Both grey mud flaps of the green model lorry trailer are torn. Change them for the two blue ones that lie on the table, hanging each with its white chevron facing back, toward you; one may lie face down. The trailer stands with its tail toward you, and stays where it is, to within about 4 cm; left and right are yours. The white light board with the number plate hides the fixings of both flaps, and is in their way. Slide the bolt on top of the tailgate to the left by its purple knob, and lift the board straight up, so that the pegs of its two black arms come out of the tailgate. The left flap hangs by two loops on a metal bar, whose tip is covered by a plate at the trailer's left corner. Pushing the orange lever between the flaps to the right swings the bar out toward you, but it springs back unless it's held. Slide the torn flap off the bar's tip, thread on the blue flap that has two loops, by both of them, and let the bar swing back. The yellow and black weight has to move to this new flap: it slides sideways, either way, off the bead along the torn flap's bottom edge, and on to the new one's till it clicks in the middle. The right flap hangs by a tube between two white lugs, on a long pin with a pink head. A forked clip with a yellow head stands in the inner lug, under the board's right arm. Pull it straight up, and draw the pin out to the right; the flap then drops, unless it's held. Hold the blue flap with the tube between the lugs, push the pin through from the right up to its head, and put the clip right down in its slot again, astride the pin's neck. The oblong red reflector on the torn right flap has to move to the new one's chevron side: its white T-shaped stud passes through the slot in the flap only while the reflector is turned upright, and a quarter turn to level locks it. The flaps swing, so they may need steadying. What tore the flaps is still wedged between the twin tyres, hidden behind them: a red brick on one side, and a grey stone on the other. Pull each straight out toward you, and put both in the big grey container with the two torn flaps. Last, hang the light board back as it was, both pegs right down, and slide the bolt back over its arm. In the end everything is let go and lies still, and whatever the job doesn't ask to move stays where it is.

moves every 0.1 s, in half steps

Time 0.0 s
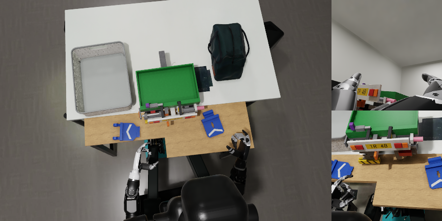C575 R579810299441427534564483575091e582854205 L485832283589463526471498596092e460844182

R482494524497490488489 L498490509507502513495
R465490546494478475489 L497484518512504530494
R472486536497482480500 L496484515510504523500
R466482537499482479489e527502554 L495480516513504523495
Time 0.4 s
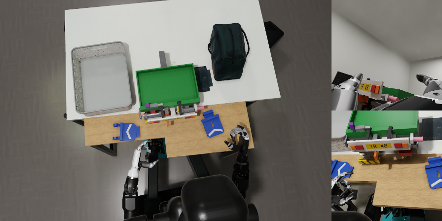C575 R574809305430435530555478581079e588854211 L485830286594473523473488596088e457844185

R453486547496478472489e532498567 L495480519516504532500
R469486534497484480500 L493484515513502523500
R469482534499484479489 L493480515515502524500
R453490542495478471488 L495482519516504532500
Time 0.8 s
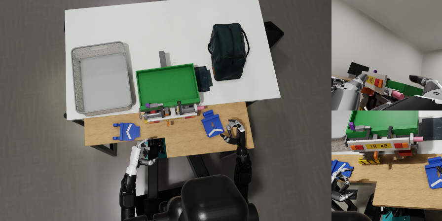C575 R567807313418447524542474587062e593853221 L485827288597488520477475594084e453844190

R443486547494474465484 L493474522520504536491
R442480546495474464489 L492472524522504537491
R443482542495476464484 L493474522522504537492
R444484540495478464489 L493474522522506537500
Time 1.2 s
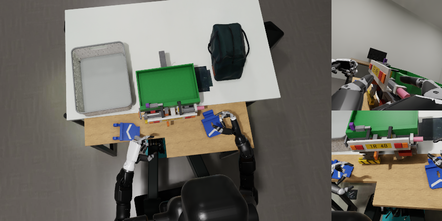C575 R555806321406469511521472594038e602848237 L484823292598510518488457589071e446843197

R446484534496478462491 L493474522522506537494e442482543
R447482530496480462494 L492474524521504539500e437478543
R451482525495480461500 L493474522521504539494
R451482521495480461500 L493474522522504537500
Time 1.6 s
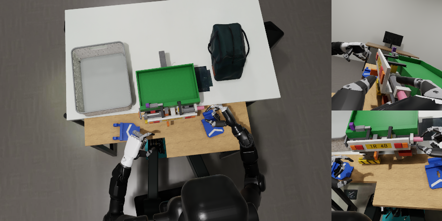C575 R545804326400494499500474597030e609839253 L483819296593532519503444583062e437840204

R457482517495482461500 L493476522522504537494
R460482512496484462500 L493476522523504535495e440466542
R464482508495484461500 L492476524523504535494e433458542
R465484503495484461500 L490478523521504539500
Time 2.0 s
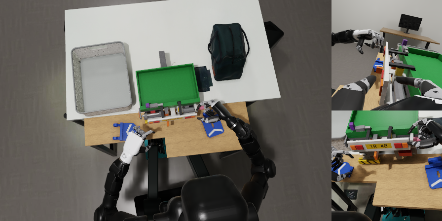C575 R534802327402515485482481596030e616822268 L482815300584550522520434573053e428835212

R479492504497490452500e608248583 L489476524522502537494
R490496503499492446500e561250575 L489474524523502535495
R501492506500496460500 L492476524522504537493e440446542
R508484509504500478500 L491476525524504538500e433436544
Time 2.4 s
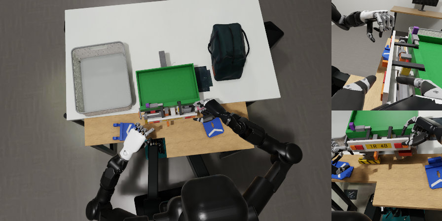C575 R530801327410537478473488595030e627789279 L482812304571565529538431562043e421829219

R507482508505502494500e510436507 L488478526524502538500
R506502502e508452503 L484476528523500535500
R507504500 L488476526523502535500e455438539
R506498502 L489476527523502535500e451430541
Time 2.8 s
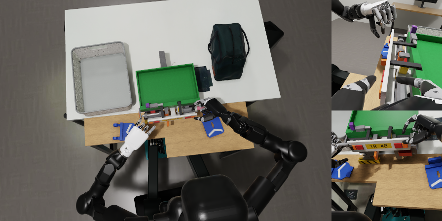C575 R531801327410539479473489596030e628782280 L481808308554574539555433550042e413820226

R504498501 L485476529524502538500
R504504501e503464502 L484474531524502538500
R503504500e503458502 L486474532523502535500
R503500502 L488476531523502535500e469430537
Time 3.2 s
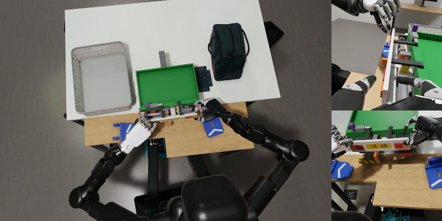C575 R531802327410539479473490596030e629778280 L480805313537578550572442538042e408810233

R500494503 L487478533523500535500e469424537
L484476533525500537500
Re498464503 L488472536526502535500
Re498458503 L490474535524502534500e488436536
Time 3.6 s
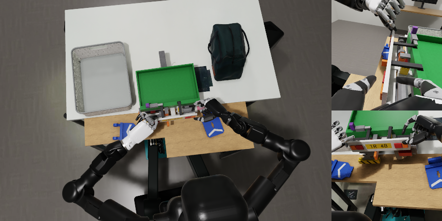C575 R531802327410538479473490596030e628776281 L478802319519576562585456528042e405800240

R503498502 L493476535522502534500e486430537
R502494504 L491472538525502537500
L492470540526502535500
Re496472502 L496472538524502534500
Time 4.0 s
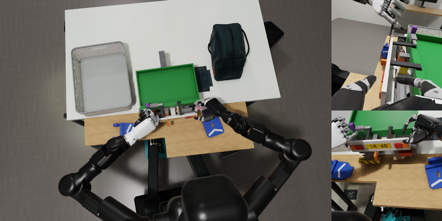C575 R531801327410539479473489596030e628773281 L477799325502568574594474521042e404790246

Re495468504 L499476534521502531500e500436533
L500476530518502526500e498432529
R499494502 L495474526517502523500
R500500500 L493476520513500513500
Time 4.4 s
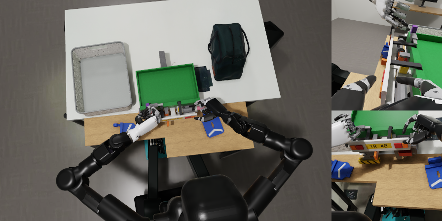C575 R531801327410539479473489596030e628769281 L478797330493559580598489517042e405782251

L493482515508500509500
Re495474504 L493488515509500512500e499460512
Re495472504 L495486516512500514500e500454513
L494480518513500515500
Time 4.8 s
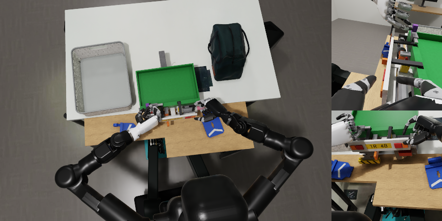C575 R531802327410539479473490596030e627767282 L479797331490555583599497515042e405777254

R499496502 L493478520512500514500
L493484512507498508500
L495490506
L495494504
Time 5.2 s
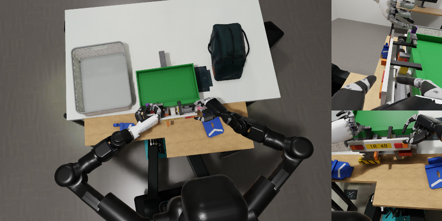C575 R531801327410539479473489596030e627766282 L478795333488551585599500514042e405775255

L496496502
L496496502
L496496502
L496496502
L496496502
L496498502
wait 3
L499508504
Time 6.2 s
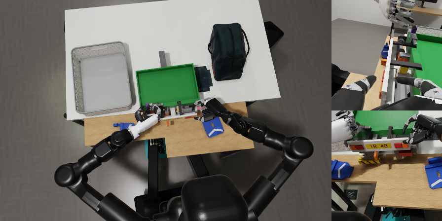C575 R531801327410539479473489596030e627766282 L478794333487551585599500515042e405775255

L500516507
L500520507
L502518507
L505516506e504494505
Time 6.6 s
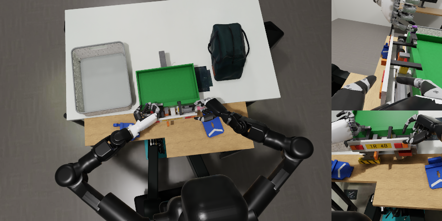C575 R531801327410539479473489596030e627766282 L476797335485550585599501517042e406776255

L505516506e504492508
L504514505
L505506504
L506504502
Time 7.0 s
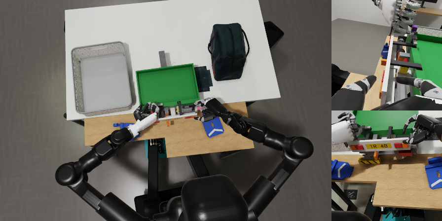C575 R531801327410539479473489596030e627766282 L476800336485551585599501517042e406775255

L507502500501504498461
L507502500501502498461
L506502499500502500491
L506500499500502500490
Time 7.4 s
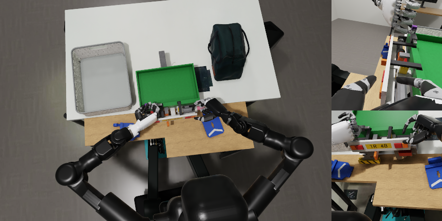C575 R531801327410539479473489596030e627766282 L476799336486550585599501516015e406775256

L506502499500502500490
hold
hold
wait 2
L494500498
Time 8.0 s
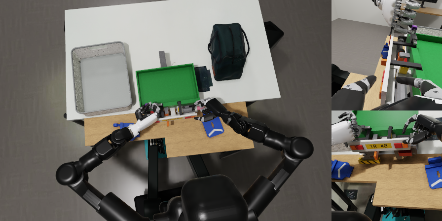C575 R531801327410539479473489596030e627766282 L477799336486550585599501515015e406775256

L490498497
L485498496
L481500495
L478500496
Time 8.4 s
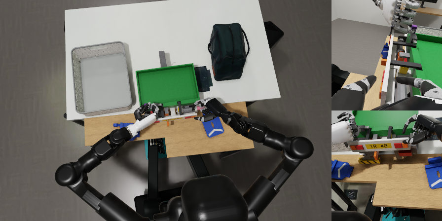C575 R531801327410539479473489596030e627766282 L475799336487550586599501515015e406775255

L477500497
L481500498
L481500495
L481500495
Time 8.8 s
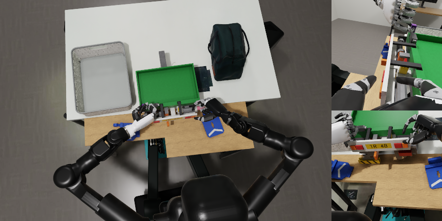C575 R531801327410539479473489596030e627766282 L473799336487550586599501514015e404774253

L478500496
L480500497
L486500499
L500500500500500500490
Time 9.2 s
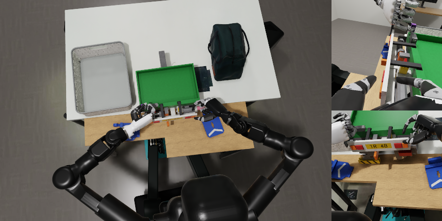C575 R531801327410539479473489596030e627766282 L472799335488550586599500514015e404774252

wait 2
L494500501
L494500501500498500522
L497500500500500500522
L497500500500500500514
L498498499500500500505
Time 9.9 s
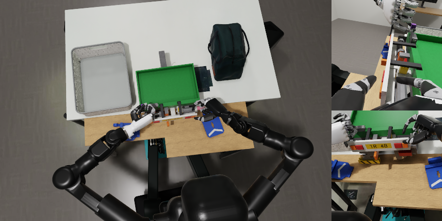C575 R531801327410539479473489596030e627766282 L472800335488550586599500514027e404774252

hold
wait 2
L502480484499500494507
L506462466498502486507
L508474466498504473514
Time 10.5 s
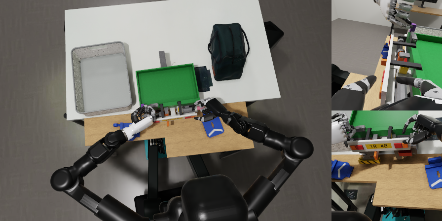C575 R531801327410539479473489596030e627766282 L473796331493552585599493512033e402774250

L507496475497504465512
L505516476492504461515
L505524476490504460511
L504522478493504460514
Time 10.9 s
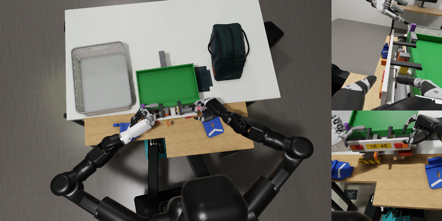C575 R531801327410539479473489596029e627766282 L474796327510554583594468510049e401781245

L505522476493504460511
L505524474493504460514e507578468
L504522475493504460511e512586464
L502528474491504456514
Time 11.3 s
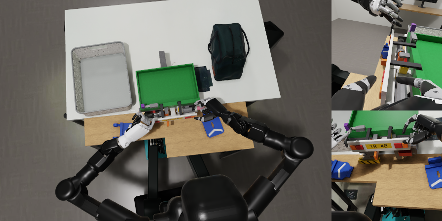C575 R531801327410539479473489596029e627766282 L475798322528551581582443507064e402793240

L502530474491504456512
L500530477492504458507
L499530479493502460500e533590460
L495530481493500460500e543598454
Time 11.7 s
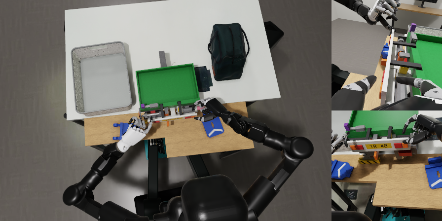C575 R531801327410539479473489596029e627766282 L474800318543543579564423507070e406806233

L496536479491500456500
L497538480491502456500
L499534482493502460500
L500522490495500474500e541556473
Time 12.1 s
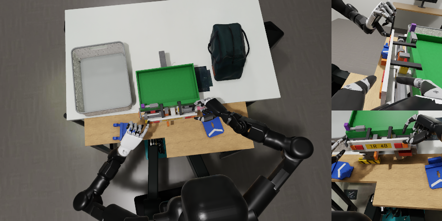C575 R531801327410539479473489596029e627766282 L473806314555534577541410510070e413819227

L500520493495498476500e545556474
L502518494498498473500
L503522492496500472500
L506516495496502482500
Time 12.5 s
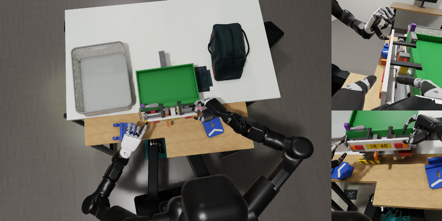C575 R531801327410539479473489596029e627766282 L473809313559526577527404512070e420827223

L505512496497500480500e540534488
L507510498498500473500e550542488
L510516497499500469500
L510512497497502480500
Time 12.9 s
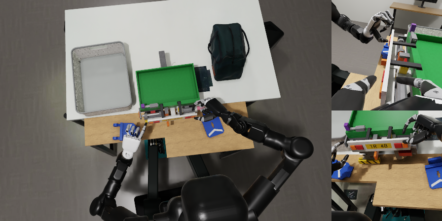C575 R531801327410539479473489596029e627766282 L474811313562517577512402512070e426833222

L507506500498500493500
hold
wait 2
L511502511501502498505
L518504519501502498505
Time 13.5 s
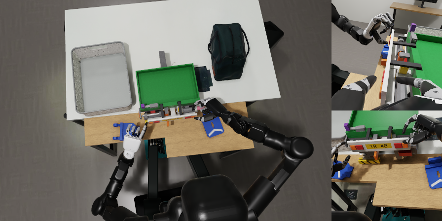C575 R531801327410539479473489596029e627766282 L474812314562517577510401513072e428834222

L518502519
R500506500 L519498515501502498505
R500510500e495492504 L517500513501502498505e526512512
R500514500e495492504 L517502513e528514509
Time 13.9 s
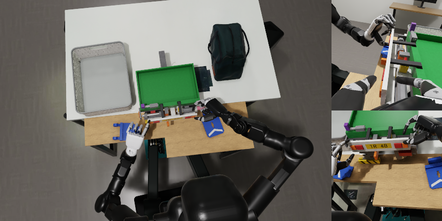C575 R532803327410539480474489596029e627765282 L478812316563516576510401512074e431835225

R502512501 L513502513
R499510502 L511500509
R497512500 L510500507
R498510499 L506500505
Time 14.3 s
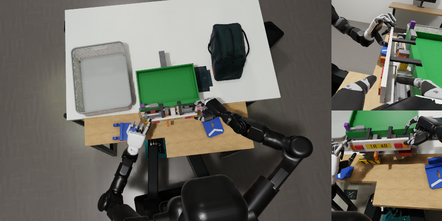C575 R532804328410539480474489596029e626765282 L479812318563515576509401512074e434836226

R498508499 L505500504500500500460
R500508500 L504500501500500500460
R498506499501498498473 L502502501500500500460
R498504499501500498473e496492502 L502502501500500500460e511506499
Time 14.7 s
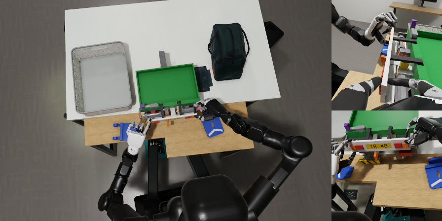C575 R531804328410539480473489596006e626766282 L479812318563515576509401512062e434836226

L503502502499500502460e511506499
L503502502
L502502501
hold
hold
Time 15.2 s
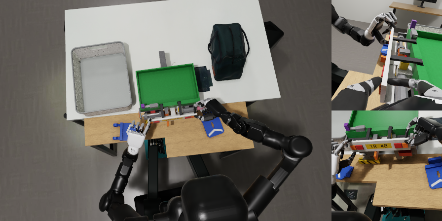C575 R531804328410539480474488596006e626765282 L479812318563515576509401512062e435837226

hold
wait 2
R501500498 L500500500
R504496498 L500496497
R503490500 L500490497
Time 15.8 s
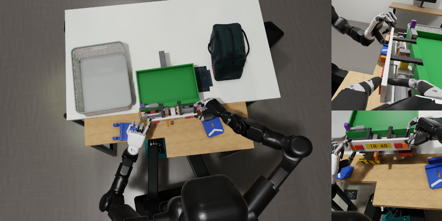C575 R532804328410538480474489596006e626765282 L479812318563516576509401512062e435837226

R503486500 L498484499
R501486498 L498486499
R500484497 L500482497
R500478497 L500478497
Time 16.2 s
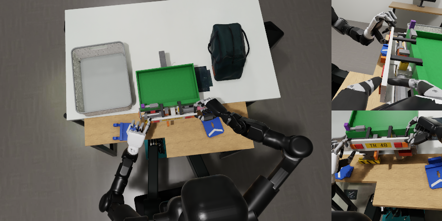C575 R532803328410539480474490596006e626764282 L479810318563517576509401514062e435837226

R500478497 L500478497e506502499
R500478497 L500478497e506504499
R500478497 L500480497
R500480497 L501482496
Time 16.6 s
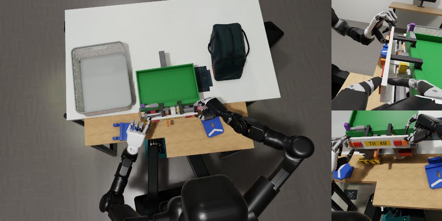C575 R532801328410539480474489596006e626762282 L479807318563517576510401513062e435837226

R500480497e497476498 L500482497
R500478497e497474498 L500482497
R498478499 L500482497
R498484499 L500484497
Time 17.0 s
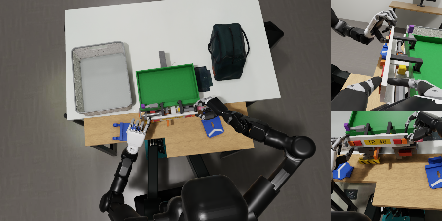C575 R532798328410540480474490596006e626759282 L479805318563517576510401513062e435837226

R501492498 L497490498
R500494497 L498492496
R498494499 L498492496
R500494497 L498492496
R500494497 L497492498
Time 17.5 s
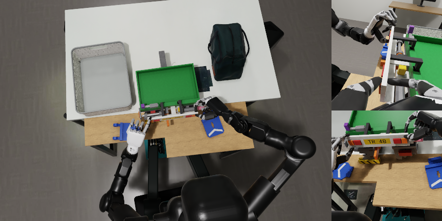C575 R532798328411540480474489596006e626759282 L479805318563516576510401513062e435837226

R500496500 L498494499
L498496499
hold
hold
L500500500501500498519
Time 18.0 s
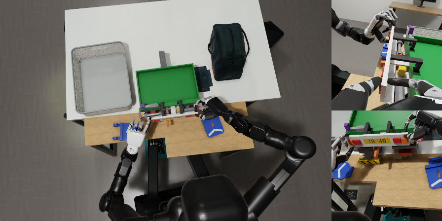C575 R532798328410540480474489596006e626758281 L479804318563516576510401513062e435837226

L500500500501500498519
L500500500500500500515
L500500500500500500505
hold
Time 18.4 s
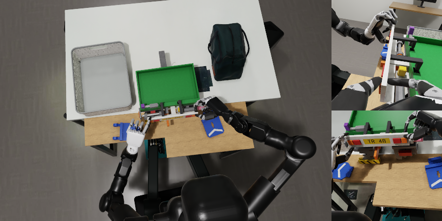C575 R532797327410540480474489596006e626758281 L479804318563516576509401512071e434837225

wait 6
L483498477500500503500
L463494454
L465498460
L469520471498502519494
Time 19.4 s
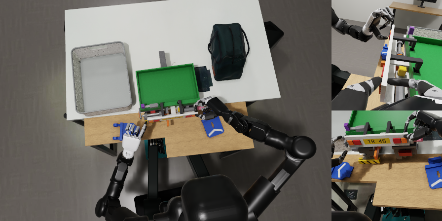C575 R532797327410540480474489596006e626758281 L474804312563517576512401512071e430835220

L474532475499506534494
R501478496 L471538482500504543491
R500454493 L469540491498504542492
R500428503 L471542498497504540491
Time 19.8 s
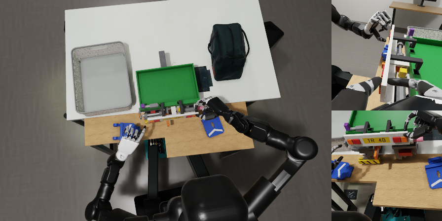C575 R532794327411540479473491596006e626756281 L470811309559533574537408512061e420829218

R497416513 L470538502497504540493
R497438513 L480522503498502526500
R495462539 L479520504498502526493
R493480562e466488524 L479530504499504534493e457452513
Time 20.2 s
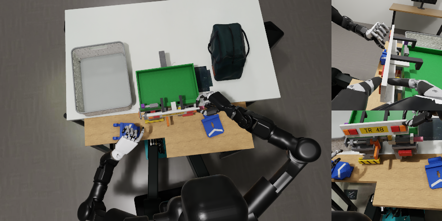C575 R532784331411540480474490596006e625751280 L467816310553546572555417512050e414823218

R493488552e471490521 L479522504498504526500e463456512
R485492549 L475520506499504527493
R484494561 L475528506500504533493
R490498553 L478522506499502524500
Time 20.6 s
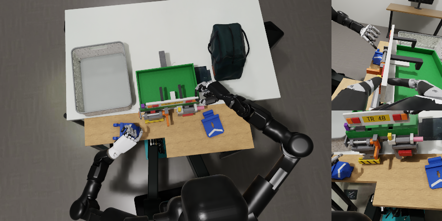C575 R531782343410540481474489596006e619751285 L463821311544555570570429511041e408816221

R488500551 L478520506498502526494e473460512
R484502561 L475528506497504533494e469452517
R487500553 L476520505499504527500
R485502552 L471516508499504527500
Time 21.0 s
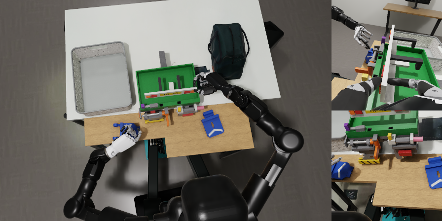C575 R529782353411540480474489596006e611753290 L459826311536564568582443510035e404809223

R484502561 L470528507497504533500
R490500553 L475520506499502524500
R487516543 L472520506499502527500
R486528545e454548527 L468530506499506534500e480452520
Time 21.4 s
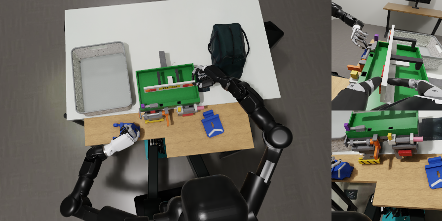C575 R528783362411541480474489596006e604757295 L455832312525570567591460508035e402804225

R490544535e466554522 L460534507496506538500e479446524
R491554515 L453530509498506542500
R496562502 L456524509498504539500
R499550504 L464520508498504532500
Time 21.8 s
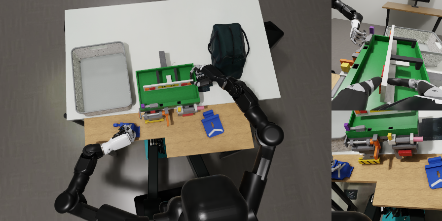C575 R526793365411540480474490596006e600765297 L448838313509576565599485504035e399797229

R500540503 L471518505499504527500
R499522502 L482510504499502514500e493472512
R500510500e502520501 L482508504499500512500e493472512
Re503518500 L479508504501500516500
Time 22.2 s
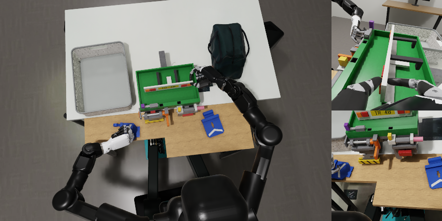C575 R526796366411540480474489596006e600768297 L445842313502578563600496502035e398793231

L481506505502500514500
L483506502500502513500
L483508502499502512500
L482508504499502512500
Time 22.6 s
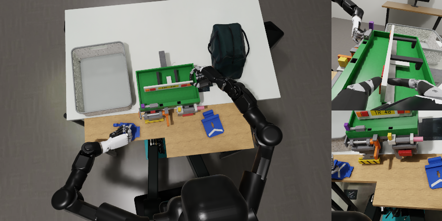C575 R526796366410540480474489596006e601769297 L442843314496577564600504501035e398791232

L483508502499500512500e497478510
L490504500500500507500e497480508
L494498501
L498496503
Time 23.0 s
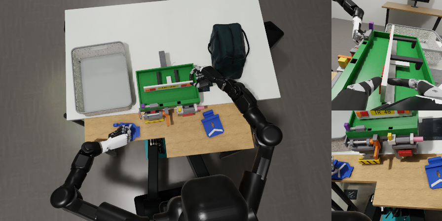C575 R526796366410539480474489596006e601770297 L440845313493578563600508500035e398789234

L498496503
L498498503
L497498500
hold
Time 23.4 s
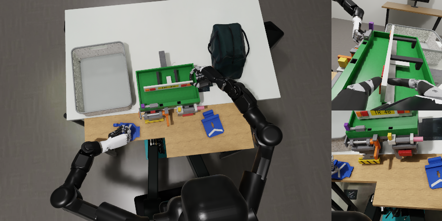C575 R526796366410539480474489596006e601770297 L440844314493577563600508501035e398788234

R500504500
R500510500
R500512500
R499514502
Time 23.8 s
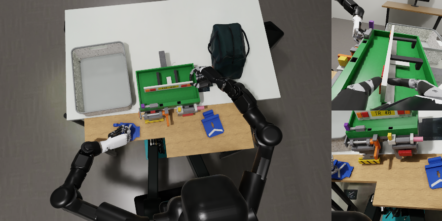C575 R526798365410539480474490596006e601770297 L440844314493577563600508501035e397788234

R500514503
R499514502
R499514502
R502514501e500524500
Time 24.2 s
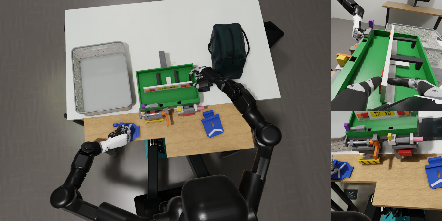C575 R526798366410539480473488596006e600771298 L440844314493577563600508501035e397788234

R500500500
R500500500500500500499
hold
hold
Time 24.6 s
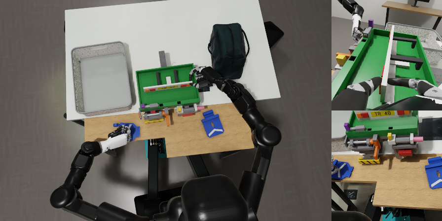C575 R526798366410539480474488596006e601773297 L440844314493577563600508501035e398788234

hold
L500506503
L500512503
L500514503
L503514502
L503518502
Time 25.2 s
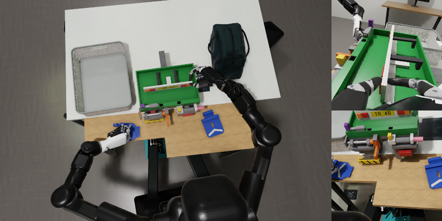C575 R526798366410540480474488596006e601773297 L439846315492577564600509502035e398789234

L504516501
L504518501
L506518502
L504516501
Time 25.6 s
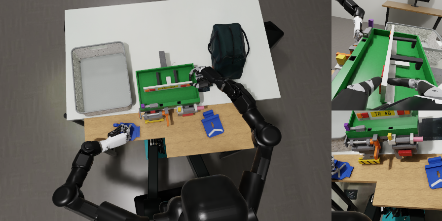C575 R526798366410540480474488596006e601773297 L439848315492577564600509502035e399791235

L506514499
L506514499
L506516499e504502508
L506516499e505502509
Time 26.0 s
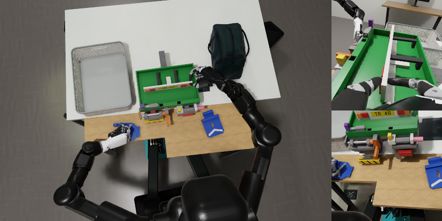C575 R526798366410540481474488596006e601773297 L439850315492576564600508502035e399792235

L500500500500500500500
L500500500
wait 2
L503506500
L506510499
L506512499
L506514499
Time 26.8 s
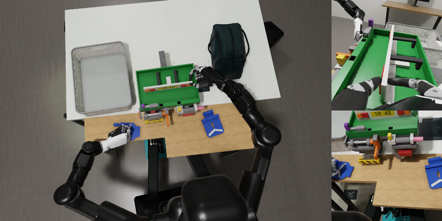C575 R526798366410540481474488596006e601773297 L439850316493576565600508502035e399792236

L507518498497502500500
L507520498
L500500500500500500500
L500500500
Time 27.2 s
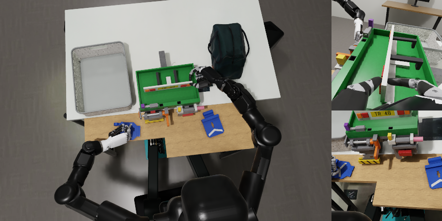C575 R526798366410540481474488596006e601773297 L439850316493575565600507502035e400792236

hold
hold
R500500500500500500524 L500506500500500500479
R500500500500500500524 L500508500500500500479
R502492501500500500515 L501506498500500500483
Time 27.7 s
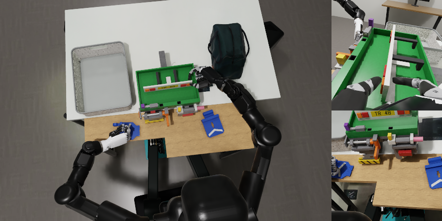C575 R526799366410540480474488596019e600773297 L439850316493575565600507502013e400792236

R504484501500500500506 L500504500500500500490
R504480501 L501506498499500502492
R504478501 L501506498499500502492
R503478500 L500504500500500500492
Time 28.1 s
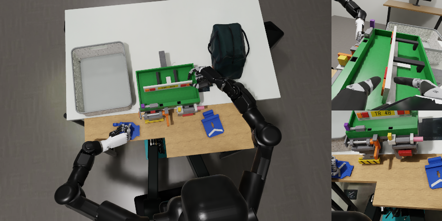C575 R526797365411541479472488595021e600772297 L439850316493575565600507502013e400792236

R506478502
R506482502 L501504498
R503486502e503506500 L501504498
R502492501e503508500
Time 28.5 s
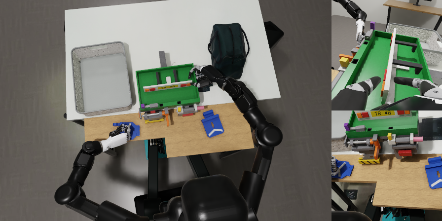C575 R526794366411541480472487595021e601771297 L439850316493575565600507502013e400792236

R502494501
hold
hold
hold
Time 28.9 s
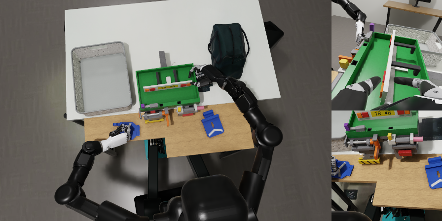C575 R526794366411541480472487595021e601771297 L439850317493575566600507502013e400792236

hold
hold
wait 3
L508486496
L514470495
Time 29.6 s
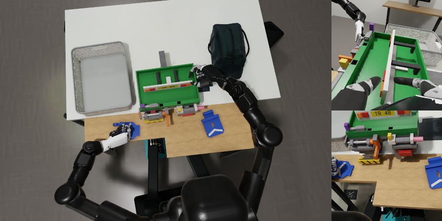C575 R527794366411541480473487595021e601771297 L440850316493576565600508502013e400792236

L534460486498502499492
L550452481501504498492
L540456488
L545472487501504498492
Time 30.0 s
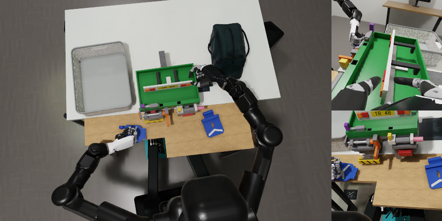C575 R527794366411541480473487595021e601771297 L449846312494577564600508500013e398790235

L557486485500504497492
L571488479500508497492
L577492486501508496492e509500522
L583494491501506496492e514504531
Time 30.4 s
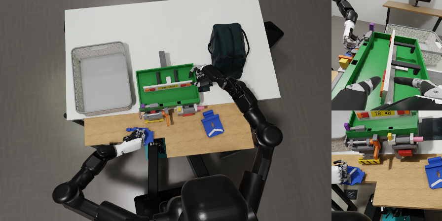C575 R527794366411541480473487595021e601771297 L460847308494578562600509498013e400791237

L585492497501506496492
L587488501502506494492
L586490503501506496492
L587492501501506496492
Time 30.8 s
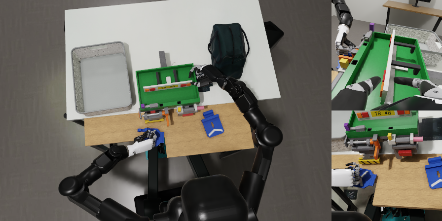C575 R527794366411541480473487595021e601771297 L474848308496578563600508496013e404795243

L588490500504506495492
L588488500504504495492e534504551
L587488499502504497492e537498556
L588484504502506497492
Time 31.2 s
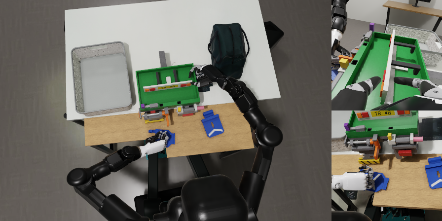C575 R527794366411541480473487595021e601771297 L489850307496578563600509495013e410798251

L591480507504506495492
L589484503502506497492
L587484499e550504553
L580484498e548496552
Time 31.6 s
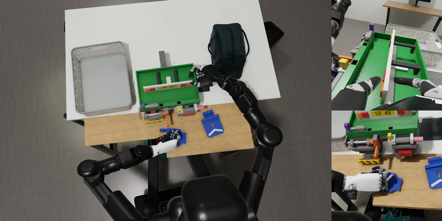C575 R527794366411541480473487595021e601771297 L503849308497577563599509494013e419801259

L570482501
L559480502504502498492
L540482500
L530494498e520490523
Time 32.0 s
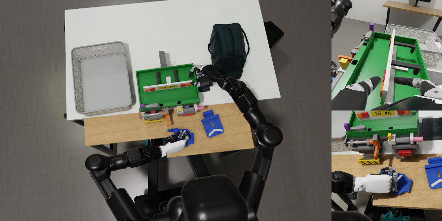C575 R527794366411541480473487595021e601771297 L513848308498576565599508493013e426802265

L523502500e517488521
L520502503
L516500505
L514498505
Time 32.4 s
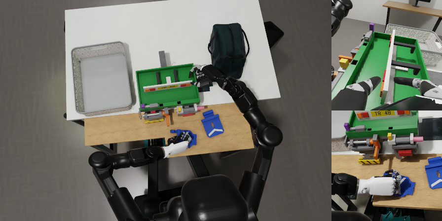C575 R527794366411541480473487595021e601771297 L516850307498577564599509492013e429802267

L509496505
L504500505
L502504504
L499506504
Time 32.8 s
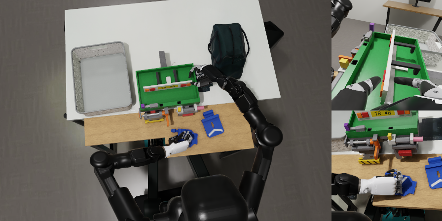C575 R527794366411541480473487595021e601771297 L517850308499576565599508493013e430802267

L499504502e501494506
L496502502e501492506
L497502500
hold
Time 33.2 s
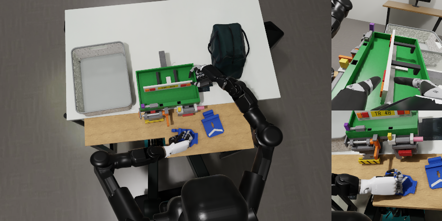C575 R527794366411541480473487595021e601771297 L518850308499575566600507493013e430802268

hold
L497500500500500500522
L497500500500500500522
L497500500499500502513
L497500500499500502505
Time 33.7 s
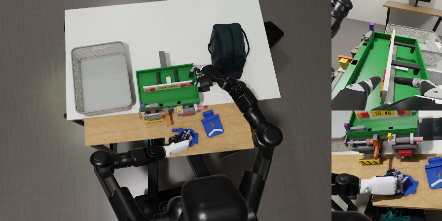C575 R527794366411541480473487595021e601771297 L517850308499576566600507493024e430802268

hold
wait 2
L498472493500498497505
L495442486498494496505
L487442487497484485505
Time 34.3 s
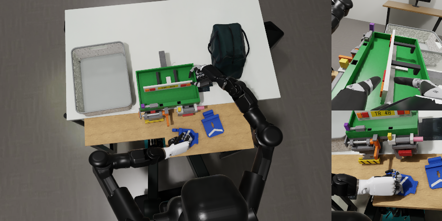C575 R527794366411541480473487595021e601771297 L517846305498578563600506496026e428801267

L478452496494476475500
L468474493488470473500
L465482490488468473500
L463480492489468471500
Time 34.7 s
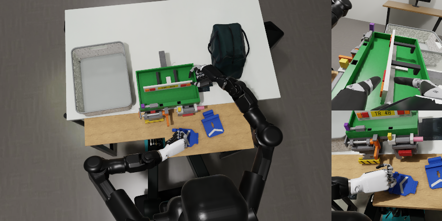C575 R527794366411541480473487595021e601771297 L512840304500582557598489515027e423804261

L463482492488468473500
L460484492488468473500
L460484492486468472500e479546436
L458488493486468472505e484552429
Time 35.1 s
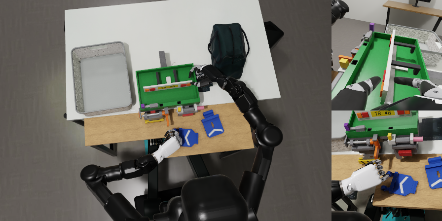C575 R527794366411541480473487595021e601771297 L505837304504586551590474536027e419810252

L456492494486468472505
L455500496485468473505
L453498502485466473500e500548434
L454500505485466476500e508554430
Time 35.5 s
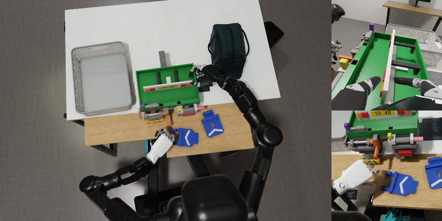C575 R527794366411541480473487595021e601771297 L496836304509589544574465557030e417817240

L455506503485466473500
L462510501484468472500
L458510503485468473500
L457506507487468475500e528548441
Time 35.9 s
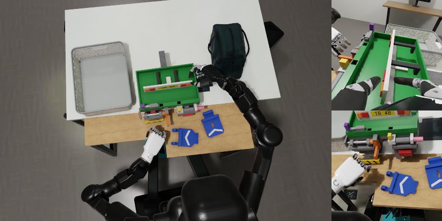C575 R527794366411541480473487595021e601771297 L488838305515592537555461574030e419824231

L457508507485468473500e539554436
L459516504485466471500
L458518506486468472500
L454516510486468472500
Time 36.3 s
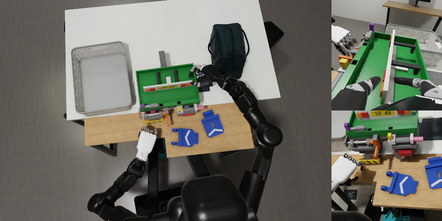C575 R527794366411541480473487595021e601771297 L480841306525592531531462587030e425831222

L453514515488466473500e551542463
L457512517488466473500e564548466
L463516515486466469500
L467514520488468470500
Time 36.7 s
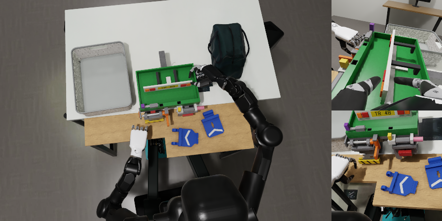C575 R527794366411541480473487595021e601771297 L472843309535589529506467594030e434838218

L464510528489468471500e563530500
L469506537490468470500e576532513
L481506541490468467500
L495502546492474468500
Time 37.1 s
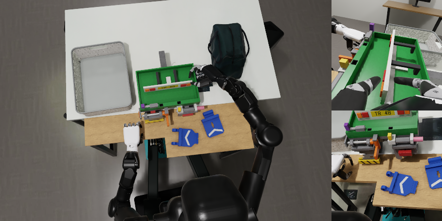C575 R527794366411541480473487595021e601771297 L467846315545584530481476595030e445842220

L500496546495478474500e571514542
L500492540497482478500e575512537
L506494532496486479500
L508496526497488485500
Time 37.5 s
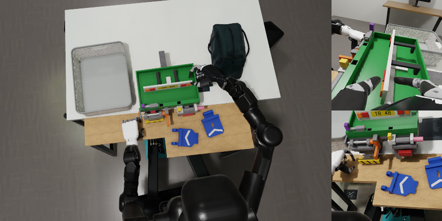C575 R527794366411541480473487595021e601771297 L467846322553578532468483593030e456844226

L505494524499490489500e553502526
L503496520499490489500e559504522
L507498518498492486500
L507498518497492488500
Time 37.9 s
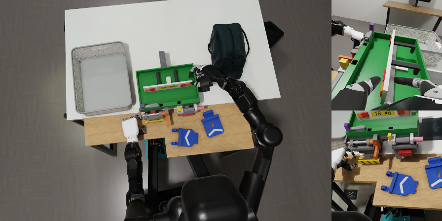C575 R527794366411541480473487595021e601771297 L467846325556575534462487592030e463844230

L502496517497492490500e547496524
L501494511499496494500e542498517
L506496505499498494500
hold
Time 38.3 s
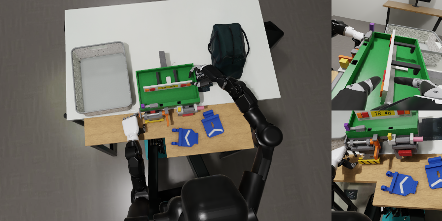C575 R527794366411541480473487595021e601771297 L468846327558574534460489591030e468844232

L496498502
L494498501
L494498501
hold
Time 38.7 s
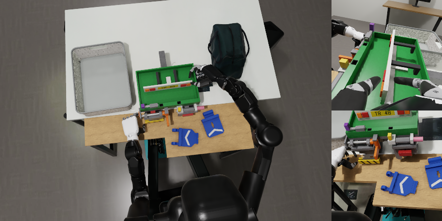C575 R527794366411541480473487595021e601771297 L468846327558574534460490591030e469844233

hold
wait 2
L506504502
L513508503
L518510503e538500499
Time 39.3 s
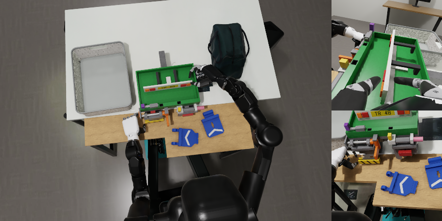C575 R527794366411541480473487595021e601771297 L468846327558574534460490591030e470844233

L516508502500498500500e541500499
L520508503
L518506503
L512506501
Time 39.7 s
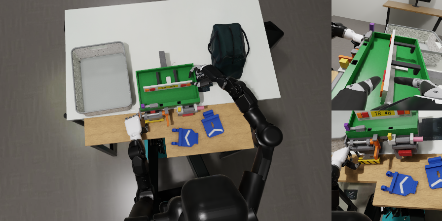C575 R527794366411541480473487595021e601771297 L471847328558574534458490590030e475843233

L509504502
L504502501502500501467
L503502500502500501467
L501502498500500500484
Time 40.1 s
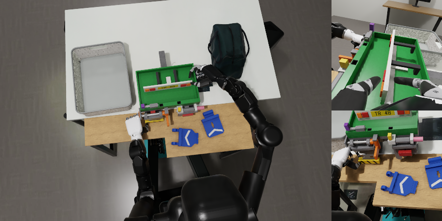C575 R527794366411541480473487595021e601771297 L472848328557574535458490590021e476844233

L500502500500500500484
L500502500500500500484
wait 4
L490502497
L478502496
L466500494
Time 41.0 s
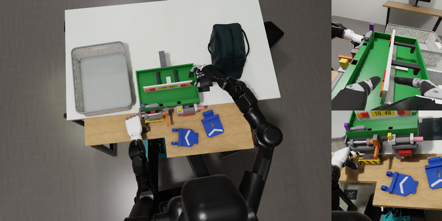C575 R527794366411541480473487595021e601771297 L471848328559573535459490591021e475844233

L455500493
L439500491
L432500490
L425500490
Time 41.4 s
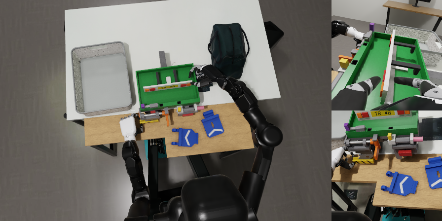C575 R527794366411541480473487595021e601771297 L463847327559573535460489591021e469844232

L421502488e462498496
L442504491e480500497
L455502493
L466500494
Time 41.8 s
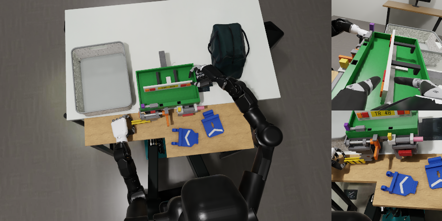C575 R527794366411541480473487595022e601771297 L453848325558573535459489590020e464844232

L466498494
L468498496
L478498496
L485504496
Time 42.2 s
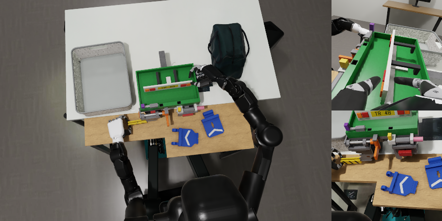C575 R527794366411541480473487595022e601771297 L449848324558574535458490590020e461843231

L488508499
L488512499
L488516496
L488516496
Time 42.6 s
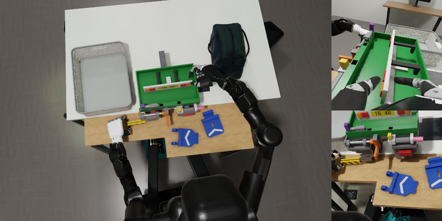C575 R527794366411541480473487595022e601771297 L448851324558574534459490591020e460844231

L490510497
L493498500
L494494501
L496494502
L496492502
L496492502
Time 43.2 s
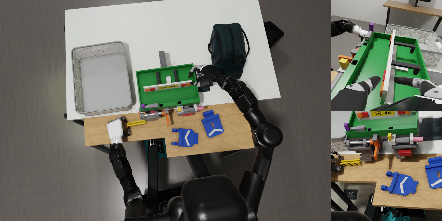C575 R527794366411541480473487595022e601771297 L447852324558574534459491591020e460844230

L497496500
hold
hold
L499502502
L499508502
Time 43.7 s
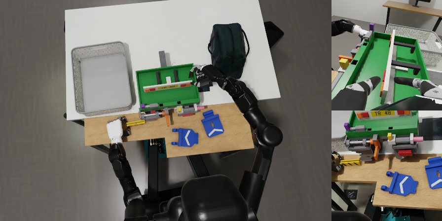C575 R527794366411541480473487595022e601771297 L447852324558574534459490591020e460844230

L500512500
L501514498
L501514498
L502516497
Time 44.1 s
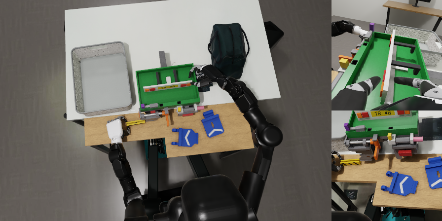C575 R527794366411541480473487595022e601771297 L447852324557574536459488590020e460844230

L500500500500500500490
hold
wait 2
R495498486512492494500
R489494471524486485500
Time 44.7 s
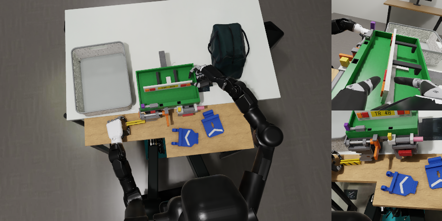C575 R527795365413544480470484594022e602771297 L447852325557574536459488590020e460844229

R486494462529482482500
R486494459529480482500
R488492460529480482500
R488498460529480482500
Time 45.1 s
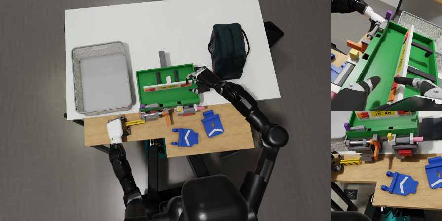C575 R524795357422560480456472585022e605767295 L447852325557574536459488590020e460844229

R489500459529480482500e516492492
R487502457527480481500e515494494
R486502456528480484500
R488506460528480484500
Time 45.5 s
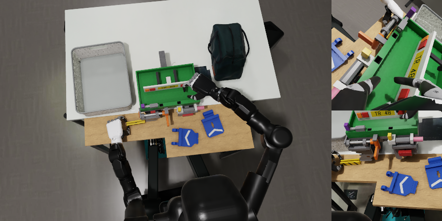C575 R522797349434573483440463571022e608766294 L447852325557574536459488590020e460844229

R490508460526480482500
R490506460528480484500
R489506459529480482500 L500500500500500500519
R489508459529480482500 L500500500500500500519
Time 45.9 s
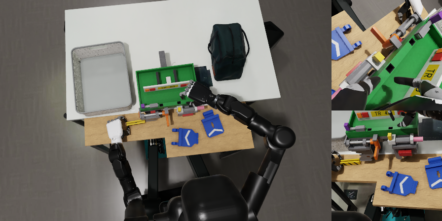C575 R520800341447584490426459554022e609763293 L447852325557574536459488590024e460844229

R488508460528478484500 L498474493504500495516
R488508460528478484500 L494448488507500490507
R488510463528480484500 L504450485515498481506
R486510462528480484500 L515470484519496472505
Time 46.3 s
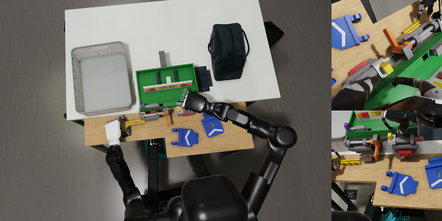C575 R518803334459591501415461534022e610760293 L447845322564565540458486590032e460844229

R482510464528478484500 L523484480518494466506
R480510464528478484500 L530488478518494463505
R477512467529480485500e487502507 L533484477519494462506
R474514468529478485500e483504509 L531484476518494463505
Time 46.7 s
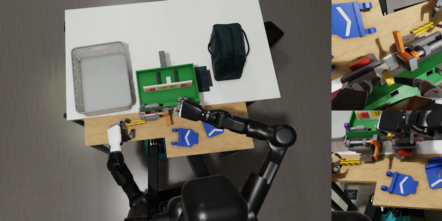C575 R516805329469593517407466514022e608758293 L453841318577541549452487587036e467846223

R470518470527478485500 L531482476518496463505e537508465
R471520472527480485500 L530480478518496463505e532506464
R469522474528480484500 L527482475517494465500
R468520476529480485500 L529480475515494464500
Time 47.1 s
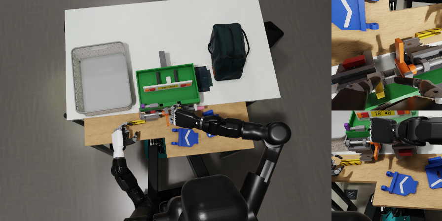C575 R511809325475591532403475496022e604759295 L459836314583514554447488584038e474847218

R468520476529480485500 L530476478516494462500
R467522474529480485500 L529474479516494462500e534500466
R468520476527480485500 L529476482515494464500e525500464
R471518478523482487500 L526484482509496472500
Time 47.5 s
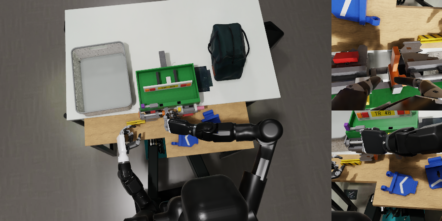C575 R506813322479586547403488480022e597759297 L463830310581487557442492581038e481847213

R478512483517486491500e478514509 L521488486507498478500
R483510487515490494500e485516506 L520486493507498480500
R487508487511492496500 L517488498505496484500e497502480
R490514487506492495500 L513488500504498485500e485504476
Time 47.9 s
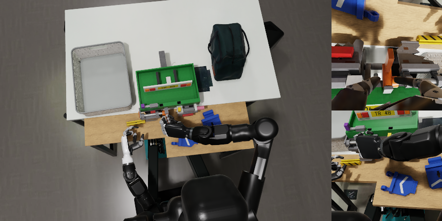C575 R503813320479581555404494473022e594760298 L467827309578473557440496580038e485847210

R490510490509492495500 L515494497503502490500
R492508491509494495500 L507494498505498491500
R492508491508494496500 L508492499505498491500e492502484
R490506493505494496500 L510492500503498490500e483502482
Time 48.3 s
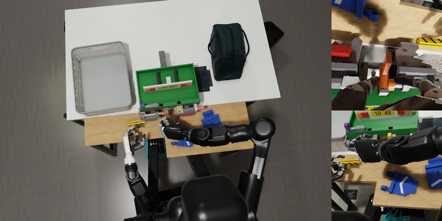C575 R502815319480578559405499469022e592760299 L469825309575466556440498580038e484847208

R495504494 L508498499
R497502498e499510502
Re502510501
hold
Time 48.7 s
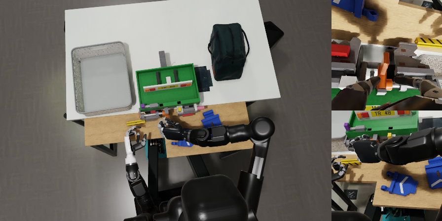C575 R501815318479578559405499468022e592761299 L470825309575465556440499580038e483847207

hold
hold
hold
hold
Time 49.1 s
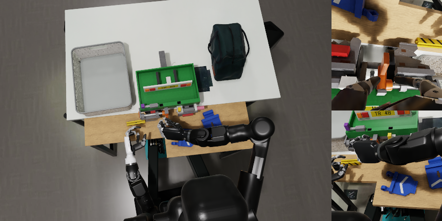C575 R501815318479578559405499468022e592761299 L470825309575465556439499580038e483847207

hold
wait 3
R498520503
R498542506
R499538502
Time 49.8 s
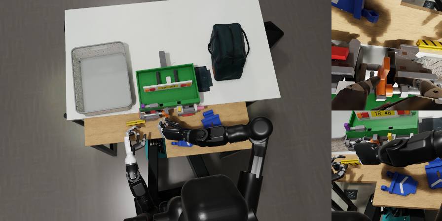C575 R501819319480578560405501467022e591764300 L470825309575465557439499580038e483847207

R510530503
R517520508
R525512514
R531506516e530512493
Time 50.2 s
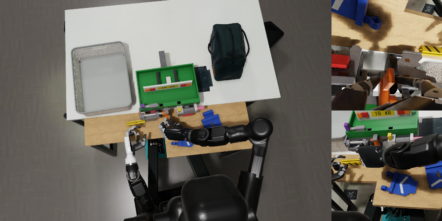C575 R503823319479578559406500466022e593767299 L470825309575465557439499580038e483847207

R526500515e529510492
R522500517
R521500519
R521500521
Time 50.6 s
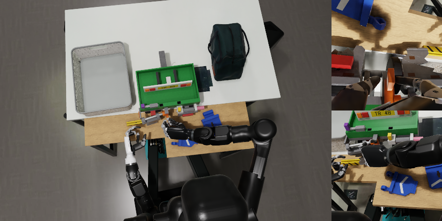C575 R505823320477579558406499465022e596768299 L470825309575465557439499580038e483847207

R519500522
R519498525
R519498525
R516498522503506500500
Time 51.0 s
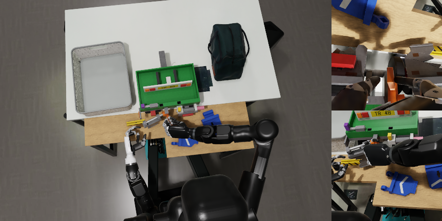C575 R507823321477579557407499465022e598768298 L470825309575465557439499580038e483847207

R513498520503506500500
R512498517503506500500
R512498517
R512500517
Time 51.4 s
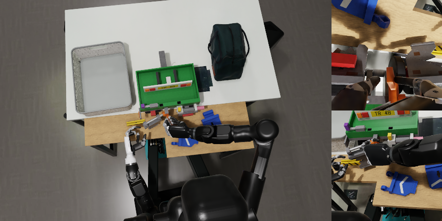C575 R507823322477578558406499465022e598768298 L470825309575465557439499580038e483847207

R511500516
R510500513
R507500510
R505500506
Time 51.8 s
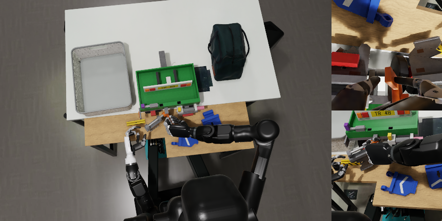C575 R508823323478578558406499466022e599768298 L470825309575465557439499580038e483847207

R504500505
R502500504
R502500504 L508500506
R504500505 L515500509
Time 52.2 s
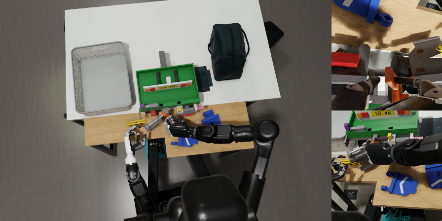C575 R508823323478578558406499466022e599768298 L470825309575466557439499579038e483847207

R502500504 L519500512
R502500504 L517500511498500499500e480502497
R502500504 L514500511e472504496
R502500504 L515502509
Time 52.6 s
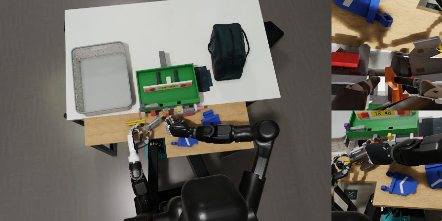C575 R508823323478578558406499466022e599768298 L473824311574465557439500579038e481847207

R502500504 L511502509
R502500504 L507502508
R502500504 L508500506e478502499
R502500504 L506500505498500499500e472502496
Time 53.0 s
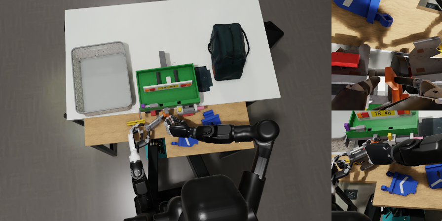C575 R508823323478578558406499466022e599768298 L475825312574464557439500579038e480848207

R502500504 L505502504497502500460
R502500504 L500502503499502502460
R502500504 L500500500502500501480
R502500504 L500500500502500501479
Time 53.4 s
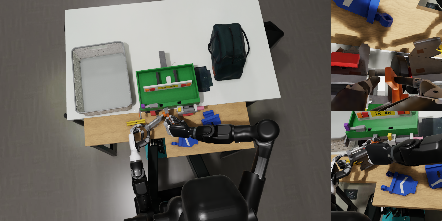C575 R508823323478578558406499466022e599768298 L475825313574465557439501580026e477848206

R502500504 L499500502500500500479
R502500504
R502500504
R502500504
R502500504
R502500504
R502500504
R502500504
R502500504
R502500504 L492500494
R502500504 L484498488502500501490
R502500504 L475498481
R502500504 L464500475
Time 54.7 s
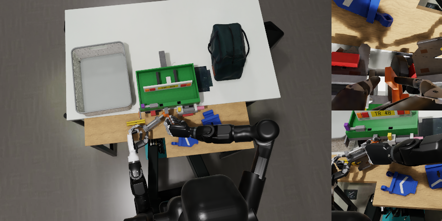C575 R508823323478578559406499466022e599768298 L472825311574465557440501580026e475848205

R502500504 L457500467e458500466
L452500463e454498462
R502500504 L455502463
R502500504 L462500468
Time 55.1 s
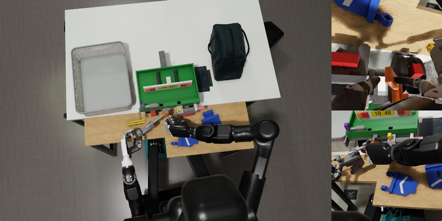C575 R508823323478578559406499466023e599768298 L465825305574464557440501580026e468848200

R503500502 L467500474
R503500502 L479500484
L483500487
L484500485
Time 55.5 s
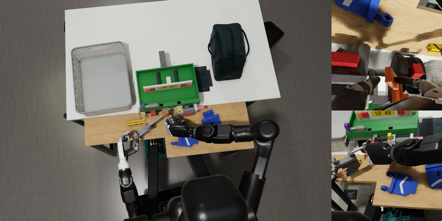C575 R508823323478578559406499466023e599768298 L461825302575465557440501580026e466847197

L481500485
L484500485
L484500488
L484500488
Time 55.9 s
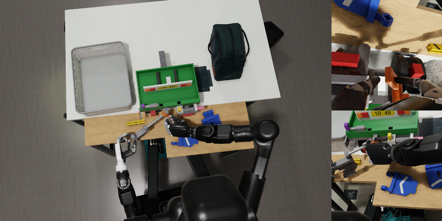C575 R508823323478578559406499466023e599768298 L458825300574465557439501579026e464847195

L487498487
L495498491
L501496496
L502494497
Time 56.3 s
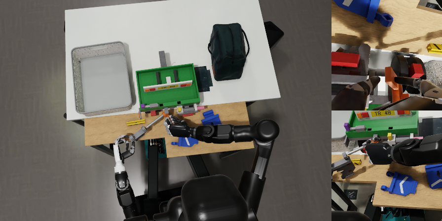C575 R508823323478578559406499466023e599768298 L456826299574466558439502579026e464847194

L502496497
L502496497
L502494497
L501496498
hold
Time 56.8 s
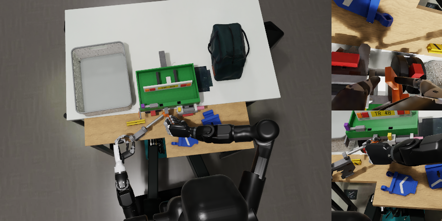C575 R508823323478578559406499466023e598768298 L456825299574465557439501579026e463847194

hold
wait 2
R490500490 L478484503501496511490
R477500477 L454468507503494522490
R464500472 L446454521506490532490
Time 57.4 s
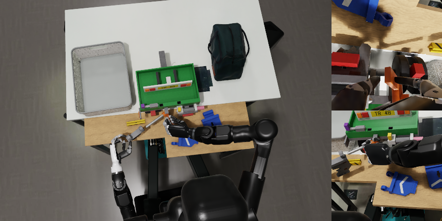C575 R507823323481578560405501469023e597768299 L452822300576471559437494578026e459846195

R453500466 L450448535505488536490
R460500470497492500500 L471458531503492525490
R472480468497492500500 L472450536505492526490
R477456467496494502500 L467446546504488534490
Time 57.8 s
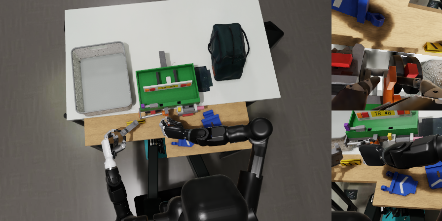C575 R503822321482578560404501471023e594768299 L445814306576486563436480574026e450845202

R507452465489500504500 L467436553505488536490
R537458465481506508500 L471434554506490535490
R539474472484504508500e552494485 L481450541505492526490
R544498473484506505506e551512483 L484458538503492522490e485488556
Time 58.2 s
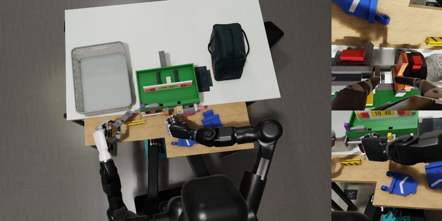C575 R510814320484581556402496478023e601764297 L440804314573501568437464569026e441842213

R551522466476508505506 L481462541502490524490e492490560
R555534461475508503505 L482458544503490522490
R555534464475512503500 L481462548500488523490
R553534460475512503500 L481472551496488525490
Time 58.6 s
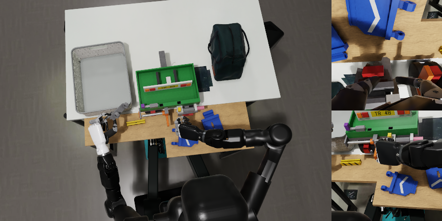C575 R523820317489589545401493489025e610767293 L436798322567513574438454564026e439839223

R551532463476510505500 L484474551497490523490e506486565
R552532462476512505500 L484486553493488522490e519488567
R553530460475514503500 L485496559493486520490
R549530459476512505500 L492502557492490517490
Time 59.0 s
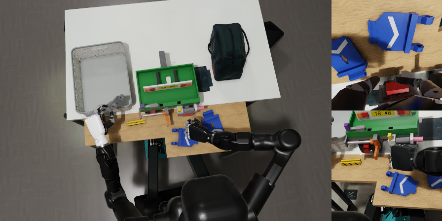C575 R535827313494594533400493503025e619769288 L433798332557528577442448562026e439836234

R523516470486504505500e530522480 L489514560487490520490e517484556
R501506476492498504500e512520491 L483526565483486522490e525484559
R487500477495494504500 L490518553490490513490
R483498477496492505500 L497522553488490516490
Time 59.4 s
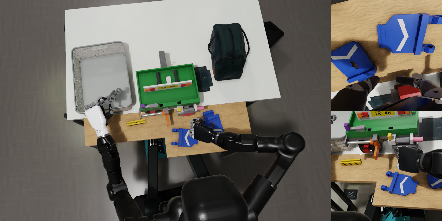C575 R540828313495595530401493508026e623771285 L429803342545543578444446563026e441833242

R481498478496492505500 L492532560483488522490e527484551
R480496477496492505500 L494524551486490515490e535488547
R485496483498494503500 L499526550486490512490
R490498490 L496534558484488521490
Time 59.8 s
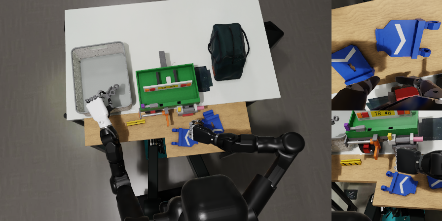C575 R538828311494596529401492506026e623771286 L427809351532558575446446564026e445830250

R494498495 L497528546487492517490
R497498498 L497528546485492519490e537482544
L490534553482486524490e545476553
L506524542487492510490
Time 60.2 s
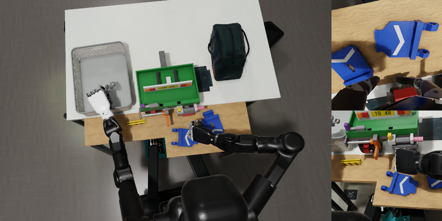C575 R537828311493596529401491505026e623771286 L424817360517570569448447567026e449827257

L513532533491496508490
L502544527492496514490
L500542520493496510490e534494518
L503540510496498505490e537502511
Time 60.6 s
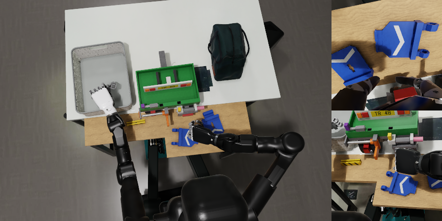C575 R537828311493596529401491505026e623771286 L423825363510575565451447569026e453825260

L511534509
L509538505
L504534501
L503526500
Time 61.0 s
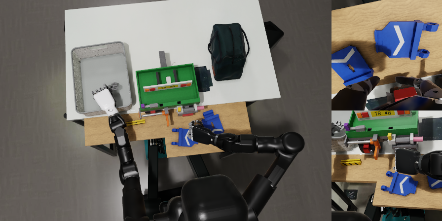C575 R537828310493596529401491505026e623771286 L424831364510575565451447569026e456826260

L503522500e520502503
L504518501e522502504
L506516502
L508514503
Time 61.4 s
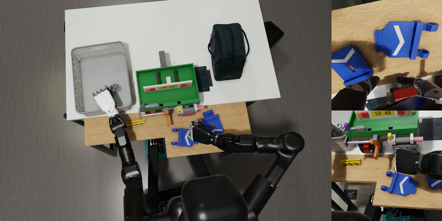C575 R537828310493596529401491505026e623771286 L424834364511575566451447569026e458827260

L505514504
L503512502
L504510501
L504510501
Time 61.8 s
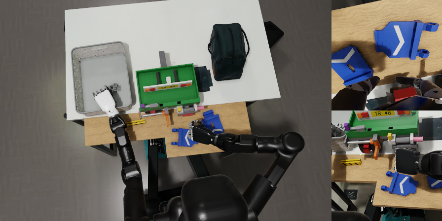C575 R537828310493596529401491505026e623771286 L424834364510574567451445568026e458826261

L504508501
L504508501
L504508501
L504506501
L503504500
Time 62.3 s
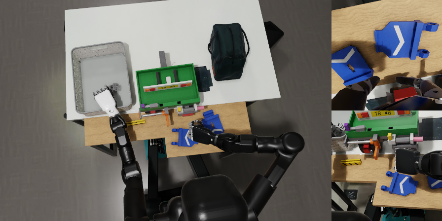C575 R537828310493596529401491505026e623771286 L424834365510574567451445568026e458826261

hold
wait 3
L501502498498500499536
L501502498498500499536
L500502500500500500525
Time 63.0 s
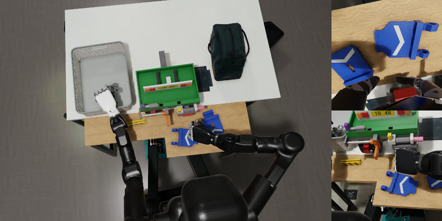C575 R537828310493596529401491505026e623771286 L425836365511575566451446569049e459827261

L497494500502498501506
L497496500
L499496502
L499496502
L497486490
L496476479
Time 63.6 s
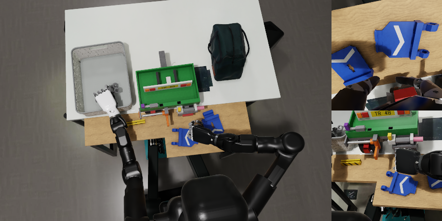C575 R537828310493596529401491505026e623771286 L425834364510575565451447569051e459827260

L496452482
L496440489
L497418500502500501492
L501400508503502502492
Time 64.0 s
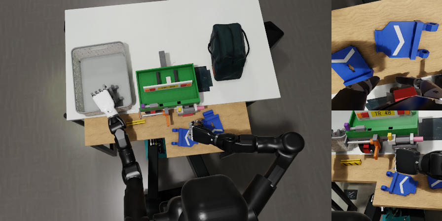C575 R537828310493596529401491505026e623771286 L425825361511576564449449569050e458827260

L509408502509508515500
L515428491512512527500e496506492
L521466476510514533500e495524471
L523490467510514533500
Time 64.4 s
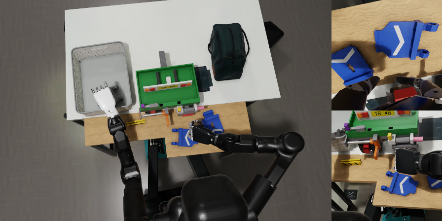C575 R537828310493596529401491505026e623771286 L429811360504572569466436569048e457828259

L526500462509514534500
L524500458509514534500
L526498457509516534500
L524498455509516534500
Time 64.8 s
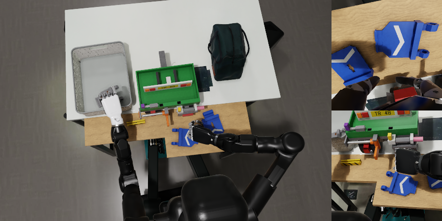C575 R537828310493596529401491505026e623771286 L435810353495567574490426566048e454834249

L525498454509516534500
L527498452509516537500
L528498451509516537500
L528500451509516534500
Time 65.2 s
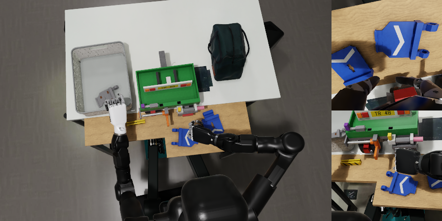C575 R537828310493596529401491505026e623771286 L442808344488559580516421560048e449837239

L531500450509516534500e448506443
L532500449509516534500e443500443
L530502448509516537500
L529502449510516536500
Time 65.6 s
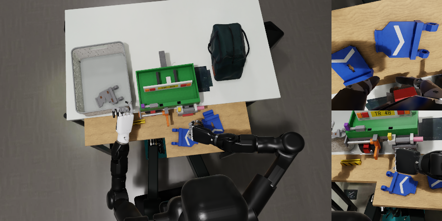C575 R537828310493596529401491505026e623771286 L449808335485550586541425551048e440838230

L533504450509516534500
L537506452509516534500
L540508455509518534500
L543514457509518534500e460486464
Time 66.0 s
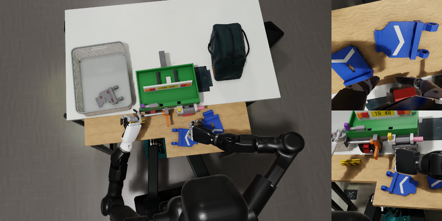C575 R537828310493596529401491505026e623771286 L458808326485540590564434540048e435837222

L542518462509518534500e462486471
L542522464509518534500
L539532472506516535500
L540542478503516535500
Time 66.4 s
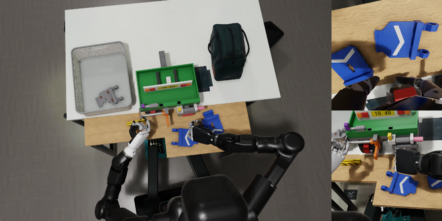C575 R537828310493596529401491505026e623771286 L467813320487531594582450528048e430836219

L542552492502514534500
L540558503502514534500
L526540505499510522500
L526532512500508520500
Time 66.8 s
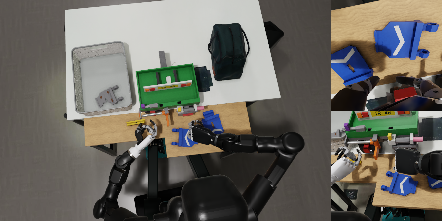C575 R537828310493596529401491505026e623771286 L474823320488528595592468521048e429835220

L528536516502508524500
L532540517501508521500e486482535
L519520512501504511500e481480525
L514516511500506513500
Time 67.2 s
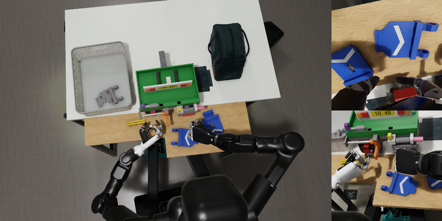C575 R537828310493596529401491505026e623771286 L479830322490527596596479516048e428833224

L509514515500504513500
L513516513501504511500
L513514510501504508500e487484523
L512512507501504508500e483480522
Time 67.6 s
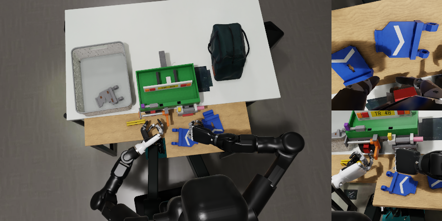C575 R537828310493596529401491505026e623771286 L482834324491526596598486513048e427831228

L510508507501502508500
L503506510501500508500
L504506508502502507500
L507508508501502506500e487482520
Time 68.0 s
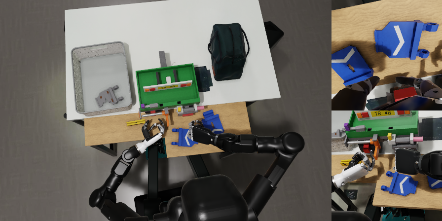C575 R537828310493596529401491505026e623771286 L483835325490525596599490513048e426829230

L504506505e488484516
hold
L496496502
L496496502
L494496501
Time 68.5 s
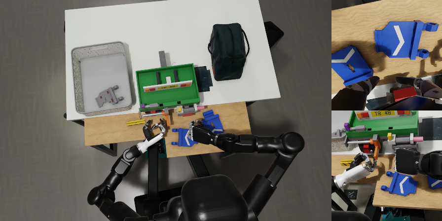C575 R537828310493596529401491505026e623771286 L484836326491525596599492512048e425828232

L496496502
hold
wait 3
L499502512
L496502522
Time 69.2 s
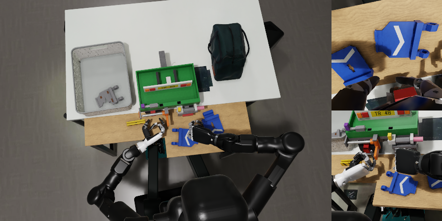C575 R537828310493596529401491505026e623771286 L483836327489525596599492513048e424827233

L498502526
L502500517
L505500514e498490519
L505500514e497488520
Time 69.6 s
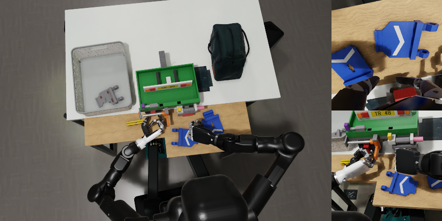C575 R537828310493596529401491505026e623771286 L482836331490525596599491513048e425826236

L503500515
L498500516
L500502510
L502502507
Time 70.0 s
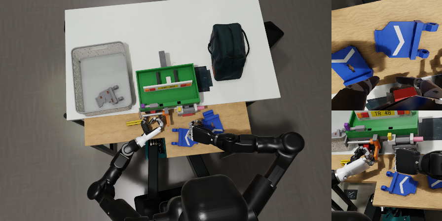C575 R537828310493596529401491505026e623771286 L481836333489525596599492514048e425825239

L504502505
L505500504500502500460
L507500500500502500460
L504502501500500500480
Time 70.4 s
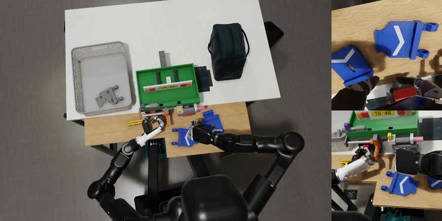C575 R537828310493596529401491505026e623771286 L482836334490525596599492512025e425825239

L503502500498500499480
L503502500498500499480
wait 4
L502500491
L502500484
L503502480
L503502477
L504500465
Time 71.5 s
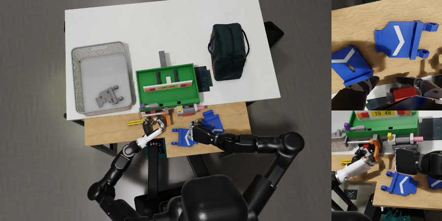C575 R537828310493596529401491505026e623771286 L483836331489525596599490514025e425826237

L504500458
L504500458
L504502465e482492481
L501502473e483490487
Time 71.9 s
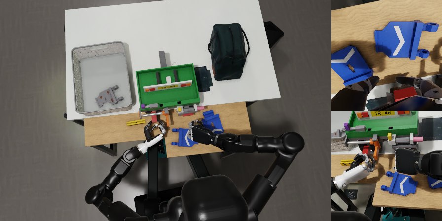C575 R537828310493596529401491505026e623771286 L484836324490525596599491512025e423826233

L496502479
L497500480
L498500483
L498500483
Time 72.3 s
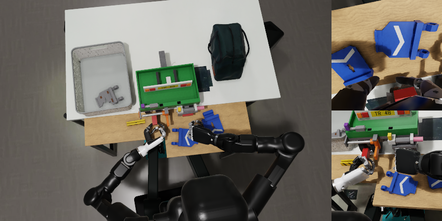C575 R537828310493596529401491505026e623771286 L485835321491525596599490512025e421826231

L498500483
L497502488
L495504494
L494502498
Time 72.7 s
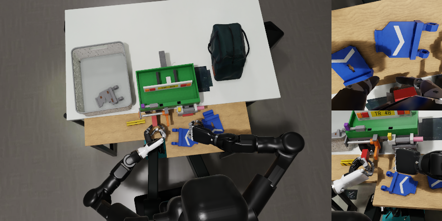C575 R537828310493596529401491505026e623771286 L485835319491525596599490512025e421826229

L496500499
hold
hold
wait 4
L471494498497496498490
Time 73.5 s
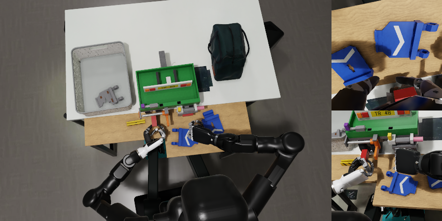C575 R537828310493596529401491505026e623771286 L484835319490525596599490512025e420825229

L443486499495492494490
L423482499495488494490
L447488500497492498490
L450486499495492496490
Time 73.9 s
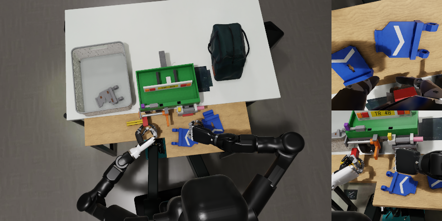C575 R537828310493596529401491505026e623771286 L473833319485529594597488519025e414822225

L439480501493490492490
L425474503496488492490
L449484501498492496490e487492477
L452486503495492496490e492496481
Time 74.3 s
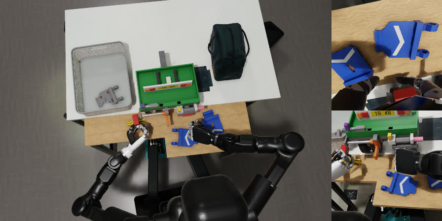C575 R537828310493596529401491505026e623771286 L461829320480533592595484527025e410818222

L442480506493488492490
L433470509495486491490
L455478506498492496490
L458476516499492494490
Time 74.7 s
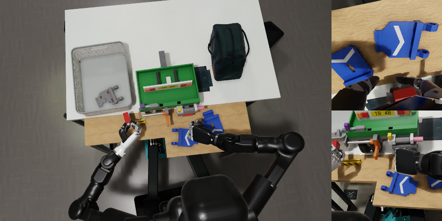C575 R537828310493596529401491505026e623771286 L452825321475537590592480534025e408816220

L451470525496486489490
L440460532496482489490
L460466522499490494490
R481516498 L464474530498490493490
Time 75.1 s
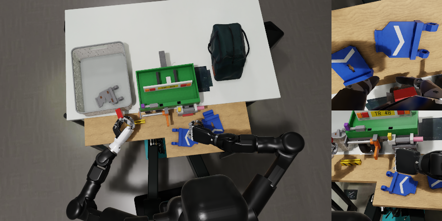C575 R537828310493596529401491505026e622772286 L444820326471542586588476541025e406813222

R462530496 L457476546494484488490
R455538493 L453470552493480487490
R450544489e457562523 L456472557492480484490
R446548489e451570521 L460484562489480481490
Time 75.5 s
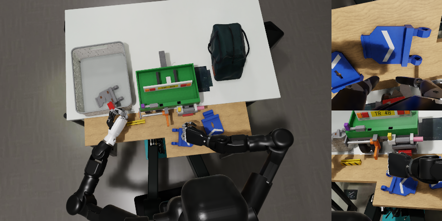C575 R529835310493595529400492505027e615779290 L434818335464552578579472555025e407811228

R453542486 L470490552491484485490
R450542487 L476494555491484485490
R442542491 L471502561486480482490
R455534493e458558506 L479500550490484487490
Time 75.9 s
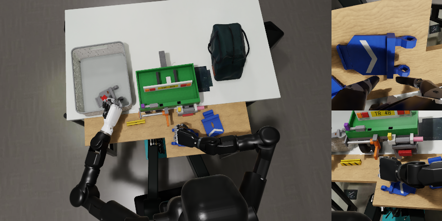C575 R519841308493595529401491504027e606788293 L427819345459562567568472568025e410810237

R476518489e481544498 L481498551490484487490
R492508494 L475506559485480481490e517472563
R502506501 L483500545491486485490e508470549
R502504504 L485494546490486490490
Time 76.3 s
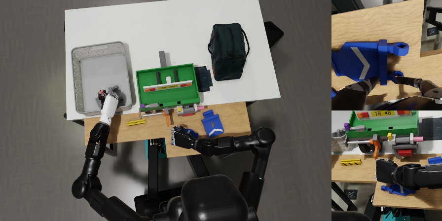C575 R517843307492596527401490504027e604793293 L422821353459572556557473578025e412806246

R502502504 L477502553485478483490
Re505516494 L473506558482474481490
Re503518492 L483504558481476478490
R501504498 L488504551481476478490e535456570
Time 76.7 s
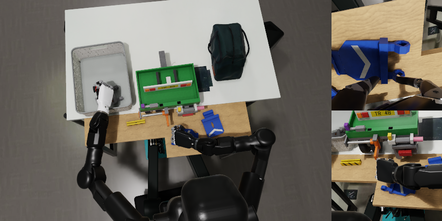C575 R517843307492596528401491505027e604794293 L416825362460584537539479590025e418802257

L489502547483474479490e536450568
L489516537487480487490
L496530528491484488490
L505526516495492491490
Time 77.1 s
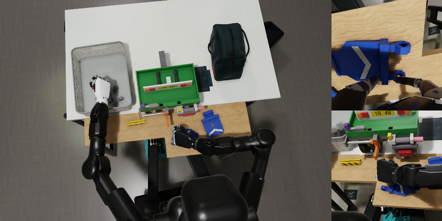C575 R517843307493596528401491505027e604795292 L412829367464590522524486596025e424797266

L513532510
L510532507
L508534503
L506532502
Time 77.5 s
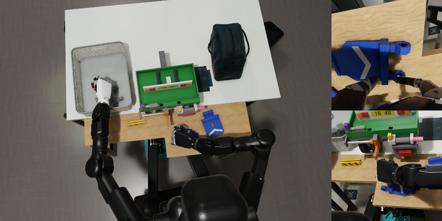C575 R517843307493596528401491505027e604795292 L413835368465591522524486596025e427798268

L506526502
L506524502
L506520502e504498505
L506518502e504496505
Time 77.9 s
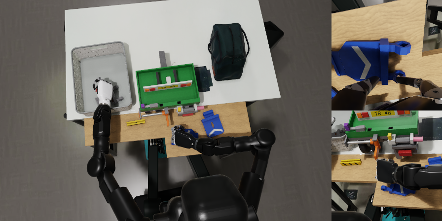C575 R517843307493596528401491505027e604795292 L414840367466591522524486596025e428799268

Re502510497 L502516501
Re502510497 L502510504
L502504504
L506502505
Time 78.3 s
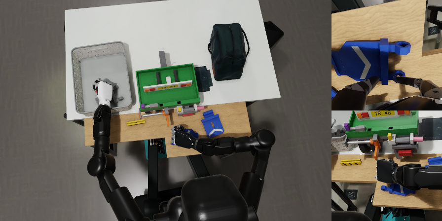C575 R517843307493596528401491505027e605796292 L413842367465591522524486596025e429799269

L508502503
L508502503
L506502502
L508502503
L506502502
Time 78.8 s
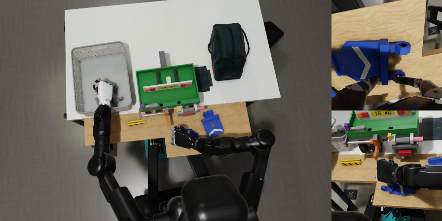C575 R517843307493596528401491505027e605796292 L413842368465591522524486596025e429799269

L504502501
hold
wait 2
R500506503
R500512503
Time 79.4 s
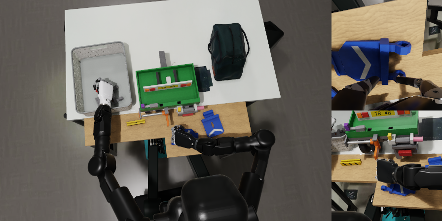C575 R517844308493596528401491505027e605797292 L413841368465591522524486596025e429799269

R500514500
R498514499
R498516499
R498514499
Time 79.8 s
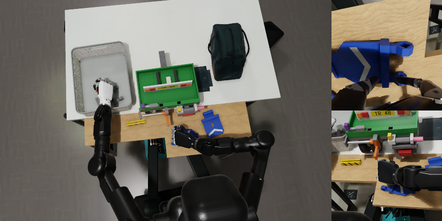C575 R517846308493596529401491506027e605798291 L413841368465591522524485596025e429799269

R498514499
R497516500
R498514499
R500514497
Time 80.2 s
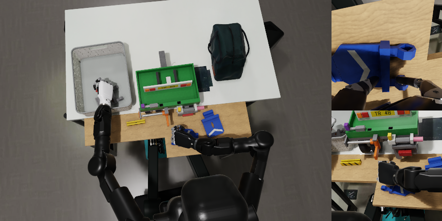C575 R517848308493596529401491506027e604800291 L413841368465591522524485596025e429799269

R498512499
R500514500
R500514500
R498516499
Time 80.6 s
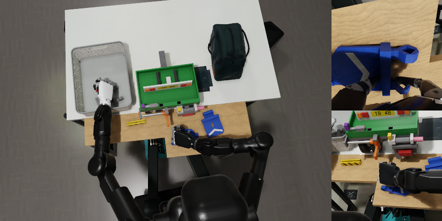C575 R517851309493596529401491506027e604801290 L413841368465591522524485596025e429799269

R498514499
R498510499
R500500500
hold
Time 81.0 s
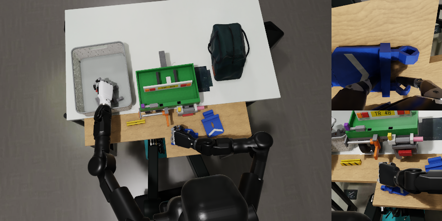C575 R517851309492595529401490505027e604802290 L413841368465591522524485596025e429799269

hold
hold
R500504500500500500481 L500504500
R500508500500500500481 L500510500
R500506500500500500482 L500508500500500500522
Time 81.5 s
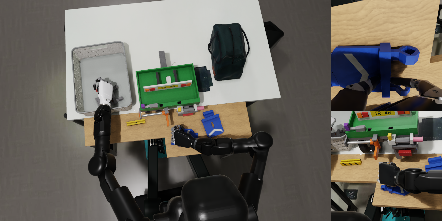C575 R517851309492595529401490505013e604802290 L413841368466591523524484596025e430799269

R501504498500500500490 L501508498499500502522
R501504498500500500492 L500506497499500502515
R500504497500500500492 L498504499499500502505
R500504497500500500492 L496502499
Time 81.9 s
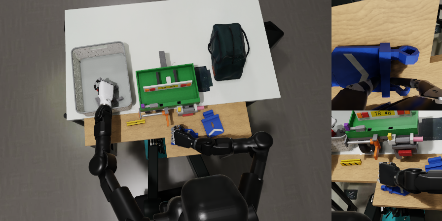C575 R517851309492595529401490505013e604802290 L414843368466591523524485596036e430799270

R500504497
R500504497
R501504498 L500480497
R500504497 L501462498
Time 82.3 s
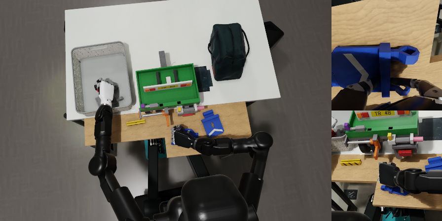C575 R517851309492595529401490505012e604802290 L415842368465591523525486596036e429799269

R500504497 L498446499
R501504498 L491442498
R501504498 L490448500
R501504498 L492456501
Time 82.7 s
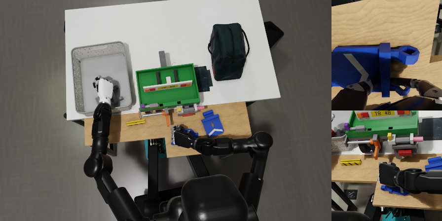C575 R517851309492595529401490505012e604802290 L415833368465591523525485596036e426796268

L493464500
R500504497 L494470501
R501504498 L494474501
R501504498 L494478501e487476500
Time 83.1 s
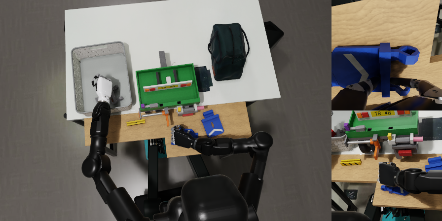C575 R517851309492595529401490505012e604802290 L415829368466591523525485596036e424794268

R501504498 L494478501e486476499
L490476500
L490474500
L493484500
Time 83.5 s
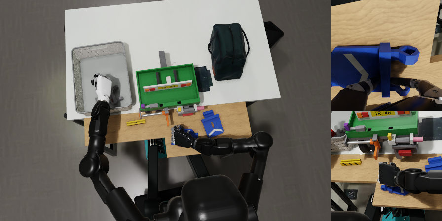C575 R517851309492595529401490505012e604802290 L415825368465591523525485596036e423791268

L493492500
L494496498
L496496499
L496496499
L494498498
R500504497 L496498499
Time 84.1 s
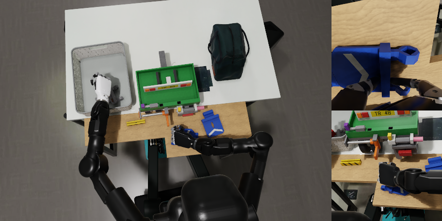C575 R517851309492595529401490505012e604802290 L414825368465591523525485596036e422791268

hold
R501504498
R501504498
R500484493 L506498492505500484500
R503466490 L514496485509500469500
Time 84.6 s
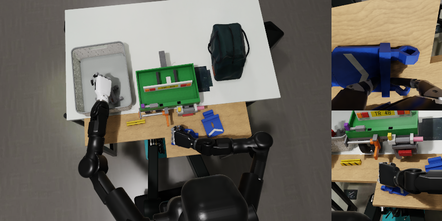C575 R517851308493596528401491505012e604801290 L416824368472593525524482595036e421791267

R496440482502500501492 L512498481510498465500
R489422479508498503492 L509502479508498466500
R487434487508498506492 L505504484506500479500
R470444490511494509492 L504502485506500482500
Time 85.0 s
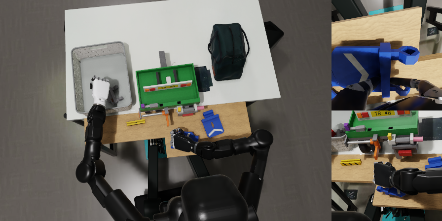C575 R516842303492595530400491504012e602798292 L418823364491595529519473595036e418795262

R456446489518494509492 L508498486505500476500
R442438483523492513492e453520509 L509498485507498475500e484508478
R436434478522490514492e446526509 L508498483507498475500
R436436481521492516492 L509498482507500478500
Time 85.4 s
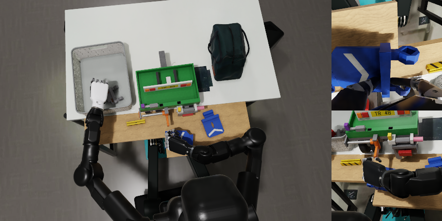C575 R507831302486589543401485499012e595799294 L421822362508594533513466593036e416797258

R441442482520494513492 L509498482507500478500
R444438495523496513492 L509498482507500475500
R444430507525496514492 L509498482507500475500
R449430514523498513492 L509498482505498476500
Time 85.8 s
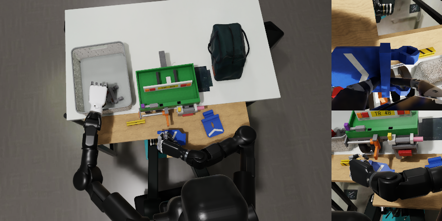C575 R498822301479581555402479494012e586800296 L423821359525590537506461592036e414800254

R453430525524502511492e453492509 L510498480507498475500
R454432533524506511492e454492507 L511496479507500475500
R456436534523506510492 L509498479507500475500
R453438535524504508492 L509498479507498475505
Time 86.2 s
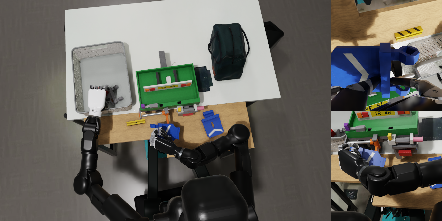C575 R490812308477570567404474494012e577798298 L426819355540582540499457590037e413804250

R452434536525506509492 L510498480505498474505
R453436535524506508492 L513500480504500475500
R448440531522504507492 L513498480505500476500
R443440532525504507492 L513498480507498475500
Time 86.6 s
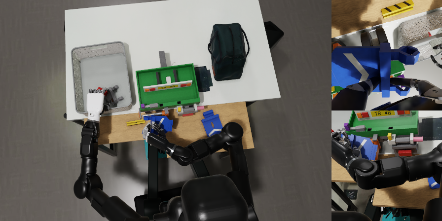C575 R481802315478558578405471494012e569794299 L428817351553573543491454588038e413808245

R442442529525504507492 L514500478505498474500
R435448518524504505492 L517502478504500472500
R430450512524504505492e432494490 L516500479505498474500
R428452505524502505492e430496486 L515498481505498474500
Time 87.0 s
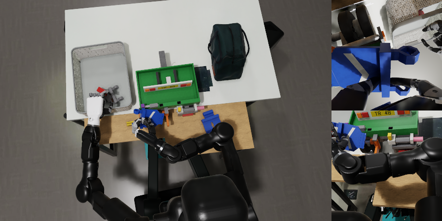C575 R470794320480544588405469494012e557792298 L430815347565560546482454587038e414813241

R423464492519498505492 L516498479505500474500
R422470483519498502492 L514498478505498474500
R421472478519498502492 L514498478505498474500
R449478481513496503492 L519498475504498468500
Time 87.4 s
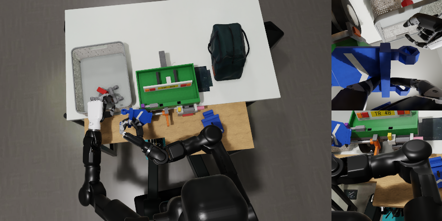C575 R457790318480533592405471490012e546791295 L433813343575545548473455585038e416818237

R477486487506496502492 L520496470506498462500
R495488496 L522496469506498459500
R498486499 L520500467505498461500
R498486499 L520500467505498461505
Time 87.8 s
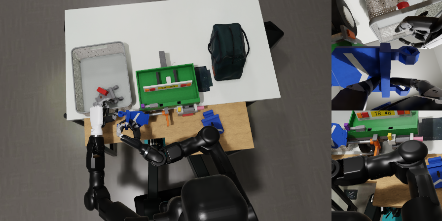C575 R455790317479532592405471488012e543791294 L437811338584522550461461583038e420825232

R500486500 L520498467505496461505
R500490500 L520500467503496460500
R500492500 L520500467504498458500
R500496500 L519502469503496460500
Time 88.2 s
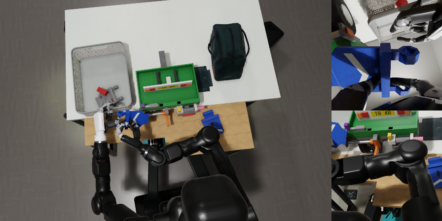C575 R455789317479531592405470488012e543791294 L440809332586497551451470582040e427832226

L518504471502496458500e539534469
L518504471502496458500e540532470
L518506471500496460500
L518506471500496460500
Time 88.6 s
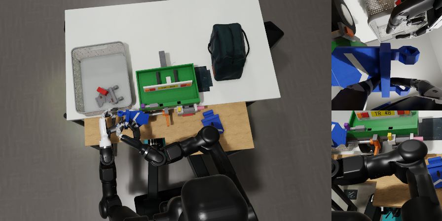C575 R455789317478531592405470488012e543791294 L443808326581472552443484580040e434837221

L516506472500496460500
L514508473499496459500
L514508473499496459500
L515508474499496459500
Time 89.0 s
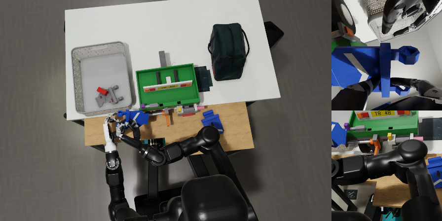C575 R455789317478531592405470488012e543791294 L446808321569451553440501580040e444842217

L515506474499496459500e541518473
L514506475499496459500e535514474
L514508475498498463500
L511508486498498476500
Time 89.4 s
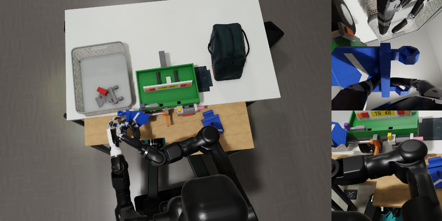C575 R455789317478531592405470488012e543791294 L448808317554435554441516579040e450845213

L510506487499498479500
L505504486499498474500e508504483
L507504485498498473500e502502481
L511504486498498476500
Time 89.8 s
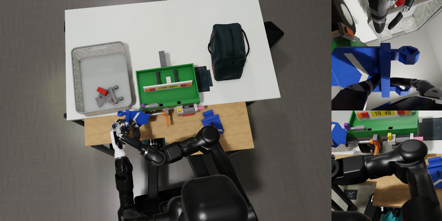C575 R455789317478531592405470488012e543791294 L449808315541427555444527578040e454846211

L507498485499498474500
L508500486499498474500e513502487
L505502491499498484500e499500489
L504504495
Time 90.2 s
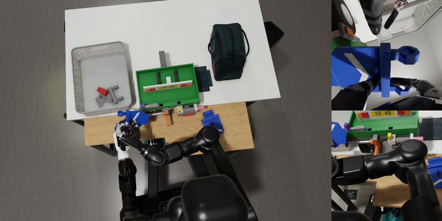C575 R455789317478531592405470488012e543791294 L451808313531423555448535578040e456846209

hold
hold
hold
hold
hold
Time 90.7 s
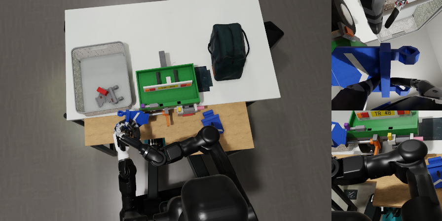C575 R455789317478531592405470488012e543791294 L451808313531423555448535578040e456846208

L502498494499498484500
L507494488502498468500
L514490485502500461500
L514490485502500458500e522504494
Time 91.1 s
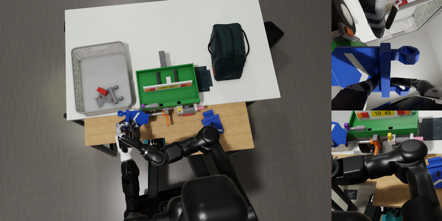C575 R455789317478531592405470488012e543791294 L451807310513417555455545577040e461847208

L513486487502500461500e510502497
L515486491502502471500
L510486493503500480500
L509486495504500478500
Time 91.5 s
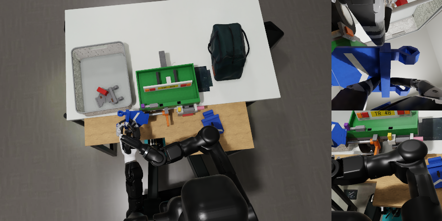C575 R455789317478531592405470488012e543791294 L453805309497416554465552578040e463848208

L509488495504502475500e512500504
L508486493503502477500e508500506
L508488496502502484500
L504490498503500492500
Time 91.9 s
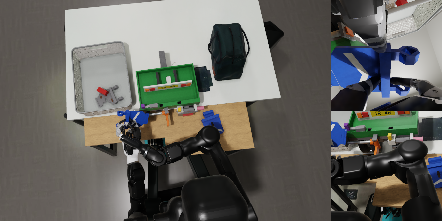C575 R455789317478531592405470488012e543791294 L453803307486416553472555579040e465848208

L504496501
L504498501
L502498501
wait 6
L496488512
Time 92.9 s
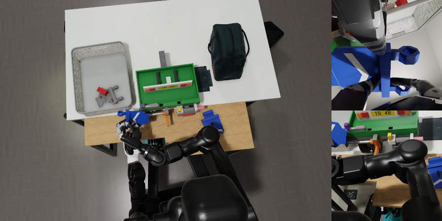C575 R455789317478531592405470488012e543791294 L453802308485416553473555579040e466848209

L492478524
L496478522
L496486512503500500500
L498498506500500500460
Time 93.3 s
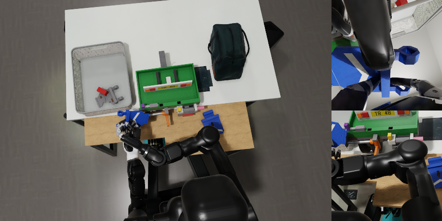C575 R455789317478531592405470488012e543791294 L453798310484415551473553580033e465847214

L498502503498500499460e486498502
L499502502498502499479e486498499
L499504502497502500479
L499504502499500502479
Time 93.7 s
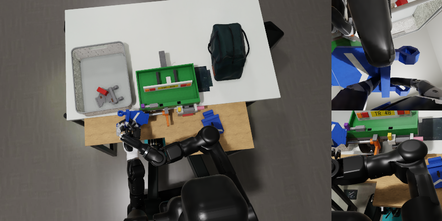C575 R455789317479531593405470488012e543791294 L453799311484416551474554580026e464847214

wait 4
R500500500500500500520
R500500500500500500520
R500500500500500500512
L501496498
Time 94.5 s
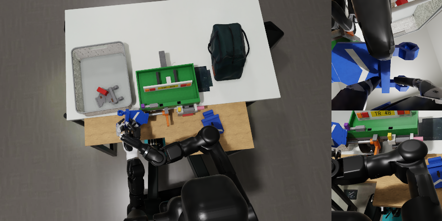C575 R455789317479531593405470489021e543791294 L452800311484416552473555579026e464847214

L502496497
L501496498
L501496498
R505496484 L501496498
R510492470
R510490467
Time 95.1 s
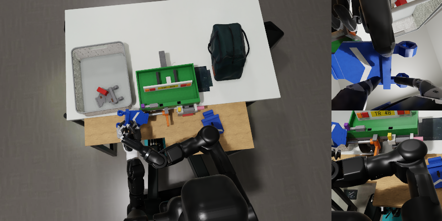C575 R456787314478531593406469489021e543790294 L452799311484416552473554580026e464847214

R506494482
R511500489
R516504492
R516504492e508520499
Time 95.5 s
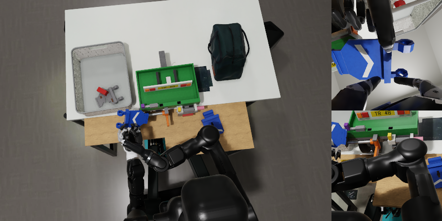C575 R458786310477530592406468487021e544790294 L452799311484416552473554580026e464847214

R518504496e510522497
R516508495
R516508495
R515504497
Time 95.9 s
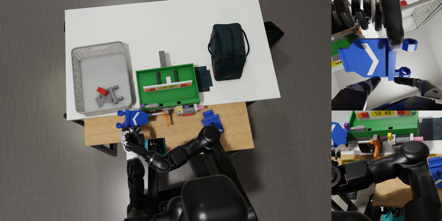C575 R460786309477531592406468487021e545792294 L452799311484416552473554580026e464847214

R510504500
R506504502
R505506504
R505504504
R503504502
R503504502
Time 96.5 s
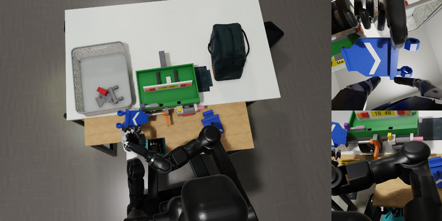C575 R461786309477531592406469487021e546793294 L452799311484416552473554580026e464847214

R502504501
hold
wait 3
L486506492498498516490
L471512485497494530490
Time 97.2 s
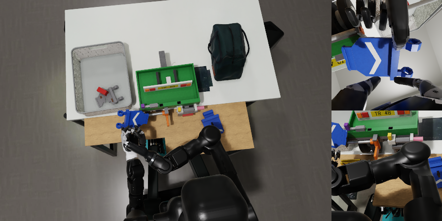C575 R461786309478531592406469488021e546793294 L451799310489415552469553579026e462847212

L461518478497492540490
L461522475496494542490
L466526472493496542490
L468526470493496542490
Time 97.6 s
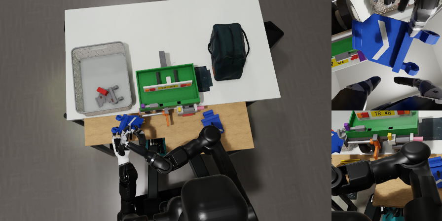C575 R461786309478531593406469488021e546793294 L445802305511416553452543577026e452845204

Re498512496 L478530473491498541490
Re498512496 L483534477491498541490
L496538482491500541490
L505540486491502538490
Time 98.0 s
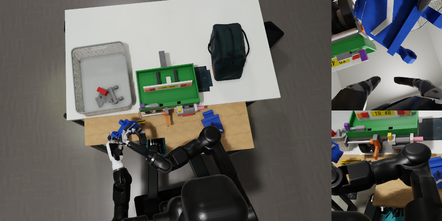C575 R462787310479531593406469489022e546794294 L444808301533426558441531574026e444842196

L514542488491504538490e465482470
L517542488492506540490e467482474
L520542490492508540490
L520542490491506538490
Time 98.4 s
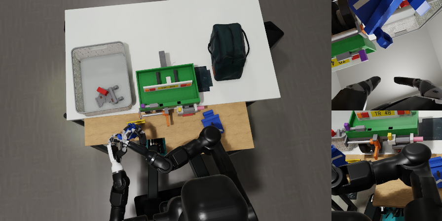C575 R462787310479531593406469489022e547794294 L448816300554441560437518575026e439840192

R519520512490494493500 L522540491492506534490
R537540524484488485500 L522536491494506531490
R546538535487492485500 L516528495496506525490
R555538537487494485500 L522522497497506523490
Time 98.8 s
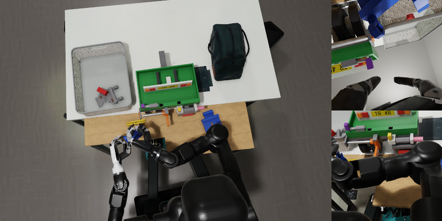C575 R467793312474541588404476483022e555794297 L452822298567456560437508577026e436838190

R558544529482490484500 L531522499498508529490
R553538526484492485500 L530518500499508524490
R561536529485496483500e573466516 L514510501499506512490
R563538523483492482500e577458514
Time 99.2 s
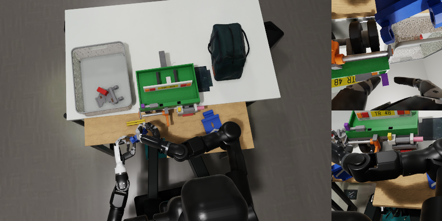C575 R476803315473555579404485478022e568792299 L457825298575465557440501580026e435837190

R559530522487492485500
R563526523487494485500
R568532517482494484500
R565528514485494483500e564454502
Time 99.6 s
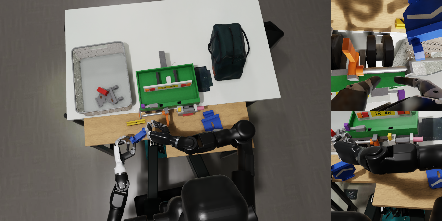C575 R487810317474567569404492472022e581786300 L457825298575466557440501580026e435837190

R567526514487496485500e564446499
R571526509485494483500
R570522511484496485500
R549534515490498490500
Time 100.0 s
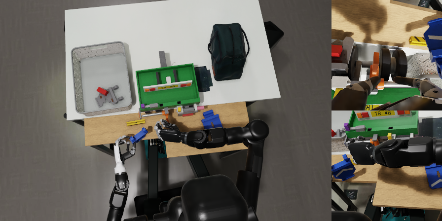C575 R498815317477577560406498467022e592779300 L457825298575466557440501580026e435837190

R526546515496500495500e518490496
R522544514e511490499
R523536513
R527514518
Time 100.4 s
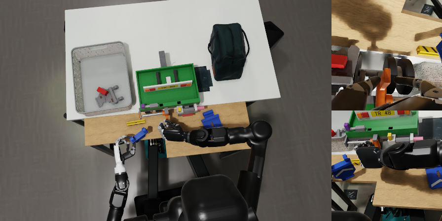C575 R502823318479578559406500465022e595778299 L457825298575466557440501580026e435837190

R528504519
R528502516e521480496
R524500518e515476497
R524502521
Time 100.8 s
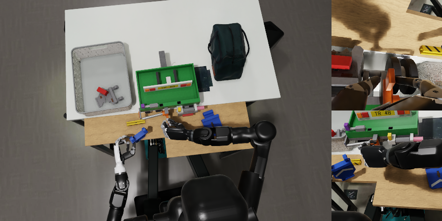C575 R505823320477578558406498465022e599777298 L457825298575466557440501580026e435837190

R523500523
R520500523501506498500
R521500526501506498500
R521500526501506498500
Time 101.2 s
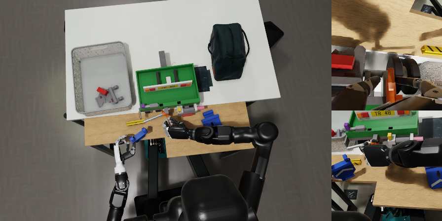C575 R506823321476578557407498464022e600776298 L457825298575466557440501580026e435837190

R517500523501508498500e506484499
R515502519501508498500e503484500
R512502517502506497500
R511500516
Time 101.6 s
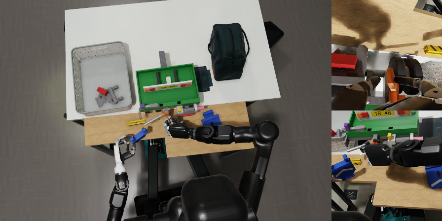C575 R507823322477578558407499464022e600774298 L457825298575466557440501580026e435837190

R512500514
R512500514
R510500513
R507500510
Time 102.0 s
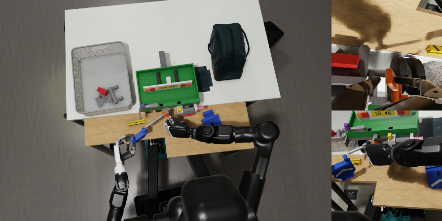C575 R508823323478578558406500466022e600774297 L457825298575466557440501580026e435837190

R504500508
R504500505
R502500504
R502500504
R502500504 L500494503
R502500504 L499488504503500500490
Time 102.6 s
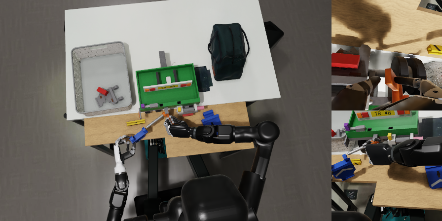C575 R508823323479578558406500466022e600774297 L457825298575465556440500580026e435837191

R502500504 L504488508
R502500504 L507492510
R502500504 L511496511
R502500504 L514498511
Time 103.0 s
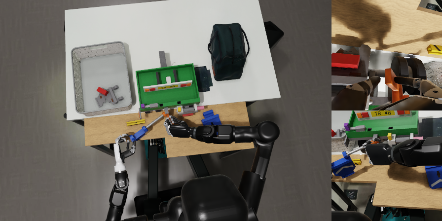C575 R508823323479578558406500466022e600774297 L458822300575465555441499580026e434838192

R502500504 L515500509
R502500504 L515500509
R502500504 L515500509
R502500504 L514498508
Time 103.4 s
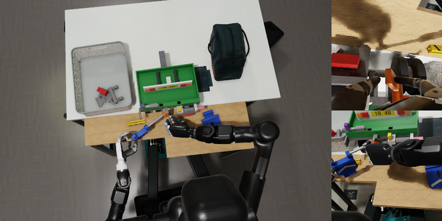C575 R508823323479578558406500466022e600774297 L460823301576465555441499581026e436839194

L513500510
L514500511
L513500510
L513500510
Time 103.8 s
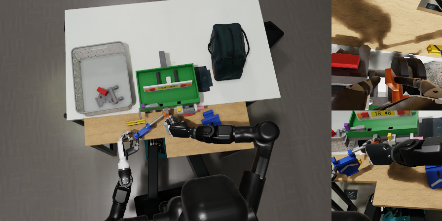C575 R508823323479578558406500466022e600774297 L462823303576465555441499581026e437840196

L514502511
L513502510
L513500510
L514500511
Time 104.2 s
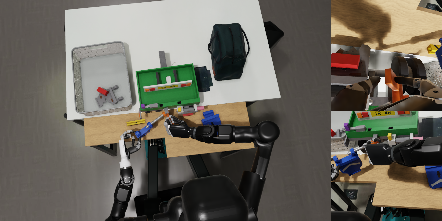C575 R508823323479578558406500466022e600774297 L464823305576465555441499581026e438840198

L513500510
L513500510
L514502511
L513500510
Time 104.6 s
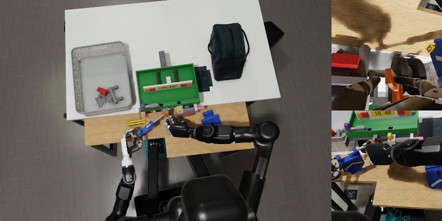C575 R508823323479578558406500466022e600774297 L466823306576465555441499581026e440841200

L513500510
L514502511
L513502510
L513500510e499500514
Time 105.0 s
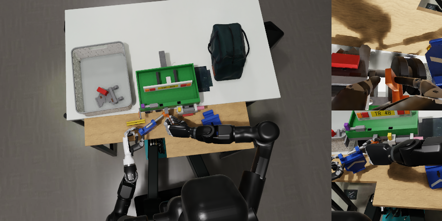C575 R508823323479578558406500466023e600774297 L468823308575465555441500580026e441842202

L514500511e499500514
L513500510
L513500510
L513500510
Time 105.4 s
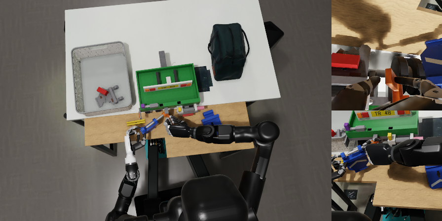C575 R508823323479578558406500466023e600774297 L470823309576465555441500581026e441842204

L513500510
L513500510
L514502511
L513502510
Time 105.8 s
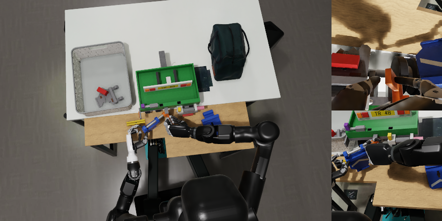C575 R508823323479578558406500466023e600774297 L472823311576465555441499581026e442843206

L514500508
L515500509e499500517
L513500510e498498516
L514500511
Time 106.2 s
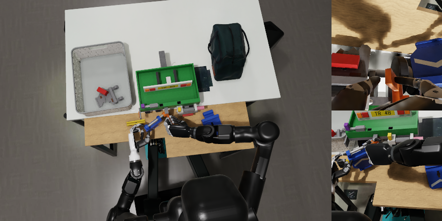C575 R508823323479578558406499466023e600774297 L475823313575465556441500580026e443843209

L514500511
L513500510
L514500508
L514500511
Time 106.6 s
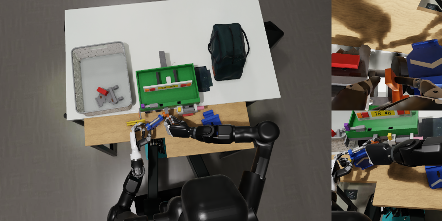C575 R508823323479579558406499466023e600774297 L477823314576465555441500581026e444843210

L513500510
L508498506
L506500502e495498506
Le494498505
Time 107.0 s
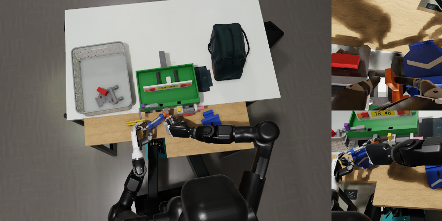C575 R508823323479579558406499466023e600774297 L478823315575465556440500580026e445843212

hold
hold
hold
hold
L500500500500500500521
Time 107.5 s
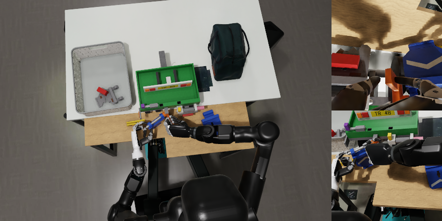C575 R508823323479579558406499466023e600774297 L478823315575465556440500580026e444843212

L500500500500500500521
L500500500500500500515
L500502500500500500505
hold
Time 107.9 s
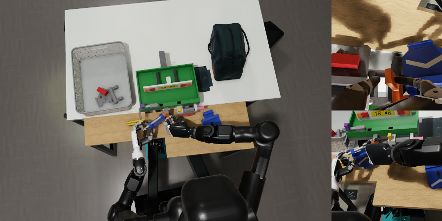C575 R508823323479579558406499466023e600774297 L478822315575465555440499580036e444843212

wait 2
L477512485
L455522470499500502500
R490500490 L444540477491500518500
R477500477 L443546492486500532500
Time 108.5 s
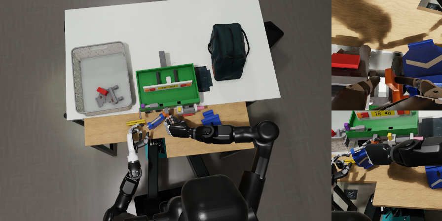C575 R508823323480578559405500468023e599774298 L472826312577469556441497581036e438841208

R461500472 L448540505486502537500
R450498467 L453536512486502537500
R457476467498494503500 L455532516485502539500
R469456468496492502500 L458528516484504538500
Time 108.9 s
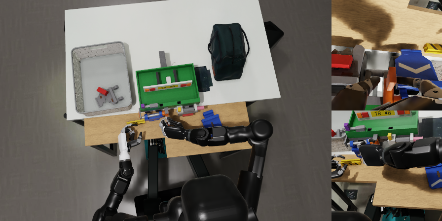C575 R503822321482579559404501471023e595774299 L463833314582495556443491582036e428835209

R489448474485496509500 L458526516484504538496
R504450478477502517500 L458526516485504536500
R516468482470506520500 L458524516485502536500
R521480483469506521500 L457524517484502538500
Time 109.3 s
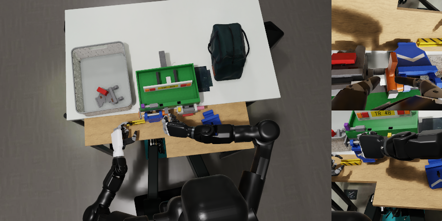C575 R506814320478585547403488477023e600770298 L456839316582521554448487584036e418827214

R522486484467506523500 L459522517482502537500e452450536
R524488485466508522500 L458518518482502537500e416396567
R523488487466508522505 L458514518482502537500
R523486487467508523505 L446508524483504548500e426330620
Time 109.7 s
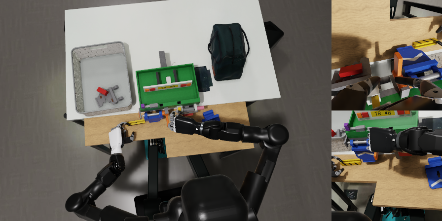C575 R512812319469591529405471491024e608772294 L451847317576544547452492587036e405809227

R523488487469508524500 L444498533486506547500
R524488488469508524500 L456492537488506541500
R524488488467508523500 L469500537485504536500
R524488488467508523500 L479506537482504537500e535398612
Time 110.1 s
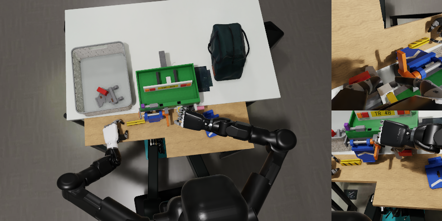C575 R518810320458590511410457508024e616774290 L442852320562569537454493589036e403787246

R524488488469508524505 L493492535493506522500e532430580
R523488490468508526505 L511480529503508510500
R523490490468508526500 L511484516
R523490493469508524500 L503500502
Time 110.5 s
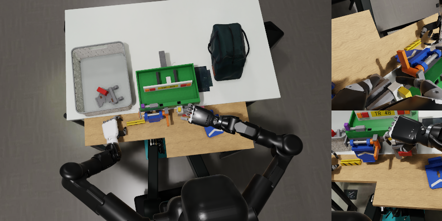C575 R524808320445584496419448527026e623777286 L441850324558574535457490590036e406778254

R523490493469508524500 L503502500e511484519
R522488494469508524500 L503502500e513482523
R521490496471508525505 L506498505
R518490499469508527505 L505494506
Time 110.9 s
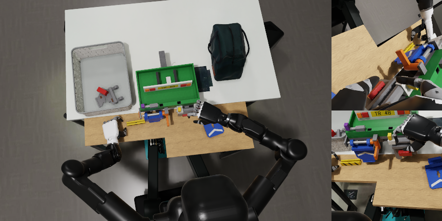C575 R530806321433572483430445545028e627779281 L442851323558574534457491590036e407777257

R518492499469508527500
R519492502471510525500
R518492503469510527500 Le511482519
R516494505469508527500 Le513482520
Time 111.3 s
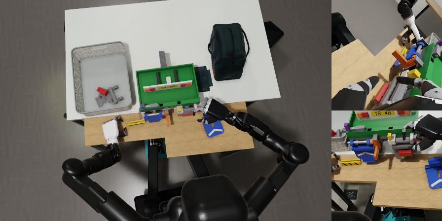C575 R535806323421556474443448563028e630783278 L442851323558574535457491590036e408776258

R515496507469508527500
R515496509471510525500 L500496503
R514498511471510525500e504544485
R513498513469510527500e501552486 L496502499
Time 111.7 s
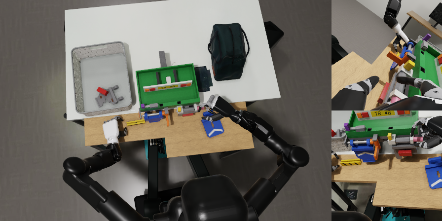C575 R541805328412537472457455578028e632787276 L442850324558574535458491590036e409775259

R510504513468510528500 Le510490513
R509510512469508527500 Le510488513
R506510515469508527500
R507506518471508528500e489556489
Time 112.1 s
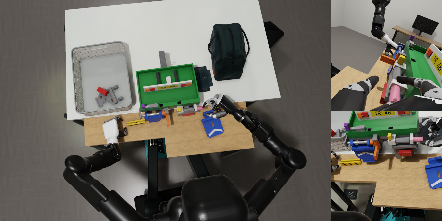C575 R545806332405516473469468590028e632794274 L442850323558574535458491590036e410773260

R505510516471508528500e484566488
R505514519470510530500
R504524518469510527500
R501522516473508522500
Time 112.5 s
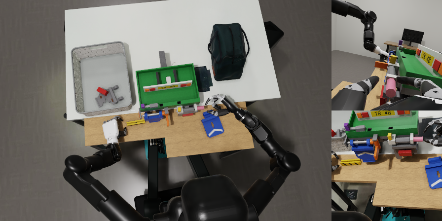C575 R548809337402495479480483596028e630803272 L442850324558574535457491590036e410773261

R497516510479504517500e479552489
R495512506485502513500e479552489 Le508494509
R494510505488504516500 Le507492510
R492512504489504514500
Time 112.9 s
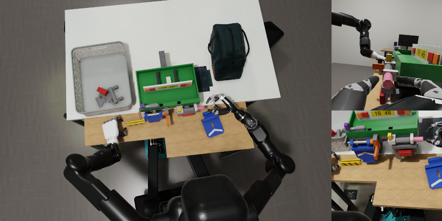C575 R549812339403486482483492598028e627809270 L442850323558574535457491590036e410772262

R492510504489502511500
R493508502489502511500
R493506502491502511500e481536488
R490502500494502508500e483534489
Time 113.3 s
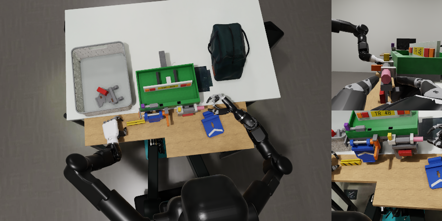C575 R550814340403480485485499599028e626813269 L442850324558574535457491590036e411772262

R488498499498502506500
R488496496
R490492497
R490492497
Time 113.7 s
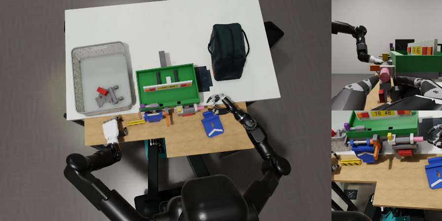C575 R550815341403479486486500599028e625814268 L442850324558574535457491590036e411772262

R488494496
R491496495
R496498499
hold
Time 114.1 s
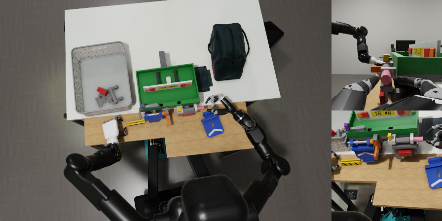C575 R549814340403478485485499599028e624815268 L442850324558574535457491590036e411772262

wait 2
L510504500
L518508503
L522512501
L517510501
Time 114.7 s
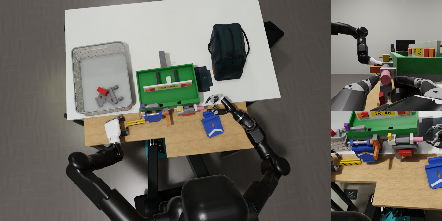C575 R549814340403478486485499599028e624815268 L445851324558573535457491590036e412773263

L513510500
L512510501
L514510501
L510508500
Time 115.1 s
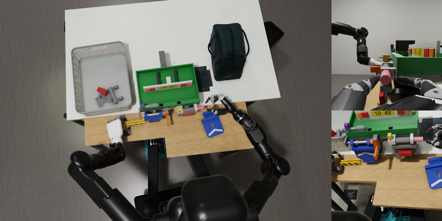C575 R549814340403478486485499599028e624815268 L447852324558573535457491590036e414775265

L507506500
L504504501
L503504500500498500465
L501502498500498500465e507498508
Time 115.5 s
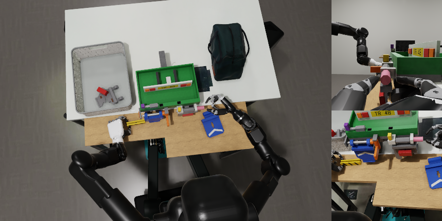C575 R549814340403478486485499599028e624815268 L448853325558573536457491590020e414776265

L500504497499500502485e505496506
L500504497499502502485
L500502497499500502485
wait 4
L503486500
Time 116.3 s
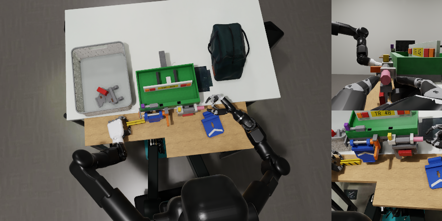C575 R549814340403478486485499599028e624815268 L448853325558573536456490589020e415775266

L504474498498502499490
L508466496498502499490
L507462498498502499490
L510476497
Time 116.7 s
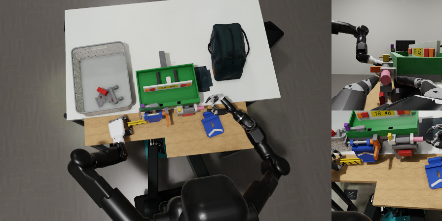C575 R549814340403478486485499599028e624815268 L450848324559574534458492590020e415771266

L510490497497502500490
L509502495e515488514
L512502497498502499490e515488517
L513498500
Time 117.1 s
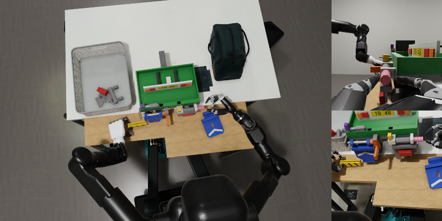C575 R549814340403478486485499599028e624815268 L450849322557576531458495591020e416769268

L510494503
L505494504
L503496502
L504496501
L504496501
L503496502
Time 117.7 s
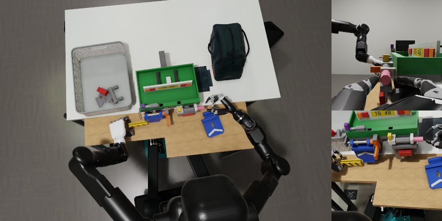C575 R549814340403478486485499599029e624815268 L451849322558575531459494591020e416769268

L502498501
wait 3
L503500502500502500490
L506500505501506498490
L511500506
L511500506
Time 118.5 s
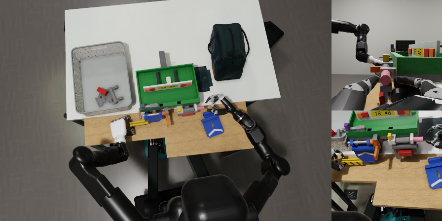C575 R549814340403478486485499599029e624815268 L453848323560574531461494592020e417769268

L512500504
L513500503
L516502502
L515500504e518496516
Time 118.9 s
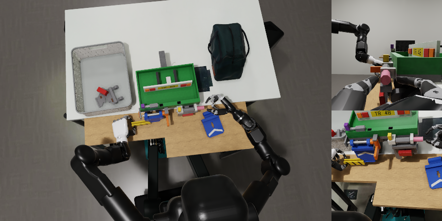C575 R549814340403478486485499599029e624815268 L455848324560574531461494592020e418769270

L518500503e519494517
L518500503
L513500500
L506500499
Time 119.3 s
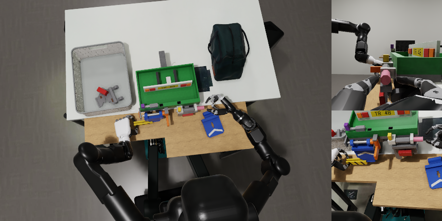C575 R549814340403478486485499599029e624815268 L458848324560574530461494592020e421769272

hold
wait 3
L509500495494500501490
L520500490488500499490
L530498490487502497490
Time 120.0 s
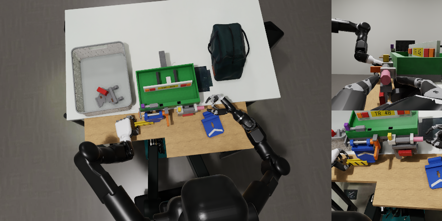C575 R549814340403478486485499599029e624815268 L460848323560575528460498592020e422767273

L533498490487502497490
L532498492488502499490e535474524
L533496493488502499490e539470528
L536494495490504500490
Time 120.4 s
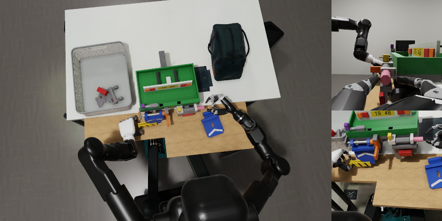C575 R549814340403478486485499599029e624815268 L465848322561576522459506591020e427763276

L539496495490504497490
L525498497494504498490
L522498497496504499490e528484516
L526498495494502498490e532482517
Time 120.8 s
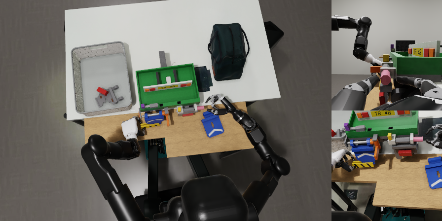C575 R549814340403478486485499599029e624815268 L467848321561577519459510591020e431761279

L529496495496504499490
L530498498497504498490
L528498499
L526498502
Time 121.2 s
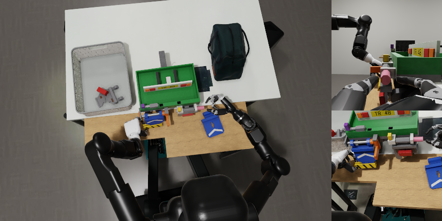C575 R549814340403478486485499599029e624815268 L471848320561577516460513591020e435760281

L523498503e526494512
L517500501e521494509
L512500501
L506500502
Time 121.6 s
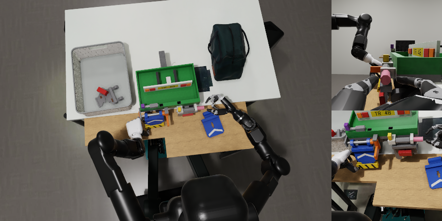C575 R549814340403478486485499599029e624815268 L473847320561577516460513591020e437759282

L504500501
hold
L503500500
L504500501
L507500500
L509500502
L507502500
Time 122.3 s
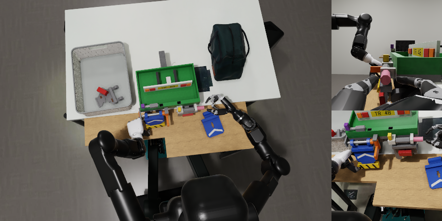C575 R549814340403478486485499599029e624815268 L475847321562577515461513591020e438759282

hold
hold
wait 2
L501500498500500500515
L500500500500500500515
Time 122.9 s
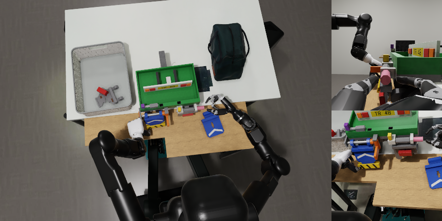C575 R549814340403478486485499599029e624815268 L475847321562577515461513591022e438759282

L500500500500500500511
hold
hold
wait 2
L497502508
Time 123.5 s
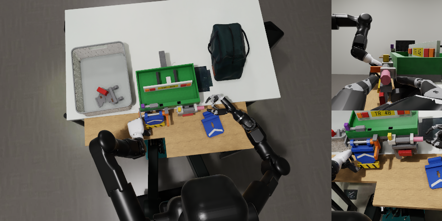C575 R549814340403478486485499599029e624815268 L475847321562577516461513591024e438759282

L493502515
L491502521
L491502521
L474494508503504500506
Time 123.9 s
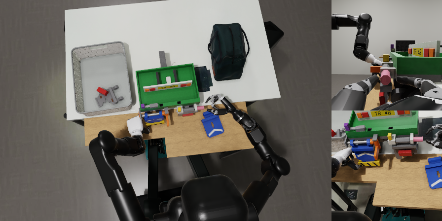C575 R549814340403478486485499599029e624815268 L474847324562577515462512592025e438759282

L458484496504508501506
L449482481508518503500
L457482474512528504500
L464484468512532504500
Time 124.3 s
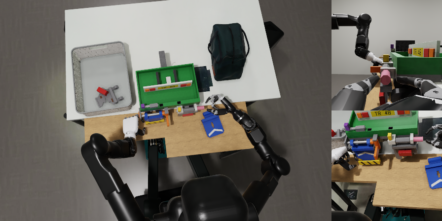C575 R549814340403478486485499599029e624815268 L469844321563577510479505598027e430757278

L468486463512532507500e428504452
L471486462514530508500e425508447
L466486462514526508500
L470486460513526510500
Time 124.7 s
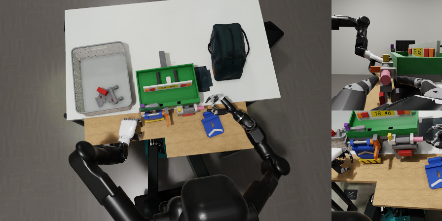C575 R549814340403478486485499599029e624815268 L466840314561579503504493600027e420756270

L479480461514528511500e453494456
L486476469516528512500e453494453
L485472476519526512500
L491472478519526515500
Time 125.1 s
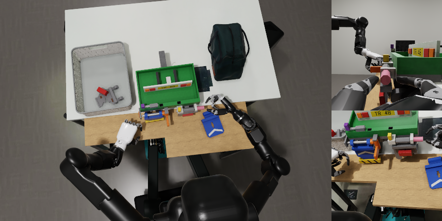C575 R549814340403478486485499599029e624815268 L465836308554584500527482595027e413754264

L496468482521526516500e473486466
L503460492522526517500e471486465
L501458498523520515500
L506462499524522518500
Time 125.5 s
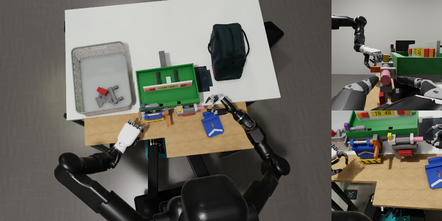C575 R549814340403478486485499599029e624815268 L467829306544589505547472584027e410751260

L512460504524524518500
L517460511524522521500e491486485
L521464511526520522500e481502478
L523464515527518518500
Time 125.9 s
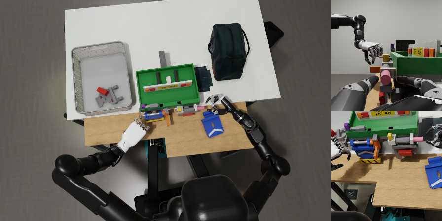C575 R549814340403478486485499599029e624815268 L472822307531594514566468568027e409750258

L521472516525516519500e460550460
L522478517525512519500e469556471
L525482517525512517500
L533486516524514518500
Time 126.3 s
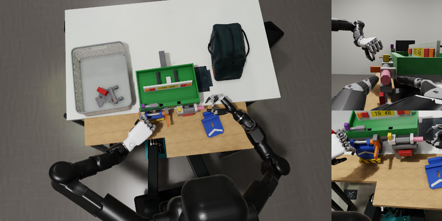C575 R549814340403478486485499599029e624815268 L477817311519594530578467553027e405758254

L538486519525514519500
L549486518525516519500
L549490518527516521500
L554490519527514521500e523534533
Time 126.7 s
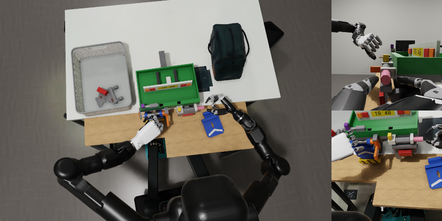C575 R549814340403478486485499599029e624815268 L484813316508588548588472538027e408762258

L555492520527514521500
L558494517527514518500
L561494516528514519500
L561492519530512520500e538540536
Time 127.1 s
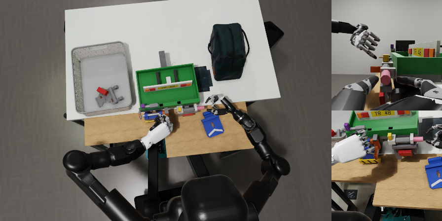C575 R549814340403478486485499599029e624815268 L495811320501576565595479524027e414767266

L561490519530510520500e537546534
L561494516528508519500
L561498516530508520500
L541500509517506513500e528536519
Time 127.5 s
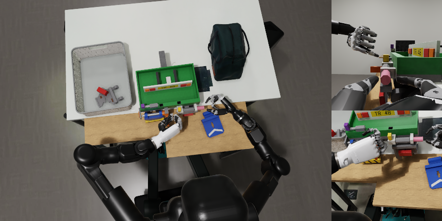C575 R549814340403478486485499599029e624815268 L505809323495561579598488516027e421773272

L537498508514504511500e523542513
L532494514518500509500
L533500513517500511500
L525500507511502509500e520530507
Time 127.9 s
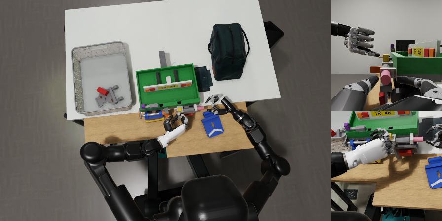C575 R549814340403478486485499599029e624815268 L511808326491550586599493514027e426778274

L520498507510500507500e513530503
L513496510509498505500
L514500508508498506500
L513498510510498507500
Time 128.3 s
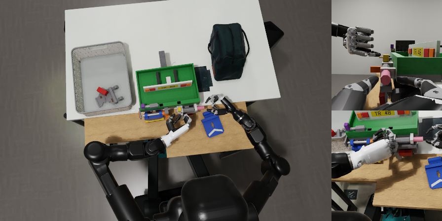C575 R549814340403478486485499599029e624815268 L513807327489544589599496515027e429781276

L514496511510500507500
L515496509511500506500e515512507
L511496509509498505500e514514505
L508502503
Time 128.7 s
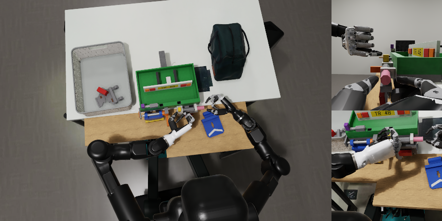C575 R549814340403478486485499599029e624815268 L516806329487539591599499515027e432782277

hold
hold
hold
hold
hold
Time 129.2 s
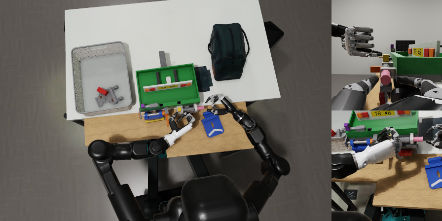C575 R549814340403478486485499599029e624815268 L516807329486538591599499515027e432783277

hold
R488500499 L498506509
R480500497 L497510513
R476502495 L496512515
R481502495 L501510508
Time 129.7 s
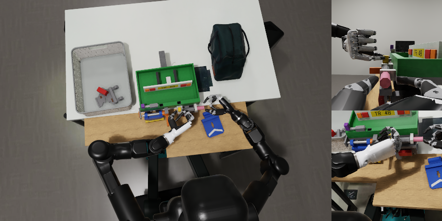C575 R546814340404478486486499599029e623816269 L515808332485538591599500516027e432784277

R484504498e485518496 L501508508
R484504498e484520498 L502508507
R482502494 L501508508
R485502493 L501506506
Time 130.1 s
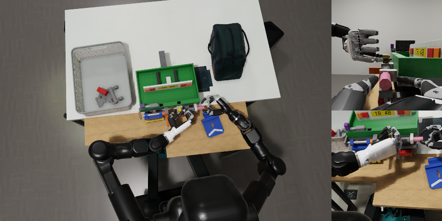C575 R543815339404478486485499599029e621818269 L514810334485538591599500517027e432784277

R490502497 L502504504
R493502500 L503504502
R494502501500500500468 L503502500500502500470e498512496
R497502500500500500468 L501502498500502500470e498512496
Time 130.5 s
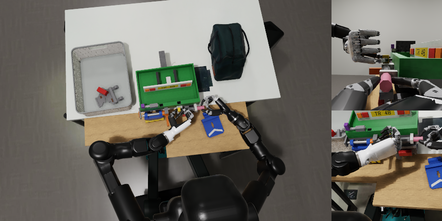C575 R542815339404478485485499599016e621819269 L515810334485537592599500516013e433785277

R500500500500500500489 L501502498498502499492
R498500499500500500489 L501502498498502499492
R498500499500500500489 L502502497500502500492
hold
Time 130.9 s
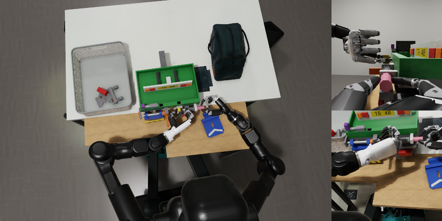C575 R542815339404477485485499599016e621819269 L515810334485538592599500516013e432786277

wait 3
L500492500
L498488499
L498486499
L501484498
L500478500
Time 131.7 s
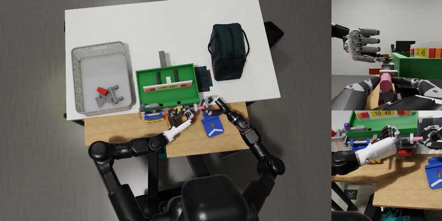C575 R542815339404477486485499599016e621819269 L515809334486538591599500515013e432785277

L500476500
L501482498
L500488500
Re495508496 L500494500
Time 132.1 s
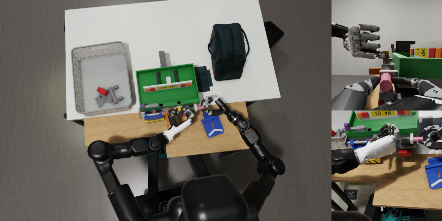C575 R542815339404478486486499599016e621819269 L515807334486538591599500515013e432784277

Re494508498 L500494500
L500494500
L500494500
L500496500
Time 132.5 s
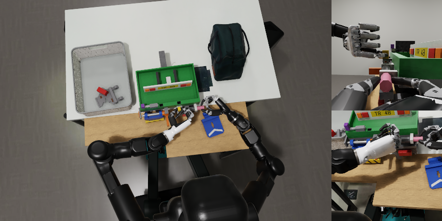C575 R542815339404478486486499599016e620820268 L515807334486538591599500515013e432783277

hold
hold
R504500501
R512500501
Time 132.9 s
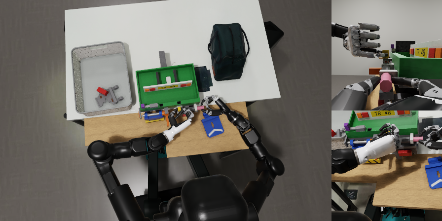C575 R542815339404477486485499599016e620820268 L515806334486538591599500515013e432783277

R512500501
R516500502
R518502503
R516502502
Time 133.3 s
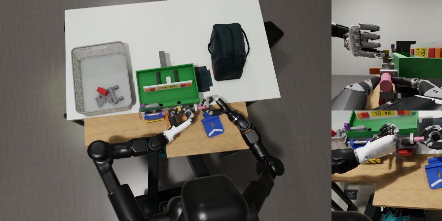C575 R543815339404477485485499599016e620820268 L515806334486538591599500515013e432783277

R519502502
R522502504
R520502503e500508493
R520504503e499508492
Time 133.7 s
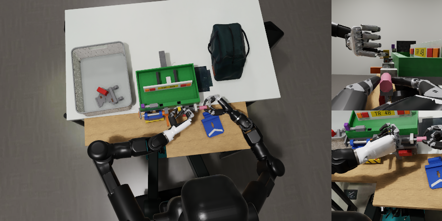C575 R546815339404478485485499599016e621820268 L515806334486538591599500515013e432783277

R520500503
R516500502
R510502503
R508502503
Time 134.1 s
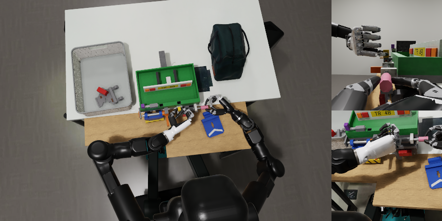C575 R547815339404478485485499599016e621820267 L515806334486538592599500515013e432783277

R506502502 L500506500
R506502502 L500512500
R507502500 L498512499
R504502501 L497516500
R504502501 L498520499
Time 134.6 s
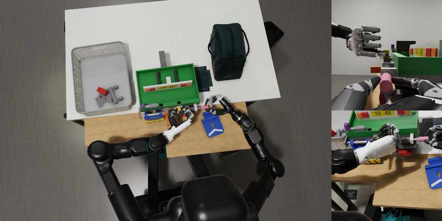C575 R547815339404477485485499599016e621821267 L515807334486537592599500515013e432784277

R504502501e494510495 L498518499
R504502501e494512495 L500518500
L500522500
L500520500
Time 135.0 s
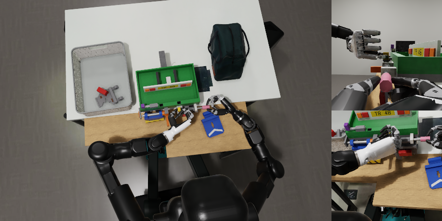C575 R549815340404478486485499599016e621821266 L515809334486537592599500515013e432785276

L498514499
L498510499
L498508499
L498508499
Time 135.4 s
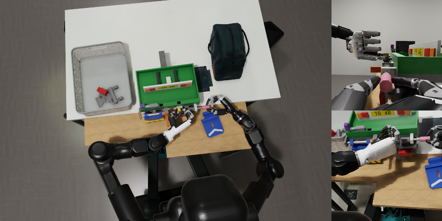C575 R549815340404477486485499599016e620822266 L515809334486537592599500515013e432786276

L498510499
L498508499
L500508500
L500506500
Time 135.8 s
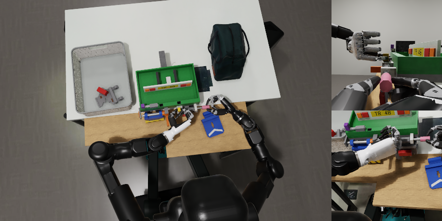C575 R549815340404478485485499599016e620822266 L515810334486537592599500515013e432786276

L498504499
hold
hold
L500502500500500500519
L500502500500500500519
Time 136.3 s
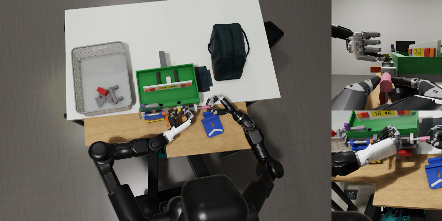C575 R549815340404478486485499599016e620822266 L515810334486537592599500515017e432786276

L500502500500500500511
L500494503
L500492503
L500494503
L502496501
L506488479500500500506
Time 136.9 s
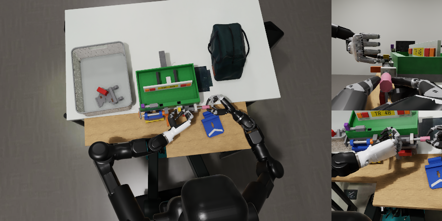C575 R549815340404478486485499599016e620822266 L515811333486538591599500516022e432787276

L510480457500500500506
L523510457501502498530
L532544469504504498529
L527558478501502498514
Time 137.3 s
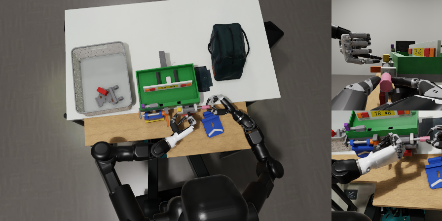C575 R549815340404478486485499599016e620822266 L519813327487534593599499514049e434790276

L528570484498502499519
L526564492500500500518
L524560495500498500509
L518540493e518544486
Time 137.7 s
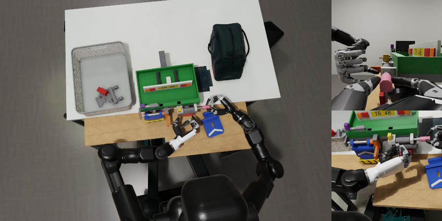C575 R549815340404478486485499599016e620822266 L522823326487533593599499514064e439799275

L516532499e515538487
L514530505500500500500
L511530506
L510524503500500500500
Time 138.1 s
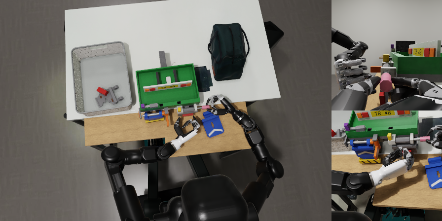C575 R549815340404478486485499599016e620822266 L524828328486532594599500515064e441804273

L512518501
L512518501500500500500
L512516501e511526489
L510516500503500500500e510526487
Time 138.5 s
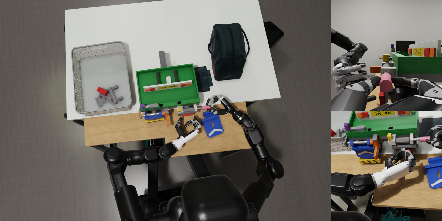C575 R549815340404478486485499599015e620822266 L526831328486531594599500515064e443807272

L507518500
L506514499
L506504499
L504500498
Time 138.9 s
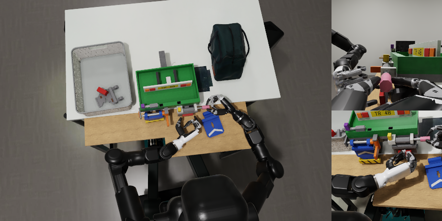C575 R549815340404478486485499599015e620822266 L526833329485531594599500516064e444809271

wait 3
L501500506
L500502510
L499502512
L499502512
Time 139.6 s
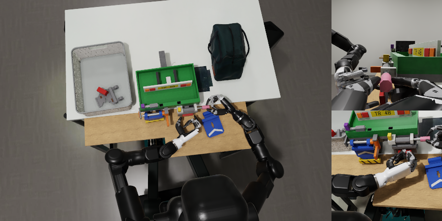C575 R549815340404478486485499599015e620822266 L526834330485531594599500515064e445809271

L499502514
L499502512e502510494
L499498512e502512494
L497500513
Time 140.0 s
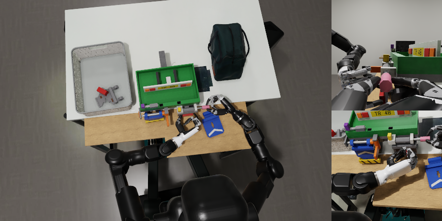C575 R549815340404478486485499599015e620822266 L526833332486531594599499515064e445810271

L497504513
L497502513
L499500512
L497500513
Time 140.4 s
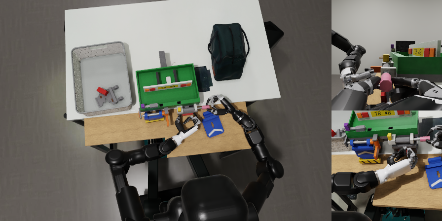C575 R549815340404478486485499599015e620822266 L526834334486531594599500515064e445810271

L497498513
L500500500
L500500500
hold
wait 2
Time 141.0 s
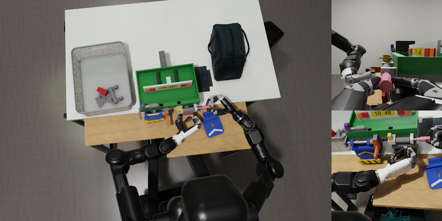C575 R549815340404478486485499599015e620822266 L526834335486531594599500515064e446810271

L500498500500502500460
L500500500500502500460
L499500502500500500460
L499500502500500500460
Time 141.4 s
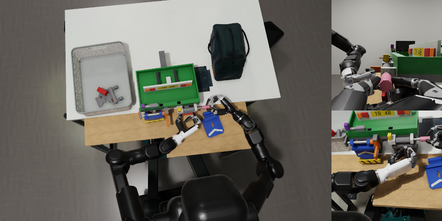C575 R549815340404478486485499599015e620822266 L526834335486531594599500515053e446810271

L497500500500500500460
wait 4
R512500501
R523500503
R538502506
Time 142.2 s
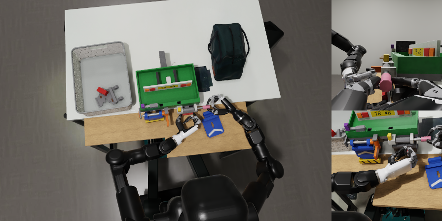C575 R550815340404477485485499599015e621821266 L526834335486531594599500514053e446810271

R548504509
R550504508
R544502508
R537502508e501502496
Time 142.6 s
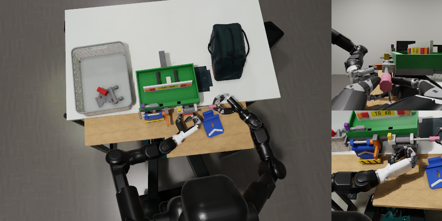C575 R558815341404478485484499599015e622820266 L526834335486531594599500514053e446810271

R524500505e495508496
R519498505
R516498502
R518500503
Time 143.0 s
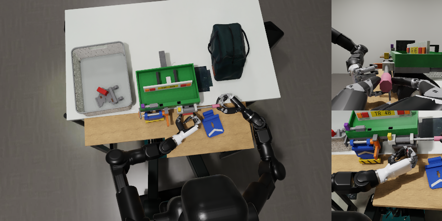C575 R561815342404478485485499599015e622820265 L526834334486531594599500514053e446810271

R519500505
R519500505
R519500505e494506501
R515500504e491510498
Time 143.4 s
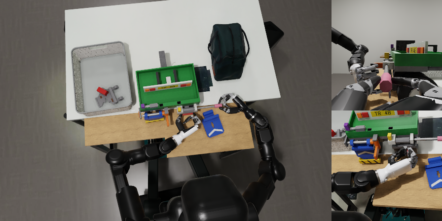C575 R565815342404479485485499599015e622820265 L526835334487531594599500514053e446810271

R508498503
hold
hold
hold
L503498490
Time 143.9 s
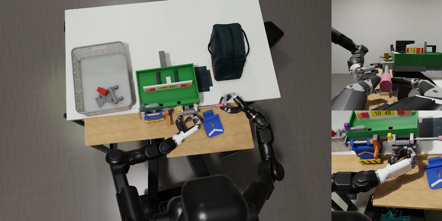C575 R565815342404478485485499599015e622821265 L526835334487531594599500514053e445810271

L504498478
L507496465
L506498459
R484500498 L506498456
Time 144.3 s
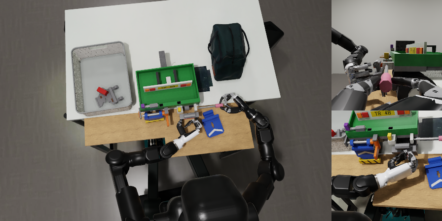C575 R565815342404478485485499599015e621821265 L528834328487531594599499514053e445811270

R466500494 L506498456
R456500494e480522497 L506496456
R455502493e477524497 L504496458
R456500492 L502496474
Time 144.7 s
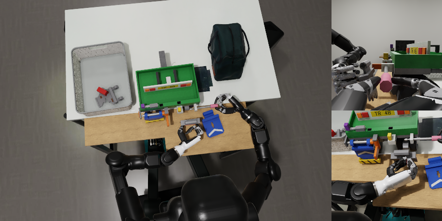C575 R558815341403478486486499599015e619824265 L529833320487532594599499514053e444813268

R460500492 L500498490e497510490
R469500494 Le498508493
R474500495
R478500496
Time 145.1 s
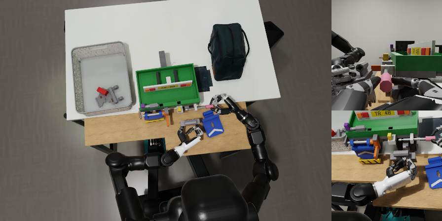C575 R553815341404478486486499599015e617826265 L528833320486532594599499515053e444814267

R479502494
R485502496
R485500496
R482500497
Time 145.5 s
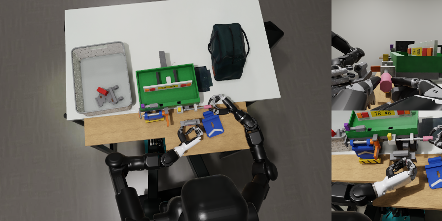C575 R551815340404477486486499599015e616827265 L528833320486531594599499515053e444814267

R482500497
R487500497
R494500498
R494500498
R494500498
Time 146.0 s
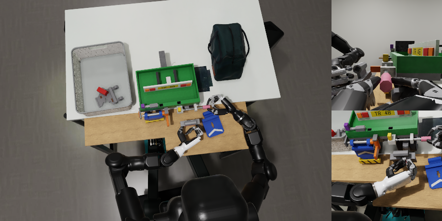C575 R549815340404477486486499599015e615827265 L528833320486531594599499515053e444814267

R496500499
R496502499
R496502499
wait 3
R498502499500500500519 L498496496490504500490
R498502499500500500519 L496492492480506497490
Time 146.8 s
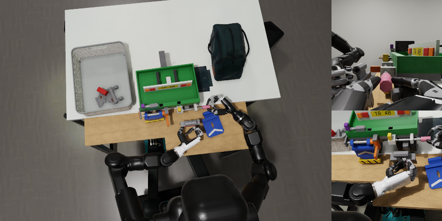C575 R549815340404477486486499599019e616827265 L528833319488537592599500513053e442813267

R523492500504500498514 L488474486480514497490
R550480503510500497507 L485464481484520498490
R540454490520498493500 L475456473487526500490
R520436480530500490500 L470452470487530500490
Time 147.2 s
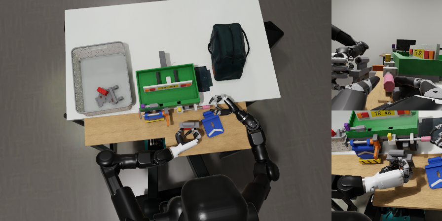C575 R553811338403482483485492599026e618825264 L527828313504549587600498496053e434804269

R492434461537496488500 L467448467489532501490
R483446454537494488500 L465446470489532501490
R475456448537494488500 L466448472488532503490
R472462448537494488500 L467446474489532504490
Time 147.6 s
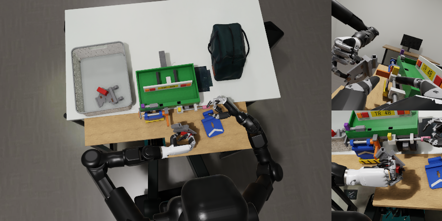C575 R547801330403495477479469593026e621824263 L522819304526559577596497471053e423790268

R464470445534494488500 L469448474489530504490
R460476444533494490500 L469448474488530503490
R475486461520494493500e494510495 L479464489494518501490
R472490461519494495500e488514496 L481470495496514502490
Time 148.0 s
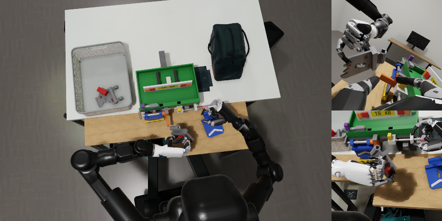C575 R541797321404507474474453584026e621824263 L518811298539565566588495453053e417779267

R461488455526494492500 L483472487490518503490
R468488460521494496500 L487474490493514502490
R470490464519494495500 L490478497496510499490e498454503
R467492464522496494500 L491482495494510501490e499456504
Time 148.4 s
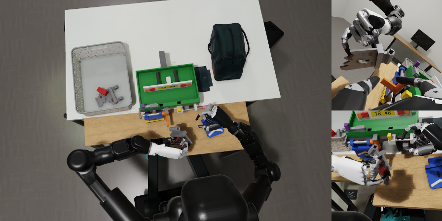C575 R534796314405516473469442575026e619826263 L516808294545569557582493443053e416772267

R468488460521494496500 L490484497496510502490
R481492475512496497500 L494486501
R486494482510498497500 L496494505
R488494483510498497500 L498498503
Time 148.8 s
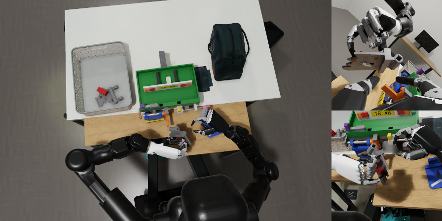C575 R529795308406521472465436568026e617827263 L515806294547569555580492440053e416769267

R485494481511498499500 Le503484502
R488496486510498497500 Le504482505
R490496487507498498500
R493496490507500498500 L500496503
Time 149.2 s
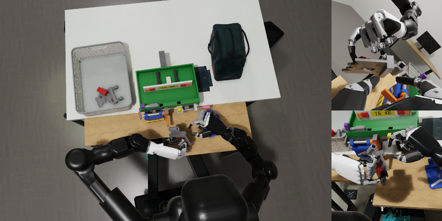C575 R526795305407524472463433564026e616828263 L515806294546570554580493441053e416767268

R493496490507500498500
R493496490507498498500
R495496494
R498496496
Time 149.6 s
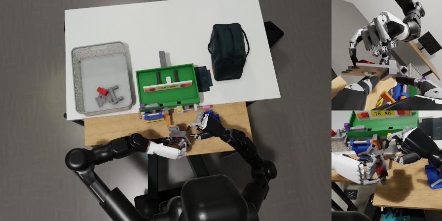C575 R525795303408526472462431562026e616828264 L515806294547570554580492441053e416767268

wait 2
R503500502
R503500502
R503500502
R492502504493498490500
R481504505485496481500
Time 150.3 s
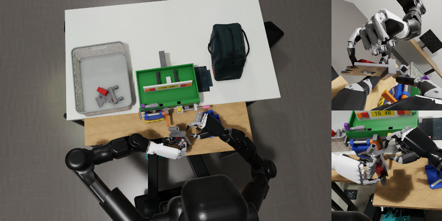C575 R523796304409529471459435564026e615827266 L515806294547570554580492441053e416767268

R473498502483494479500
R476496499486494482500
R480496497489494484500
R484498495495496491500
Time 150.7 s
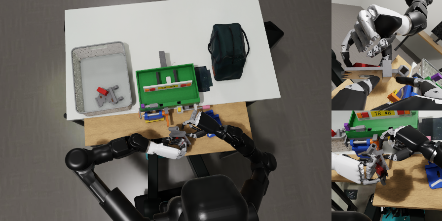C575 R519796305413536466451447569026e613822272 L515806294547570554580492441053e416767268

R485500493
R486504492498498499500
R489504494498498499496
R491502495
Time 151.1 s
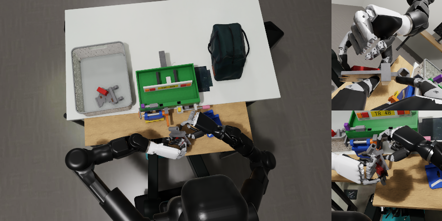C575 R517796304414537465450448569026e612821274 L515806294547570554580492441053e416767268

R495502496498500499473
R495502496498500499474
R495502496500500500492
R497502498500498500492
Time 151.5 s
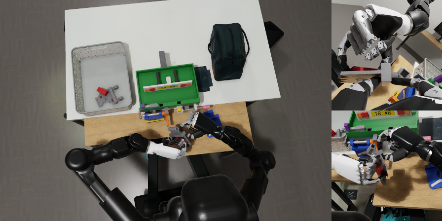C575 R517796304414537465450448569013e612821274 L514806294547570554580492441053e416766268

R498500496499498502492
hold
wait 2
L502500501500500500516
L502500501500500500516
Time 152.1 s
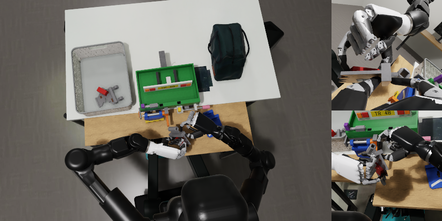C575 R516797304414537465450449569013e612821274 L514806294547570554580492441055e416766268

L500500500500500500511
L500500500500500500505
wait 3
L495492494
L491486488
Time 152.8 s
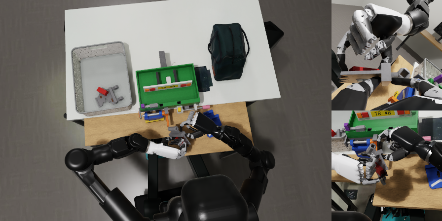C575 R516796303414537465450448569013e612821274 L514806293547570554580492441058e415766267

L488480486
R502502504 L487478485
R494492498508500503492 L483480467497504485500
R483482489515498509492 L480488447492506471500
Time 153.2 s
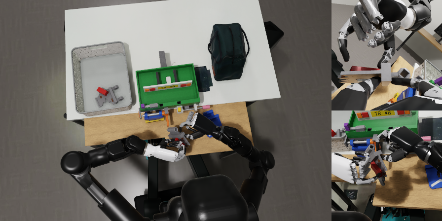C575 R515796303414537465450446568013e611822274 L513800289553566553578486439058e412766264

R478474483519496515492 L477500442487504465496
R475470476519494517492 L474510442487502465500
R476472479519496517492 L473512449488500463500
R476474479521496516492 L474514452488498463500
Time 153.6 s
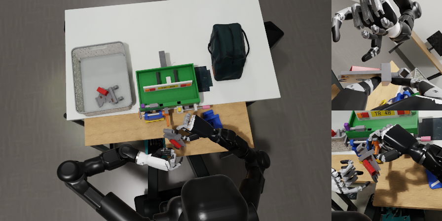C575 R511791299411533468454433558013e607824274 L509798279570552549570463439058e406777254

R474474478521494516492 L474514462488494463500e477596432
R474474478518494516492 L472514468488492463500e483604424
R475474481518494516492 L469514478488486460495
R475476481518494516492 L468516486488484463495
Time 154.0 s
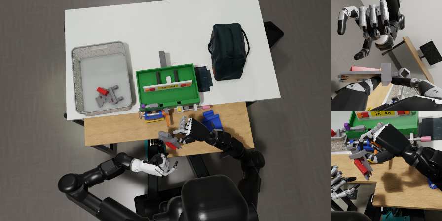C575 R506787295409529469459421546013e602827274 L503797275579534551561443445056e403793242

R475478483518496516492 L468512496490482464495
R475480486518496516492 L468508503491482466500e510584427
R474480485518496516492 L466502509492478468500e516584424
R474482485518496516492 L463498515490474467500
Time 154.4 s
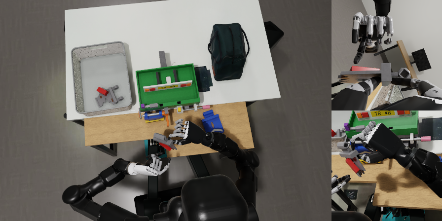C575 R501783293408524470466412534013e596830274 L497796277577517561553429454052e404806231

R475482486516494515492 L465494516490474470500
R479486489513496513492 L471492515493476477500
R483488492511498511492 L477492513493480482500
R488488493508498509492 L483494509495484486493
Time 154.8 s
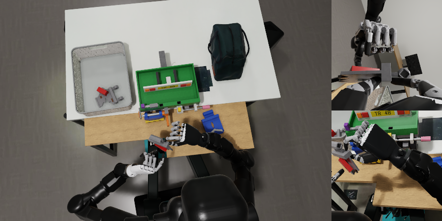C575 R498781290407520470472408526013e591831274 L491793280569509572548420464050e408815222

R491492495508498506492e503488512 L487494507496488489493e522538464
R492492497506498505492e509484515 L491494505496490492500e524536465
R492494497506498502492 L493496502498492493500
R496492499506500505492 L493498502498492493500
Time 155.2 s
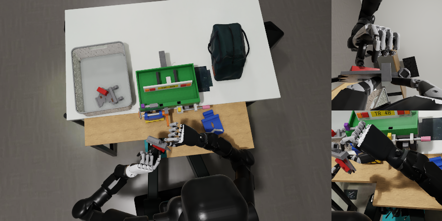C575 R496781290407518469474406523013e591830276 L488791282564506577546417468045e411820217

R494492498506500505492 L494498505496492495500e522530474
R495494496506500505492e510484513 L495496504496492495500e530536470
R497494498e516480515 L497498500496494495500
L502504497
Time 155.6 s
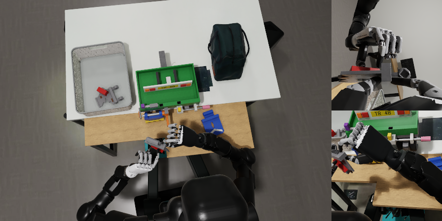C575 R495781288407517468476405520013e592829277 L487790283560504580545416471045e415824214

R502496504 L504506495
R500496503 L505504496
R500494503 L505504496
R502496501 L505504496
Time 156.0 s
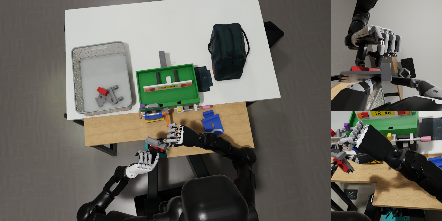C575 R495780289406517469476405519013e592828277 L487790283559504580545416471045e415825213

L502504497
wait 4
L503504502502504501500
L504510505503506502500
L504510508503506502500e520518500
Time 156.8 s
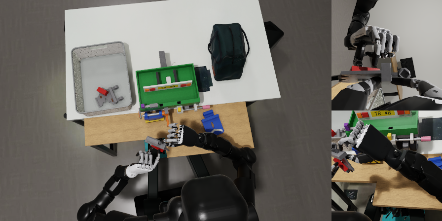C575 R495780289406517469477405519013e592828277 L488791283562505578546416470045e415825214

L504508511e530528498
L503502512501500498500
L505502514501500498495
L506500512502500501495
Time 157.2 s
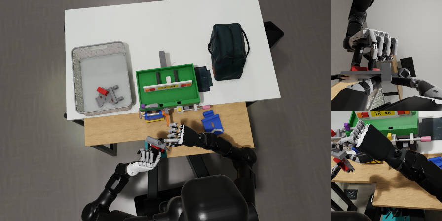C575 R495780289406517470477405519013e593828277 L489792285563505578546417469041e419829214

L506500512e526520502
L504498511e530524500
L503500512
R498502496 L500500500500500500500
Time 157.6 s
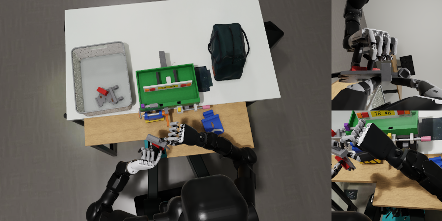C575 R496780291406517472477405519013e593828278 L489792287563505578546417468040e423831215

R498502496 L500500500
R498502496
R498500496
L500500503501500498489
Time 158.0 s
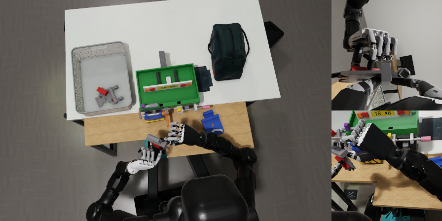C575 R496780290406517471477405519013e593828278 L489792287563505578546417468036e423831215

L500500503501500498489
L500498503500500500471
L500500503500498500475
L499500502500498500480
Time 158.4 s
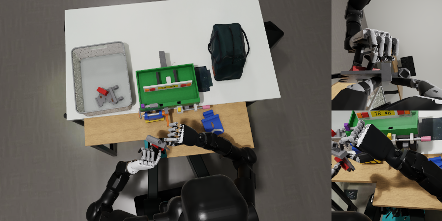C575 R495780290406517471476405519013e593827278 L490792286563504577546417467025e422831215

L499500502500498500480
L499502502498500499480
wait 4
R498496503496498495492 L498498499504500511490
R498494506493496490492 L498496496509498522490
R497490508495494486492 L501494496512498530490
R497488510495496486492e513456533 L502492497512500530490
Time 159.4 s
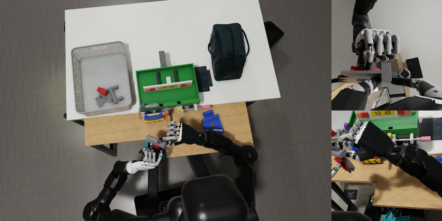C575 R495780290409522466469408523013e593824281 L490791286561508579556425464025e419828216

R497488510495496486492e514454531 L501492498512500530490
R497490510497496485492 L501492498514500531490
R497492510499500492492 L498494493509500522490
R500494507 L496496489505502514490
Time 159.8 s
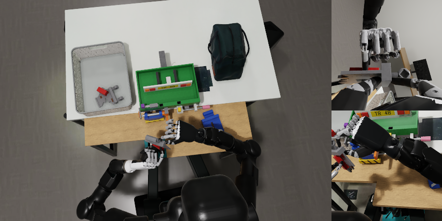C575 R494778291412528462462411524013e595817285 L490790286560512579566437460025e414823219

R501500506 L497500490506502512490
R501502508 L499502492506502515490
R503500510 L499500494506502515490
R503500510 L499500494506502515490
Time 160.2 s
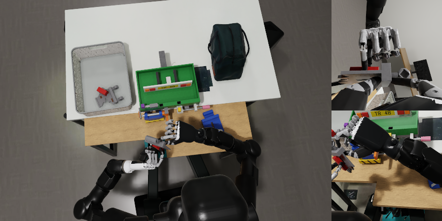C575 R494778290412528462462411524013e595817285 L490790285559514580571444457025e411820219

R501500508e509490505 L500500493506504515490
R502500507e509488505 L500500493505504516490
L500500493507504518490
L500500493508502516490
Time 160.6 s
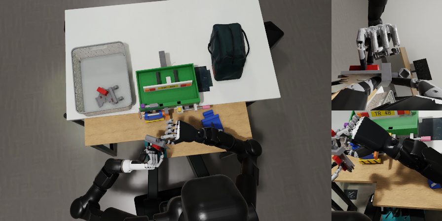C575 R494778291411528463462411524013e595816286 L489790285558516580575452455025e409817221

L499500494508502516490
L500500493508504516490
L499502494504502511490
L501502496502502507490
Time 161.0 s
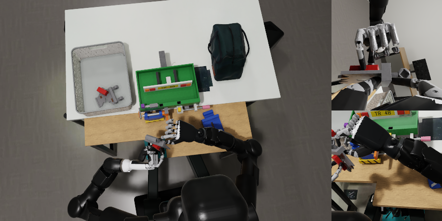C575 R494778291411527463463410524013e596816286 L489789285557517580578458453025e407814222

L502502494
L502504494
L499504494
L500502497
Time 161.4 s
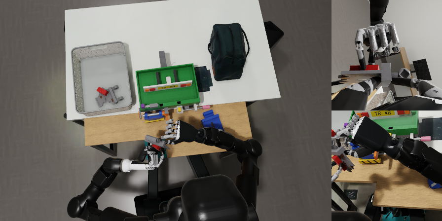C575 R494778291411527463462411524013e596816286 L489790285557517580578459453025e407814222

hold
hold
L499500494498500496490
L498500493496500492490
L498500493494498488490
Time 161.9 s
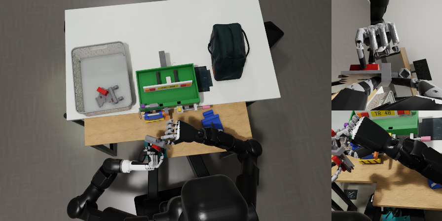C575 R494778291411527463462411524013e596816286 L489790284557518580578458454025e407814221

L498498493494498485490
L498498493494500485490
R497502498 L498494493495500484490
R498502496 L496494489497500488490
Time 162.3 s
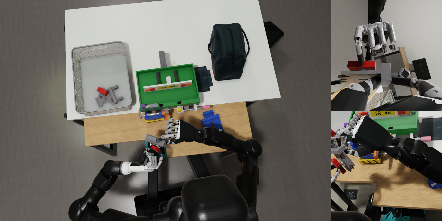C575 R494778291411527463463411524013e596816286 L488791283558518579576452456025e408816218

L495494486498500493490
L494492485
L494490488
L496492495
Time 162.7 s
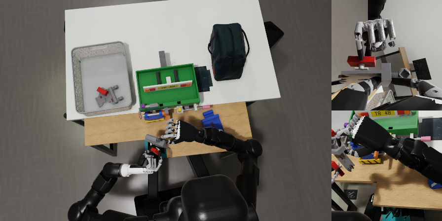C575 R494778291411527463462411524013e596816286 L488791280558518579575451456025e407816216

L498492499
L497492500
L497492500
L497492500
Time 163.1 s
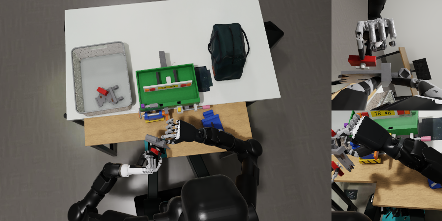C575 R494778291411527463462411524013e596816286 L488791280559518579575450456025e407816215

L499496502
hold
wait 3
R507510520504502495492
R515522539508504493492
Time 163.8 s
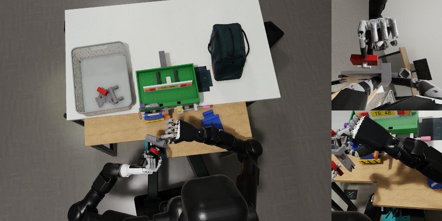C575 R495779292412529463461411523013e596816286 L488790280559517579574449456025e407816215

R509542537517510485492
R501558521524514478492
R496564505528512476492
R498564499528512476492
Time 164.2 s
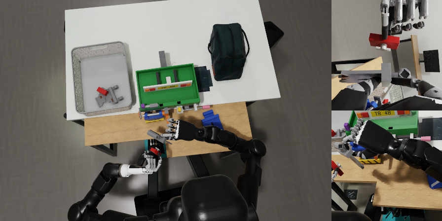C575 R495790297414546478451414511013e600814286 L488790280559517579574449456025e407816215

R500566500527512475492e520486500
R502566501527512475492e519486502
R505566504528512474492
R505560504527512475492
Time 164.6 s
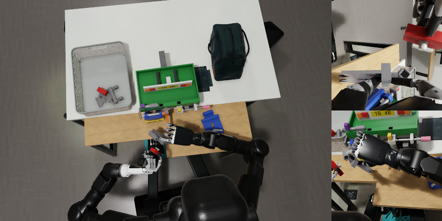C575 R495803297423563496437423499013e602813285 L488790280559517579574449456025e407816215

R508560503527512475492
R509560502528512476492
R512560501528512476492
R513560500525510477492
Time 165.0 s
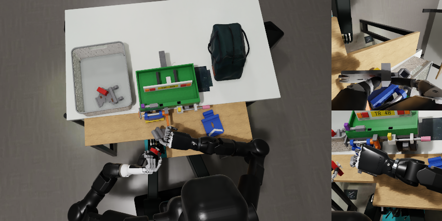C575 R496815299435574518424436489013e603813285 L488790280559517579574449456025e407816215

R517562501524510475492
R520560503527512475492
R522556501527512475492
R524554498525510477492
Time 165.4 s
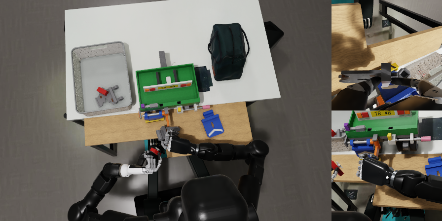C575 R501826301451578539413453485013e604816283 L488790280559517579574449456025e407816215

R527552498525510477492e502524481
R530556498525510477492e503526480
R531556496525510477492
R532556494525508474492
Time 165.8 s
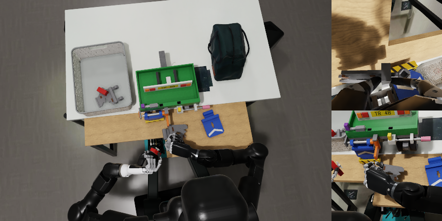C575 R507836302468575558405471485013e605819280 L488790280559517579574449456025e407816215

R533550493524508475492
R532542494520508480492
R523534493514506485492
R516530495509504489492e501502498
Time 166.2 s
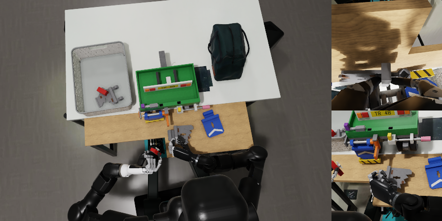C575 R513844301480570569402486486013e605822277 L488790280559517579574449456025e407816215

R511526496508504493492e502498501
R509522502506504495492
R509518505505504496492
R509514505
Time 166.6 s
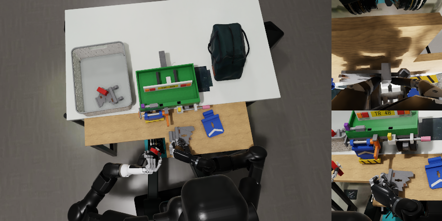C575 R514847301483567572401490487013e605823277 L488790280559517579574449456025e407816215

R506510502501502498492
R503512502
R500514503
R500514503
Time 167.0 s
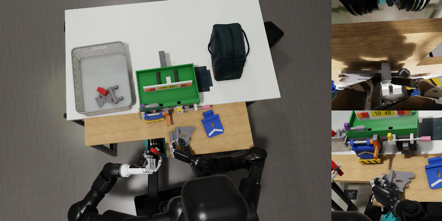C575 R514850301484567572401491487013e606823276 L488790280559517579574449456025e407816215

R502508501e500498503
Re499494504
R502500504
hold
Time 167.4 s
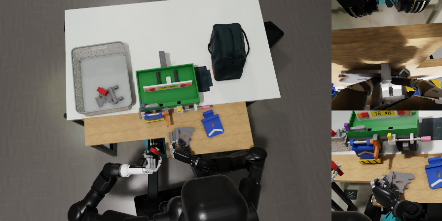C575 R514851300483568572401490487013e606823276 L488790280559517579574449456025e407816215

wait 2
R500500503501502498522
R502500501501502498522
R502500501500500500513
hold
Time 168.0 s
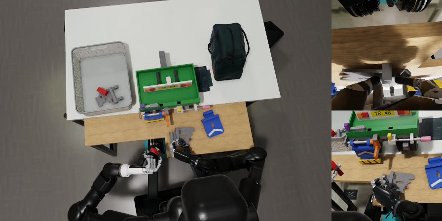C575 R515851301484567572401490488023e606823276 L488790280559517579574449456025e407816215

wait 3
R504472495499502502505
R506446489496502502505
R513454503484506508500
R520476520475512513500
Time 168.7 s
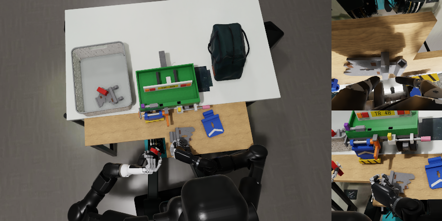C575 R516845299483573566401486491025e606820278 L488790280559517579574449456025e407816215

R531494532472518514500
R532498530472518514500
R534502528472518514500
R535504527472518514500
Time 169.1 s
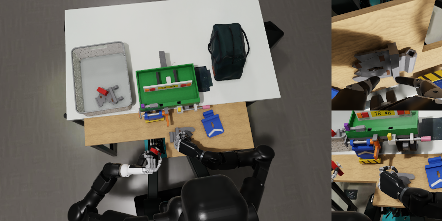C575 R521844304482584551403475506025e612817277 L488790280559517579574449456025e407816215

R536506528470518512500
R538506526470518512500
R539506525472520514500
R539506525469520514500e529502475
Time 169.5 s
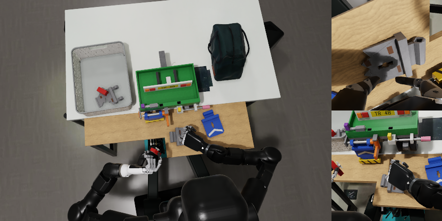C575 R526845309478591534408469523025e618815275 L488790280559517579574449456025e407816215

R540508523469518514500e528504474
R540508520472518514500
R541512519470518512500
R541512519469518514500
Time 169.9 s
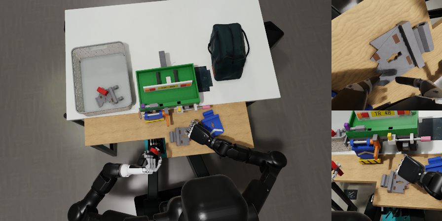C575 R533846312470594516415466541025e622814271 L488790280559517579574449456025e407816215

R543510523470520512500
R544510521470518512500
R543506523472518514500
R545504527472520514500e517500481
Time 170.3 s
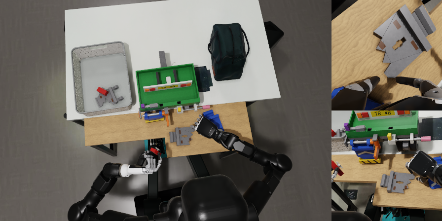C575 R540847316461592500425468558025e626813268 L488790280559517579574449456025e407816215

R547498531473520515500e517498485
R549494535472520516500
R554490541474522518500
R558486549475524516500
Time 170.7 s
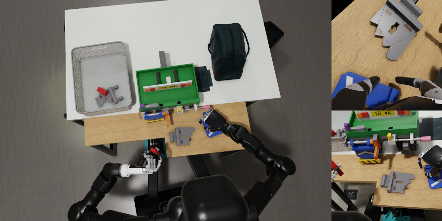C575 R548846323449585488438473573025e629811266 L488790280559517579574449456025e407816215

R559488548476524515500
R559492548476522515500
R538496529485514509500
R538500526490514507500
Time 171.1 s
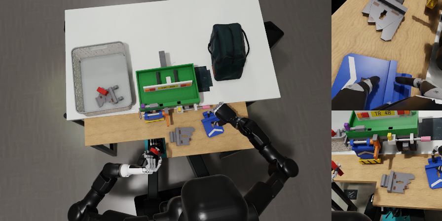C575 R558845330440578484450479584025e631809266 L488790280559517579574449456025e407816215

R533498523486512512500
R538500526484514511500
R525500517491508505500
R519498512494506505500
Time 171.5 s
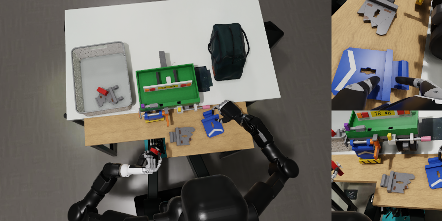C575 R563845334433573483458483589025e631809266 L488790280559517579574449456025e407816215

R517496511492506507500
R520500510492508504500
R517498508492506504500
R514498508494504505500
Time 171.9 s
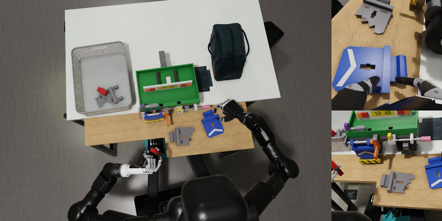C575 R566845336430569482463486592025e631809266 L488790280559517579574449456025e407816215

R515498509495504504500
R514498508495506504500
R511496506496504505500
R506498502
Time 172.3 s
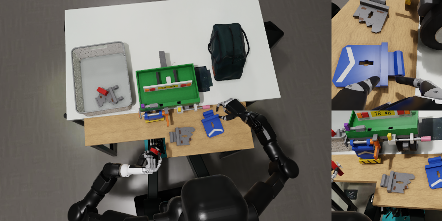C575 R568844338428567483466487593025e631809266 L488790280559517579574449456025e407816215

hold
hold
hold
R500504497
R497512498
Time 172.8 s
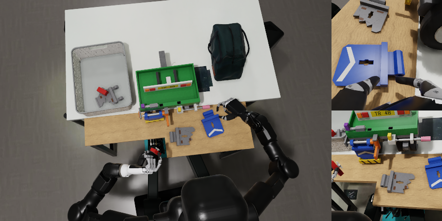C575 R569844338428567483466487593025e631809266 L488790280559517579574449456025e407816215

R497512498
R496512499
R496514499
R496514499
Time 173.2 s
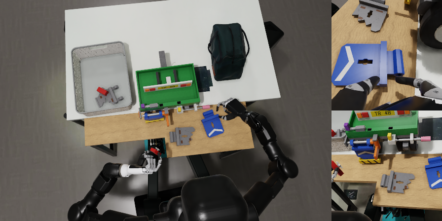C575 R568845338427567483466487593025e630809266 L488790280559517579574449456025e407816215

R495516496
R494518498
R496516499
R497514498
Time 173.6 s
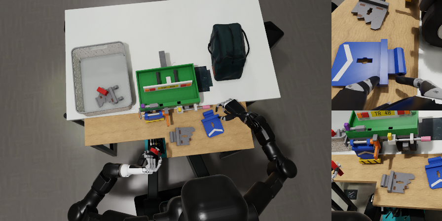C575 R568848338427566483466487593026e630810266 L488790280559517579574449456025e407816215

R497512498
R497516498
R497516498
R497516498
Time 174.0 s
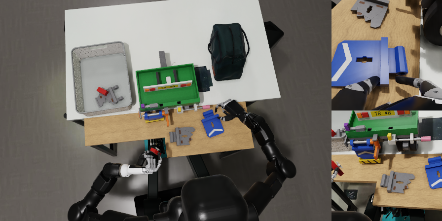C575 R567850338427566483466487593026e629811266 L488790280559517579574449456025e407816215

R497516498
R497512498
R498508499
R500500500
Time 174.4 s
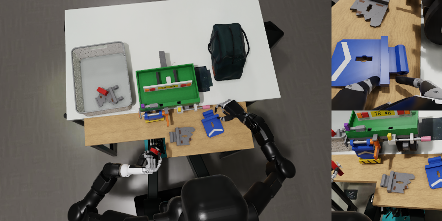C575 R567850338427566483466487593026e629812266 L488790280559517579574449456025e407816215

hold
hold
hold
R498504499500500500482
R498508499500500500482
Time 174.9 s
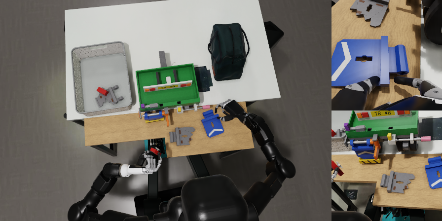C575 R567850338427566483466487593018e629812266 L488790280559517579574449456025e407816215

R500506500500500500481
R500504500500500500490
R500504500500500500492
R500504500500500500492
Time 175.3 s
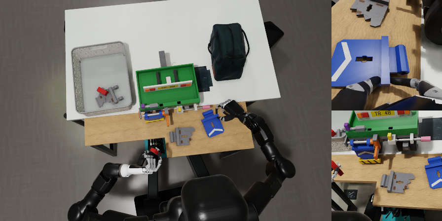C575 R567851338427566483466486593012e629812266 L488790280559517579574449456025e407816215

R500504500500500500492
R500504500
R500504500
R501504498
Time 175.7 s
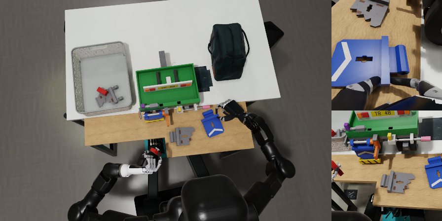C575 R567851338427566483466486593012e629812266 L488790280559517579574449456025e407816215

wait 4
R503496500500508500492
R506488499498518499492
R510490497498528499492
R510490497502534501492
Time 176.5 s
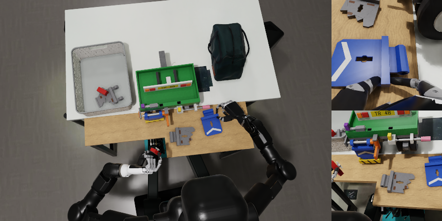C575 R567851338426566493480487597012e630814263 L488790280559517579574449456025e407816215

R511492496502536501492
R509494495502536501492
R509494495502536501492
R506494495500534503492
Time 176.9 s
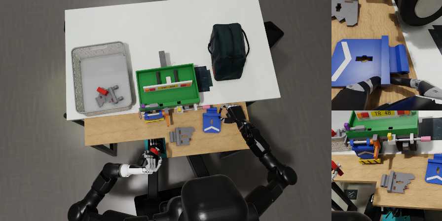C575 R571850339429569514504485599012e630819256 L488790280559517579574449456025e407816215

R504498495500526503492
R495510491495528516492
R484512488495516516522e431566472
R482502491498502509522e467526490
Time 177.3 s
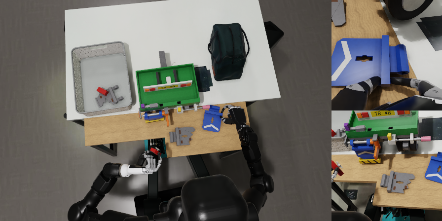C575 R573851339430567525520485597018e615837250 L488790280559517579574449456025e407816215

R488498493498498506514
R494498495498498503505
R495498496
R495498496
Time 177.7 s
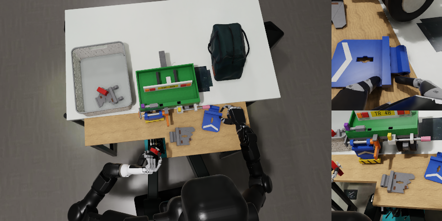C575 R572851339429566524520486597024e614838250 L488790280559517579574449456025e407816215

R497498498
R497490498500488503505
R498480499501478506505
R508480506500472507500
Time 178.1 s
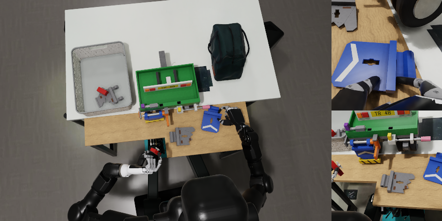C575 R569851336424564513508489599026e615837250 L488790280559517579574449456025e407816215

R514486511500468507500e510478530
R516486515501466508500e506474538
R512484517501468511500
R511486516502482507500
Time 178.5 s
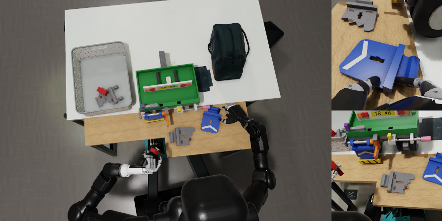C575 R570850336419559494485490598026e617833256 L488790280559517579574449456025e407816215

R511488516
R504490511
R502490507
R502490507
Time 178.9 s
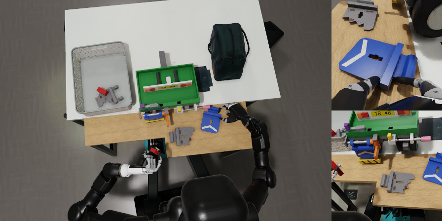C575 R571850337419559493484490598026e617831257 L488790280559517579574449456025e407816215

R502490507
R502492507
R502494504
hold
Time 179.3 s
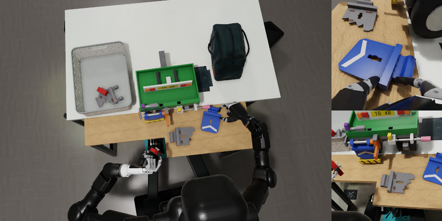C575 R571849338419558493484489598026e617831257 L488790280559517579574449456025e407816215

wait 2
R500504497500504500500
R500508493500506500500
R499510492
R500516493
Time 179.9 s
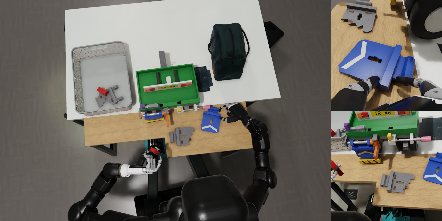C575 R571849337419558495485488598026e618832257 L488790280559517579574449456025e407816215

R501516498
R498516499
R498518499
R498518499
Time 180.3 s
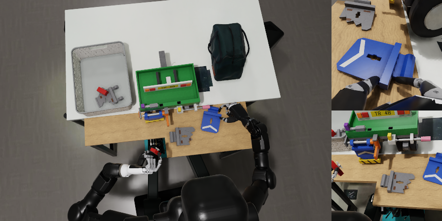C575 R571850338419558496486488598026e617832256 L488790280559517579574449456025e407816215

R497514498
R498510496e507496498
R500508497e507496498
R500500500500500500500
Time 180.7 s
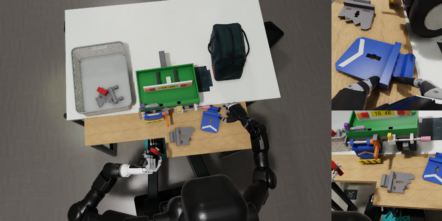C575 R571850338418558497486486598026e617832256 L488790280559517579574449456025e407816215

R500500500
hold
hold
R501506498498500499481
R501508498498500499481
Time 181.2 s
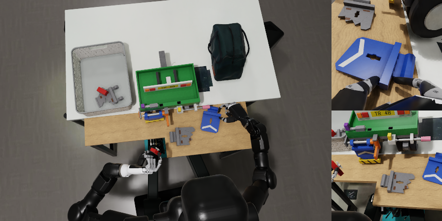C575 R571850338418558497486486598018e617832256 L488790280559517579574449456025e407816215

R501508498498500499482
R500506500500500500490
R500506500500500500491
R501506498498500499491
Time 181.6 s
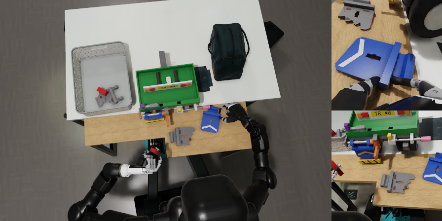C575 R571850338418557497486486598014e618832256 L488790280559517579574449456025e407816215

R501504498
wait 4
R501484496
R502464491
R497442480503498500491
R497422475507496500491
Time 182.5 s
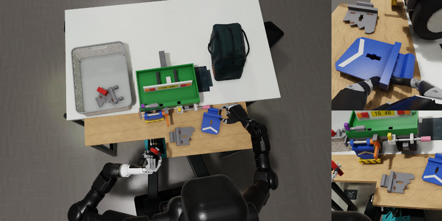C575 R570846335419559495485489598014e619831255 L488790280559517579574449456025e407816215

R497436480507496500491
R483442479516490499491
R466442472520482497491
R465448473520482497491
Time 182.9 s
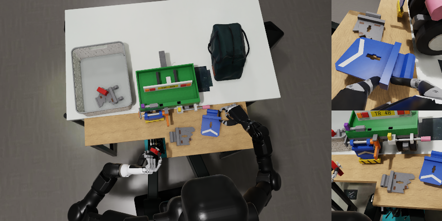C575 R567837330421561494479481596014e622830254 L488790280559517579574449456025e407816215

R465448473520482497491
R459442468524478495491
R465448473521480496491
R463446476521482496491
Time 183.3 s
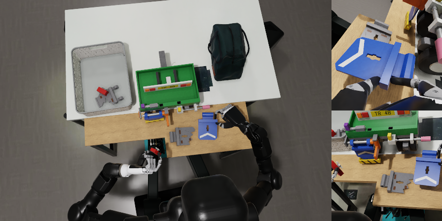C575 R561829325424564492467471590014e622829255 L488790280559517579574449456025e407816215

R455440476524480495491
R460444480522482497491
R460442490524484498491 Le493490502
R454438495525486497491 Le493490502
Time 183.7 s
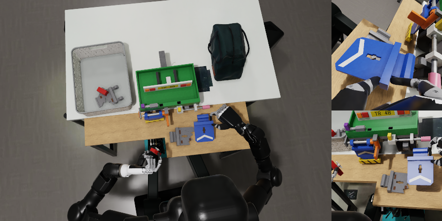C575 R554821322427568493456461581014e621827258 L488790280559516579574449456025e407816216

R455438496525486497491
R452436501527488498491 L512492524495494504490
R448434508527490498491 L523488548488488506490
R446430509527488498491 L533480553490488507490
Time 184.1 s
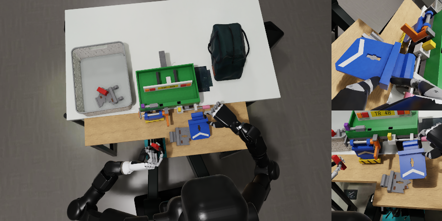C575 R545811323430571499450451571014e618824266 L489790287552523582579449464025e407814220

R444428510527488498491 L535478550491488508490
R444428510528490499491 L535478550490488507490
R441426511528490499491 L536478548490488507490
R441426508527490498491 L537478546491488508490e507466576
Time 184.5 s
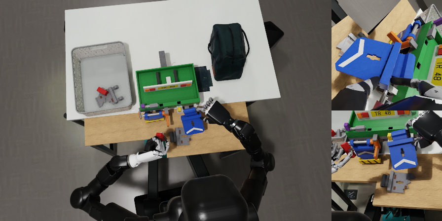C575 R536801326432573507445442560013e612820275 L495787298541534584585451479025e410813233

R441426508527490498491 L537478544491490508490e505456579
R441426508528490499491 L536478542491490511490
R441428505527490498491 L533476543491488511490
R440426502527492498491 L534476538493488510490
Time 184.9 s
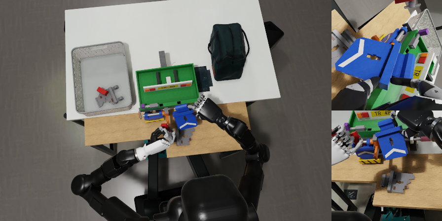C575 R526790328434573515440436548013e604815283 L499785307529544585589456492025e412806246

R445430503526492499491 L533480533491490508490e515446569
R461448498517494501491 L525484519496494505490e504444551
R468456498514496501491 L519482517500494507490
R471458498516496499491 L511488519497492508490
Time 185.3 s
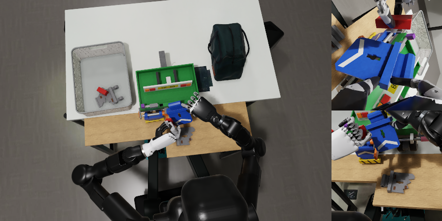C575 R519783329435573522438432539013e599810288 L504783312522549584591459500025e414799255

R471460495514496501491 L513488515496494505490
R475464496512496501491 L513492513498496503490e505464526
R480470497510496500491e495476514 L513496510498496503490e502464524
R484472498510496500491e499478512 L507496510498496503490
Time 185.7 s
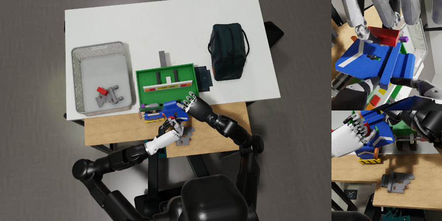C575 R514779328435572524436431534013e596807291 L506782314519552583592462503025e416794260

R487472497509498502491 L503494510498496503490
R490474500509498502491 L503494510
R490474497509498502491 L503496510498496503490
R490476497509498502491 L503498510498496503490e503476515
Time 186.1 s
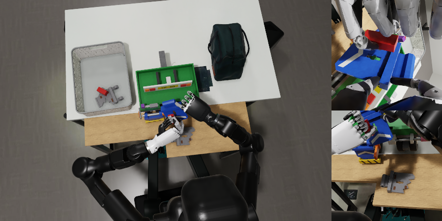C575 R513777329436572527435430531013e595804292 L506781315516554583593463506025e416791262

R492480497506498502491 L505498506e501480511
R494484495 L502500504
R496486495
R498488496 L498502503
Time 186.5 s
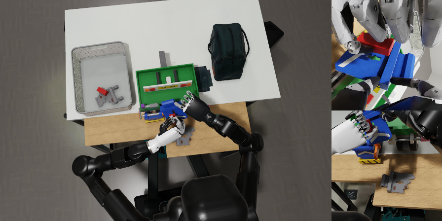C575 R512776329436572527435430531013e595804293 L507781315516554583593464505025e417790263

R498488496
R498488496
R498488499
R498492499
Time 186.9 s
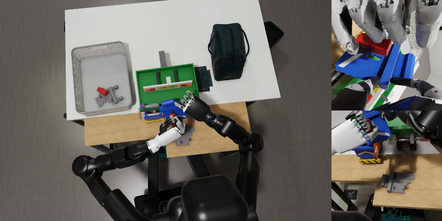C575 R512775329435571528436430530013e595804293 L507781316516554583593464506025e417790263

R498496499
hold
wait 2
L499506504
L498510506501498498490
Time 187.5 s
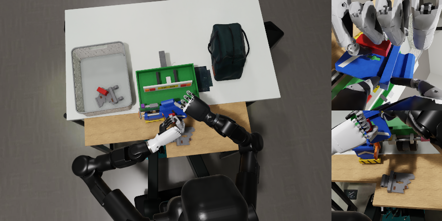C575 R512775329435571528436429530013e594803293 L507781317515554583593464507025e417790263

L498514509
L500512503
L504510505
L505506509
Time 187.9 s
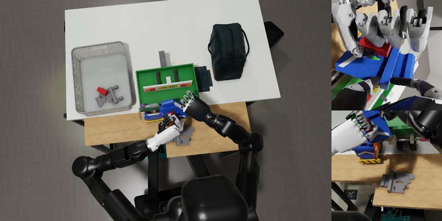C575 R512775329435571528436429530013e594803293 L506783318513554583593464508025e416791263

L504506511
L505504504
L506502499
L505502496
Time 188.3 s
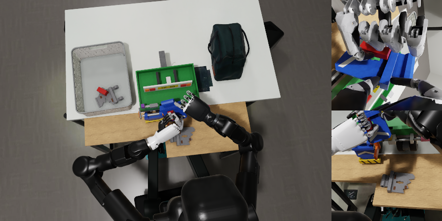C575 R512775329435571528436429530013e594803293 L506783320513554583593464508025e417791263

L505500496
L505500496
L505500496
L504500498
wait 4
L503502502
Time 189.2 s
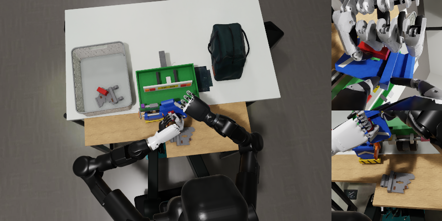C575 R512775329435571528436429530013e594803293 L506783319514553583593464508025e417791263

L506506505
L504506508
L501506511
L500506513
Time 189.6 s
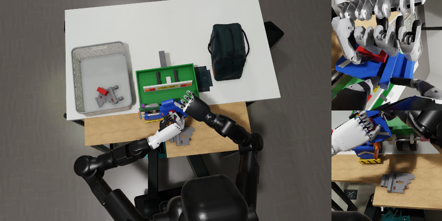C575 R512774329435571528436429530013e594803293 L507784321515553583593463507025e418792263

L500508513
L499506514
L497506513
L499506512
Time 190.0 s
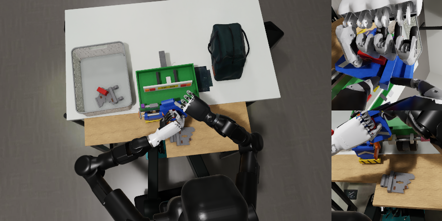C575 R512774329435570529436429530013e594803293 L507785323515553583593463507025e418792264

L497506513
L497506510
L497506508
L500500500500500500490
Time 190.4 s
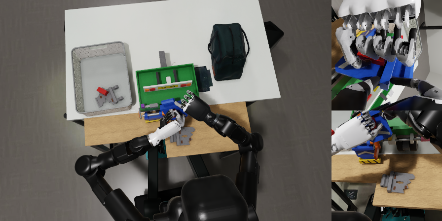C575 R512774329435570529436429530013e594803293 L507785324516553583593463506025e419793264

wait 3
L499500502499496494490
L499500502500494487490
L499502502499492484490
L500504500498492483490
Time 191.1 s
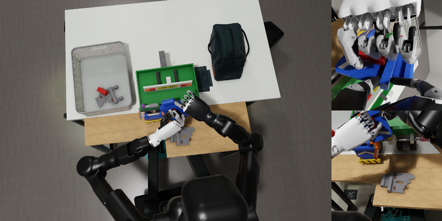C575 R512774329435570529436429530013e594803293 L508785323517552584589456509025e420797263

L500502500498492483490
L500502500499492482490
L500502500501492483490
L498502499499492484490
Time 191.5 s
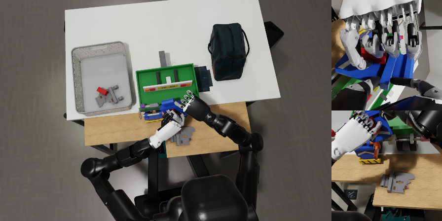C575 R512774329435571528436429530013e594804293 L508786323518550585583446513025e423803261

R500500497500506510491 L491500498498490476490
R498502496498510519491 L484498498498488466490
R495506494499510524491 L480502497495486464490e538582461
R494512495497512523491 L480508497495486464490e550590455
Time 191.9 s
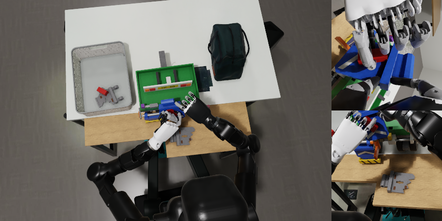C575 R511773328429562533447422532013e592810290 L505784323522545587569430519025e427814256

R493514492497512523491 L478506499495484461490
R493514492497512523491 L480508497495484461490
R493512492497512523491 L478506496494484462490e568576454
R493514492497512523491 L477504497495484464490e579576452
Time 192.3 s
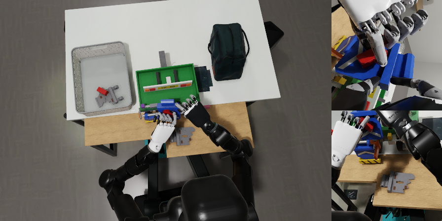C575 R510774327423550539463414536013e586820286 L501784322524541588548416526025e438827249

R496514495497508513491e459546471 L483504499497490475490
R495514496496506512491e453546469 L487504500495492476490
R497510498498510516491 L482502501497488475490e567542468
R495510496498510516491 L482498501498488476490e578544467
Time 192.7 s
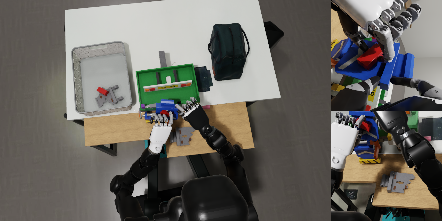C575 R509775326420542543473411538013e578828280 L499784322525539589533410530025e449835243

R495514494496508515491 L481502498495488474490
R495512496498508516491e444542457 L481500498496486472490
R495510496498508516491e441540455 L480500500497488475490e575526472
R497510498495506509491 L484500501498492483490e554518479
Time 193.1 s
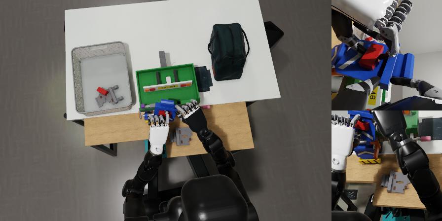C575 R508777326419534547485410540013e571834274 L497784321525537589517407534025e460841239

R498508499 L489502501499494492490
R500504500 L493500502
R503504502 L490498503
R503504502 L490498503
L490500503
L490498503
L490498503
L494498498
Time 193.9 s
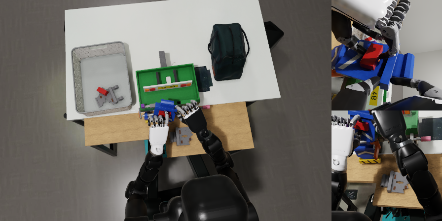C575 R508777325419534547486410541013e569835273 L497784321525537589515407534025e463842237

L496496492
L497494488
L501494486e523508487
L503494482e524508485
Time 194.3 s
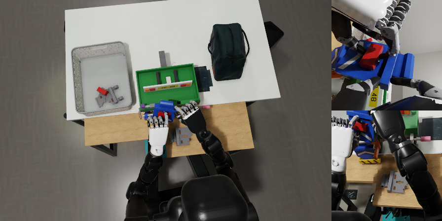C575 R507777324418534546485409540013e569835273 L496784320523537590515407534025e465842236

R504502505 L505494481
R504500505 L505494486
R505500506 L507494490
R505500506 L508494493
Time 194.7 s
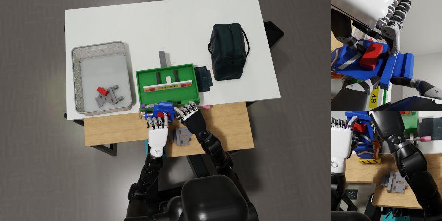C575 R506777324418534546484409539013e569835273 L496784319523538590514407535025e466843235

R505500506 L508494493
R505500506 L508494493
R504500505 L500500500500500500490
R505500504 L500500500
R505500504
R503500502
hold
R503500502
R503500502 L503500502
L507500508
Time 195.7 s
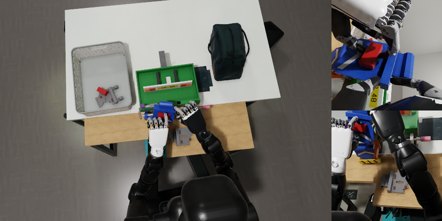C575 R507777324418534546484410540013e569835273 L496784319523538590514408536025e467843235

L505500506500500500518
L505500504500502500518
L502500501500500500514
R490500490 L504502501500502500505
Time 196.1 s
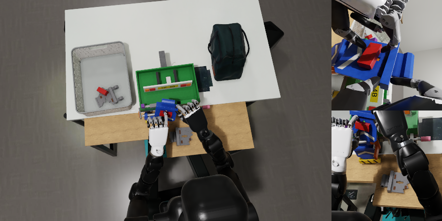C575 R509778326420535549486410541013e570835273 L496784320522538590513407536032e467843235

R489498489 L507502500
R492498491 L507502500
R495498494e490502497 L506504502
R496498495 L501496483
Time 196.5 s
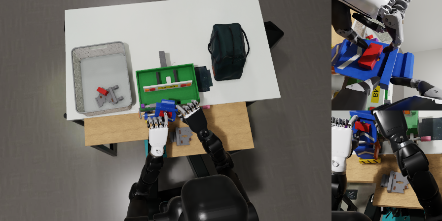C575 R509778326420535548485410541013e570835272 L496784320522537590513407535033e467843235

R497498498 L494486465
R526500505 L501496463498504509500
R557502511502504501491 L512516471494508518500
R569502518503508500491e539508492 L512522481493508520500
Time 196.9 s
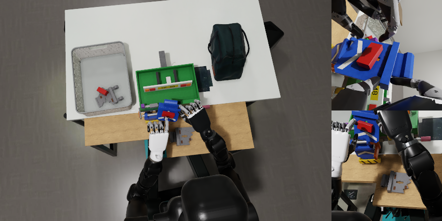C575 R513777326419534547486410541013e573836272 L497783314523539589519408535033e464843234

R572506518500508500491 L516530489491508521500
R576506516500508500491 L522540494491512525500
R567504514501508498491 L522540497491512525500
R575502514503510500491 L520542497491510525500
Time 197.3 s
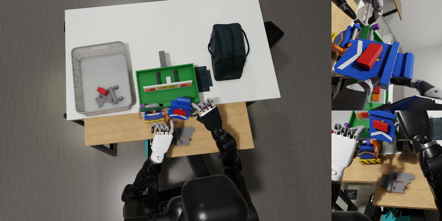C575 R526778329420534550488410542013e581837270 L501789312523547585535414538033e458842233

R577500511503508500491 L522546497489512527500
R570502511501508498491 L521540496492510524500
R573502510501510498491 L517542498491510525500
R576500506501508498491 L519548495489512527500e447478517
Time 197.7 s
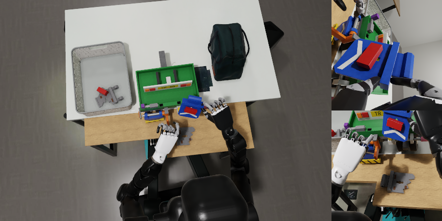C575 R539778330422533553490410542013e591836268 L506797311522556580551424539033e453841234

R571500506502508497491 L515542497491510525500e443474522
R575500507502510497491 L514542495492512527496
R578500504501508498491 L515544494492512530500
R572500505501510498491 L512542494492510527500
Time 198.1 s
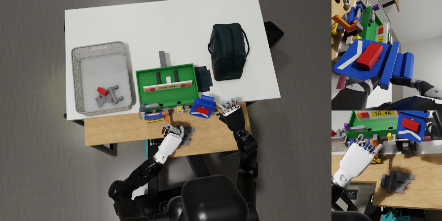C575 R552778330425534557491410542013e601836265 L509804310518563575566436538033e444837238

R574500506500510497491 L512544494492512524500e454468527
R577498501498508499491 L513548493492512527500e447460533
R573498503500510500491 L506544495494510528500
R545500504501508498491 L509546492492512530500
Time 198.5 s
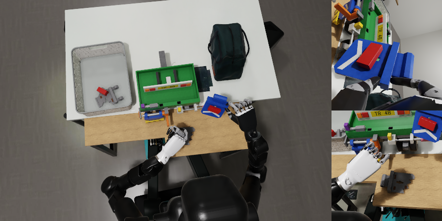C575 R564777330428534560493410543013e609834261 L513813308513570571579450535033e437831242

R516502502 L511556489489516534500
R504500501 L511566486488518539500e460448545
L507562485491518538500e461440551
L501560486492518540500
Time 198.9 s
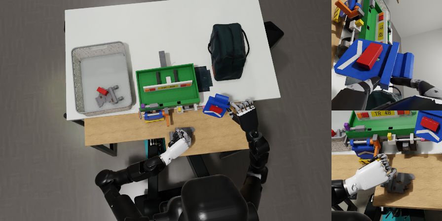C575 R565778330428535560493410543013e610834260 L516825303505577563592473527033e432824249

L501560486492518537500
L499538492495510524500e486458537
L498534493494508521500e487452540
L495534494496510525500
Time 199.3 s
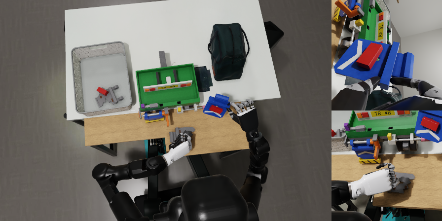C575 R565778330428535561493410543013e610834260 L517834300497580559598490519033e430817256

L495534494496510525500
L496522495496506515500e495464529
L496518495499506512500e494458534
L494518498499506514500
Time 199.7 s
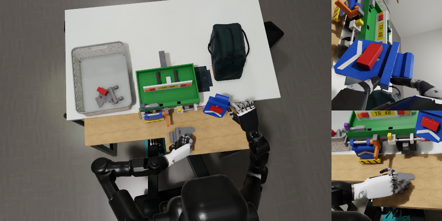C575 R565778330428535561493410543013e610834260 L517839298492581558599500513033e430811261

L493518500497506513500
L494516498499504512500
L495518496497504510500e501466526
L496518495497504510500e502462530
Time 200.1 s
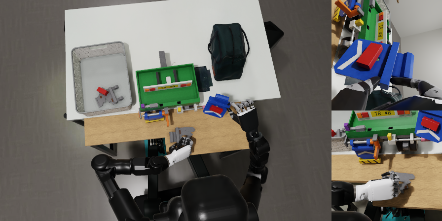C575 R565778330428535561493410543013e610834260 L517842296489582556599507509033e430807264

L494512501501504511500
L493508502501502508500
L494508501
L497506500e501488508
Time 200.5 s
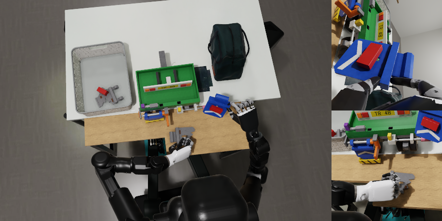C575 R565778330428535561493410543013e610834260 L517843296487582556599510508033e430804267

L496504502e501488508
L496502502
L498500503
L496502502
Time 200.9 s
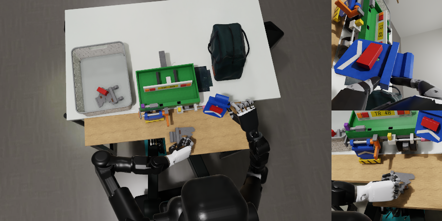C575 R565778330428535561493410543013e610834260 L516843296487581556599511508033e431803268

hold
hold
L497508500
L497512500499502502500
L499512502
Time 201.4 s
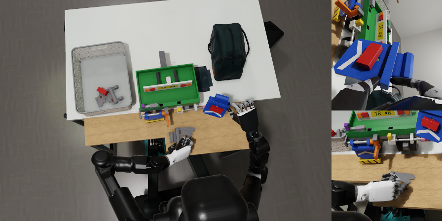C575 R565778330428535561493410543013e610834260 L516845297485581556599512508033e431803268

L499512502
L499514502
L498514499e499496502
L500514497e499496502
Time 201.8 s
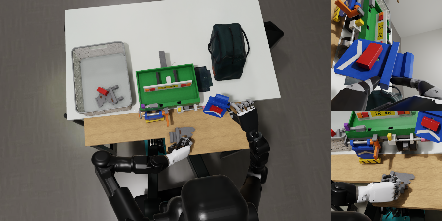C575 R565778330428535561493410543013e610834260 L515848297485582556599513508033e431803267

L500514500
L502508501501502498500
L502508501
L503510500
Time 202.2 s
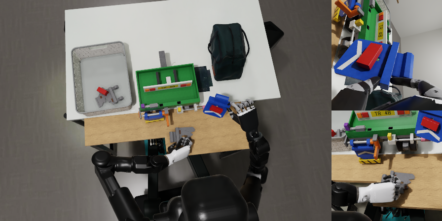C575 R565778330428535561493410543013e610834260 L515849298486581556599512508033e431803267

L500514500
L501514498
L501514498
L500500500
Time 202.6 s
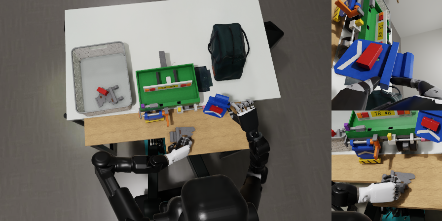C575 R565778330428535561493410543013e610834260 L515850298487581557599511508033e430804267

L500500500500500500500
hold
hold
L501504498500502500480
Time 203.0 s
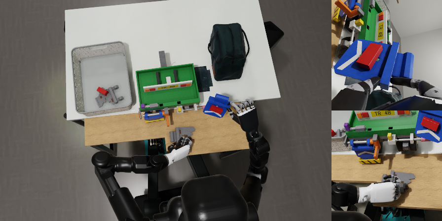C575 R565778330428535561493410543013e610834260 L515850298487581557599511508027e430804267

L501506498500502500480
L501504498500500500483
L502502497500500500490
L502502497500500500491
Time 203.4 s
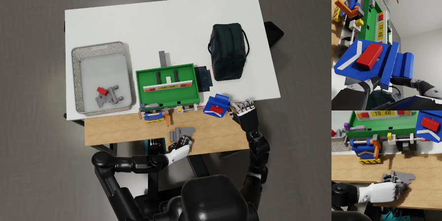C575 R565778330428535561493410543013e610834260 L515850299487581557599511508013e430804267

L502502497500500500491
L501502498500500500491
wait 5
L502482494
L503460490
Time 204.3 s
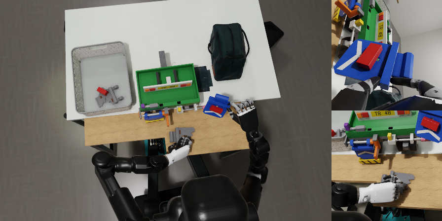C575 R565778330428535561493410543013e610834260 L515850297485582556599512509013e430804267

L503432482500502497492
L506408482504502495492
L503384492507500488492
L503372500506498482492
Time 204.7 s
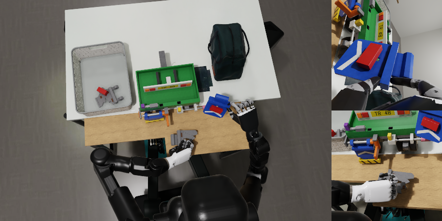C575 R565778330428535561493410543013e610834260 L516835292489584554599508508013e429797270

L490368513509494482492
L483368525513492483492
L468374538513486487492
L454382550513480490492
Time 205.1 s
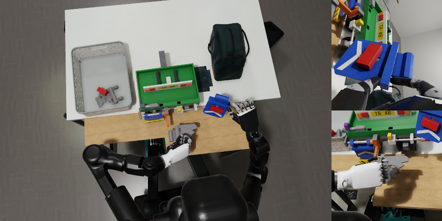C575 R565778330428535561493410543013e610834260 L513814296493583555599498515013e425786272

L441390563515474491492e461438488
L433398567513470493492e462444481
L428410571510468493492
L423416574508468493492
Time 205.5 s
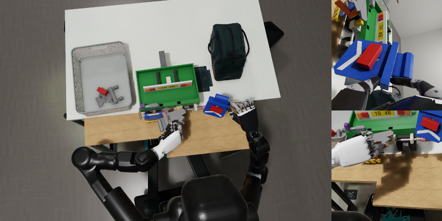C575 R565778330428535561493410543013e610834260 L501798307486581556594493533013e419776269

L428428568506470495492
L434440560506474495492
L443448552506476495492
L462462534505484496492
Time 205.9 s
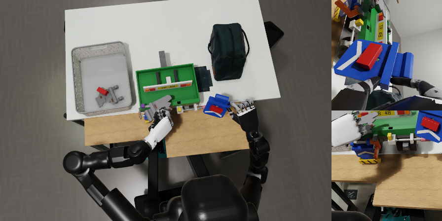C575 R565778330428535561493410543013e610834260 L490790318479581554587491548013e414769266

L459468534502484497492
L448470541501482496492
L435466551502476494492e485494483
L456472534504484495492e490498490
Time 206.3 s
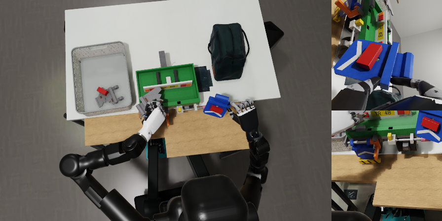C575 R565778330428535561493410543013e610834260 L481786325475582551580488558013e412767264

L457484530499486494492
L446492537496482495492
L431488548496476495492
L454486530500484497492
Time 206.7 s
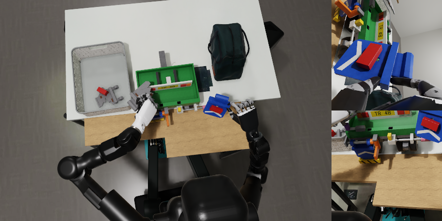C575 R565778330428535561493410543013e610834260 L471787332471585544572489568013e411767262

L455490529500486497492
L448498535498484493492
L433502544496478492492
L452498529498484496492
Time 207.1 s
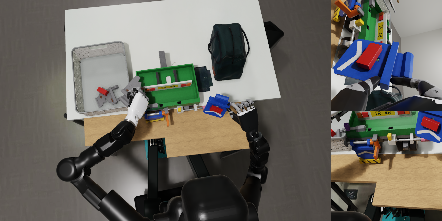C575 R565778330428535561493410543013e610834260 L462789339469588538564489576013e410768261

L458504526498486496492
L451510531496484495492
L438518538495480494492
L458510526495488496492
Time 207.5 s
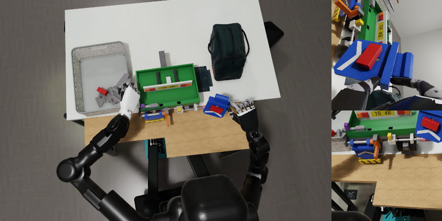C575 R565778330428535561493410543013e610834260 L452793344468590530554491584013e410769261

L461512525496488495492
L457518530496484495492e506518505
L443524535495480494492
L463516522498488496492
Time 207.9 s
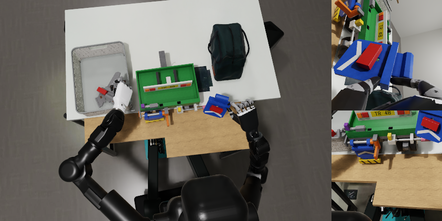C575 R565778330428535561493410543013e610834260 L443798349468592523545494589013e411772262

L463516522498488496492
L455520529498484493492
L443528532495480494492
L463516519498488496492
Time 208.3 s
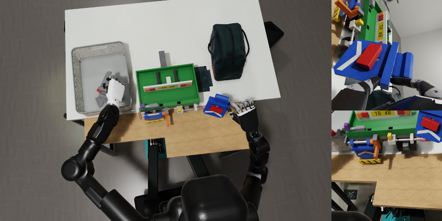C575 R565778330428535561493410543013e610834260 L434804353468593516534496594013e412774263

L464518518498488496492
L457524523499484494492
L445532526498480493492
L465520516498488496492
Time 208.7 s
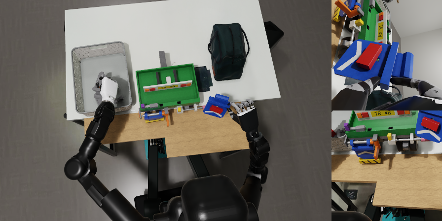C575 R565778330428535561493410543013e610834260 L425810357470595510524497597013e414776264

L463522512498486496492
L455526516498484493492
L443534519498478493492
L463520512498486496492
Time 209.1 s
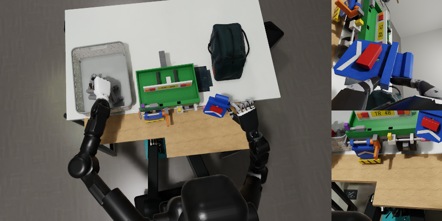C575 R565778330428535561493410543013e610834260 L416817359471596503512500599013e416779266

L477530510500490497492
L479542511501492496492
L481540508500492497492
L488540503
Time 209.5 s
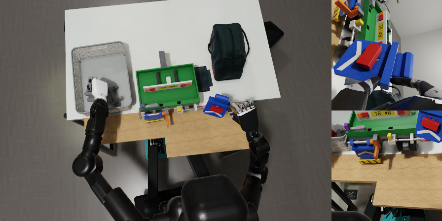C575 R565778330428535561493410543013e610834260 L412826359473596500507502600013e419782268

L496534505
L502528504
L499522504
L499514504
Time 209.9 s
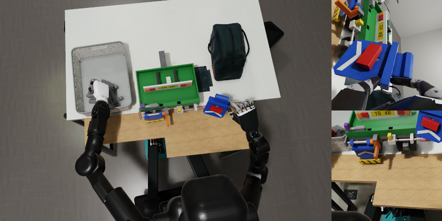C575 R565778330428535561493410543013e610834260 L412833359474597500507502600013e420786268

L499508504
L500506507
L498504506
L498504506
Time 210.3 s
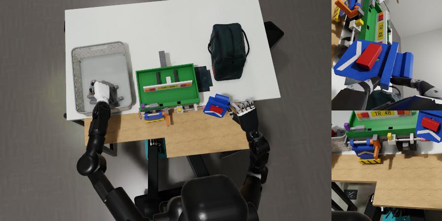C575 R565778330428535561493410543013e610834260 L412836359474597500507502600013e421788268

L498504506
L498504506
L498498506
L498492506
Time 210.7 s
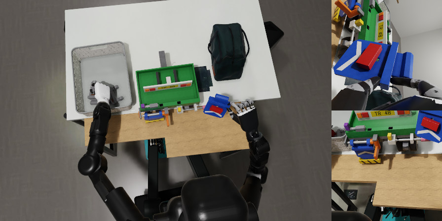C575 R565778330428535561493410543013e610834260 L412838359474597500507502600013e422789268

L498488506
L498488506
L498490506
L499492504
L499494502
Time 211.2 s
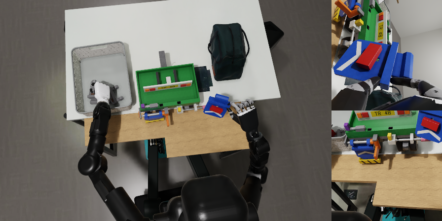C575 R565778330428535561493410543013e610834260 L412837360474596501507501600013e422789268

L499496502
hold
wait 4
L501506498
L500512500
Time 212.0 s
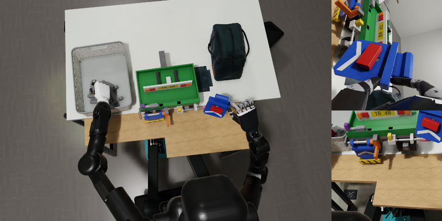C575 R565778330428535561493410543013e610834260 L412837360473596501507500600013e422789269

L500516500
L500520497
L502520497
L502518497
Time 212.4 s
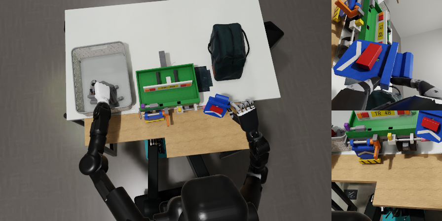C575 R565778330428535561493410543013e610834260 L412839360474596502507500600013e423790269

L501520498
L501522498
L502522497
L500500500500500500492
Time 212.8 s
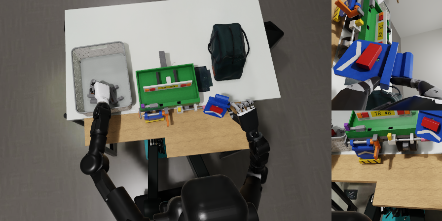C575 R565778330428535561493410543013e610834260 L411840361473596503507498600013e424790269

L500500500
hold
L500506497
L500504497
L500504497
L500504497
L500504497500500500522
L498502499500500500522
L500502500500500500514
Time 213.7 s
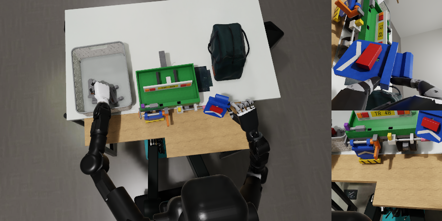C575 R565778330428535561493410543013e610834260 L411840361473596503507499600024e424790269

hold
hold
hold
hold
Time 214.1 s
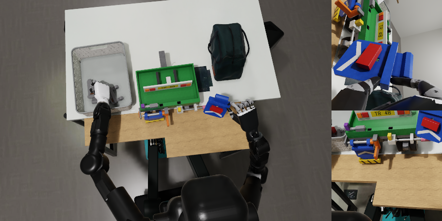C575 R565778330428535561493410543013e610834260 L411840361473596503507498600024e423790269

L503470500
L503438500
L501408498503502502506
L496386499508504506506
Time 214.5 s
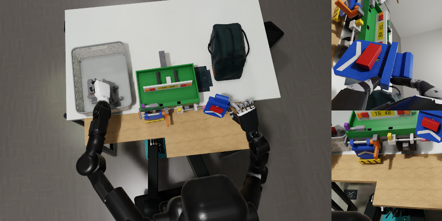C575 R565778330428535561493410543013e610834260 L413830361472596503509499600026e420786267

L503416490515514514506
L510452480521522521505
L515484464519524525505
L517500452516522525500
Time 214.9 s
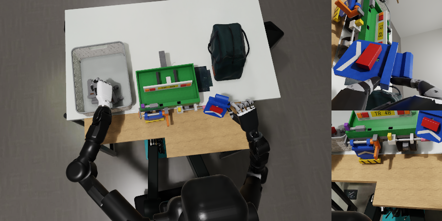C575 R565778330428535561493410543013e610834260 L417819357460589521524488596029e412784260

L520496447519522525500
L525494444520524523500
L527498438517524523505
L528502434517524523505e468534433
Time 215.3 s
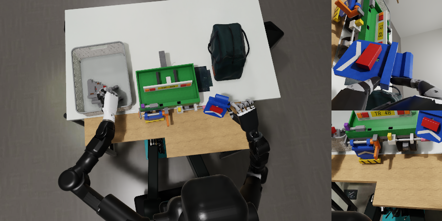C575 R565778330428535561493410543013e610834260 L423816348451576542543479588031e405786250

L532510432516524522505e475544431
L533524427512522517500
L523526444506514512500
L522528449504512511505
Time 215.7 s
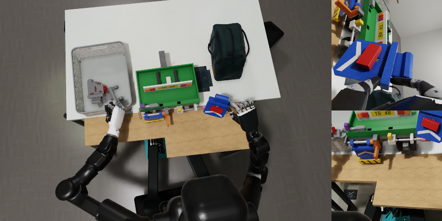C575 R565778330428535561493410543013e610834260 L430819337449565556557478579033e401793239

L530526448508516516505e498548450
L535530444506516515500e501556446
L538548441503514510500
L547552445501518511500
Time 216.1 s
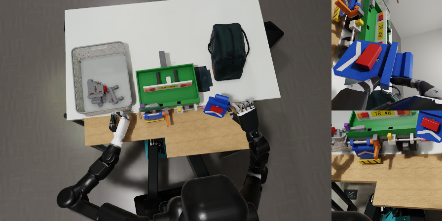C575 R565778330428535561493410543013e610834260 L436822327448555566568480570034e401800231

L549550447501518511500
L532532464502510507500e512542464
L540528470501512506500e517550468
L553532467502514507500
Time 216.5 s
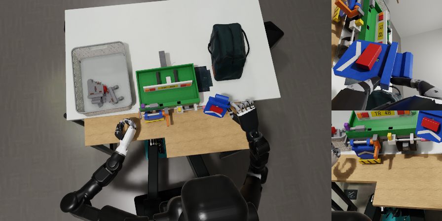C575 R565778330428535561493410543013e610834260 L444828320451549572576484563034e403806225

L564538463504518508500
L545530474502512504500
L547524481500512503500e523536487
L562520485505514506500e529542492
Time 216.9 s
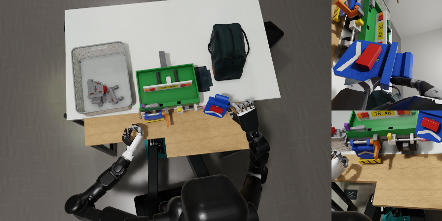C575 R565778330428535561493410543013e610834260 L454833316456544578583487554034e406812223

L575524482506516505500
L554520486502512501500
L552518492502510504500
L562514495507512508500
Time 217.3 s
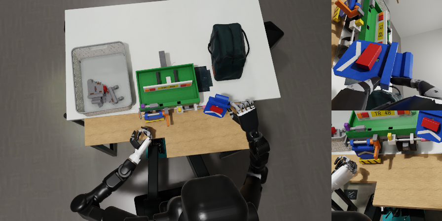C575 R565778330428535561493410543013e610834260 L465836313461539584588488546034e410818223

L578518494505516506500
L554514496503510502500e527526508
L553510500505510504500e529526512
L564512502505512506500
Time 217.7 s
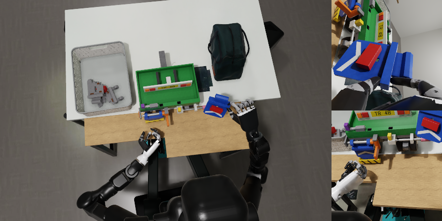C575 R565778330428535561493410543013e610834260 L476838312467534588592490539034e416823226

L576514503507514508500
L559508502505510504500
L557504508504508505500
L565502514507510508500e528504552
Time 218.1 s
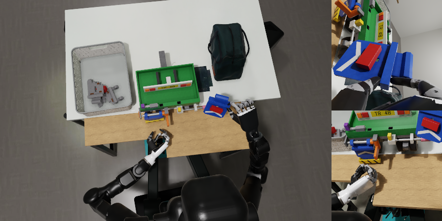C575 R565778330428535561493410543013e610834260 L488841312472531591595494531034e421826230

L579502518508512509500e534500564
L555496517508510506500
L553488523508508506500
L558490532508506509500
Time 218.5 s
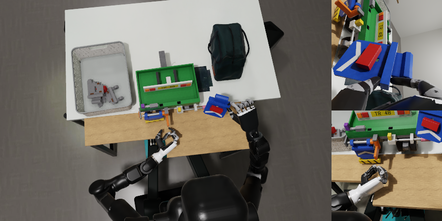C575 R565778330428535561493410543013e610834260 L499841316476525594597498525034e427826239

L572488538508506509500e547488574
L555488527506506505500e530480566
L554482531508506506500
L557480541508504509500
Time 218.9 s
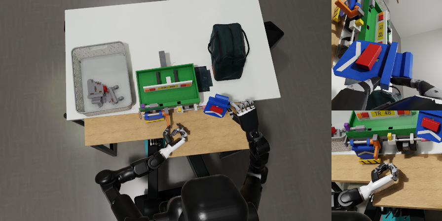C575 R565778330428535561493410543013e610834260 L510840321478521595598503522034e434824250

L564482542508504509500
L552482530506504505500e538470562
L543484526505502504500e531464562
L538480526507504508500
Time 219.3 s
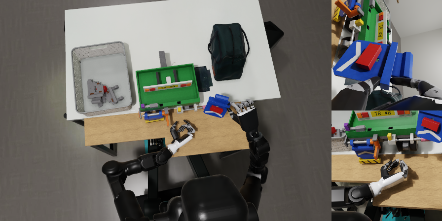C575 R565778330428535561493410543013e610834260 L518840326479517596598507520034e441821260

L536480525506502505500
L530484520505500504500
L523490515e522474534
L517492513503500502500e516470535
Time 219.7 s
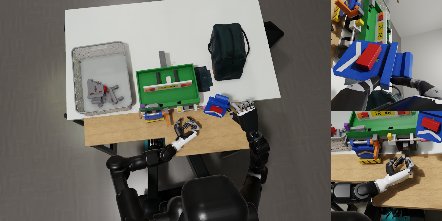C575 R565778330428535561493410543013e610834260 L523838329479515597598509520034e445818265

L517486513505502504500
L517486513
L514492511503500502500
L514492511e516480522
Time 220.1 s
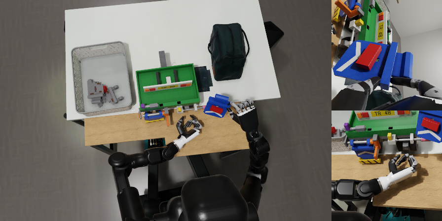C575 R565778330428535561493410543013e610834260 L526837331479514597598510519034e448815268

L510494507e511476521
L508490506
L505492504
L500496503
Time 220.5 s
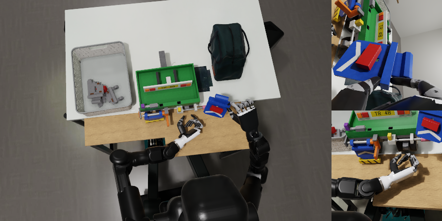C575 R565778330428535561493410543013e610834260 L527836332479512597597511519034e449812271

hold
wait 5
L499500514499500502509
L496500525499500502509
L496498525502502501505
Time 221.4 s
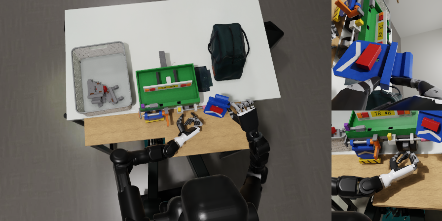C575 R565778330428535561493410543013e610834260 L526837335479513597597512520040e449811272

L500498520
L499498517
L499498517
L499496517
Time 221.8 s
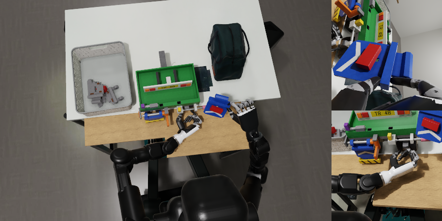C575 R565778330428535561493410543013e610834260 L526837338479512597597512519040e450811272

L499496517
L500496510
L501498506
L501500506
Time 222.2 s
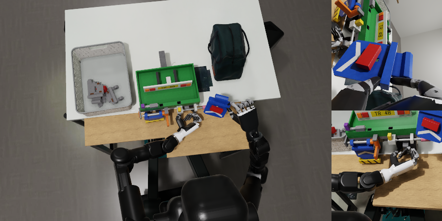C575 R565778330428535561493410543013e610834260 L525836340479512597597512519040e451810273

L502500504500500500460
L502498501500500500460
L502498501500500500480
L501500498500500500480
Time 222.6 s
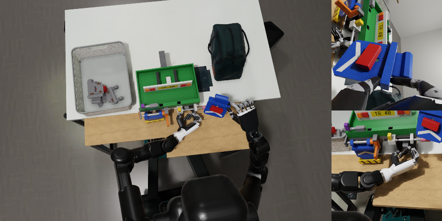C575 R565778330428535561493410543013e610834260 L526836341479512597597512519025e451810273

L501500498500500500480
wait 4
L501500496
L503500487
L503498482
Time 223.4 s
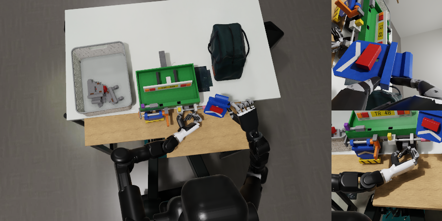C575 R565778330428535561493410543013e610834260 L526836340479512597597511520025e451810273

L503500480
L505500471
L504500465
L505502471
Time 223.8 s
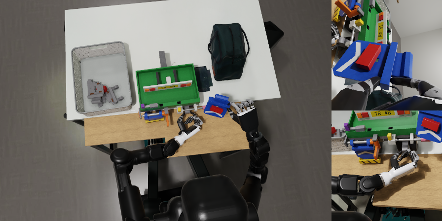C575 R565778330428535561493410543013e610834260 L527835335478512597597510520026e450811272

L504502475
L503502477
L501502478
L499502482e498490506
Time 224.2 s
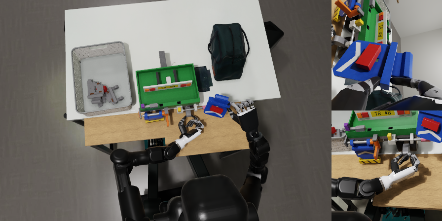C575 R565778330428535561493410543013e610834260 L528835331479513597598510520026e450812271

L499502484e498486509
L501500486
L500496490
L496498495
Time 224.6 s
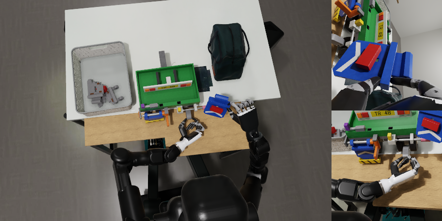C575 R565778330428535561493410543013e610834260 L529835328480513597598511519026e450811272

L496500499
L494502501
L494502501
L494502501
L494502501
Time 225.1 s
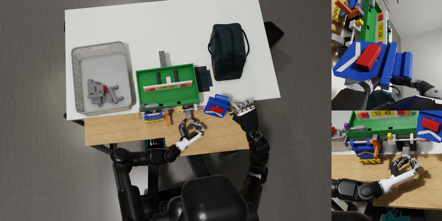C575 R565778330428535561493410543013e610834260 L528835328480513597598511519026e449811272

hold
hold
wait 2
L491484475496500492490
L483470449492502484490
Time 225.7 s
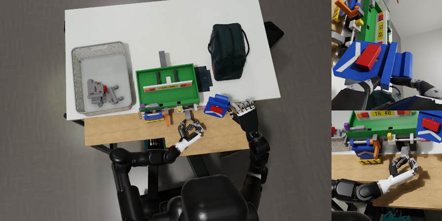C575 R565778330428535561493410543013e610834260 L527833325481514597598508518026e447811271

L484474452493502487490
L468458453490500480490
L457434444486498469490
L443414453487496465490
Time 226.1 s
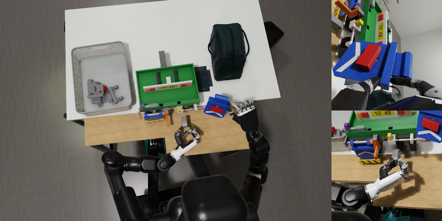C575 R565778330428535561493410543013e610834260 L522823315484525596598493518026e438809268

L434408472487494467490
L426404501492488471490
L426402521495486474490
L425404538497484475490
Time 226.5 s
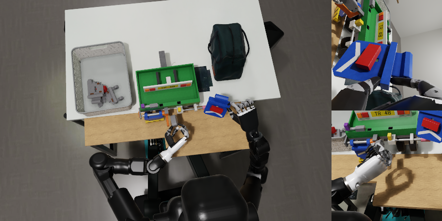C575 R565778330428535561493410543013e610834260 L508807315483536592593476527026e427803265

L426406547498482476490
L422414556497480478490e461464488
L421420563494480478490e465470486
L428442558492482481490
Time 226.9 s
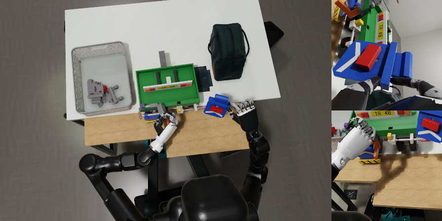C575 R565778330428535561493410543013e610834260 L494792325478545586584464541026e421796264

L433460552491484485490
L439466549493484487490
L459474534497490490490e495506491
L460482532495490491490e497514490
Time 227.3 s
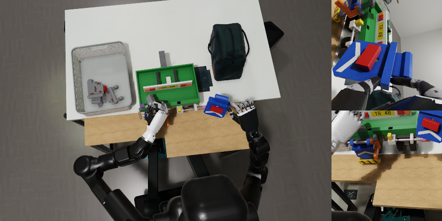C575 R565778330428535561493410543013e610834260 L484786334474551582577459550026e417792263

L451496538487488485490
L443498545484486485490
L437498545485484483490
L435498546485484483490e495500496
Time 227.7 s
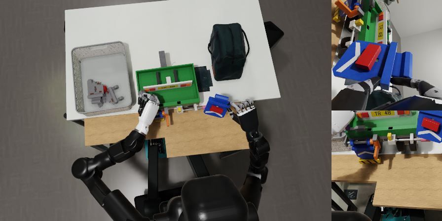C575 R565778330428535561493410543013e610834260 L473788341473564572567459562026e416792261

L443500542487486485490e500504497
L444512540485486483490
L446524541481486483490
L453520535484488485490
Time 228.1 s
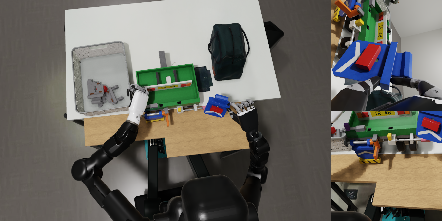C575 R565778330428535561493410543013e610834260 L463791349474575561556460573026e416792261

L455520536484488485490
L452526539482488481490
L460520535485490483490
L462524534485490483490
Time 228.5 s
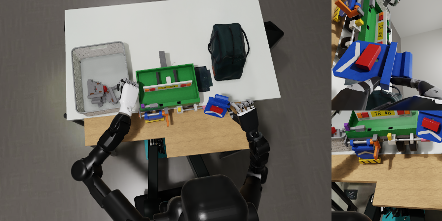C575 R565778330428535561493410543013e610834260 L453797355478585549545464582026e416791262

L465532536481490478490
L470526530486490482490
L470530530486490482490
L470538532481490478490
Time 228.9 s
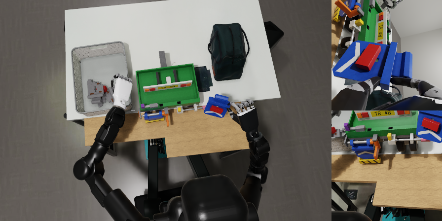C575 R565778330428535561493410543013e610834260 L446804361487592537535470589026e418791264

L475530526487490485490
L476532525486488482490
L476542527482488474490
L483530522488492483490
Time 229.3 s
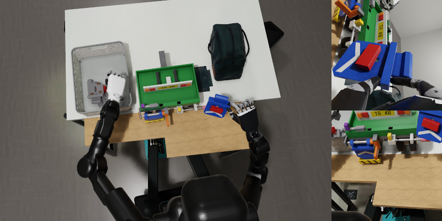C575 R565778330428535561493410543013e610834260 L439812365496597525523477595026e422790267

L485534519486490482490
L487544523482488474490
L487558523480484470490
L493562520480484470490
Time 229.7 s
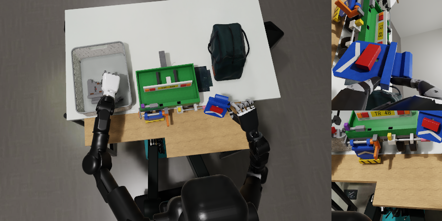C575 R565778330428535561493410543013e610834260 L434821368510599512511487599026e427790271

L505568514487490477490
L510564510493496487490
L514552505496500492490
L512546501
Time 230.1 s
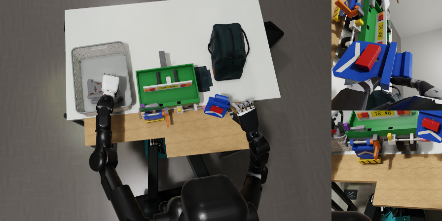C575 R565778330428535561493410543013e610834260 L434832370518598508506490599026e433792275

L510540503
L510538500
L508534499
L507526500
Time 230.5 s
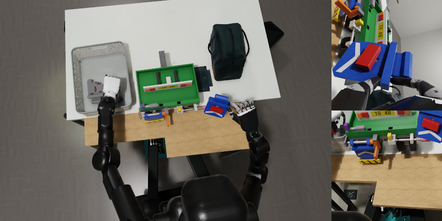C575 R565778330428535561493410543013e610834260 L435838370518598509506490599026e435793275

L507518500
L507514500
L507514500e505494504
L507518500e506494505
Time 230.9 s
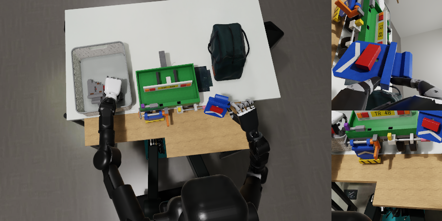C575 R565778330428535561493410543013e610834260 L436841369520598508507491599026e436793276

L502516501
L500510503
L502508501
L504506501
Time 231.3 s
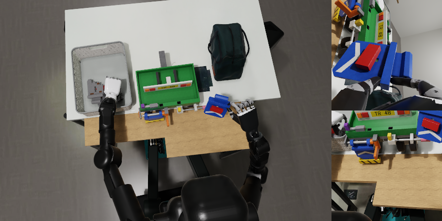C575 R565778330428535561493410543013e610834260 L435842370518598508506490599026e437793276

L506504502
L506504502
L507504500
L507504500
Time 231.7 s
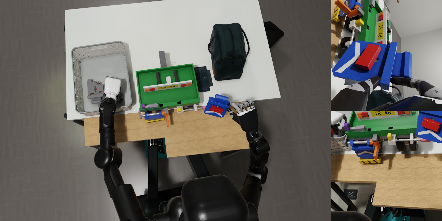C575 R565778330428535561493410543013e610834260 L435842370518598509506490599026e437793277

L506504499
L506504499
L504504498
L504504498
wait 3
L500502500500500500520
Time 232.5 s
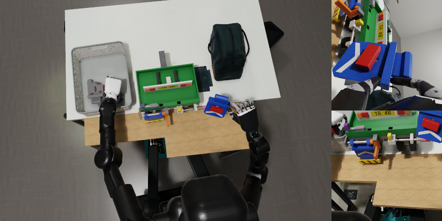C575 R565778330428535561493410543013e610834260 L435842370519598509506489599026e437793277

L500502500500500500520
L500500500500500500514
L497496500
L493490502
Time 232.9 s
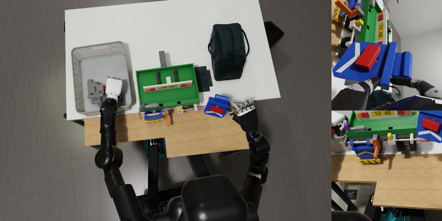C575 R565778330428535561493410543013e610834260 L437843370519598508507490599034e437794277

L496492502
L496494502
L494466501
L494438501
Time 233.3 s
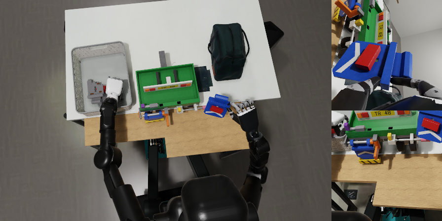C575 R565778330428535561493410543013e610834260 L437841369519598507508492599034e436793276

L493446502
L493442502502498497500
L497432498500498493500
L496428499502498494500
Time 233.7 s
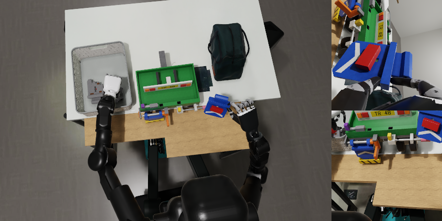C575 R565778330428535561493410543013e610834260 L437830369522597506507492599034e431790274

L495440494503496482496
L499458484502496468500
L495470476500496464500
L492478471498494463500
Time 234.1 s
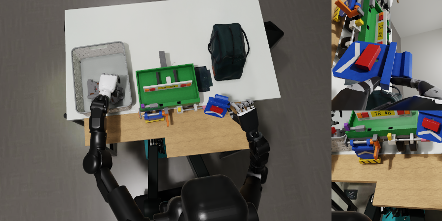C575 R565778330428535561493410543013e610834260 L438821366543590508502490599034e426789271

L493476467498496463500
L497472465499498462500e463506466
L497468458499500462500e459508461
L494466452498500466500
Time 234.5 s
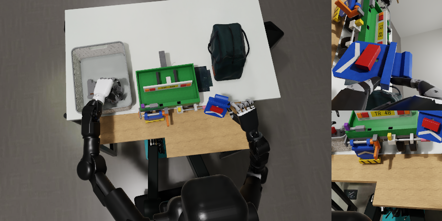C575 R565778330428535561493410543013e609834260 L440814359567574507500491600034e419791265

R476518495495494504492 L500470444497502468494
R451534488488488506492 L505470438497504468494
R456530489489490504492 L501484456499504479500
R460526487492492504492 L504494452496502482500
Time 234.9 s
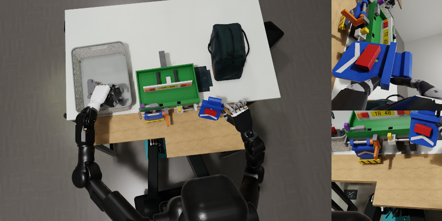C575 R559782329424536555492412547013e606837260 L442808350580559504501492600030e414795257

R460526487491492505492 L516492439494504478500
R455530486489490504492 L518492433494506478500
R454530485489490504492 L517502432493504480495
R455530486488490506492 L522508429492502481495
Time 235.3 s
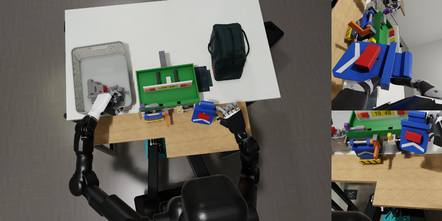C575 R551788326420537547491415552013e602840258 L447805338589545499504495600026e410800248

R455530486488490506492 L524510425490502480500
R470520490492494504492 L513510450494500488500
R469520488492494504492 L514514453491498488500
R463522486492492504492 L524510443488498483500
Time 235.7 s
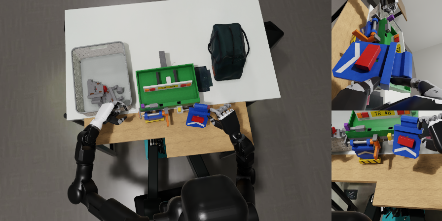C575 R545791325417537541491418556013e597842257 L452806327594535495505501600025e408805240

R453528482489490504492 L531510430489498481500
R470518487492494504492 L517512455493496490500
R465520486492492504492 L518514453490494487500
R455526483489490504492 L527508445486490479500e486508446
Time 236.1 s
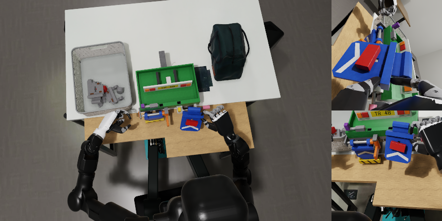C575 R537795322414537534490421560013e593844256 L457806317597522497502507600025e406809231

R455526483489490504492 L530510445487492480500e482500448
R451528482486490505492 L526518447482490484500
R442532481484490508492 L529514449477486480500
R454524485488492506492e457514487 L518516461483492492500e462442471
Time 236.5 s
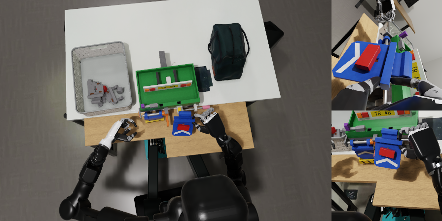C575 R528800319411537525488426566013e586846254 L464807307600505502497519598025e401804223

R448520485488492506492 L516514469485490493500
R439522488485492506492 L524508473481484485500
R449516488488492506492 L522506474487492490500e484462495
R475506493495496504492 L525510481485490491500
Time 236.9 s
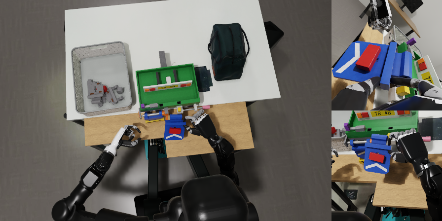C575 R519804316408536518487431571013e579848252 L467810303599497511490532594025e397797221

R493500500 L530504490479484484500
L549506492475486483500e500480540
L556514500471486485500e506484555
L564508509474490488500
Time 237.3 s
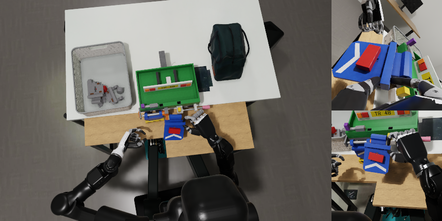C575 R518804316408536518487431571013e578848252 L475813302596489527483553583025e398795227

L570502511479496489500
L561498509485500491500e521496564
L551498506489502494500
L542494507491502495500
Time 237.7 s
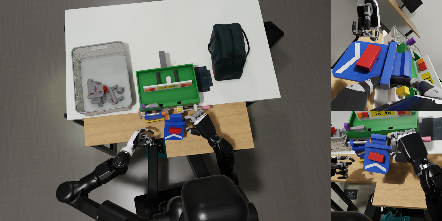C575 R519804317408536519487431571013e578848252 L484814304594487530484564575025e401794238

L540494503491502495500e513482545
L534498501494502498500e511474541
L526496502496504499500
L522494504
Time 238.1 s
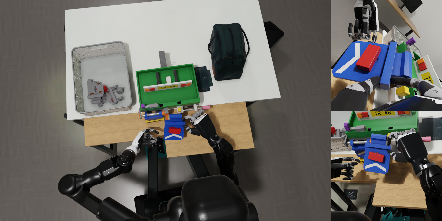C575 R519804317408536519487431571013e578848252 L490814304595487530487568572025e403792244

L520498503497502498500
L519500502494500498500e507472530
L518502503e506462532
L512496504499500502500
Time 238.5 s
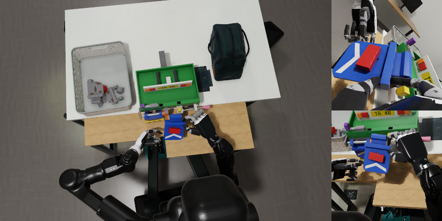C575 R519804317408536519487431571013e578848252 L493815303595487530488571569025e405789249

L505494504
L503496502
hold
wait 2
L509498505501500498500
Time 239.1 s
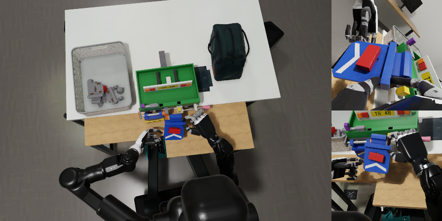C575 R519804317408536519487431571013e578848252 L494815304594487530488571569025e405787250

L517498508
L522500507
L516500505500500497500e509478525
L515498504e509470525
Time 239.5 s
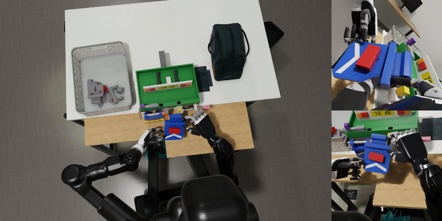C575 R519804317408536519487431571013e578848252 L497815305594486531489572569025e407787253

L512498507
L515494509501502498500
L515496507
L512498504
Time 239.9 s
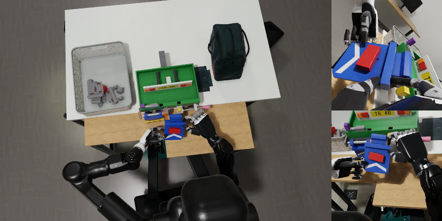C575 R519804317408536519487431571013e578848252 L499815306594485530489572569025e408785256

L510498503e506486515
L508498503501500498478e506484512
L504498501503502500478
hold
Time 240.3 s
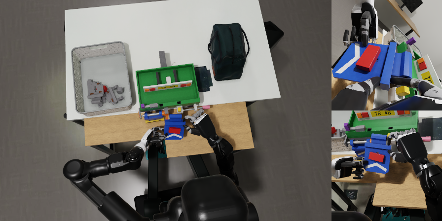C575 R519805317409536519487431571013e578848252 L500814306594484530490572569004e409783257

hold
hold
hold
hold
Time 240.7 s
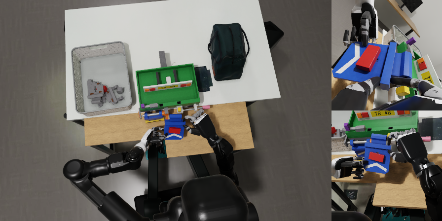C575 R519805317409536519487431571013e578848252 L500814306594484530490571569004e409783257

hold
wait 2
R500500500500500500519
R500500500500500500519
R500500500500500500511
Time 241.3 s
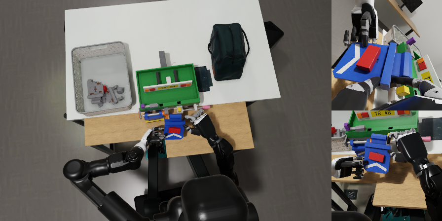C575 R519805317409536519488431571020e578848252 L499815306594485530490571569004e409784257

hold
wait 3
R530492500497498500500
R558484499495498504500
R554490506
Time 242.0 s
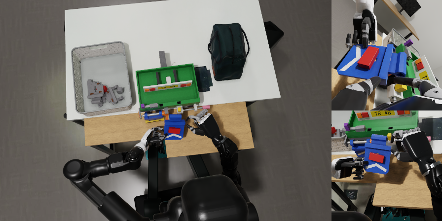C575 R524802317407534517489431572021e582847253 L499815306594485530490572569004e409784257

R551504522485498506505
R554510531473492515505
R549512535478498509500
R553512536477498510506 L516518492490500497500e510502513
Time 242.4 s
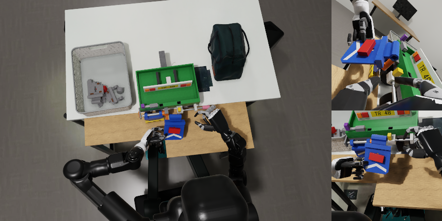C575 R533802321404527509491440580024e588845255 L500816306594485530490572568004e410784258

R558510537472492516505e523486515 L531536483480500493500e521516519
R546512533480498510500e513490513 L528528486486502495500
R544510531479498511505 L537526491486504495500
R545512530471490518505 L548528497482502491500
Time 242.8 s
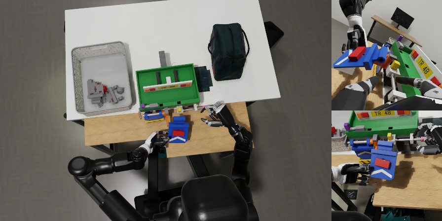C575 R541803326401516500493453588027e592843257 L506821304594484531494580560004e414787261

R551520542467490520505 L564530499481502488500
R551522542467492520500 L569526502481502488500
R544522538465492519500 L565524514481500488500
R539522535468492518500 L555518524483498489500
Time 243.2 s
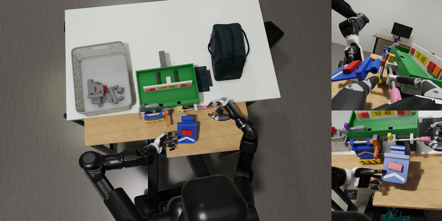C575 R550807333400501492492473596028e595840261 L517827305593482533499588548004e422793267

R527514524480494513500 L536508522489498491500
R523514520481494511500 L518500509
R518516519479492514500 L506498502
R520518520480494513500 L503498500
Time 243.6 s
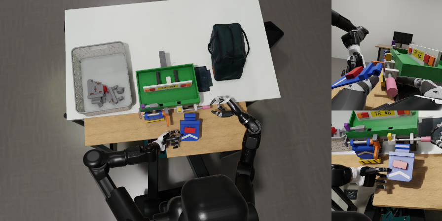C575 R554811337401490488490486598028e597838264 L520828308592481535501589546004e425794269

R513510513487496507500e519490505 L504498498
R504510508490496507500e519492502 L504498498
R501516508489498504500
R501520508488496506500 Le501488506
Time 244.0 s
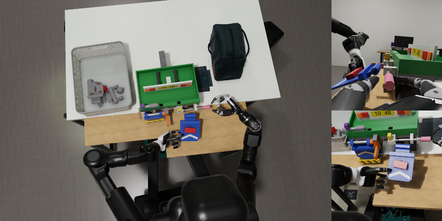C575 R555812339402484487488493599028e599837265 L520828307592481535501589545004e425794269

R500516507490496507500 Le501488506
R497516508490496507500
R496514505488494509500
R496510502492496504500e512494501
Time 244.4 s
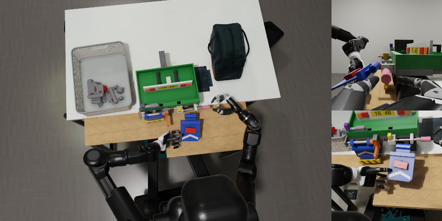C575 R556815341403478486486499599028e598836265 L520828307592481535501589546004e426793269

R497504500e513496500
R498506499
R504502501
hold
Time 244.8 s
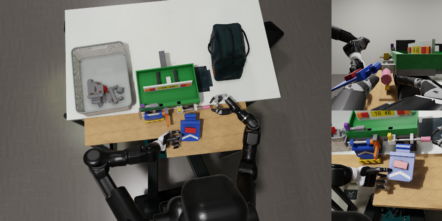C575 R555815340403478486485500599028e599836266 L520828307592481535501589546004e426793269

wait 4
R490502497
R482502497
R480502497
R482502497
R484504498
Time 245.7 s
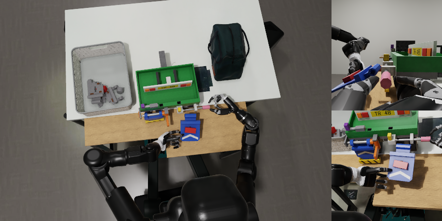C575 R552814340404478485485499599028e598836265 L520828307592481535501589546004e426793269

R484504498
R482506497
R484504495
R487504497
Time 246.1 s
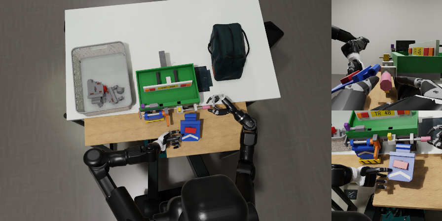C575 R550815340404478485485499599028e597837265 L520828307592481535501589546004e426793269

R490504500
R493504500500500500468
R496502499500500500468
R497502500500500500489e507498498
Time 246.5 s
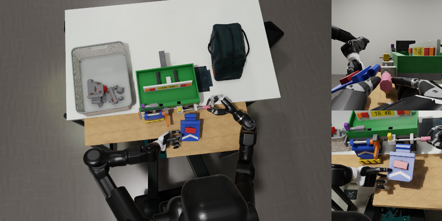C575 R549815340404478485485499599016e596837265 L520828307592481535501589546004e426793269

R497502500500500500489e508498499
R497504500498500499489
hold
hold
hold
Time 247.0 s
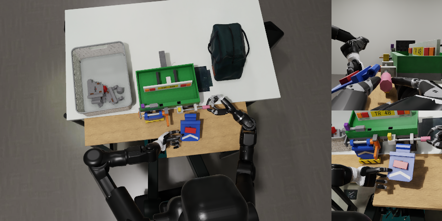C575 R549815340404478485485499599016e597837265 L520828307592481535501589546004e426793269

hold
R510500500
R523500500
R538502504
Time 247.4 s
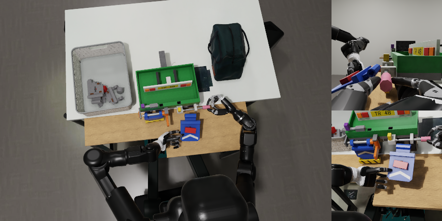C575 R550815340404477485485500599016e598837265 L520828307592481535501589546004e426793269

R551502506
R552500507
R545498507
R538498506
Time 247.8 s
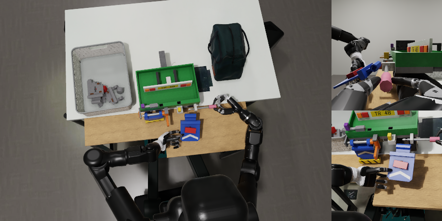C575 R558816341404478486485501599016e602835265 L520828307592481535501589546004e426793269

R525496504
R522498501
R522498501e524488501
R522498501e526486499
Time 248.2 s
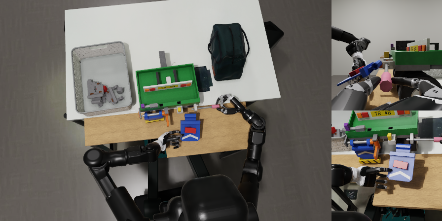C575 R562817341404477486485501599016e605833266 L520828307592481535501589546004e426793269

R523496503
R520494503
R520494503
R516494502
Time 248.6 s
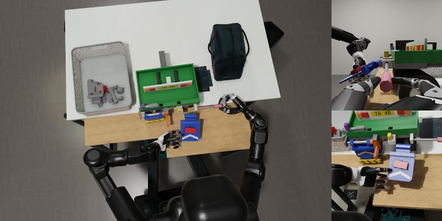C575 R565817342404478486485501599016e607832266 L520828307592481535501589546004e426793269

R510494500
R506496499
R503496500
R504496501
R504496501
R503496500
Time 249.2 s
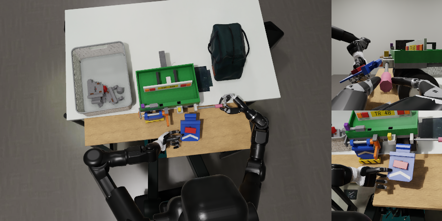C575 R565817342403478486485501599016e608831266 L520828307592481535501589546004e426793269

R501496498
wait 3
R502496501 L498496506
R503494502 L497494510
R505492504 L497496513
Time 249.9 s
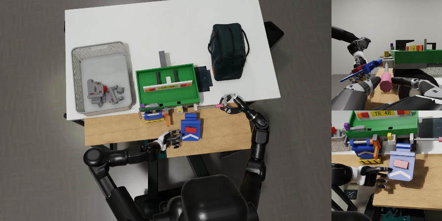C575 R566816342403478486485501599016e608831266 L521827308592480535502589545004e426792270

R505490504503500502490 L495498514
R503490502 L493500510500496500500
R502492501 L492500504500494500500
R502492501e511494499 L496502502500490500500
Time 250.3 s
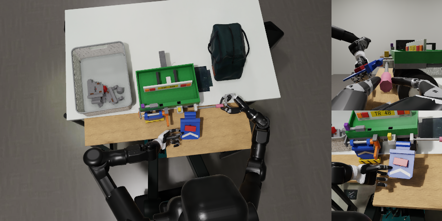C575 R566816342404478485485501599016e608831266 L520827310591480537501589546004e426792270

R502492501e514494498 L500500503500488500500
R502496501 L507500500500490500500
R502496501 L509500502500490500500
L508500506500490500500
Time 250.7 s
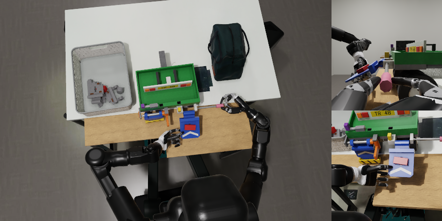C575 R567816342404477485485501599016e610830266 L520827310588480543498589545004e427794270

L508500509500492500500
L506500512
L505500514500496500500
L501500516
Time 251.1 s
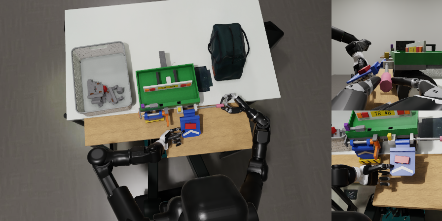C575 R567816342404477485485500599016e610830266 L521827312587480546496589545004e429795271

L501498516
L500500510
L502500504
Le501490506
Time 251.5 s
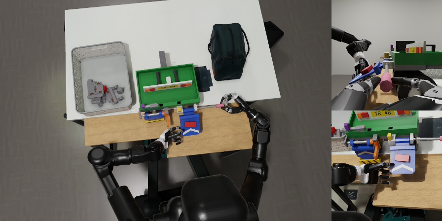C575 R567815342404477485485500599016e610830266 L521827313586481547496589545004e429795271

Le501490506
hold
hold
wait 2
R493500500 L500498503
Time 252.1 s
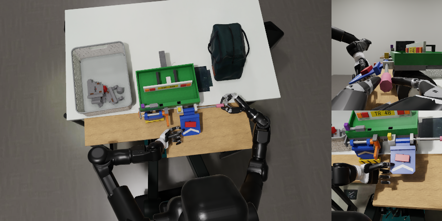C575 R567815342404477485485500599016e610830266 L521827314586481547495589545004e430794272

R488500499 L502498504497498498500
R486502499
R486502499
R483506499
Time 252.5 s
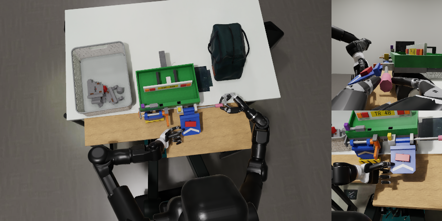C575 R565814342404477485485498599016e609830266 L521827314586481548496590544004e430794272

R484508498
R487508497
R487508497
R482508497
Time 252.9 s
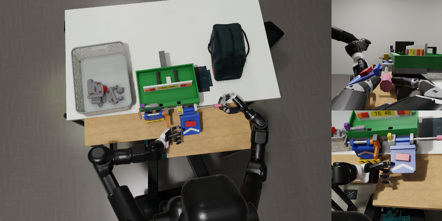C575 R564814342404477486486498599016e609831266 L521827314586481548496590544004e430794272

R481506498
R477506497
R480508497
R482508497
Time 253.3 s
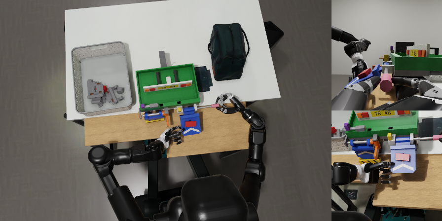C575 R560814341404477485486498599016e607832265 L521827314586481548496590544004e430794272

R485508496
R484508498
R484508498
R482508497
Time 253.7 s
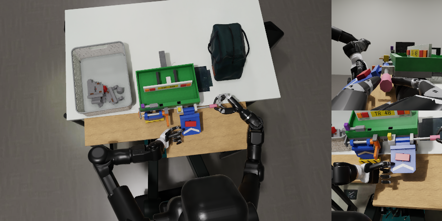C575 R557814341404477485485498599016e606833265 L521827314586481548496590544004e430794272

R482510497
R485510496
R485510496
R482508497
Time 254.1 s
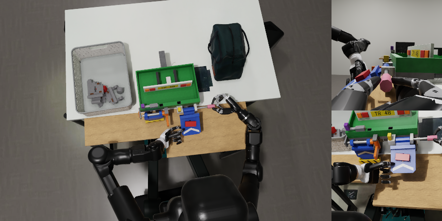C575 R555814341404477485486498599016e605834265 L521827314586481548496590544004e430794272

R482510497
R482510497
R484510498
R485510496
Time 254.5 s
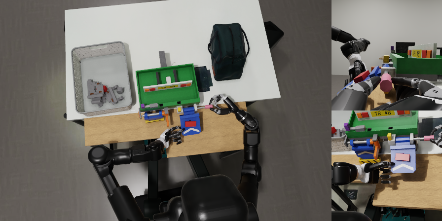C575 R552814340404476485485498599016e603835265 L521827314586481548496590544004e430794272

R485510496
R482508497
R484508498
R490510497
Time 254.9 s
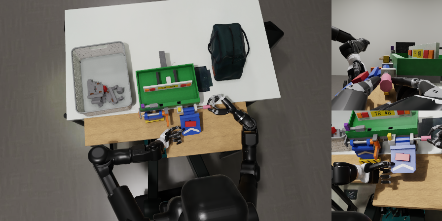C575 R550814340404476485485498599016e602835264 L521827314586481548496590544004e430794272

R496510499
R498510499e508498499
R498508499e508498499
R498512499
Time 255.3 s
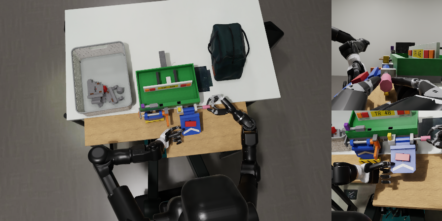C575 R549814340404476485485498599016e602835264 L521827314586481548496590544004e430794272

R498508499
R498506499
R499504502
R497506500
R498504499
hold
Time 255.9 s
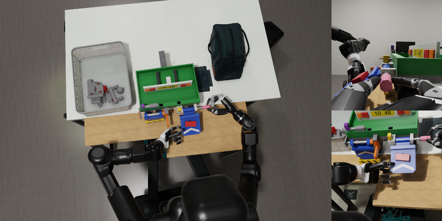C575 R549814340404477485485498599016e603835264 L521827314586481548496590544004e430794272

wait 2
L500500500500500500518
L500500500500500500518
L500500500500500500510
L500500500
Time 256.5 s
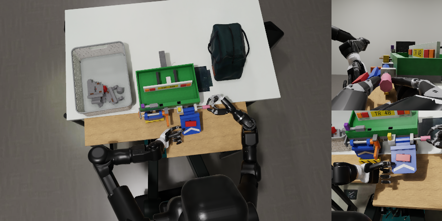C575 R549814340404477485485498599015e603835264 L521827314586481548496590544013e430794272

hold
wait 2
L496510502490492493500
L494518505481484485500
L494522508477480480506
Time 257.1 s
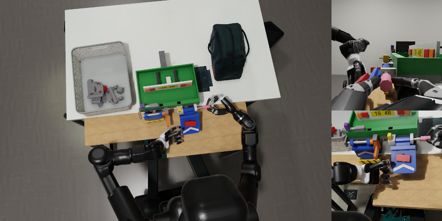C575 R549814340404477485485498599016e603835264 L520828315581479555499593537014e430796271

L495524506477482480506
L495526506475482481506
L495526506475480481505
L495520509477480480500e509544479
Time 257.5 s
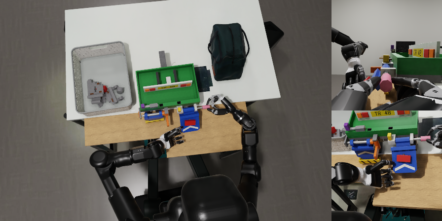C575 R549814340404477485485498599015e603835264 L519832317570479569508597522017e431802268

L498520509476482479500e510544477
L498520509475482481500
L497522510475480481500
L487516497481486485500
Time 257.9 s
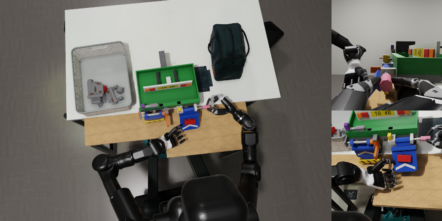C575 R549814340404477485485498599015e603835264 L519834319558483579519598508017e432808265

L477512485487490490500
L464508472492494497505
L457504467496498499505
L452488468510506503505e452502458
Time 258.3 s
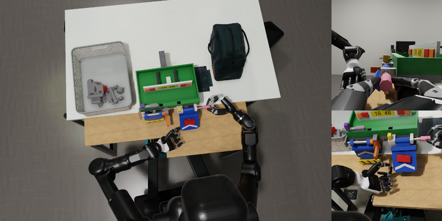C575 R549814340404477485485498599015e603835264 L514834315556482581522597506019e427809260

L452474471522512507500e447492457
L455470470528516509500
L459466471530518510500
L462466468531520512500
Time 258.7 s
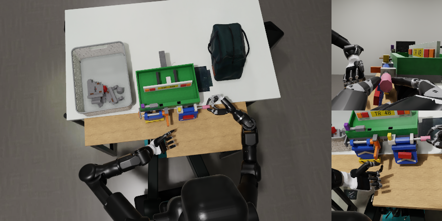C575 R549814340404477485485498599015e603835264 L507826310566469569519595524020e418806254

L466466466530522513500
L467468464530522513505
L469468468530520513505
L472470471530520513500
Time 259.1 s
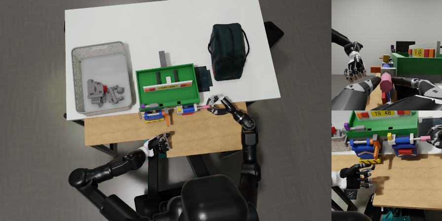C575 R549814340404477485485498599015e603835264 L502819304578461550517589543022e410799249

L475468471530520513500
L475470476532518514500
L480472480532518514500
L482474484532516514500
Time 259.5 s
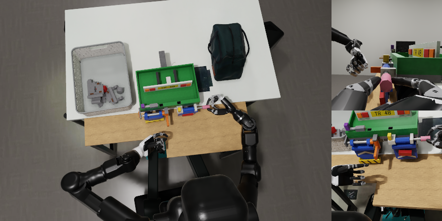C575 R549814340404477485485498599015e603835264 L499812300586459529517578561022e405793245

L485474486533516516500
L487476490533516516500
L489476494532516514500
L490478497532514514505
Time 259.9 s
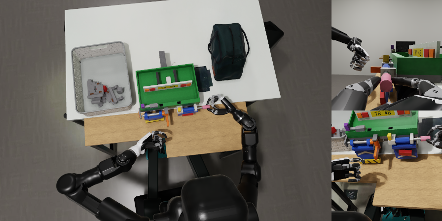C575 R549814340404477485485498599015e603835264 L498806297592462508519562576022e402789244

L490480500533512516505
L494482501533512516500e494468505
L496484502533512516500e495468509
L496484505535514517500
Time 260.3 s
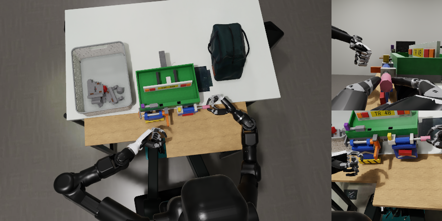C575 R549814340404477485485498599015e603835264 L498803297596473491521544587024e401784245

L498482506535512517500
L498484506533512516500
L501486506533512516500
L500490507533512516500
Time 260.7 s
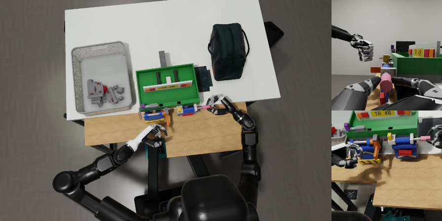C575 R549814340404477485485498599015e603835264 L498799298597488477525523594024e401782246

L502490507533514516500
L504494505532514517500
L505494506532512517500
L506496505532514517500
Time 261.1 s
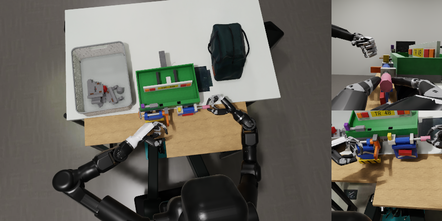C575 R549814340404477485485498599015e603835264 L498798299594507468532504595024e402779248

L508498506532514517500
L510500507532514517500
L511500506532514517500
L511504506531514519500
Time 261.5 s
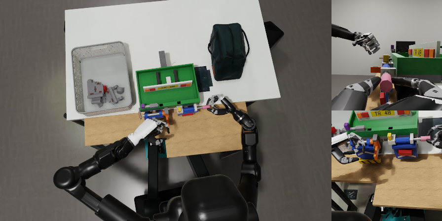C575 R549814340404477485485498599015e603835264 L500798300589527463542486590024e403777251

L512506507531514519500
L511508509530516520500
L512508507530516520500
L510510510530514520500e512500517
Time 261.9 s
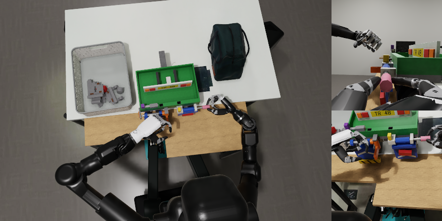C575 R549814340404477485485498599015e603835264 L502800302579548463553474581024e406776255

L510512510530514520500e512502517
L511512511530514520500
L511514511530514520500
L511514511530514523500
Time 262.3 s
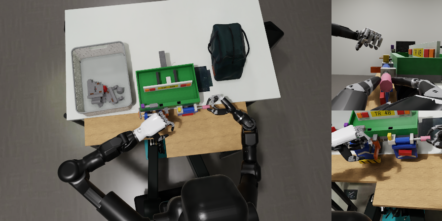C575 R549814340404477485485498599015e603835264 L503802304568567470565466568024e408775258

L511518511527514524500
L512516514527514524500
L511516516529512525500
L511516516529512525500
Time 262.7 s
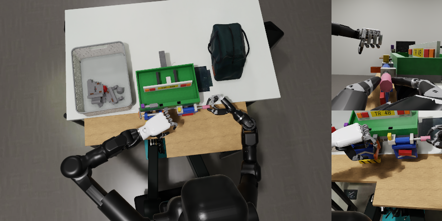C575 R549814340404477485485498599015e603835264 L505805307553583480576465554024e411773262

L509518517529512525500
L510518520529512525500
L511516521529510525500
L510514520526510522500
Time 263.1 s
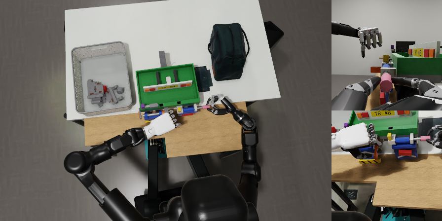C575 R549814340404477485485498599015e603835264 L507808311537593496586468541024e415771266

L509512517523508520500
L506510515518506516500
L504506508508502509500
L503504510508502509500
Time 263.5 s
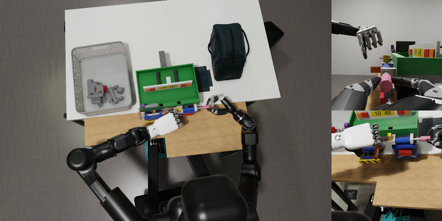C575 R549814340404477485485498599015e603835264 L508810313528596505590472534024e417769269

L503506512513504513500
L505506514515504514500
L505506514516504512500
L503504510510502507500e506506505
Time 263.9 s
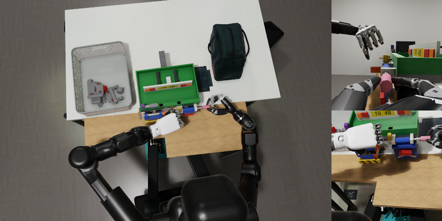C575 R549814340404477485485498599015e603835264 L508811316520597514593476529024e419768270

L500504503
hold
L499506502
L500506500
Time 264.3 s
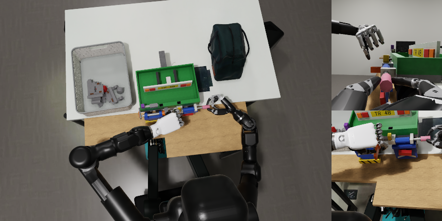C575 R549814340404477485485498599015e603835264 L509810316520597515593477529024e419768271

L500504500
hold
L503506510513502510500
L505508519527504521500
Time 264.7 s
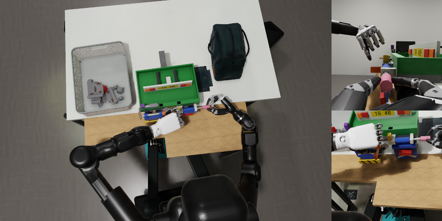C575 R549814340404477485485498599015e603835264 L508812318515597521594480527024e420769271

L513504523530506523500
L519496522531508522500
L522490524531508522500
L522486524533506520500
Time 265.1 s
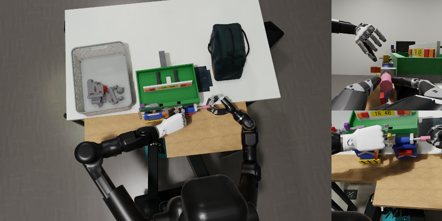C575 R549814340404477485485498599015e603835264 L510811324500590543597490520024e425766275

L523478525534506518500
L525478524534506518500
L526474522534504518500
L529472522535504517500
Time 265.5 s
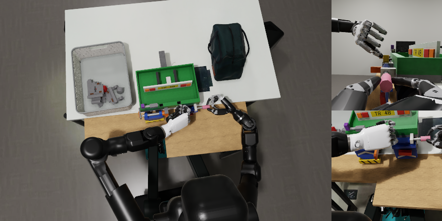C575 R549814340404477485485498599015e603835264 L513807330490576564599499517024e430764278

L521480511520504510500e519500512
L511494499e508504503
L504498498
hold
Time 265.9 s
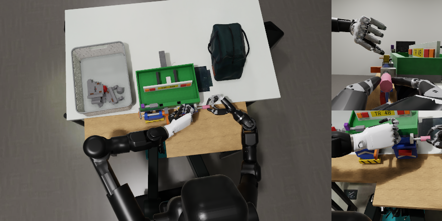C575 R549814340404477485485498599015e603835264 L515805331489572568599501516024e433764280

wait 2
L499510504
L498516509
L497520510
L500514507
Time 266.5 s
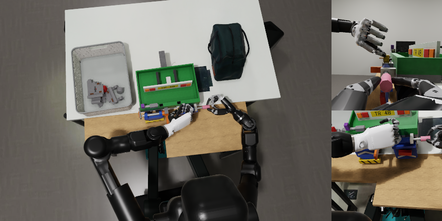C575 R549814340404477485485498599015e603835264 L515807332488572569599501516024e433766280

L501514506
L501514506
L500516507
L498512506
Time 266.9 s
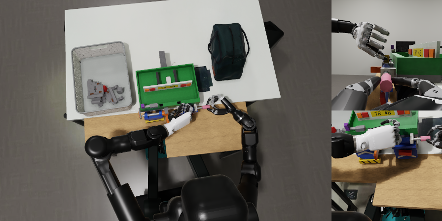C575 R549814340404477485485498599015e603835264 L515810333488572568599501516024e433767280

L499508504
L500506503
L500504503501500498473
L502502501500502500473
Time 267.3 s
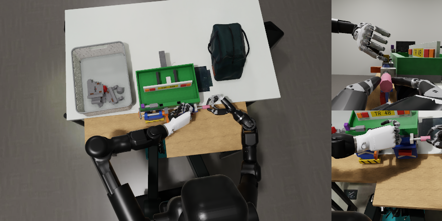C575 R549814340404477485485498599015e603835264 L515810334488572569599501516013e433768280

L501502498498502499492
L500500500498500499492
L500500500500500500492
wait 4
L500492500
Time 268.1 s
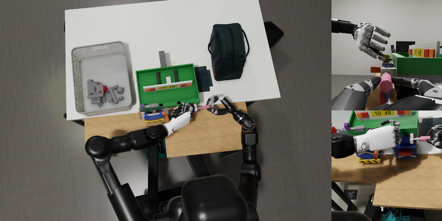C575 R549814340404477485485498599015e603835264 L515810334489572569599501516013e433768280

L500484500
L499476502
L499472502
L500476503
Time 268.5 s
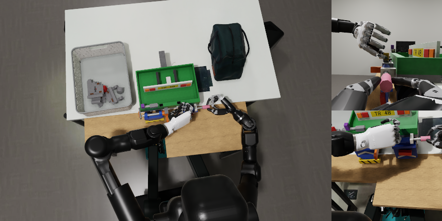C575 R549814340404477485485498599015e603835264 L515809334488573568599501516013e434766280

L499486502
L500492500
L500492500
L500492500
L502492501
L502494501
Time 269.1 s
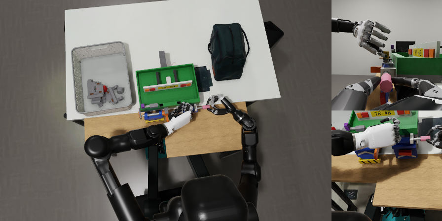C575 R549814340404477485485498599015e603835264 L515808334488572568599501515013e433765280

L502496501
L502496501
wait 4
R494500501
R488502499
R487502497
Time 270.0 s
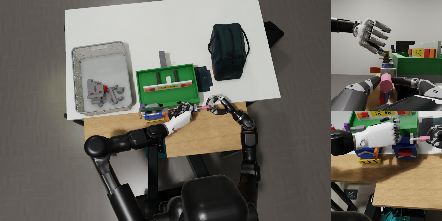C575 R548814340404477485485498599015e602835264 L515807334488572568599501516013e433765280

R486502499
R484500498
R487500497
R486502499
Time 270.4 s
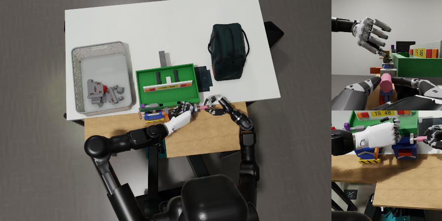C575 R546814339404477485485498599015e601836264 L515807334488572568599501516013e433765280

R484502498
R486502499
R486502499
R486502499
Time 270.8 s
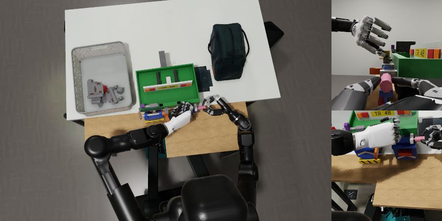C575 R544814339404477485485498599015e600836264 L515807334488572568599501516013e433765280

R487502497
R491502498
R496502499e508496499
Re510496500
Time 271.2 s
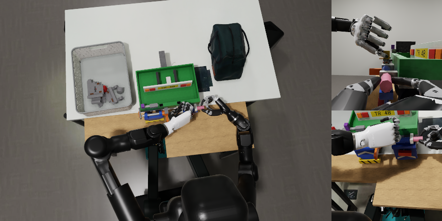C575 R542814339404477485485498599015e600837264 L515807334488572568599501516013e433765280

R499504502
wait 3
L498506499
L498512499
L498514499
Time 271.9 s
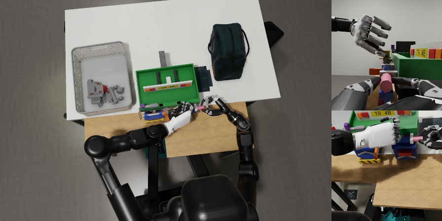C575 R542814339404477485485498599015e600836264 L515807334488572569599501516013e433765280

L498516499
L498520499
L500522497
L500500500500500500492
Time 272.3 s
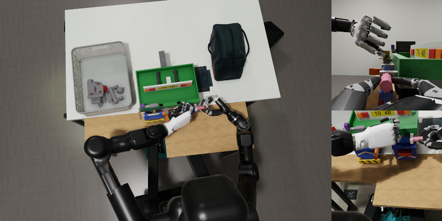C575 R542814339404477485485498599015e601836264 L515807334489571570599500515013e433766280

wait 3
R502500497
R505498496 L497502498496500499492
R504498498 L498506496
R504498498 L498506499
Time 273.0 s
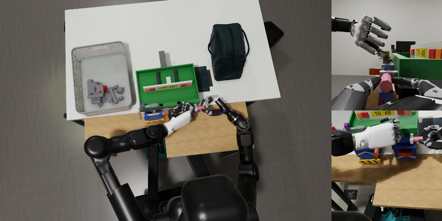C575 R542814339404477485485498599015e601836264 L515808334489572568599500515013e433766280

R503498500 L500508500
R503498500 L500508503
L499508502
R504498498 L500510500
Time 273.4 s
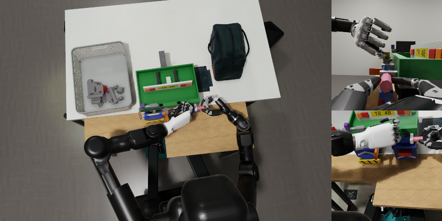C575 R542814339404477485485498599015e601836264 L515808334490572568599500515013e433766280

L500512500
L501514498
Re513494500 L501516498
Re513494500 L500518500
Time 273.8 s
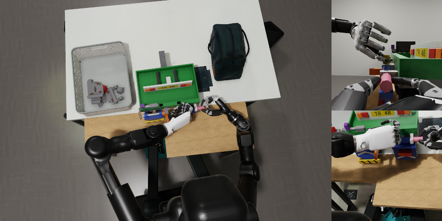C575 R542814339404477485485499599015e601836264 L515810334489572568599500515013e433768280

L500512500
L500508500
L498508499
L498508499
L501508498
L498508499
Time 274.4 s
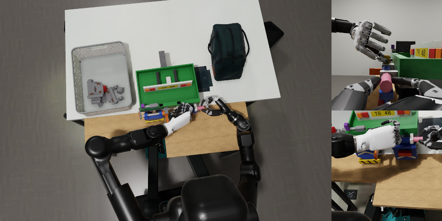C575 R542814339404477486485499599015e602836264 L515811334490572569599500515013e433768280

L498508499
L500508500
R502500501 L498508499
R506500502 L498508499
R509500502 L500508500
R512498501 L498506499
R512498501 L498508499
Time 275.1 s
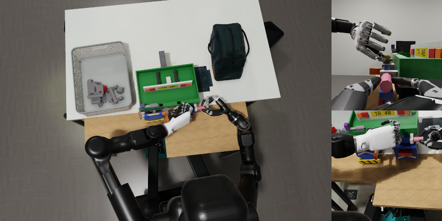C575 R543814339404477485485499599015e603836264 L515811334490572569599500515013e433768280

R514500501 L500506500
R500500500 L500506500
L500506500
L498506499
L498506499
R498500499 L498506499
R494500498 L500504497
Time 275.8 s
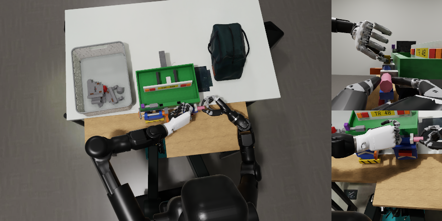C575 R543814339404477485485499599015e603835264 L515811334490572569599500515013e433768280

R495500496500500500519 L500504497499500502519
R495498496500498500519 L500504497500500500519
R497498498500500500513 L500504497500500500512
hold
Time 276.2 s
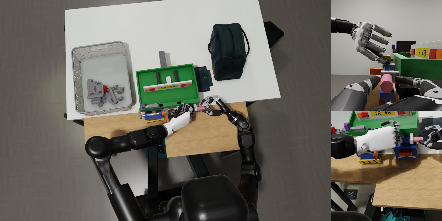C575 R543814338404477485485499599024e603836264 L515811334490572569599500515021e433769280

hold
hold
hold
R526496505500500500506 L499472489
R554492511501498498506 L500446477
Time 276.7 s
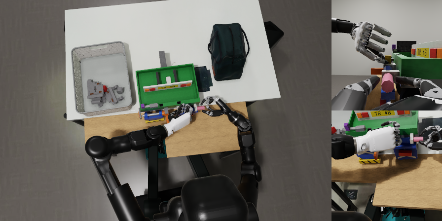C575 R544815338404477484484500599026e603834265 L515810332490573567599500515021e432767279

R538464532508496486500 L465430486508502499507
R512436550514494475500 L428424505517504498507
R478420551519492475496 L406442514516500499508
R463428548518492476500 L405460513513496500506
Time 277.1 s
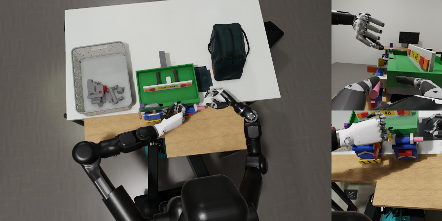C575 R546806346402493480480494598027e606824274 L504799332492567573599498512027e423761273

R460442540514492478500 L417470507512498501505e439494448
R461448541511494479500 L416476504510496500507e442498448
R462452544510496477500 L416476501510496500507
R463452545510498477500 L416476501509496502505
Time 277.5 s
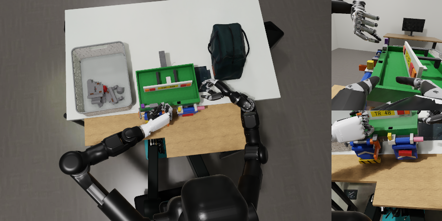C575 R539799354403509477476492597027e603813285 L490795332492563577599498512032e412760264

R462454544513498477500 L414478500509496502500
R460460542511500476500 L413480499512496501500
R458466541510500477500 L413484499510496503500
R456478534509498479500 L413488499509494502500
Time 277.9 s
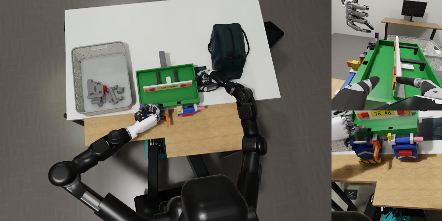C575 R533795362406527480477491597027e597801293 L476793331491558581599499511032e405758254

R456494532505498476500 L413490499509494502500
R458502526504498478500 L418494495509494502500
R468496516503498487500 L441494498506494502500e478508463
R481492505504498495500 L452496496503496502500e482508468
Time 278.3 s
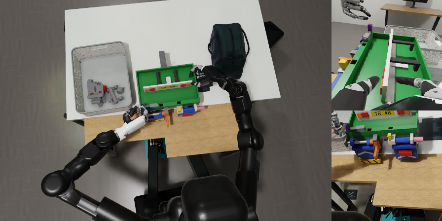C575 R527795367410538480475492597027e591794297 L464792330489554583599498514032e400758246

R493496500 L458496496504498501500
L455498496
L461498498503496502500
L468494498506498502500
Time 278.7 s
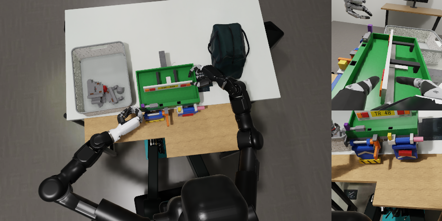C575 R527795367410538480475492596027e591793297 L458792329488553584599500514032e398759242

L477494497
L478496499
L478494499
L478492499503498502500
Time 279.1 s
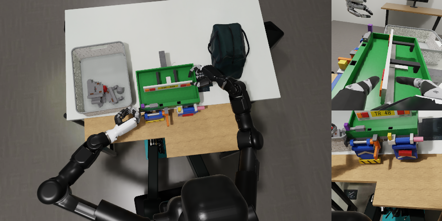C575 R527795367410538480475491596027e591793297 L455792328488552584599500514032e397758240

L480492500
L487494500
L492494501
L494494501
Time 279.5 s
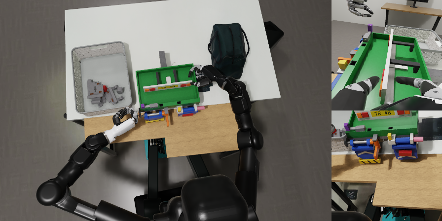C575 R527795367410538480475491596027e591793297 L453792328487552585599500515032e397758239

L496494502
L496492502
L497492500
L497494500
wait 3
R500506500
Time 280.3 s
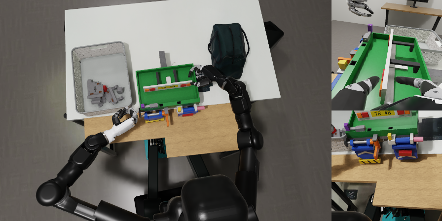C575 R527795367410538480475491596027e591794297 L453792328487552585599501515032e396758239

R500512500
R500516500
R500516500
R498516499
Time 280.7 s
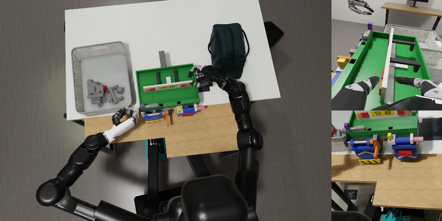C575 R526796367410539480475490596027e591794297 L453792328487551585599500515032e396758239

R498518499
R498516499
R498512499
R498508499
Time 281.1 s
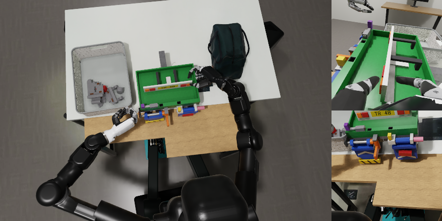C575 R526798366410539480475490596027e591795297 L453792328487551585599500515032e396758239

R500506500498500499474
R500506500497500500474
hold
hold
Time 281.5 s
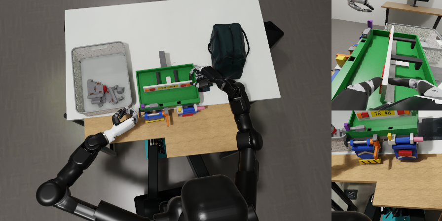C575 R526798367410539480475490596007e591795297 L453792328487551585599500515032e396758239

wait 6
R500492500
R501482498500498500498
R504454498501492498498
R506430499501488498498
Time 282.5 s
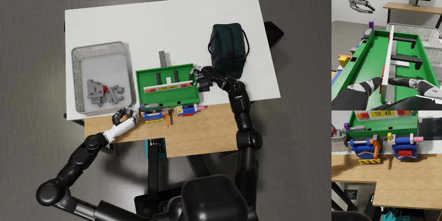C575 R527797366411539476472494596007e590793298 L453792328487551585599500515032e396758239

R506410495504486501498
R506396492508486503498
R510420467508490503498
R513444444506494502498
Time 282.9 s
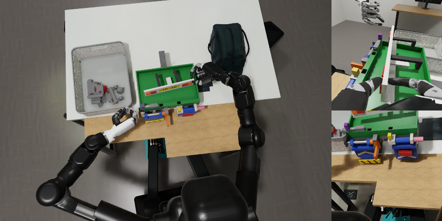C575 R527783361413540470464492593007e591785299 L453792328487551585599500515032e396758239

R518470428506494502498
R524494425503496502498
R523500424502496501498
R523500424503496500498
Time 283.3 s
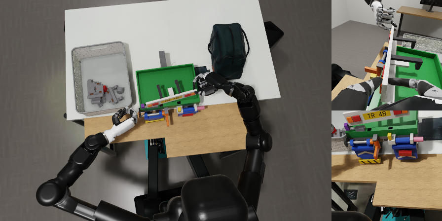C575 R530782348414539467461491592007e601793294 L453792328487551585599500515032e396758239

R521498423503494500498e563518467
R521494423504494501498e564512466
R523498427
R520500427
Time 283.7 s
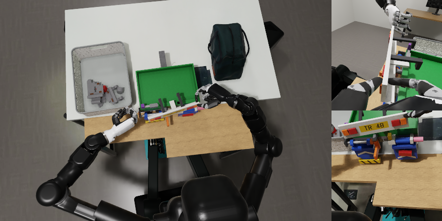C575 R532781332414537464458490590007e613794288 L453792328487551585599500515032e396758239

R514524443504508498498
R517546468505518491498
R516534482505514491498
R507524490505510494498
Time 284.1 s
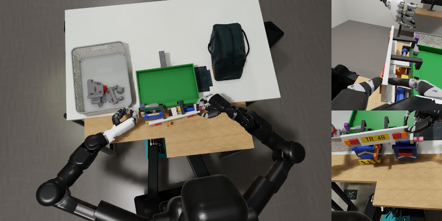C575 R533789326412539472466490593007e627783281 L453792328487551585599500515032e396758239

R497518498504512501498
R495522494503510500498
R496518492501506498498
R498504496
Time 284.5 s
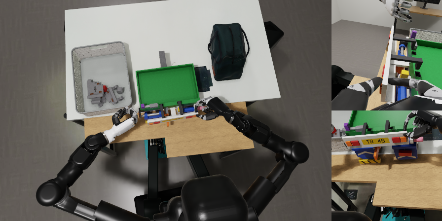C575 R532795326411539477471490595007e629780280 L453792328487551585599500515032e396758239

R497500498503502500498e503472500
R497502500e503470500
R498502499
R497498500506500502498
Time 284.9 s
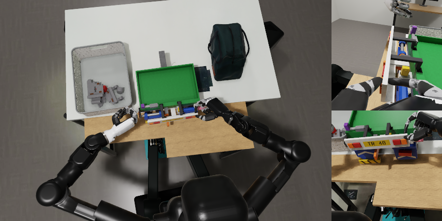C575 R532798326411540478473491596007e629777280 L453792328487551585599500515032e396758239

R497500500
R497498498e500478500
R497494498e502474501
R500490497
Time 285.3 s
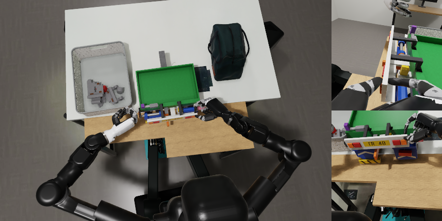C575 R532799326411540479473490596007e629775280 L453792328487551585599500515032e396758239

R498488499
R498490499
R500490497
R500492497
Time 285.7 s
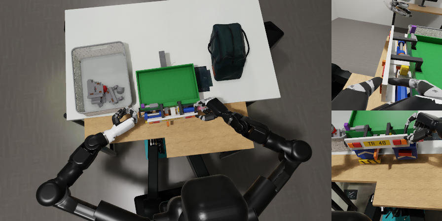C575 R532798326411540479473489596007e629775280 L453792328487551585599500515032e396758239

R498492499
R498494499
hold
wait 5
R499502504497502500498
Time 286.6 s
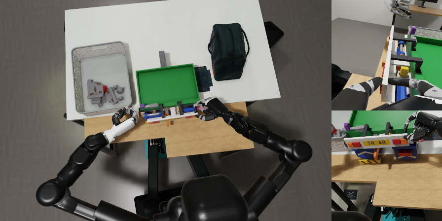C575 R532798326411540479473489596007e629774280 L453792328487551585599500515032e396758239

R500502510496504502498
R500508510
R502514507e496478505
R502520504e496472505
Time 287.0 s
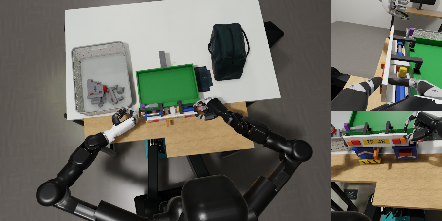C575 R531799327409537480474490596007e629773280 L453792328487551585599500515032e396758239

R503520502
R504516505
R503520502
R502518501e495486504
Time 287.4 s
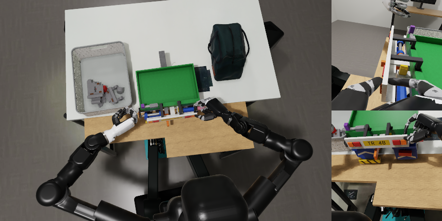C575 R531800327409537480474489596007e629771281 L453792328487551585599500515032e396758239

R502520501e494482505
R500500500500500500498
R500500500
R500504500
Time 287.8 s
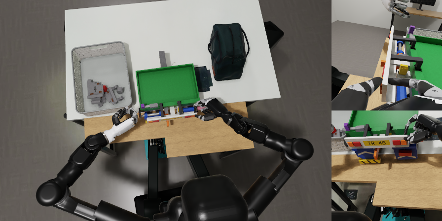C575 R531800327409537480474489596007e628769281 L453792328487551585599500515032e396758239

R502506501
R502506501
R503510502498500496498
R504514505495500494498
R503518502495500494498
R503520502
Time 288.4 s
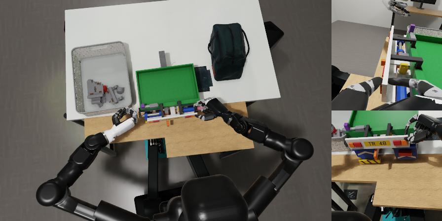C575 R532801327410537480474490596007e628768281 L453792328487551585599500515032e396758239

R500516500e494486505
R500520500e492484507
R500500500500500500498
R500500500
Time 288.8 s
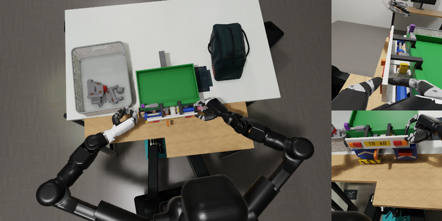C575 R532801327409537480474490596007e628766281 L453792328487551585599500515032e396758239

R502504501
R502508501
R503506500496502495498
R502506497493502492498
R503512500495502494498
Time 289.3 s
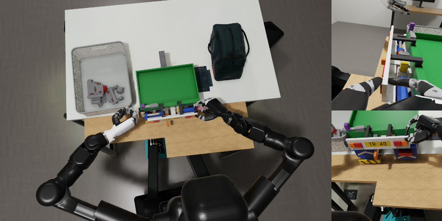C575 R532801327410538480475492597007e627766281 L453792328487551585599500515033e396758239

R501514498
R501514498e495488504
R501518498e494488505
R503522500
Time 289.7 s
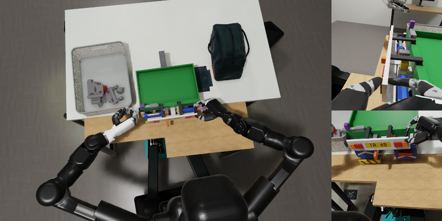C575 R532803327410538480476492597007e627764282 L453792328487551585599500515033e396758239

R501518498
R501520498
R501524498
R501520498
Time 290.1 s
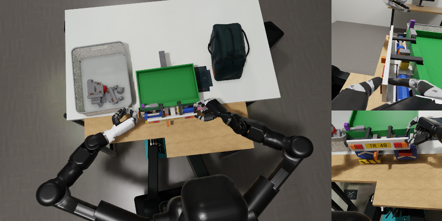C575 R532804327410538480475492597007e627764282 L453792328487551585599500515033e396758239

R503516500
R503516500
R503516500
R501514498e495494504
R501514498e495494504
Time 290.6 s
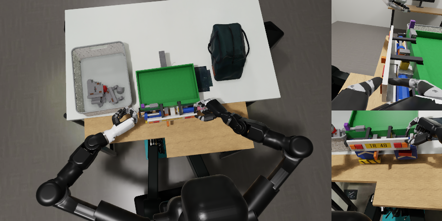C575 R532804327409537480475492597007e626764282 L453792328487551585599500515033e396758239

R500510497
R501510498
R501510498
R500508500498500499523 L530500508
R500508500498500499523 L557498514503500500500
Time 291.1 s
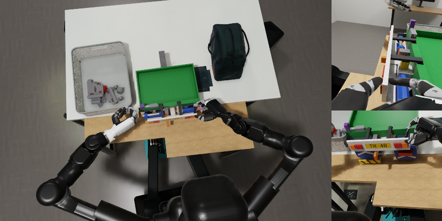C575 R532805327410538480475492597013e626764282 L453791330485551585599501517033e397758240

R500508497498498499512 L573498513
R500500500500500500505 L562500507501506498500
R502496501 L548504507
R502496501 L541510506
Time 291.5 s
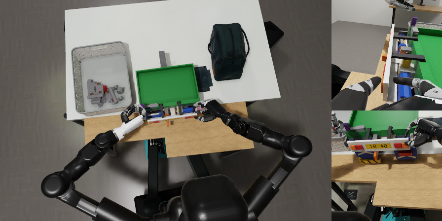C575 R532806327410538479475493596019e626764283 L463791332486549586599499516033e400760246

L539512502
Re496488502 L534512501
Re496486502 L529510502
L524508501
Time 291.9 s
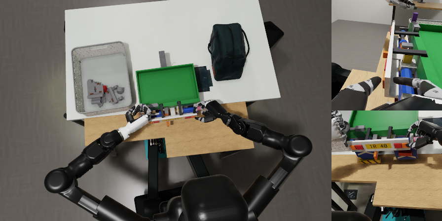C575 R532808327411540479475494597019e626763283 L468793332487549586599499516033e401762249

R496492502 L522508501
L522508501
L522508501
L520506500
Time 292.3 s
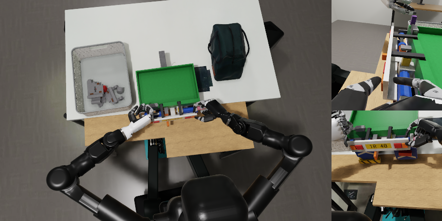C575 R532806327410539480475493597019e625763283 L471793333487549586599499516033e403762251

L514504498
L508502499
L506502499
L506502499
L506502499
L504502498
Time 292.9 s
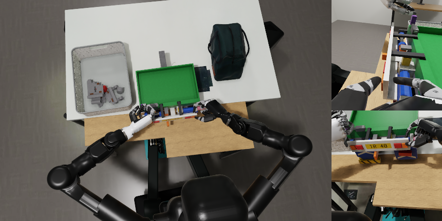C575 R532807327410539480475494597019e625763283 L472793333487549586599499515033e403763252

L503504500
hold
hold
hold
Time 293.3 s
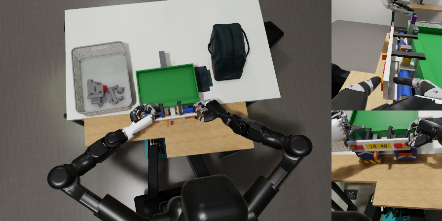C575 R532807327410539480475494597019e626762283 L472794333488549586599499515033e403763252

hold
R518482503 L498514506
R532466507 L499526512
R553456500 L499528512
R566456493 L498524509
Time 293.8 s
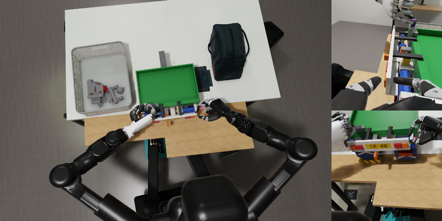C575 R538802327410539478474494596019e629760279 L471798335486549586599501515033e404765253

R552470492 L501514506
R550476481503502500509 L500508503
R557476468500500500509 L502504501
R557478468500498500505
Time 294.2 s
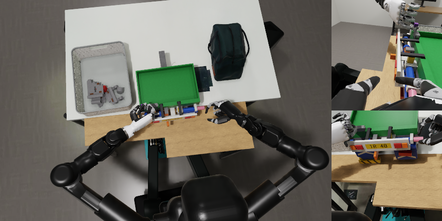C575 R547796323410538479474494596025e636756270 L471799335486550586599500515033e404766254

R564478473501502498508 L502502501500500500465
R563480470501502498508 L500500500500500500465
R558480471501500498505 L500500500500500500489e498512496
R538488484 L500500500500500500489e498514496
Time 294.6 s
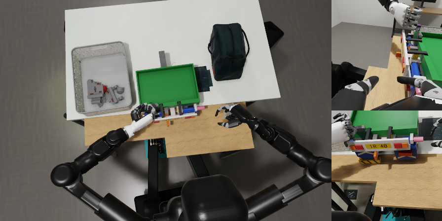C575 R558792318410538479475494597030e642754261 L472799335487549586599500515016e404767254

R531492486501502498508 L498502499498500499489
R531492483501500498508
R527494481501498498505
R525494487
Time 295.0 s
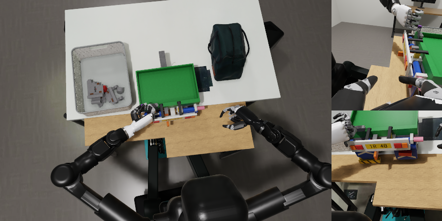C575 R562790315410538480475493597035e645753256 L472799335487549586599500515016e404767254

R521496489
R519496489
R516496489
R516498489
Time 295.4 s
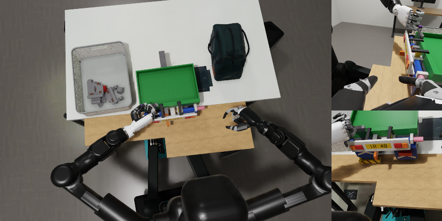C575 R565789314410538480475493597035e646753252 L472799335487550586599500515016e404768254

R516498489
R512500491
R508502493
R504502495e504510495
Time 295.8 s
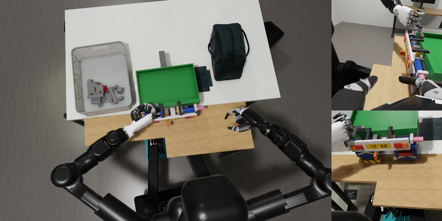C575 R567788313410538480475492597035e647753251 L472799335487550586599500515015e404768254

R502502497
R502506497
R505512496
R502504497
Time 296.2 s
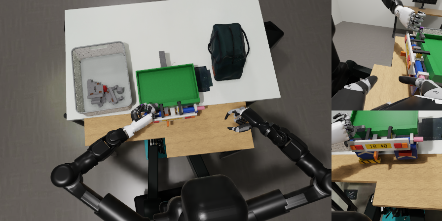C575 R567788313410538479474492596035e647753250 L472799335487550586599500515015e404768254

hold
L507500500
L513500503
L519498502
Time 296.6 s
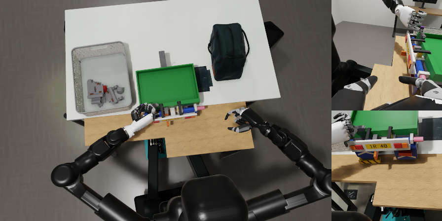C575 R567788312410538479474492596035e647754250 L472799335487550586599500515015e404768254

L520498503
L520498503
L522498501
L519498502
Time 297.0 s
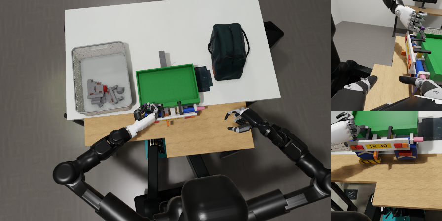C575 R567788312410538479474492596035e647754250 L475799336487550586599500515015e406768256

L518498503
L519498502
L522498501
L519498502
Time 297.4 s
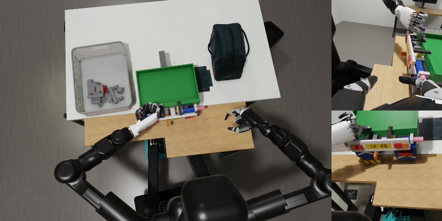C575 R567788312410539479474492596035e647754250 L477799336486550586599500516015e407769257

L500500500
L500500500500500500490
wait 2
L503498500500500500524
L503498500500500500524
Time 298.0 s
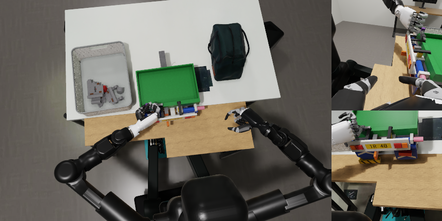C575 R567788312410539479474492596035e647754250 L477799336486550585599500516022e407769257

L502498501500500500514
L502498501502500501505
hold
hold
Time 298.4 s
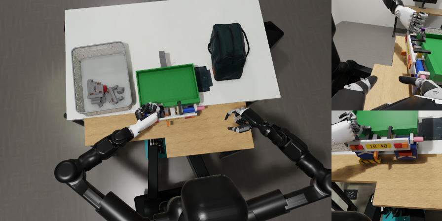C575 R567788312410539479474492596035e647754250 L477800336486550585599500516029e407768257

hold
L500476493500500500505
L501452483500500500505
L484446465503500500505
L460450457
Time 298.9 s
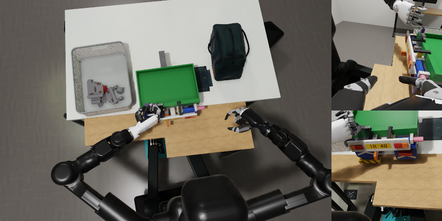C575 R567788312410539479474492596035e647754250 L477793332487550586599500515032e405764255

L461470465
L455476463500498500506
L451476452498500499506
L455480460
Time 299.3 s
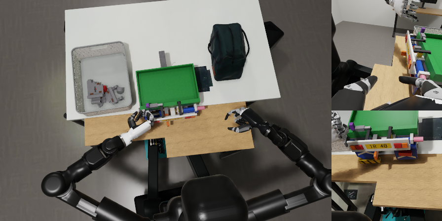C575 R567788312410539479474492596035e647754250 L469789324486550585599501515035e399759245

L452480463502496501506
L456480459500498500506
L459480458
L468486476
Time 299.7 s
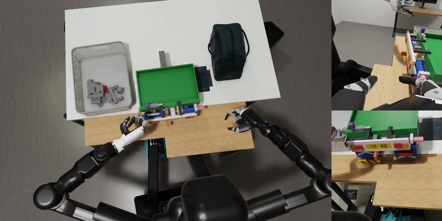C575 R567788312410539479474492596035e647754250 L462786318486551585599501516037e395756235

L476490479500498500505
L480490480501500498505
L479490479
L481490483
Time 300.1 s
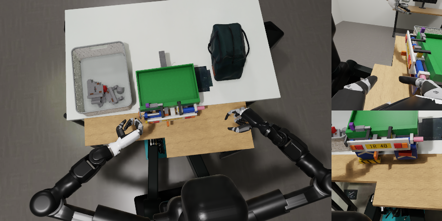C575 R567788312410539479474492596035e647754250 L459785314486551585599501516039e394754230

L484492485
L488490486
L488490486
L488490486
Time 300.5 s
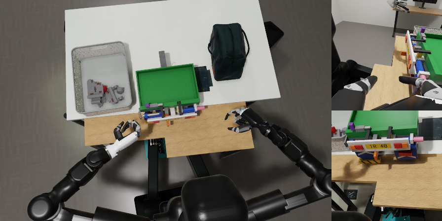C575 R567788312410539479474492596035e647754250 L457784312485550585599502516039e393753227

L489492489
L493494492
L496496495
L500496497
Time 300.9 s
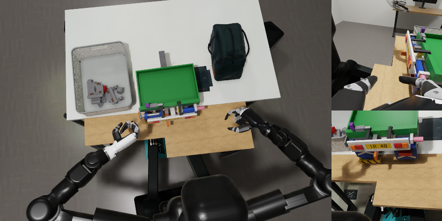C575 R567788312410539479474492596035e647754250 L456783311485550585599501516039e393752225

L500496497
L500496497
L500496497
hold
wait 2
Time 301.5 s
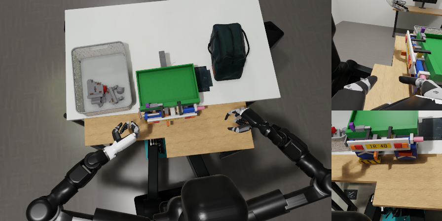C575 R567788312410539479474492596035e647754250 L456783311486550585599501516039e393752225

hold
hold
hold
hold
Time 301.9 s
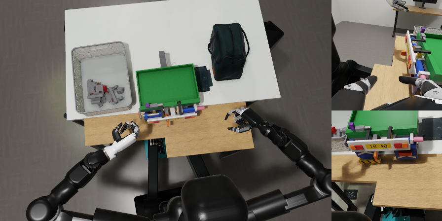C575 R567788312410539479474492596035e647754250 L456783310486550585599501516039e393752225

hold
hold
hold
hold
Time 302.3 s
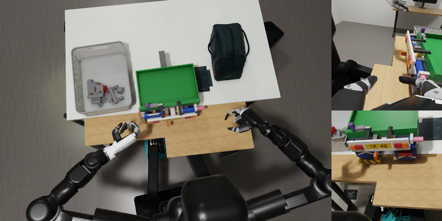C575 R567788312410539479474492596035e647754250 L456783310486550585599501516039e393752225

hold
hold
hold
hold
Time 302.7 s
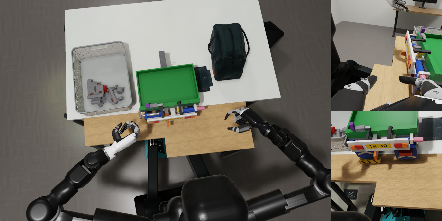C575 R567788312410539479474492596035e647754250 L456783310486550585599501516039e393752225

done
